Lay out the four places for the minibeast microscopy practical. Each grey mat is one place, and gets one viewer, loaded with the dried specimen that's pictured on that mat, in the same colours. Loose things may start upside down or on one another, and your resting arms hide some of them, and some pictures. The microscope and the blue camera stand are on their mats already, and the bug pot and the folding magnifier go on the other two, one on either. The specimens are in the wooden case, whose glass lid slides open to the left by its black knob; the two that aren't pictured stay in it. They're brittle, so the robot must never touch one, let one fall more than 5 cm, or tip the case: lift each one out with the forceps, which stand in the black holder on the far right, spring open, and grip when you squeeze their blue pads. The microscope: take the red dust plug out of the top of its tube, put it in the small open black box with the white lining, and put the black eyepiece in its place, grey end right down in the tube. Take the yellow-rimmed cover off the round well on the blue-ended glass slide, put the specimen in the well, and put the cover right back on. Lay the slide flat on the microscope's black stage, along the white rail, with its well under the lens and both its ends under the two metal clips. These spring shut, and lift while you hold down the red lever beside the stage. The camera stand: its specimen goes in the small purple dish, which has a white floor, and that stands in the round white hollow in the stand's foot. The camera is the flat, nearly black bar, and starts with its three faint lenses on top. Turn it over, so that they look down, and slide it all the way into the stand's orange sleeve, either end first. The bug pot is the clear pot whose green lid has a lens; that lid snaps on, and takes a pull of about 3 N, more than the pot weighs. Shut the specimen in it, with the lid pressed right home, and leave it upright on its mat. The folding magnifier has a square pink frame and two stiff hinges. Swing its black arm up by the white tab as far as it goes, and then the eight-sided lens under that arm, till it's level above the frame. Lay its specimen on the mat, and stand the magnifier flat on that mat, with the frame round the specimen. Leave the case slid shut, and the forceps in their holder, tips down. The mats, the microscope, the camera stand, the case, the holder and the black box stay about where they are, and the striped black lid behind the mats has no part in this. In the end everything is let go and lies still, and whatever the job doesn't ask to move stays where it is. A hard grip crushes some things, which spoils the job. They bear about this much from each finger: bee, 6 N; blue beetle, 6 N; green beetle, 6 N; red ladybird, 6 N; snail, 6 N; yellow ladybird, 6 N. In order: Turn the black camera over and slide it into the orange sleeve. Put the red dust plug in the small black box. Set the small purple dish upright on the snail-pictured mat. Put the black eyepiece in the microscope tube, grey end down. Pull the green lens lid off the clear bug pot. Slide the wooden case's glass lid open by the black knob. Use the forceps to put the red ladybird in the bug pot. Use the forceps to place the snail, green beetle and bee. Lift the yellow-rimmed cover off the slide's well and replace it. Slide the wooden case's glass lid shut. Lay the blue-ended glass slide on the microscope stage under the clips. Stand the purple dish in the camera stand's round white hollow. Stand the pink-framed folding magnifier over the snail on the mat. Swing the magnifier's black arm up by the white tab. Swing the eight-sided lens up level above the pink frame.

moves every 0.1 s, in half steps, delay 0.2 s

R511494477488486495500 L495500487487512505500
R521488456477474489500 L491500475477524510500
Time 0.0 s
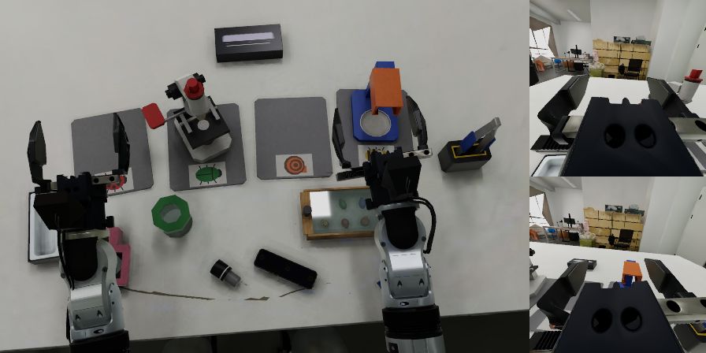C570 R535636327484488598598489515088e548649238 L441628316487474596599497513089e456648229

R534480431465460484500 L482496462464536512500
R537474421462454484500 L481492456461542512500
R539474414458450483500 L479492451459546512500
R539472414455450485500 L479492450459544510500
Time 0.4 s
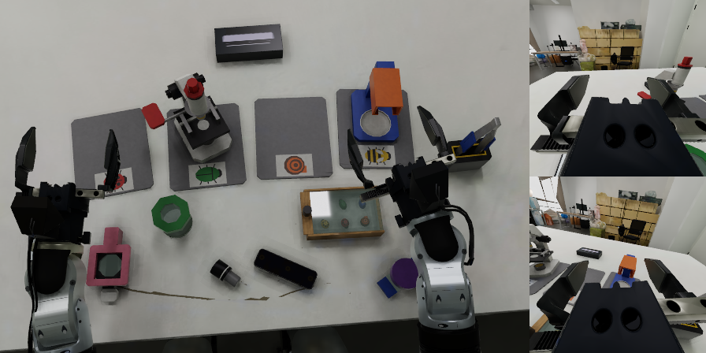C570 R539635319468505595593483533088e557646234 L440629312504490599600506497089e448645224

R544472412455452485500 L475490449459544512500
R548472413455454485500 L473490449457542511500
R550470413457454485500 L467492448457540511500
R554468413457456485500 L468492446457540511500
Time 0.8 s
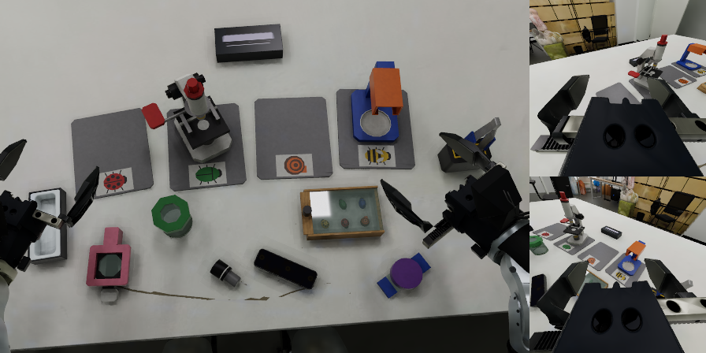C570 R545632304443534575575486564088e574634230 L438630303532519593593511465089e434633219

R544468430467464488500 L466488446459540512500
R536470449477474493500 L465486448459540512500
R521476476490486499500 L470488459469532509500
R515484492 L473492469477524508500
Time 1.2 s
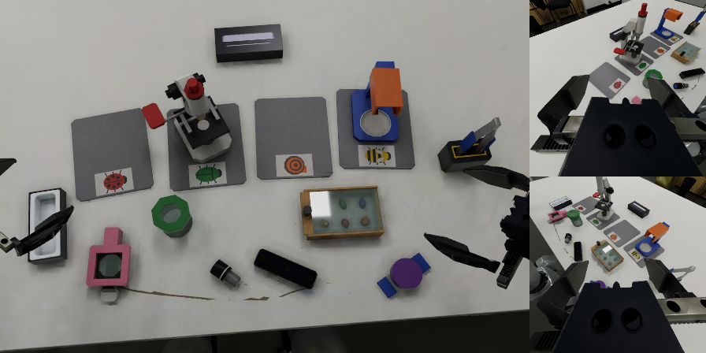C570 R552629289431556546554498584088e582620227 L434630294552546572579505439089e426619219

R510488501 L482496482487510505500
R508490503 L485492492496502504500
R508490503 L490490499
R508490503 L490488503
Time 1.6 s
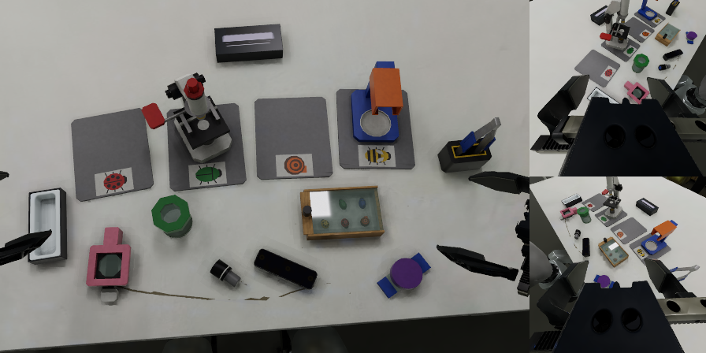C570 R554627287429558540550501587088e583618228 L431630288561557556569498427089e424612223

R506492503 L490488503
R504496500 L490488503504496502500
L492488503
L494492501
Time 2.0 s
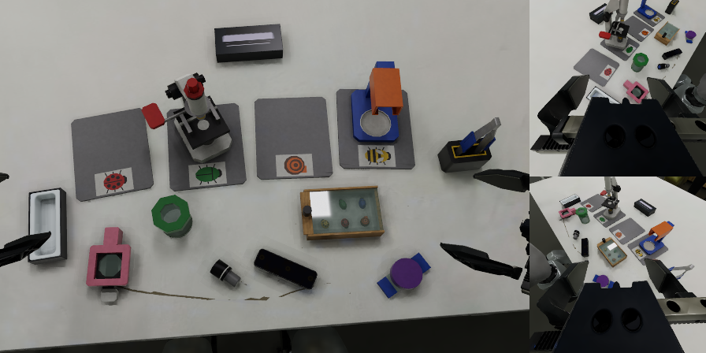C570 R554626287429557542551500586088e583617228 L431629288561557555569498427089e424611223

L496496502
hold
hold
hold
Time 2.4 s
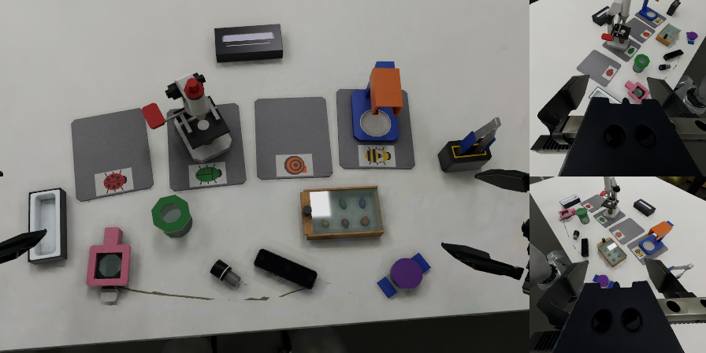C570 R555626287429557542551500586088e583617227 L430628288560557557569499428089e424611223

hold
L530512497499514506495
L559524492499528512495
L594538488496544518491
L608546487496550520493
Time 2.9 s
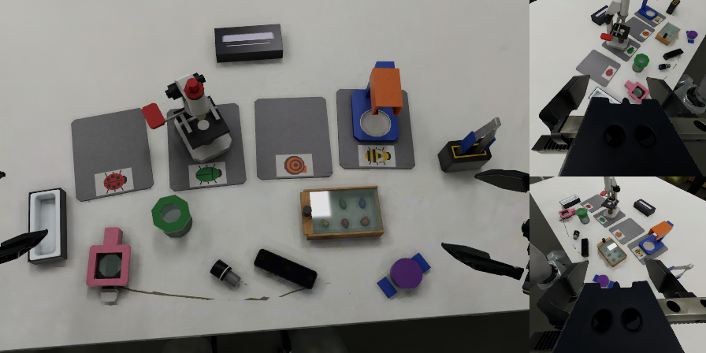C570 R555626287429557542551500586088e583617227 L432629288560558554567500426086e424611223

L614550486496552520490
L614552484494552519493e501496530
L617556480494554519490e502500542
L617558478492554521493
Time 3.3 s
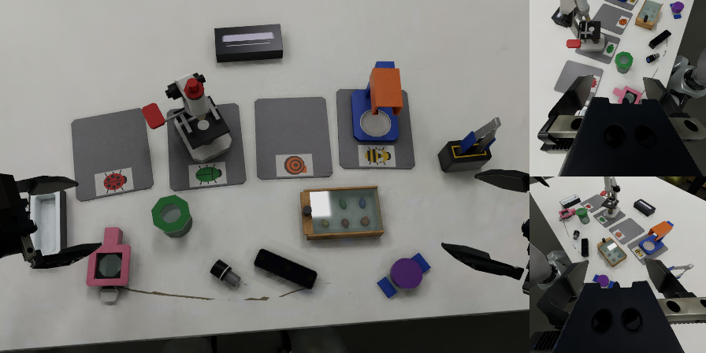C570 R555626287429557542551500586088e583617227 L450635287566566536543506410074e424612226

L617560476490554519490
L613562476490552521493
L609562473489550523490
L607562473489552525493
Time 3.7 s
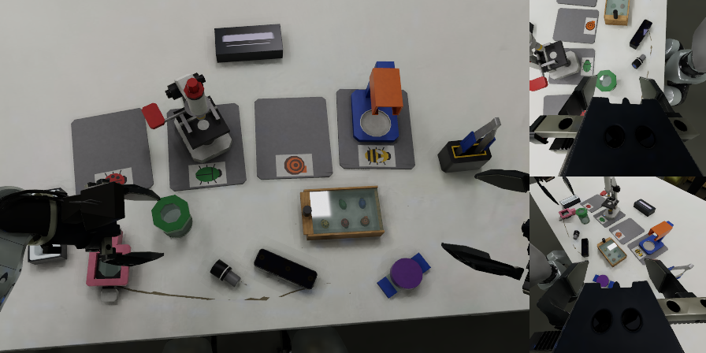C570 R555626287429557542551500586088e583617227 L470642285565575514511509401062e426614236

L605560475489552525490
L605560475489552525493
L583552481492540521493
L560542484494530517500
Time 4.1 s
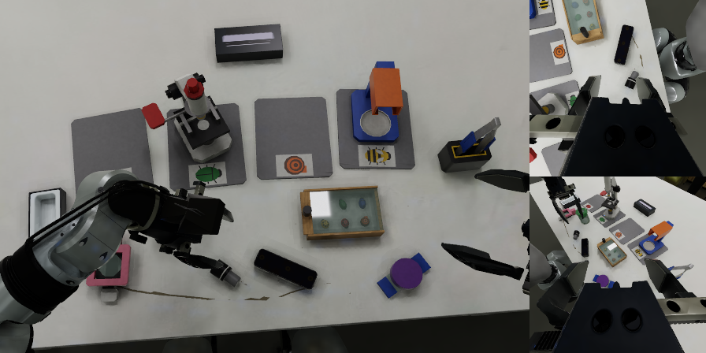C570 R555626287429557542551500586088e583617227 L490650282556582492478506403051e434618252

L529526491497516512500
L515512494499510506500e512490515
L504504496e501490506
L507500495
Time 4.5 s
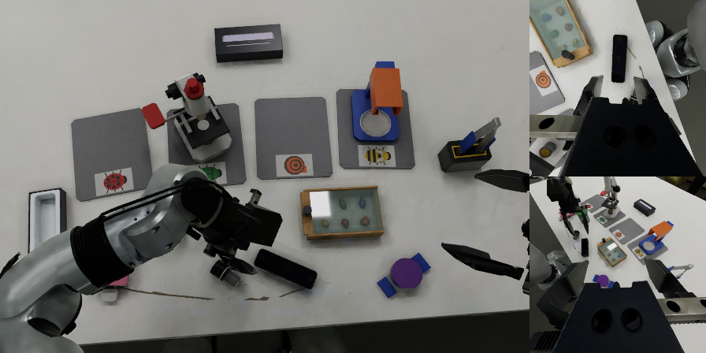C570 R555626287429557542551500586088e583617227 L499656280547587482463500407046e443620261

L509498493
L509498493
L507498495
L504498496
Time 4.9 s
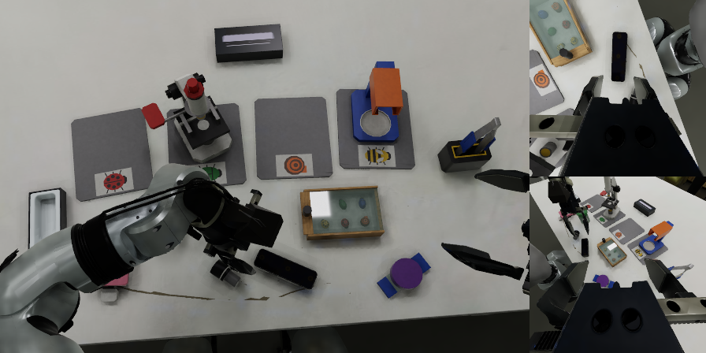C570 R555626287429557542551500586088e583617227 L499657280546587482463500407046e443619261

L504498498
hold
hold
hold
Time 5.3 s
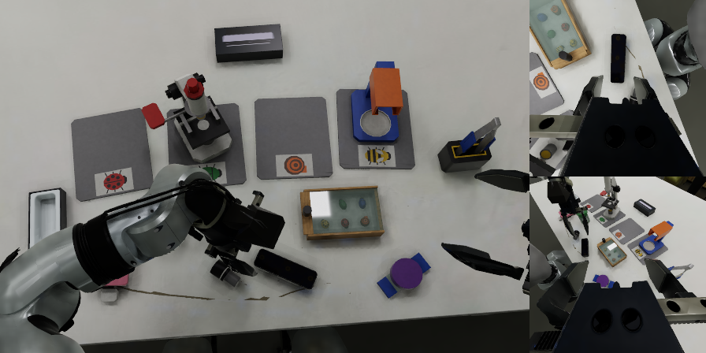C570 R555626287429557542551500586088e583617227 L500656280546587481462500408046e443619262

hold
L504514498
L506526499500498500500
L506534499
L500526502
L500522502
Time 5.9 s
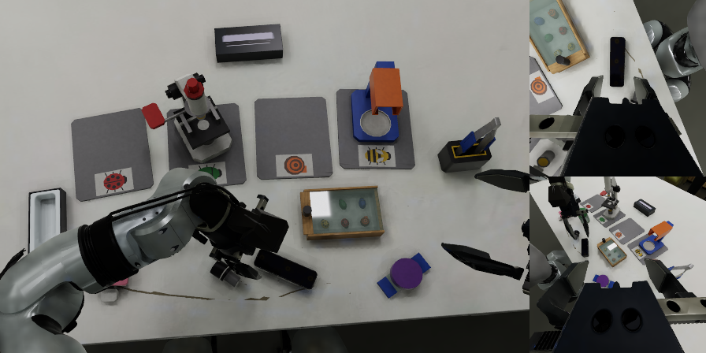C570 R555626287429557542551500586088e583617227 L501658279546586480461500408046e444620262

L500522502
L500524500
L500522502
L500520502
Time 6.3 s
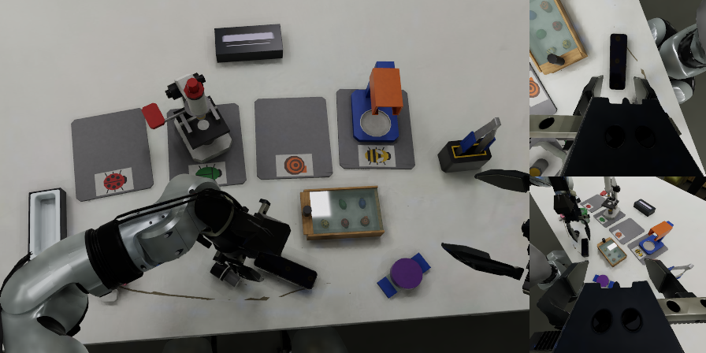C570 R555626287429557542551500586088e583617227 L502662279546586480462500408046e444622261

L498518502
L498516500
L498510500
L498508500
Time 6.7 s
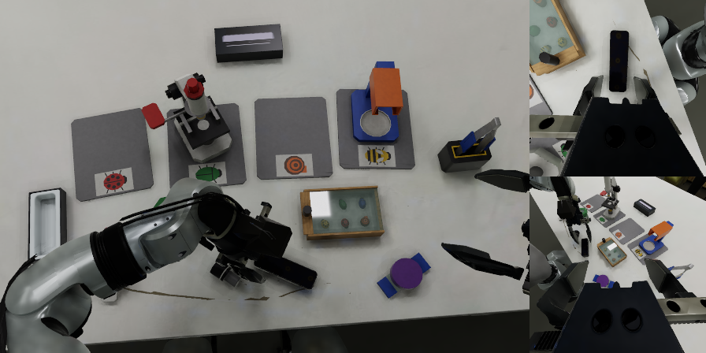C570 R555626287429557542551500586088e583617227 L502664279546586481462500408046e445623261

L496506502
L496506502
L496506502500498502475
L496506502500498502475
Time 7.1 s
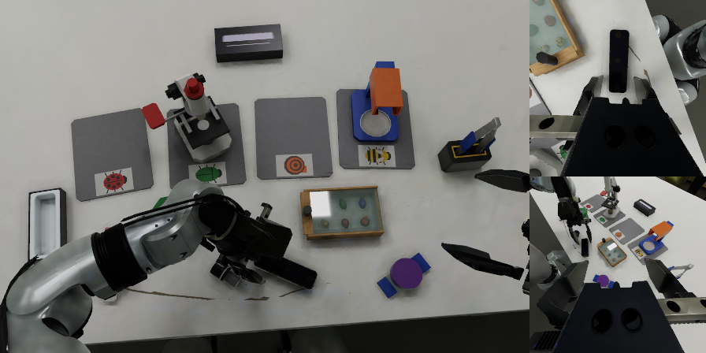C570 R555626287429557542551500586088e583617227 L502665279546586481462500408046e445623261

L498504500500500502485
L498504500500500502493
L498502500500498502493
L498502500500498502493
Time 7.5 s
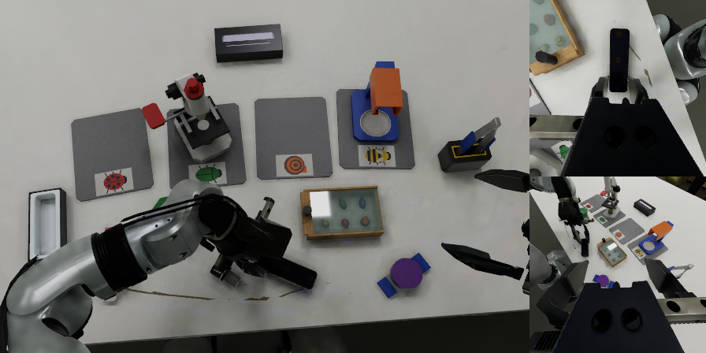C570 R555626287429557542551500586088e583617227 L502665279546587481462500408028e445624261

hold
hold
hold
hold
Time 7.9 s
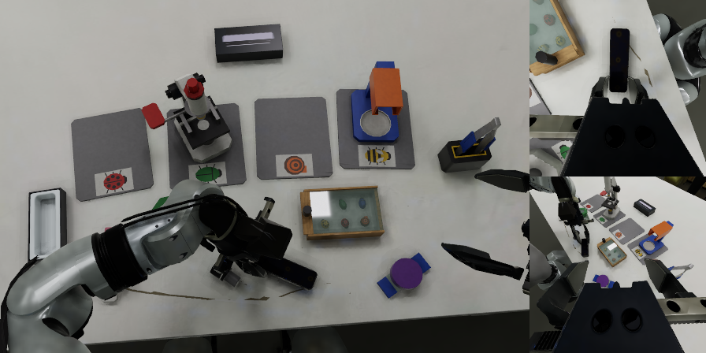C570 R555626287429557542551500586088e583617227 L502665279546587481462500408028e445624261

R481500504487498513494 L498472500
R465500508473496525494 L498442500
R445502510456492539488 L503434508517506492490
R436508511445490546490 L512440515534512482490
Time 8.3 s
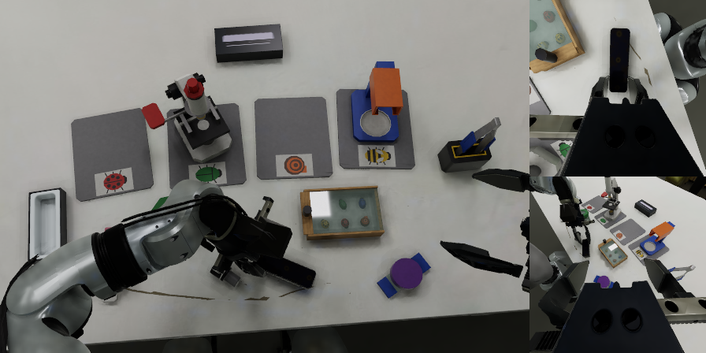C570 R553626288427556539550504586085e583617229 L501664279544588482463499407028e444623261

R432508511441490548486 L511448525553516473490
R433512509438490550490 L515446532563518471490
R435512507438490550486 L514442534570520469490
R433512507438488550491 L518438534572522469490
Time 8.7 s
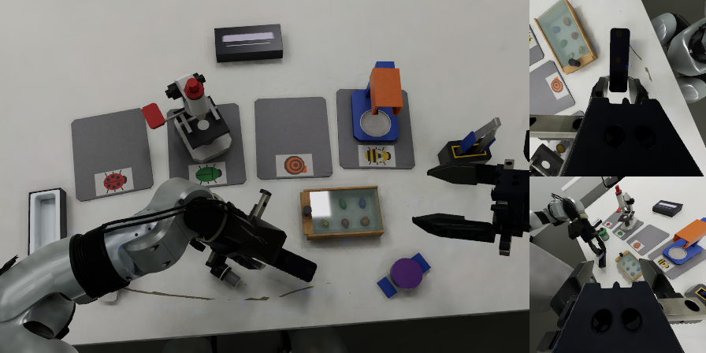C570 R542624291412543521539539583068e582616240 L502656281551586496460520411028e441620259

R433510509438488550487 L516438534574520470490
R433506509439486548491 L517438532574520470490
R447506506450488539491 L515438532574522470490
R459504504463490528495 L515436530574522470490
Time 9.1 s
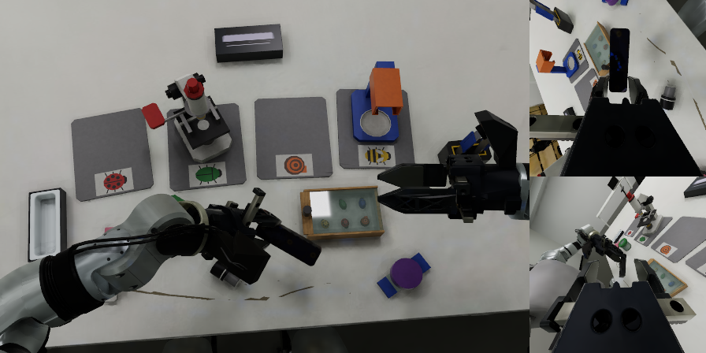C570 R531625293402519504517573566052e578620250 L503648287565572522459559430028e435621253

R478502502480494516500 L513438532571520471490
R486496499491496507500 L509440529571520471490
R492494497e506490501 L509440529571520471490
R492494497e506488501 L507442527569520473490
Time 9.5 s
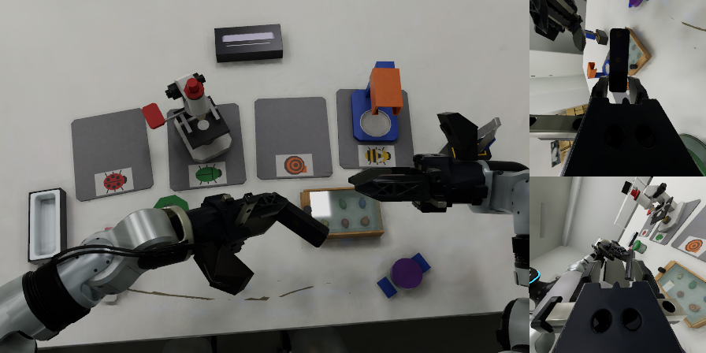C570 R525626295400504499503587550046e573624255 L506640293579547539466587465028e433622248

R494494497 L507442527569518473490
R492494499 L505444525569518471490
R496494500 L503444525569518471490
R498496500 L503446525567518473490
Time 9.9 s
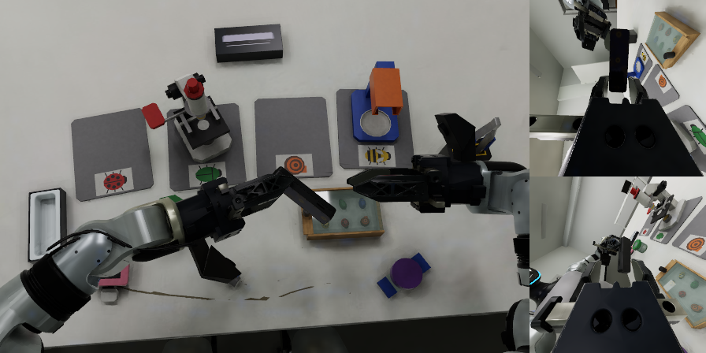C570 R525626294400504498502587549046e574623255 L507631297589515543480598507028e434624249

L502454520554514480490
L498464516542510484490
L497476510525506491490
L497482506513504493490
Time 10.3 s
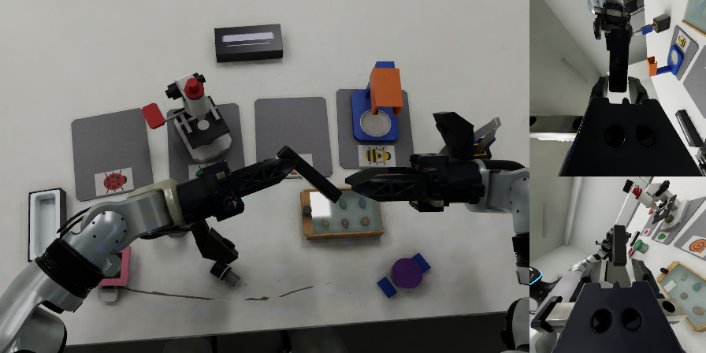C570 R524626294400503497501587549046e574623255 L508624301593488535496591542028e438626252

L498486502
L500486500
L502486498
L502486498
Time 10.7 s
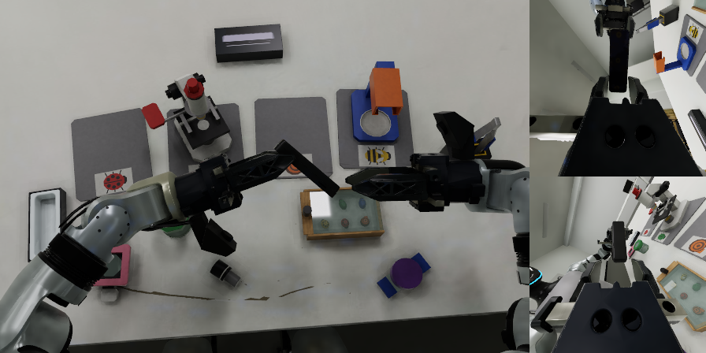C570 R524626294400503497501587549046e574623255 L508623302593483533499587549028e439626253

L500488500
L500488500
L500492500
L500496500
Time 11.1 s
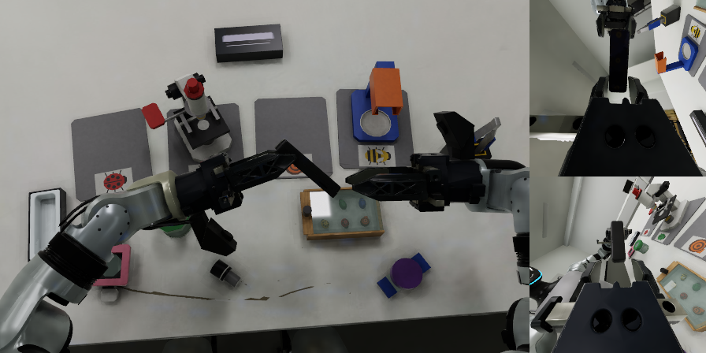C570 R524626294400503497501587549046e574623255 L508622302593482532500587549028e439626253

hold
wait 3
R486500499
R474500499
R468498497
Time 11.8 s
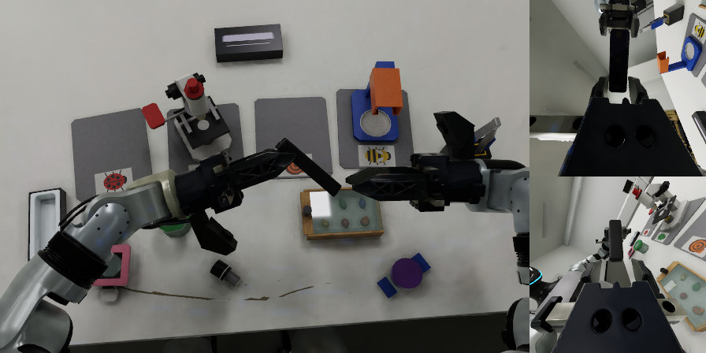C570 R524626295400503498502587549046e574623255 L508621302593481531501587549028e439626253

R478498498
R482498498
R482500498
R478498498
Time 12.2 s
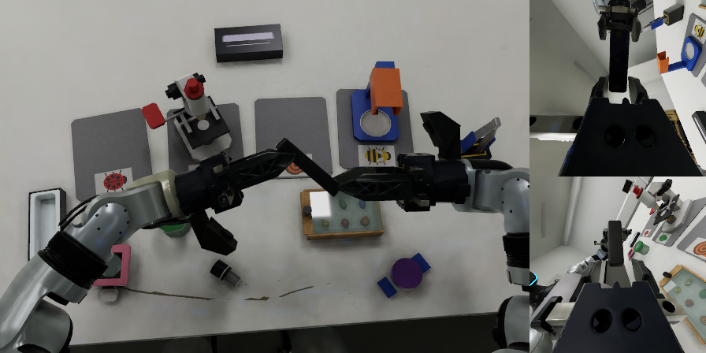C570 R520626295400504498502587549046e572625256 L508621302593481531501587549028e439626253

R480498498
R484498496e502498498
R486498497e504496496
R486498497
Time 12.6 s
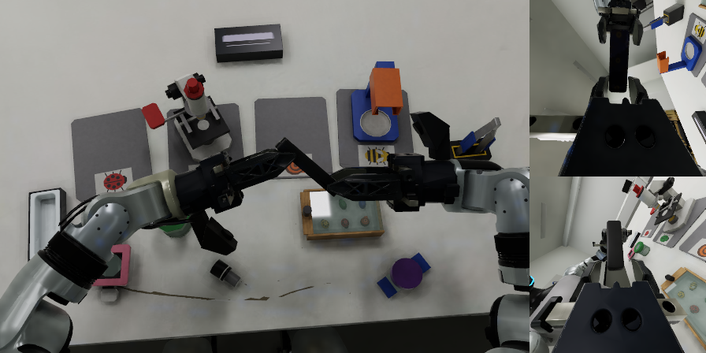C570 R517626295400503498502587549046e571626256 L508621302593481531501587549028e439626253

R490498497
R494498497
R494500497
R496500498
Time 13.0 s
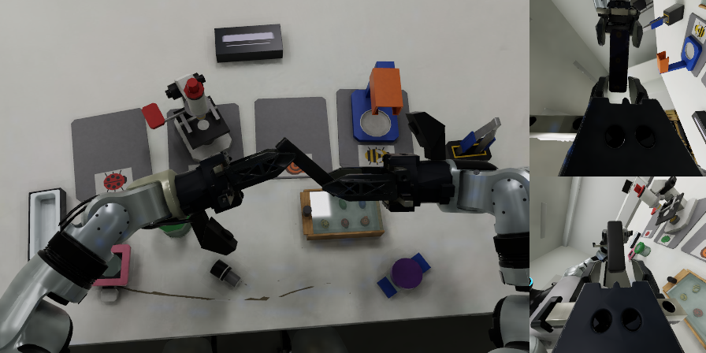C570 R516626294400504498502587549046e572625256 L508621302593481531501587549028e439626253

R496500498500500502474
R498500500500500502474
R498500500500500502485
R498500500500500500492
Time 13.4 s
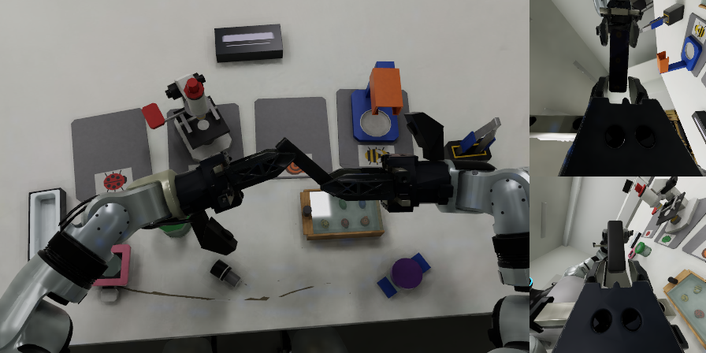C570 R516626294400503498502587549032e572626256 L508621302593481531501587549028e439626253

R498500500500500500492
R500500500500500500492
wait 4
L500500500500500500518
L500500500500500500518
L500500500500500500513
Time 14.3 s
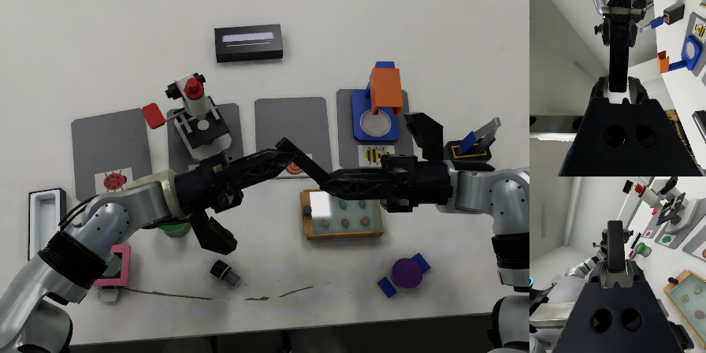C570 R515626294400503498501587549028e572626256 L508621302593481532501587550030e439626253

hold
hold
hold
hold
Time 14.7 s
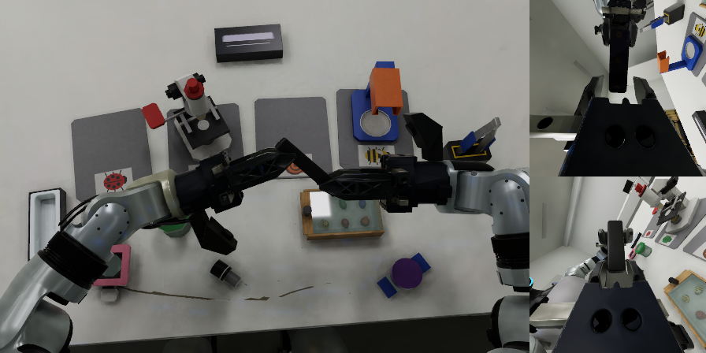C570 R515626294400503498501587549028e572626256 L508621302593481532501587550044e439626253

L481504494
L463508488
L450510483
L448510480
R529510509503514486490 L458504496484492496500
R559518516507526473490 L471498511467486490500
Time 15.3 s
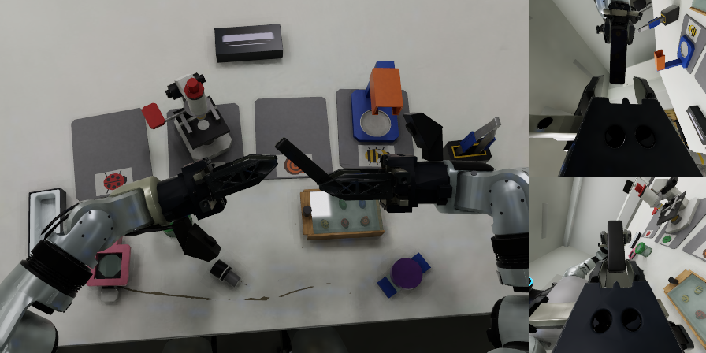C570 R515626294400503498501587549028e572625256 L502622300593481532501587549044e436625250

R582524527513538457490 L477488524448480480500
R585522529515542453490 L473488527438476477500
R579524533517544452490 L471488529434474475500
R571524532517544452490 L471488531434472475500
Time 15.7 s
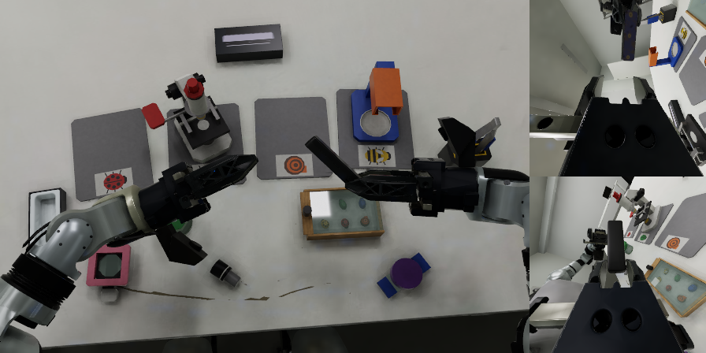C570 R526631297404523514527583550028e577622251 L497623302588484544503595530044e433624246

R557520532519544450490 L470488533434472475496
R551518532519546450490 L470490533434472477500
R541518531519546450490 L468492533432472477495
R537520532519548450490 L469494531432472477500e496496496
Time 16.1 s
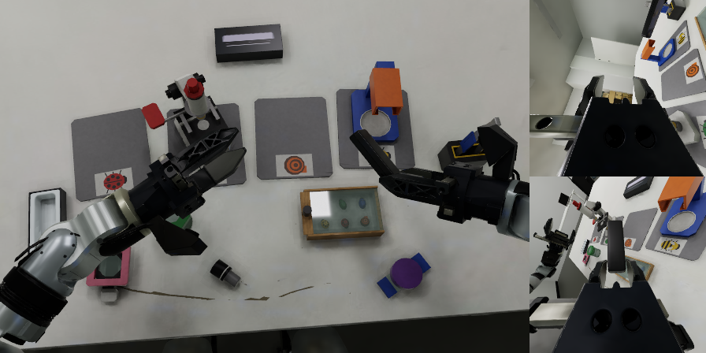C570 R538638301423549540563564544028e580620243 L492621307578492562515599493042e431623243

R525522529517548450490 L469496531432470477500e498494504
R517524526517548450490e481538506 L469494531432470475500
R502528522515546449490e472546521 L467496531432470477500
R490532519514546447490 L465496530432470477500
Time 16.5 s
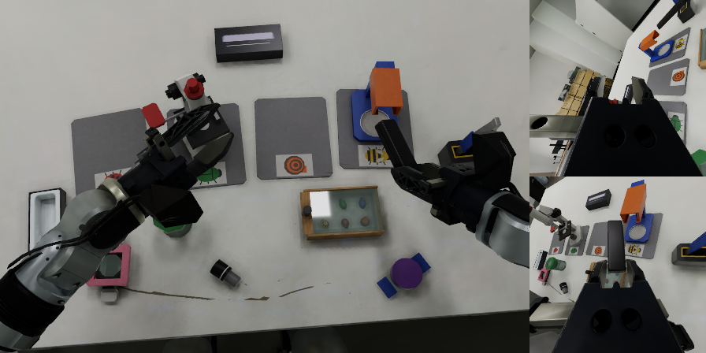C570 R545642307456564564590534527028e580623241 L488619312567510574533585459039e430622243

R491528513511540455490 L465500528430470478495
R491526507506530464490 L465502528430470478495
R500518502502518478490 L463504528428470476500
R500510500501508490490 L461508528428470476500
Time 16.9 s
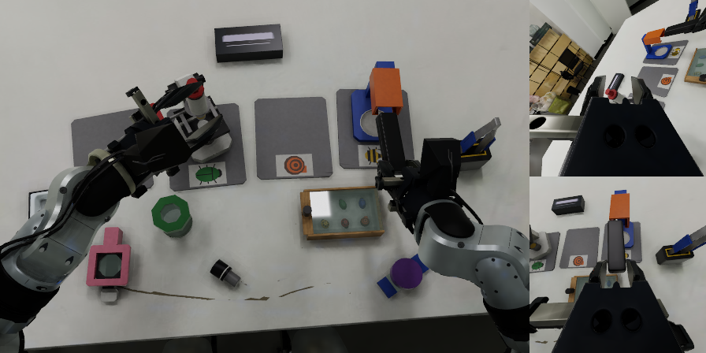C570 R542646310491565576600507506028e574630245 L483617317557531576551559437036e431617249

R504506498 L461508526428470476500
L461506526428470476500
L466508520440474481500
L470514515451478485500
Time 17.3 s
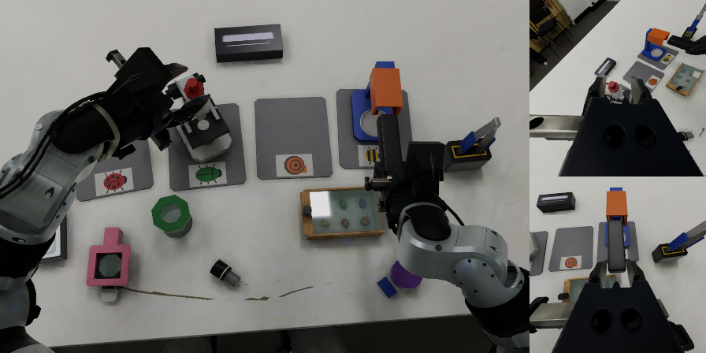C570 R542647310499565576600501501028e572632247 L479615322552552567568523430035e436610258

L479516506473486493500
L486510502486492499500
L494506501
L494502503
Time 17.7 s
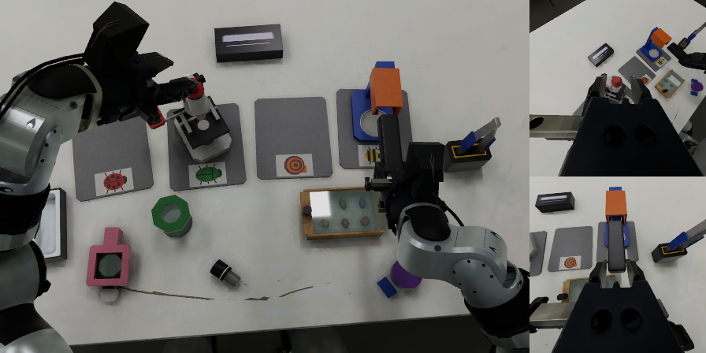C570 R542648310499564576600500501028e572632247 L475616324550563559576500435035e440604263

L496500504
L494500503
L494500503
L496500502
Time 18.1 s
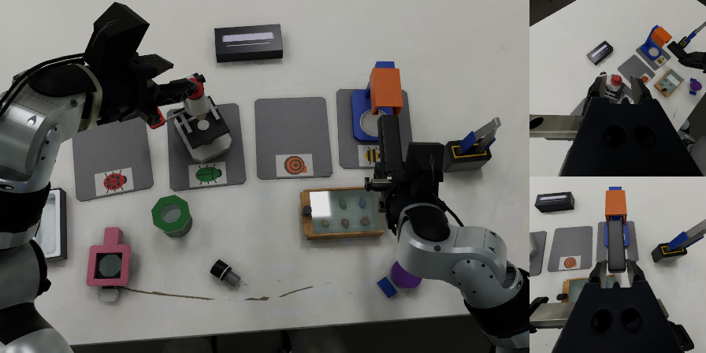C570 R542648310499564576600500501028e572632247 L475617324550564558576499435035e440603263

L496498502
L498498502
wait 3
R500500504498500500490
R501502510496502500490
R501504512
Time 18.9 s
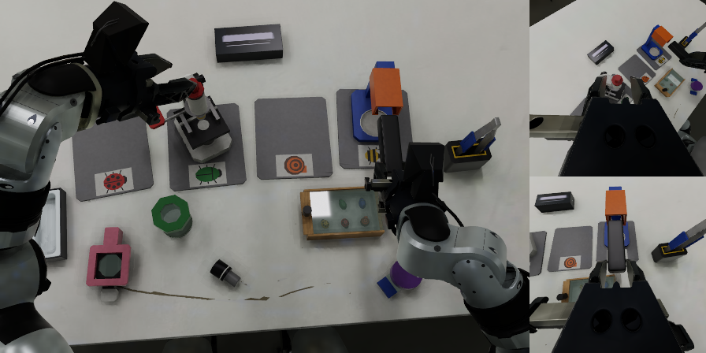C570 R542648310499564576600500501028e572632247 L475617324550565558576500435035e440603263

R501508512492500501490
R500504520494500501490
R499502530
R500504542 L505518509
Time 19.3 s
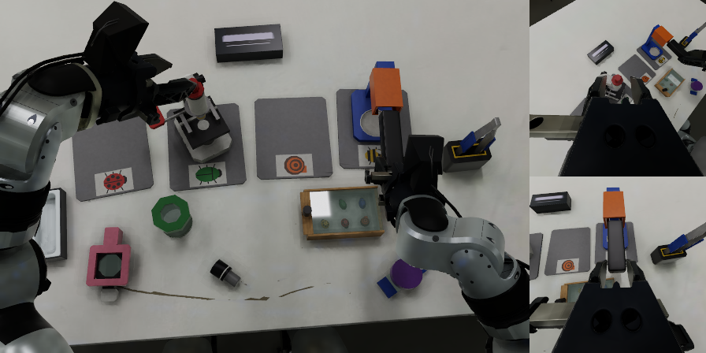C570 R543648313501566575600499499028e571631250 L475617324549565558576500435035e440603263

R501504550 L510532515
R503504545 L510534515
R504504537500500498509 L507534511
R503502530 L505528509
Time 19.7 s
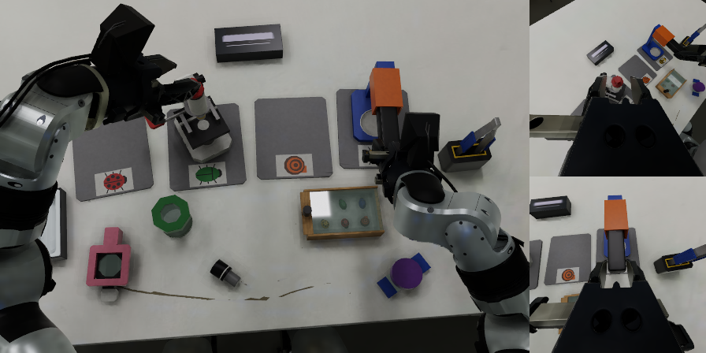C570 R542648320500567575600501499028e569630255 L476619326550564558576500435035e440605264

R501500528 L505528507
R501500524 L505522507
R502500518 L504518504
R500500516 L504516502
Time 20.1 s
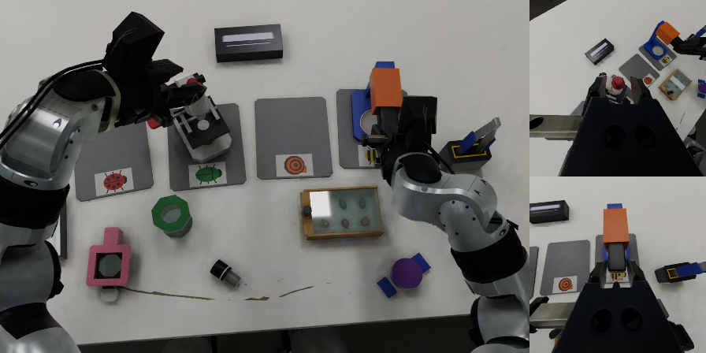C570 R543649325500567575600500500028e568629258 L477623327550564558576500435035e441607264

R500500516 L502516502
R500500516 L502512500
R500498516 L502508500
R499498512 L502508498
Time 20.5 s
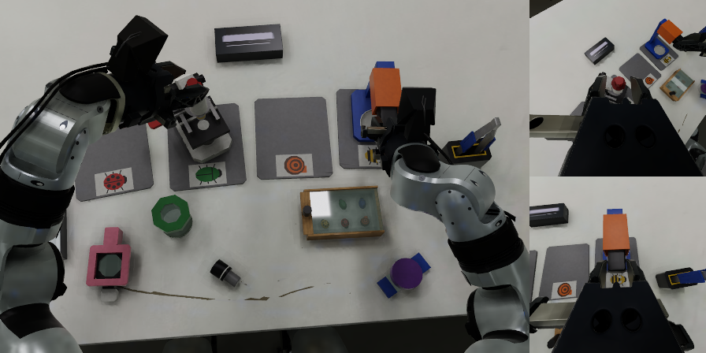C570 R543649328500567575600500499028e567628260 L477625328549564558576500436035e442608264

R499500506 L502508498
R500498504500500500514 L502506498500500500473
R500498502500500502512 L502504500500502500473
R500498502500500502507 L502500500502502498485
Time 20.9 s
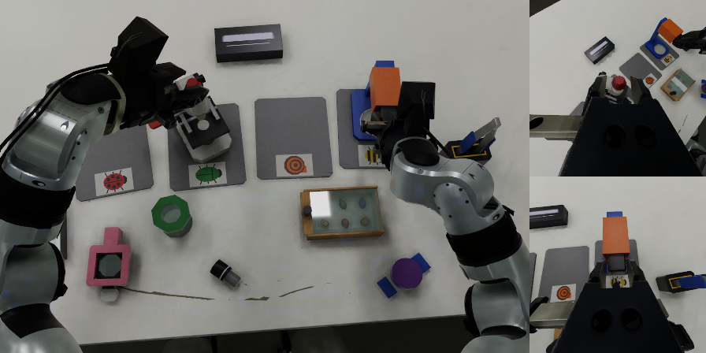C570 R543649329501567574600500499030e566628261 L477626328549565558577500436029e442608264

R500496502 L502500500500500498495
R500496502 L500500500500500500495
R500496502 L500500498500500500495
hold
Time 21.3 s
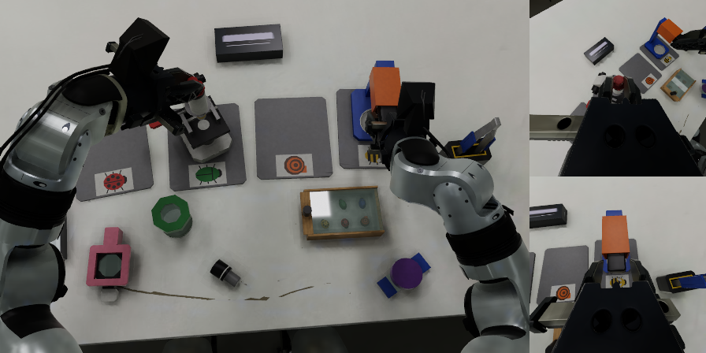C570 R543649330501567574600500499039e566628261 L478626328550564558576500435013e442609264

hold
hold
hold
R500496482 L500478500
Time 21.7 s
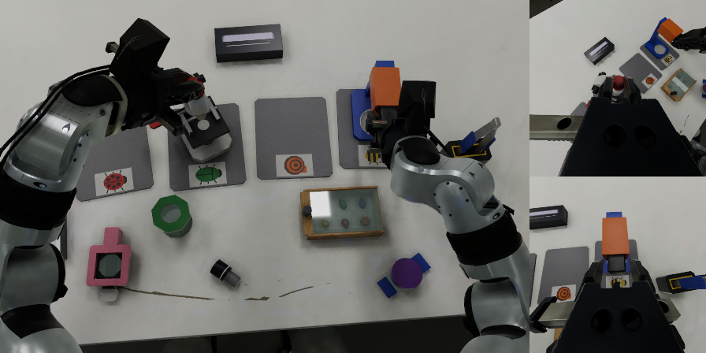C570 R543649330500567574600500499039e566628261 L478626328549564559576500435013e442609264

R500494464 L500456500
R497492451 L484448476500496500490
R495488451 L469456450498494498490
R499492452498478496500 L443484432500494500490
R503498452497460494500 L429506428502496500490
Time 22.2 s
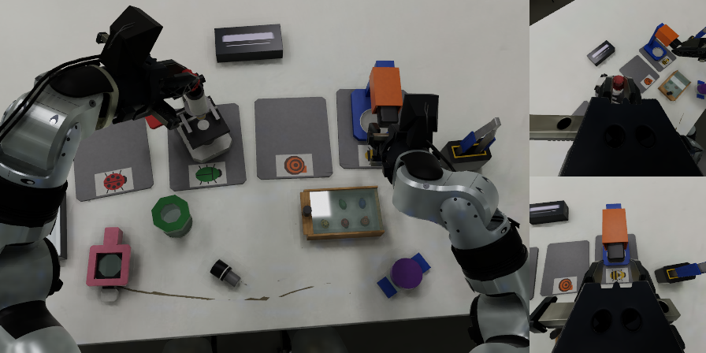C570 R543648324500567574600500499039e568629257 L476620326548565559577501437013e440606263

R508506449495440489505 L416526435502496500490
R502508444493430489505 L422530443
R508506443494426485506 L421536453508500497490
R506506440494424485500 L420538461510500499490
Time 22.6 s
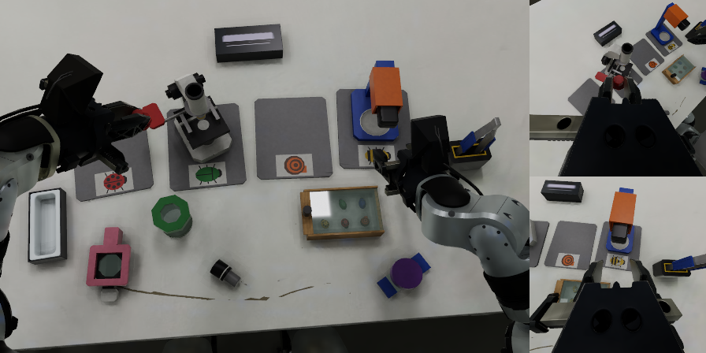C570 R544649315484570570597497524042e575624250 L461625314544567560581499441013e430609251

R508506443495424487500 L415538469512500501490
R508504443495424487500 L412538473512500501490
R508504445497424488505 L406546474510498503490
R512506445497424488505 L404552476510498503490
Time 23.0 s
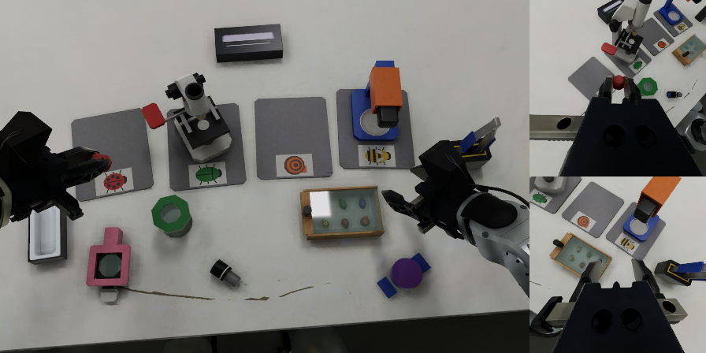C570 R545651303461576553576494565046e583613242 L447636304545566559581497441013e425612235

R514508443495424487506 L404556478508498505490
R516510441496424485500 L402564475506498505490
R519514436492424483500 L418556477
R521516434492424483500 L436552477
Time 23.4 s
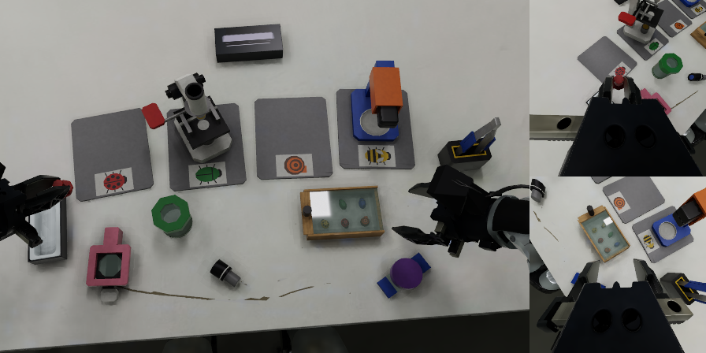C570 R546651293446579529539493592053e584606238 L431646300545564563582499442013e424615228

R523518434490424483505 L463530484
R525518432490426483505 L481514490
R520518442491440487500 L492504495
R519516454491454489500 L496504496
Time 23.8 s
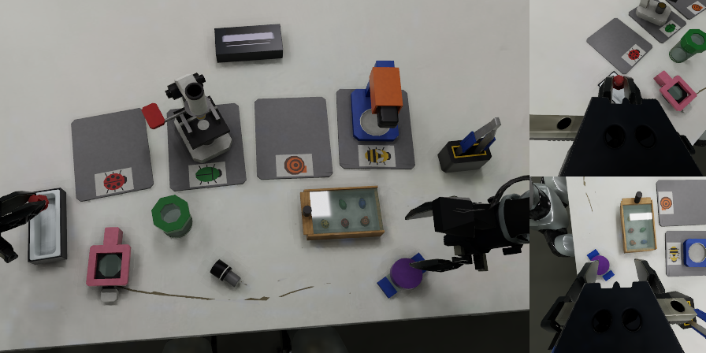C570 R548652283446584500493495600056e584606239 L422653297544564564582501443013e425618229

R511512473495476493500 L496504496
R509510487496490496500 L496504496
R507508493 L496502498
R506504497 L496502498
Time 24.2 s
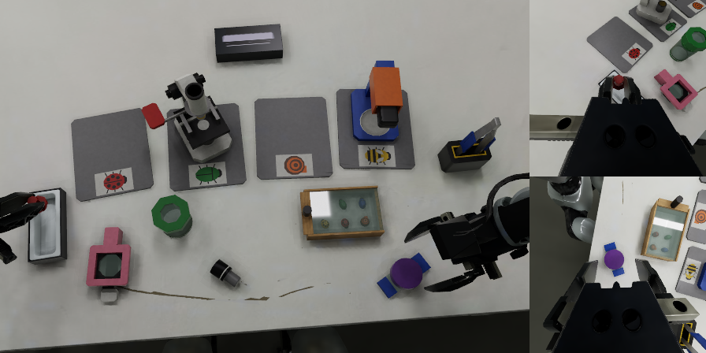C570 R550654277452586485468499595058e584607241 L422653297544564563582501443013e425618229

R504504496
R504504496
R504504496
R504502498
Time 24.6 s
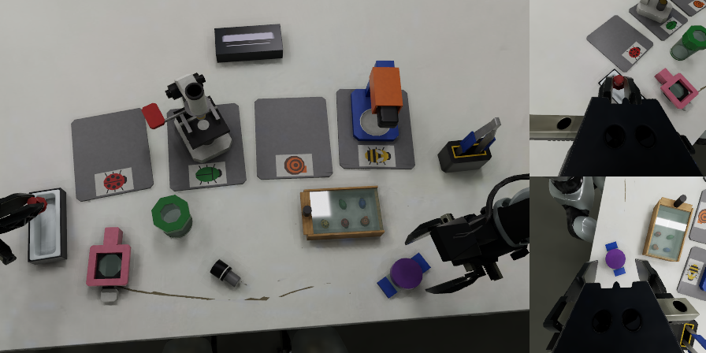C570 R550654276452586484467500594058e584607241 L422653297544564563582501443013e425618229

hold
hold
hold
hold
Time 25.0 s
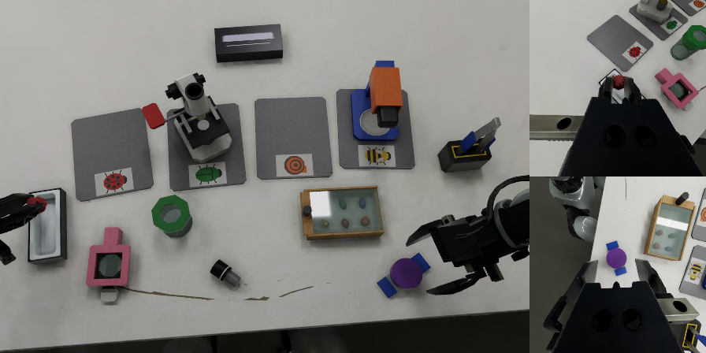C570 R551654276453586483467500595058e584608240 L421653297543564563582501443013e425618229

R496520498
R492536497
R490538497
R492530499 L500512500500498498490
R494526499 L500522500
R494524499e497502506 L500526500
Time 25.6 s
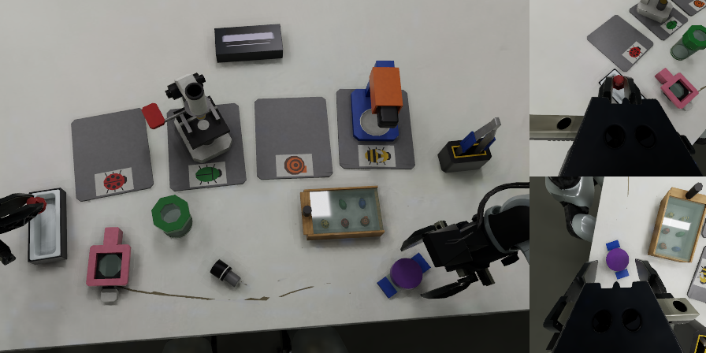C570 R550659275453587483467501595058e583610241 L421653297543564563582501443013e425618229

R494520499e499498508 L502524500
R496514498 L502514502502500498490
R494510497 L504514502
R494506499 L504514502
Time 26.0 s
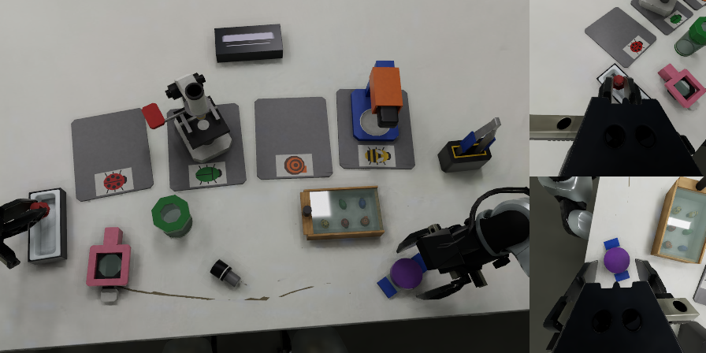C570 R550663275454587483467501594058e583611241 L421657296543564563582500443013e426620229

R494504499 L504516504
R494504499 L504514504
R494502499 L504510502
R494502499 L504504502
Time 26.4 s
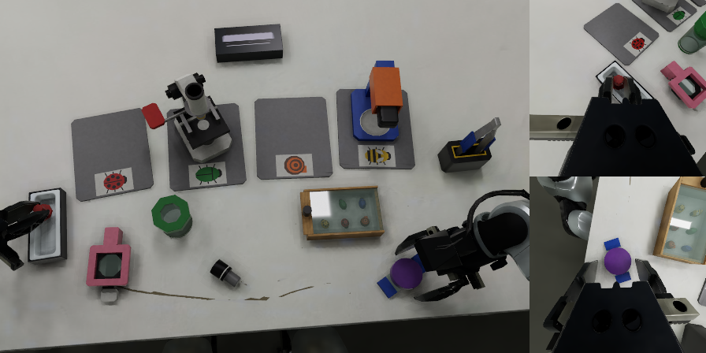C570 R549664275454587483467501595058e583611241 L421660296543564564583500444013e427621230

R496500500 L504502502
R496500500 L504502502
R496500500500500502477 L506500503502502498514
R498500500500500502477 L504500502502502498513
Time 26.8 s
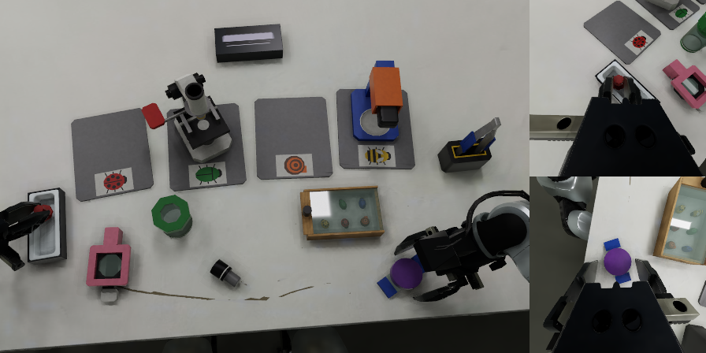C570 R549664275453587483467501595058e583612241 L421661296543564564583500444013e427622230

R498500500500500500486 L504500502502502500510
R500500500500500500494
R500500500500500500494
R500500500500500500494
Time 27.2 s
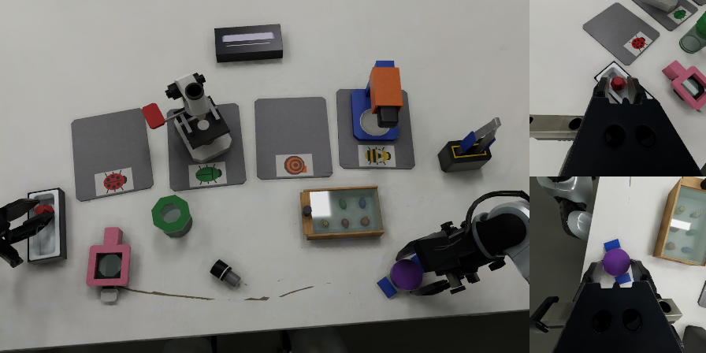C570 R549664275453587483467501594041e583612241 L421661297544563564582500443025e427622231

R500500500500500500504
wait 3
R500470500 L500486498
R500440500 L500470500
R471432507510502517500 L498456500
R443442510522502535500 L497448506
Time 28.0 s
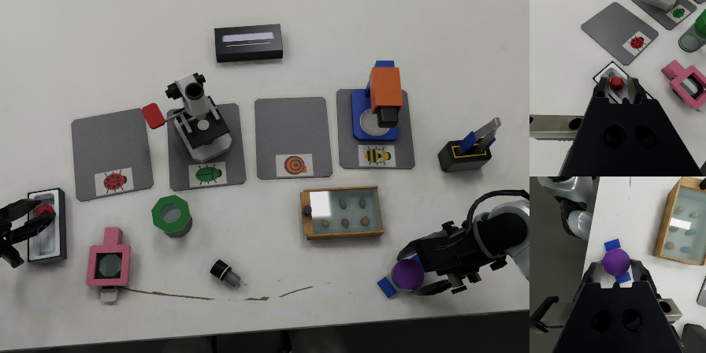C570 R549662275454587483467501594041e583610241 L422660296544564563582501442025e427622230

R416446515533504552500 L524452499494504479500
R407438520540504557500 L553456496488510463500
R399434521544504561500 L582454489480518446509
R399434519544504563500 L594452484474522439509
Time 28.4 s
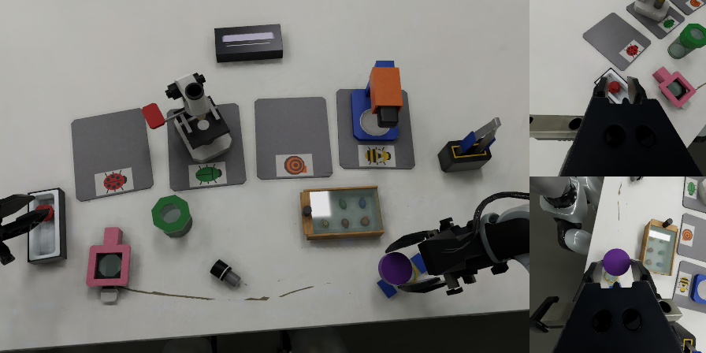C570 R540653276438578494471484594041e584606239 L424654296548563560581495441025e425618229

R400434517544504563500 L601452481471524433510
R404438516544502559500 L601452481471524433506
R406440512544502557500 L601452481471524431508
R409442508542502557500 L603452481471526431506
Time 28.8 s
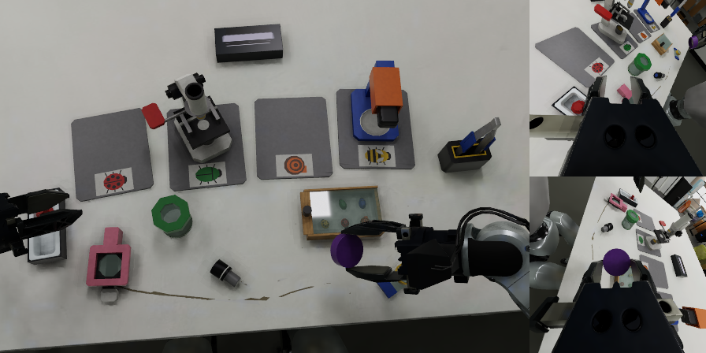C570 R523643280414548514487452587041e583613236 L440646294575549544565460435036e426618233

R409446506540504555500 L603450481471526431508
R409446506540504555500 L601448479471526431506
R409448504540502555500 L599446478471526433508
R411450505540502555500 L599444480471528433506e520526524
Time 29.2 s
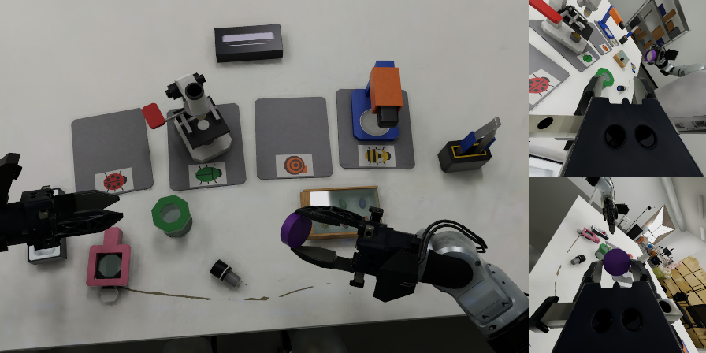C570 R506632283404509525512431571041e576629238 L457639290594521525533430437046e428621238

R428464500532502542500 L598444482473528433508e526530525
R444476496525500531500 L598444482471528431506
R469490493512498515500 L580452484476522443506
R483494492505496507500 L558460488483518456500
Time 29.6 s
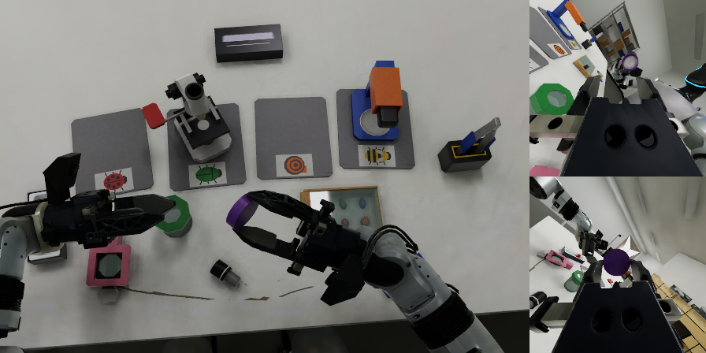C570 R492623285407473527537424554041e563642242 L475631287598486510492415449055e432626241

R493498491 L529474493492510477500
R495494491 L513484495497506488500
R495494491 L502490498
R495494491 L502492498
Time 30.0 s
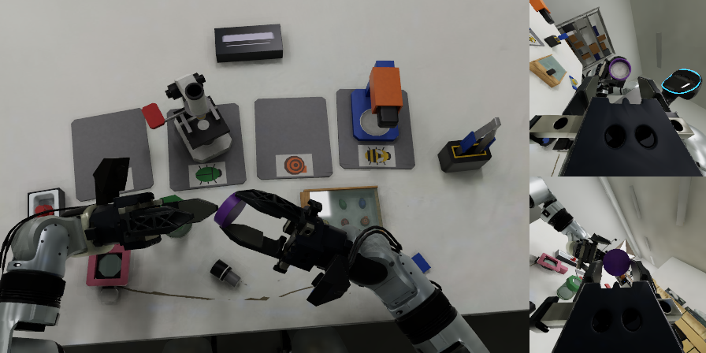C570 R490623286408469526540424551041e560644243 L484626286594465504469414458059e436632243

R497494494 L502492498
R498496496 L502492500
L502492500
L500494500
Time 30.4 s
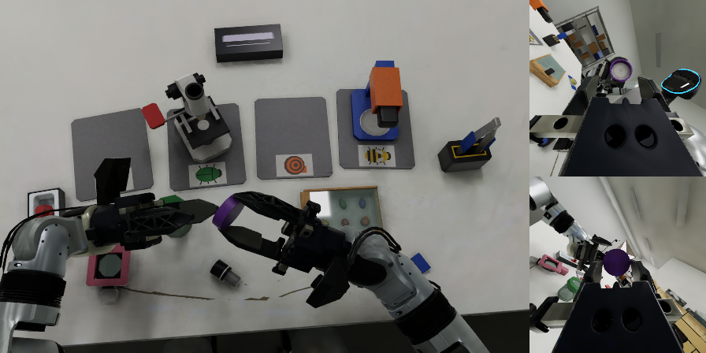C570 R490622285408469525540424551041e560644243 L484625285593464503469414459059e436632243

hold
hold
hold
hold
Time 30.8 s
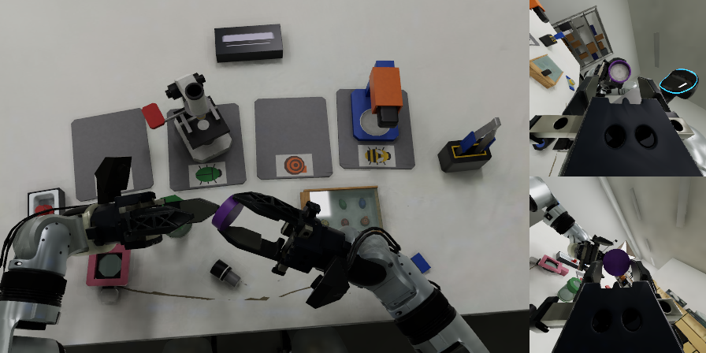C570 R490622285408468524540424551041e560644243 L484625285593463503467415459059e437632244

L512494497
L523488496500498498500
L527484495
L516488498
L512490499
L512494499
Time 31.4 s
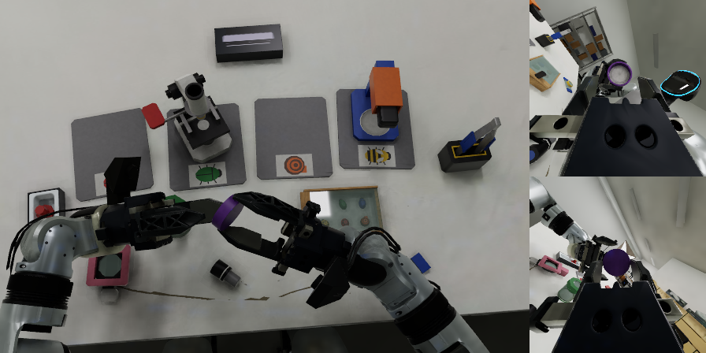C570 R490622285408468524540424551041e559644243 L488623285593462503467415459059e438633243

L514492499
L514492499
L512494499
L508494499
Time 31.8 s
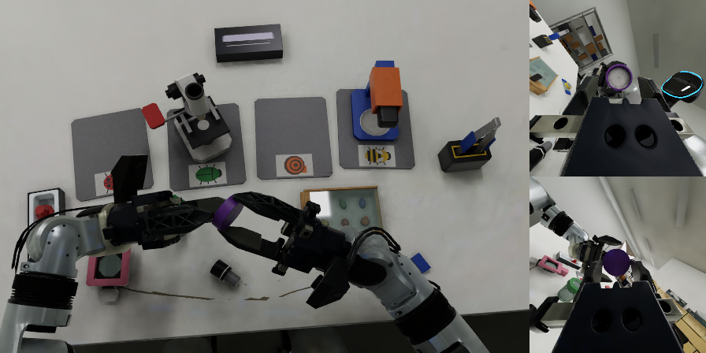C570 R490622285408468524540424551041e559644243 L490622285593462503467415459059e438634243

L506496499
L504498498e510512497
Le510512497
hold
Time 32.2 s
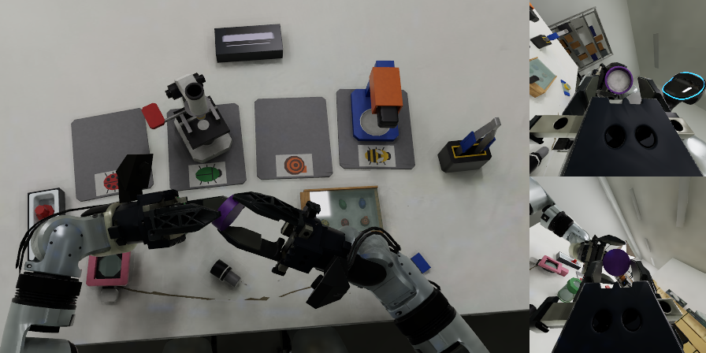C570 R490622285408468524540424551041e559644243 L492621285592462503466415459059e439634244

L498504500
L500504500500498502476
L500504500500498502476
L500502500500498502486
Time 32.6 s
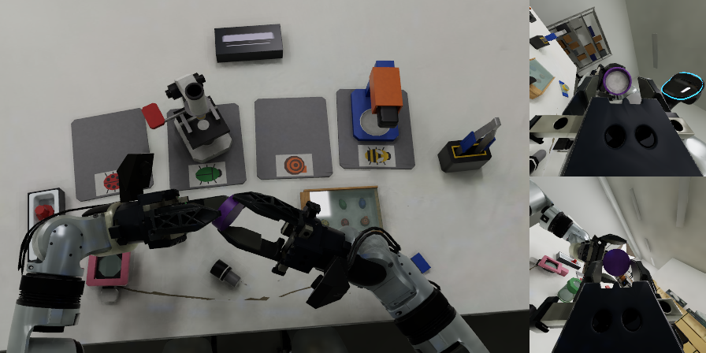C570 R490622284408468524540424551041e559644243 L492620285592461503466415459054e440635244

L500500500500500500494
L500500500500500500494
L500502500500500500494
L500500500500500500504
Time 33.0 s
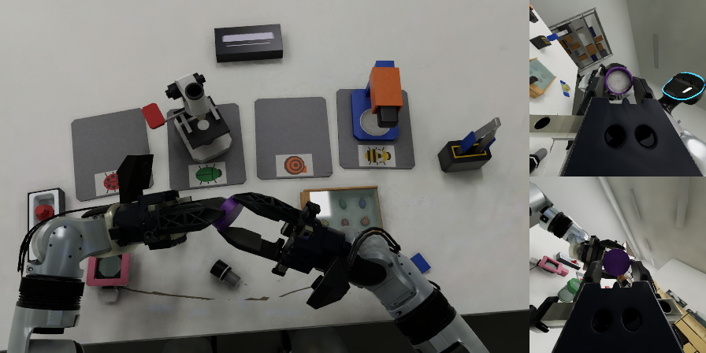C570 R490622284408468524540424551041e559644243 L492621285592462504467415459041e440636243

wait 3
R500500502500502500519
R500500502500502500519
R498500498502500500513
hold
hold
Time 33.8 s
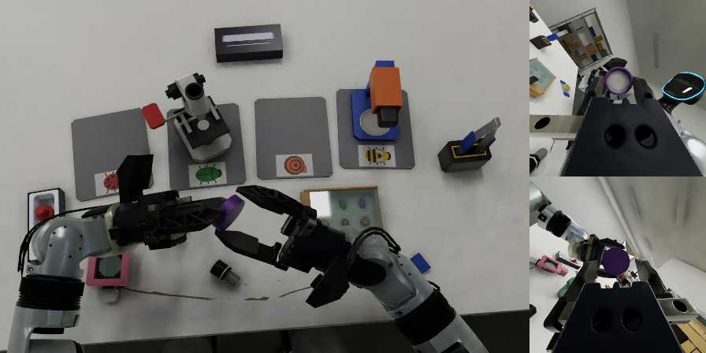C570 R490622285409468525540424552058e559644243 L492621285592462504467415459041e440636243

hold
hold
R512504497
R525508495
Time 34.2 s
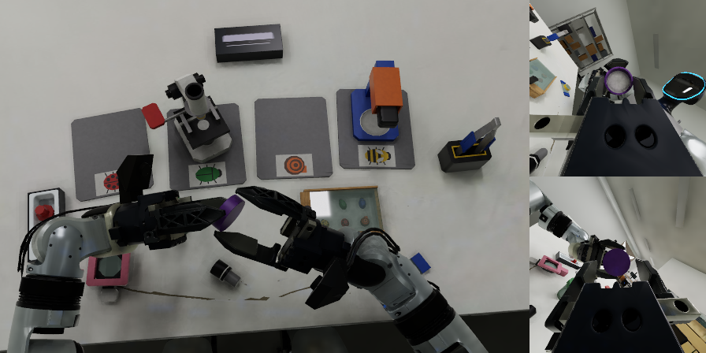C570 R489622284408468524540424551059e560644243 L492621285592462504467415459041e440636243

R541514492
R547512491
R541508492 L504516515508498515500
R531504493 L511532527519494532500
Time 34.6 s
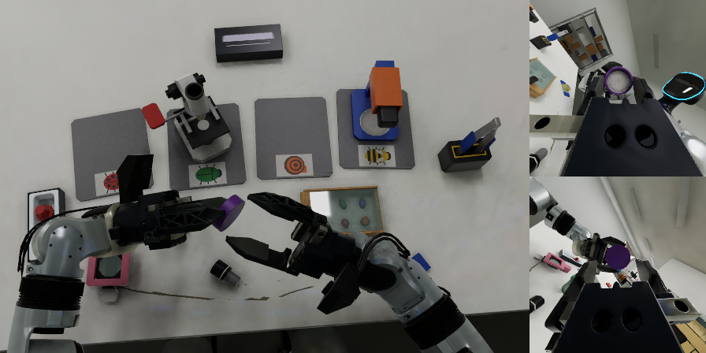C570 R494624283408469524539423551059e562643241 L492621285592462504467415459041e440635244

R518500498 L517556544528492553500
R510500499 L519566550534490560500
R506498503 L518570554535490564500
R506500503 L516572554537488564500
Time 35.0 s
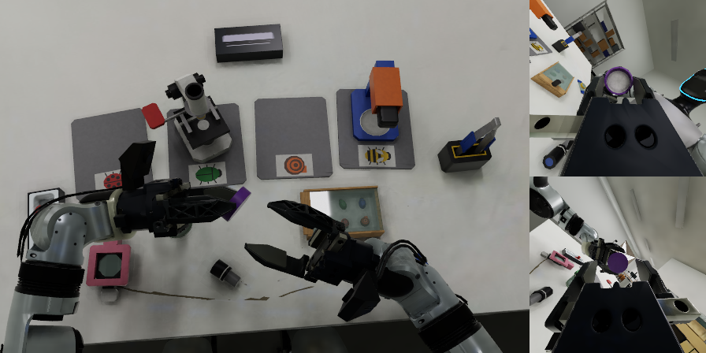C570 R498625282408468524540423551059e564642239 L494626290598480503484416448041e440633247

R504500502 L514572556537488566500
R504500502 L514572558539488567500
L516568558539490567500
L516568556539490567500
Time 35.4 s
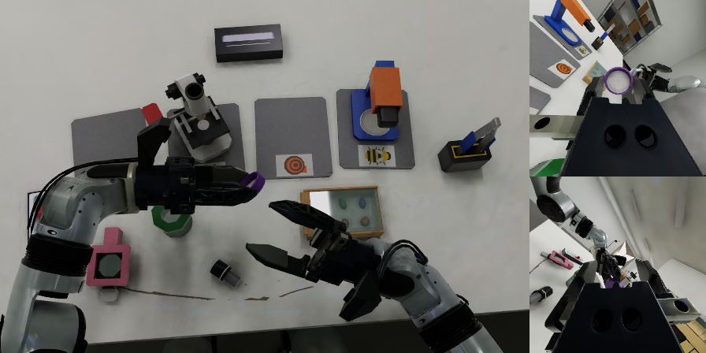C570 R498625282408468524540424551059e565642239 L497637299598515508517430431041e441629253

L516564556539490567500
L514564558539490565500
L514562560541490565500
L512560560541490567500
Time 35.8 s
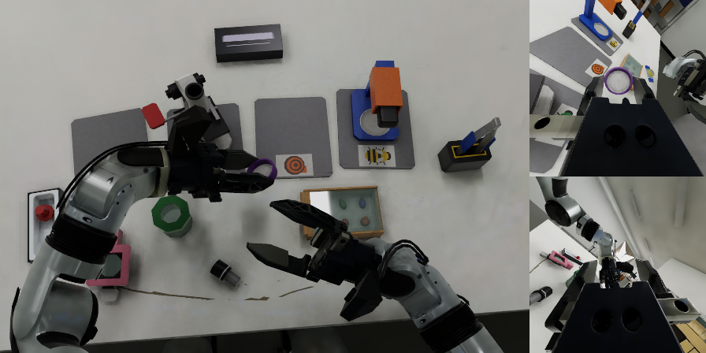C570 R498625282408468524540424551059e565642239 L501648308586548520543457420041e445627258

L505548551534492556500
L500538540528494543500
L495522526515496526500
L498506518511498513500
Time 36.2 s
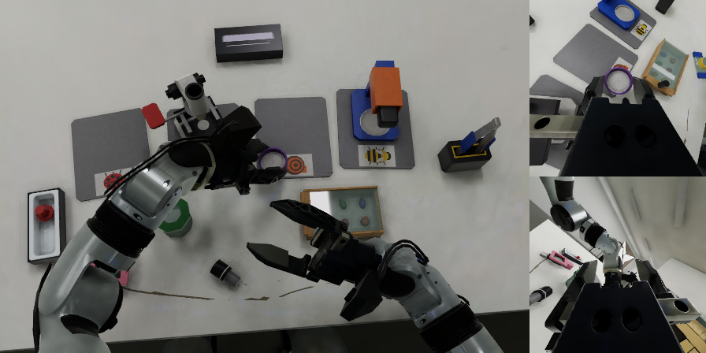C570 R498625282408468524540424551059e565642239 L504658316565567535555490417041e451627263

L497496512507500507500
L497494510506500505500
L497492508506500503500
L499492510506500503500
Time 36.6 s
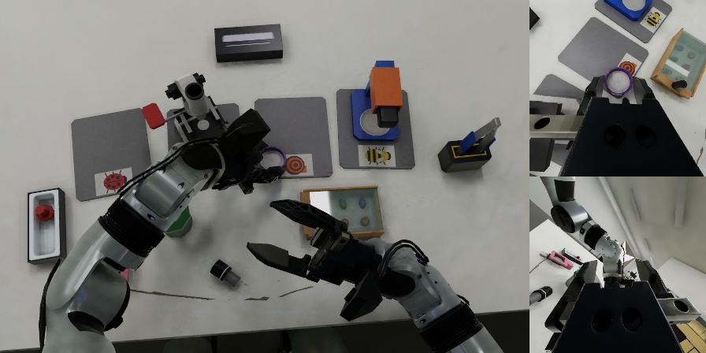C570 R499625282408468524540424551059e565642239 L503660317560571538556497417041e453627263

L499494508
L499496506
hold
hold
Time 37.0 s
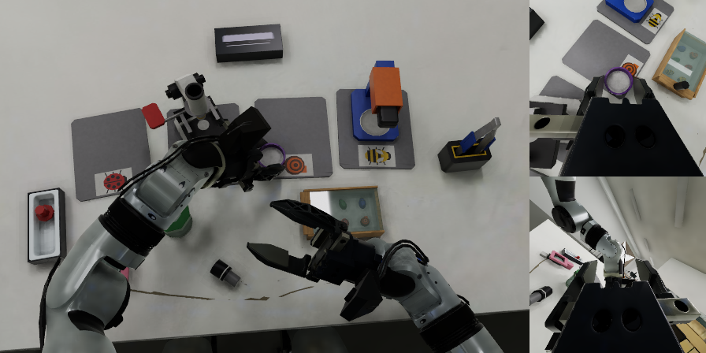C570 R499625282408468524540424551059e565642239 L503660318559571540556499417041e453626264

hold
hold
L500508500
L500516500498500502500
L500520498
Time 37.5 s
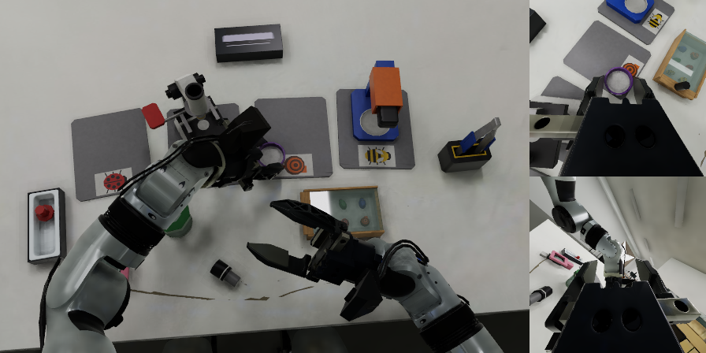C570 R499625282408468524540424551059e565642239 L503660319559570540557500417041e453626264

L498524498
L498516498
L498518496
L500520496
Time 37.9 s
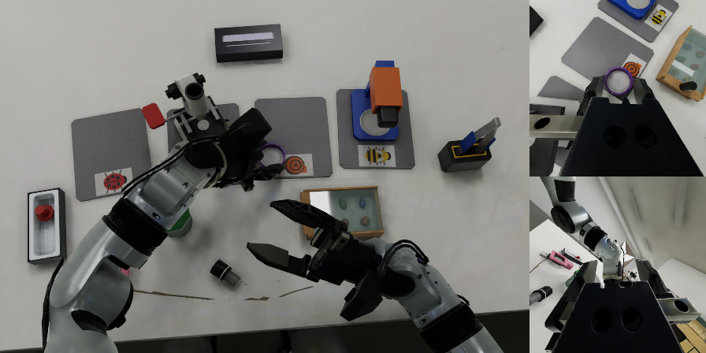C570 R499625282408468524540424551059e565642239 L503662319558571540557500418041e454627264

L500520496
L500514496
L498508496
L498506496
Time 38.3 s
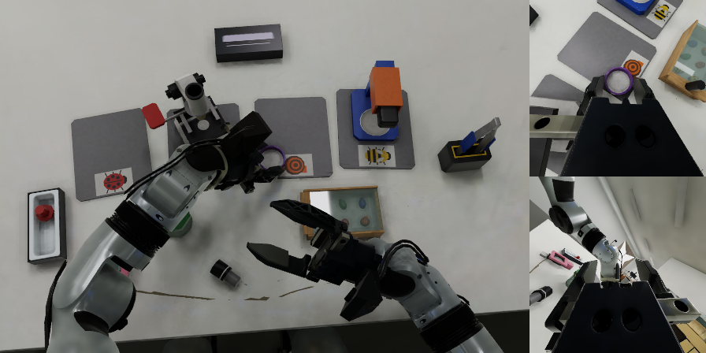C570 R499625282408468524540424551059e565642239 L503664319558571540557500418041e454628263

L498506496
L498504496498500500514
L498502498498500500513
L500502500498500500509
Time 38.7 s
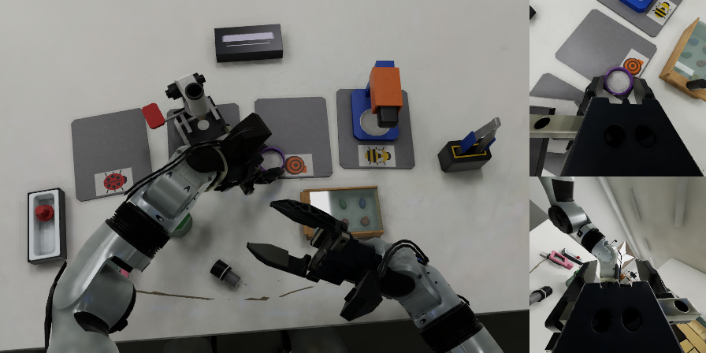C570 R499625282408468524540424551059e565642239 L503665319558571540557500418043e454628263

hold
hold
hold
hold
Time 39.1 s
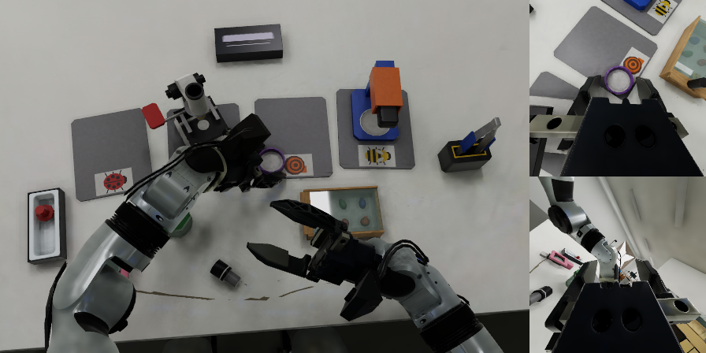C570 R499625282408468524540424551059e565641239 L503665319558571539557499418053e454628263

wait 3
R515502510480502496500 L496482498
R532506518463506490500 L490464495
R548506525443508486500 L489450491
R551502530435508485500 L489446491
R555500534431510485500 L487456474502516504500
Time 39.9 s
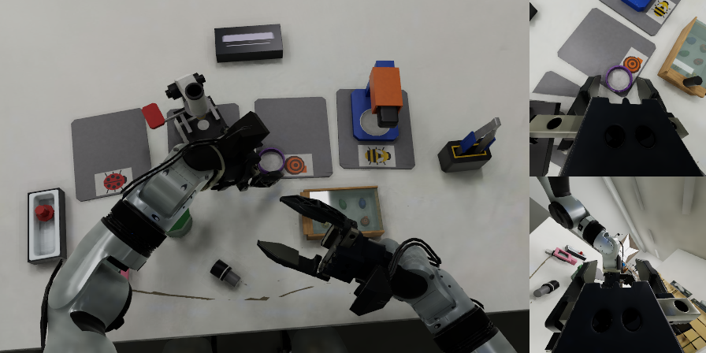C570 R502627284408477531538429560059e569638237 L502662318557572539556500417053e452626263

R555502534429510486500 L484466460501532510500
R557504534429512486500 L478476439500550518500
R559504534429512486500 L478484427498558522500
R559502534431512487500 L474488423499562524494
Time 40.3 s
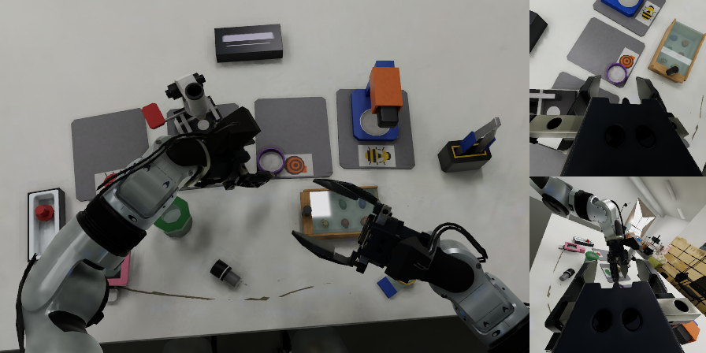C570 R512629289409503541535455582059e579625236 L498655314558575533547502412053e447622263

R561502535431512487500 L474492423499562524494
R549502529445512488500 L474498423500564522494
R540498524457510491500 L472500425500564522500
R523496514476506497500 L470504424501564524500
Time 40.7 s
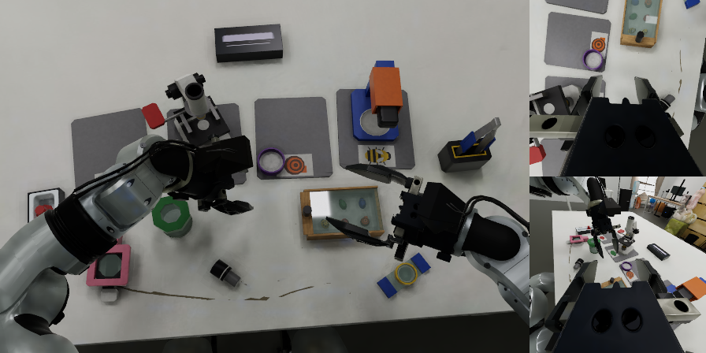C570 R522631294413530539538488592059e584611238 L494653301555583511512505401048e441614262

R513496511490504499500 L470506426501562524500
R507496507 L468512426501562524495
R505494507 L468516426499562524495
R505496507 L472516441500552520500
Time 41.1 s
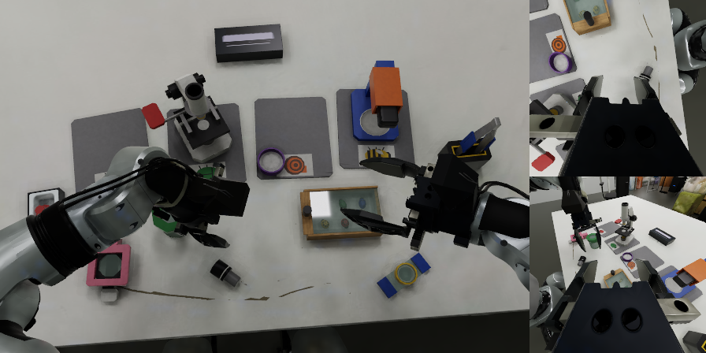C570 R526631296415538537540501592059e584606239 L489653287543590491474503404045e437610259

R503494506 L479514455501540514500
R503494506 L486508478501520508500
R502496502 L491504491502508504500
L496502500
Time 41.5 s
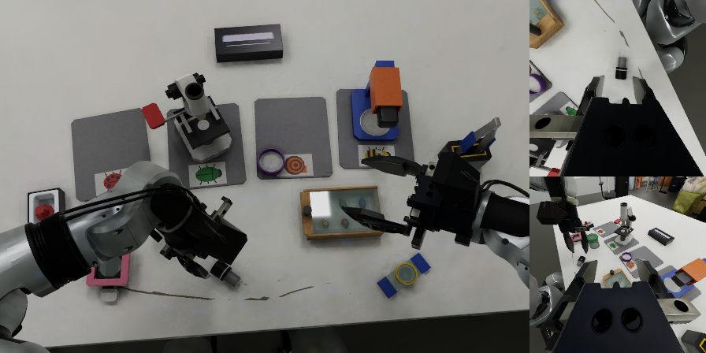C570 R526631296415538537541501591059e584606239 L485656277529594480447499415042e435608258

L496500502
L496500504
L496500504
hold
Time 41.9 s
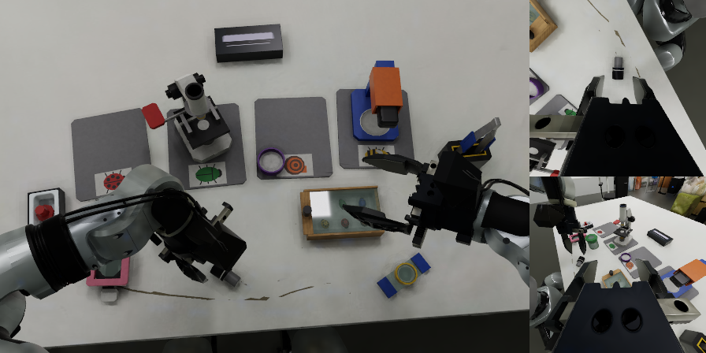C570 R526631297415537538541501591059e584606239 L484656277528594480445498417042e435608258

hold
hold
hold
hold
hold
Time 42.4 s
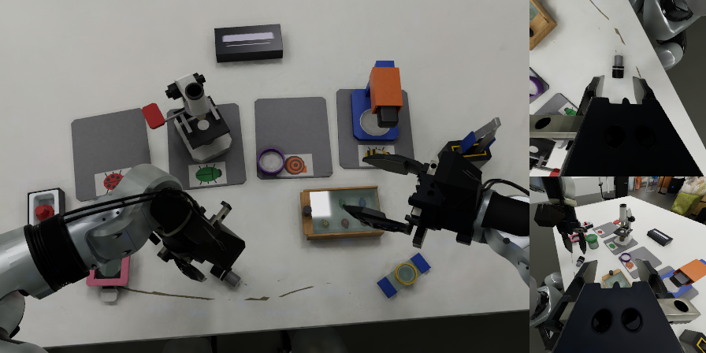C570 R526631297415537538541500591059e584606239 L484656277528594480445499417042e435608258

L502516498
L504528498
L506536499
L504528496502500500500
L502522496
L502518496
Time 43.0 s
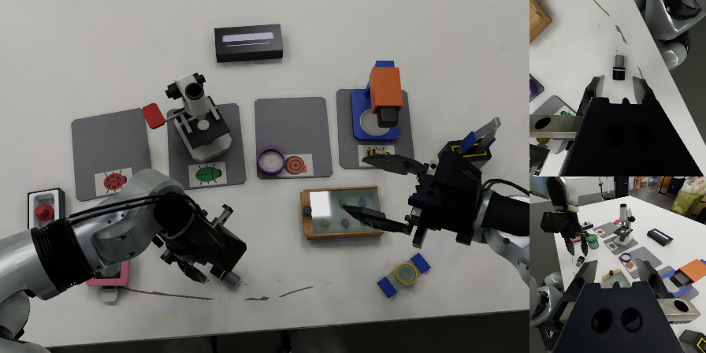C570 R526631297415537538541500591059e584606239 L484660277528594480445499416042e435610258

L502520496
L505520494
L502520496
L503518494
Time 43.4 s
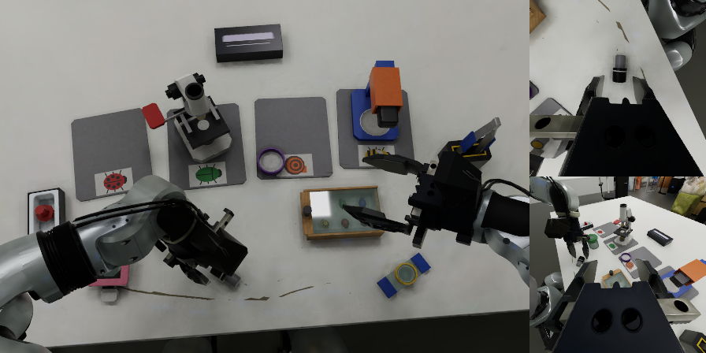C570 R526631297415537538541500591059e584606239 L484663277528594482446500416042e436612258

L502514496
L504510496
L504506496
L503504494
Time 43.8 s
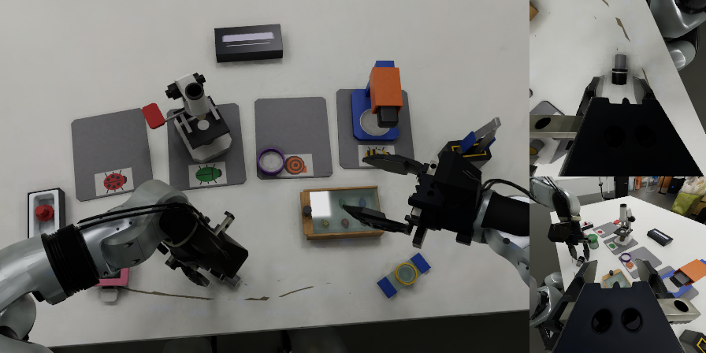C570 R526631297415537538541500591059e584606239 L484665277528594482446500416042e436613258

L503504494
L503502494498502500471
L502502496498502500471
L502502496498502500483
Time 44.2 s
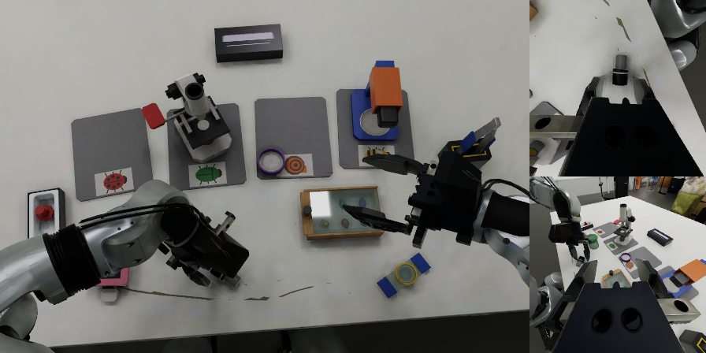C570 R526631297415537538541500591059e584606239 L485666277528594482446500416036e436613258

L502502496498502500492
L500502498500502500492
L500502498500500500492
hold
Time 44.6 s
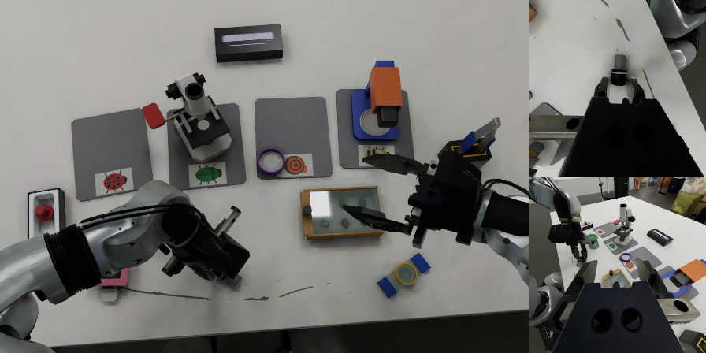C570 R526631297415537538541500591059e584606239 L485666277528594481445500416022e436613258

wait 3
L500470498
L500440498
L497420524512508503490
L497418550524516503490
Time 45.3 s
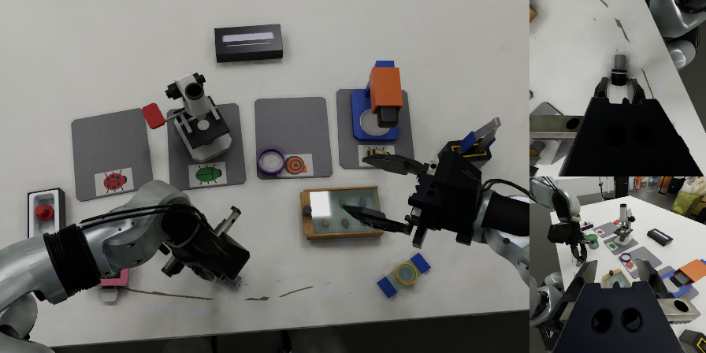C570 R526631297415537538541500591059e584606239 L485664276527594481445499416022e436612258

L492416572538524506490
L487410587545528509490
L484404597555532514490e513434511
L485404599559536514490e513434509
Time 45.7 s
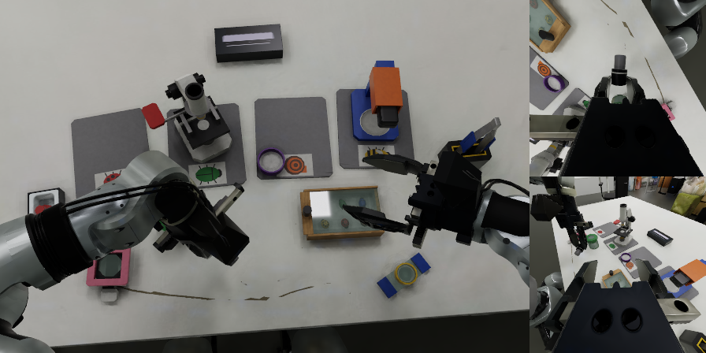C570 R526631297415537538541500591059e584606239 L484650284523597492436508424022e437604260

L482414591559538516490
L483424587559538514490
L483426585561538515490
L485426583565538515490
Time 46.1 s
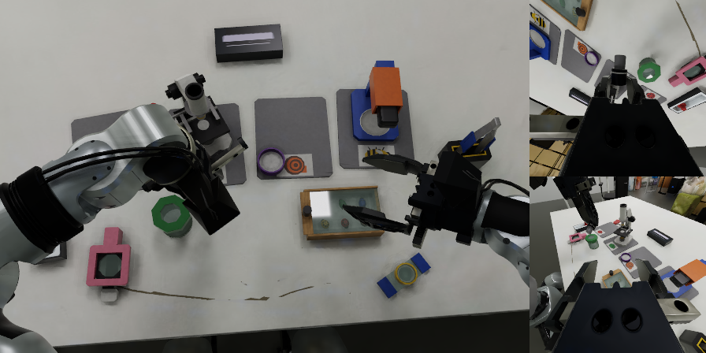C570 R526631297415537538541500591059e584606239 L482635300515597520419524446022e439595262

L486430579565540515490
L484436573567540515490
L485442567567540515490
L487448561567540517490
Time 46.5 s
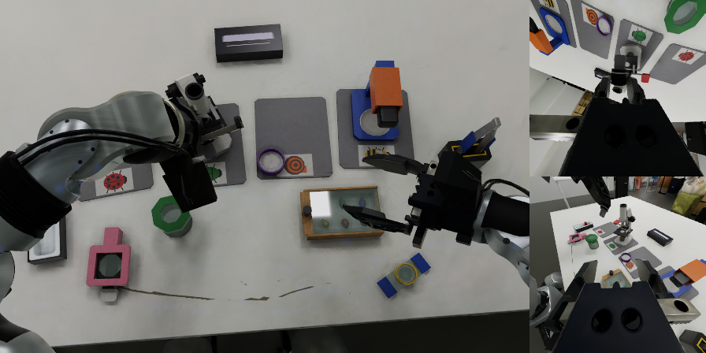C570 R526631297415537538541500591059e584606239 L480625313516586549407530478022e439592261

L488460555565540517490
L489466549567540517490
L490476539569540517490
L494480534569540517490
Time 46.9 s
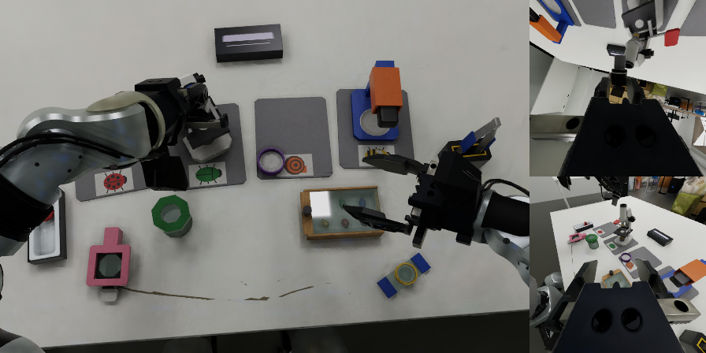C570 R526631297415537538541500591059e584606239 L478620323525565572404524512022e437593259

L497480526559532514490
L498478522549524511490
L495478513532512505490
L491480509518504504490
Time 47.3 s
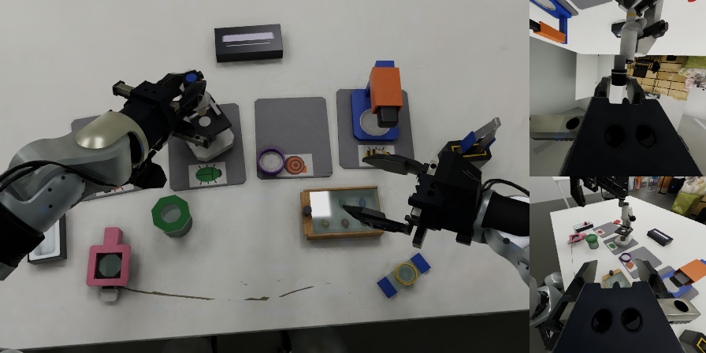C570 R526631297415537538541500591059e584606239 L478621327539543582409508540022e433598256

L491482507508498501490
L491482509506496501490
L489482509506496501490
L491482509506496501490
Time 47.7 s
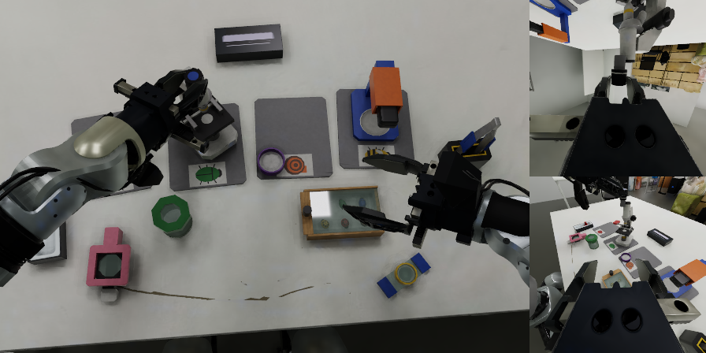C570 R526631297415537538541500591059e584606239 L479621327543537582411504545022e432599255

L491484507506496501490
L493486505
L498488504
L500492502
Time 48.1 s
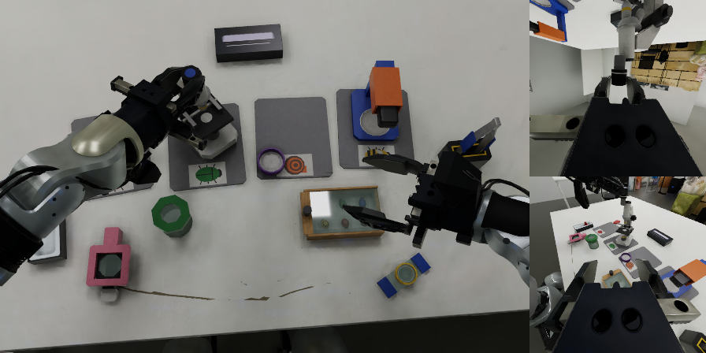C570 R526631297415537538541500591059e584606239 L478620328541537583410502544022e432599255

L500494502
hold
hold
hold
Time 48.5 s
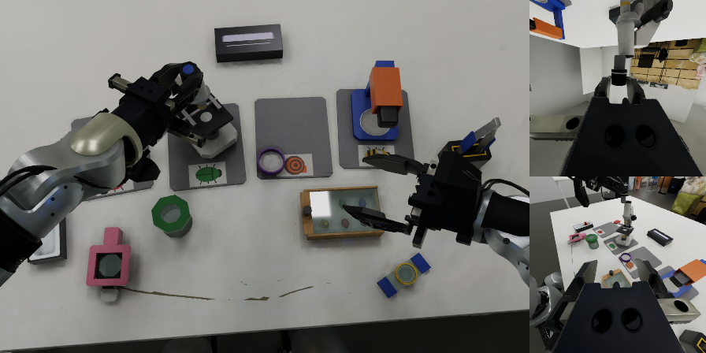C570 R526631297415537538541500591059e584606239 L477619328541535584410502543022e432599255

hold
L504502496
L507504495
L511504491
L511508489
L513514487
L513514487
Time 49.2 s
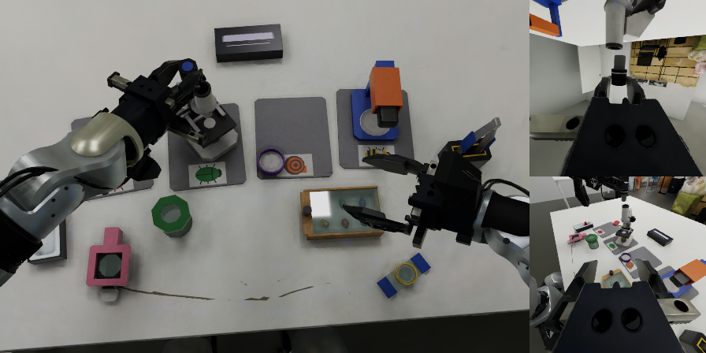C570 R526631297415537538541500591059e584606239 L477618328540534585409501542022e432599254

L514514485
L516516484
L516516484494504497490
L516516486494502497490
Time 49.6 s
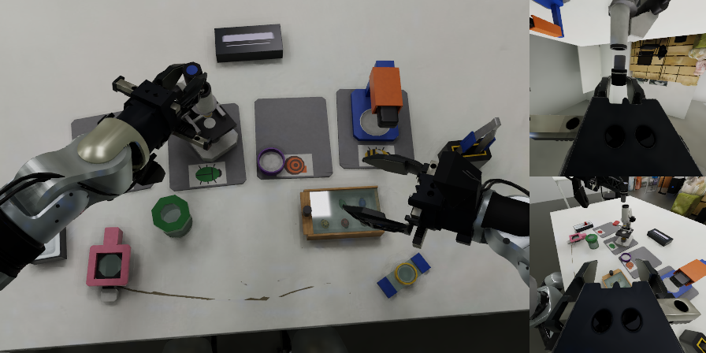C570 R526631297415537538541500591059e584606239 L479618327539533586409500542022e432599254

L516514486
L516516484
L516508486494504499490
L511500487494504499490
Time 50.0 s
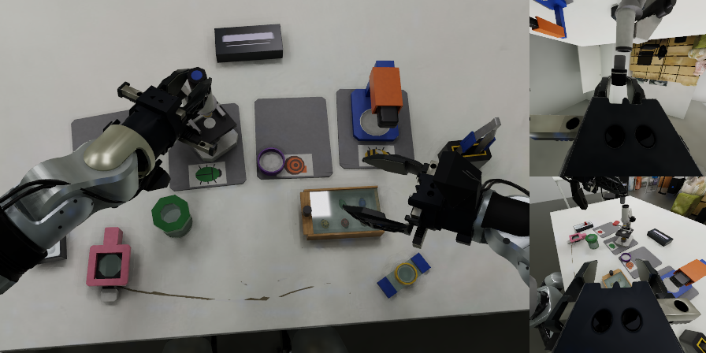C570 R526631297415537538541500591059e584606239 L480618326539533586409500541022e432599254

L509494491
L507492491
L507500493
L505506492
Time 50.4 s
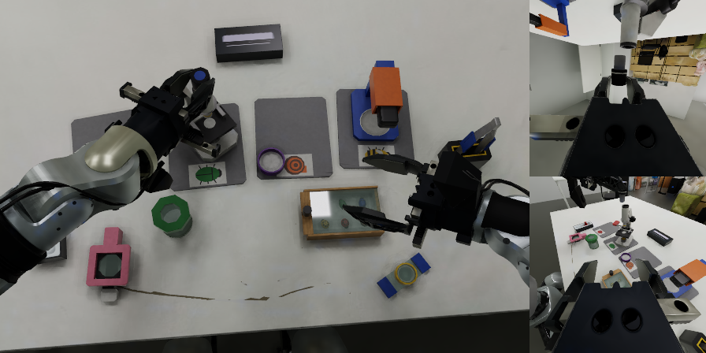C570 R526631297415537538541500591059e584606239 L481617325540533586409500542022e432598254

L500512502498502498490
L497512508
L497512514500502496490
L499514508
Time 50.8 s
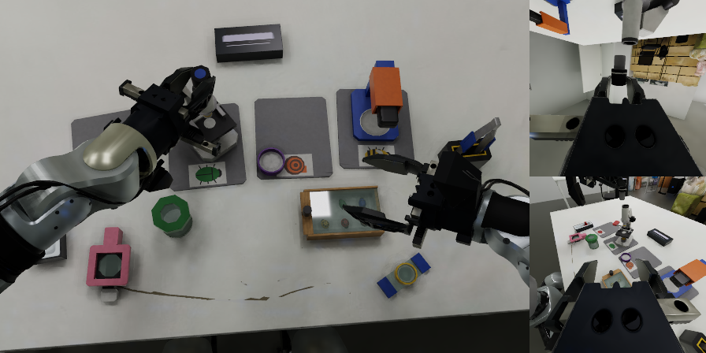C570 R526631297415537538541500591059e584606239 L481616325540533585409501542022e432598254

L499516506
L497518508498502500490
L495518512
L497518510498502498490
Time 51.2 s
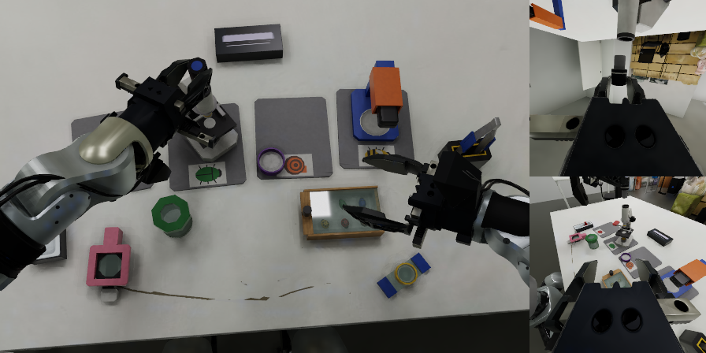C570 R526631297415537538541500591059e584606239 L480615327541530586409502542022e432599255

L500518504
L502518500
L504518496
L504518496
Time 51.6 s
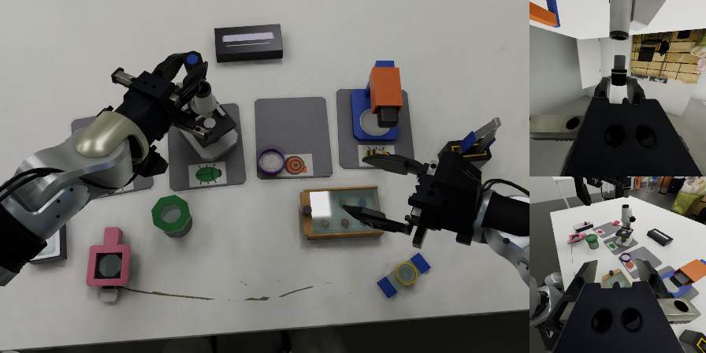C570 R526631297415537538541500591059e584606239 L479615329541528587409502542022e432599255

L507518495
L507518495
L504514496
L502510496
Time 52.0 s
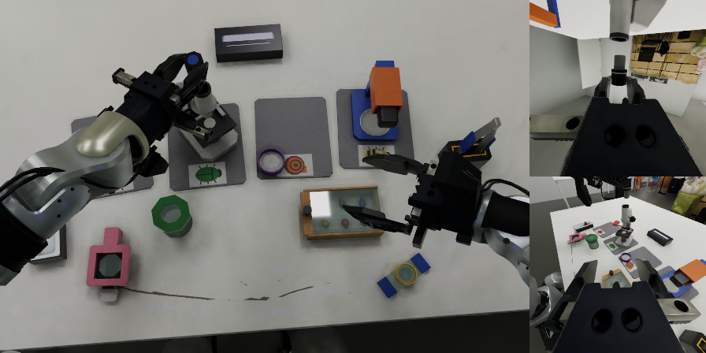C570 R526631297415537538541500591059e584606239 L479616329541529587409502542022e432600255

L502506498
hold
hold
hold
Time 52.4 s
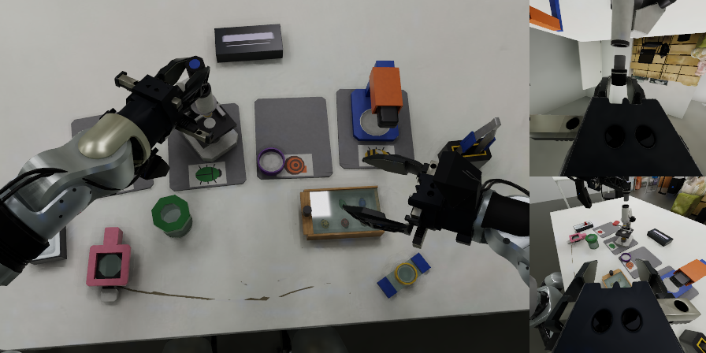C570 R526631297415537538541500591059e584606239 L479617329541530586410503543022e433600255

hold
L502504498
L502508498500500502490
L500510500
L500510500500500504490
L500512500
L500514500
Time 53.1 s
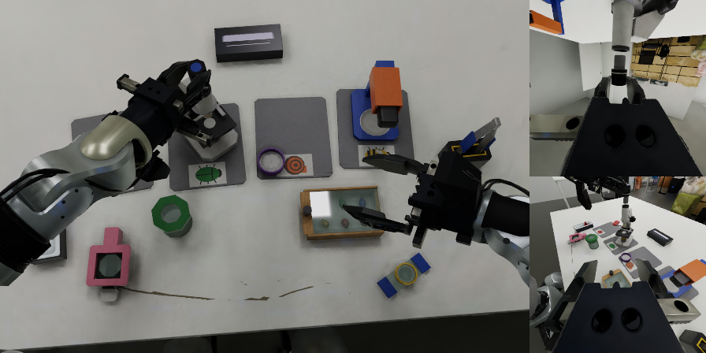C570 R526631297415537538541500591059e584606239 L480619329541531585410503543022e433600255

L500514500
L500512502
L500514502
L500512502
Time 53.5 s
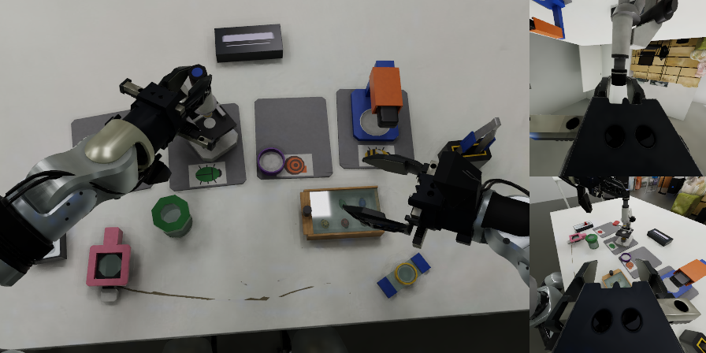C570 R526631297415537538541500591059e584606239 L480621329541532585410502543022e433601256

L498512502
L498514500
L500514500
L500508500
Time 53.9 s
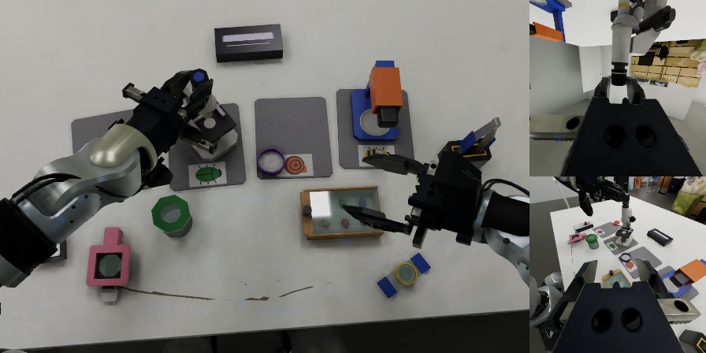C570 R526631297415537538541500591059e584606239 L480624329541532585410502543022e433602256

hold
hold
L498504500
hold
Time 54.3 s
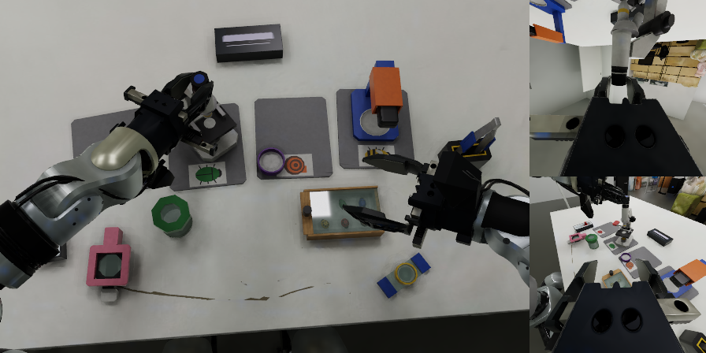C570 R526631297415537538541500591059e584606239 L480625329541531586410502543022e433603256

hold
hold
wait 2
L500502500500500500514
L500502500500500500513
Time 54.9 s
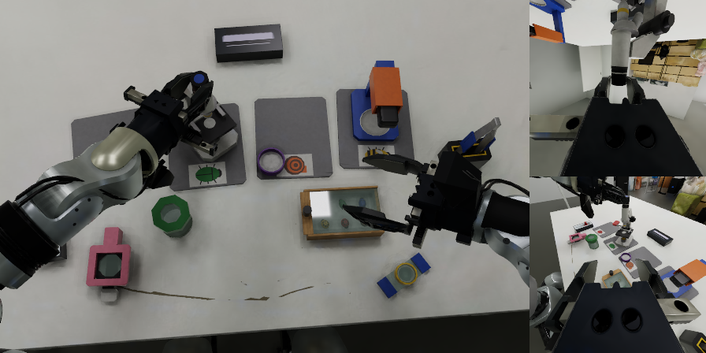C570 R526631297415537538541500591059e584606239 L480625329541531586410502543022e433603256

L500500500500500500509
L502494502
L502494502
L502494502
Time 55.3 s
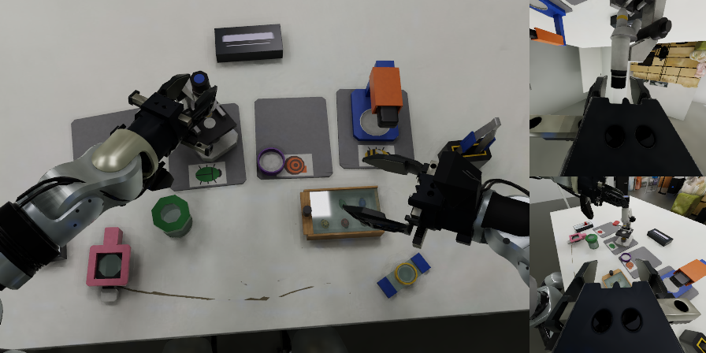C570 R526631297415537538541500591059e584606239 L480626328541532585410502543033e433604255

L502494502
L502494502
L500496500
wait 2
R466504496 L491490487
R434510493500502498500 L485484474
R399524485496502496500 L484480462
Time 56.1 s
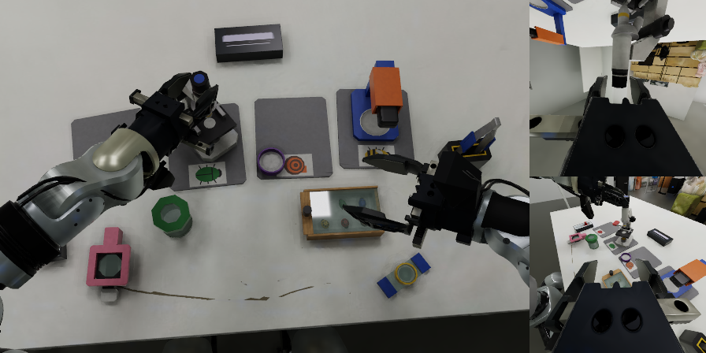C570 R526630297415537538541500591059e584607240 L480625328541532586410501543033e432603255

R387540480493502493500 L488484459
R382554477491500493500 L488484459
R386562478491502491500 L488486459
R388568478493502489500 L490498465483492494500
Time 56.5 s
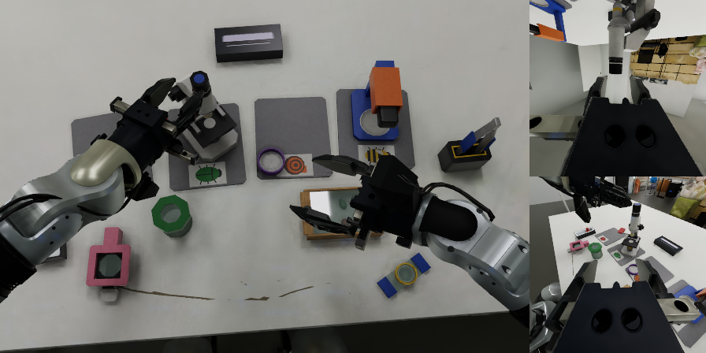C570 R508631296415536539542499591059e580616248 L476621323540531586409500542033e429600250

R390568478495502489500 L493508469467480488500
R391572480495500489500 L495522469452470483507
R395574483497502490500 L491528467444462480507
R417562487499500490500 L490534465440460479508
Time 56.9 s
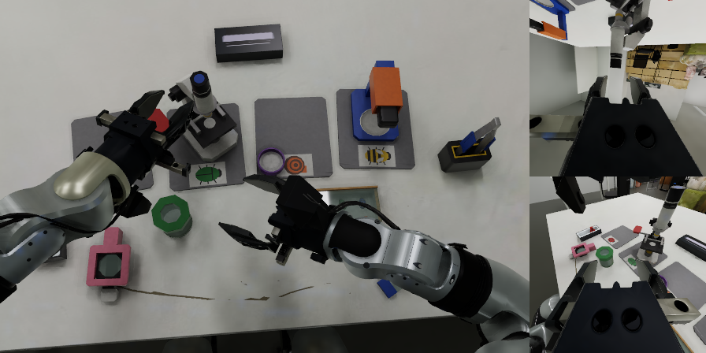C570 R487641293416539539543502590059e567629259 L474619318535538586407507535034e428597246

R437550489501500492500 L494538463438460479505
R468528495503500494500 L490540465436460479507
R481510492 L490542465436458479505
R493498493 L488544463436458479506
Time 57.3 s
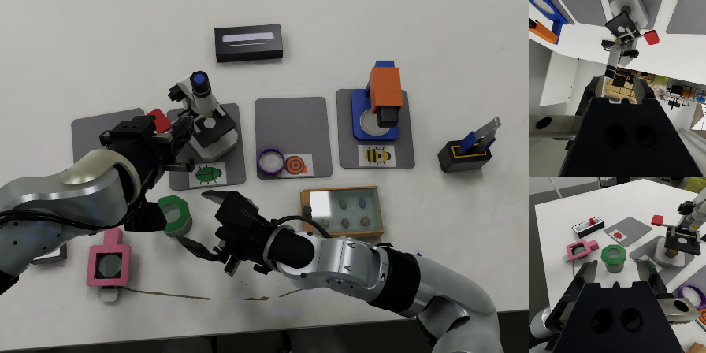C570 R474651291419544539544502590059e554636262 L472623313520561577403524507044e429595249

R491494493 L490546463438458479500
R491494493 L488544463438458479507
R491494491 L490544463438458479505
R493494493 L490544463438456479507
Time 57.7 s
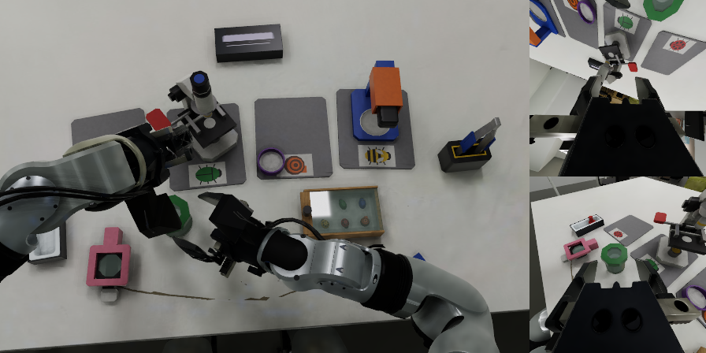C570 R474652291420544540545501589059e553636262 L470629308512582556409531474051e431594252

R494494495 L490546463438456481500
R496496498 L490546463440456481506
L490548461440458481500
L492552461438458479506
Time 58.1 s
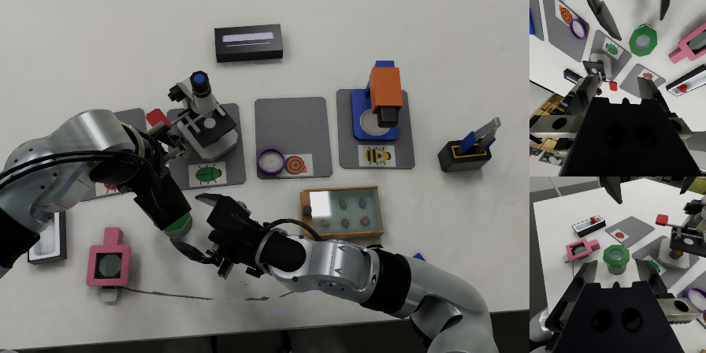C570 R473651291419544539544501590059e552636262 L468635302510595528423525442059e433596256

L492552461438456479505
L493542469450464483505e509506511
L495532475461472488500e507498507
L498522484477486493500
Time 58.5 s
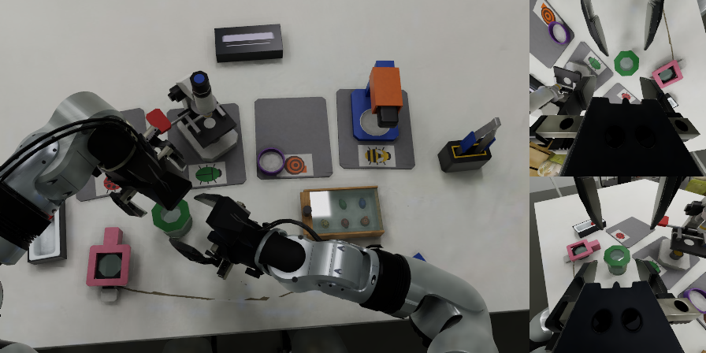C570 R473651291419543539544501590059e552636262 L467643297518598498442509419066e435599258

L501514488488494497500
L503506492
L503504494
L500502496
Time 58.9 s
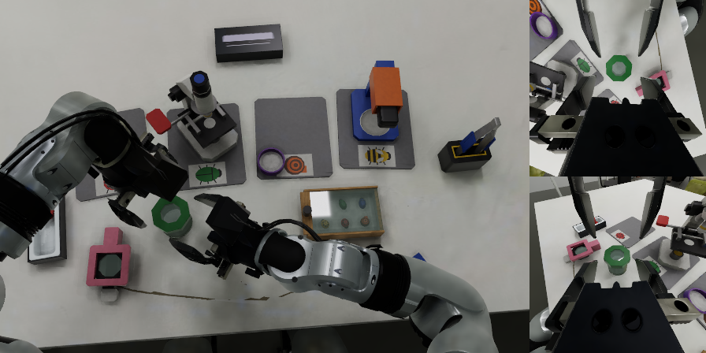C570 R473651291419543539544501590059e552636262 L466646295521597489450501413067e436598259

L500502496
L502502496
hold
hold
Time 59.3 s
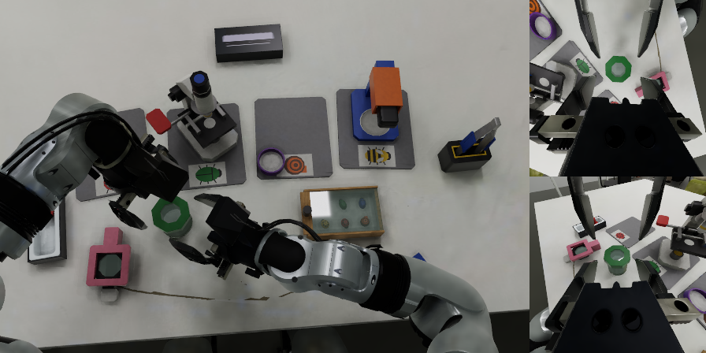C570 R473651291419543539544501590059e552636262 L466646294522597488450500413067e436598259

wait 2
R489520505 L502512498493500489500
R481538510 L502522498488500481500
R485536510 L502520498490500483500
R489538511 L504516500494500485500
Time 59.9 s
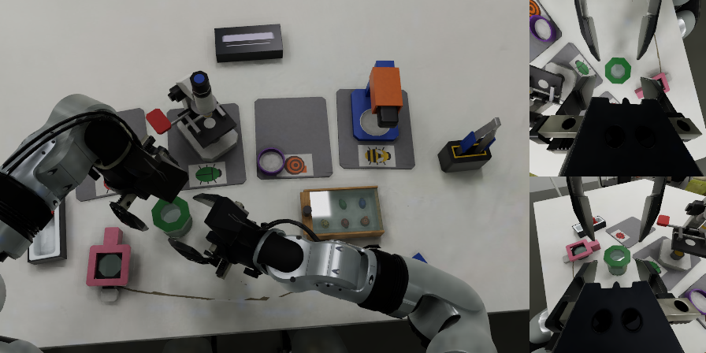C570 R472653291419543539544500590059e552637262 L466648294525596485450500413067e436599259

R489536509 L504516498494500485500
R487536509 L506520499492500485500e509506509
R493526505 L504512500495500489500e507496509
R494522503 L500514498496500496500
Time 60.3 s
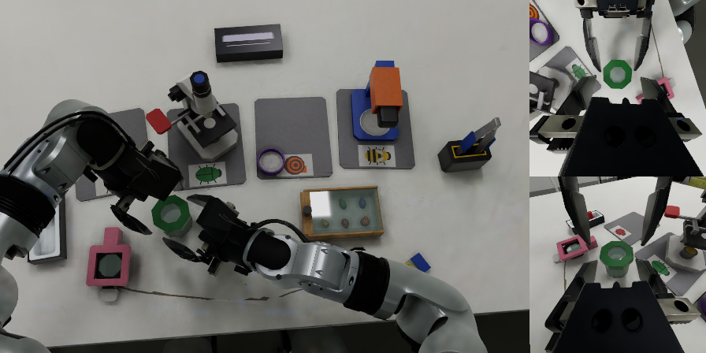C570 R469658293419543539544500590059e548639261 L467651294533592481450500413067e436603260

R494520501 L501518494
R494520501 L502516496
R494520501 L502518496
R494520501 L502518496
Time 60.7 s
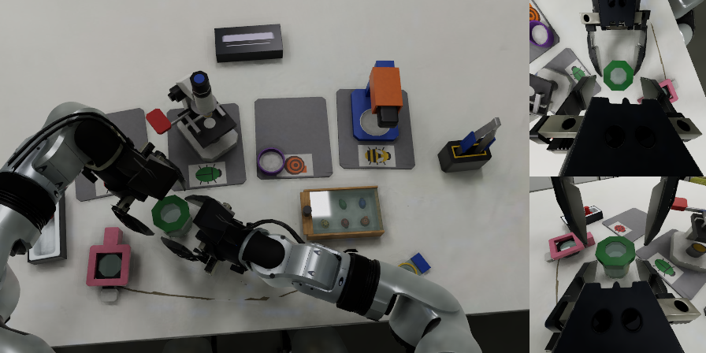C570 R467662294419543540544500590059e547639261 L467653294536591479450500413067e437602261

R496516500 L500516498
R498514500 L498514498e506494505
R498510500 L498514498e506492505
R498508498 L498510496
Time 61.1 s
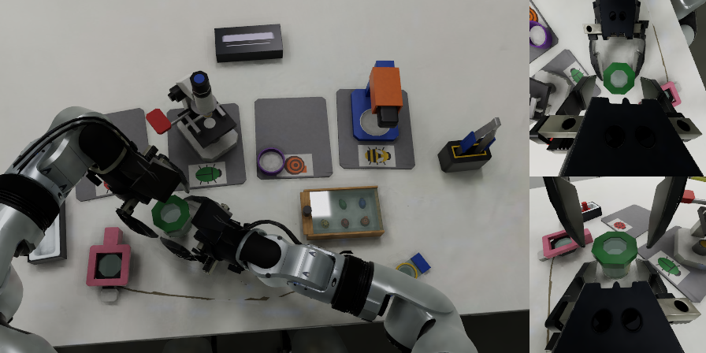C570 R467664294419543540544500590059e545640261 L468655293537591479450501413067e438603261

R498506498 L500508496
R498504496
R498504496
R500502496498498500479 L500502500498500500476
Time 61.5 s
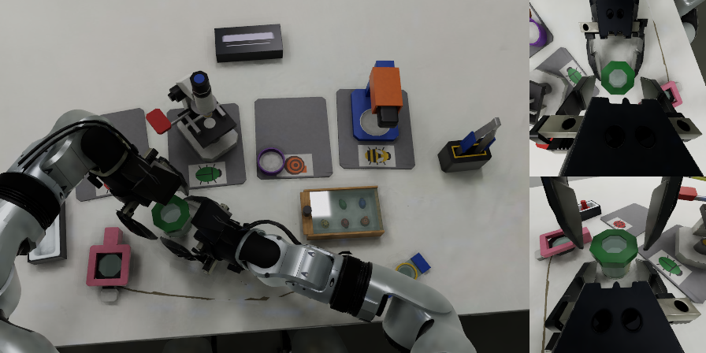C570 R466665294419543540544500590059e545640260 L468656293536591479450500413067e438602262

R500502498498498500479 L500502500498500500476
R500502498498500500488 L500502500500500500486
R500502500500500500494 L498502498500500500494
R500502500500500500494 L498502498500500500494
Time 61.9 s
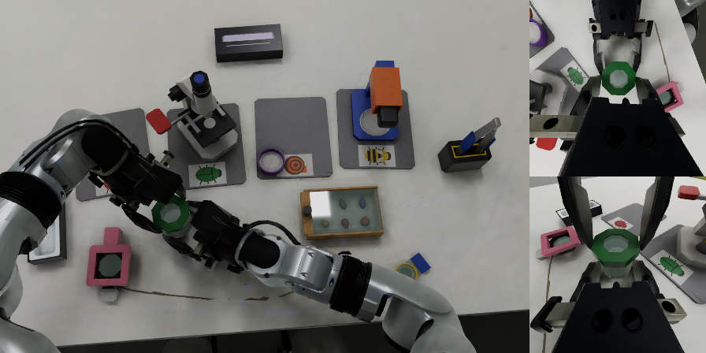C570 R466665294419543539544500590046e545640260 L468656293537591479450500413050e438602262

R500502500500500500494 L498500498500498502494
R500502500500500500504 L498500498500500502504
hold
hold
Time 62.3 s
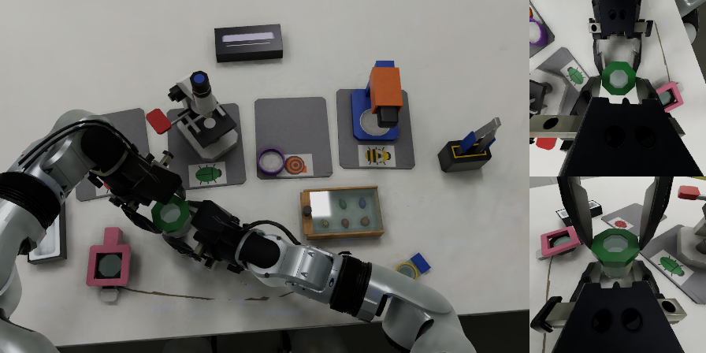C570 R466665294419543539544500590046e545640260 L468656293537591479451500413050e438602262

hold
L500492500
L500482500
L498470502
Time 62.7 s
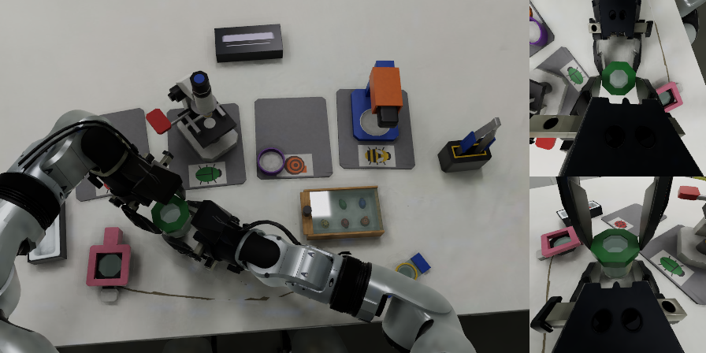C570 R466665294419543539543500590046e545640260 L468656293537591479451500413050e438602261

R504504500 L498458504
R504502502 L497450506
L499448506
L501464506
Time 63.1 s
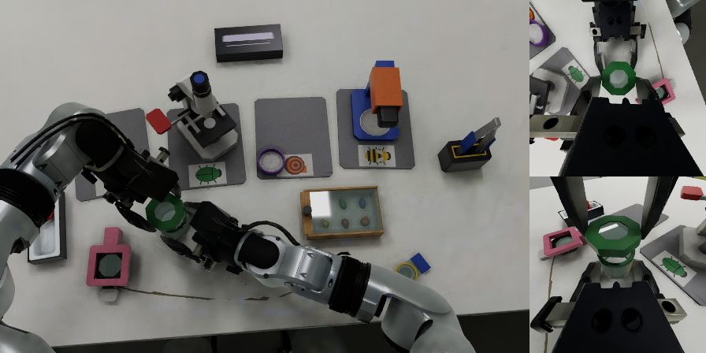C570 R466665294418543538543501590046e545640260 L466652293534591478450498414050e438600261

L504480504
L506490505
L505492507
L505492507
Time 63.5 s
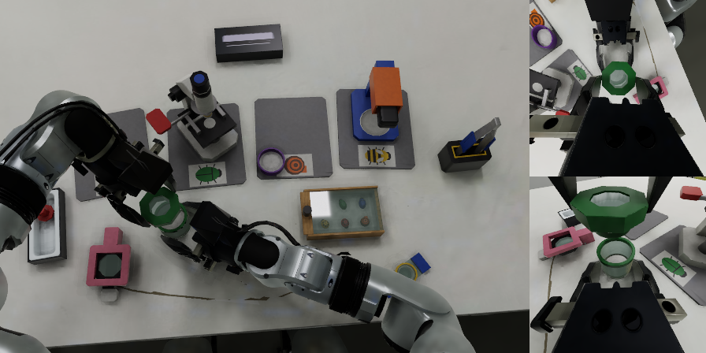C570 R466665294418543539543501590046e545640260 L466647293534591478449498414050e437598261

L505492507
L504494504
L502498502
R502500500498500500490
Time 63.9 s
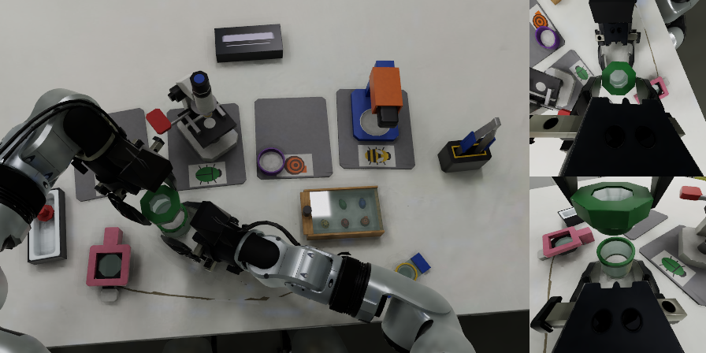C570 R466665294418543539543501590046e545640260 L466646293535591478450499413050e437597261

R500500500500500500504
hold
hold
hold
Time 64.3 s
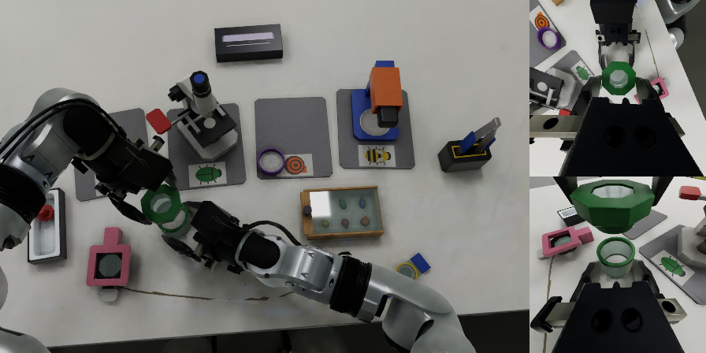C570 R466665294418543539543500590046e545640260 L467646294536591479450499413050e437597261

R500500500498500500517 L480496498498480496500
R500500500500500500517 L460494496499462494500
R496494500500500502512 L441492492497444492500
R496494500 L437492487497438490500
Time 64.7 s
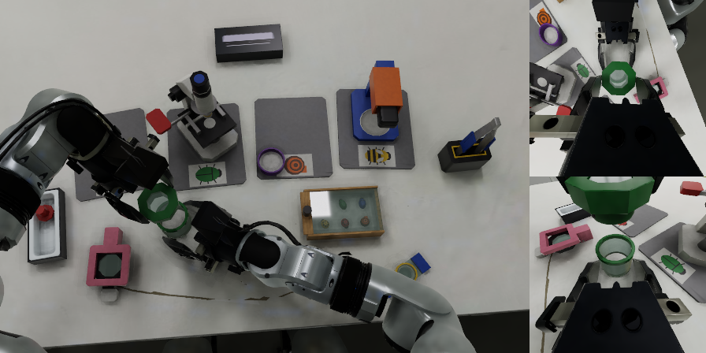C570 R466666294419544539543500590055e545640260 L464645294538591482456500410050e436597259

R511480493 L431494487495434489500
R524464486 L431494487495434489500
R532452481 L445498490495446491500
R530450479 L457500491495458493500
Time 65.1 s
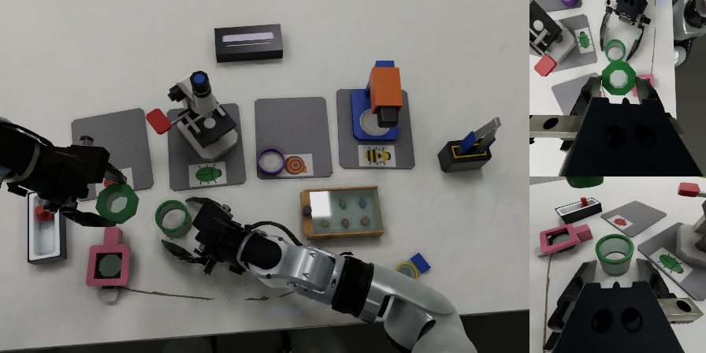C570 R468665294420545539544500590062e546640260 L452643293547588499494502400050e429594249

R543454470500490500500 L479504494496478498500
R552460461498484496500 L491506493496490500500
R573460458497474492490 L499510494
R579458454495468489490 L499508494
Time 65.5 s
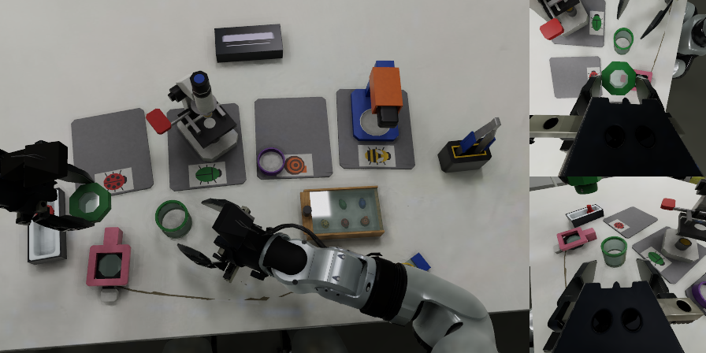C570 R476658290419545538542499591062e555637260 L445641292549587509516501401050e427593243

R594462472495464487486 L499508494
R592464482495462487491 L499508494
R597470510497462488488 L498506496
R596474524497462490492 L498504496
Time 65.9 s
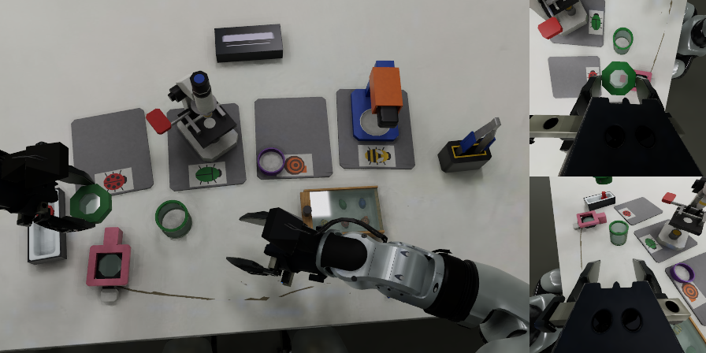C570 R492654285419554522525498597048e569626258 L445642292549587508517500401050e427593243

R593486550499466488489
R591494566501470488493
R574500564503478490494
R559504555501484492500
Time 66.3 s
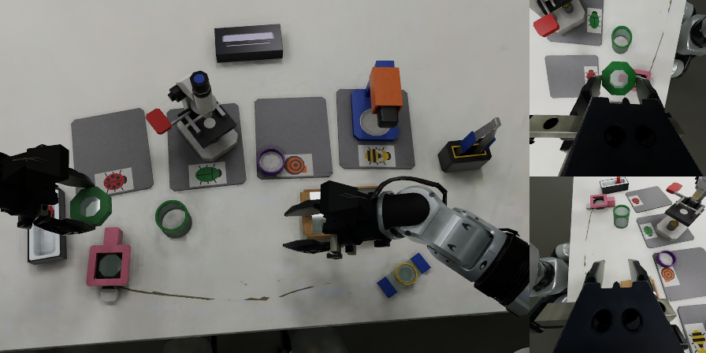C570 R509650288420561501502501600034e576616256 L445642291549587508517499401050e427593243

R533502532501492494500
R518500518
R509498507
R505496507
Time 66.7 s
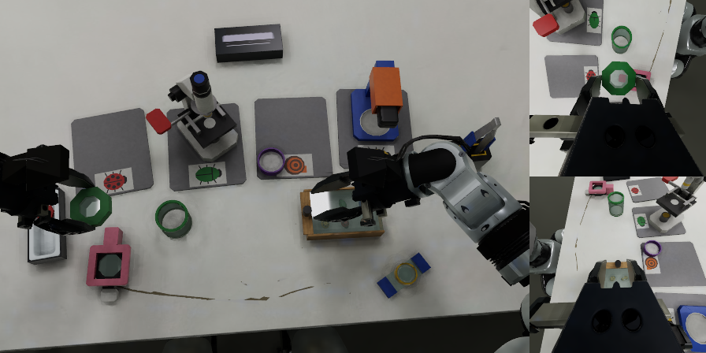C570 R517651296423564493492501600030e574616260 L445642291549587508517499401050e427593243

R505496507
R505496509
R503496506
R503496506
R502496504
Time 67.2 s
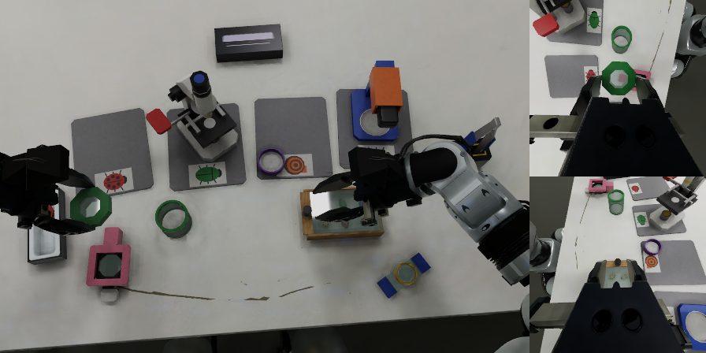C570 R517651296424564494492501600030e574616260 L445642291549587508517499401050e427593243

hold
hold
hold
hold
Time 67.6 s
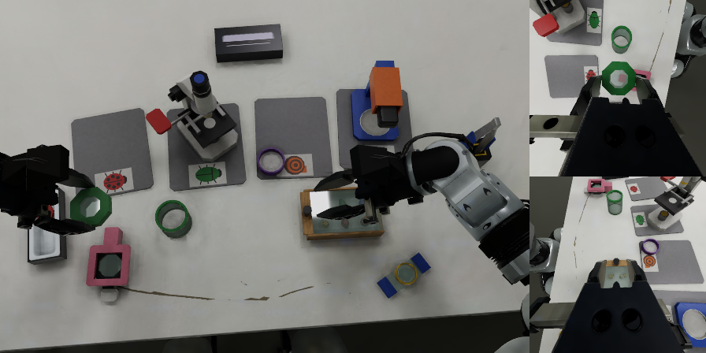C570 R517651297423564494493500600030e574616260 L445642291549587508517499401050e427593243

R490518499
R480536498
R476550495
R481552494
R488536497
R492522497
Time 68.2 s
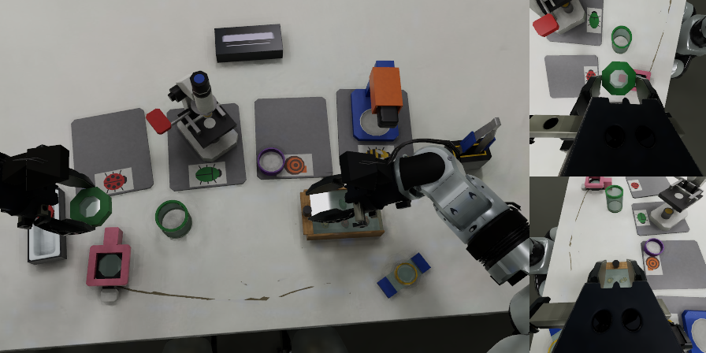C570 R515656297423564494493500600030e572618260 L445642291549587508517499401050e427593243

R496512496
R497508494
R497508494
R497506494
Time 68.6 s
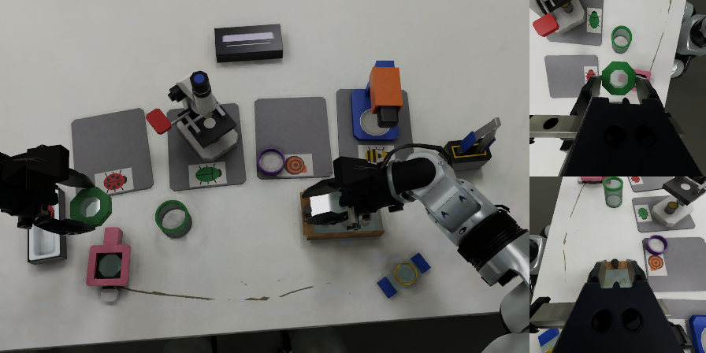C570 R514659297424564495493500600030e571620261 L445642291549587508517499401050e427593243

R497506494498500502479
R498504496498500502479
R498502498500500502488
hold
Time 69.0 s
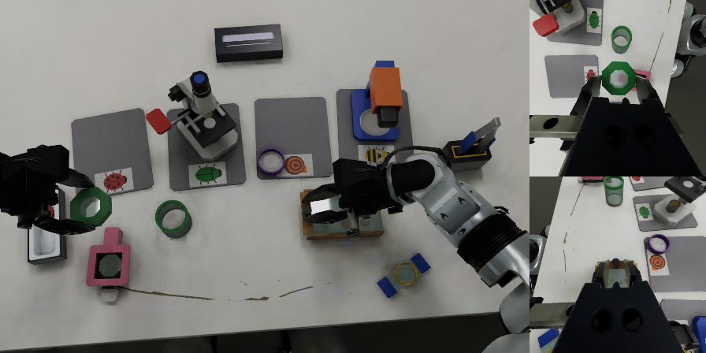C570 R514660296424564495493500600016e571621260 L445642291549587508517499401050e427593243

hold
hold
R490500499
R482498498
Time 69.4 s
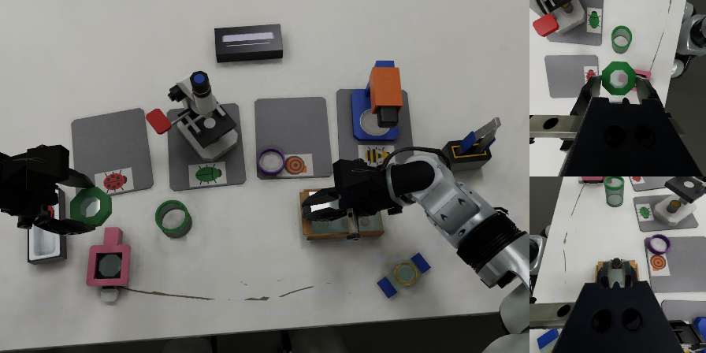C570 R514660296423564495493500600012e571621260 L445642291549587508517499401050e427593243

R458498496
R438498495
R424498494
R430498493
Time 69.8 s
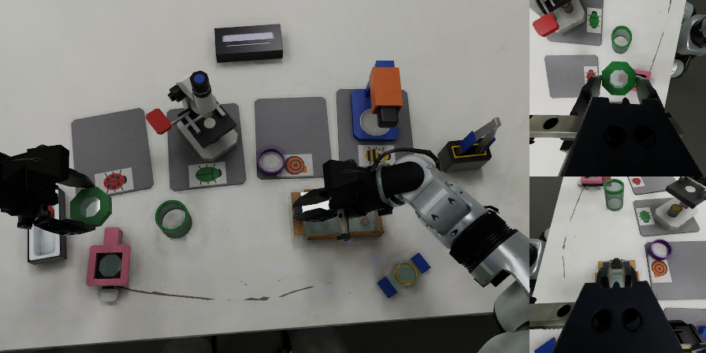C570 R509660296423563495493500600012e569622262 L445642291549587508517499401050e427593243

R450500495
R460498496
R464498498
R468498499
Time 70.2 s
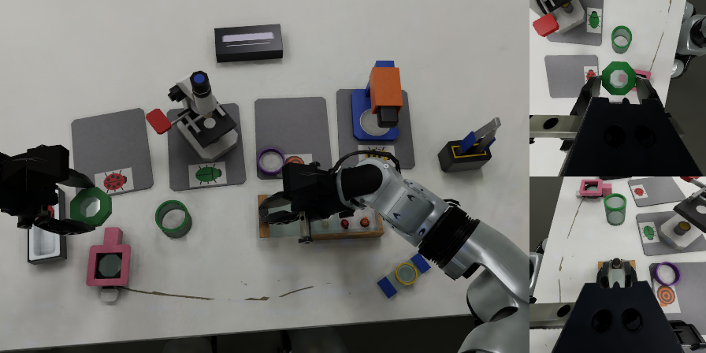C570 R498660295423563495493500600012e564624265 L445642291549587508517499401050e427593243

R474498497
R478498500
R480498498
R486498499
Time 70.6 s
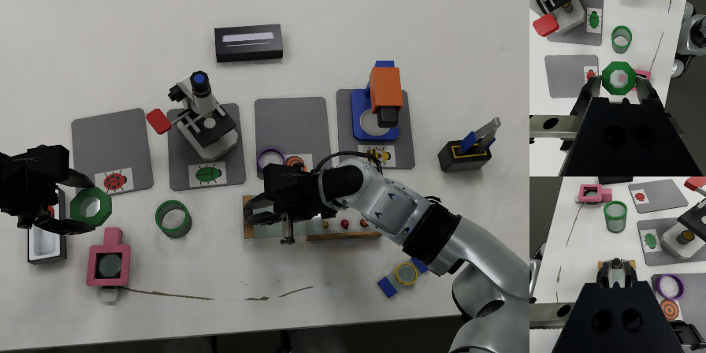C570 R492660294423563495494500600012e561625267 L445642291549587508517499401050e427593243

R488498501
R484500498
R484500498
R490500499
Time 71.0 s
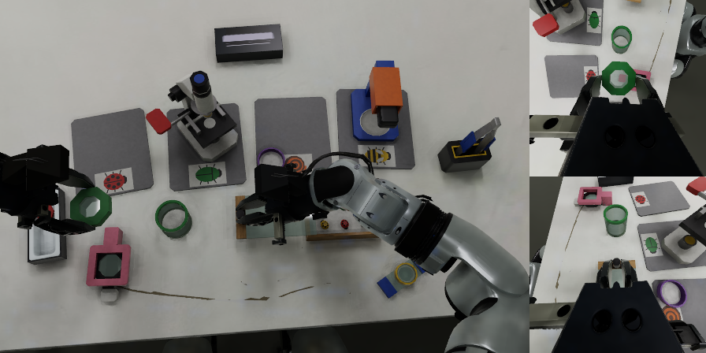C570 R490660294423563495494500600012e559625268 L445642291549587508517499401050e427593243

R494498499
R496498500500498500512
R496498500500498500512
R498498502500498500509
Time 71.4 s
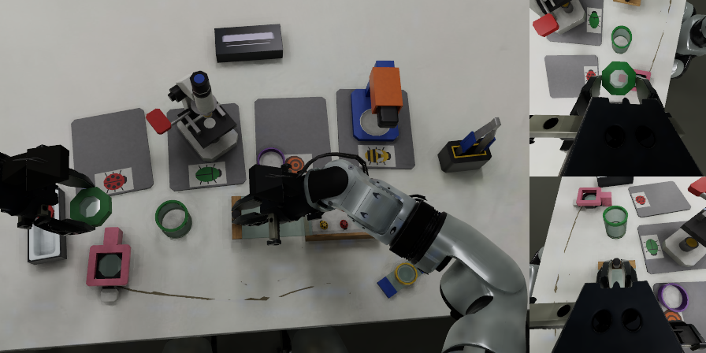C570 R489660294423564495494501600013e558626268 L445642291549587508517499401050e427593243

R498496502
hold
hold
hold
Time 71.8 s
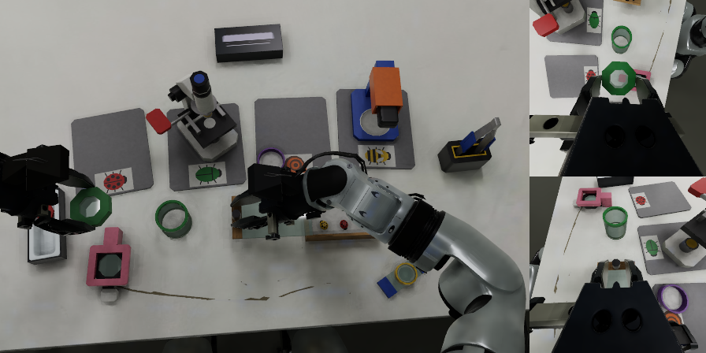C570 R488660294423564495493501600023e558625269 L445642291549587508517499401050e427593243

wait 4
R506484501
R512466499
R518454500
R518450500
R540464482498516502500
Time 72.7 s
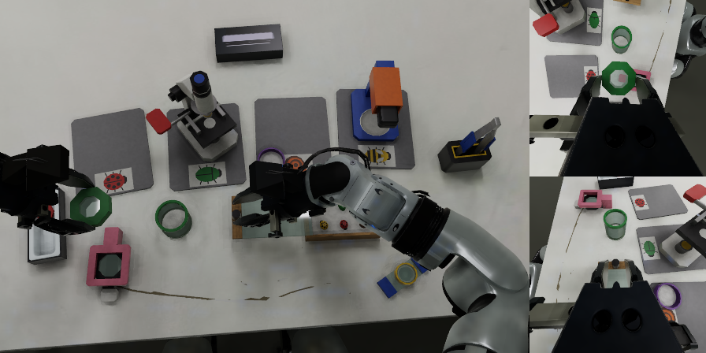C570 R490657295424565495493499600023e560624268 L445642291549587508517499401050e427593243

R564478465498530502500
R592484449498546502506
R598478444500552504506
R609472457502558502507
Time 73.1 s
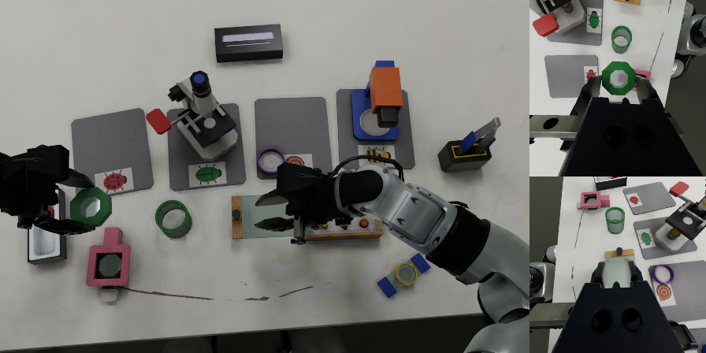C570 R499653291424565504505501600024e569620262 L445642291549587508517499401050e427593243

R609466473506560505500
R611464498508562505506
R609460516509564507505
R604450545515564510506
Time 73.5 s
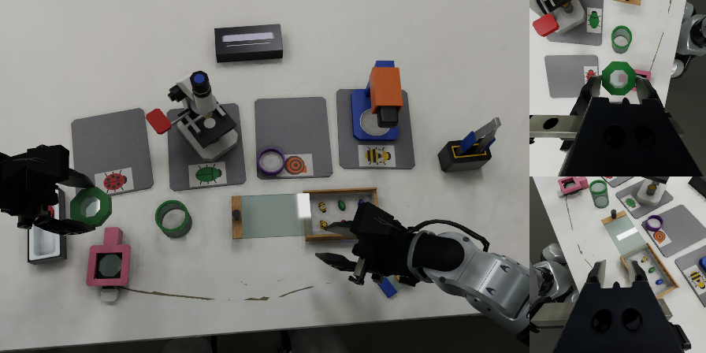C570 R522653283433569529542503591032e582607243 L445642291549587508517499401050e427593243

R608450566519568512500e518564391
R627470570511578511506e554638357
R641524539485576506505e557658377
R656566529463578504506e542640424
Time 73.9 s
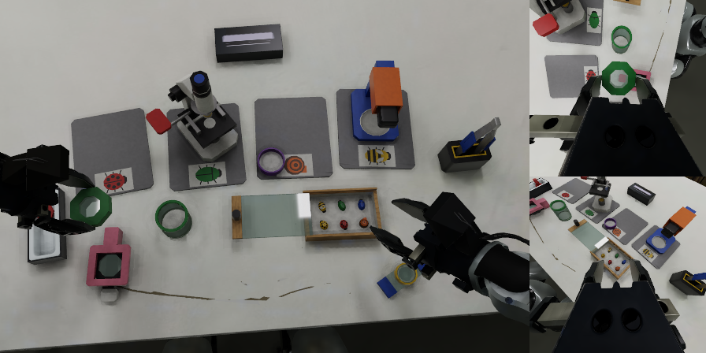C570 R538640293445558560569491572039e578583239 L445642291549587508517499401050e427593243

R655574535461578506500e534618463
R644576546461574508505e523580511
R626602544453566507500e507514563
R596578538464550502500e503490567
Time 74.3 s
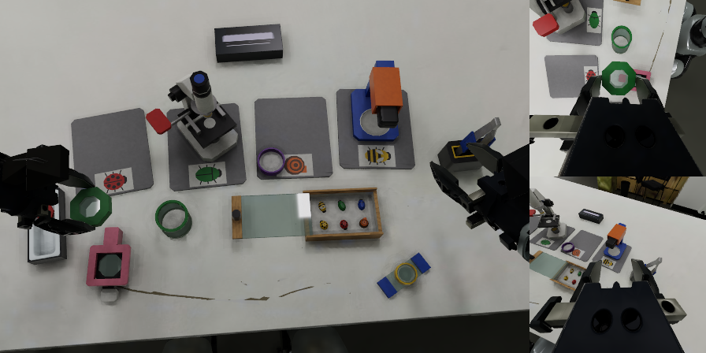C570 R559632308469550581591492540046e582593231 L445643291549587508517499401050e427593243

R579512551493544505500e509550525
R537472548510524505500e515566496
R501430562526506505500e516562484
R492430551526500503500e514554477
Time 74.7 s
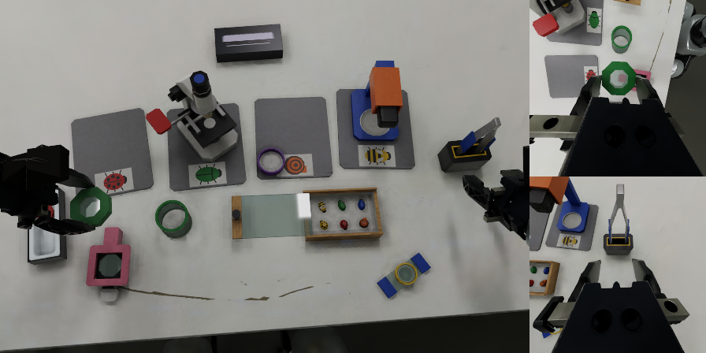C570 R575652309491572569599499514048e582592241 L445643291549587508517499401050e427593243

R491430547526498503500e512546479
R495428546526498499500e510536483
R505426543525502497500
R511444529517502494500
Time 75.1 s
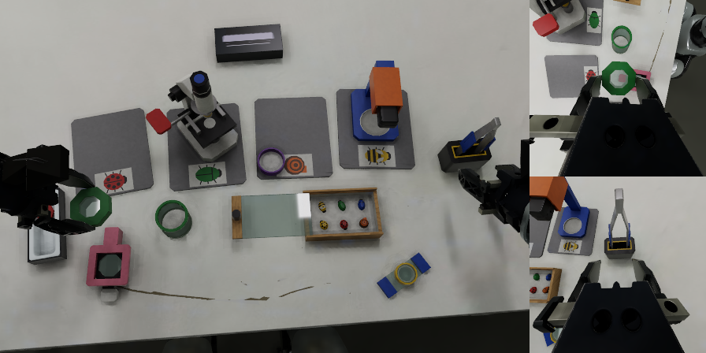C570 R574651311489570570599503513048e583597241 L445643291549587508517499401050e427593243

R509482509504502496500
R512496501
R512498499
R510498499
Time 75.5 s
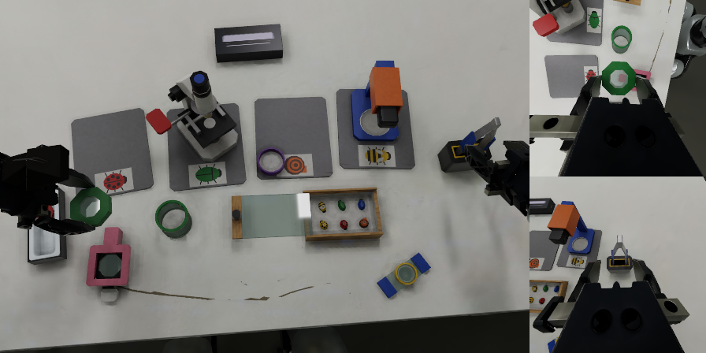C570 R574644316489564576599501513048e584599239 L445643291549587508517499401050e427593243

R508498499
R506498501
hold
hold
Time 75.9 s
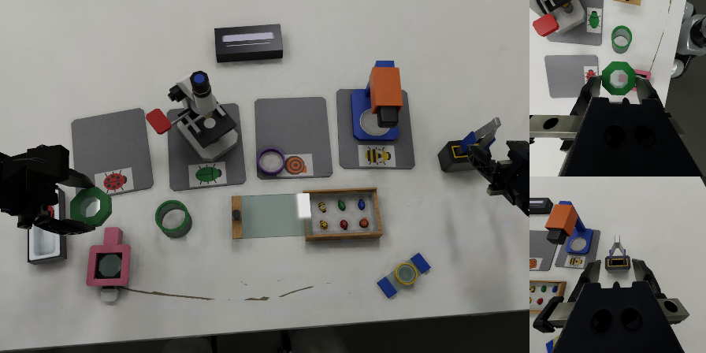C570 R575643316490564576599500512048e584599239 L445643291549587508517499401050e427593243

hold
hold
R499512510
R498524516
R498532518
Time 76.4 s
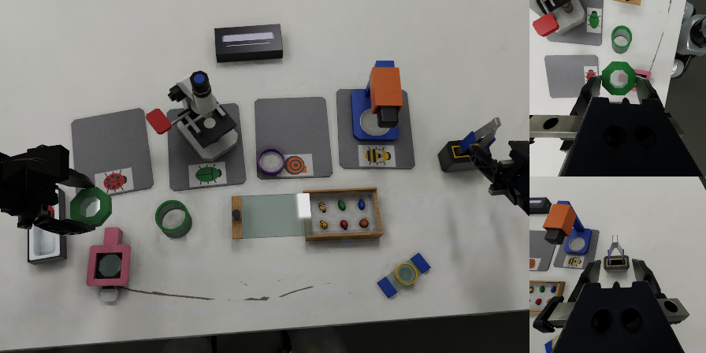C570 R575643316491564576599500512048e584600240 L445643291549587508517499401050e427593243

R504534504494502497500
R502526504
R499522506
R497520510
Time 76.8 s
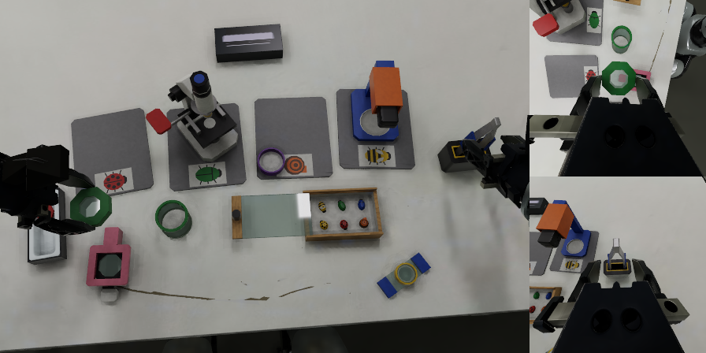C570 R575647319491563577599500512048e583606242 L445643291549587508517499401050e427593243

R499520508
R497520508
R497516506
R496512504
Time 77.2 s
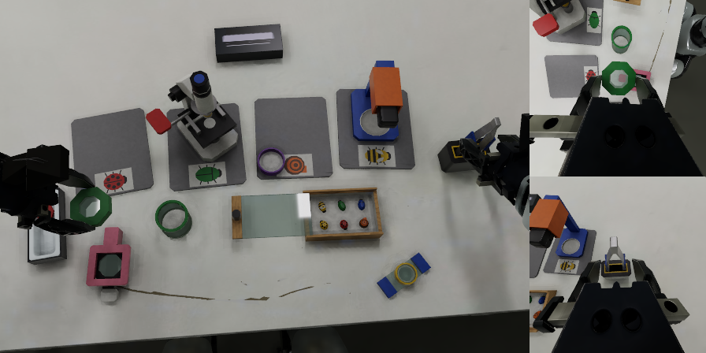C570 R575649321492564577599499511048e583608243 L445643291549587508517499401050e427593243

R496510504
R494508501
R494506501
R494504499
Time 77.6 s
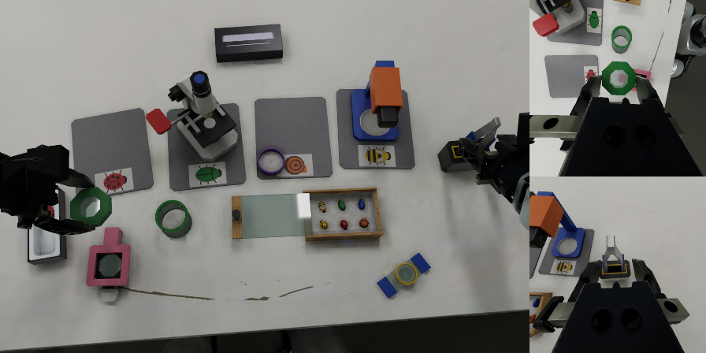C570 R575651322492564576599499511048e583610244 L445643291549587508517499401050e427593243

R494504499
R494504499500498502474
R494504499500498502474
R494502499500498500485
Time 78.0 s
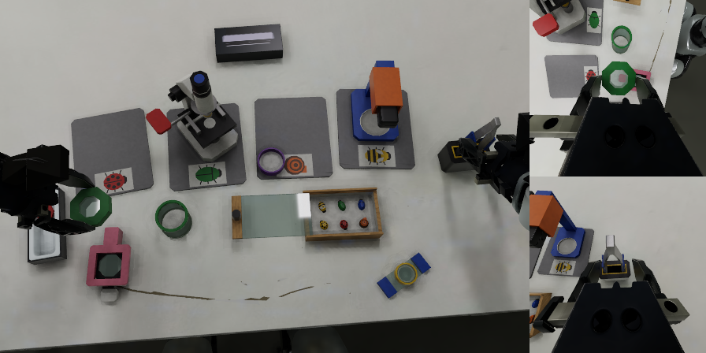C570 R575651322492564576599499511043e582610244 L445643291549587508517499401050e427593243

hold
hold
hold
hold
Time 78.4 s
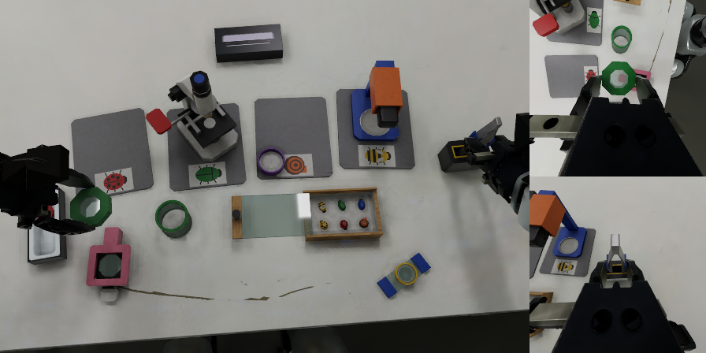C570 R575651322491564576599499512026e582610244 L445643291549587508517499401050e427593243

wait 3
R500476500
R500452500
R500428502
R500418504
R473430487502494502500
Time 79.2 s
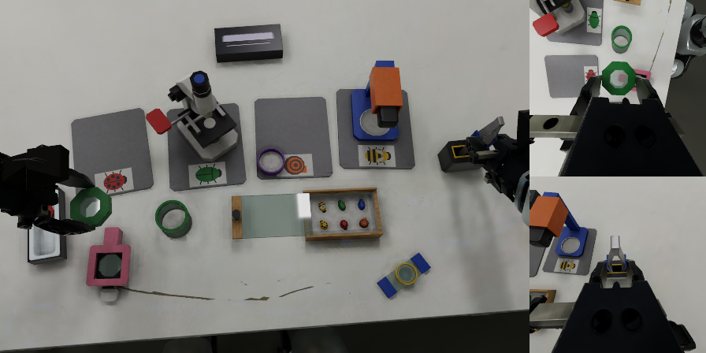C570 R575648321492565575599498513026e583607244 L445643291549587508517499401050e427593243

R447440472502488502500
R414450459504482502500
R394448454508478505500
R381458451507474507500e505504476
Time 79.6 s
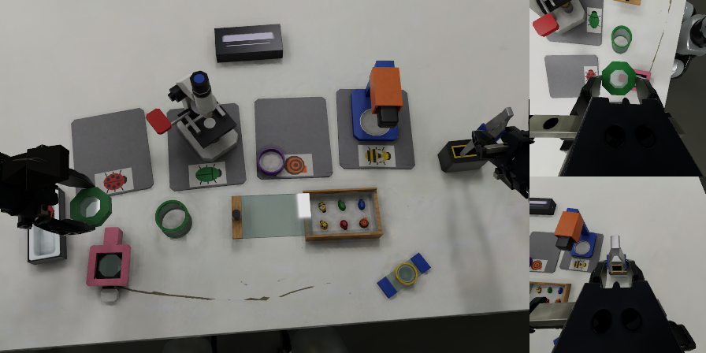C570 R570638317490567574599497516026e583598242 L445643291549587508517499401050e427593243

R381474449507476509500e518560480
R389548426489478511500e533610489
R412608402468482495500e524590503
R410622404470480495500e518584516
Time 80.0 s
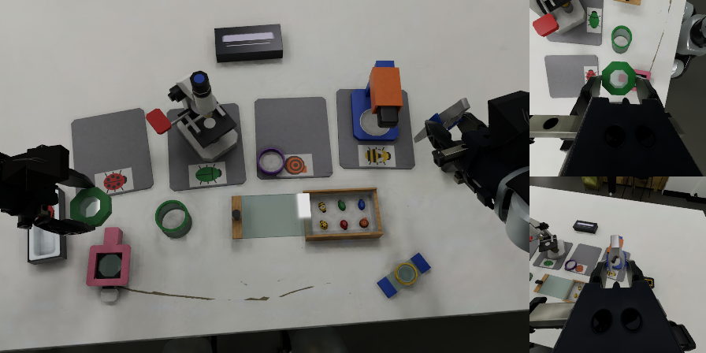C570 R548622313474554580594496533026e581587239 L445643291549587508517499401050e427593243

R407624408472480495500e517610530
R427592432484484498500e516626524
R432508481513484505500e513638507
R453454523530488505500e511614491
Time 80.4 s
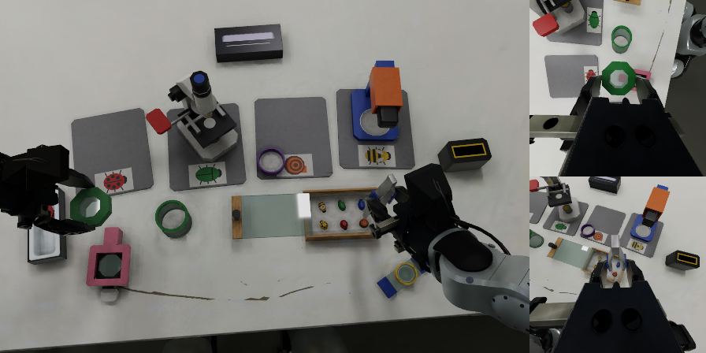C570 R535645295469571563590501543026e582593242 L445643291549587508517499401050e427593243

R479450528528494503500e505580487
R506452535525502497500
R508470523517502494500
R503492506
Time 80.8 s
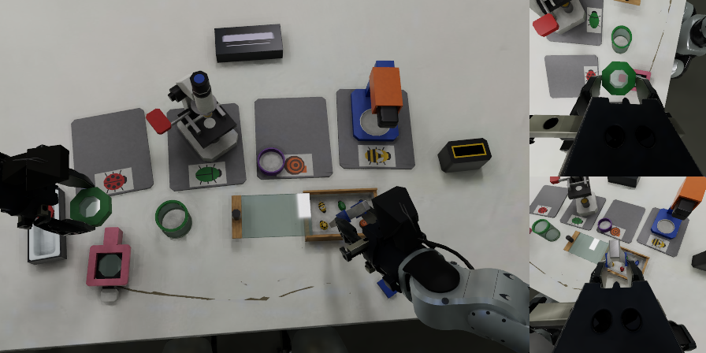C570 R527645293462566564587503549025e583608243 L445643291549587508517499401050e427593243

hold
hold
hold
R502508500492502497500
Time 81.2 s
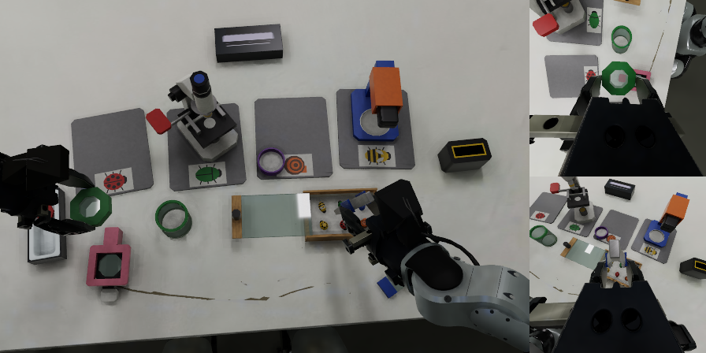C570 R527643295463564567587499549025e583608243 L445643291549587508517499401050e427593243

R502516498484502496500
R502518496484502496500
R505524492482502496500
R503522492483502494500
R503520494482502496500
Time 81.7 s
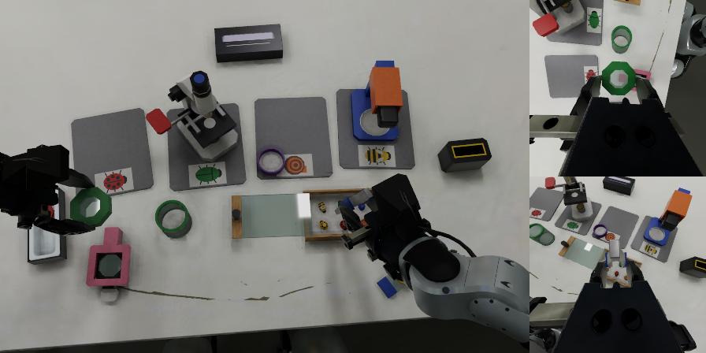C570 R528644295465568565588499548025e582609245 L445643291549587508517499401050e427593243

R501522492480504496500
R503524492481504494500
R501520494482502496500
R503516492486502497500
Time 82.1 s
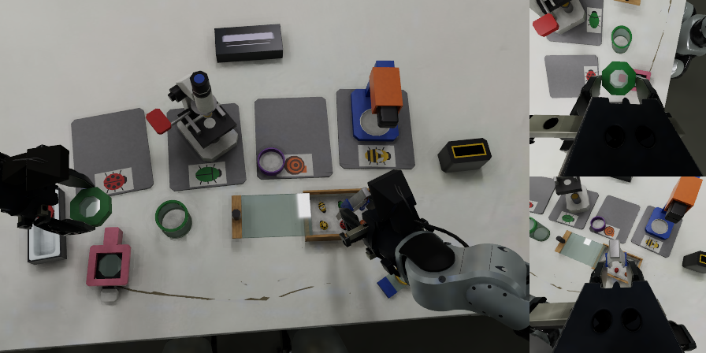C570 R528647295468574560588500547025e582610247 L445643291549587508517499401050e427593243

R503508494492500499500
R500504496
hold
hold
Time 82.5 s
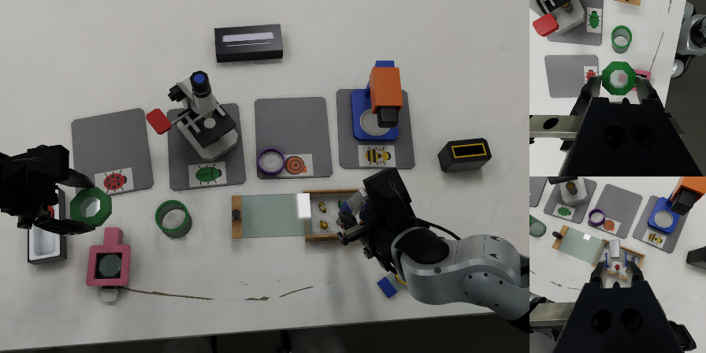C570 R528649294470578556589501546025e581610249 L445643291549587508517499401050e427593243

hold
hold
hold
hold
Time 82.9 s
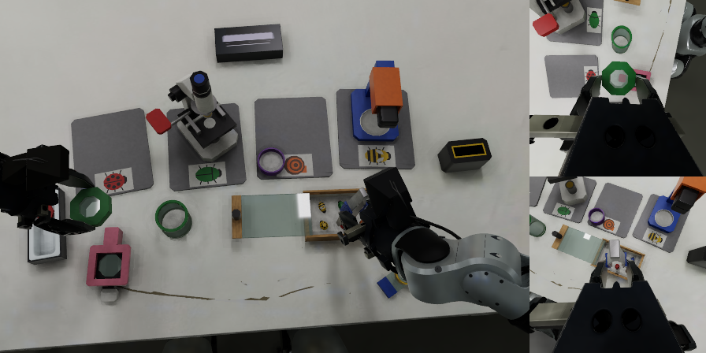C570 R528649294470578555589502546025e581610249 L445643291549587508517499401050e427593243

R502504496508500503500
R503506494515500506500
R504502496523500507500
R500494502529498509500
R498496504521498506500
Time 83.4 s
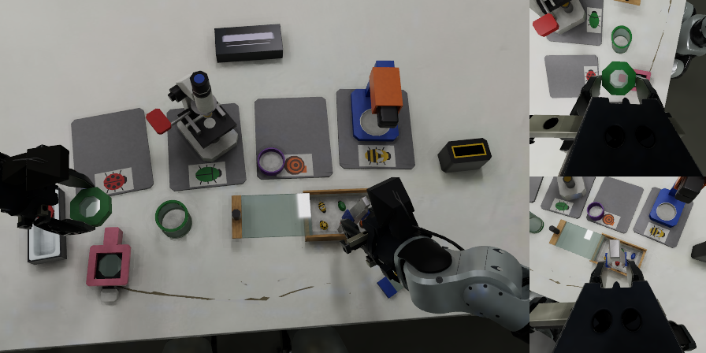C570 R529651292469577556589503545025e582610246 L445643291549587508517499401050e427593243

R495498508516496504500
R495502508508498501500
R498512502
R498512500
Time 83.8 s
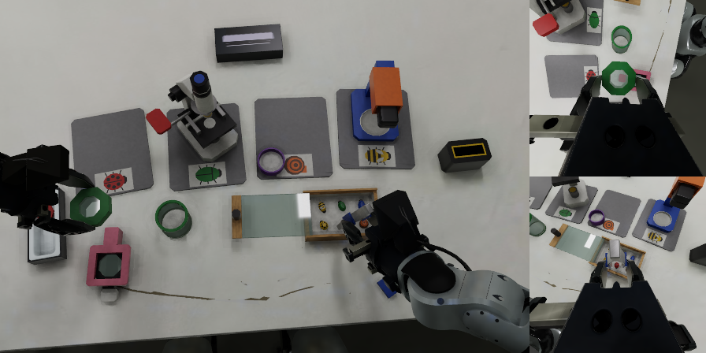C570 R529652292466570563589501546025e583611242 L445643291549587508517499401050e427593243

R500506500
hold
hold
R500502498500500500491
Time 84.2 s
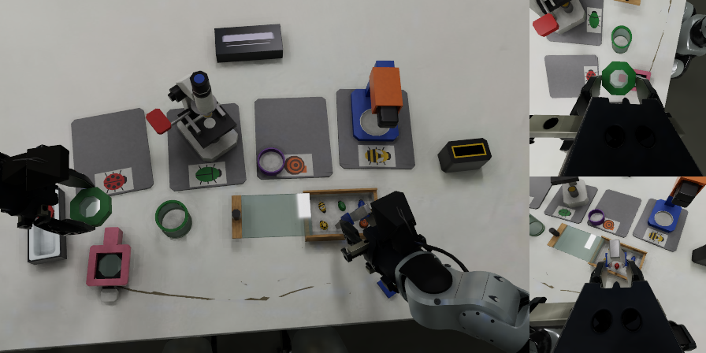C570 R529653293466569564589501546025e583613242 L445643291549587508517499401050e427593243

R500502498500500500491
R500502498500498500493
R498502498500498500495
R500502498500498500495
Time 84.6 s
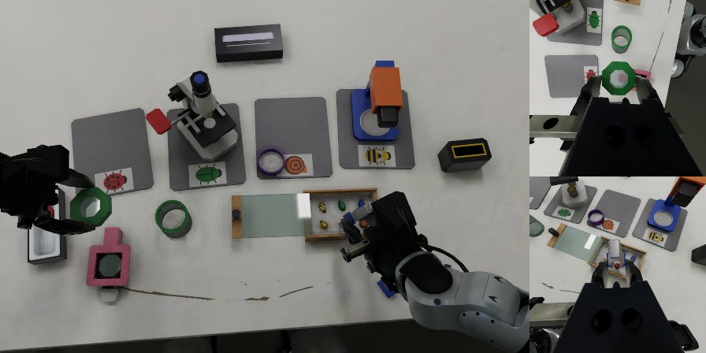C570 R529653293466569564589501546022e583613242 L445643291549587508517499401050e427593243

R500502498500500500495
R500502498500500500505
hold
hold
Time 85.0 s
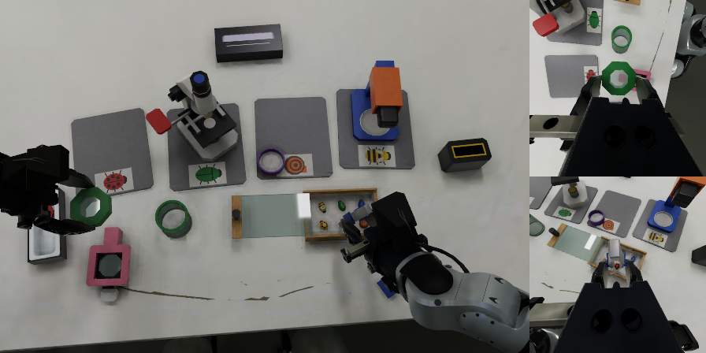C570 R529653293466569564589501546022e583612242 L445643291549587508517499401050e427593243

hold
R500486498
R500472498
R498458500
R495448506
R496464504
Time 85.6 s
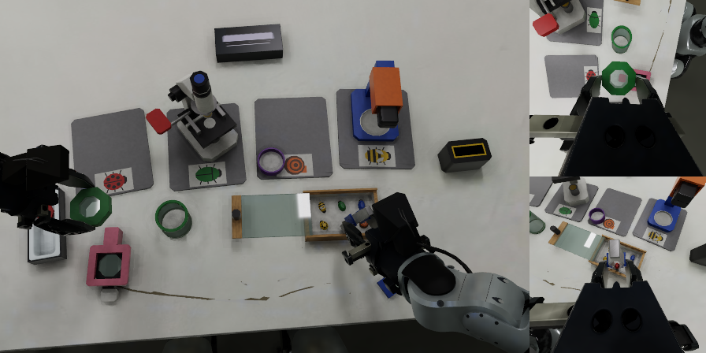C570 R529651292466570563588500547022e583610242 L445643291549587508517499401050e427593243

R498480504
R498490504
R499492506
R501492506
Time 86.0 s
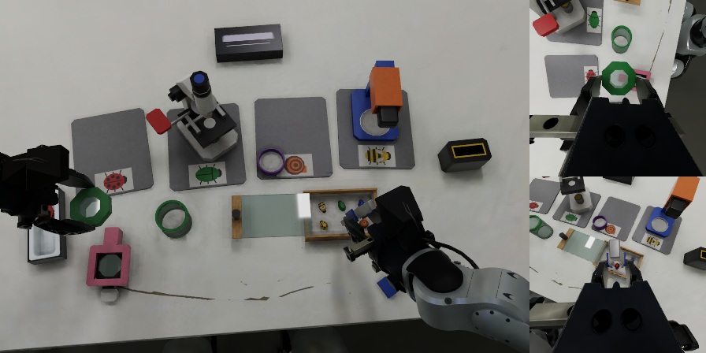C570 R529647292466570563588501547022e583607242 L445643291549587508517499401050e427593243

R501492506
R501492506
R500496504
hold
hold
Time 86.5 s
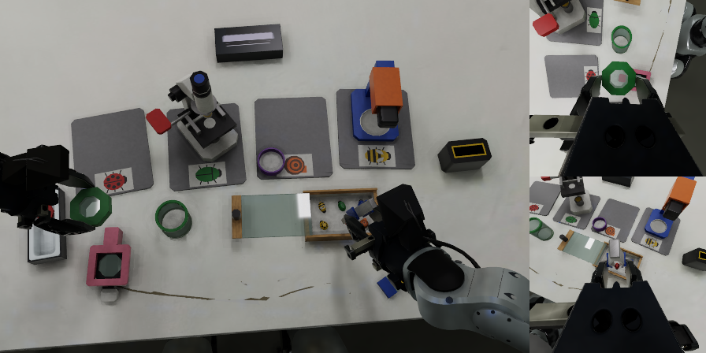C570 R529646292466569564588501547022e583606242 L445643291549587508517499401050e427593243

hold
hold
R468496499499506506500
R436490497499510510500
R401490487497512514500
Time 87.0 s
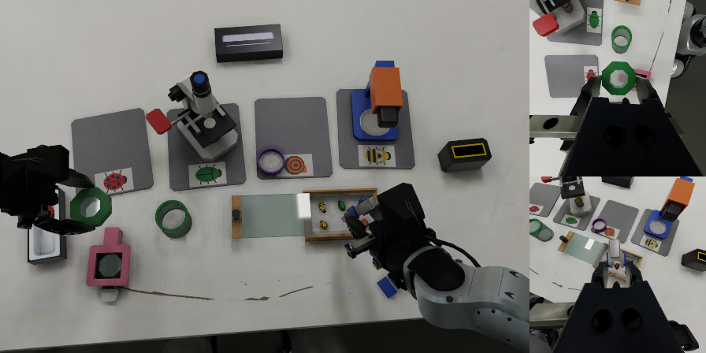C570 R529645293466568565589501546022e582608244 L445643291549587508517499401050e427593243

R397500483491516511500
R391502482489514511500
R397502489487514509500
R392500492487508505500
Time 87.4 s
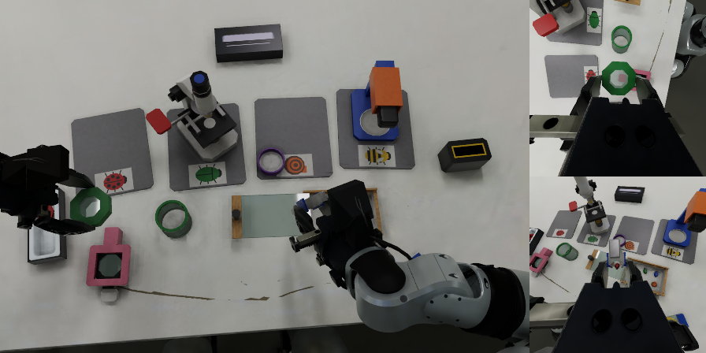C570 R510641293462563568591512540022e571623258 L445643291549587508517499401050e427593243

R392498496487504505500e399448582
R393506501488498497500
R386516492484488496500
R393516501498474484500
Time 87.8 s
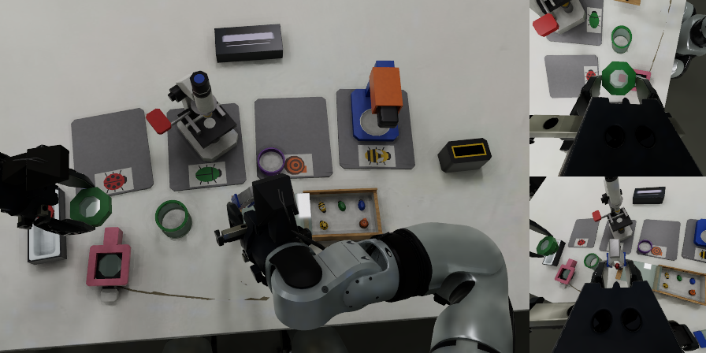C570 R490638292461564566591519536022e550623273 L445643291549587508517499401050e427593243

R403516508511462473500
R435514509517464472500
R463510510519472476500
R487508505511484487500e486502499
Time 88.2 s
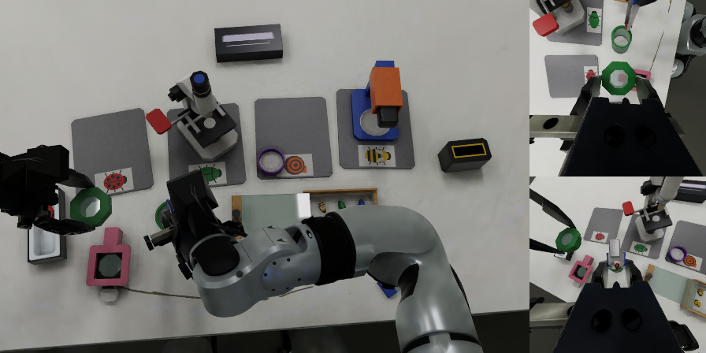C570 R471641292457569558585511551022e535620276 L445643291549587508517499401050e427593243

R490500499507490495500e492508495
R494492501504496500500
R494488503506498503500
R494490501
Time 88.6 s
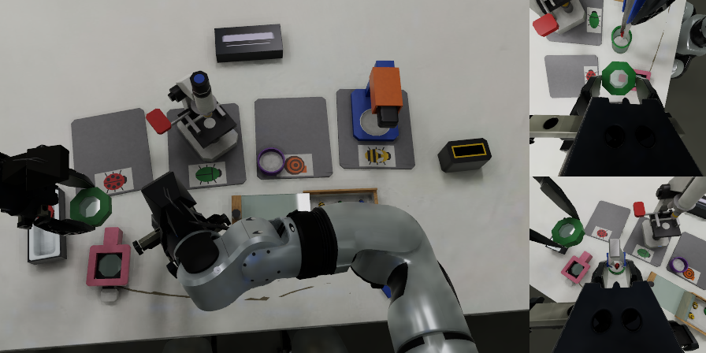C570 R469644292458571557581501559022e531619276 L445643291549587508517499401050e427593243

R494490501
R496492498
R496494498
R498496498
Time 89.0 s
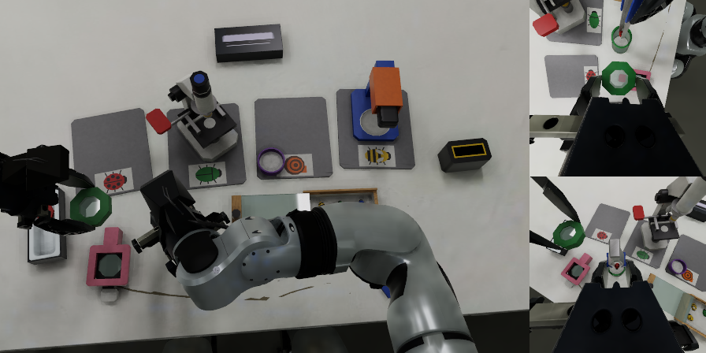C570 R468643293457570558581501559022e531619276 L445643291549587508517499401050e427593243

hold
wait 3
R500518504498502498500
R500532504498504496500
R502534504498506496500
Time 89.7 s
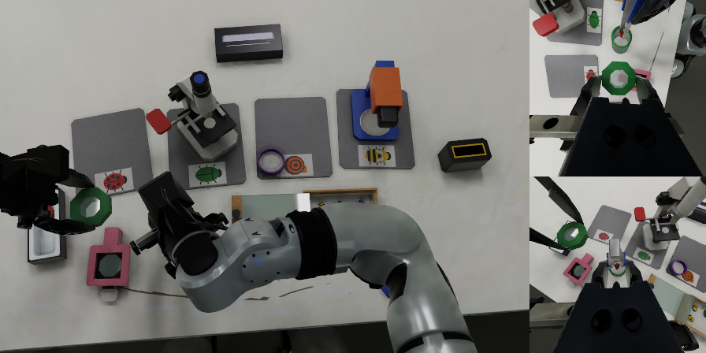C570 R468642293456569558580501559022e531620276 L445643291549587508517499401050e427593243

R502532500
R500530500e498532484
R500530500e498534482
R500522500
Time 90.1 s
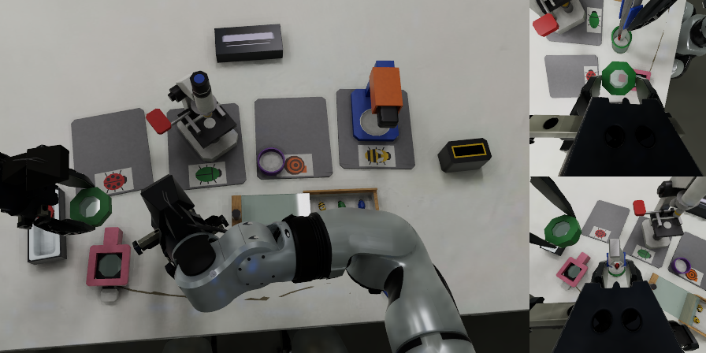C570 R468647293459570559582500557022e531622275 L445643291549587508517499401050e427593243

R502516504
R500516500
R500520498
R500522496
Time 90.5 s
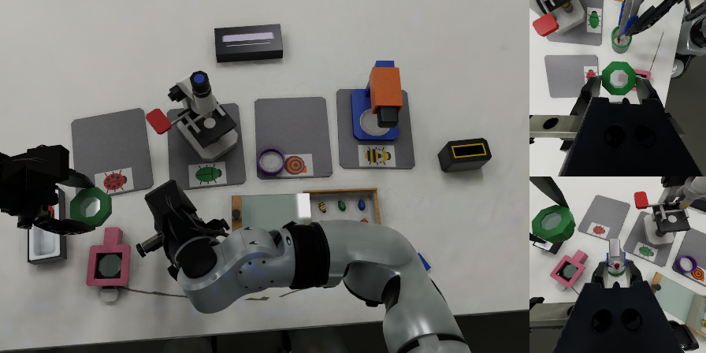C570 R468650293459570559582500557022e531626273 L445643291549587508517499401050e427593243

R500518496e497520488
R498510496e497516490
hold
hold
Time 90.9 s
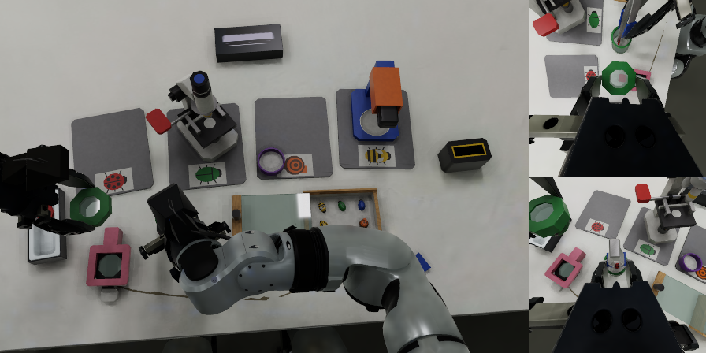C570 R468653293459570559582500557022e531628272 L445643291549587508517499401050e427593243

hold
R500504498498498500514
R500504498
R500504498498500498495
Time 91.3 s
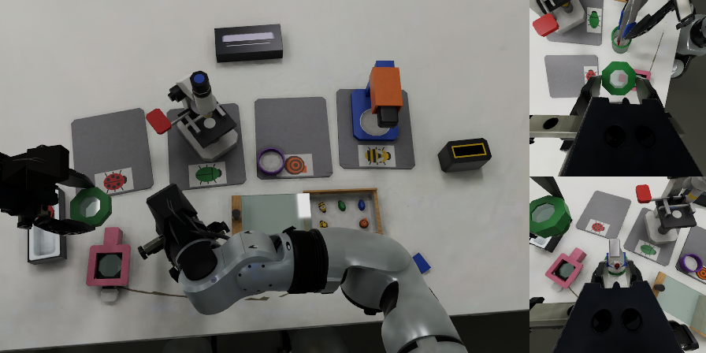C570 R468653293459570559582500557025e531628271 L445643291549587508517499401050e427593243

R502502500498500498488
R502502500498500498492
hold
hold
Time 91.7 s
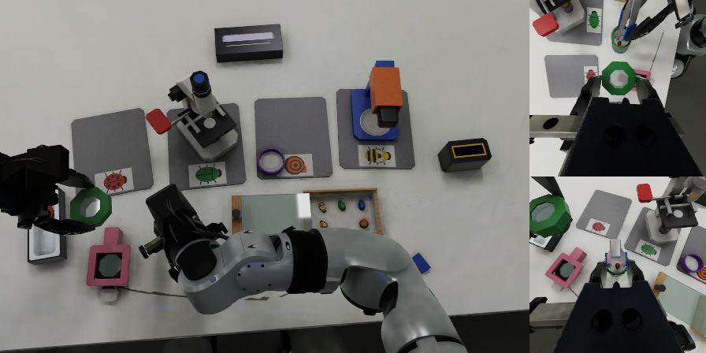C570 R468653293459570559582500557026e531629271 L445643291549587508517499401050e427593243

hold
hold
hold
hold
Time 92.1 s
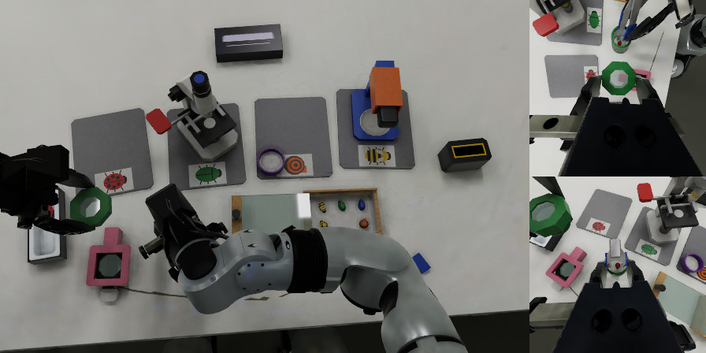C570 R468653293459570558582500558026e531628272 L445643291549587508517499401050e427593243

hold
R500474498
R500448498
R498426500
R498424498
R496452496e488488503
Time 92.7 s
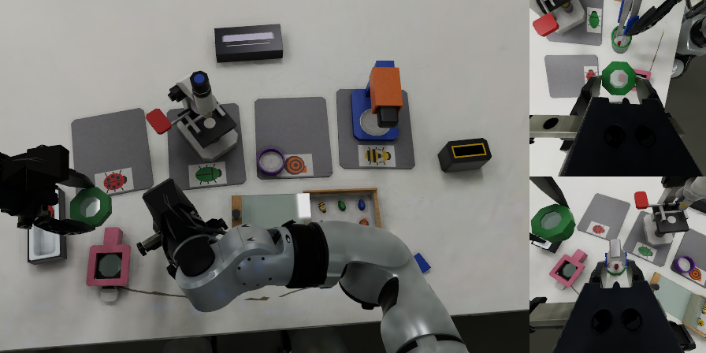C570 R468648293460571559582499557026e530626273 L445643291549587508517499401050e427593243

R497476494e492502497
R516484524497506506500 L530512503500504502500
R538478554499512508500 L561522509499508506500
R560474577497516512500 L596534508499512510500
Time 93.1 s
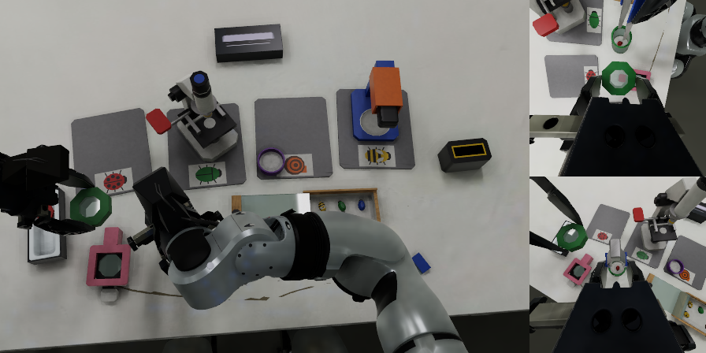C570 R468641293459571558582500558026e529623274 L446643291549587508517499401050e427593244

R570472582497518514500 L608540509499512514500
R587478574497520512500 L590536506499510512500
R596486563497520510500e565510491 L568528503499506510500
R607494538501518508500e573522480 L532514503499502506500
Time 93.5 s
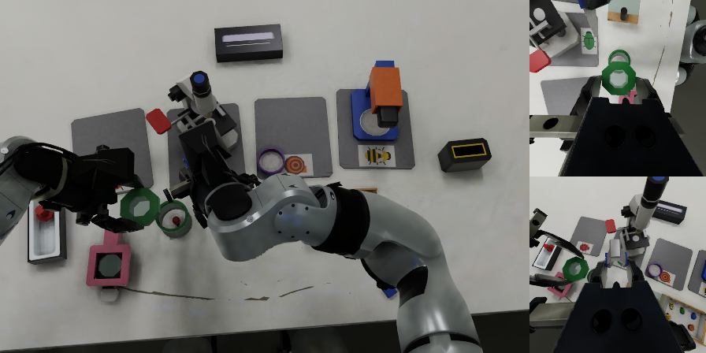C570 R480638307463570561588504548026e538622276 L462648293546589504510500401050e429594248

R608498522505516507500 L514506501
R615502498508514499500
R605508473508508497500
R594516448509504495500
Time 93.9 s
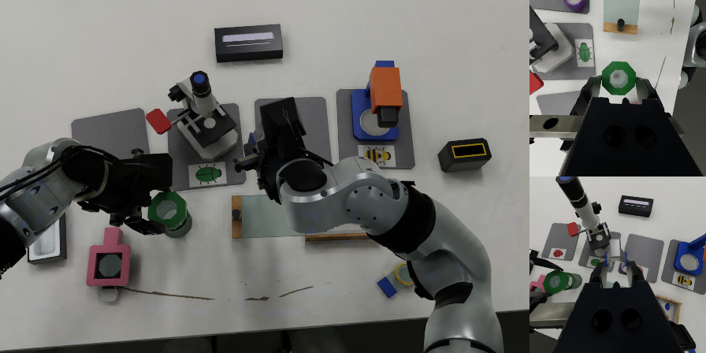C570 R500639313470570564593507537026e552625271 L468651293543590503508499400050e431595252

R591518437511502491500
R561514440507498493500e575488438
R537508452506498497500e558480450
R515502475
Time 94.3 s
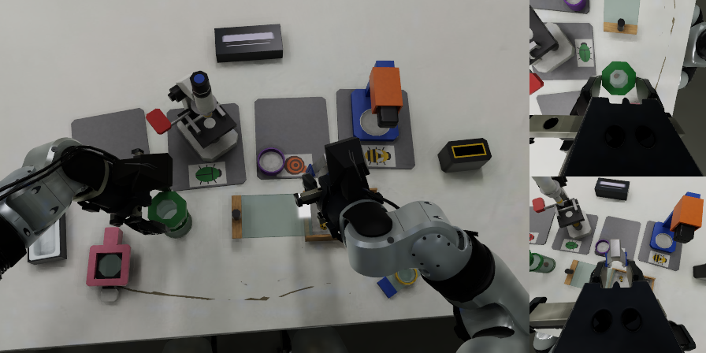C570 R518645304476570567594501533026e565630260 L468651293543590503508499400050e431594252

R501504488
hold
hold
hold
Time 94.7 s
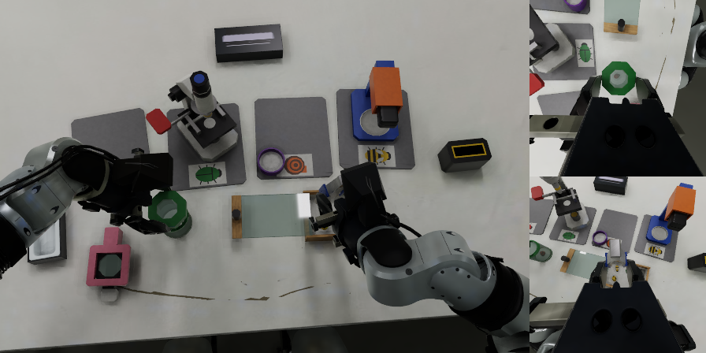C570 R521645299475569568594500535026e571628254 L468651293543590503508500400050e431594252

hold
hold
hold
hold
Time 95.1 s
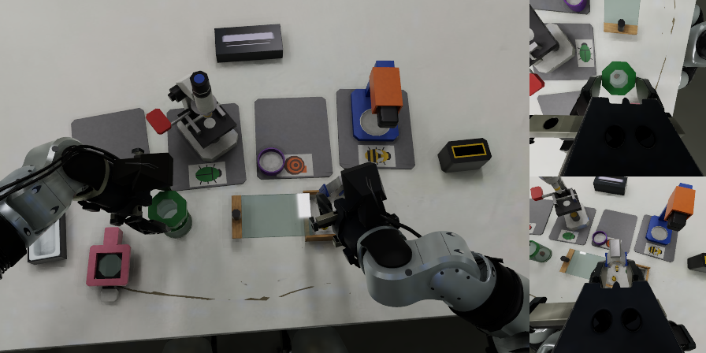C570 R521645299475569568594500534026e571628254 L468651294543590503508500400050e431594252

R500510498
R500520498500498498500
R498532498
R498536500
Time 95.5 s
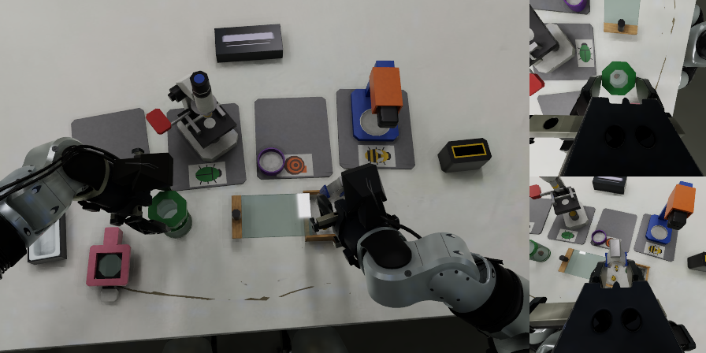C570 R521647299476569568594499534026e571629253 L468651294543590503508500400050e431594252

R498530502
R500520504 L500508500
R498514502 L502516502502500502500
R498510500 L500520500
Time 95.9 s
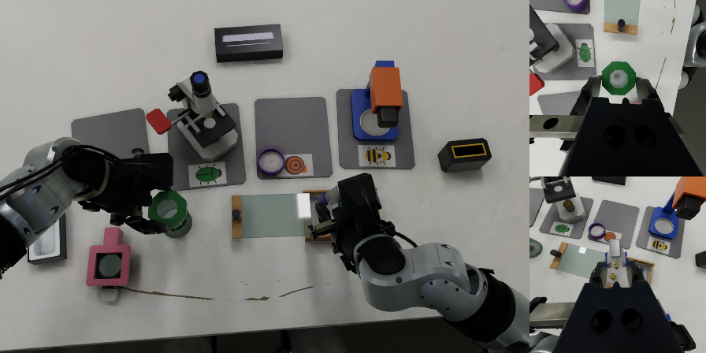C570 R521652299476569568594499535026e571631250 L468651294543590503508500400050e431595252

R498506500 L498522500
R498506498 L498520498
R498506498 L498516500
R498506498 L496516500
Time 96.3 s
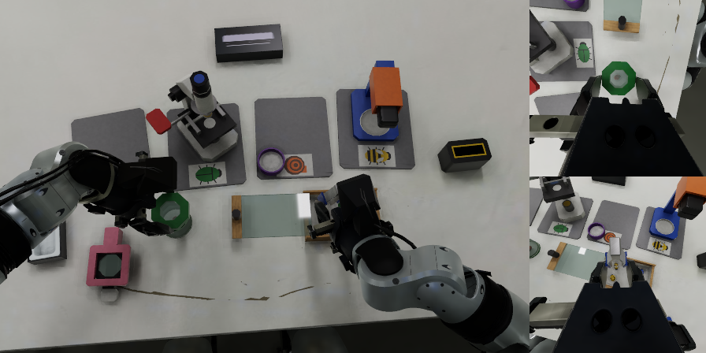C570 R521653299475568569594498535026e571632250 L468653294542591504508500400050e431596253

R498506498 L496518500
R498504496498498500490 L496516498
R500504496498498500490 L496508500
R502504498498500500492 L496504500
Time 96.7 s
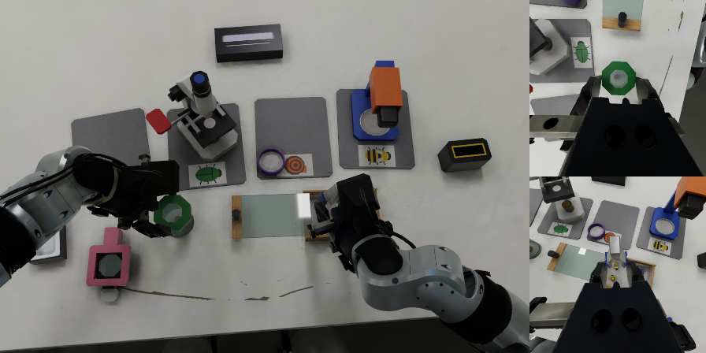C570 R521653299475568569594499535025e571632250 L468656294542590504508500400050e432597253

R502502498498500500494 L496504500
R504502498498500498494 L496504500
R502502498500500498494 L496504500
R502502498500500498504 L496504500
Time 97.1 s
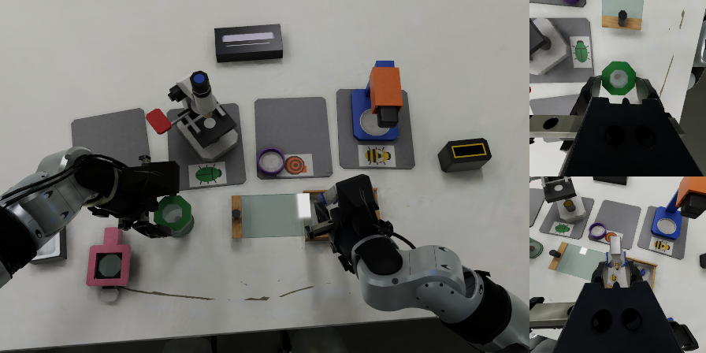C570 R521653299475568569594500535022e571632250 L468656294542590504508500400050e432597254

L496504500
L498504500
L496504500
L498504500
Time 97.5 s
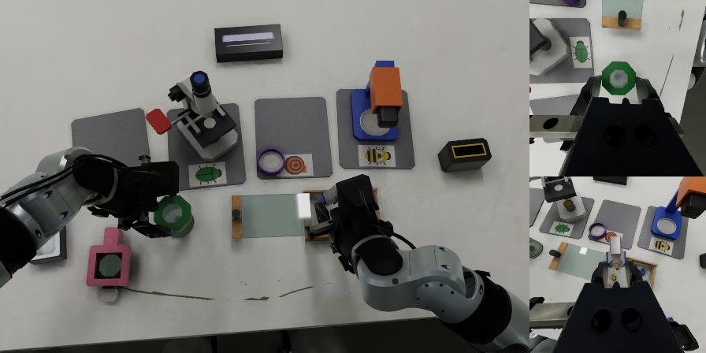C570 R521653299475568568594499535022e571632250 L468656294543590504507500400050e432597254

L498504500
L496504500
L496504500
R502498500 L498504500
R502496500 L496504500
R502482500 L498494500
R502468502 L500486500
R498456504 L500478500500500500500
R494450503 L504470500
R494464501 L506474501
R496478502 L508482503
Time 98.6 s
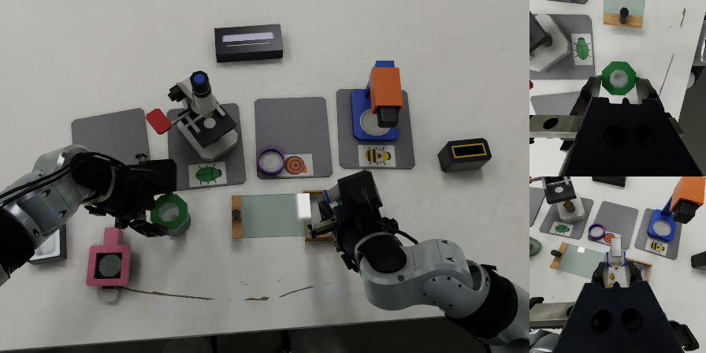C570 R522650299476570568593497535022e571630252 L467655294541591504509500400050e432596253

R496486504 L508488501
R497486506 L508488503
R497486506 L508488503
R497486506504502504500 L508488503
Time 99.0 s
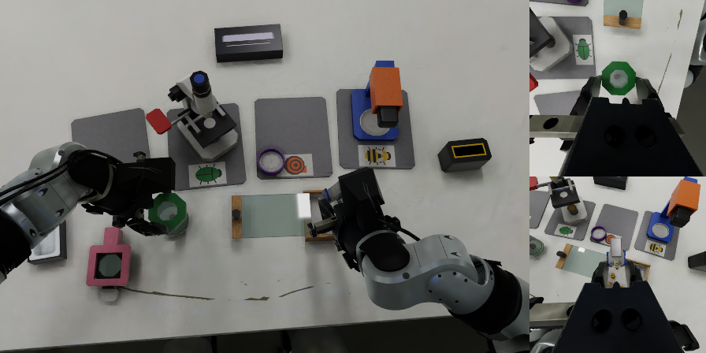C570 R521648298476570567593498536022e571629253 L467654294541591504508500400050e431595253

R496490504 L506492501
R498494502 L504496500
hold
hold
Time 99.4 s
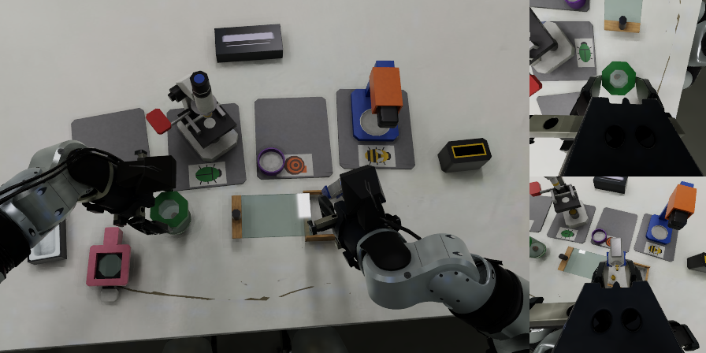C570 R521646299476569568594498535022e571628254 L468652294542591504508501400050e431595253

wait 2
R500504500500500500508
R500506500
R500508500
R504508502
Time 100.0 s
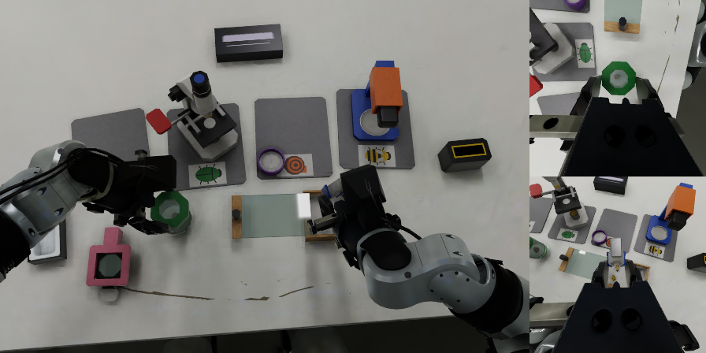C570 R521646299475569568594499535022e571628254 L468652294542591504508501400050e431595253

R504510500
R506510501500502500500
R506510503500504500514
R504512502
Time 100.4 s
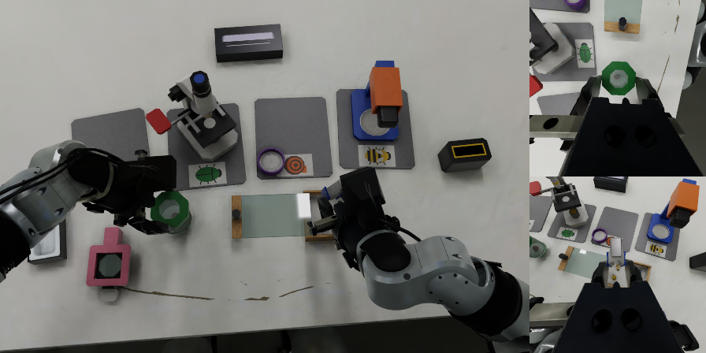C570 R521647299475569568594499535022e571629253 L468652294542591504508501400050e431595253

R502508502500502500494e504496498
R502506500500500498487e504494498
R502506500500500498491
R500504500
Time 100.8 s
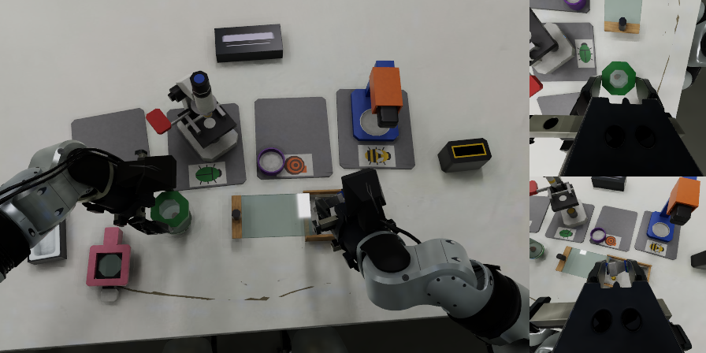C570 R522648299475569568594500534029e571630252 L468652294542591504508501400050e431595253

R502504500
R500504498
R500504498500500498507
R500504498
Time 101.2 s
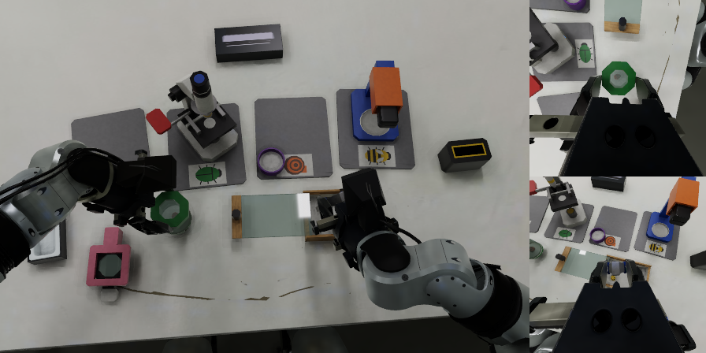C570 R522648299476568569594500534026e572629252 L468652294542591504508501400050e431595253

R500504498
R500504498
R500504498
R500504498
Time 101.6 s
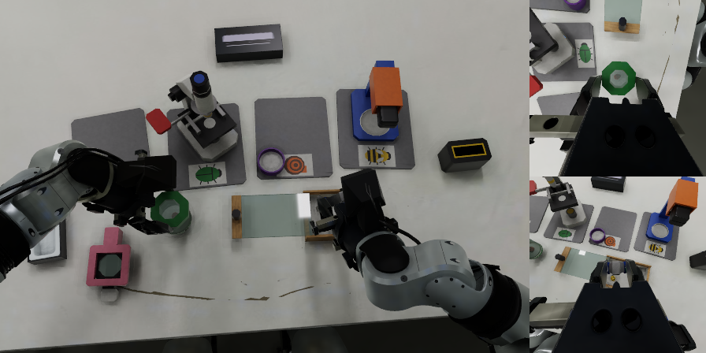C570 R522648299476568569594499534026e572629252 L468652294542591504508501400050e431595253

hold
R500498498 L482480516500482500500
R500494498 L466462533500466500500
R498476498 L449452549500446498500
R498456500 L440456556498436498500
R498444504506498505500 L433468561498432498500
R500464500e536378518 L453484541500454498500
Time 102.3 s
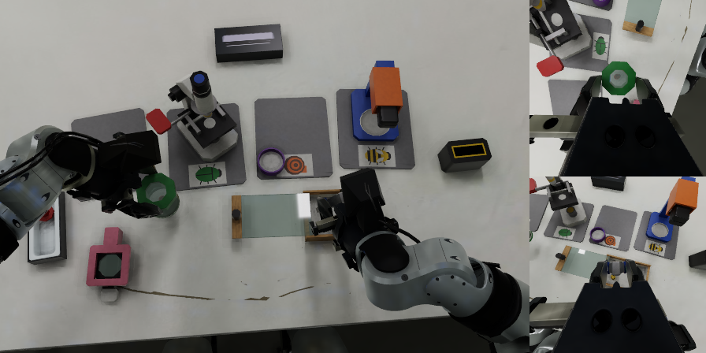C570 R522647299476569569594498534026e572627253 L463646299541590513528501404050e431593252

R492486495499500508500e521418510 L478496520500478500500
R496502496495502506500 L493498505500494500500
R491510493493500505500 L494500503
R498496502 L496500504
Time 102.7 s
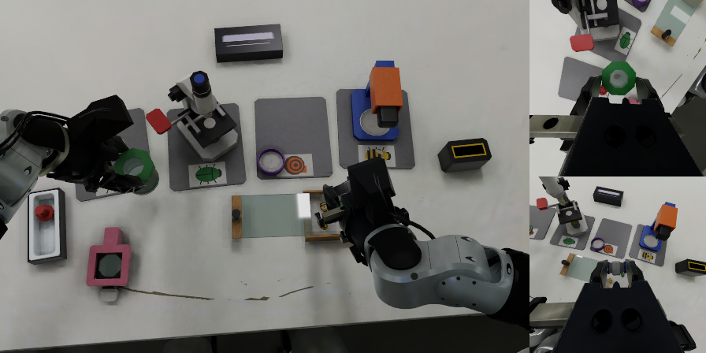C570 R522641300476566571594497535026e577611257 L457643306537590522550500413050e432592253

R498492504 L498500502
R500492504
R502496502
hold
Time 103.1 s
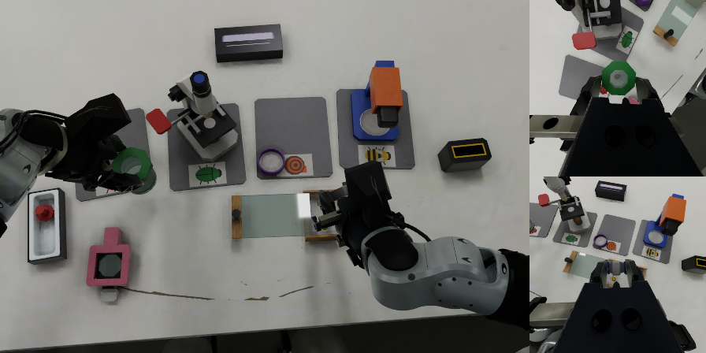C570 R521641299475567570594499535026e577611257 L456643306537590522551500414050e432592253

hold
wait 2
R502492502508500503500 L484506514500484500500
R505486507515500506500 L469514531500468500500
R533476516518500502500 L451522545500450498500
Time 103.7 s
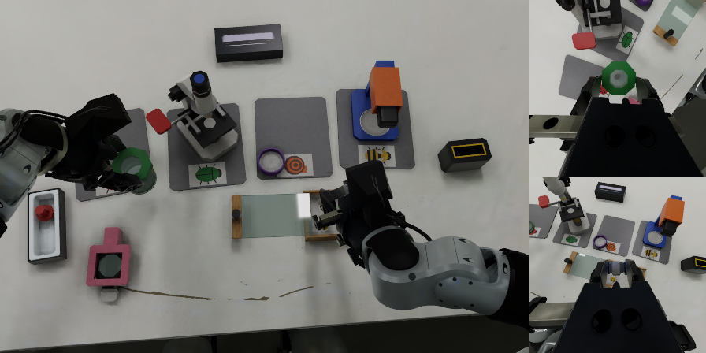C570 R522641299475567570594499535026e578610256 L456643306536590522551501414050e432592253

R558466524515498496500 L440524552498440498500
R585458531511498491500 L436524555498436498500
R593456534509496491500 L434524555498434498500
R598458539507496489500 L441520542500446498500
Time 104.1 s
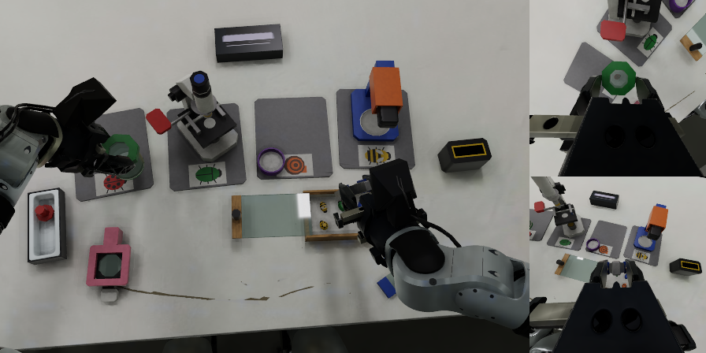C570 R529638301476563574594495535026e581603249 L449647314529590531572500431050e434595257

R598458543507496489500 L450514531500456500500
R602466547501500488500 L468508515500474500500
R610474548496506485500 L483506504498488500500
R614488548485512488500 L488504499
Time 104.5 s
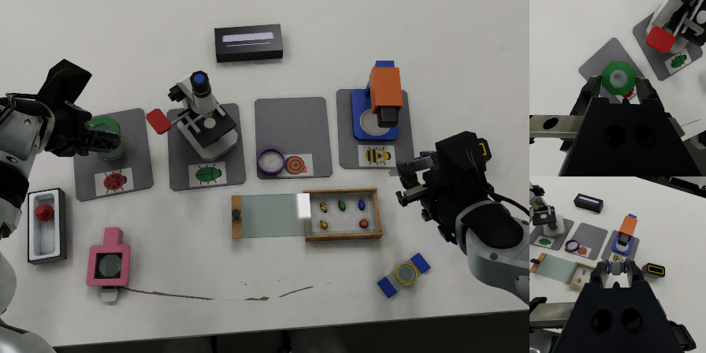C570 R546632307479563575592488536026e581588239 L441650322520590538589500454050e438598262

R619490553481518488500 L492504497
R607512556470528503500 L494504497
R601530557463538512500 L492504497
R576542540464538516500 L494504497
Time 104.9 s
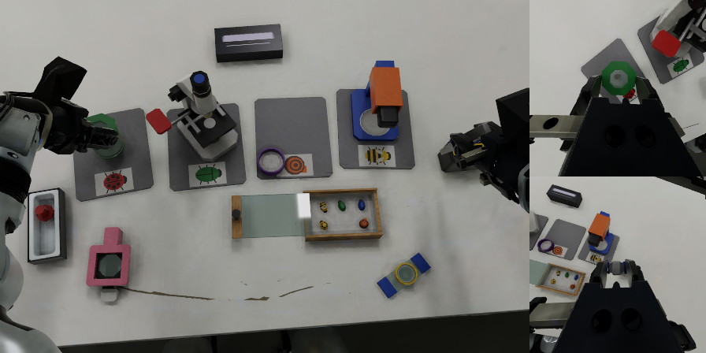C570 R563630316484570570594487533026e581591242 L440650322519590539590499457050e439599263

R560546521468534513500 L494502497
R536534502479520506500 L496502498
R518516500490510501500
R512504499
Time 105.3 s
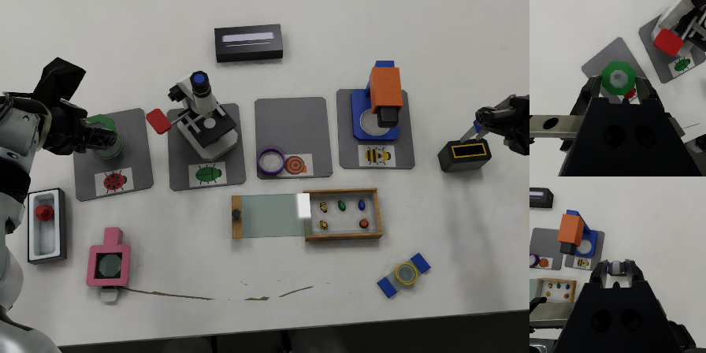C570 R572635323489580559598501517026e579600254 L440651322519590539590500457050e439599263

R504500500
hold
hold
hold
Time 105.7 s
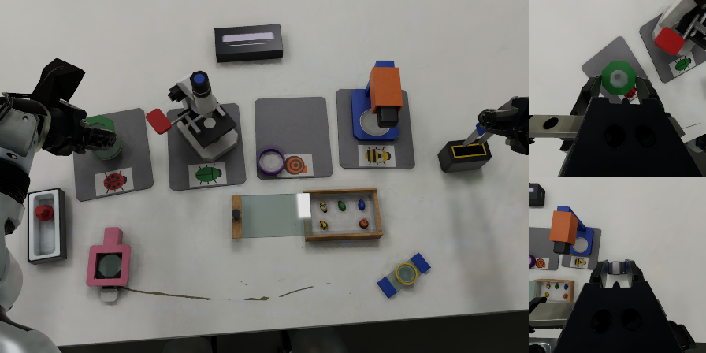C570 R574637323490582557599502515026e578601256 L439651322518590538591500457050e439599263

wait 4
R502504500
R502512500498500500500
R502516500
R502518498496502502500
R500530498
R500542498
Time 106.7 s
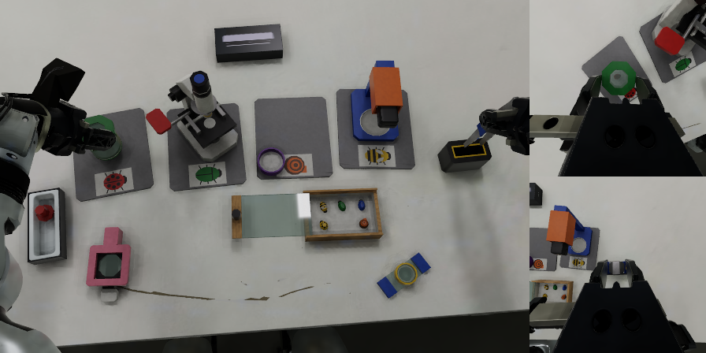C570 R574638323491582557599501514026e578601256 L439651322518590538591500457050e439599263

R498550498
R496546502
R492536503
R494528501
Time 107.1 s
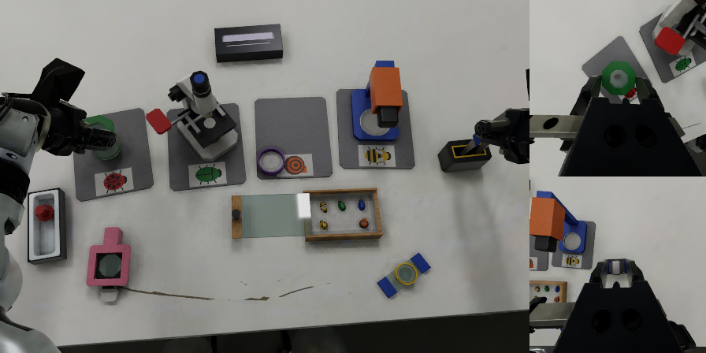C570 R575645323492583555599502513026e578604256 L439651322518590538590500457050e439599263

R498516500
R498508500
R496504500500498500523
R496504498498498500523
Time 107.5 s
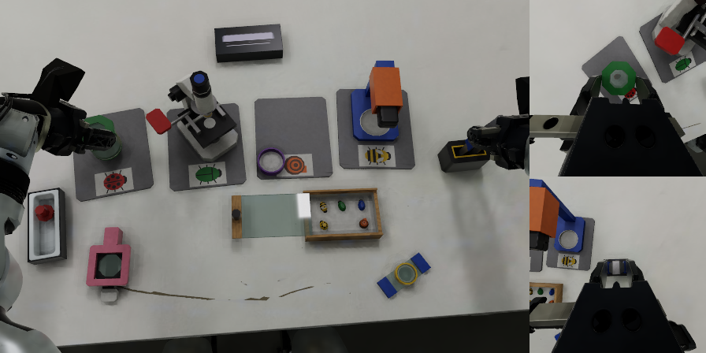C570 R575649323491582556599502513026e578606256 L439651322518590538590500457050e439599263

R496504498500498500514
R498504498
hold
hold
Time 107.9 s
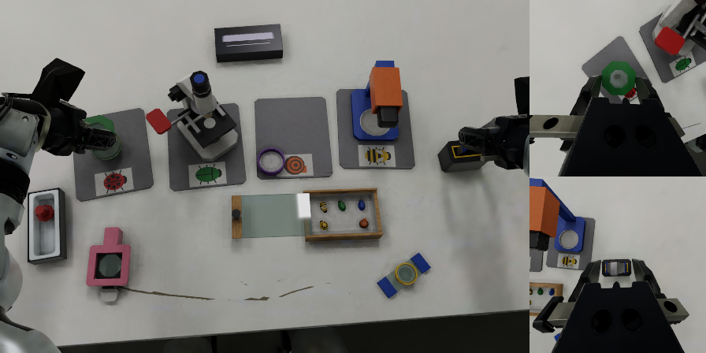C570 R574649323491582556599502514048e578606256 L439651322518590538590500457050e439599263

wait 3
L500510500
L500518500502500500500
L502520500
R500502498508500501500 L506514503
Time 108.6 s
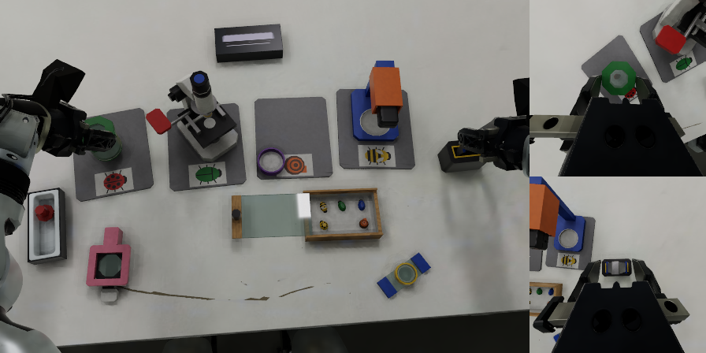C570 R574649323491582556599502514048e579606255 L439652321518591538591500458050e439599262

R500504496518502502500 L506510505
R498498500520500502500 L508506505
R493490507528500503500 L508502505
R495490506530500503500 L508500505
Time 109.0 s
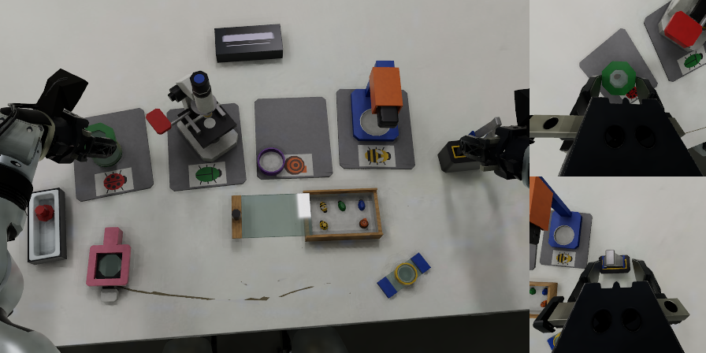C570 R576651321492581559599501513048e580607252 L438655321517591538590501457050e439601262

R496494502534502504500 L508500503
R493486507538500504500 L508500503
R493484509528500503500 L506500503500498498514
R497482510516500502500 L506500501500500498513
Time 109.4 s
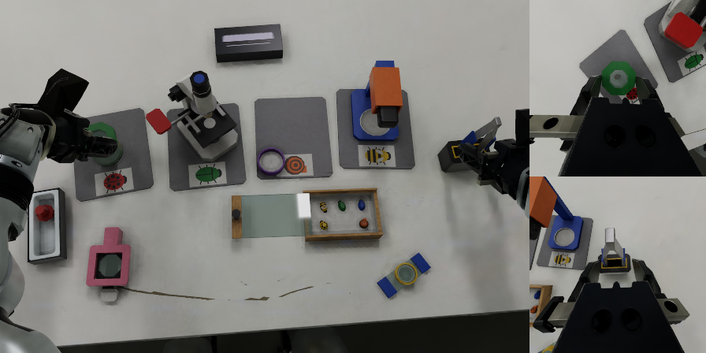C570 R576653320491571570599500513048e582607246 L439655321517591539590501457050e439601262

R499486508506500501500 L504500500500500498509
R502494502
R502494502
R502496502
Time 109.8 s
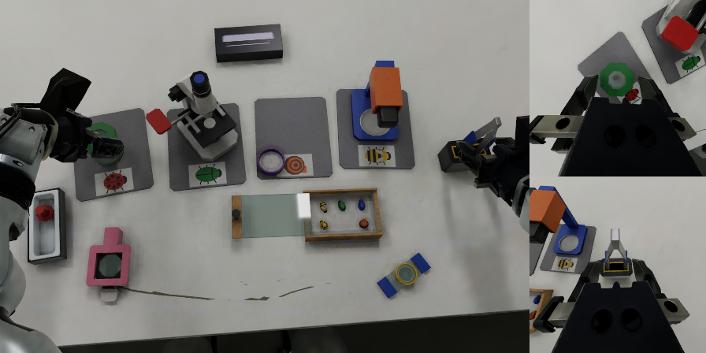C570 R575652321490565576599500513048e583608244 L440655322518590539590500457061e439601262

hold
hold
hold
hold
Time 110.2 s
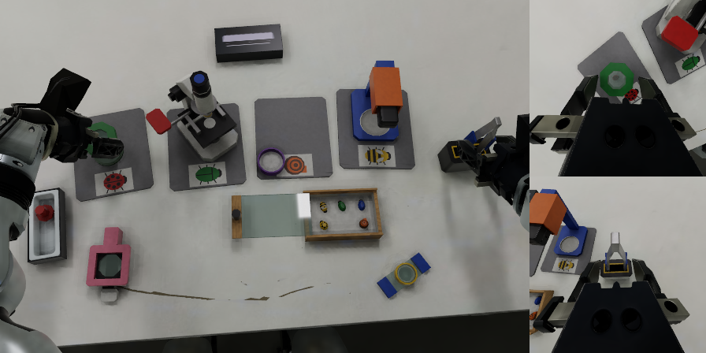C570 R575651321490564576599500513048e583608244 L440655322518590539590500457061e439601262

R500502502
R499504506500502502500
R499504506
R500508502
R500508498498500498474
R500506498500500498474
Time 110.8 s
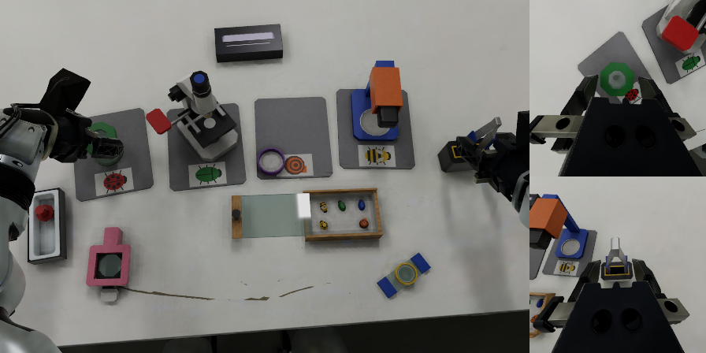C570 R575650322490564576599501512048e582608245 L439655322518590539590500457061e439601262

R500504498500500498485
R500504498
R500504498
R500504498
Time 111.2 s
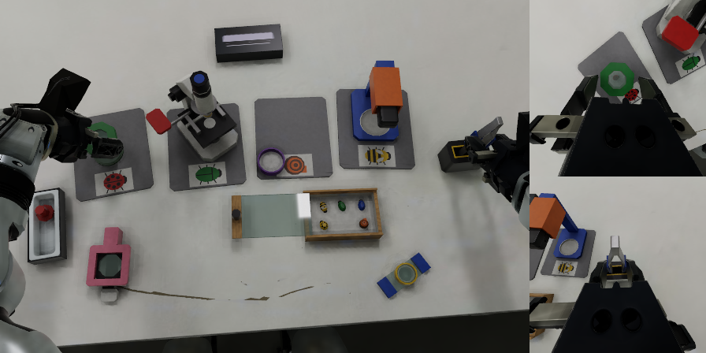C570 R575651322491564577599501511026e582608245 L439655322518590539590500457061e439601262

R500504498
R500504498
R500504498
R500504498
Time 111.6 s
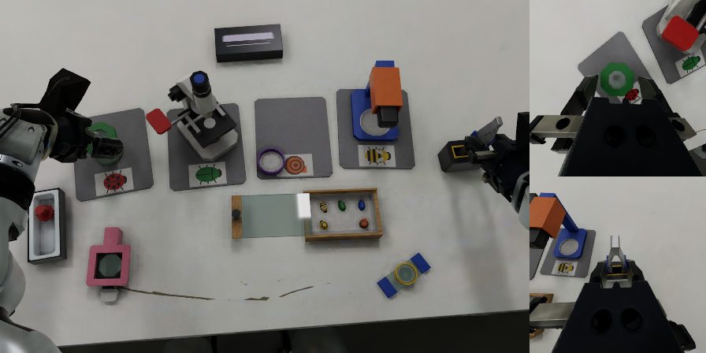C570 R575651322491563577599500512026e582608245 L439655322518590539590500457062e439601262

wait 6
R500474498 L500500500500500500507
R500446498 L500500500500500500507
R498420500 L498480498500500500505
R495402510506500503500 L497460494
R493428509506500505500 L497446490
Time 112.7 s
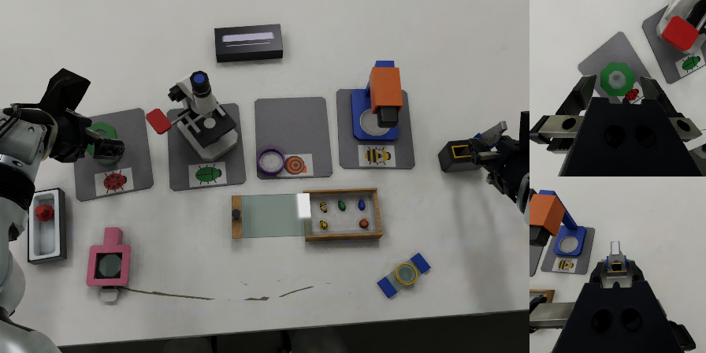C570 R576648321492566575599499512026e583606244 L439655322518590539590500457068e439601262

R495460508506500505500 L503448488
R478476484506498503500 L521464472505516492500
R458470463508496501500 L537480456512530485500
R429462448510494503500 L561486438521548476493
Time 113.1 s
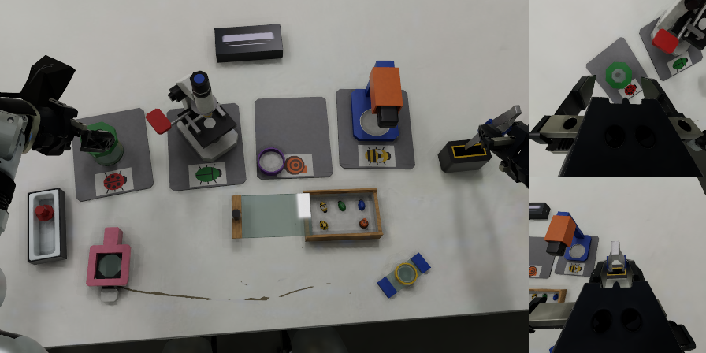C570 R575640321492567574599499511026e582599244 L438646320518590540591501457069e436596259

R405458450513492509500 L583484434525558471493
R393466450513494511500 L588480431528562467492
R396494441505496511500 L592478431530564465495
R404522435495498506500 L588476429530564465493
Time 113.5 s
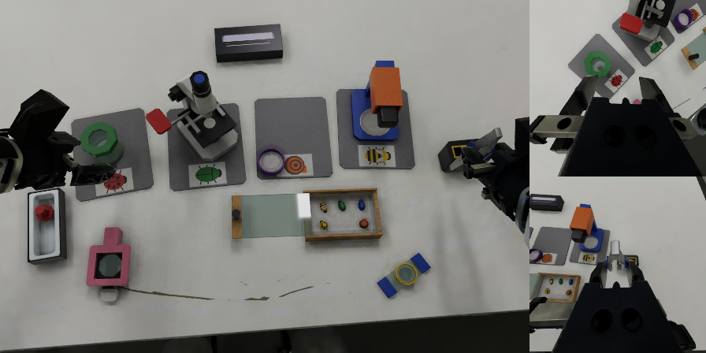C570 R564635311490564576599497516026e580585239 L444645308539582542578495438062e428595247

R401516447498496504500 L584476427532562465495
R391506466502494504500 L580476426532562465493
R388504478504492500500 L575478423530562467495
R392508496506492497500 L559484436525550474495
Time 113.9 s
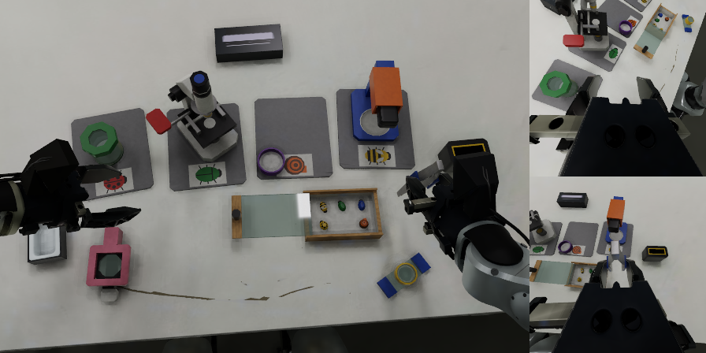C570 R546638301485565574598501518026e580589240 L458642296568564535550493414054e425596238

R401516507505492494500 L544488448518538482500
R428520514503496492500 L525494469509522489500
R454522515501500492500 L512498483505510494500
R483512512501502494500 L505502490
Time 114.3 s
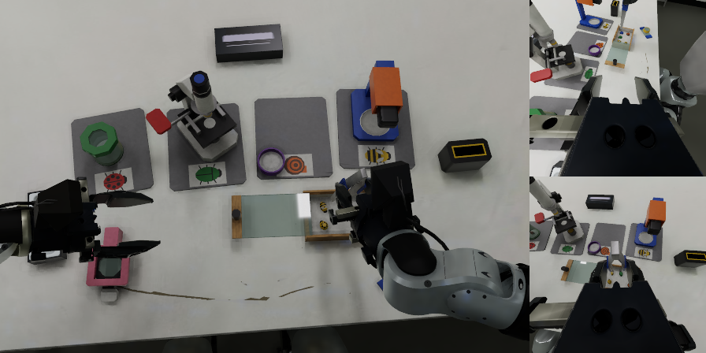C570 R525640300478563575597503525026e579611253 L467639286585549522525500403049e424597236

R493502507 L505504494
R502496504 L503504494
R498494502 L503506494
R498492504 L502504496
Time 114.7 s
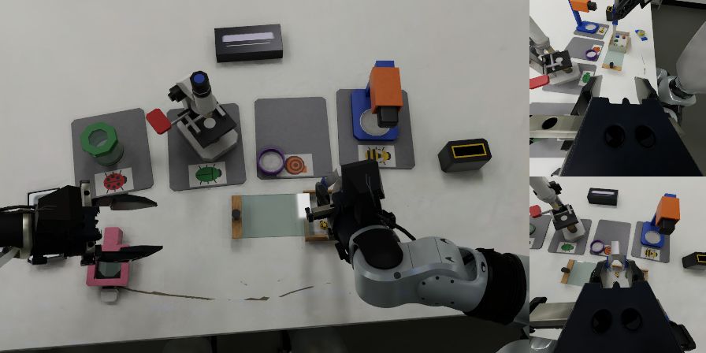C570 R521643302481564574597500525026e574617259 L468639285586547520523501403049e424598236

R498492504
R498494502
R498496502
hold
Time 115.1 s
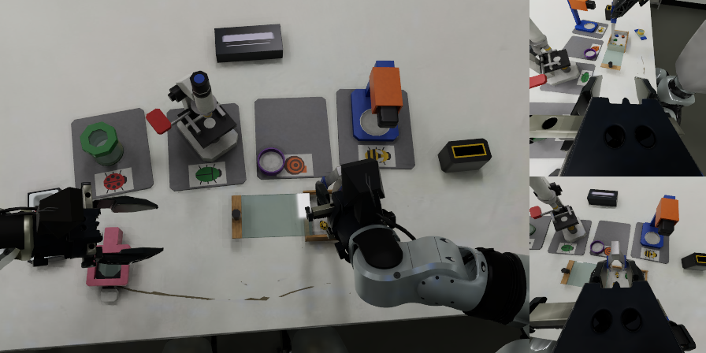C570 R521642302481564574597500525026e574617259 L468639284586547520522500403049e424598235

hold
hold
hold
R503510492498494500500
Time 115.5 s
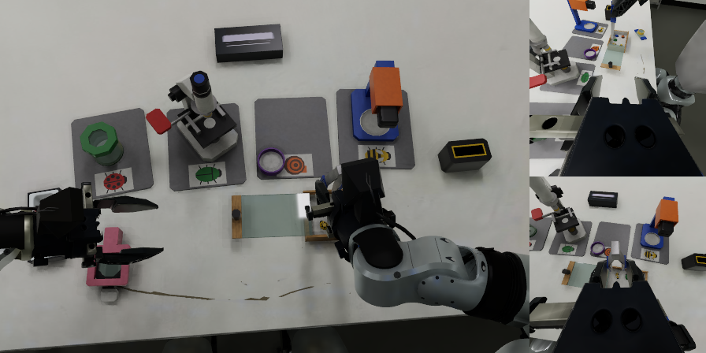C570 R521642302481563575597500525026e574617259 L468639284586547520522500402049e424598235

R506518485496488500500
R505514488498490500500
R500512496500492500500
R496514500
R502520500
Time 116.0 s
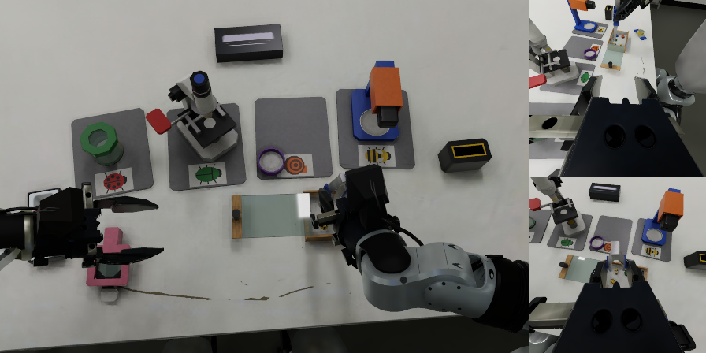C570 R522644300478565573596500529026e576616256 L468639284586547520522500402049e424598236

R500520500
R500520500
R498514500
R500514500
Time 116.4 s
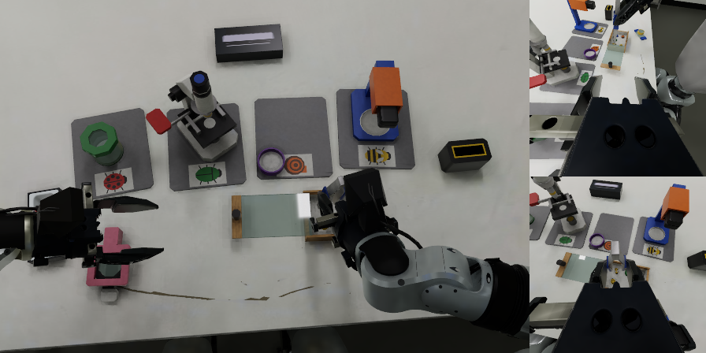C570 R522647300477565573595500530026e576617255 L468639284586547520522500402049e424598236

R498514500
R500512500
R500506500
hold
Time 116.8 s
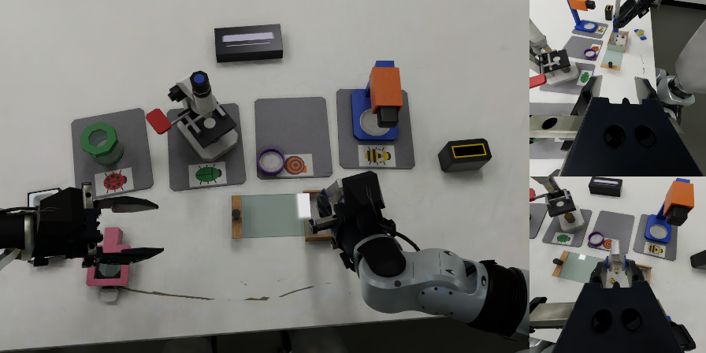C570 R522649300477565573595500530026e576619255 L468639284586547520522500402049e424598236

hold
R500502498500500500489
R500502498500502500489
R500502498500500500491
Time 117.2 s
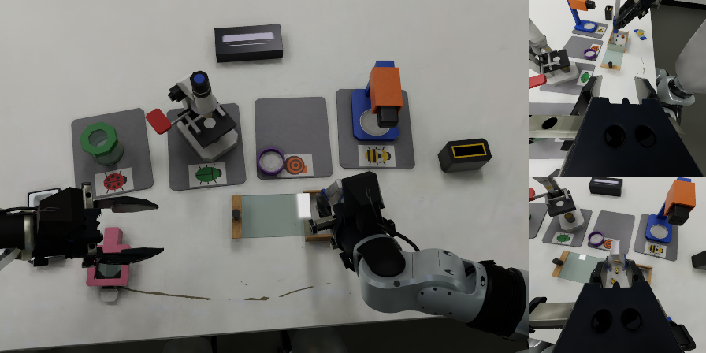C570 R522650300477564573595500530025e576619255 L468639284586547520522500402049e424598236

R498502498500500500493
R498502498500500500493
R500502498500500500493
hold
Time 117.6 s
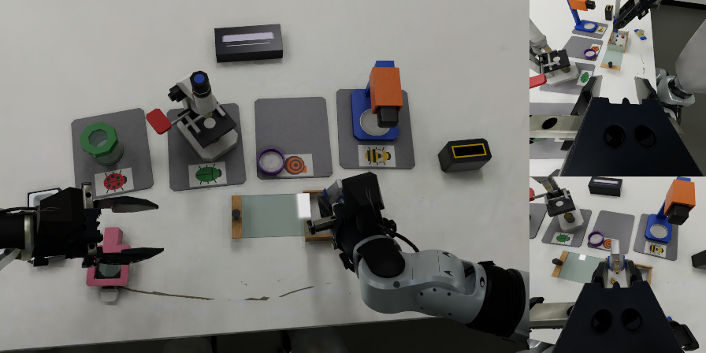C570 R522650300477564573595500530022e576619255 L468639284586547520522500402049e424598236

hold
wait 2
R500486500
R500470500
R500456500
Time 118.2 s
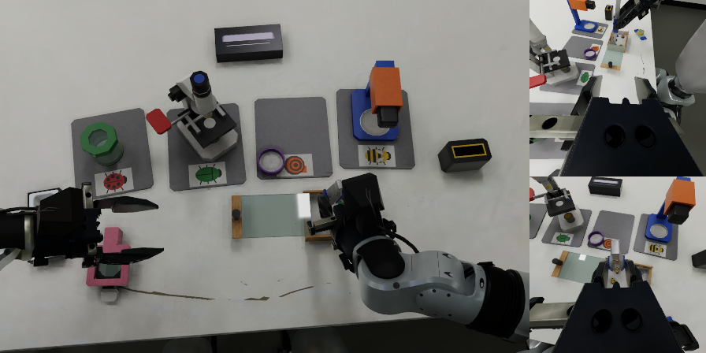C570 R522650300477564573595500530022e576619255 L468639284586547520522500402049e424598236

R500454500
R500470500
R502486502
R502496502
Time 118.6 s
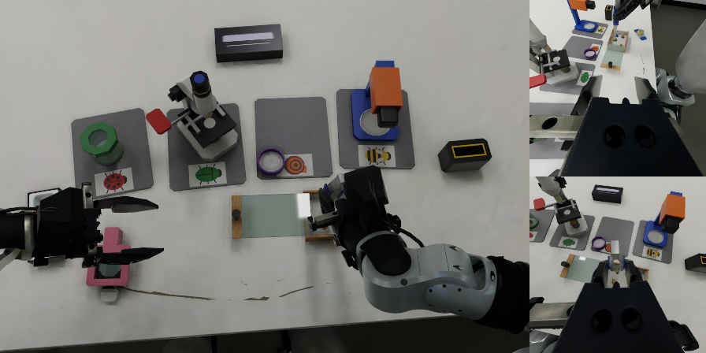C570 R521643300476564573595500531022e576616256 L468639284586547520522500402049e424598236

R502496504
R502496504
R502496504
R502496504
R502496502
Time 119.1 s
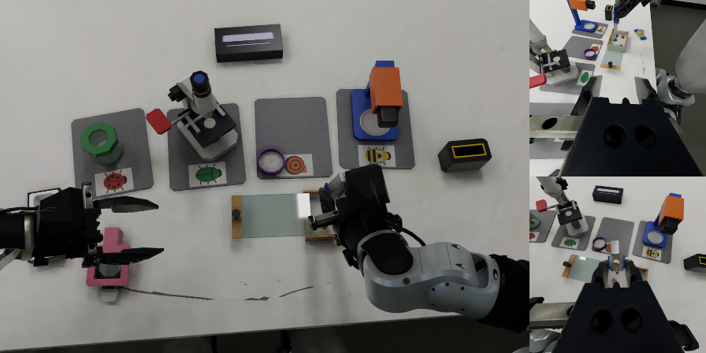C570 R521643300476564573595500531022e576615256 L468639284586547520522500402049e424598236

hold
hold
hold
hold
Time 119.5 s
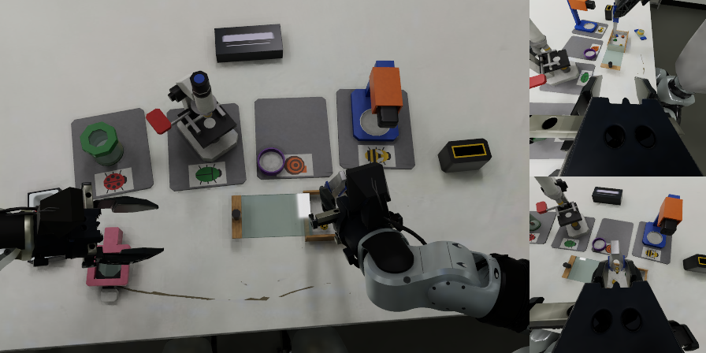C570 R521642300476564573595500530022e576615257 L468639284586547520522500402049e424598236

R486490521502498502490
R471478541503498506490
R449484559501494506490
R441498564498492504490
R431518561494488497490
R431532559495488493490
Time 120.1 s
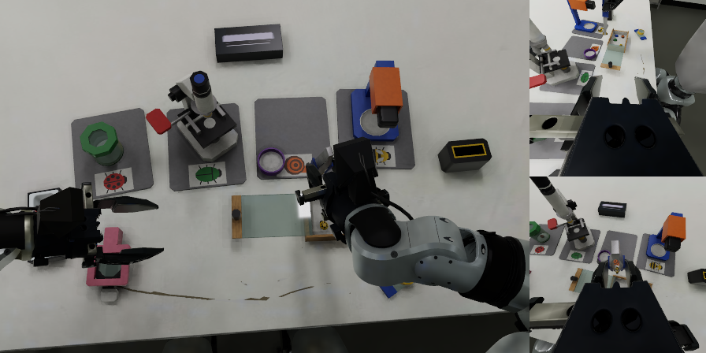C570 R515638308472561574594503533022e571616263 L468639284586547520522500402049e424598236

R445536544497490490490
R464534532499492490490e454524519
R482520516501496494490e475520505
R491506509
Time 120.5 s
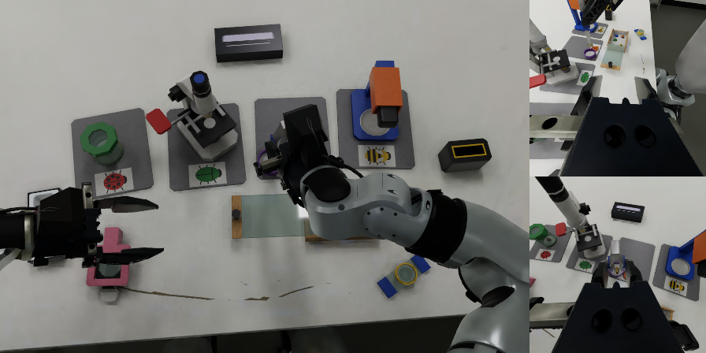C570 R503643316468564570592503540022e561618271 L468639284586547520522500402049e424598236

R501494508
R498494504
R496494502
R496496502
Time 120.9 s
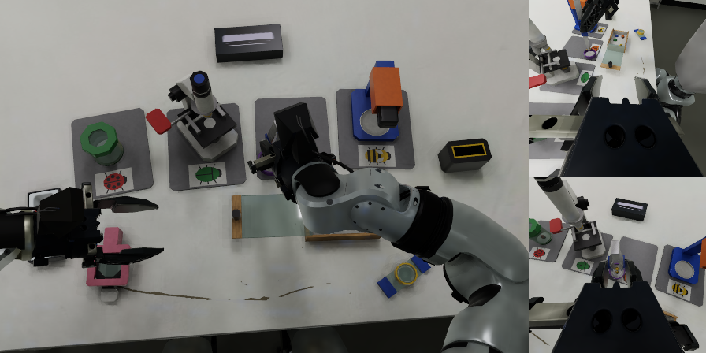C570 R502645318469565569591501541022e558620272 L468639284586547520522500402049e424598236

R496496502
R498496500
hold
hold
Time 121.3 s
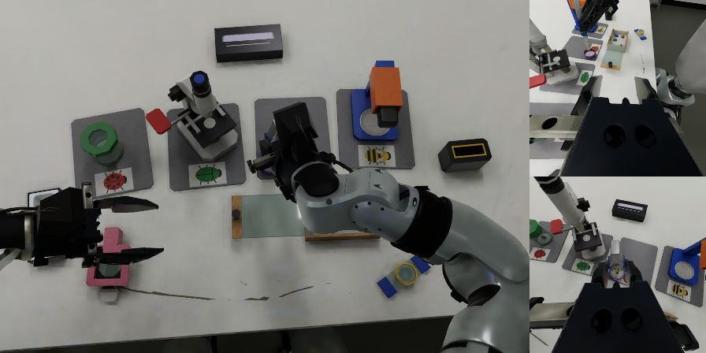C570 R502645318468564570591501541022e558620272 L468639284586547520522500402049e424598236

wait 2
R500508500502498498490
R500516500
R500516500
R500518500
R500518500
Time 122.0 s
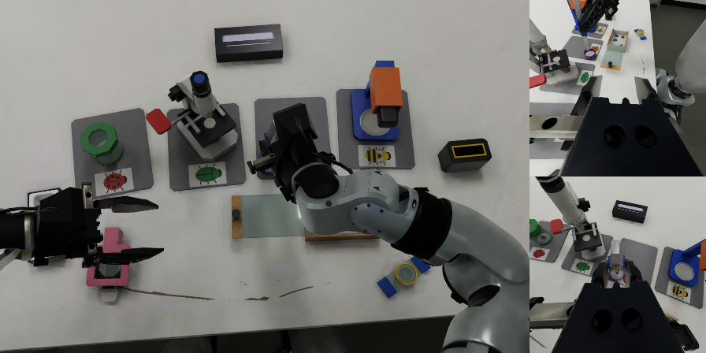C570 R502645318468563570591500541022e558621271 L468639284586547520522500402049e424598236

R500522500
R500518498e495520493
R500518500e495520491
R502514500
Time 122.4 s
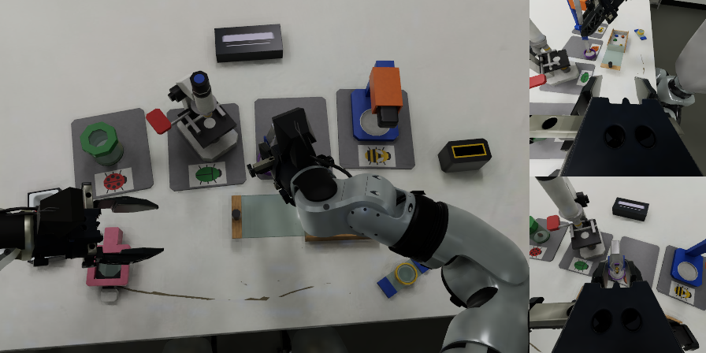C570 R502648318468563570591500542022e558622271 L468639284586547520522500402049e424598236

R504508502
R502506500
R500504500
R500504500
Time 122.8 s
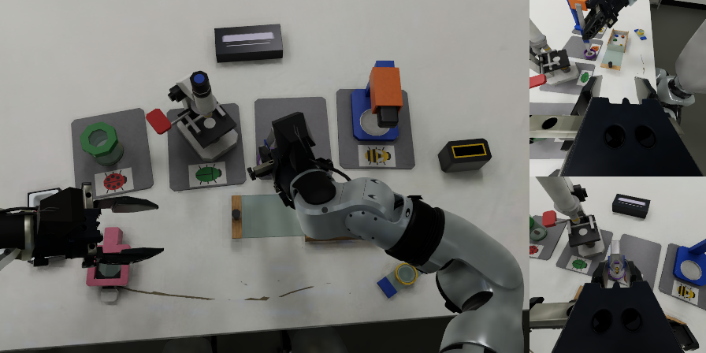C570 R502649318468564570591499542022e557624270 L468639284586547520522500402049e424598236

R500504500500500500514
R500504500
R500504498500500500496
R500504498500500500489
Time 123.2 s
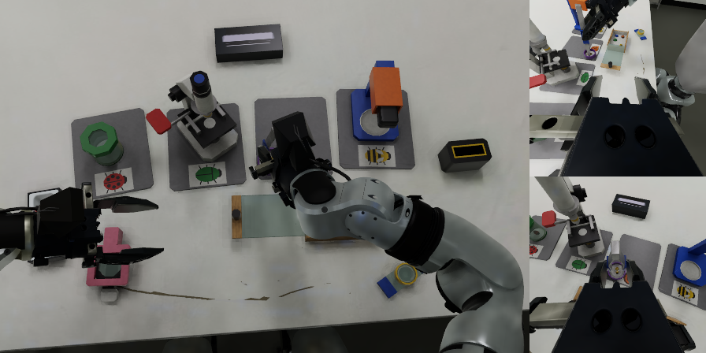C570 R502650318468563571591499542030e557624270 L468639284586547520522500402049e424598236

R500502498500500500493
hold
hold
hold
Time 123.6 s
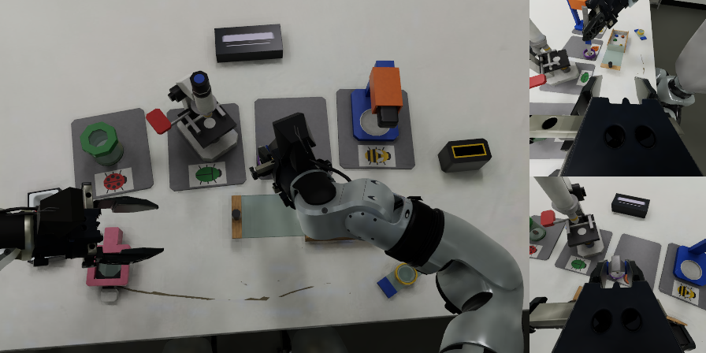C570 R502650318468563571591499541026e557624270 L468639284586547520522500402049e424598236

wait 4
R500488500
R500474500
R500460500
R502458500
R502472500
R502486500
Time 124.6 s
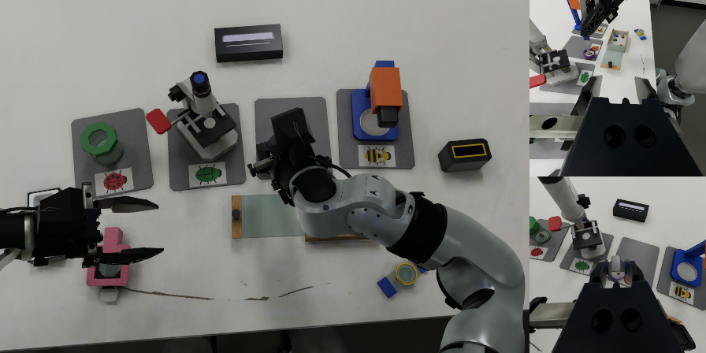C570 R501646318468563571591499542026e557623271 L468639284586547520522500402049e424598236

R517480490498482498500
R530464479498462498500
R544454464498442496500e572454467
R541454452498430498500e569454459
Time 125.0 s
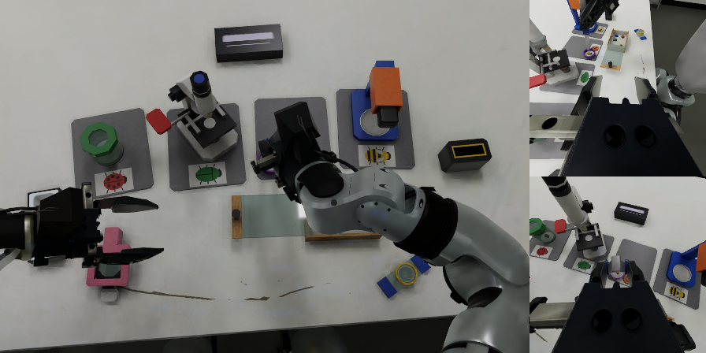C570 R504642317465564569588499547026e560620270 L468639284586547520522500402049e424598236

R547464453500426496500
R553470457503426494500
R553484455501424494500
R557490458500426496500
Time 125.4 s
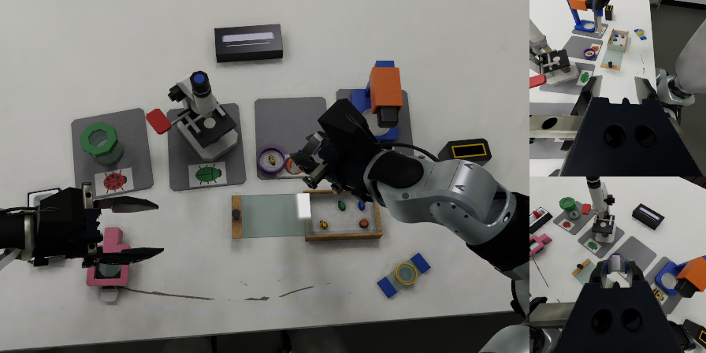C570 R512636309442566548563499578026e572611263 L468639284586547520522500402049e424598236

R559504460500426496500
R559512458501426494500
R563526458503426494500
R567536459503428494500
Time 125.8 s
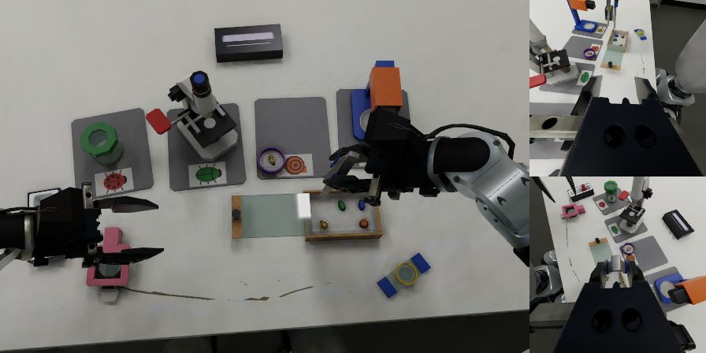C570 R520635301427566516521500598026e578606257 L468639284586547520522500402049e424598236

R558538468503442494500
R545532477503456494500
R527518489500478496500
R515508496500492498500
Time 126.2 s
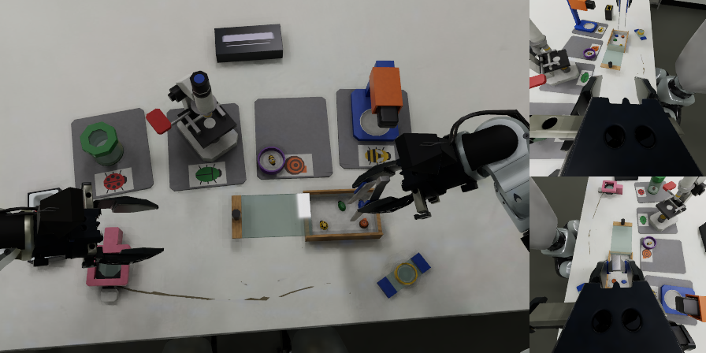C570 R530640294428568487481499598026e577609257 L468639284586547520522500402049e424598236

R508502501
R504500502
R504500502
R504500502
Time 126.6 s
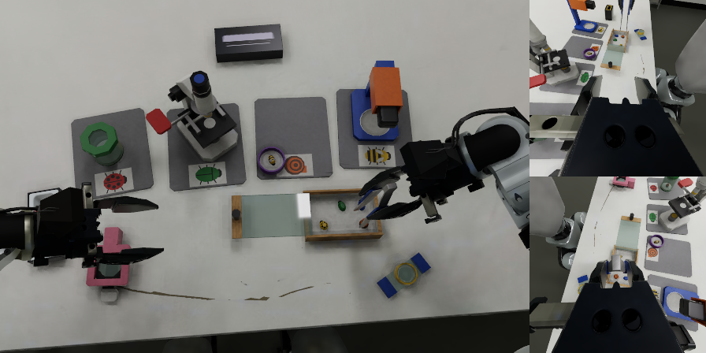C570 R532642293430569482473498596026e577610257 L468639284586547520522500402049e424598236

R504498502
hold
hold
hold
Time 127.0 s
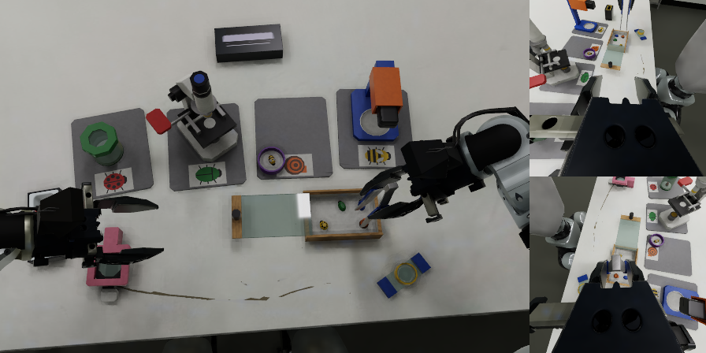C570 R532642293430569482474499596026e577610257 L468639284586547520522500402049e424598236

hold
R512508503
R520516504500500498500
R518514504
R508518501
R502522500
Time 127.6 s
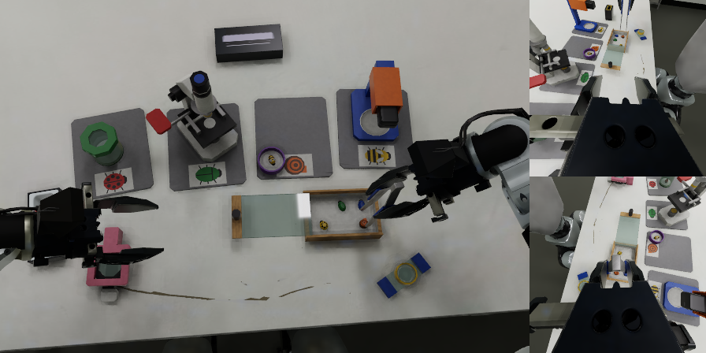C570 R534643294430569482475499597026e577610257 L468639284586547520522500402049e424598236

R498524500
R498522500e498496504
R498522498e498494504
R498516496
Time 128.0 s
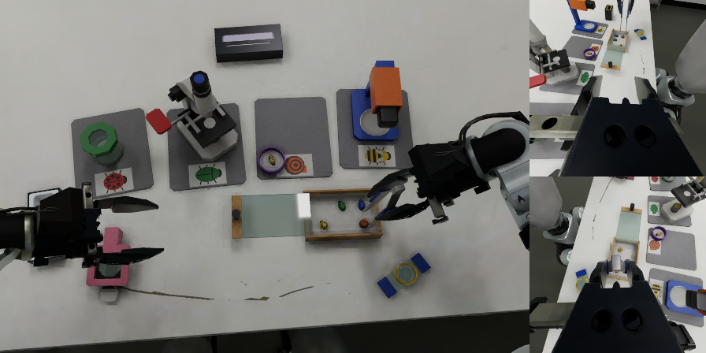C570 R535646294431570482474499597026e577612257 L468639284586547520522500402049e424598236

R498514498
R498512500
R498510500
R496506498
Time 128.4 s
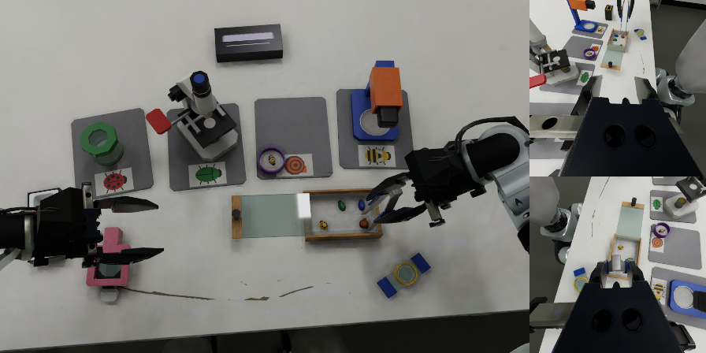C570 R535649294431570482474499596026e576611258 L468639284586547520522500402049e424598236

R498504500
R496504498
R496504498500498500491
R498504498500498500491
R498502500500498500493
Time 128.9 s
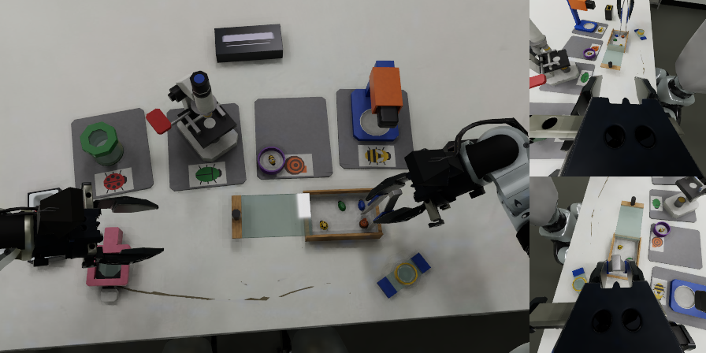C570 R535650294431570482474499597025e576611258 L468639284586547520522500402049e424598236

R498502500500500500494
R500502500500500500494
R500502500500500500494
R500502500500500500504
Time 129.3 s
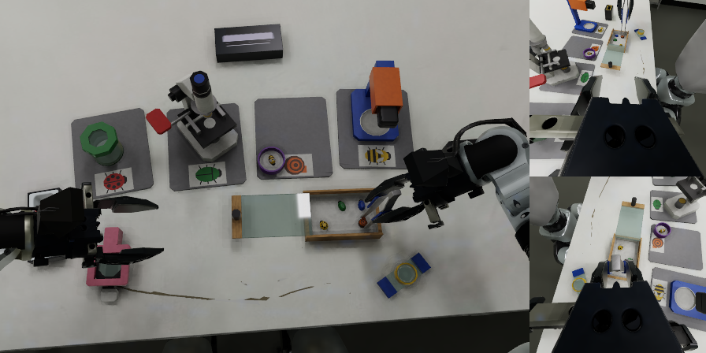C570 R535650293430569482473499596023e576612258 L468639284586547520522500402049e424598236

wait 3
R500484500
R500470500
R500456500
R500448502
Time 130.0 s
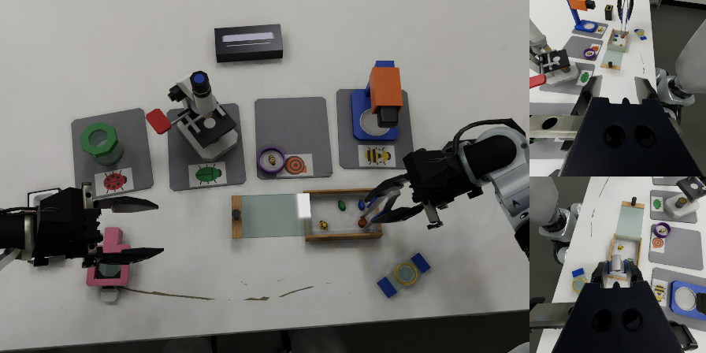C570 R535649293431570482473499596023e576611258 L468639284586547520522500402049e424598236

R498462502
R498478502
R498490502
R500490502
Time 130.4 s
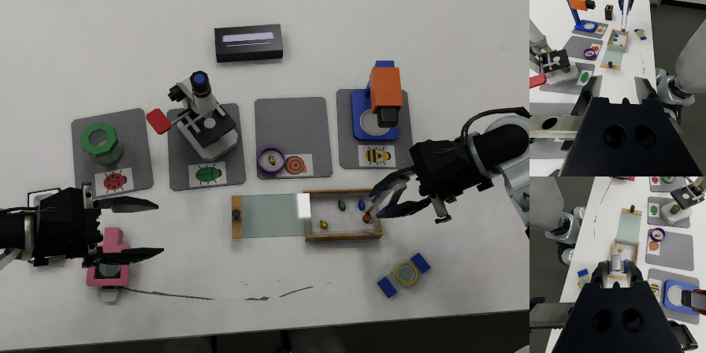C570 R535644293431570482473499596023e577608258 L468639284586547520522500402049e424598236

R500490502
R500490502
R498494502
R500496502
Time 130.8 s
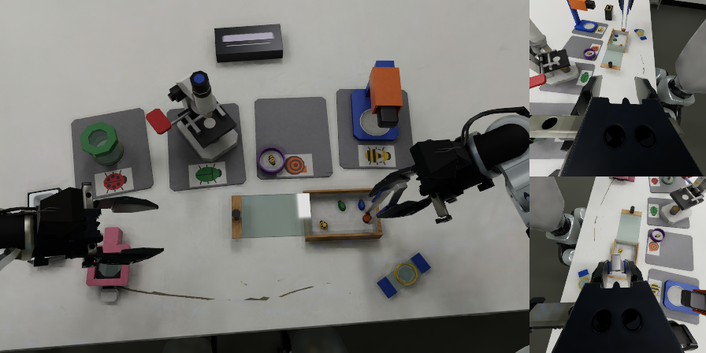C570 R535643293431570482473499596023e577608257 L468639284586547520522500402049e424598236

hold
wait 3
R483498524500514496500 L533508495498500502500
R467496547499530492500 L565514491
R448500569495544487500 L602522485498498502500
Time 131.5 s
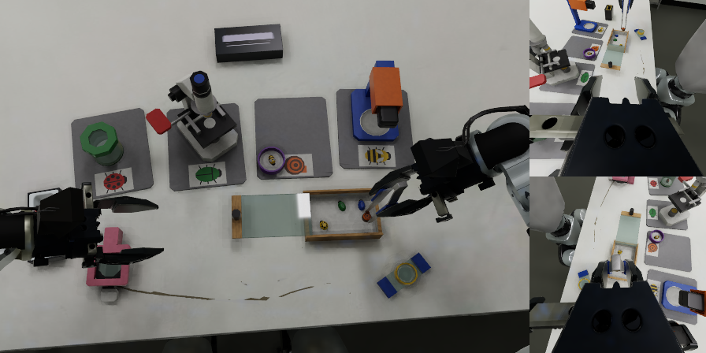C570 R535642294430570483474498597023e577608258 L468639284586547520523500403049e424598236

R444508576494552485500 L617526482498496504500
R443512584494556485500 L625528481498496504500
R444516587494558483500 L625530479497496506500
R446522587494558483500 L623530479497496506500
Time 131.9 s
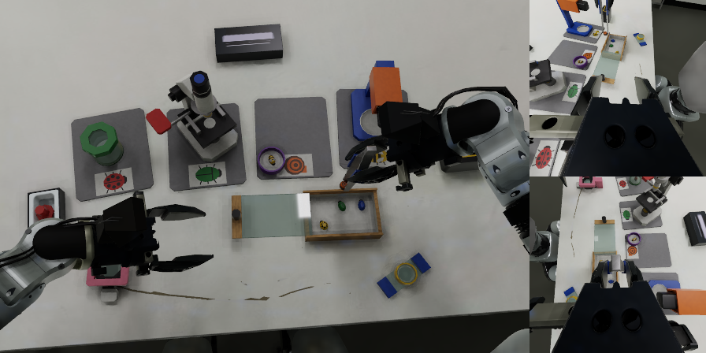C570 R525640306431572500499499600023e572607264 L485643283585548521525500403049e425600240

R450526587494558481500 L621528481499496506500
R454534588494558481500 L619530481499494506500e558568577
R454536588496556481500 L617530482497492506500e575572572
R470536571498546484500 L616524486500492504500
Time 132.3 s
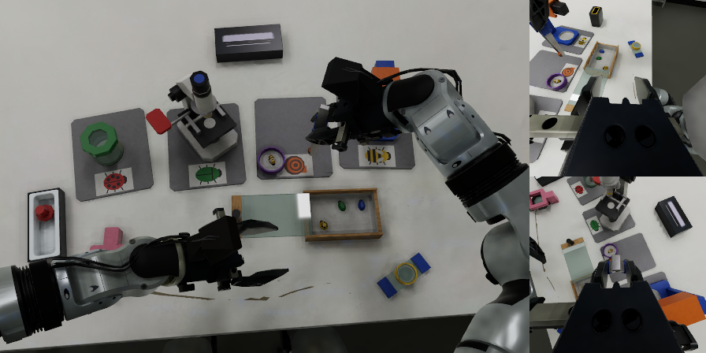C570 R513642321440577519531501595023e561608273 L508647280584549522526500403049e432609252

R482530554498536486500 L613524492499492506500
R499518532501520490500 L611526494499490506500
R501508514501508492500 L611528494499490506500
R505500507503502494500 L587526495499492506500
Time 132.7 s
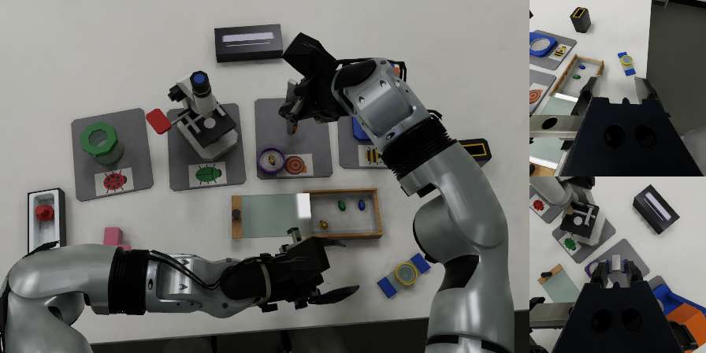C570 R506647332451582530554501584023e547608279 L531652276583550524529499404049e448621264

R502500502503500494500 L564522499501494506500
R498500502503498494500 L530512501502496504500
R496498502505498494500 L514504498
hold
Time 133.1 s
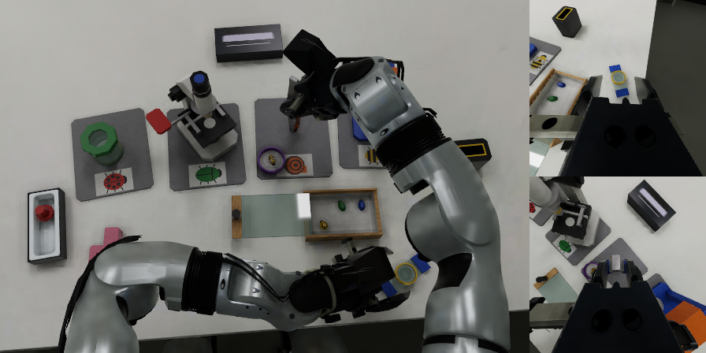C570 R507648333453583531557501582023e545608279 L546656275580553528533499406049e464626267

L502498496
L505496494
L503496494
L503498494
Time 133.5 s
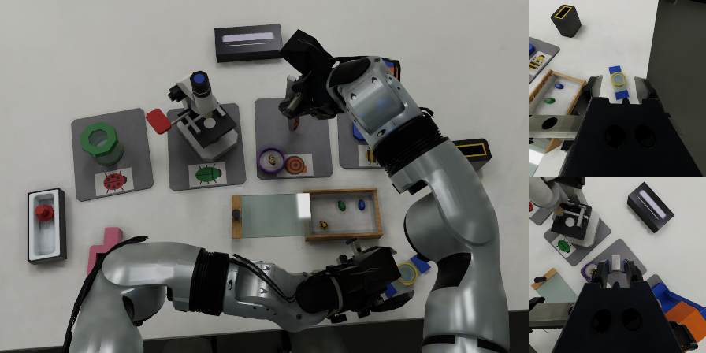C570 R507648334455583532556499583023e545608279 L546656276580553529534499406049e465627267

L503498494
L502498496
L502498496
hold
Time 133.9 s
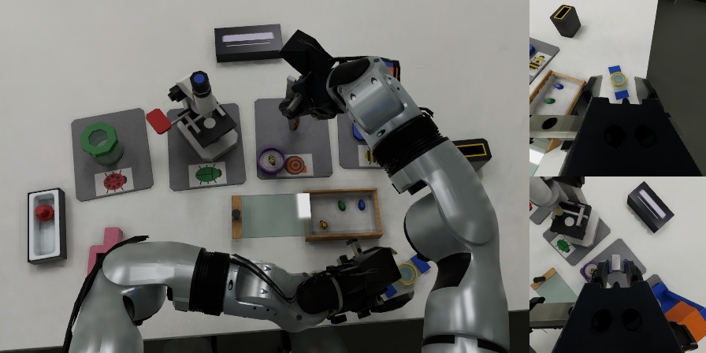C570 R507648334455583533556498583023e545608279 L546656275580553528534500406049e465626267

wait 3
L510514503
L517524506
L519530512
L509522513
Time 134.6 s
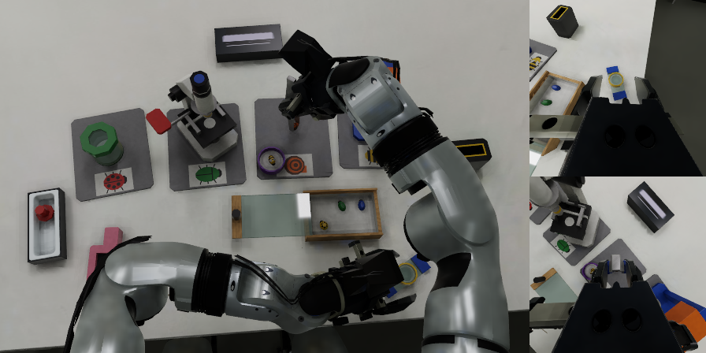C570 R507648334455583533556498583023e545608279 L548657275580553527533499405049e466627267

R500506500 L505520509
R500510500 L505518507
R500514500500498502500 L506518505
R502514500 L505518507
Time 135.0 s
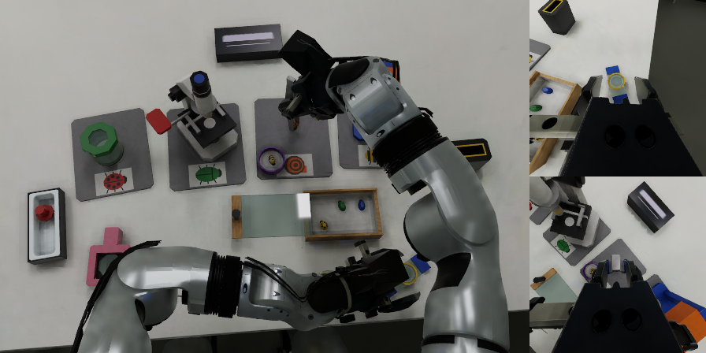C570 R507648333455583533556498583023e545608279 L550661276580553527533499406049e469628266

R504514500 L503518506
R502516500 L503514506
R502518500 L502512504
R502514500 L502508502
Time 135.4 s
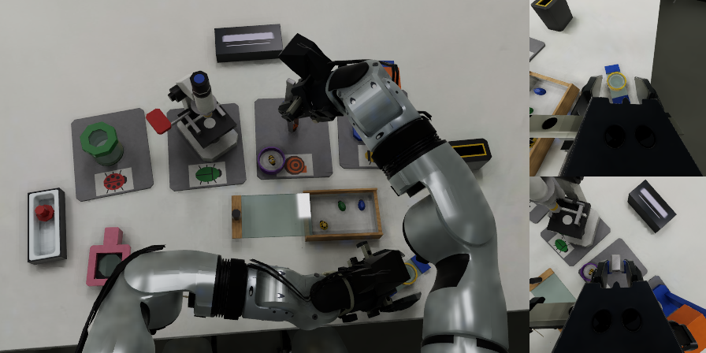C570 R507650334454583533556498583023e545609279 L551663276580553528533499406049e470630265

R504508500 L500506502
R504506498
R504506498
R502504498500500500514 L500502502500500500478
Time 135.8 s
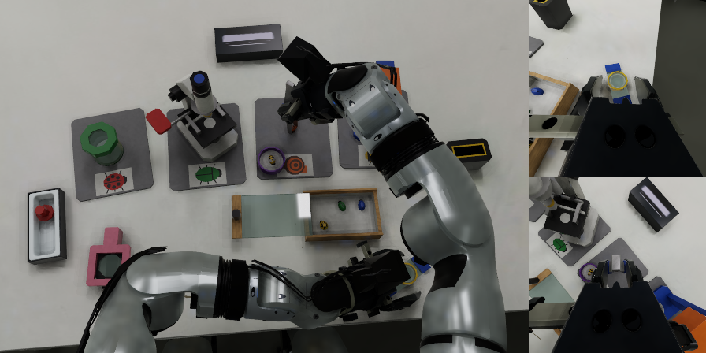C570 R507651334454582533556498583023e545610279 L551664277580553528533499406049e470630265

R504504498 L500502502500500500478
R504502500500500500494 L500502502500500500487
R504500500500502500487
R502500500500502500492
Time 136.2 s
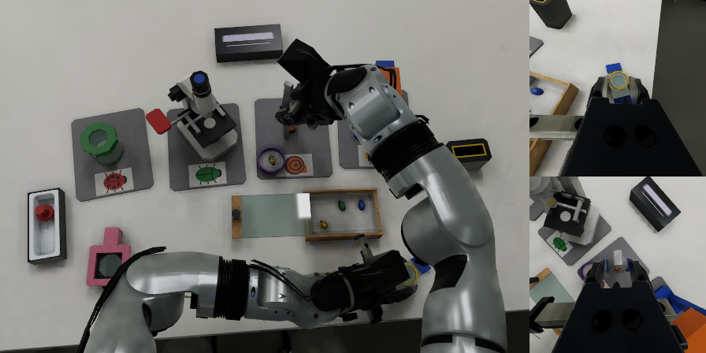C570 R507652333454583532555498583033e545610279 L551664277580553528533499406030e470630265

hold
L500500500500500502506
hold
R500500500500500502507
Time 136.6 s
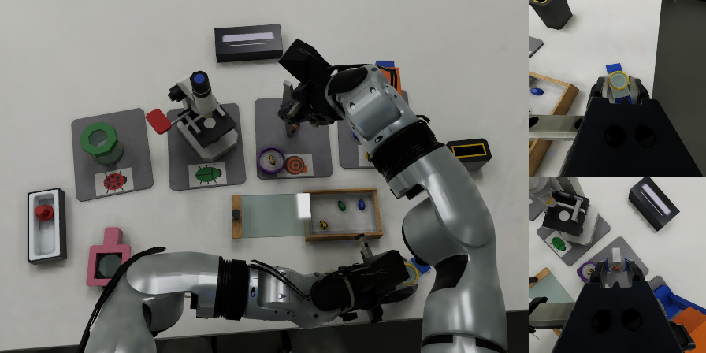C570 R507652334454583533556498583026e545610279 L551664277580553528533499406030e470630265

hold
hold
hold
hold
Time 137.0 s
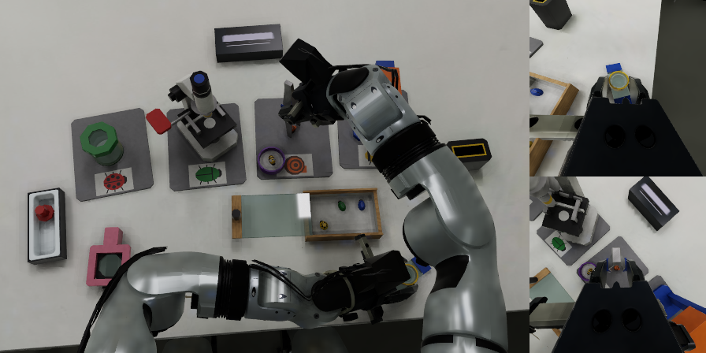C570 R507652334454582533556498583026e545610279 L551664277580553528533500406030e471630265

R500480500 L498484500
R500460500 L498468500
R498464500 L470456497
R496480500 L442454494
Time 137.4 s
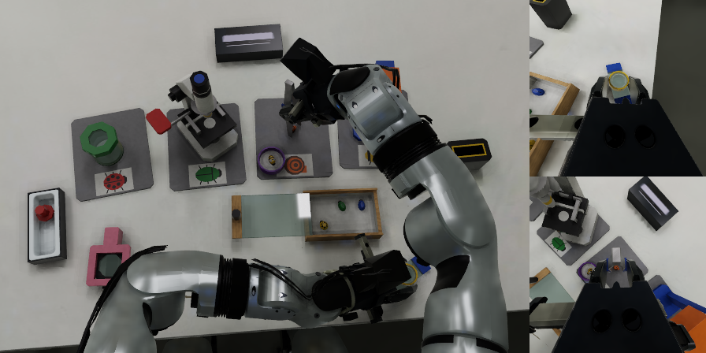C570 R508650334454582533556498583026e546610279 L551664277579554528533500405030e469629265

R504466480517502506500 L416462491
R512438463537504510500 L415464483
R521412434550514521500 L411472484
R509400414555520530500 L411476482501504494500
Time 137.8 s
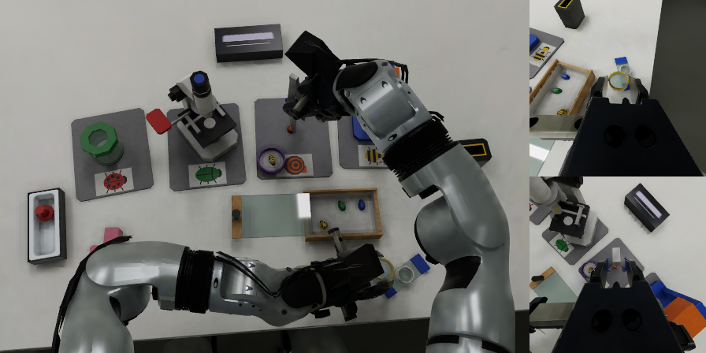C570 R510646333454581538558495581026e550610277 L539658277578555529534501406030e459625266

R527418400541536535500 L411480482501504494500
R541438396527548533500 L411482484503504494500
R561482404504556523500 L429488484501504494500e432476444
R570516409486558515500 L449490487501504494500e451482452
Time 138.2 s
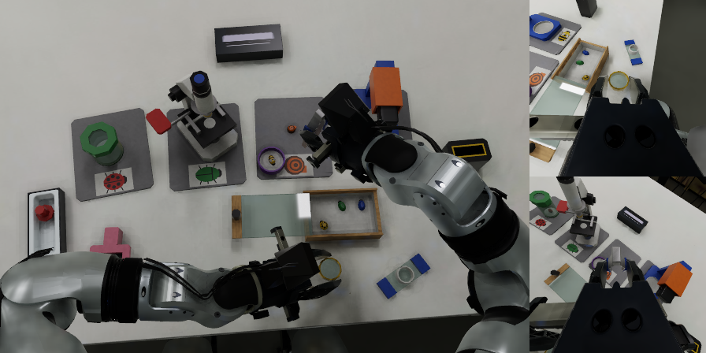C570 R515637317454562563573487567026e565623265 L521655276578555529535500406030e442620260

R558534432479546508500 L479488492503504494500
R538536450477534506500e547480453 L492490499
R516518478488518503500e535474478 L502494498
R505512488492508501500
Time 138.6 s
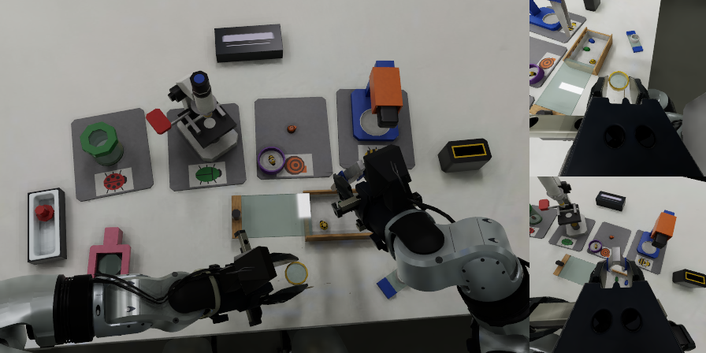C570 R527640303471564572592496540026e569632253 L512655274579554528534499406030e434617253

R491506493495500506500
R496506496
R498504496
R498506496
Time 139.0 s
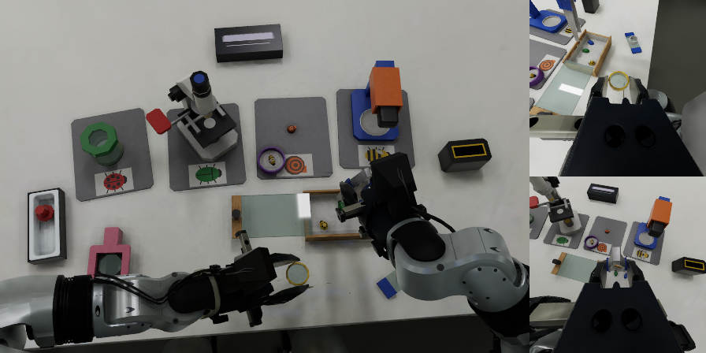C570 R528641302475566571594498534026e573629251 L513654274580554528533500406030e434617253

R500504496
hold
hold
hold
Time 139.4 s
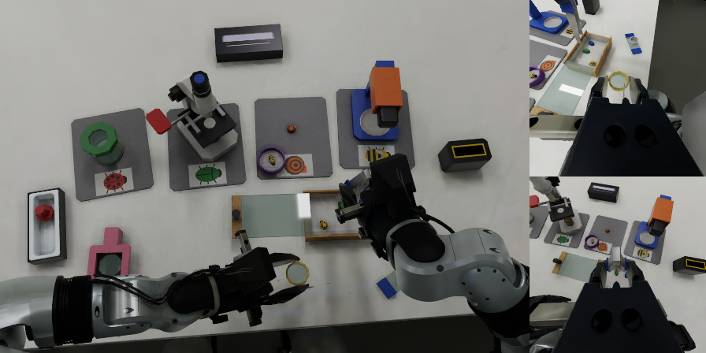C570 R528642301475566570594499535026e573629251 L513654274580553528533500406030e434617253

hold
R500510498
R500520496502500500500
R502524498
R504520504
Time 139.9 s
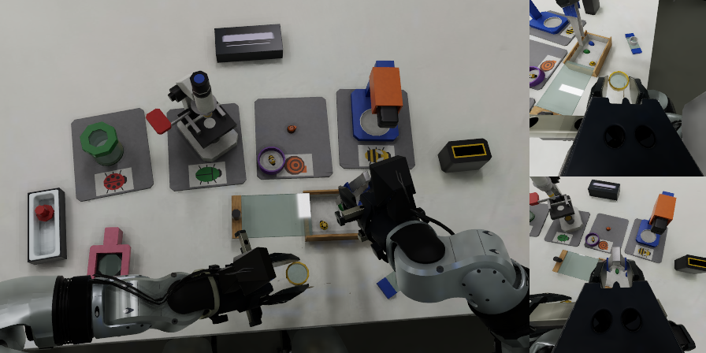C570 R528643300474567569594500535026e573629250 L513654274580553528533500406030e434617253

R503514506
R501514506
R502516504
R502512502
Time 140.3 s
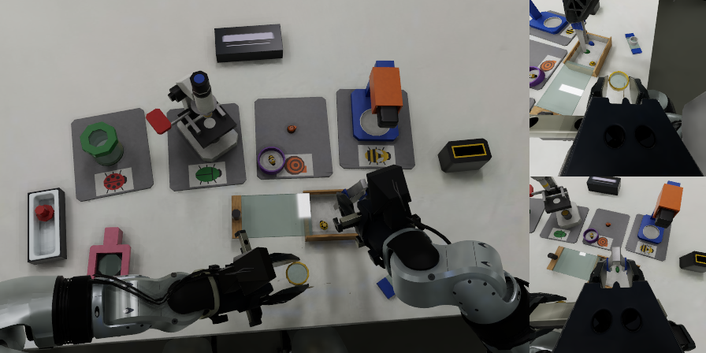C570 R528647300474567570594499535026e572633247 L513654274580553528533500406030e434617253

R502512502
R502512502
R500510502
R500506502
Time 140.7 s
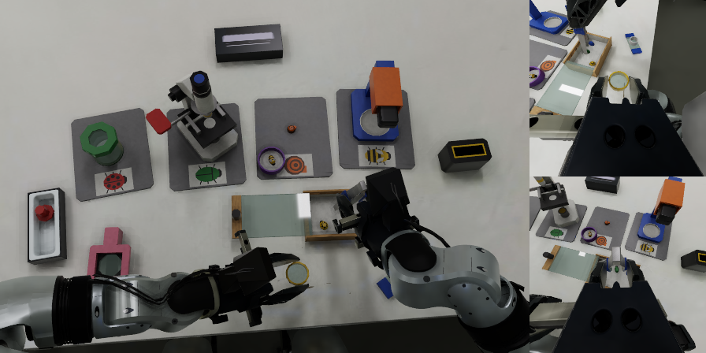C570 R528649300474566570594499535026e571634245 L513654274580553528533500406030e434617253

hold
hold
R500500500502500500490
hold
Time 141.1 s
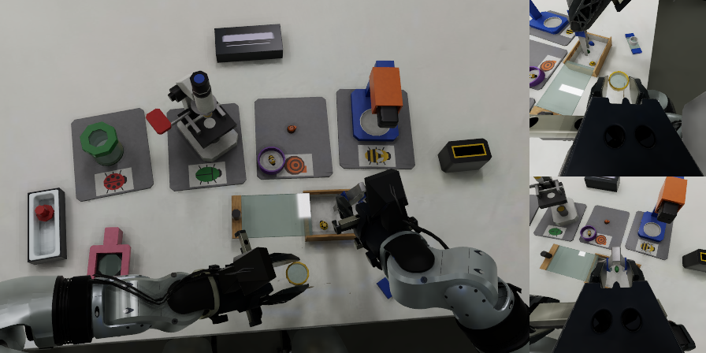C570 R528650300475566570594499535026e571634245 L513654274580553528533500406030e434617253

R500500500500500500492
R500498502500500500494
R500498502500500500494
R500500500500500500494
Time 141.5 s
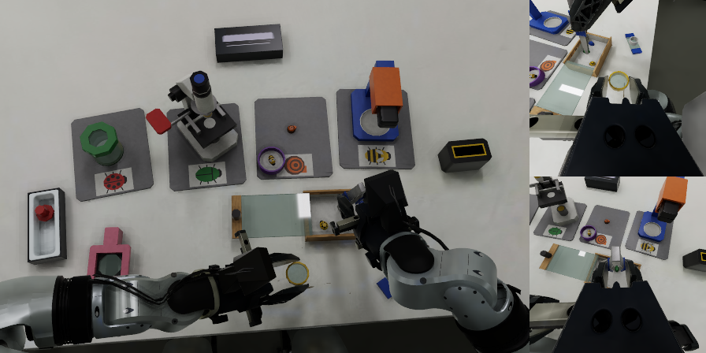C570 R528650301474566571594499535022e571635245 L513654274580553528533500406030e434617253

R500500500500500500504
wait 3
R500484498
R500466498
R507454489498492500500
R514456477496482500500
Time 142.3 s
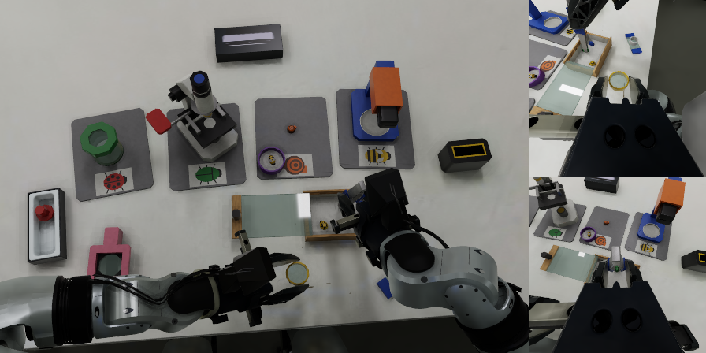C570 R528649301475566571594498535022e571634245 L513654274580553528533500406030e434617253

R533472455494464497500
R545486438494448495500e542466426
R560496432495442491500e532478407 L522502500
R569494439501442488500 L544506499
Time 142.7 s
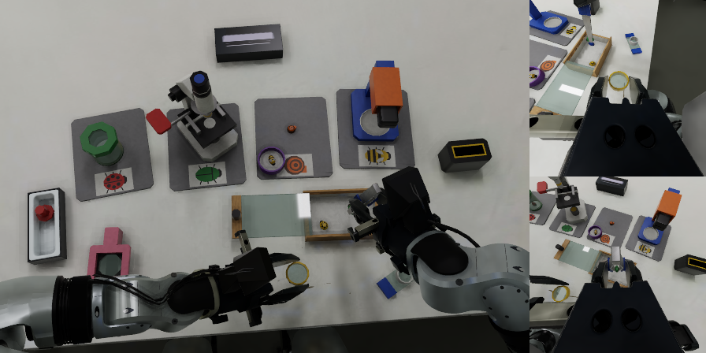C570 R531643295464568563587501549022e577627242 L513654274580553528533500406030e434617254

R568498445503444490500 L564510501
R566500449507444489500 L568516505
R550498465509452491500 L556516506
R539500474507462491500 L540514506500496504500
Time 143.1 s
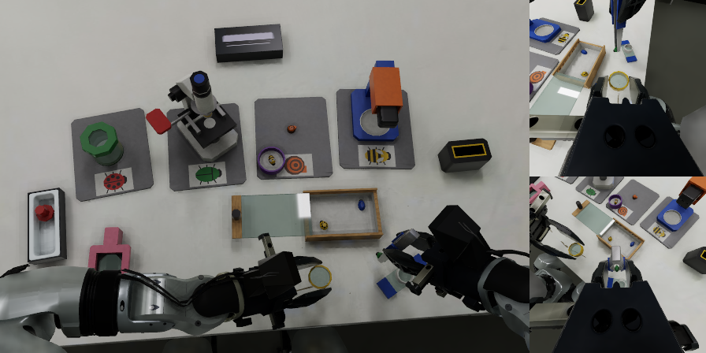C570 R541646281446573543566505575022e581621225 L522654273581551527532500405030e440621258

R523500488505478492500 L517510506
R514502498503492494500 L508506503
R508500501 L500504502
R506502501
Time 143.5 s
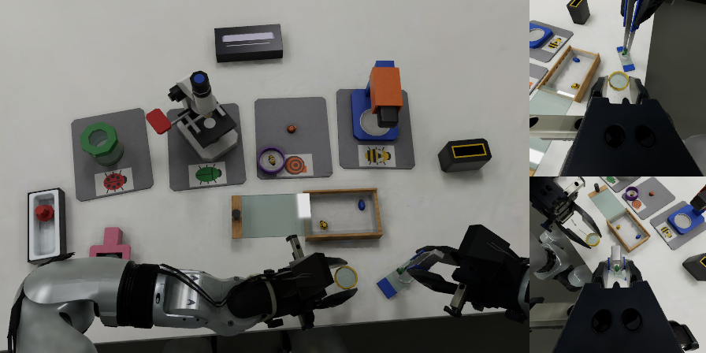C570 R546646276440573534550501587022e582617218 L528656274581552528533500406030e447625261

R506502501
R504502500
R504502500
hold
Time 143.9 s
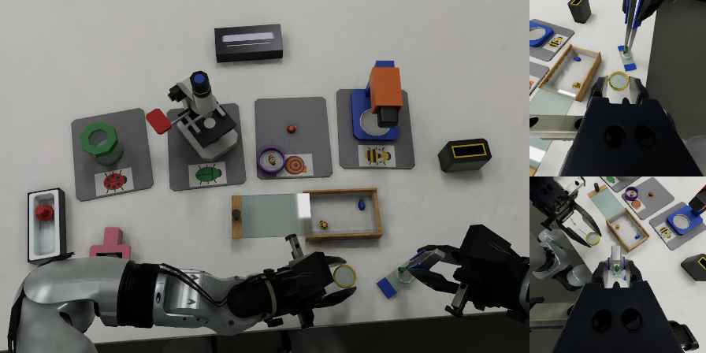C570 R547646276441573534550500587022e582617218 L528656274580552528533500406030e447625262

hold
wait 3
R502504498
R502506498
R502510498
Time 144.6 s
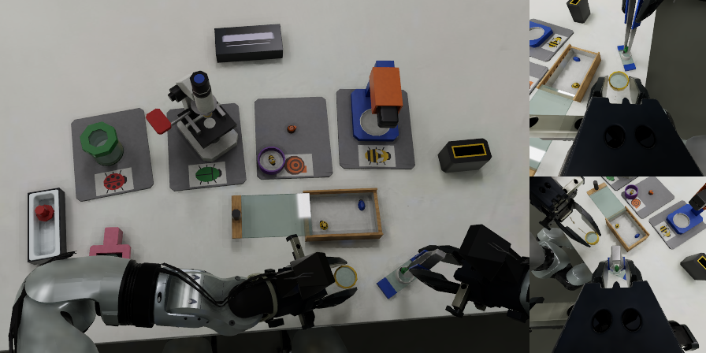C570 R547646276441574534550500587022e582616218 L528656274580553528533500406030e447625262

R500512496
R500508496
R498504498
hold
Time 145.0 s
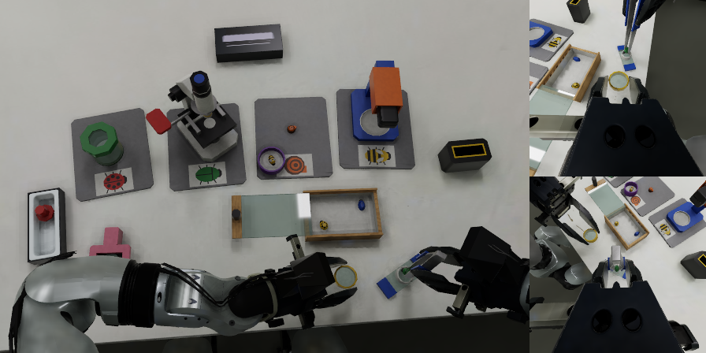C570 R548647276442574534550499587022e581617217 L528656274580553528533500406030e447625262

hold
hold
hold
hold
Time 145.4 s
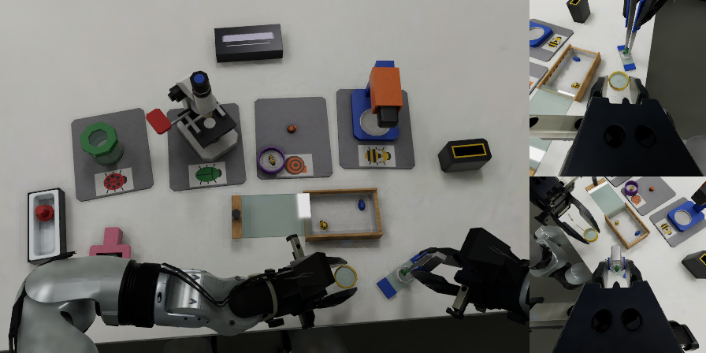C570 R548648276442574534550500587022e581617217 L528656274580553528533500406030e447625262

hold
R500506500
R502512500
R502516500
R502518500
R500512500
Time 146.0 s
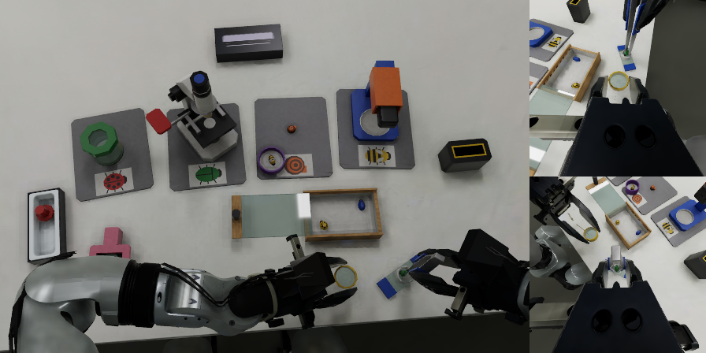C570 R548649276441574533550500587022e581617217 L528656274580553528533500406030e447625262

R500506500
R500500502500500498506
hold
hold
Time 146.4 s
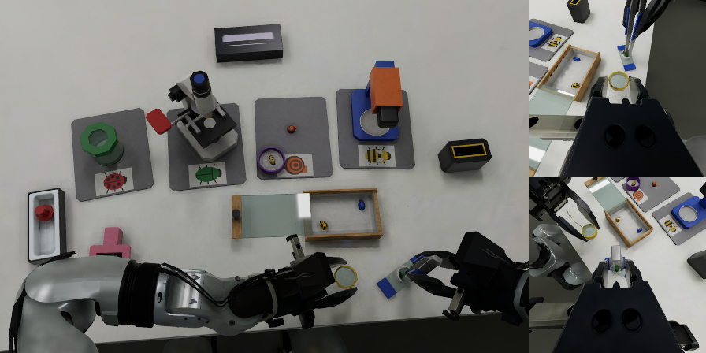C570 R548651276441574533549500587022e581618216 L528656274580553528533500406030e447625262

hold
hold
hold
hold
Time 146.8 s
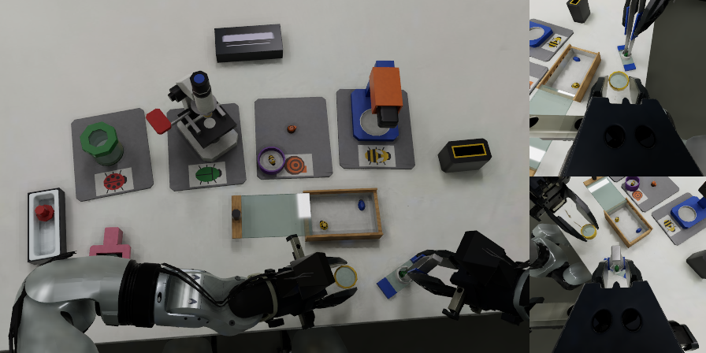C570 R548651276442574534550500587022e581618217 L528656274580553528533500406030e447625262

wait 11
R500500500500500500508
hold
hold
hold
hold
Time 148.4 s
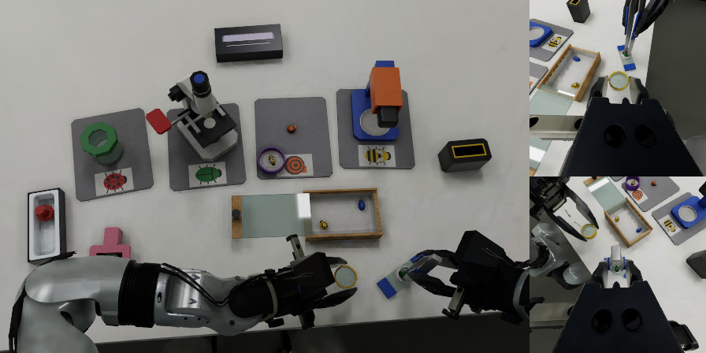C570 R548651276442574533550500587022e581618217 L528656274580553528533500406030e447625262

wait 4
R500494500
R502490500
R500484500
R500484500
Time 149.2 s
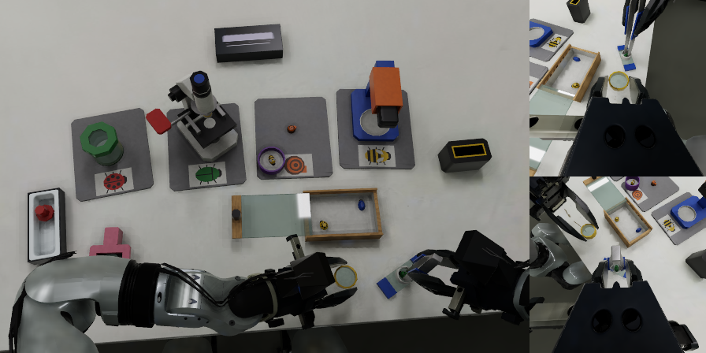C570 R548650276442574534550499587022e581618217 L528656274580553528533500406030e447625262

R500470498
R500456498
R498466498
R498484498
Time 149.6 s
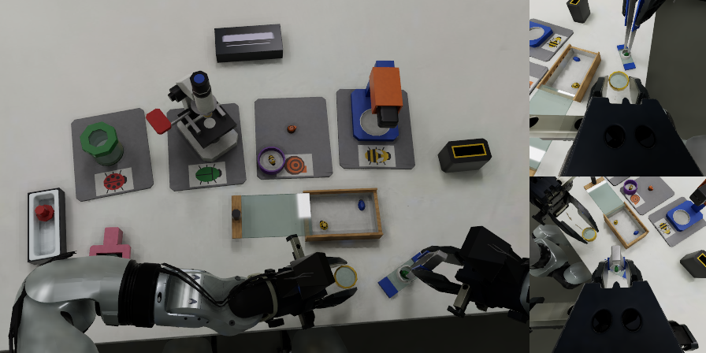C570 R548646277443574534550499587023e582616217 L528656274580553528533500406030e447625262

R498496498
hold
hold
hold
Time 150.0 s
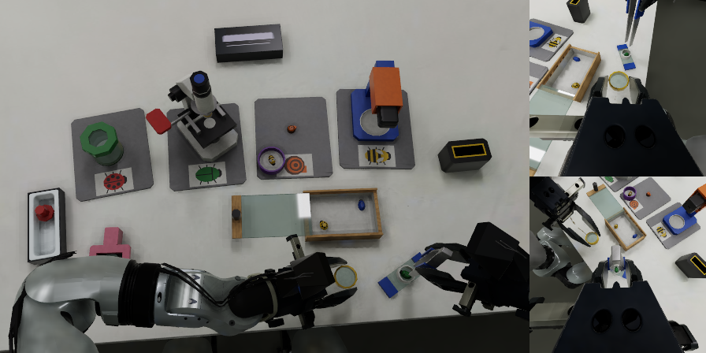C570 R548643276443574534550499587023e582615218 L528656274580553528533500406030e447625262

hold
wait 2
R517492528500516500500 L518498504497500506500
R532482554500530500500 L536496506495500510500
R548474582500544500500 L553496508492500515500
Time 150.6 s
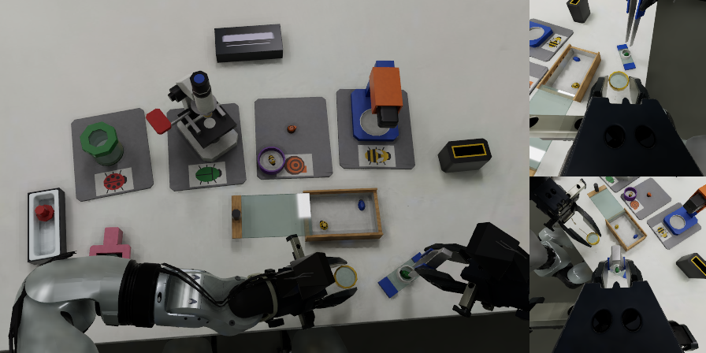C570 R548643277442574534550499586023e582615219 L529656274580553528533500406030e449624262

R555474590498552502500 L557498514492496519500
R560482595496558504500 L561504515490496521500
R562488595496562504500 L558510518490494521500
R564498595494562503500 L556518518490494519500
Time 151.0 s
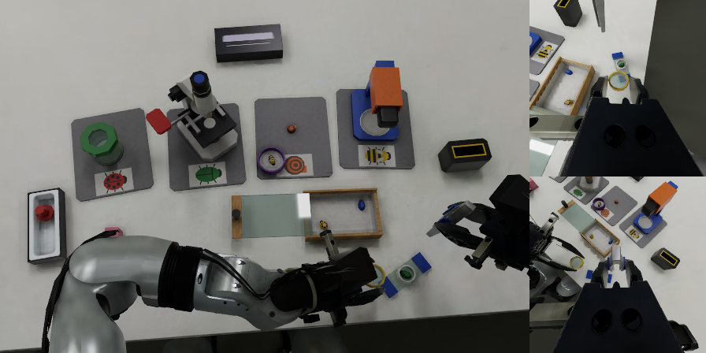C570 R555637291452573549570497572023e584614228 L539655274576560525531501405030e460623268

R566506594494560503500 L556524518492494519500
R567520592492560501500 L540526518492494515500
R569530592492560501500 L529524515495496510500
R553538570490548501500 L509516513497496506500
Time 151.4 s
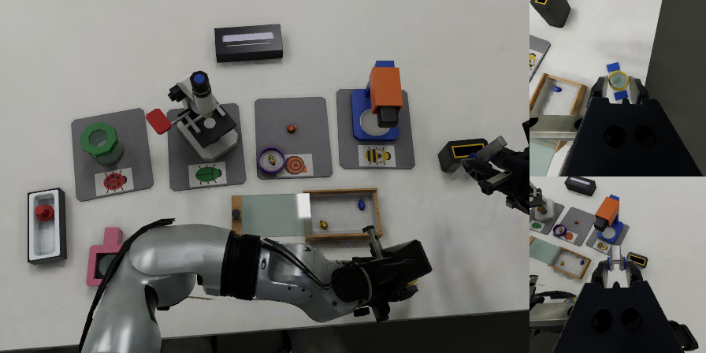C570 R566634310471571564590499543023e583613241 L550658276568570523532500405030e474621270

R545542549490536497500 L506506505
R532528524495520493500 L500500504
R517510512499508494500
R508496505
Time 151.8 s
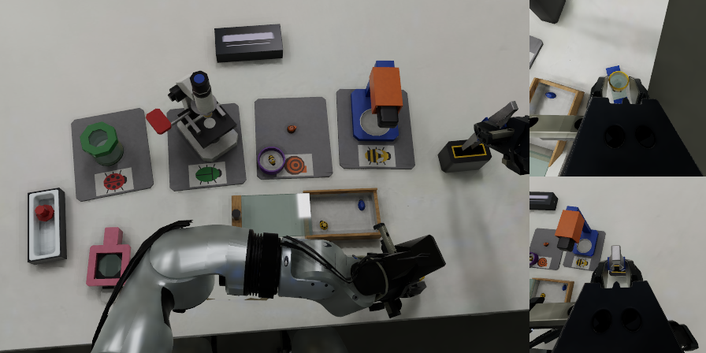C570 R573640321486574566598503518023e579615251 L552660277565573523533500406030e479620269

R504492504
R503490506
R503490506
R504490504
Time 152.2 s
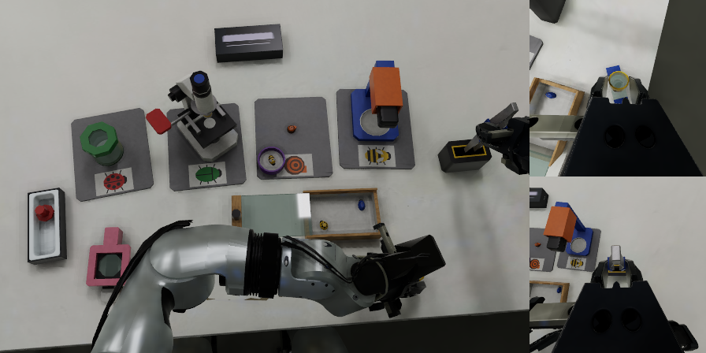C570 R574641322488575565599502516023e579615252 L552660277565573523533500406030e479620269

R502494502
R500496502
hold
hold
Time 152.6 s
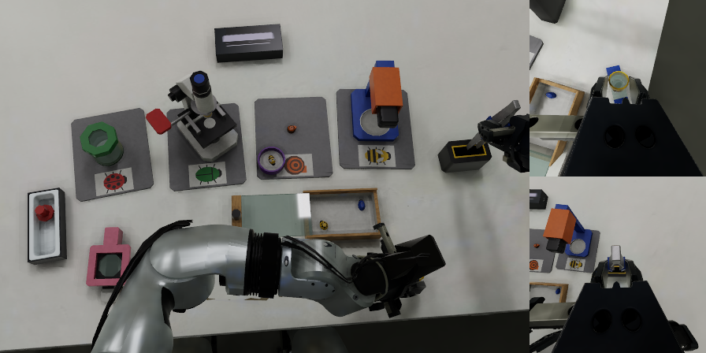C570 R575640322489574566599500516023e579615252 L552660277565573523533500406030e479620269

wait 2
L500506500
L500514500
L500518500
L500524498500500498500
R500508500498502500500 L498516496
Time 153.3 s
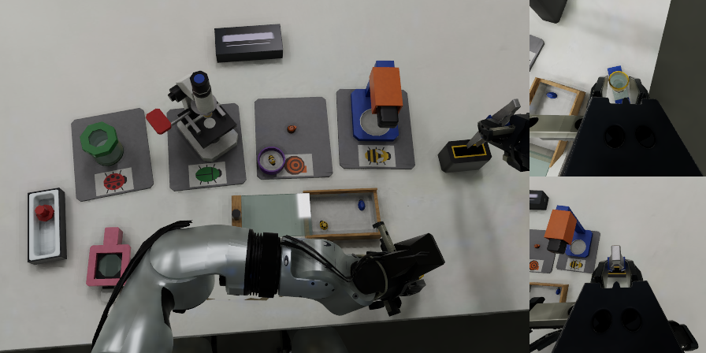C570 R574640322489574567599500516023e579615252 L552661278565573523534500406030e479620269

R500516498 L495510493
R498530498 L493506493
R500538498498500500500 L491504493
R498526502 L493504493
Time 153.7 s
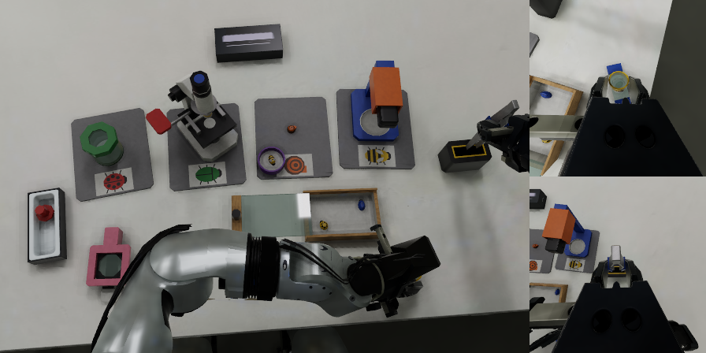C570 R575642322490575566599500515023e579616252 L552663277565572523534499406030e478622269

R500524502 L497504494501502494500
R500526500 L499506494503502490500
R500528500 L500504496505502488500
R500522500 L501504494505502488500
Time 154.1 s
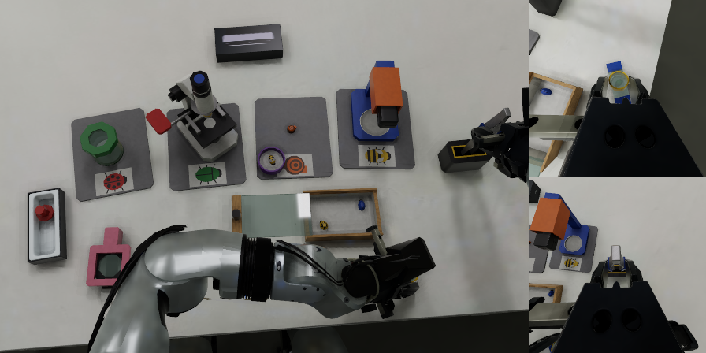C570 R575646322490575566599499515023e578618251 L551663277567571524534499406030e477623269

R500516500 L501502494503502492500
R500516500 L503502494503502486500
R498520498 L501504494506502481500
R498518498 L501504494506502483500
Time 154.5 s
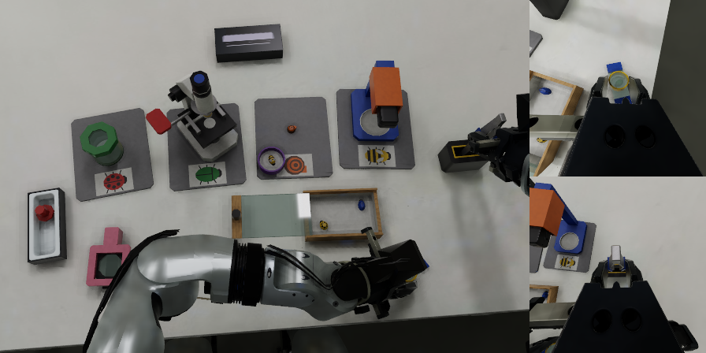C570 R575649322491575566599499515023e578619251 L551664278571566525534499406030e474625268

R498510498 L503504492508502483500
R500504500 L503508494508502483500
R500504500 L503506492505502487500
R498504500 L501502494505504492500
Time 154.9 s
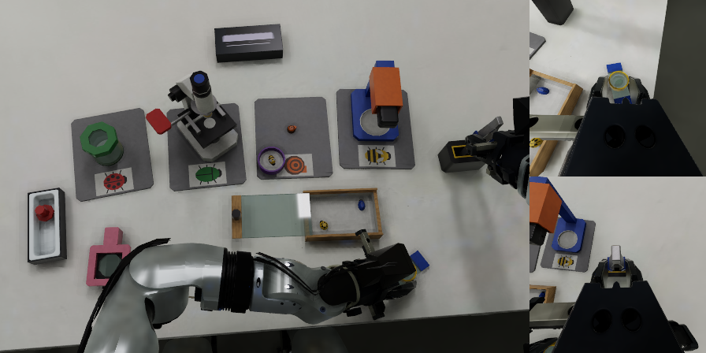C570 R575651322491575566599499515023e578620250 L551664278577558528535499406030e472628266

R498504500498500500526 L501502494502504498514
R498502500498500500526 L501504494500502500513
R498502500500500500515 L501504492500502500509
L501504492
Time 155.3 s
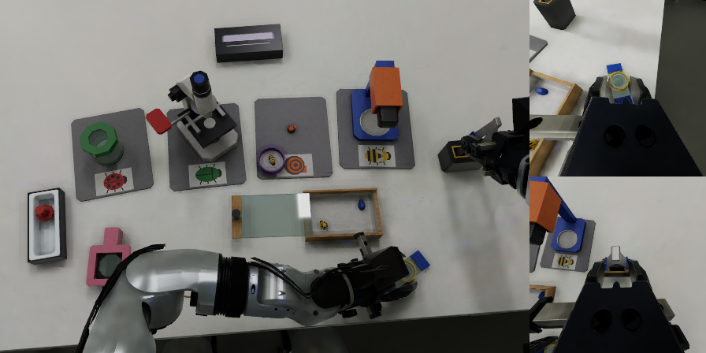C570 R574651322491575566599499515040e578620250 L551664278580553529534500406038e470629265

L501502492
L501500494
L500500496
hold
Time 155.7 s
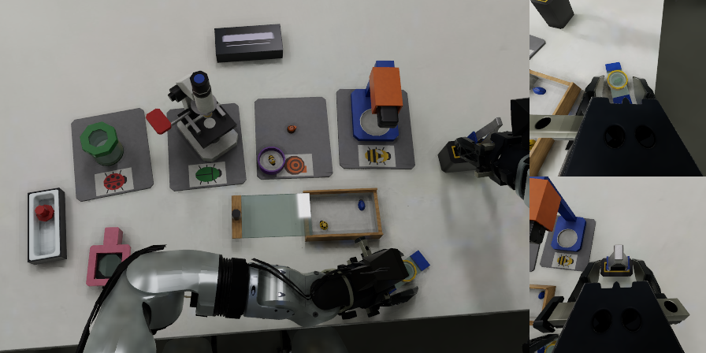C570 R574652322490575565599500515048e578620250 L551665277580553528534500406042e470629265

hold
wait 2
R503482488 L494484497
R505462474 L488468497
R504448464 L485454494
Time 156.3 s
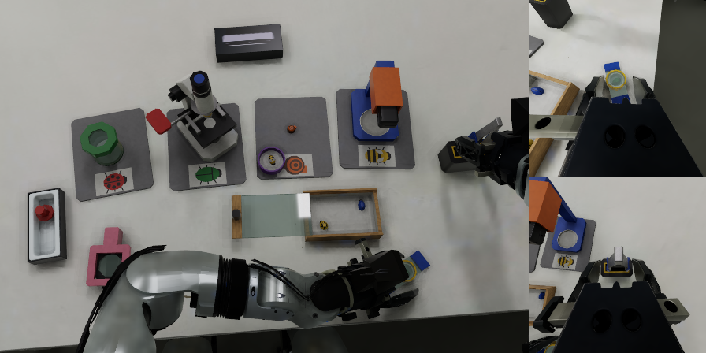C570 R574651322491575566599499515048e578620250 L551664277580553528533500406042e470629265

R502442466 L485450494
R491468449502494504500 L457454505496486502500
R483492432506490505500 L430460519496474504500
R469508412512484505509 L401464528494462503496
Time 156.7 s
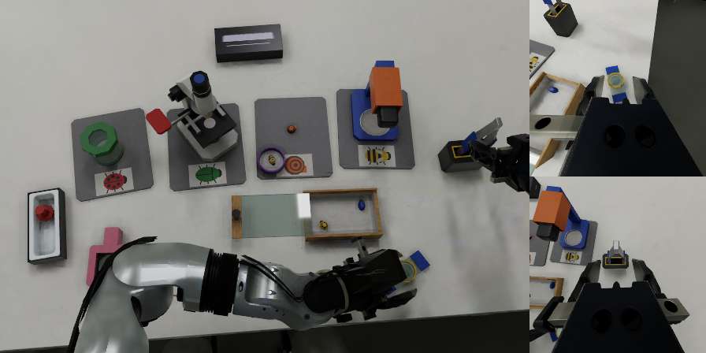C570 R576644316491575566599499515048e580618245 L547658276580553529534501406042e466627267

R459502409519480508510 L389464526492458503500
R456500407523476507512 L380468529491454505494
R455498411528474505508 L380470527493454505500
R451506412528472503512 L376480531493454505495e421486453
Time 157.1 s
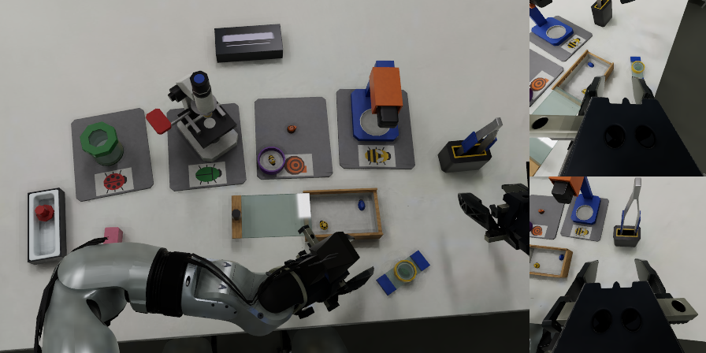C570 R571649299482573566597503523058e581622228 L529653282569557545555499417039e453624265

R447514414528470505509 L376484531494452503500e423484446
R434522421530464505515 L376490535496452504495
R426534424529460507511 L378494535495452506500
R427534448526462505512 L402498530496462504500
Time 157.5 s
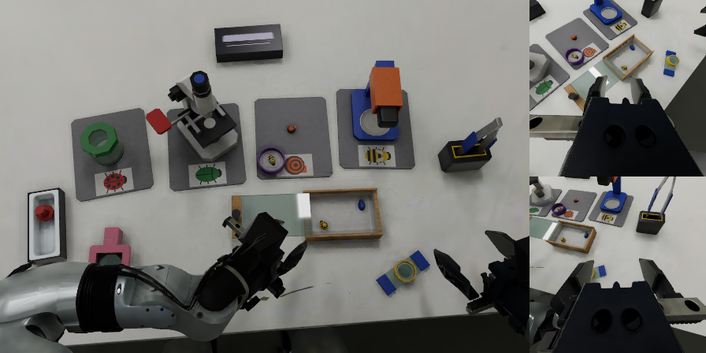C570 R563652283469561572593504537073e573625207 L506650288550562561577499437033e439621257

R437534467520468504507 L427500522496472502500
R460524482510480503500 L463500512498484500500
R479516486502490504500 L481500506498492500500
R491510489 L496500504
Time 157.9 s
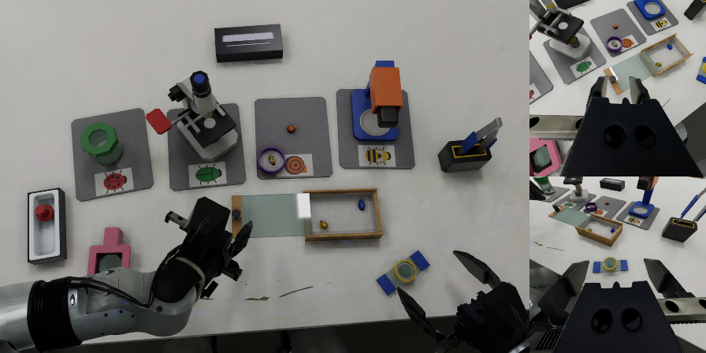C570 R553656275453548574584498554087e564627198 L490650292534564569589500455031e431617250

R493508491496498504500 L496500502
R495508491 L496500502
R495508489494500501500 L496500502
R497508492 L496500504
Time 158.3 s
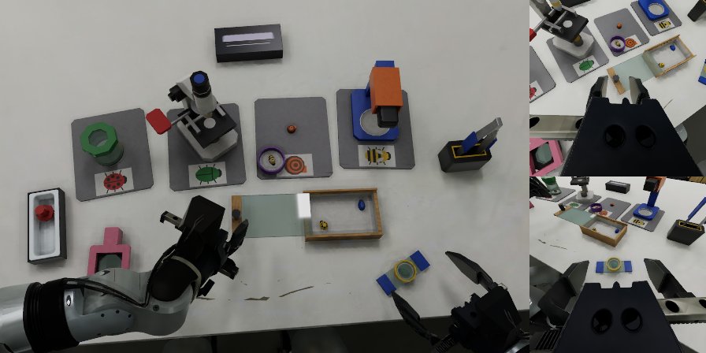C570 R551657275451547574583498556087e563628198 L489650292534564569590500456031e431616249

R496504496 L496500504
L496500502
hold
hold
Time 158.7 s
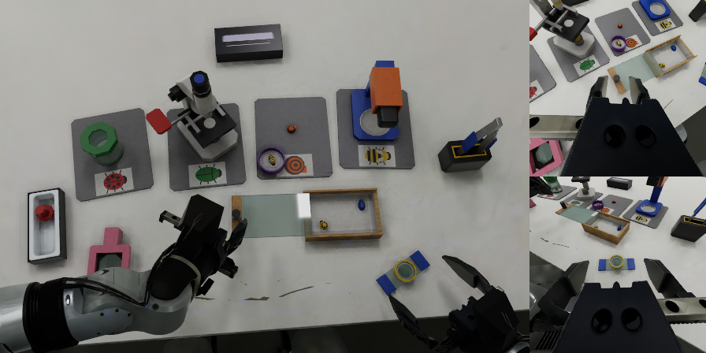C570 R551657274450548572582500557087e563627198 L489650293533565569590500457031e431616249

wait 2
L505518509
L508536517502500498500
L508548521
L506548519
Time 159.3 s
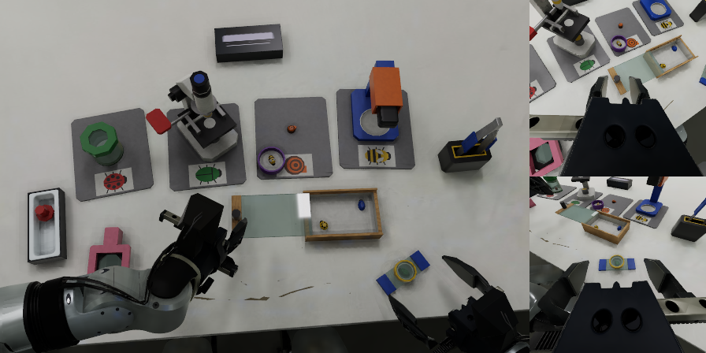C570 R551657274450548572582500557087e563627198 L489652293533565569590499457031e431617249

L505532513
L501522506
L500510502
L502506498
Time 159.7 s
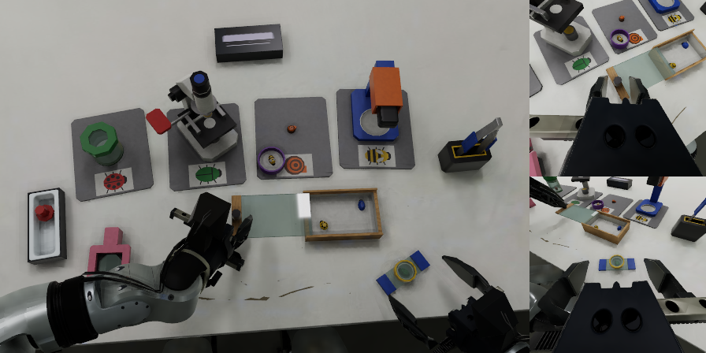C570 R551658274450548572582500557087e563627198 L490658296533564569590499457031e433622249

L504504496
L504504498
L504504496500502500479
L502504498500502500479
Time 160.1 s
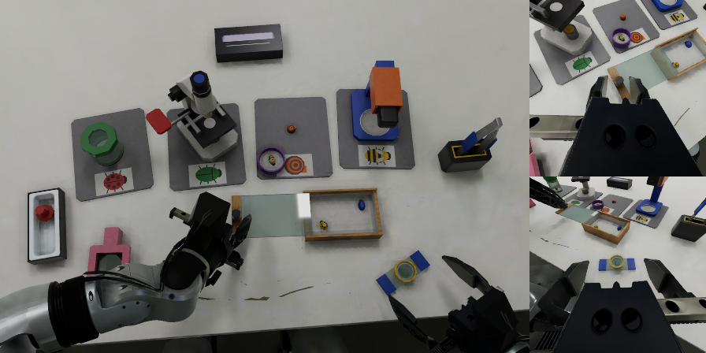C570 R551658274450548572582500557087e563627198 L490659297533564570591499458031e433622249

L502502498500500500488
hold
hold
hold
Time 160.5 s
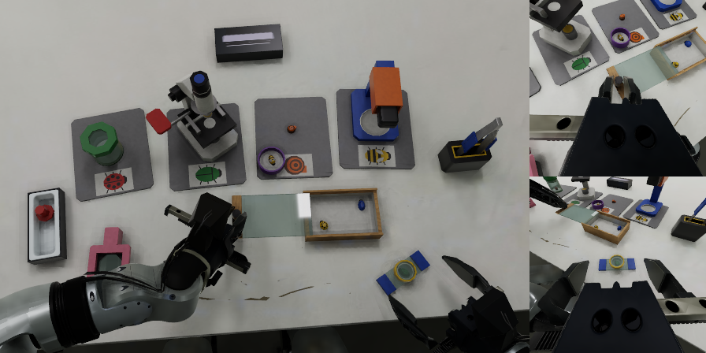C570 R551658274450548572582500557087e563627198 L491659297533564570590500457013e434622249

L508500499498500500506
L516498500
L534500500
L550500503
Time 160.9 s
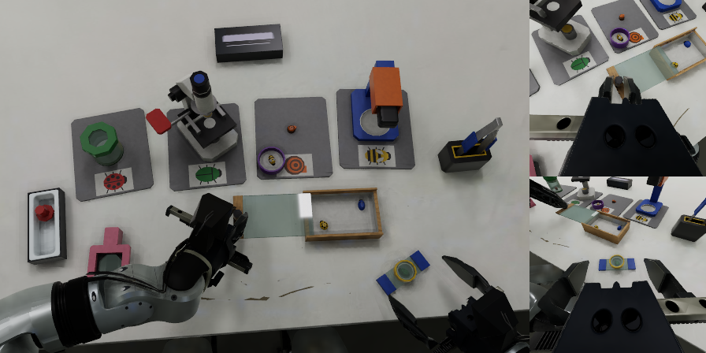C570 R551658274450548572582500557087e563627198 L491659296533564570590500457013e435623250

R495518510 L558500504
R488536519 L556500504
R486546523 L554500504
R488544515 L550500505
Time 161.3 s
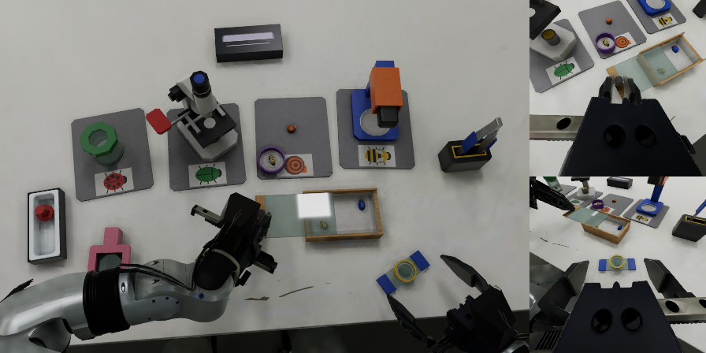C570 R550659275450548572582500557087e563628198 L500659297534564569590499457013e441627255

R493532509 L536500504
R495518506 L528500503
R496510504 L524498503
R498504502 L524498503
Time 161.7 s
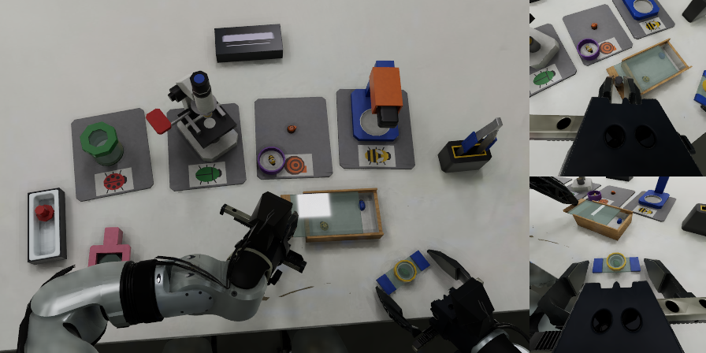C570 R548665277451549572582500557087e563632202 L509659297534564569590499457013e449629259

R498502502 L520500502
R498502502 L518500504
L514498503
L512500503
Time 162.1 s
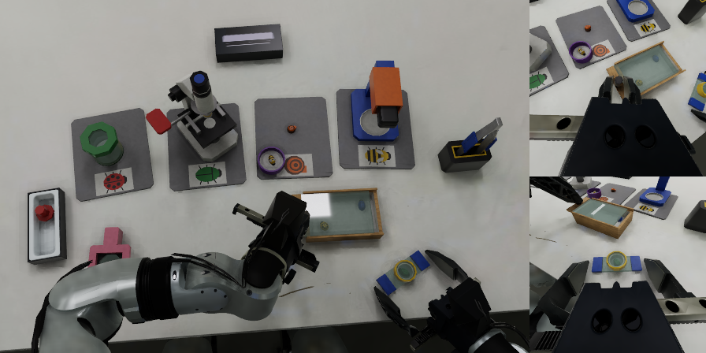C570 R548666278451549572582500557087e562633202 L513659297533564569590499457013e452630260

L514500501
L514502501
L508500503
hold
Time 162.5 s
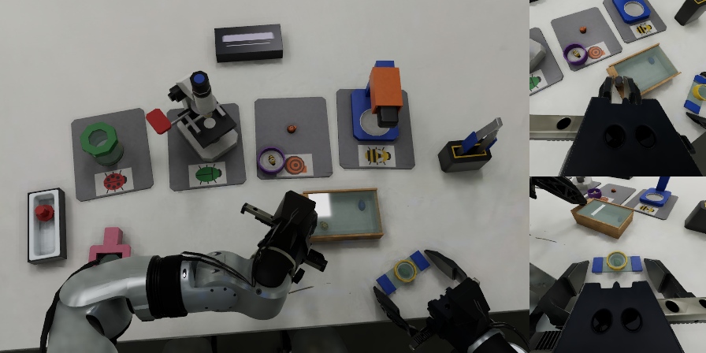C570 R548666278450549572582500557087e562633202 L515659298533564570590499457013e455631261

R500500502500500500483 L502502500500502500514
R500500500500500500483 L502500500500502500512
R502500500500502500489 L502498498500502500507
R502500500500502500494
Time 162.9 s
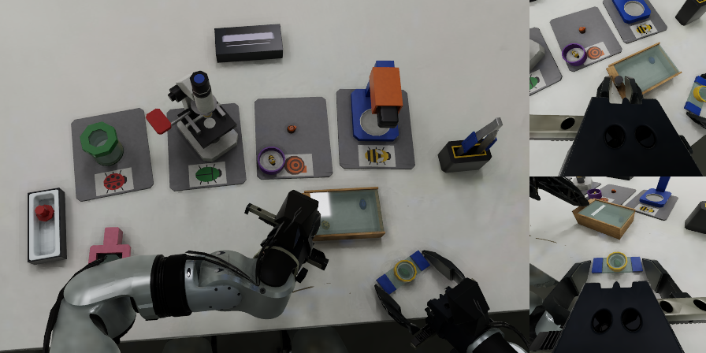C570 R548666278450548572582500557078e562633202 L516660298533564569591499458020e455631262

R500500500500500500494
R500500500500500500494
R500500500500500500504
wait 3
R500470500 L498484496
R500440500 L495468489
R474426519 L491454487
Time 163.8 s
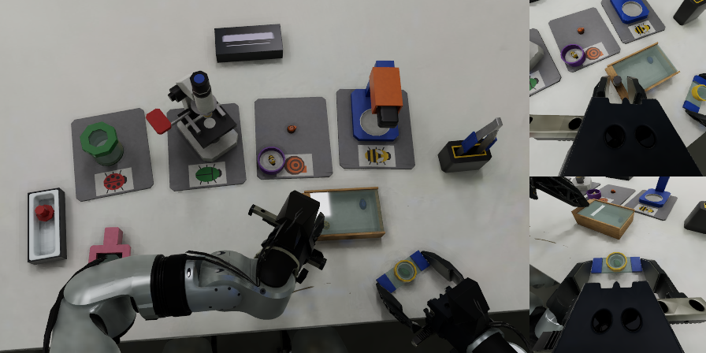C570 R548666278451549572583500556076e562633202 L516659298534564569590500457024e455630262

R448434537504498502500 L489452487
R420444552502496504500 L466452498
R408448554500494504500 L442454512
R397456557498494502500 L417448525500500500500
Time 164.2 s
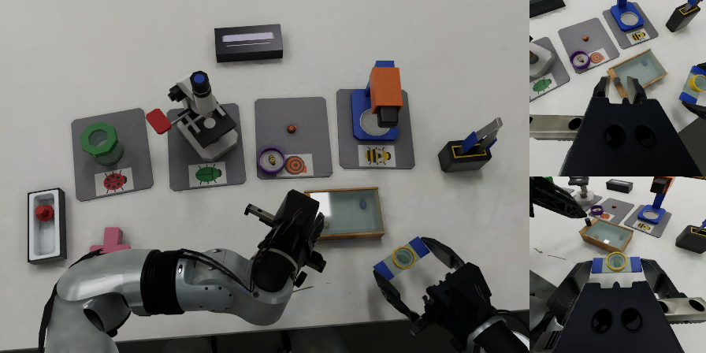C570 R543656282452548573583499556076e565632205 L514652296534564569590500456024e453627263

R396470553496494502500 L415442527
R394484551492494501500 L406442530500506498494
R394492551492494501500 L408444532498506496494e429444450
R392500553492494499500e438520626 L405450540498506496493e443452448
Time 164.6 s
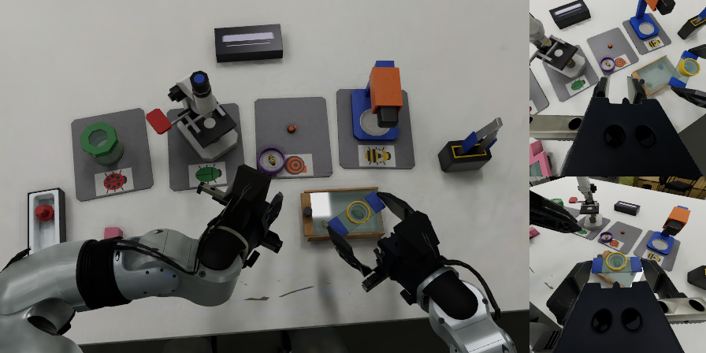C570 R527647295449545573582498558076e565641225 L499643300532564570590502457023e441618260

R393508557492494497500e434504610 L402456548498504496500
R391514559492492497500 L393466559500502498493
R389516561494494499500 L390474567502502500495
R394522565498496498500 L391494575502502500495
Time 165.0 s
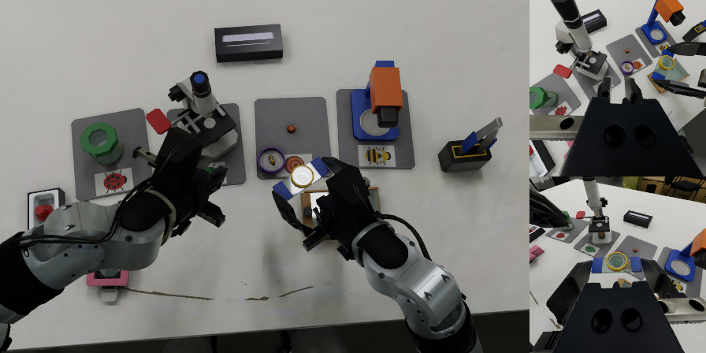C570 R508645305447546571580500560076e555645246 L483636306537565567588499452015e431609252

R396524569 L393510581502502502500
R417522558504496498500 L410538587
R433516543504496498500 L428564587502500502500
R463502524504496498500 L451572565502500504493
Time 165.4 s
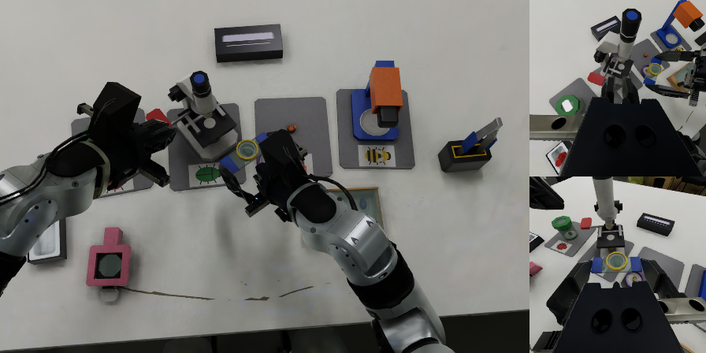C570 R491649316446549568579502561076e543643257 L468636318541564565586498449008e429606250

R475490511506496501500 L459566546503498506493
R487484507506498503500 L473544523504498504500
R489480505508498503500 L479534510
R489480505506498503500 L481520504
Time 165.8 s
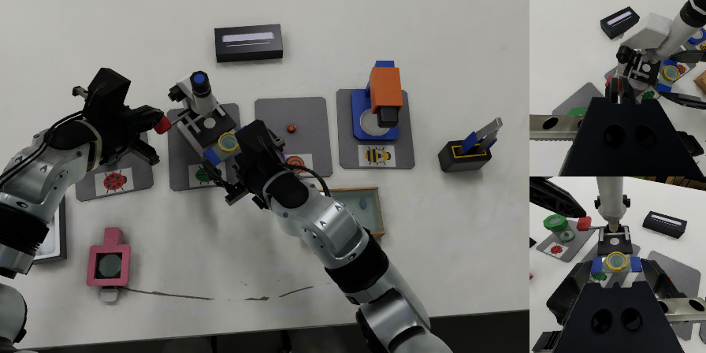C570 R486653320446550568579501562076e539641260 L462647328542564564585498447000e434611256

R489480505506496503500 L486518501
R490482503506496503500 L486516501498496504500
R494490501 L486514499496496504500
R498496502 L486512497496496504500
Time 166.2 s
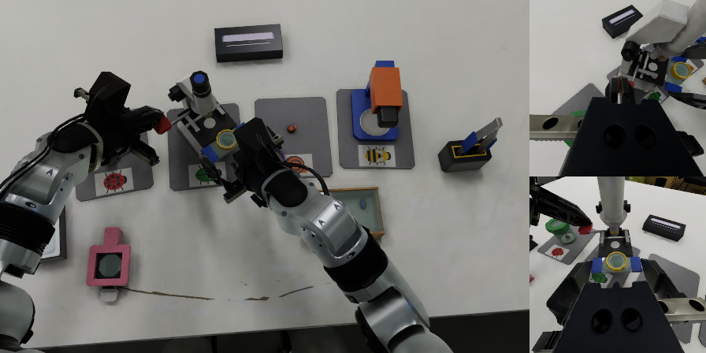C570 R485652320446549568578501562076e539641260 L461649330542562566585499447000e435613256

L486510497496496504500
L486510497496496504500
L488510497
L490508499
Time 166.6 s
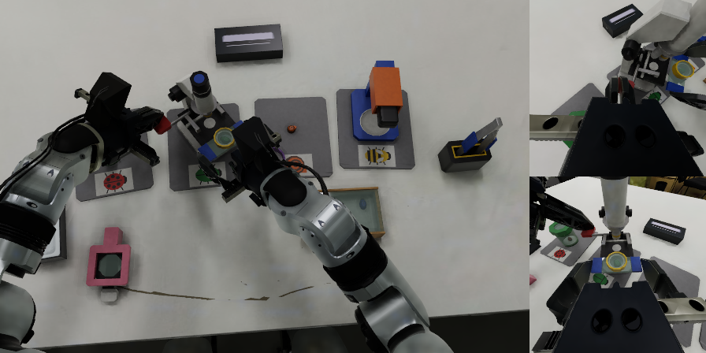C570 R484651320445548568578500563076e539641260 L461649330542563566585499447000e435613256

L492506499
L496504500
hold
hold
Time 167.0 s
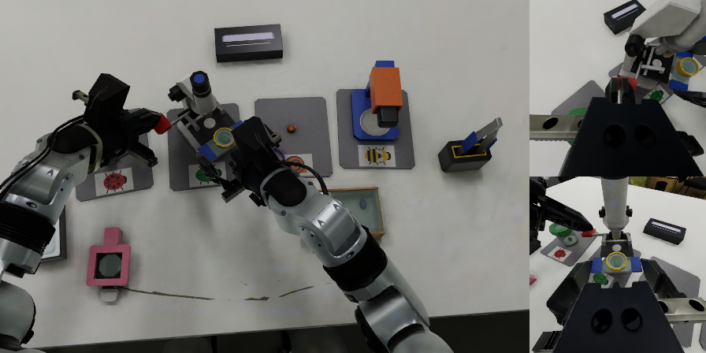C570 R484651320445548568578500563076e539641260 L460651330540564565585500448000e435613256

hold
R495500508
R490502517498500498500
R485504525
R482504522
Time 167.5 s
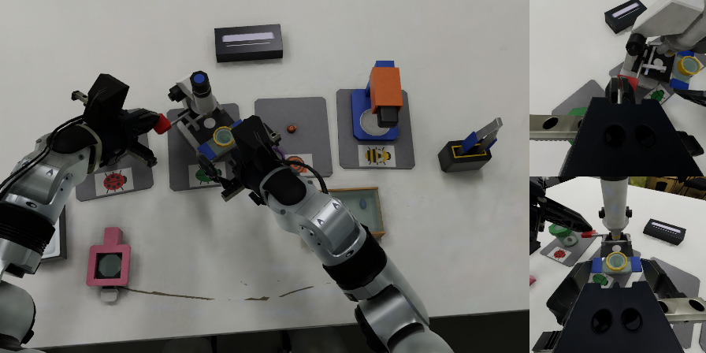C570 R484651321445548568578500563076e538640261 L460651330540564565585500448000e435613256

R486504517
R487504513
R487502513
R487500513
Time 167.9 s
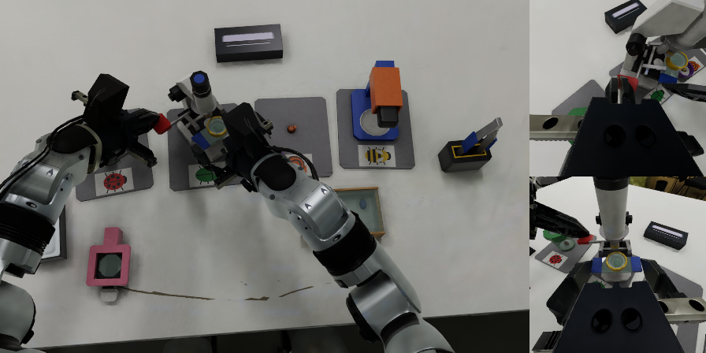C570 R481651325445549568578500563076e536638264 L460651330540564565585500448000e435613256

R489500513
R491500507
R491502505
R491502505
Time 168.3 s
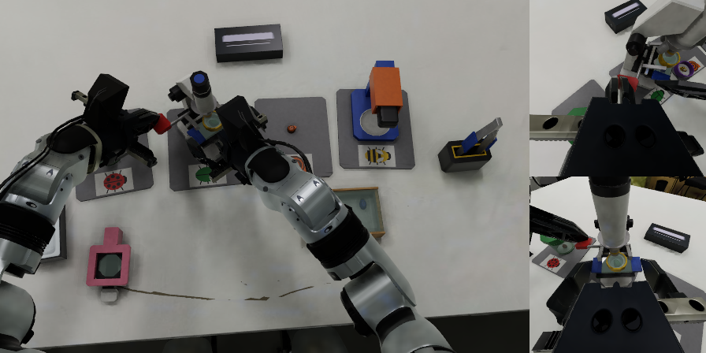C570 R480651327445549568578499563076e534637265 L460651330540564565585500448000e435613256

R491502505
R494502503
R496500500
hold
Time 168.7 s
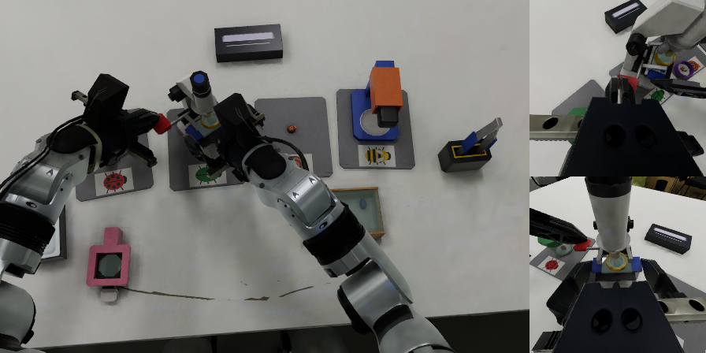C570 R479652329446549568578500563076e533636266 L460651330540564565585500448000e435613256

hold
hold
hold
hold
R496500500
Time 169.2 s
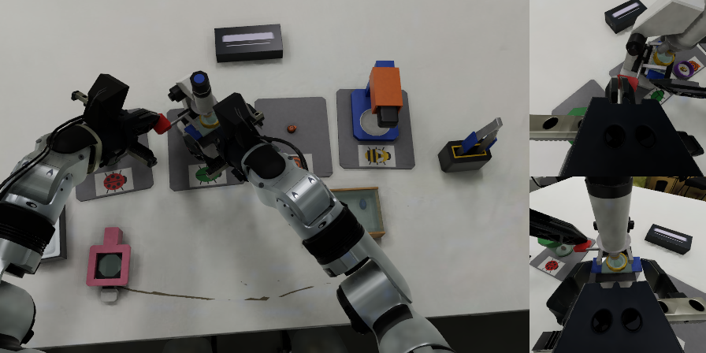C570 R479652329445549568578500563076e533636266 L460651330540564565585500448000e435613256

R496500500
L500490498
L498480498500498498500
L500466498
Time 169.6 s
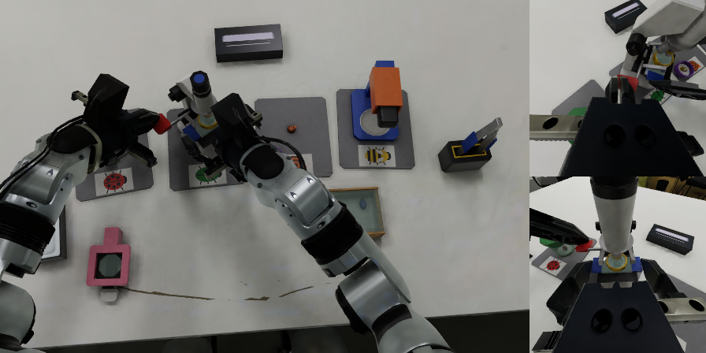C570 R478652328445549568578500563076e532636266 L460651329540564565586500448000e435613256

L502452500
R500500500502500500514 L495450469504490496514
R500500500502500500513 L490442443513482495511
R500500500500500500509 L486448408515472496523
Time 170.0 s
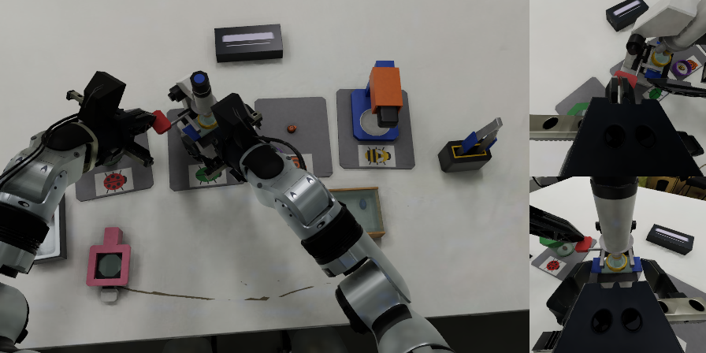C570 R478652328445549568578500563077e532636266 L458648328537567564587500450001e433611254

L497448393519470494515
R511500487 L498456387521468492524
R521494476 L502464392525470491516
R530488463 L505480398525470491523e504412422
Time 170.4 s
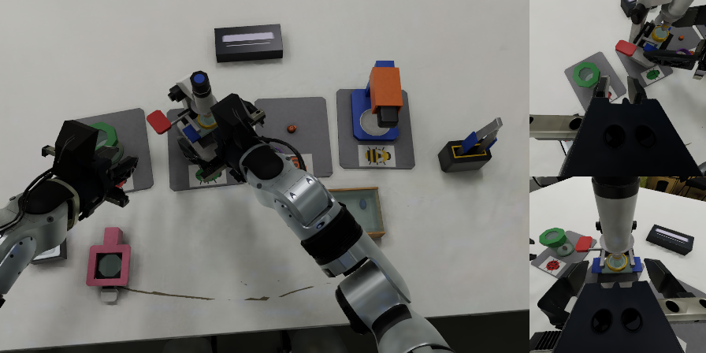C570 R478652328445549568578500563087e533636265 L451647309523566571595502468028e425606238

R535484457 L504488404527470491516
R552486463504512504489 L503500414529472491522
R565488471505526507489 L497514417531472491514
R574498482509542507479 L494526429521476492513
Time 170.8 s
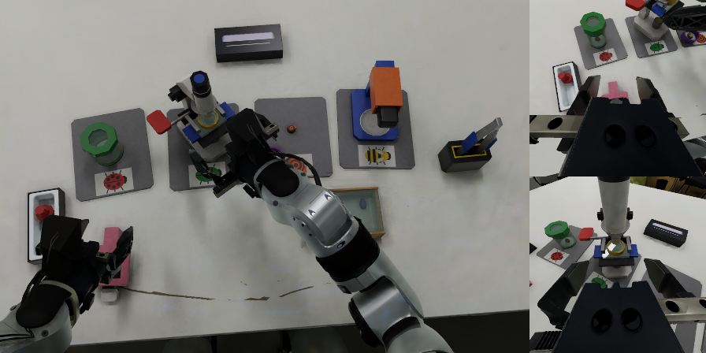C570 R484651322446549569578499562085e537640261 L448650286507563577599503489057e424594223

R575504490511550507484 L494526441515484496507
R559504498513544505485 L495512469508492499500
R544500503512534503492 L499506486
R522498502508518501500 L502498496
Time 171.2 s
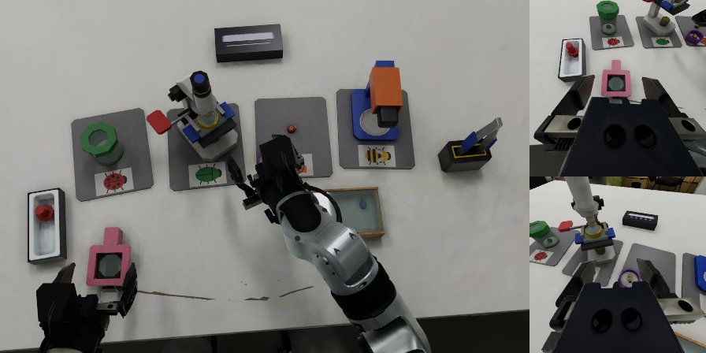C570 R496653318462545581591501542062e540646252 L447655275498554584600500503073e424599218

R508500499504508500500 L502500496
L502500496
R498502496 L502500496
R496502496 L502500496
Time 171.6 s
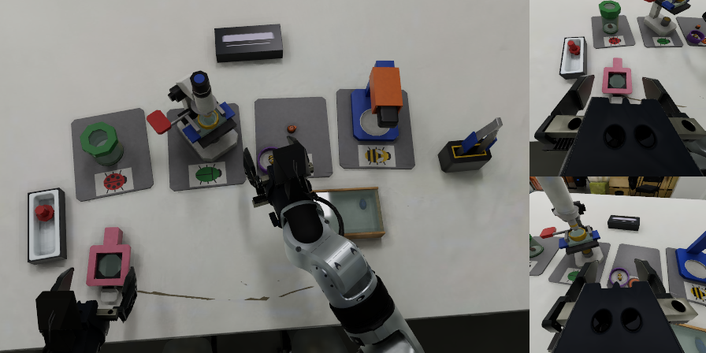C570 R500652319472541587595500531056e539648248 L446655274497552585600500504073e424600217

R496504496
R498502496
hold
hold
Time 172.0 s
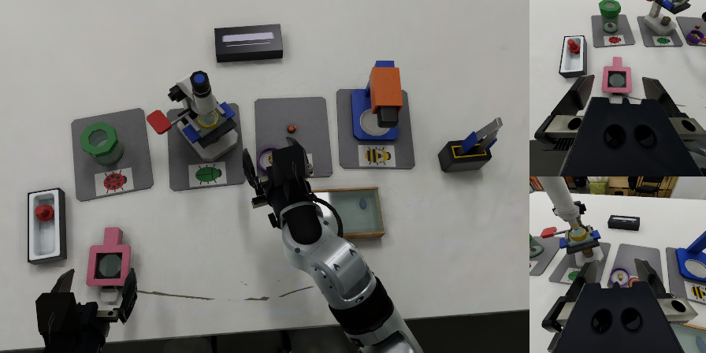C570 R500652319472541587595500531056e539648248 L447655274497553585600499504073e424600216

hold
hold
Re524492517
Re549482533
R494502499e562470545
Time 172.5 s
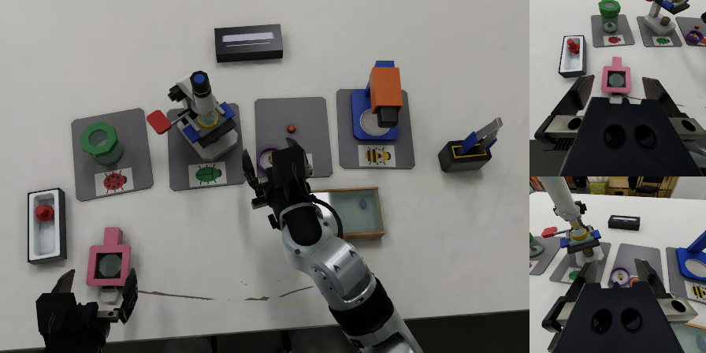C570 R500652319473540587595499530056e540647248 L447655274497553585600499504073e424600216

R492506497495498506500e555464546
R500506498e555456550
R510508501e555446554
R514508501496506498500e548436555
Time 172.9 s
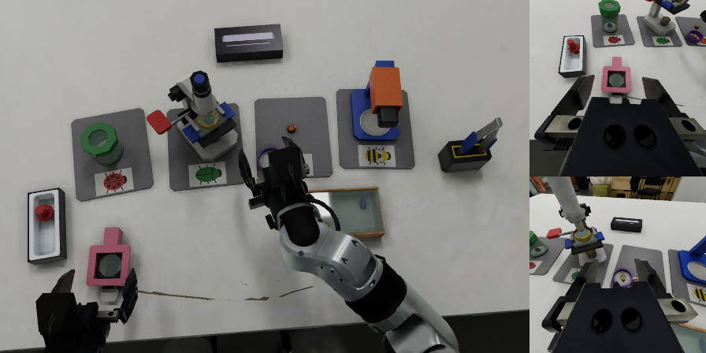C570 R498651319470539587594500533056e548643255 L447655274497553585600499504073e424600216

R520512504494508497500e539438550
R524512505494508497500
R525510507496510498500
R521502510500508496500
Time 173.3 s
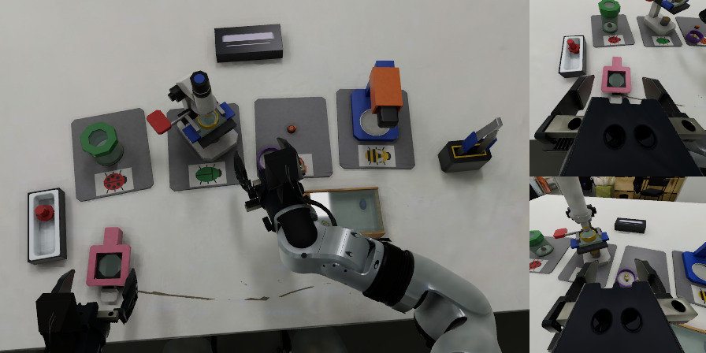C570 R497652318468539586594501535056e554636262 L447655274497553585600499504073e424600216

R517496512502506496500
R509496507
R506498503
R504498502
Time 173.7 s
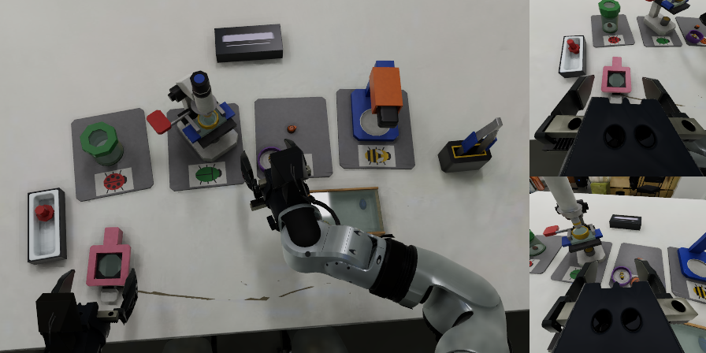C570 R499653318471540587595500532056e555634263 L447655274497553585600499504073e424600216

hold
hold
hold
hold
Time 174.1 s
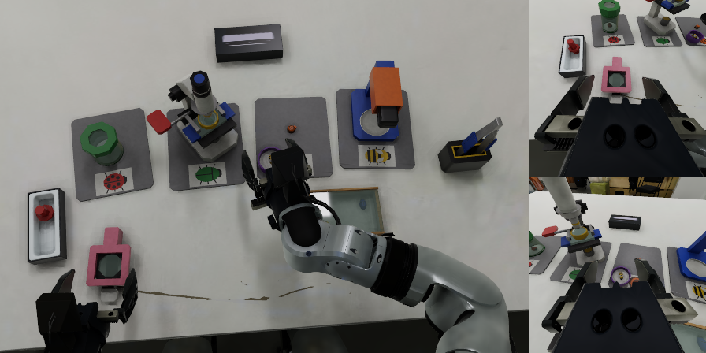C570 R500652319471540587595500531056e555633264 L447655274497553585600499504073e424600216

R504506502502516500500
R506512503502530500500
R506516503504540502500
R512516505506544501500
R512518503506544499500
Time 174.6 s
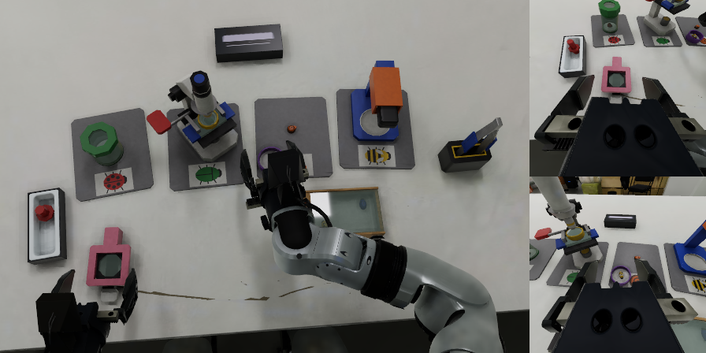C570 R500654319481540589598500521056e552635264 L447655274497553585600499504073e424600216

R512518503506544499500
R510520501506536499500 L497512510
R508522501504524498500 L496522516
R508518501504516496500 L492530519498498502500
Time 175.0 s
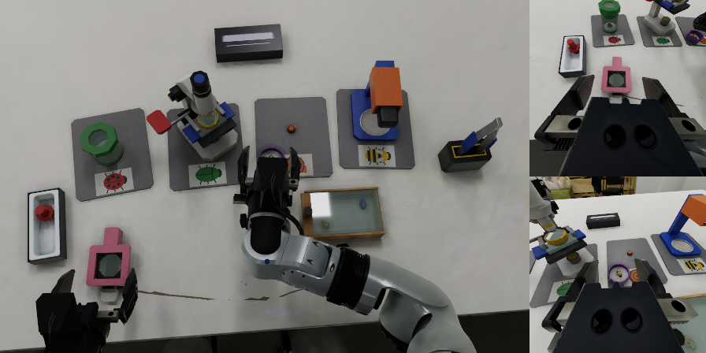C570 R501657320504538592600501495056e543639262 L447655274497552585600499504073e424601216

R502512498502508498500 L493526511
R496514498e484514482 L493524507
R494516495e488514481 L495520506
R496516500 L495520506
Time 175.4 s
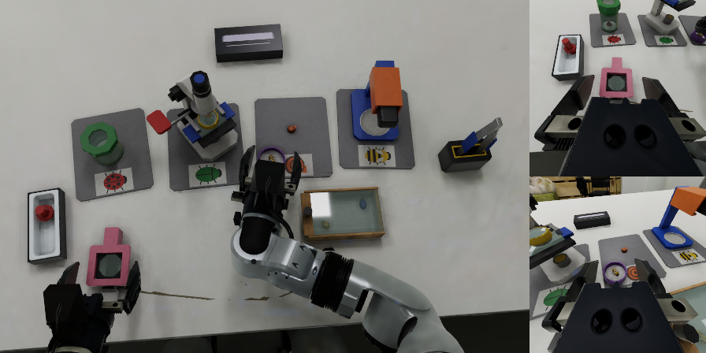C570 R503660320515537592599500484056e539641261 L447659277497552585600499504073e424606215

R496512502 L495518508
R492514497 L495518508
R490512495 L497516508
R490510495 L498514504
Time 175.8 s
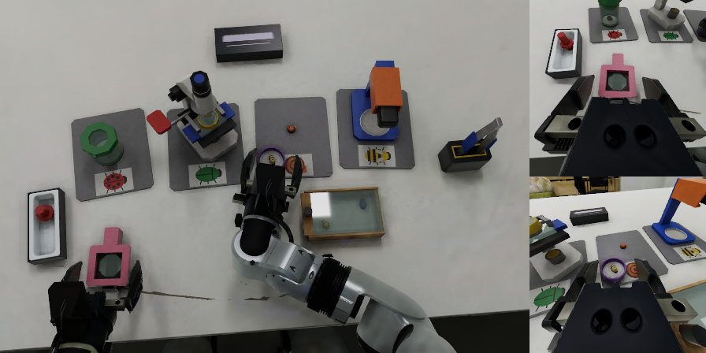C570 R504663320516537592599500483056e538642259 L446662278497552585600499504073e424609215

R490506495 L498508504
R490504495 L498504502
R490502495
R490502495
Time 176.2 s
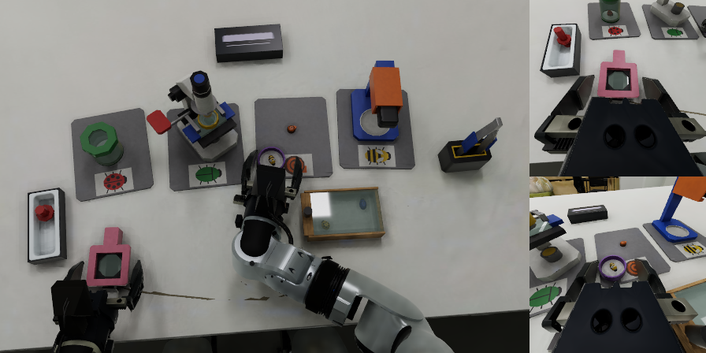C570 R504664320516537592599500483056e537642258 L446664278496553585600499505073e425611215

R488500495502496500480 L500500504500500500475
R490500495502496500480 L500500504500500500475
R492500495500498500488 L500500502500500500485
R494500495500498500495 L498500502500498500493
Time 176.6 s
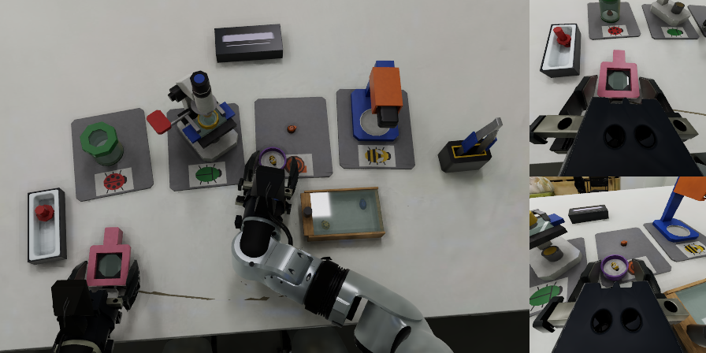C570 R503664320515536592599500484045e537643258 L446664278496553585600500504060e425611215

R496500498500500500495 L500500502500498500493
R498500498500500500495 L500500502500500500493
R500500500500500500505 L500500500
hold
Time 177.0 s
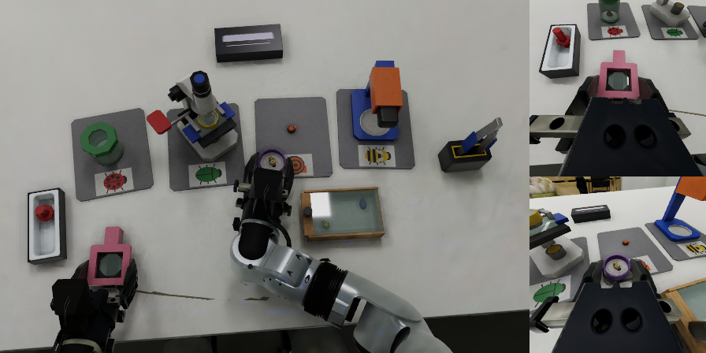C570 R502664320514536592599500485041e537643258 L446664279496553585600500504056e425611215

hold
hold
R502478500 L498474500
R502456500 L500450500
R514444503498496500500 L514422503517502510490
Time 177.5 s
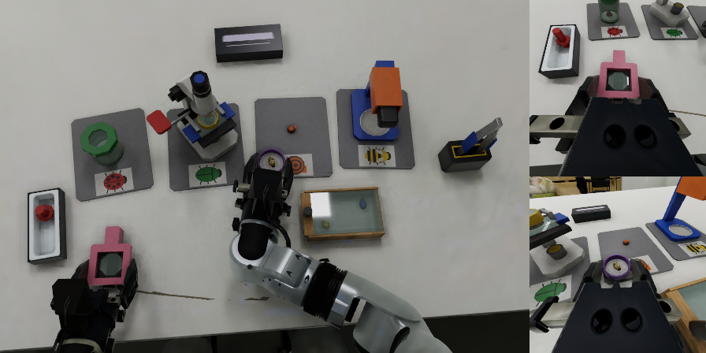C570 R502664320514536592599500485041e537642258 L446663279497553585600500504056e425610215

R528446505496490502500 L525412509536504520490
R559462508494478501500 L537400510553512534490
R578474508494466503500 L539388512560516545490
R592488506494458503500e630466466 L543390509561516547490
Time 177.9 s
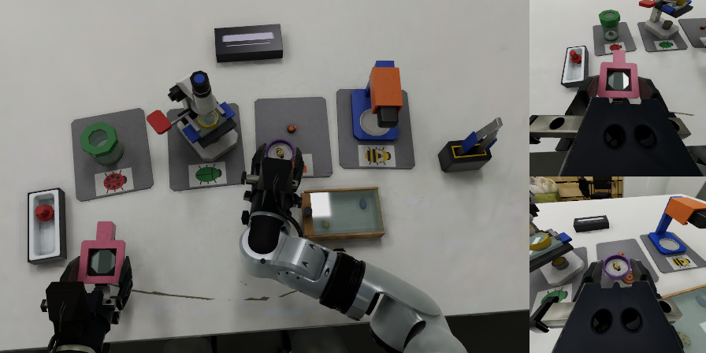C570 R507656321511536593599498489041e545640259 L447653278493545589600509504056e424604216

R586494503495454508500e620454452 L544396507563516549490
R588494507497454508500 L542410504563514549490
R593492512497456508500 L542416504563514551490
R593496518497458506500 L540428500561514551490
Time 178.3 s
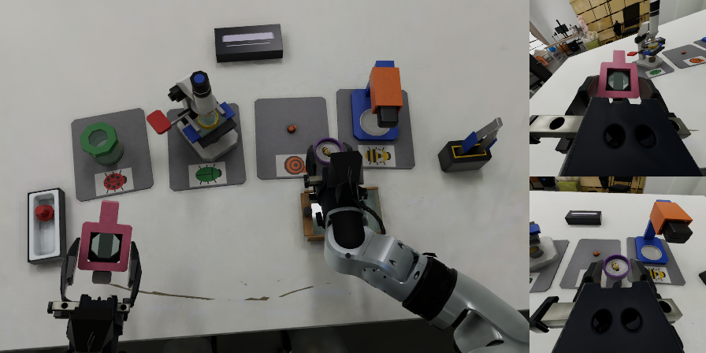C570 R525656321490541591599496513041e565634254 L453636280493510599593536503056e424607215

R598500527497460506500 L540434498559514551490
R573504548499472506500 L540446498559514551490
R557510564500484504500 L540450498559514551490
R527510569502494502500 L541460496559514551490
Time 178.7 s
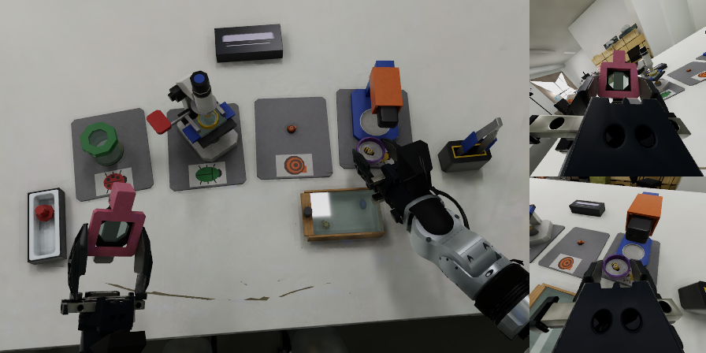C570 R539658323465544583592499539041e576624249 L459623281504473596579559514056e425613214

R516514560502500498500 L541466496559514551490
R507510543 L541474496559514551490
R509506533504504500500 L541480496559514551490
R512498521 L541488494559514549490e509530529
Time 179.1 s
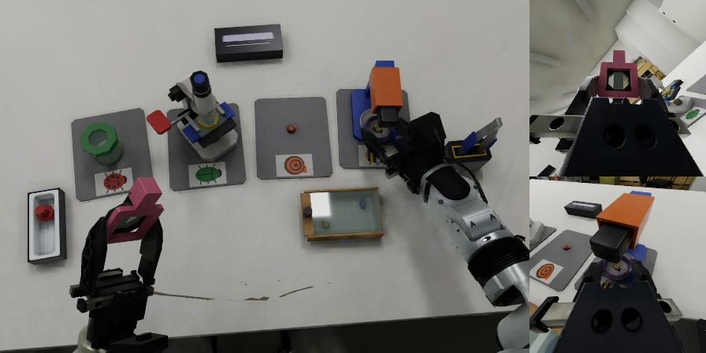C570 R541661333458543580589501546041e572626255 L466616282523445580561573532056e426619218

R511494513 L541494494559514549490e509528533
R511490507 L539500496559514551490
R509490507 L539504496559512551490
R509490507 L539518496559512551490
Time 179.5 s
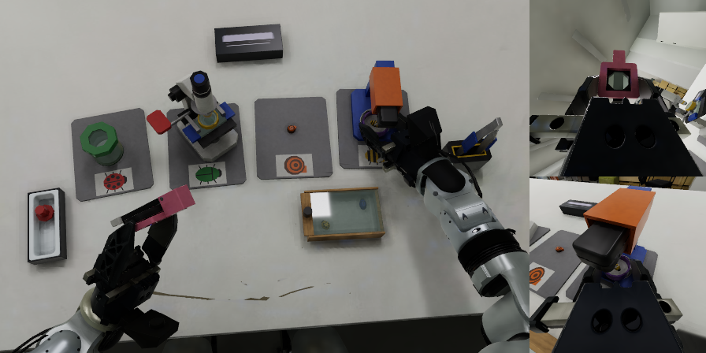C570 R541662335459543581589501545041e569627258 L473614282547432556542573554056e427623224

R509490507 L539528496559514551490
R507490507 L536540498559514551490
R507490507 L536546498557512550490
R506494505 L528542499546510541490
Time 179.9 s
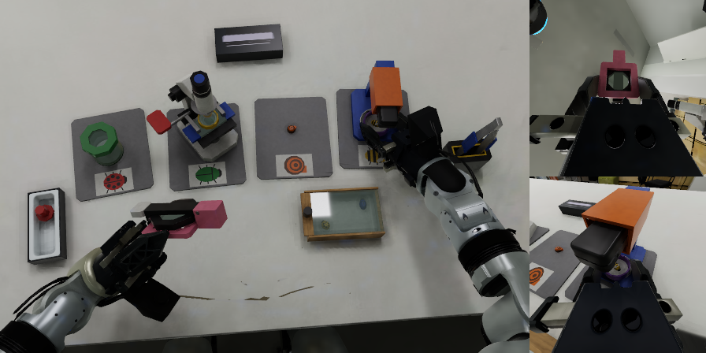C570 R542662336459542581589501545041e569627258 L479616281571435527527560575056e429626232

R504496502 L522534498537508532490
L512518499522506516490
L506504499511504507490
L502496500
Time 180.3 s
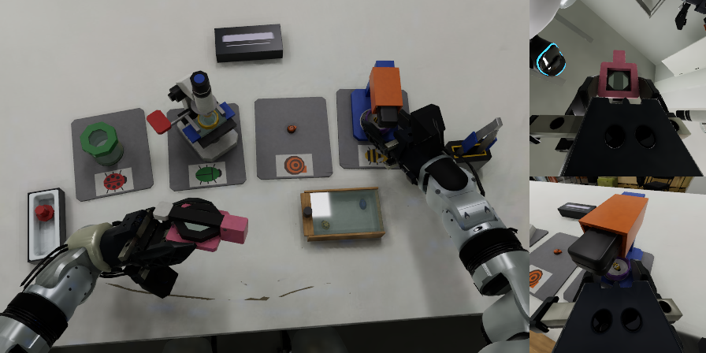C570 R542661336460542582590500544041e569627258 L484623281585449508519545587056e431627238

L502492500
L502492500
L502492500
L502494500
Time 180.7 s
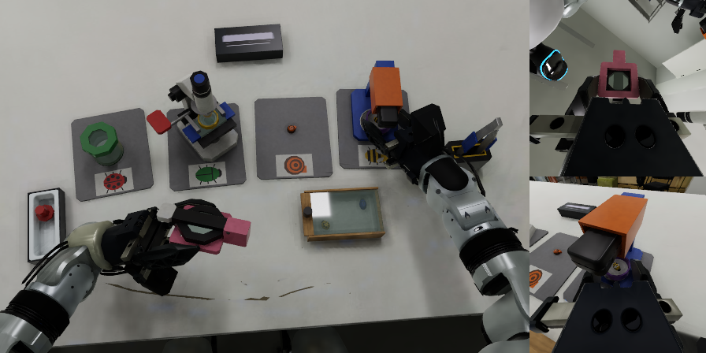C570 R542661336460542582590500544041e569627258 L484624281587450506519543588056e432627239

hold
hold
hold
hold
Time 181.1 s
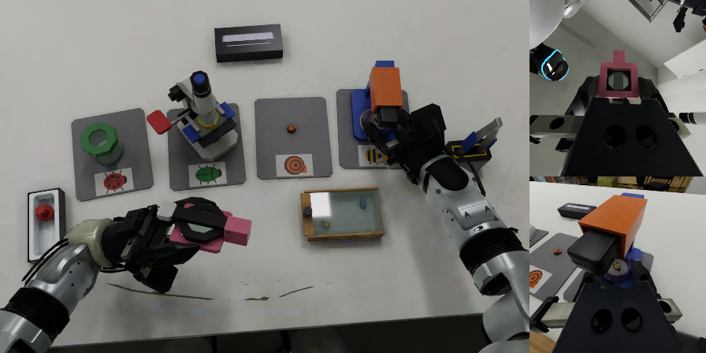C570 R542661336460542582590500544041e569627258 L484624281587450505519542589056e432627239

R496506502
R494510503
R494510503
R494510503502500500500
R494508501
R494510501506498503500
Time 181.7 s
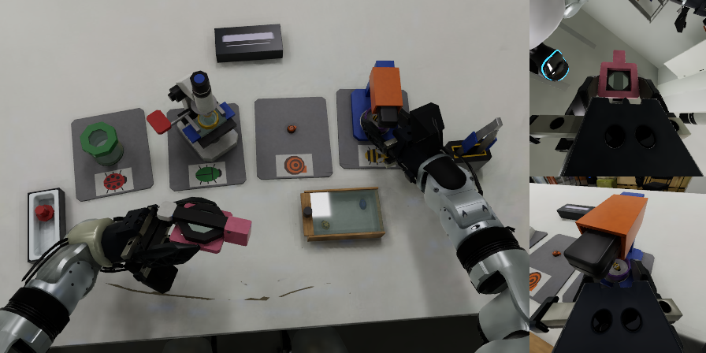C570 R542662337460541582590501543041e568628258 L484623281587450505520542589056e432627240

R496512498510498503500
R496512498508498501500
R500508496
R500508496498500498514
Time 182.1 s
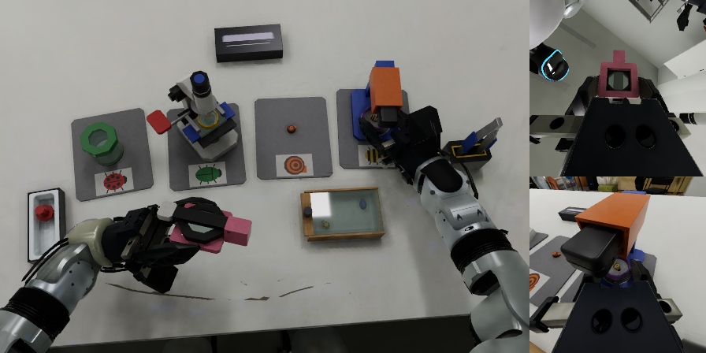C570 R541662338459537584590501544041e567629259 L484623281587450505520542589056e432627240

R498508496498500500511
R496508496498500500506
R498508498
R498506498
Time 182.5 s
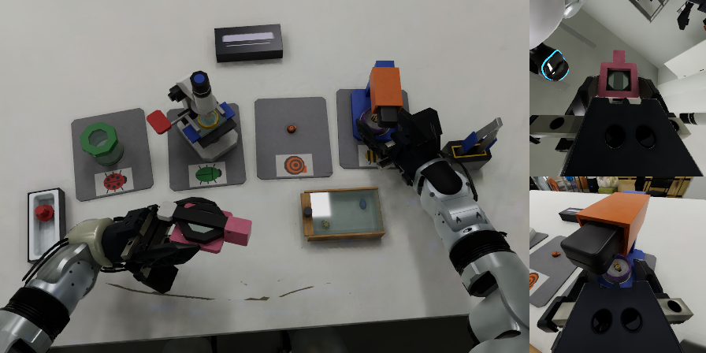C570 R541663338459536584590501544052e567630258 L484623281587450505520542589056e432627240

R498504498
hold
hold
hold
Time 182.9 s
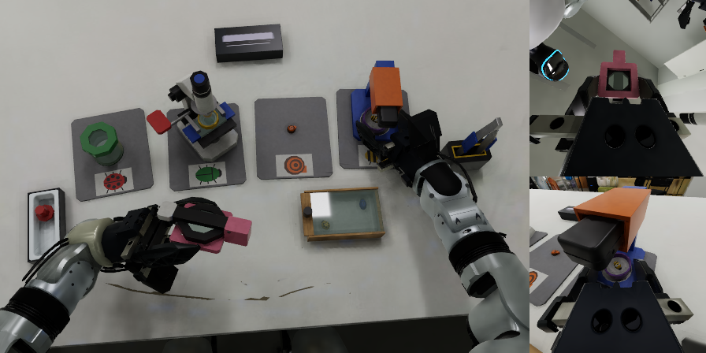C570 R541663337459536584590501544052e567630258 L484623281587450505520542589056e432627240

hold
R498500500500498500486
R500500500500498500486
R500502500500500500492
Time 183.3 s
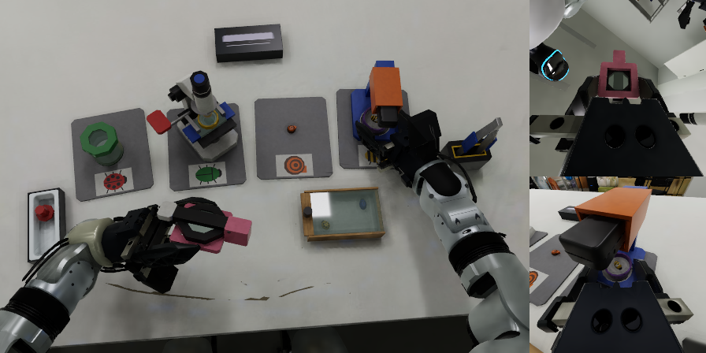C570 R541663337459536584590501544049e567630258 L484623281587450505520542589056e432627240

hold
hold
hold
R500500498500500500507
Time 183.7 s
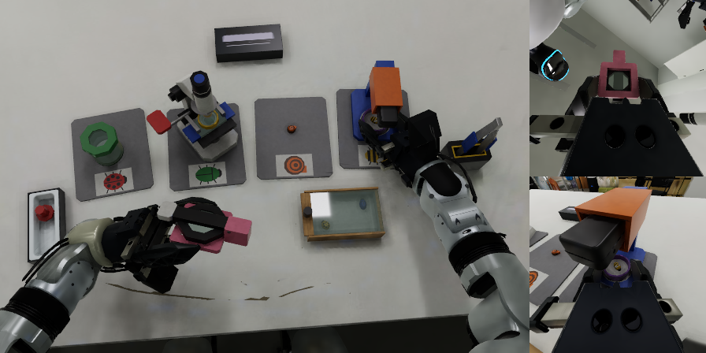C570 R541663337459536584590501544042e566630258 L484623281587450505520542589056e432627240

R502500496
R502500496
R506500497
R506500497
R506500497
R506500499498502500514
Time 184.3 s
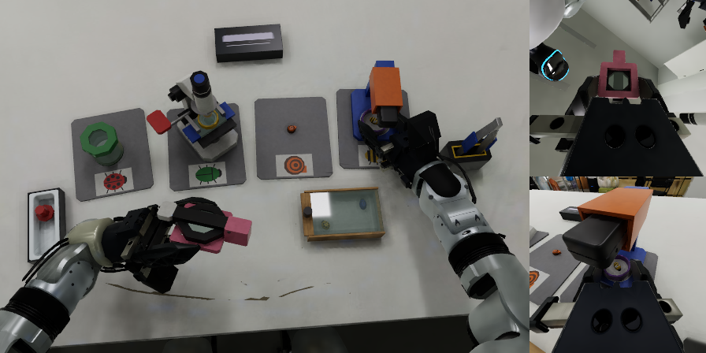C570 R541663337459536584590501544042e567630258 L484623281587450505520542589056e432627240

R506500499498502500511
R504498500500502500506
R504498500
hold
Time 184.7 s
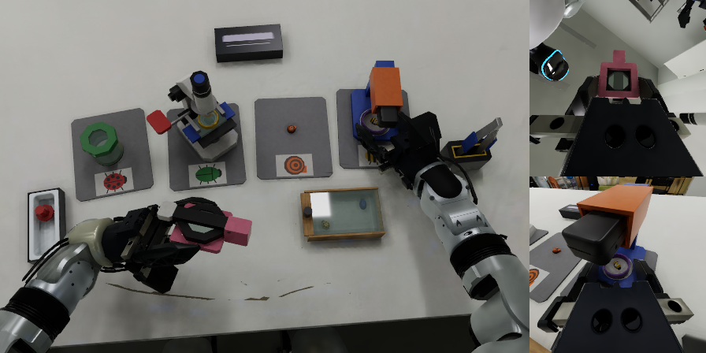C570 R541664336459537583590501544052e567630258 L484623281587450505520542589056e432627240

hold
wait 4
R505496490 L522510504499504510490
R510494479 L545522509498508518490
R513488469 L569536511497512530490
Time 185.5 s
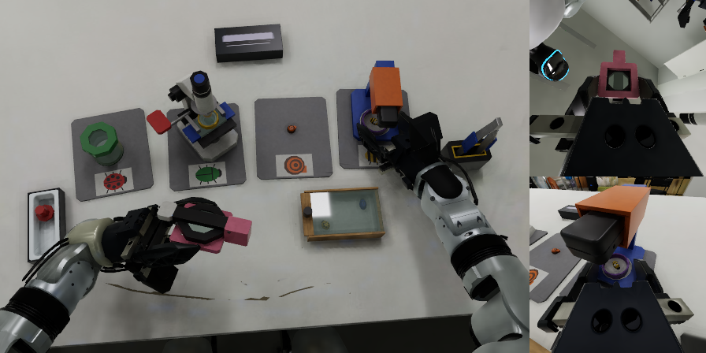C570 R542663336460537584590501543052e568630257 L485623281587450504520542589056e432627240

R509484469 L579544514494512536490
R510482467 L583550517494514540490
R512482467 L583550517492514539490
R501468454498492502500 L565544513492510533490
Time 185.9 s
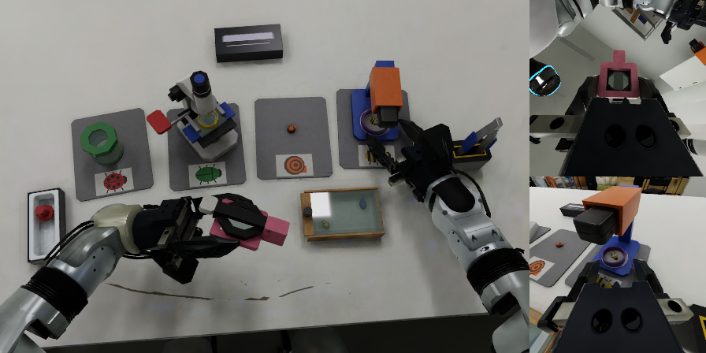C570 R545662331460537584590500543052e572628252 L497628283593465498519545587056e435627246

R490454441495486506500 L547538509493506527490
R480440421491480507500 L523524507496502516490
R473434411491478511500 L510512503497502508490e502484516
R468426406489474513500 L502506504e499484512
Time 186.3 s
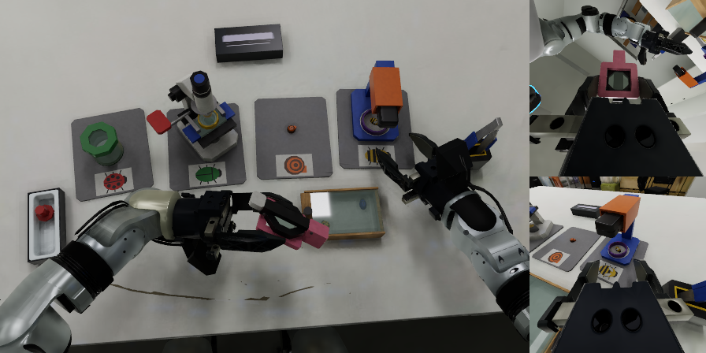C570 R547657321456539581588501547052e579621246 L508634285598482492516551584056e439627253

R464422408490472515500 L500502504
R460422407488468517495 L498502504
R458422407488466519495 L498498504
R453422411486462521494 L500498504
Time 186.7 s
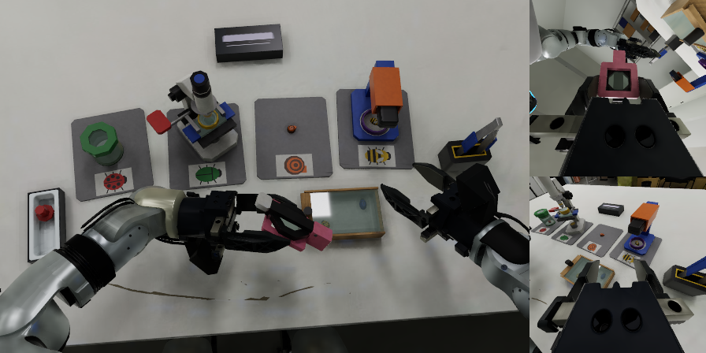C570 R544647304444545569580510559051e583602239 L509635285598484491516552584056e440625255

R455424411483460524500 L500498504
R459446417475456526495
R462470420463452522500
R459510447456448515495 Le497488506
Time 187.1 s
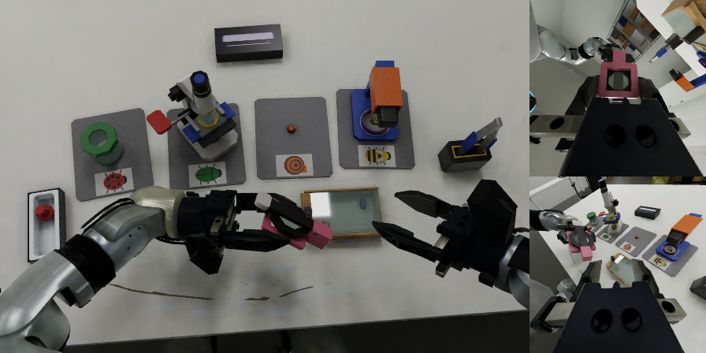C570 R534632288423542547559522578045e576581242 L509635286598484492516552584056e440625255

R454524479458446516500 Le497486508
R463534510471454511500
R481534528482466500500
R502536522487482487500
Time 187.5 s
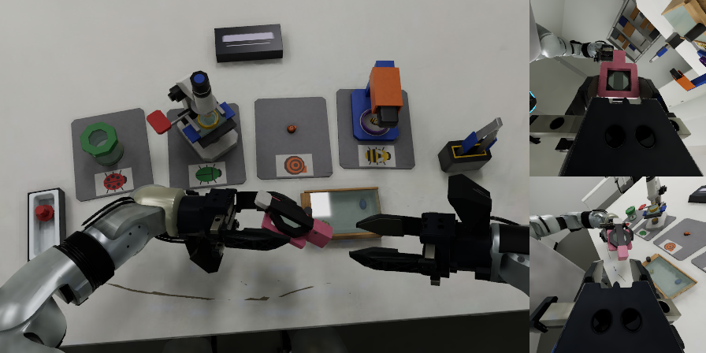C570 R524631280406532510525547584040e581590240 L509635286598484492516552584056e439623256

R512534505487496489500
R512524497491502493500
R506510499
R504504500
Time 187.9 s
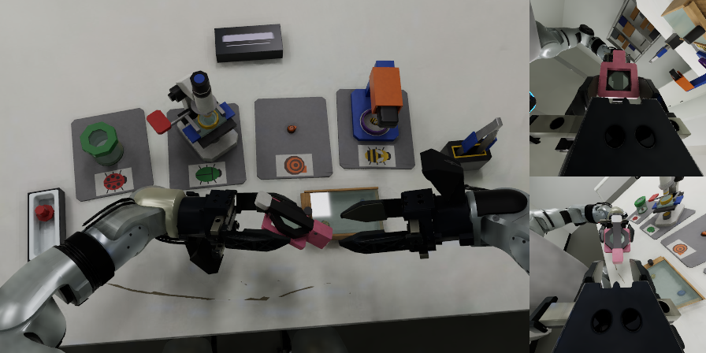C570 R522634283406534497516551584040e583608244 L509635286598484492516553584056e439623256

R504504500
hold
hold
hold
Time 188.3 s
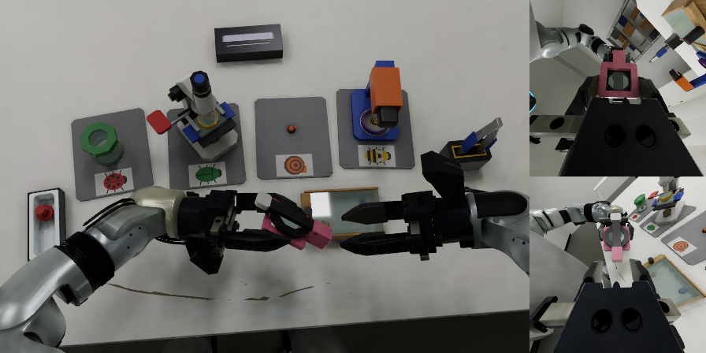C570 R523635283406535497517552584040e583608244 L509635286598484492516553584056e439623256

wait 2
R488506501
R476510499500498500500
R470512497
R479512494
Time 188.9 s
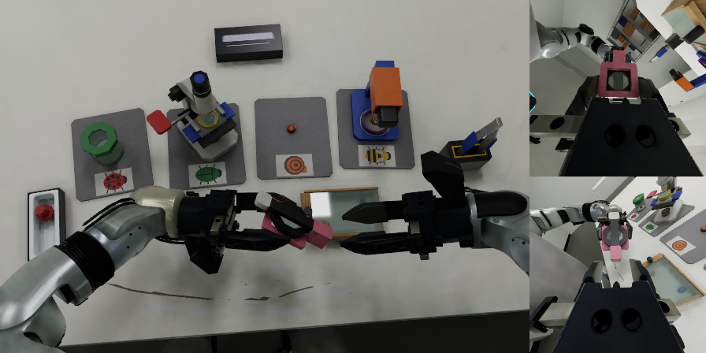C570 R522635283406535498517552584040e583609244 L509635286598484492516552584056e439623256

R483510494
R482508496
R480506498
R480508498
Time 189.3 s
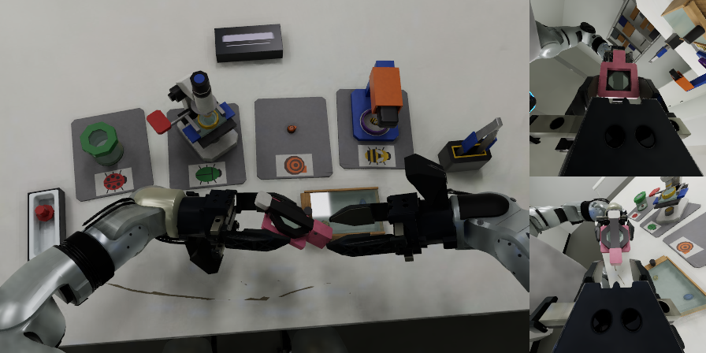C570 R519637283406535497517552584040e582611245 L509635286598484492516552584056e439623256

R484506496
R487506495
R488504497
R490502497
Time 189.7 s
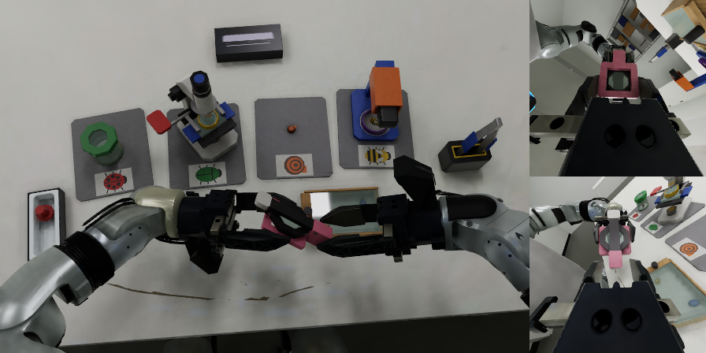C570 R516638283406535497517552584040e581613246 L509635286598484492516552584056e439623256

R492500497
R494500497
R494500497
R496500498498498500470
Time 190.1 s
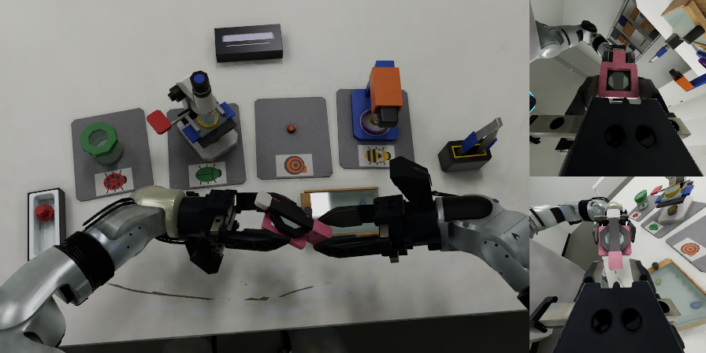C570 R516639283407536497517552584040e581613247 L509635286598484492516552584056e439623256

R496500498498498500470
R496500498500498500482
R498500498500500500491
R498500498500500500491
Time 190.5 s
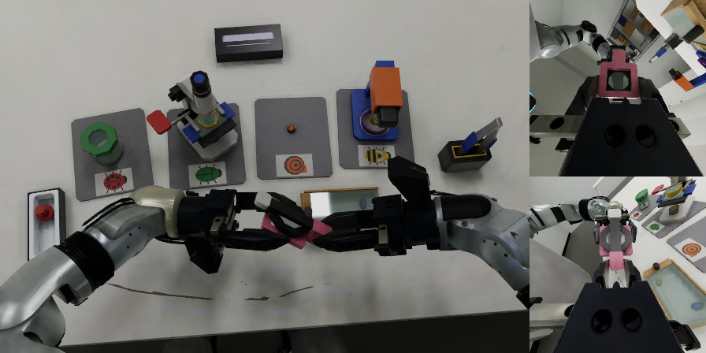C570 R515638283407536496517552584020e581613247 L508635286598484492515552584056e439623256

R498500498500500500491
hold
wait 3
L500500500500500498519
L500500500500500498519
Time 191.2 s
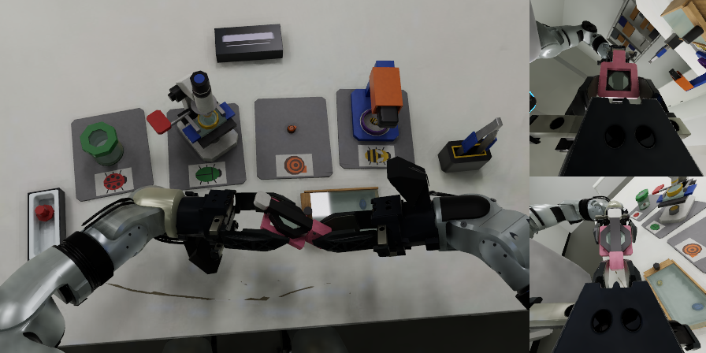C570 R515638282407536496517552584020e581614247 L508635286598484492516552584056e439623256

L500500500500500500513
hold
hold
hold
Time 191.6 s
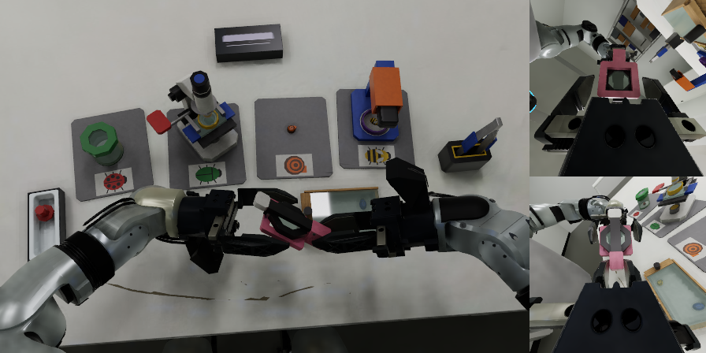C570 R515639282407536496517552584020e581614247 L508635286598484492516552584073e439623256

hold
L480504500
L462506502
L443508508498492500500
L436508513496484502500
L439500526486454502494
L446492534477428506494
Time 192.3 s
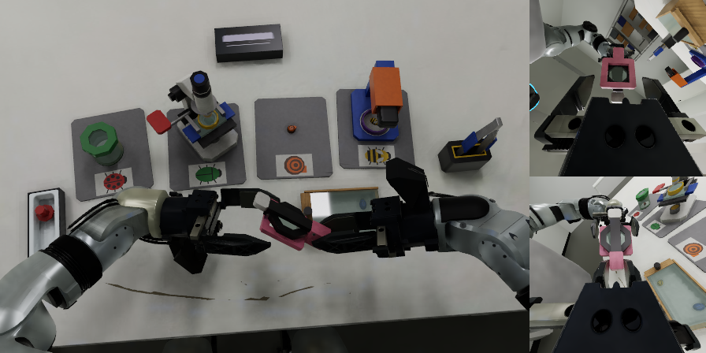C570 R515639282407536496517552584020e581614247 L502636286599485494513553583073e436622253

L452482537468412503490
L460474538464412498493
R487502511507512491490 L460474540455416485490
R474506519514526479490 L458476540450418475493
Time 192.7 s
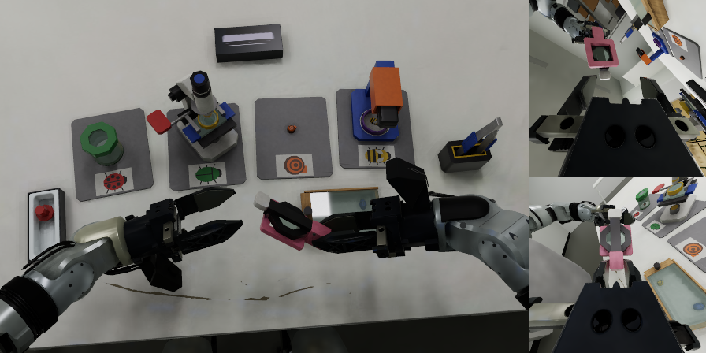C570 R515639282407536496517552584020e581614247 L491637292592493538476566571064e428618242

R459510524524538468490 L456482539446426460489
R453510527528544463490 L454484537445432450492
R449510527529546459490 L456490534446440438488
R451516523527548459490 L461494530447444432491
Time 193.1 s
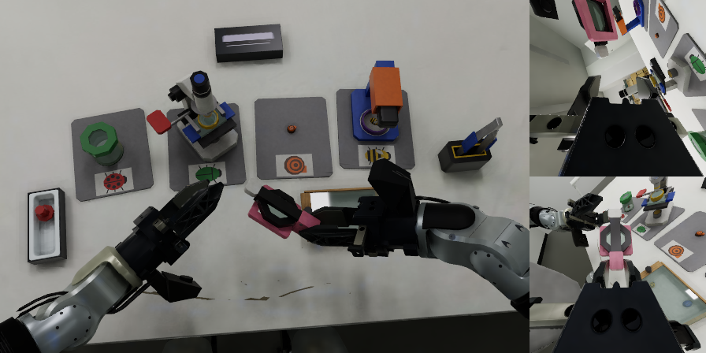C570 R511640287414548517538540584020e580614249 L483634299563499578462587531051e426617234

R456524519525548456490 L463498526450454422488
R458526520525550456490 L465500522455462417492
R468524515518540462490 L472502519459474411489
R481524510514530467490 L478500518464482408493e524550478
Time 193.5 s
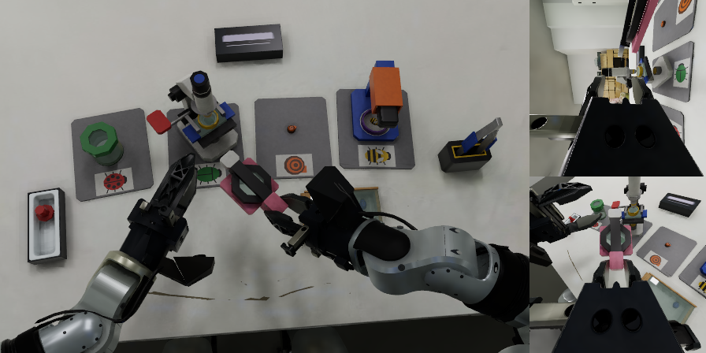C570 R501640293436559549568513573020e572620258 L477632304537506593499600494037e428623232

R499518508508518479490 L484500514466490404490e527550475
R498510502505508490490 L486500515468492402493
R502504502 L491498511466502406495
L495502510464510406500
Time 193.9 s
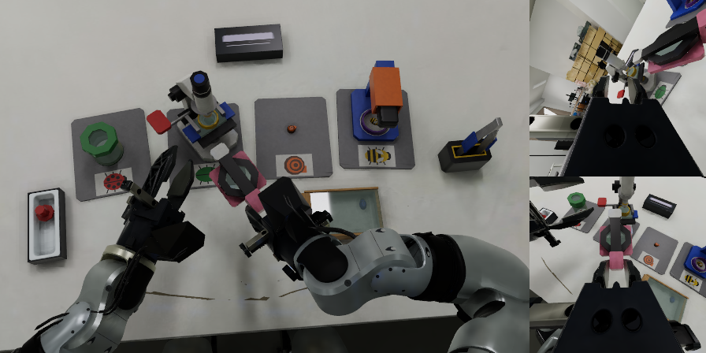C570 R497643294454563563579496561020e561625267 L474633307530510595554580474024e432631229

R496500500 L497502506464516406500
R496498498 L500504504464516404500
L502506502455522409500
L504508500449526412500
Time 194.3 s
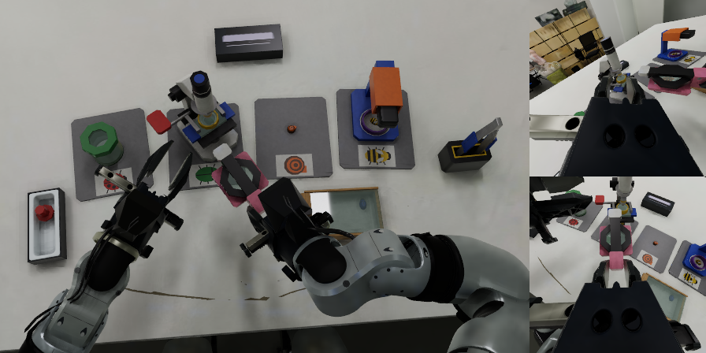C570 R498644294456564563580496560020e561625267 L473634309541511591585532458022e436636228

L508510499445532416500
L512512497443534415500
L513514495438536423500
L515514494433538428500
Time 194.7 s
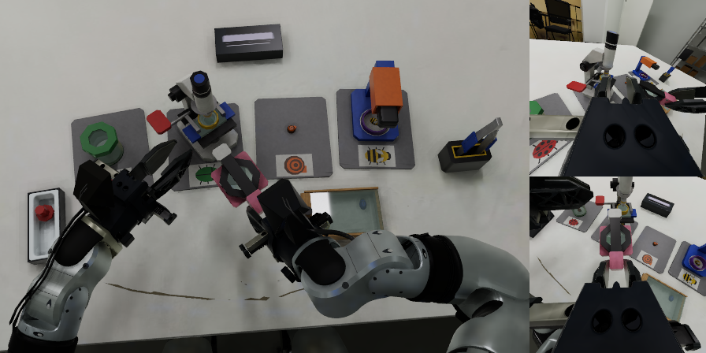C570 R497643294456563564580495560020e561625267 L474634310560510580579473444022e437637230

L515514490426544436500
L515514488422548441500
L518520484417550445500
L518526482415552445500
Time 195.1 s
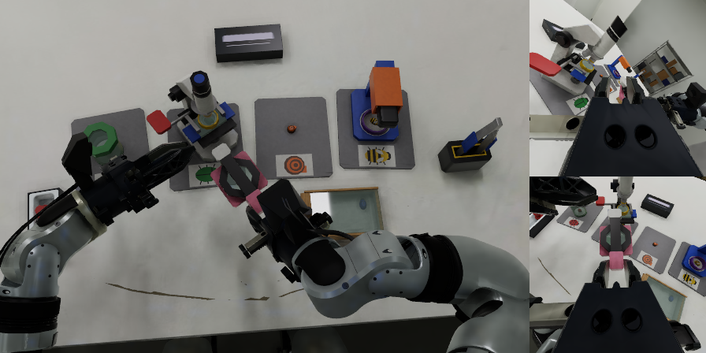C570 R497643294456563564580495560020e561625267 L476635310580508560545426449022e437633240

L514526481428542456500
L506532485441530470500
L501530486463516486500
L499524492480506498500
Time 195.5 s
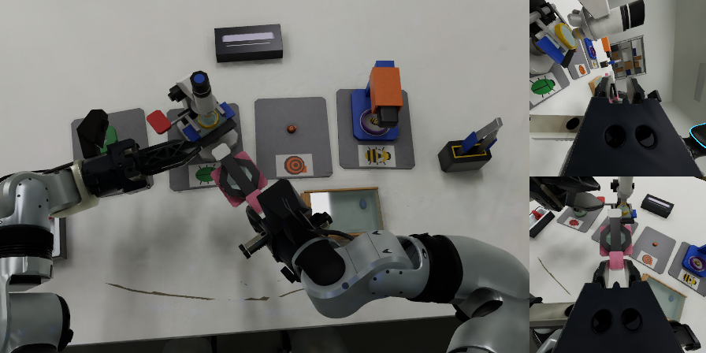C570 R497643294456563564580495560020e561625267 L479634309595499532507403477022e439624255

L499516492492502503500
L503510494
L502508496
L500504498
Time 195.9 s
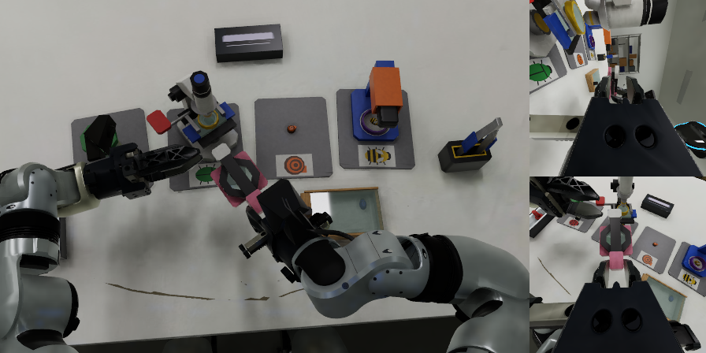C570 R497643294456563564580495560020e561625267 L479637308596499528503401488022e441622258

L500504498
L500504498
hold
hold
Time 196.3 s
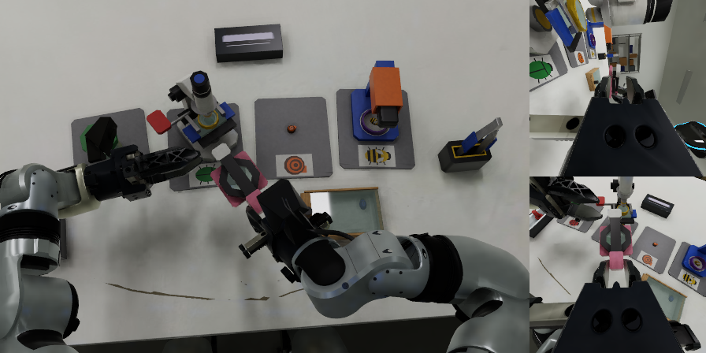C570 R497643294456563564580495560020e561625267 L479638308596499528503401489022e441622258

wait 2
L515500506502502496500
L531500509505504492500
L537500512505502492500
L533500510
L523496509
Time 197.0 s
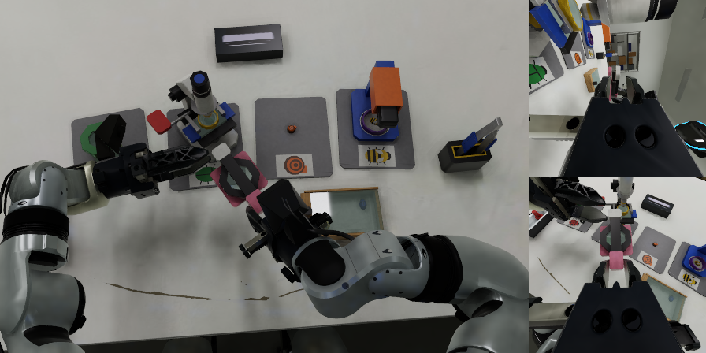C570 R497643294456563564580495560020e561625267 L483638308597497526501401488022e443623260

L515492506
L508494505
L504496502
L502496502
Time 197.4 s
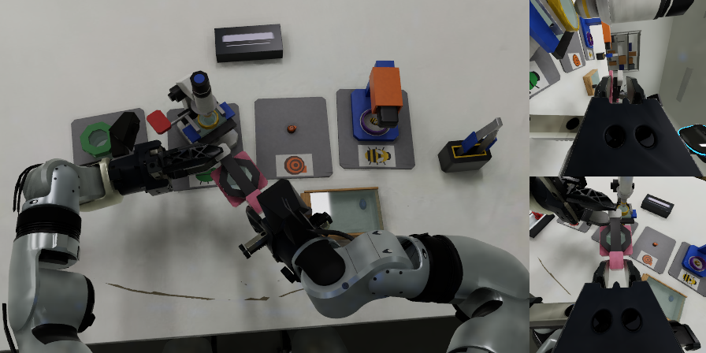C570 R497643294456563564580495560020e561625267 L486638309597498526501401487022e444624260

L502496502
L502496502500500496484
L500496502500500498484
L500498500500500498493
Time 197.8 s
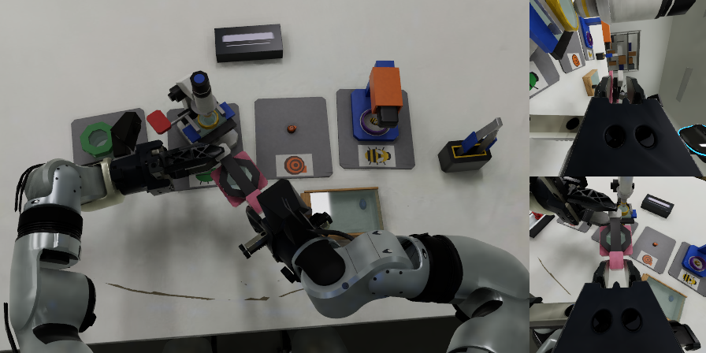C570 R497643294456563564580495560020e561625267 L487638309597497526501401487017e444624260

hold
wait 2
L500488496517498514500
L501474494533496526500
L505460492545496533500
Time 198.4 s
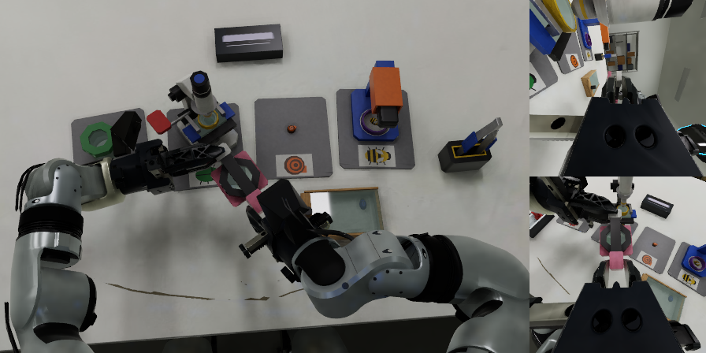C570 R497643294456563564579495560020e561625267 L487638310596497526500401486007e444624260

L509458491549496535500
L509460487549496535500
L510460485549496535500
L512462481549496535500
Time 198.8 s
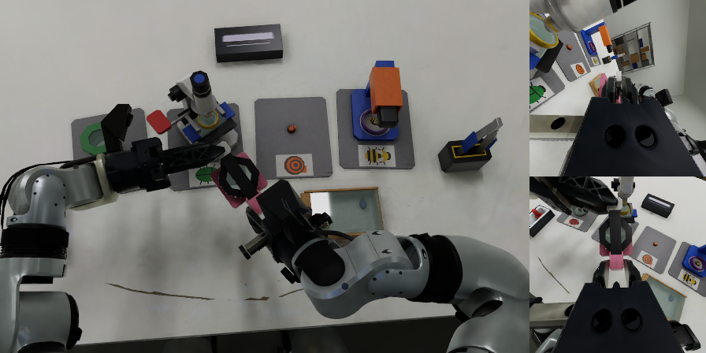C570 R497643294456563564579495561020e560625267 L487633308595509529520409463007e440626254

L514466479549496533500
L514468477549496533500
L517472476549496535500
L517476474548496537500
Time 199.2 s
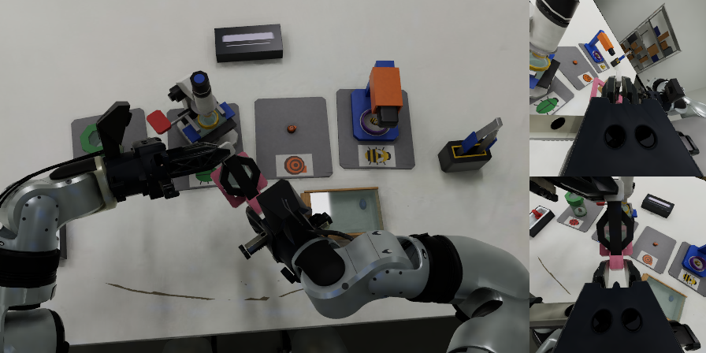C570 R497643294456563564579495561020e561625267 L489628305591519536538429441007e437627249

L517478472548496537500
L517484472549494535500
L519486472549494535500
L519490472549494535500
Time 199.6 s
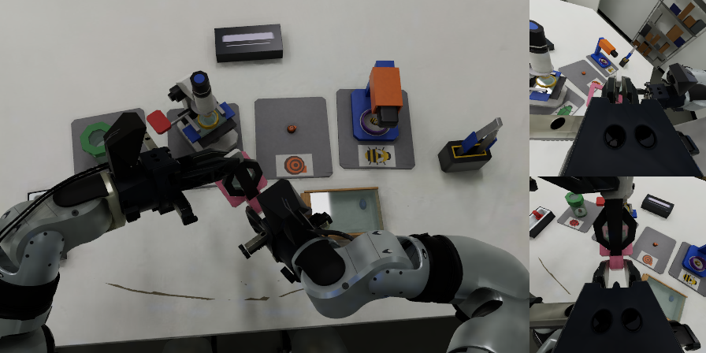C570 R497643294455563564579495561020e561625267 L492624301585527545552459426007e435627246

L519494472546494537500
L519498470546494537500
L521500470548496537500
L514502481532498524500
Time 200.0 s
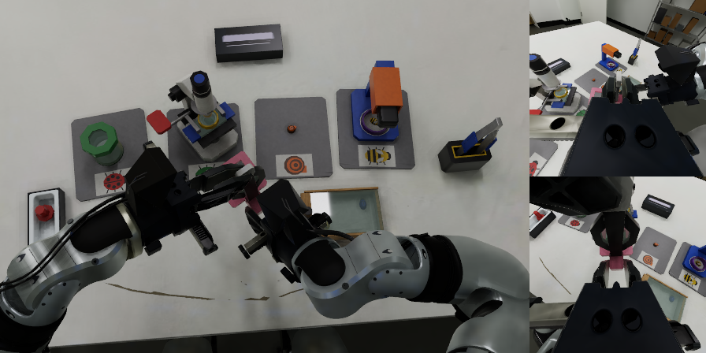C570 R497643294455563564579495561020e560625267 L495622296577530556560493420007e434628244

R502502502 L507502491515498510500
R502502502 L500502498504500502515
L500502500500500500515
L498502502500500500510
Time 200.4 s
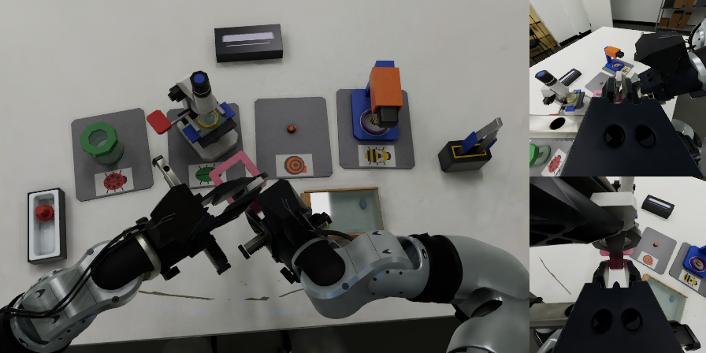C570 R497643294455563564579495560020e560625267 L498622293573530562561514422009e434628243

L493504505
L493502505
L495502506
L486502499499498494500
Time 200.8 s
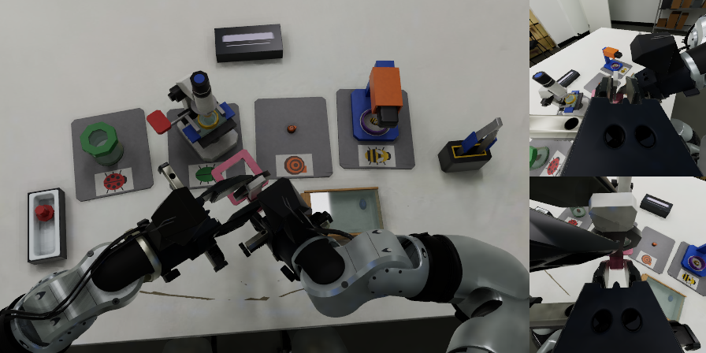C570 R497643295456563564580495560020e560625267 L498622292574529561560514421020e433628242

L475502493497500490500
L473508493506502481500
L476514495519504476500
L482518500529504471500
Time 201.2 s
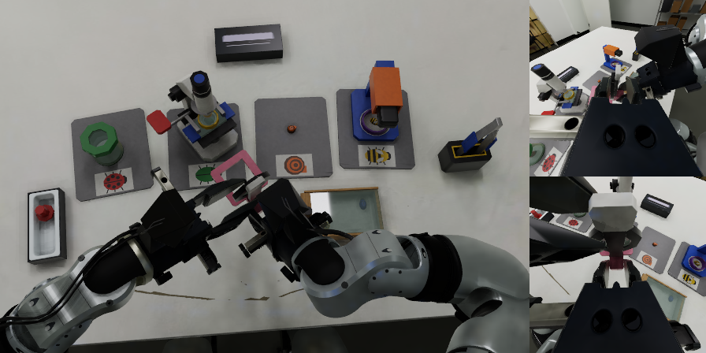C570 R497643295456563564580495560020e560625267 L495624292575528560561509421020e433630237

L486520499533506471500
L486524499531506473500e536534449
L487528495529508473500e538532466
L493518493520506482500
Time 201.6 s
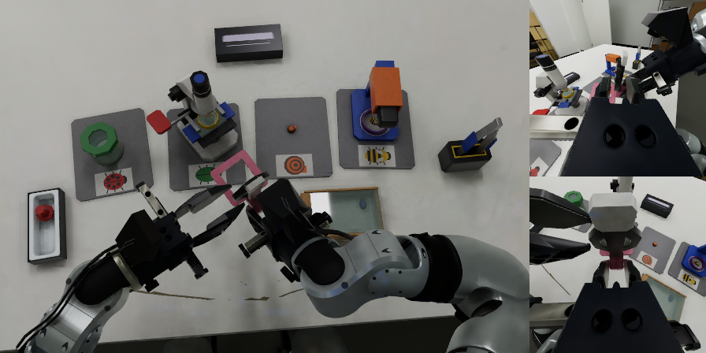C570 R497643295456563564580495560020e560625267 L491628292578506562562508422020e437637224

L499506494511504491500
L505498492
L507496495
L507496495
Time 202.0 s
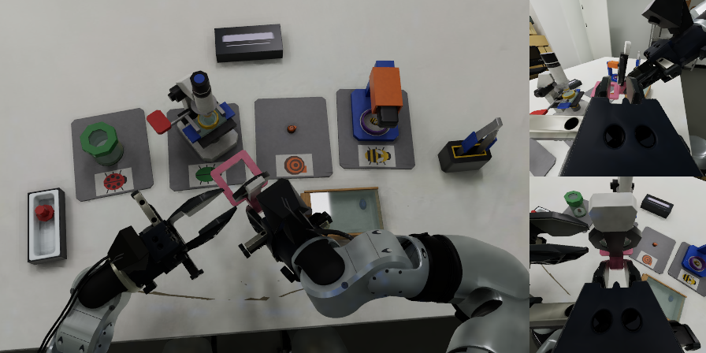C570 R497643295456563564580495560020e560625267 L489632292579493561561510422020e441641221

L505496494
L504496496
L504496496
hold
hold
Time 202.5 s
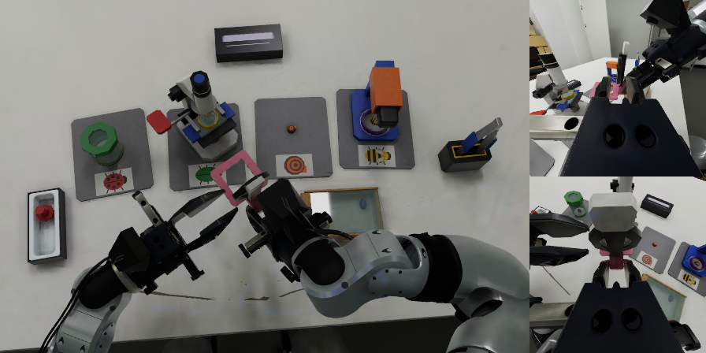C570 R497643295456563564580495560020e560625267 L490631291580492560561511421020e441641221

hold
hold
L511500509501498506500
L522500518503498510500
L522500518503498510500
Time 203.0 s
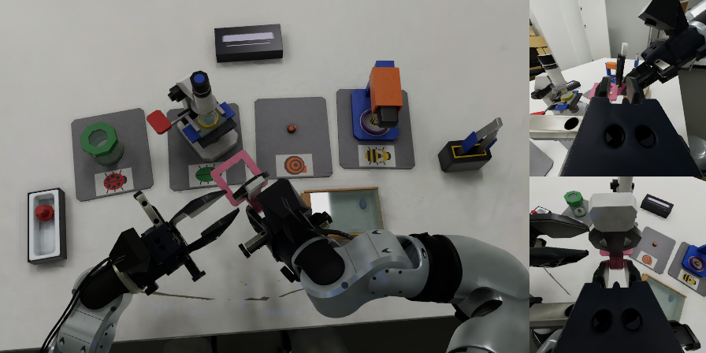C570 R497643295456563564580495560020e560625267 L491631291580492560560511421020e441641221

L513504511
L506504505
L502500504
L500500504500500500480
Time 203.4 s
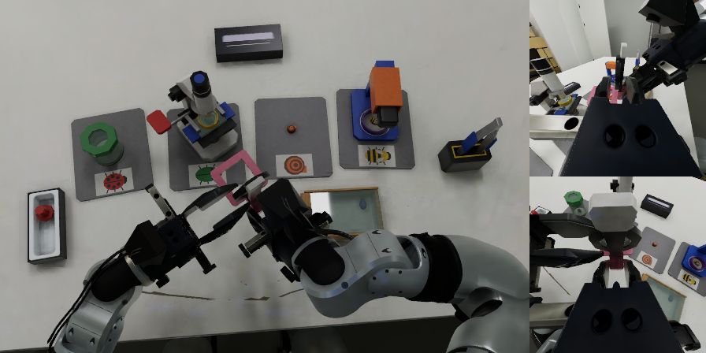C570 R497643295456563564580495560020e560625267 L494631293580494560560514421020e442641224

L500498504500500500480
L500500502500500500491
L502500500500500500494
L500500500500500500494
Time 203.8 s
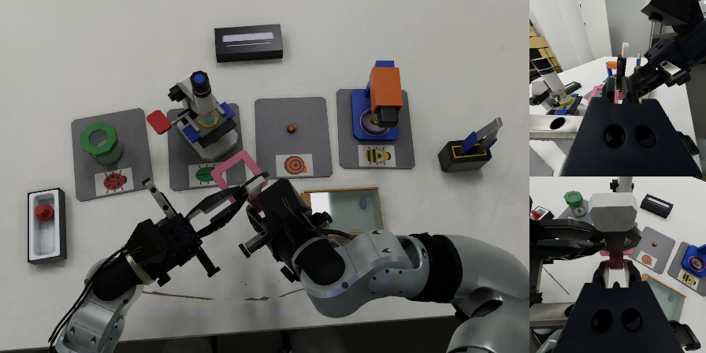C570 R497643295456563564580495560020e560625267 L494631294579494561561514422007e442641224

L500500500500500500494
L498498504517500514494
L495498506533498526494
L493496507547496535494
L493496507548496537494
L493494507548498537494
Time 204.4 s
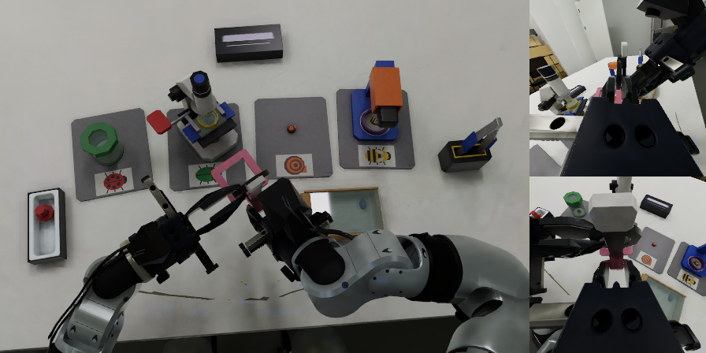C570 R497643295456563564580495560020e560625267 L493631295580495560559528424007e442641225

L493494507548498537494
L493492507548496537494
L493492505550496538494
L493492505550496540494
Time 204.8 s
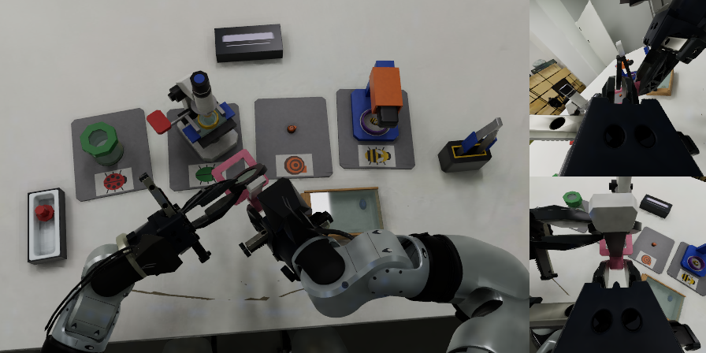C570 R498643295456563564580494560020e560625267 L492630296580494560551559438007e441641227

L494490503550498540494
L496490504548498539494
L496490502548498537494
L496490502548498537494
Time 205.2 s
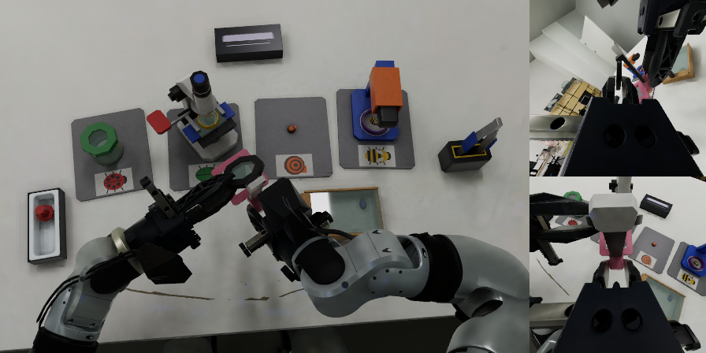C570 R498643295456563564580495560020e560625267 L491628297579495561537584460007e440640229

L496490502550498538494
L498488500550498540494
L498488500550496540494
L498488498548496539494
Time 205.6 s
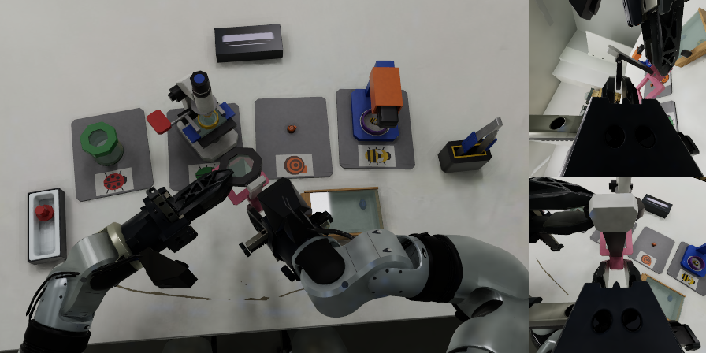C570 R498643295456563564580494560020e560625267 L491626298579494561518598486007e439639231

L498488498548496539494
L498494498531498527494
L498496498517500514494
L498500500506500505515
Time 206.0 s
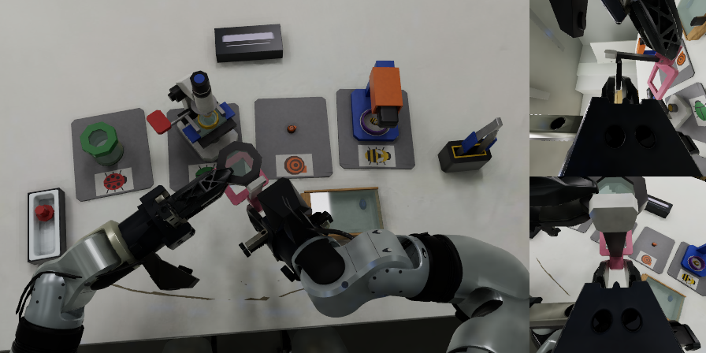C570 R497643295456563564580495560020e560625267 L490624298579494561497599514007e439638232

L498500500504500504515
L498498502502500502512
R508502505 L498496502
R506502505 L498496502
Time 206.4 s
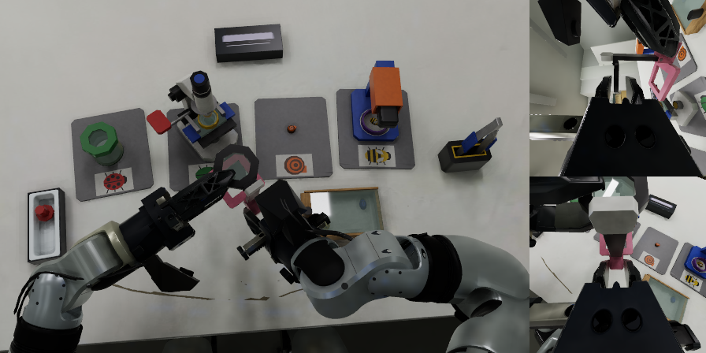C570 R496643294454563563579496562020e560625267 L491625297580496560492598518020e439638232

R506502505
R504500504
R504500502
hold
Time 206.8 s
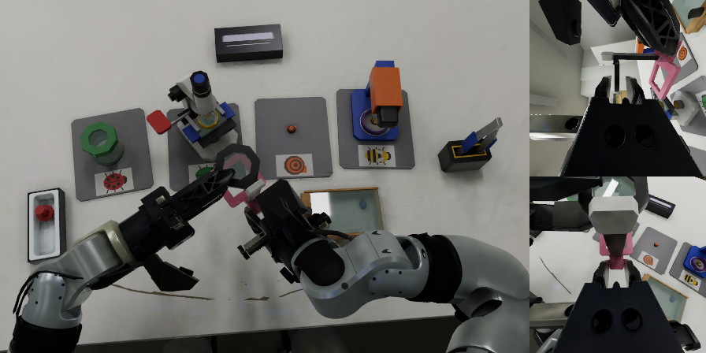C570 R497643294455563563579495561020e560625267 L491624297580496560491598519021e439638232

hold
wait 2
L485502488
L472502479498500498500
R517514528494502497490 L463504470
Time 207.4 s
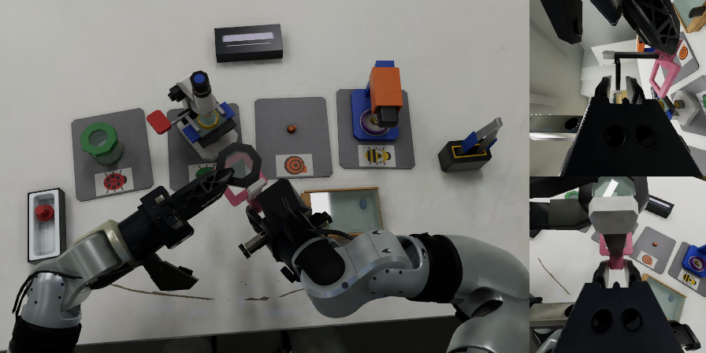C570 R497643294456563564579495560020e561625267 L490624297580495560492598519021e438638232

R534528556490502497490 L463498468
R555542588487506495490 L456498477483496490506
R560546601485506494490 L451498487466490482506
R565550608485506494490 L440500496448482474511
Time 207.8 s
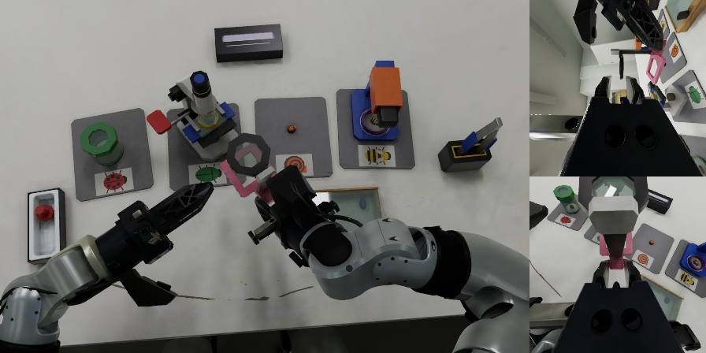C570 R501647300457566562580496560020e563623267 L484625293579496561492598516022e435635226

R567548610485506494490 L430500499441478470508
R557540591488506495490 L426498496437476467512
R545532569490506495490 L426496496437476465508
R522518535494502497490 L426496498437474465512
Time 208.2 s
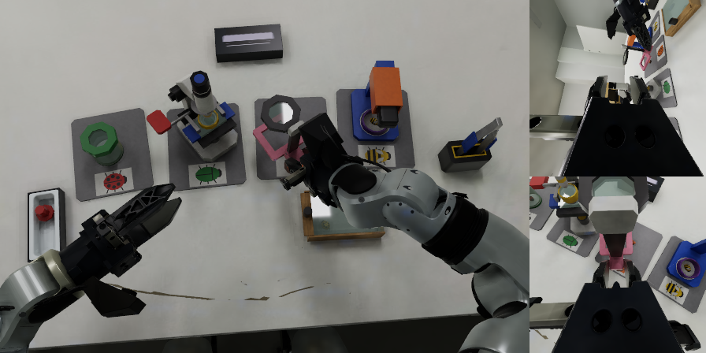C570 R511655317461573556582500557020e565620267 L473626292573506568505599486034e431629220

R512506517 L426496498437474467508
R501498506 L424498498437474467512
R499494506 L422498500437474467508
R497494506 L420498499437474467512
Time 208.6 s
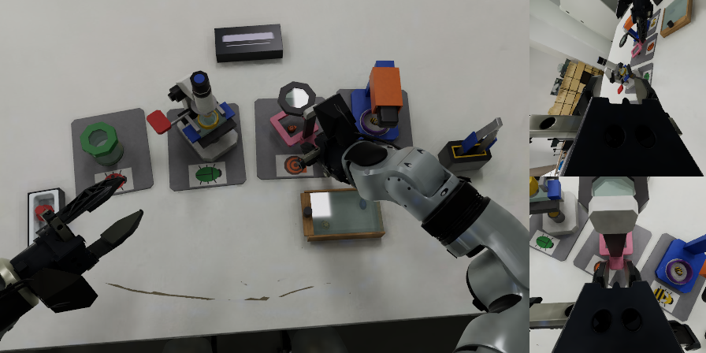C570 R516659323463576553583500556020e563619269 L460627291565522573527583452049e427618214

R497492506 L418498499437474467508
R498494504 L418500497437472467512
R498496502 L418500495437472467508
L418500493435472469512
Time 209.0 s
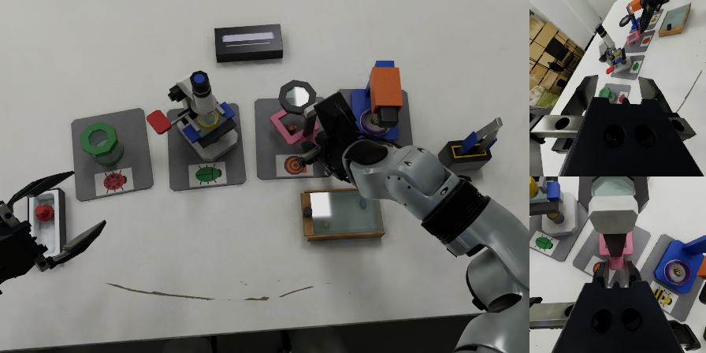C570 R516659324463576554583500556020e563619269 L448628290560539570548553430063e425608214

L416500495435472469508
L430500495448476474508
L443506492458480477500
L465512490473488487500
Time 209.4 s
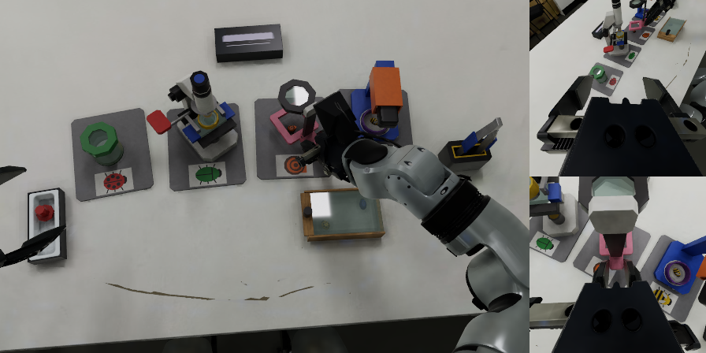C570 R516659324463576554583500556020e563619269 L435627290559553561564516425076e424600218

L479512494485492494500
L489514493492496499500
L492504497
L492502497
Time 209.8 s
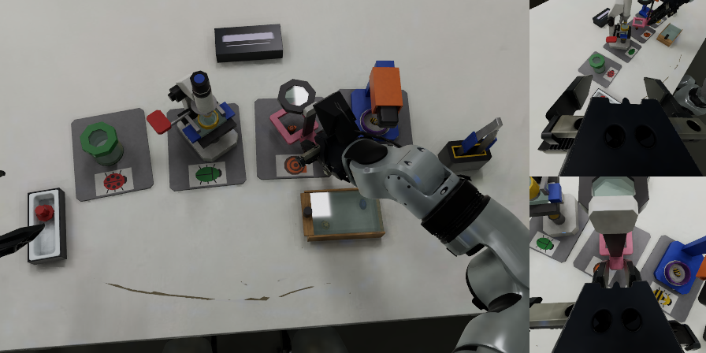C570 R516659324463576554583500556020e563619269 L431628289559557557569501428079e424598222

L492500497
L494500499
L496498502
L498498500
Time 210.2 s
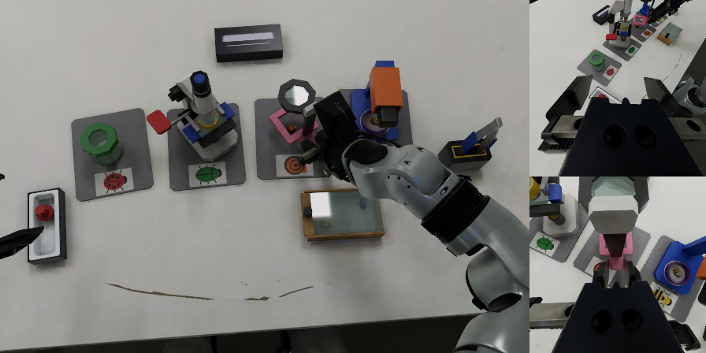C570 R516658324463576554583500556020e563619269 L430628288559557557569500428079e424598222

L498504498
hold
hold
hold
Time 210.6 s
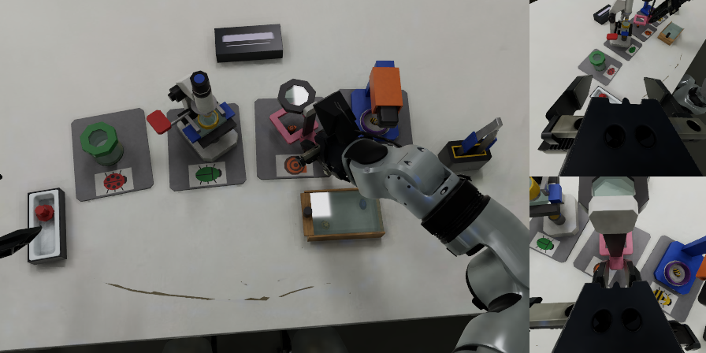C570 R516658324463576554583500556020e563619269 L430628289559557557570500428079e424597222

hold
R500510500
R500518502
R500522500
R504526498
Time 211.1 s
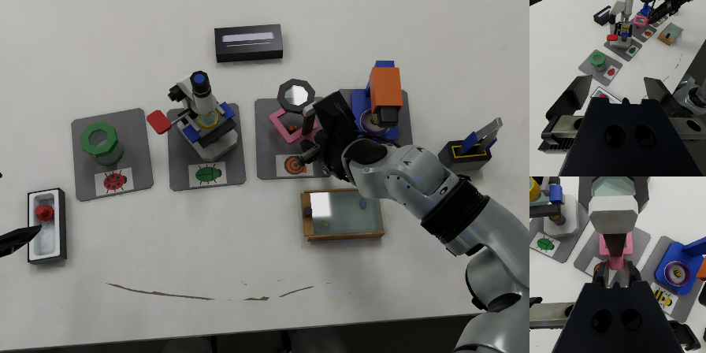C570 R515659324463575554583500556020e563619269 L430628289559557557570500428079e424597222

R504524498
R504524498
R504518498
R502518498
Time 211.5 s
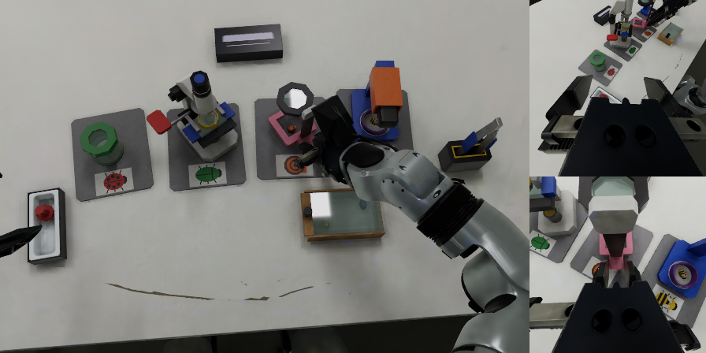C570 R515662324463575555583500556020e562620269 L430628289559557557570500428079e424597222

R502520498
R502518496
R504512496
R502508496498500498516
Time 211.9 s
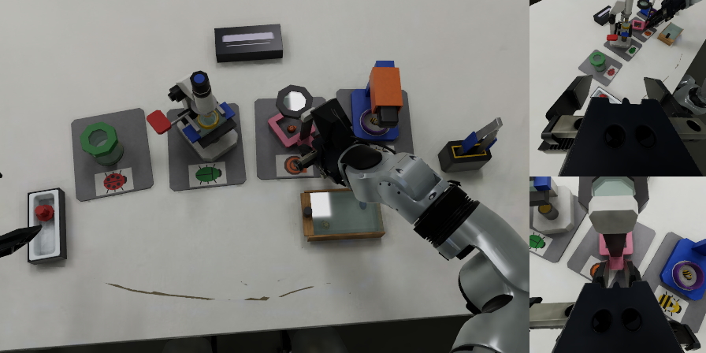C570 R515664324463575555583500556020e562621269 L430628289559557557570500428079e424597222

R502508496498500498516
R502508496498500498512
R502508496
R502506496
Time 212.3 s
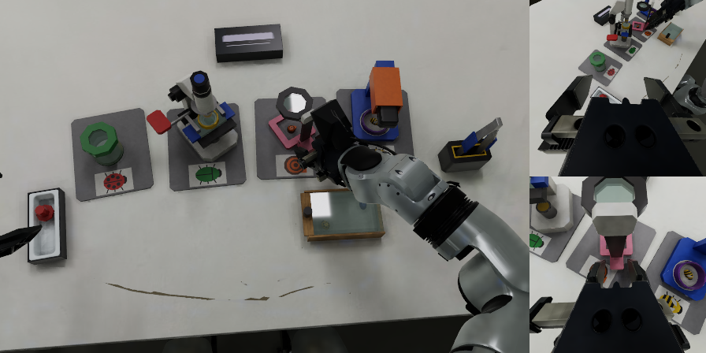C570 R515664324463575555583500556034e562621269 L430628289559557557570500428079e424597222

R502504498
hold
hold
hold
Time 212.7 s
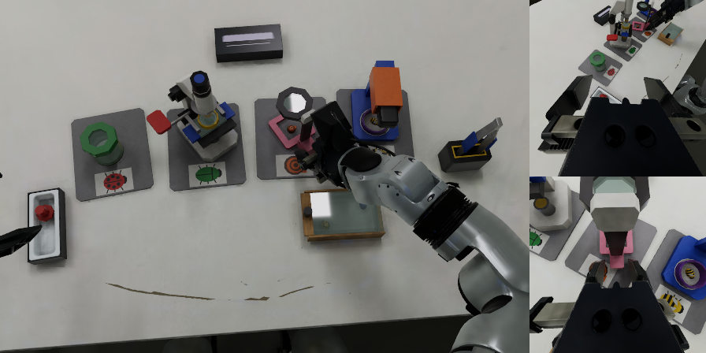C570 R516665324463576554583500556034e562621268 L430628289559557557570500428079e424597222

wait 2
R507488491
R512476481
R517460472
R518452466
R535446455505488509510
R548444447512478515510
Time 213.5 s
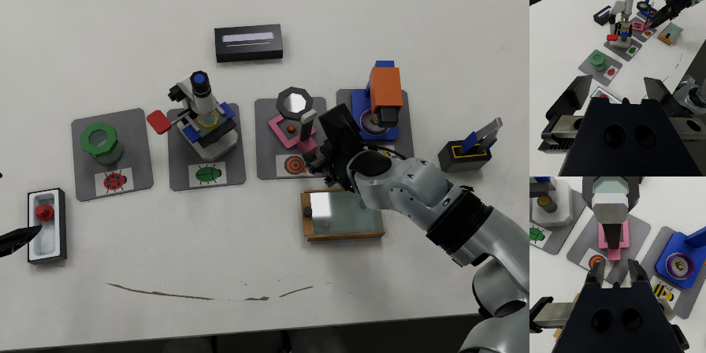C570 R519661321465576555583498556034e567619266 L430628289559557557570500428079e424597222

R556440446518472520516
R550432449524466521512
R551430451524466521517
R553428451526464521512
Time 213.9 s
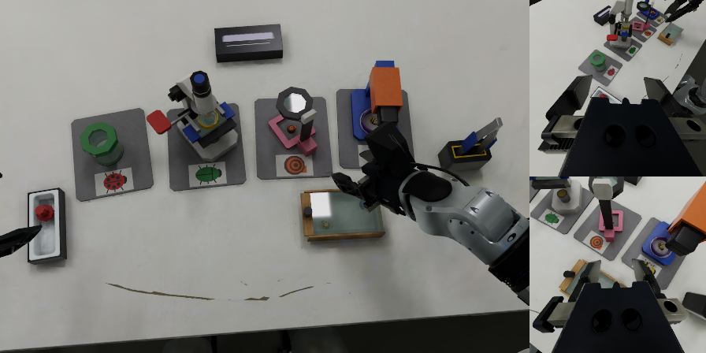C570 R530654311455571553577501564051e578611254 L430628289559557557570500428079e424597222

R540440462522470518511
R527444477522476516506
R511464493515488510500
R508480501508496505500
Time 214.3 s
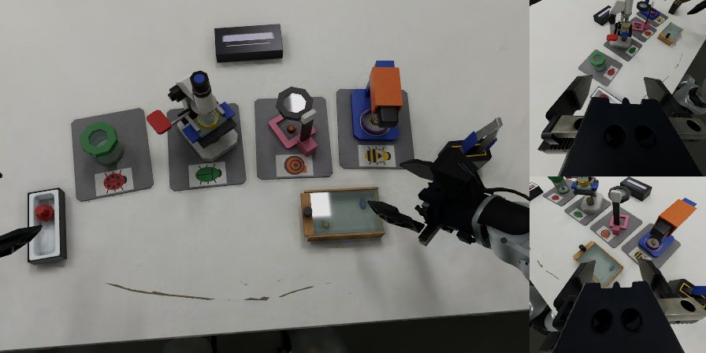C570 R540646302438561550564501577068e583599242 L430628289559557557570500428079e424597222

R502492504
R504496504
R504498504
R506498503
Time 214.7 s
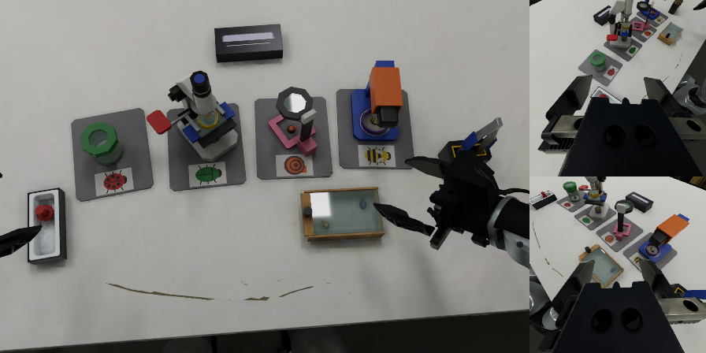C570 R541643301434556550560499580069e583596241 L430628289559557557570500428079e424597222

R504498502
hold
hold
hold
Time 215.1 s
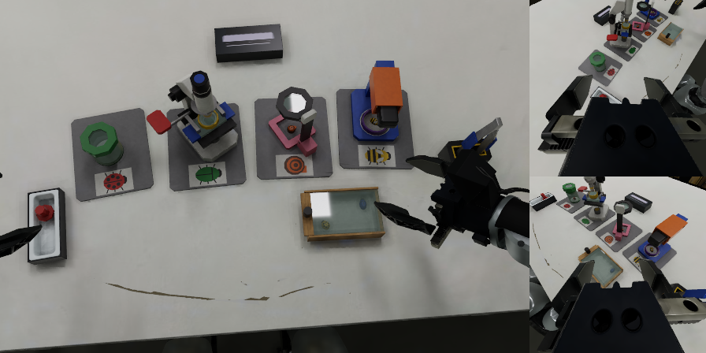C570 R541642302434556550561500579069e583596241 L430628289559557557570500428079e424597222

hold
hold
hold
hold
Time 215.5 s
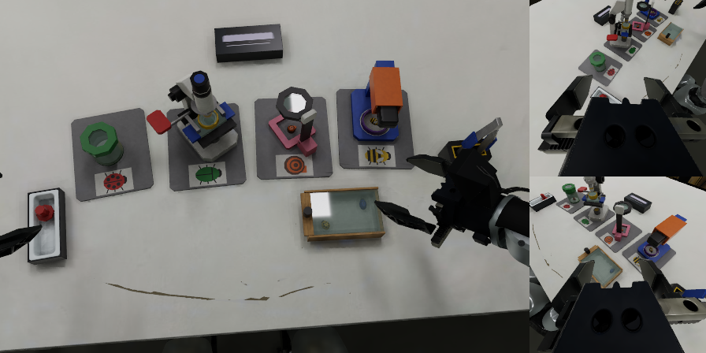C570 R541642302434556551561500579069e583596241 L430628289559557557570500428079e424597222

hold
hold
hold
hold
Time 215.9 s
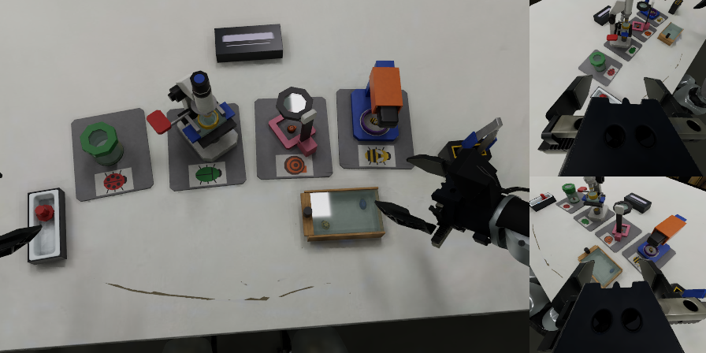C570 R541642302435556551561500579069e583596241 L430628289559557557570500428079e424597222

hold
hold
hold
hold
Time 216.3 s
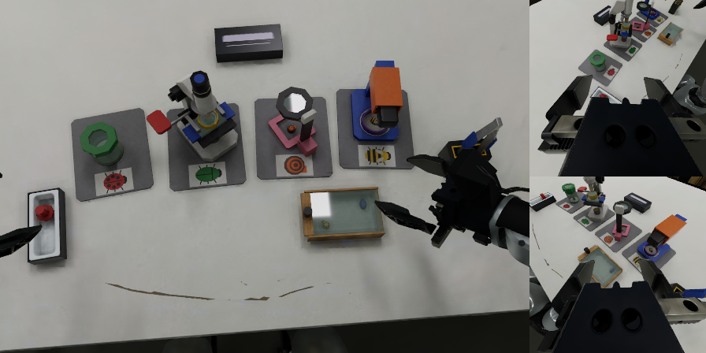C570 R541642302435556551561500579069e583596241 L430628289559557557570500428079e424597222

done
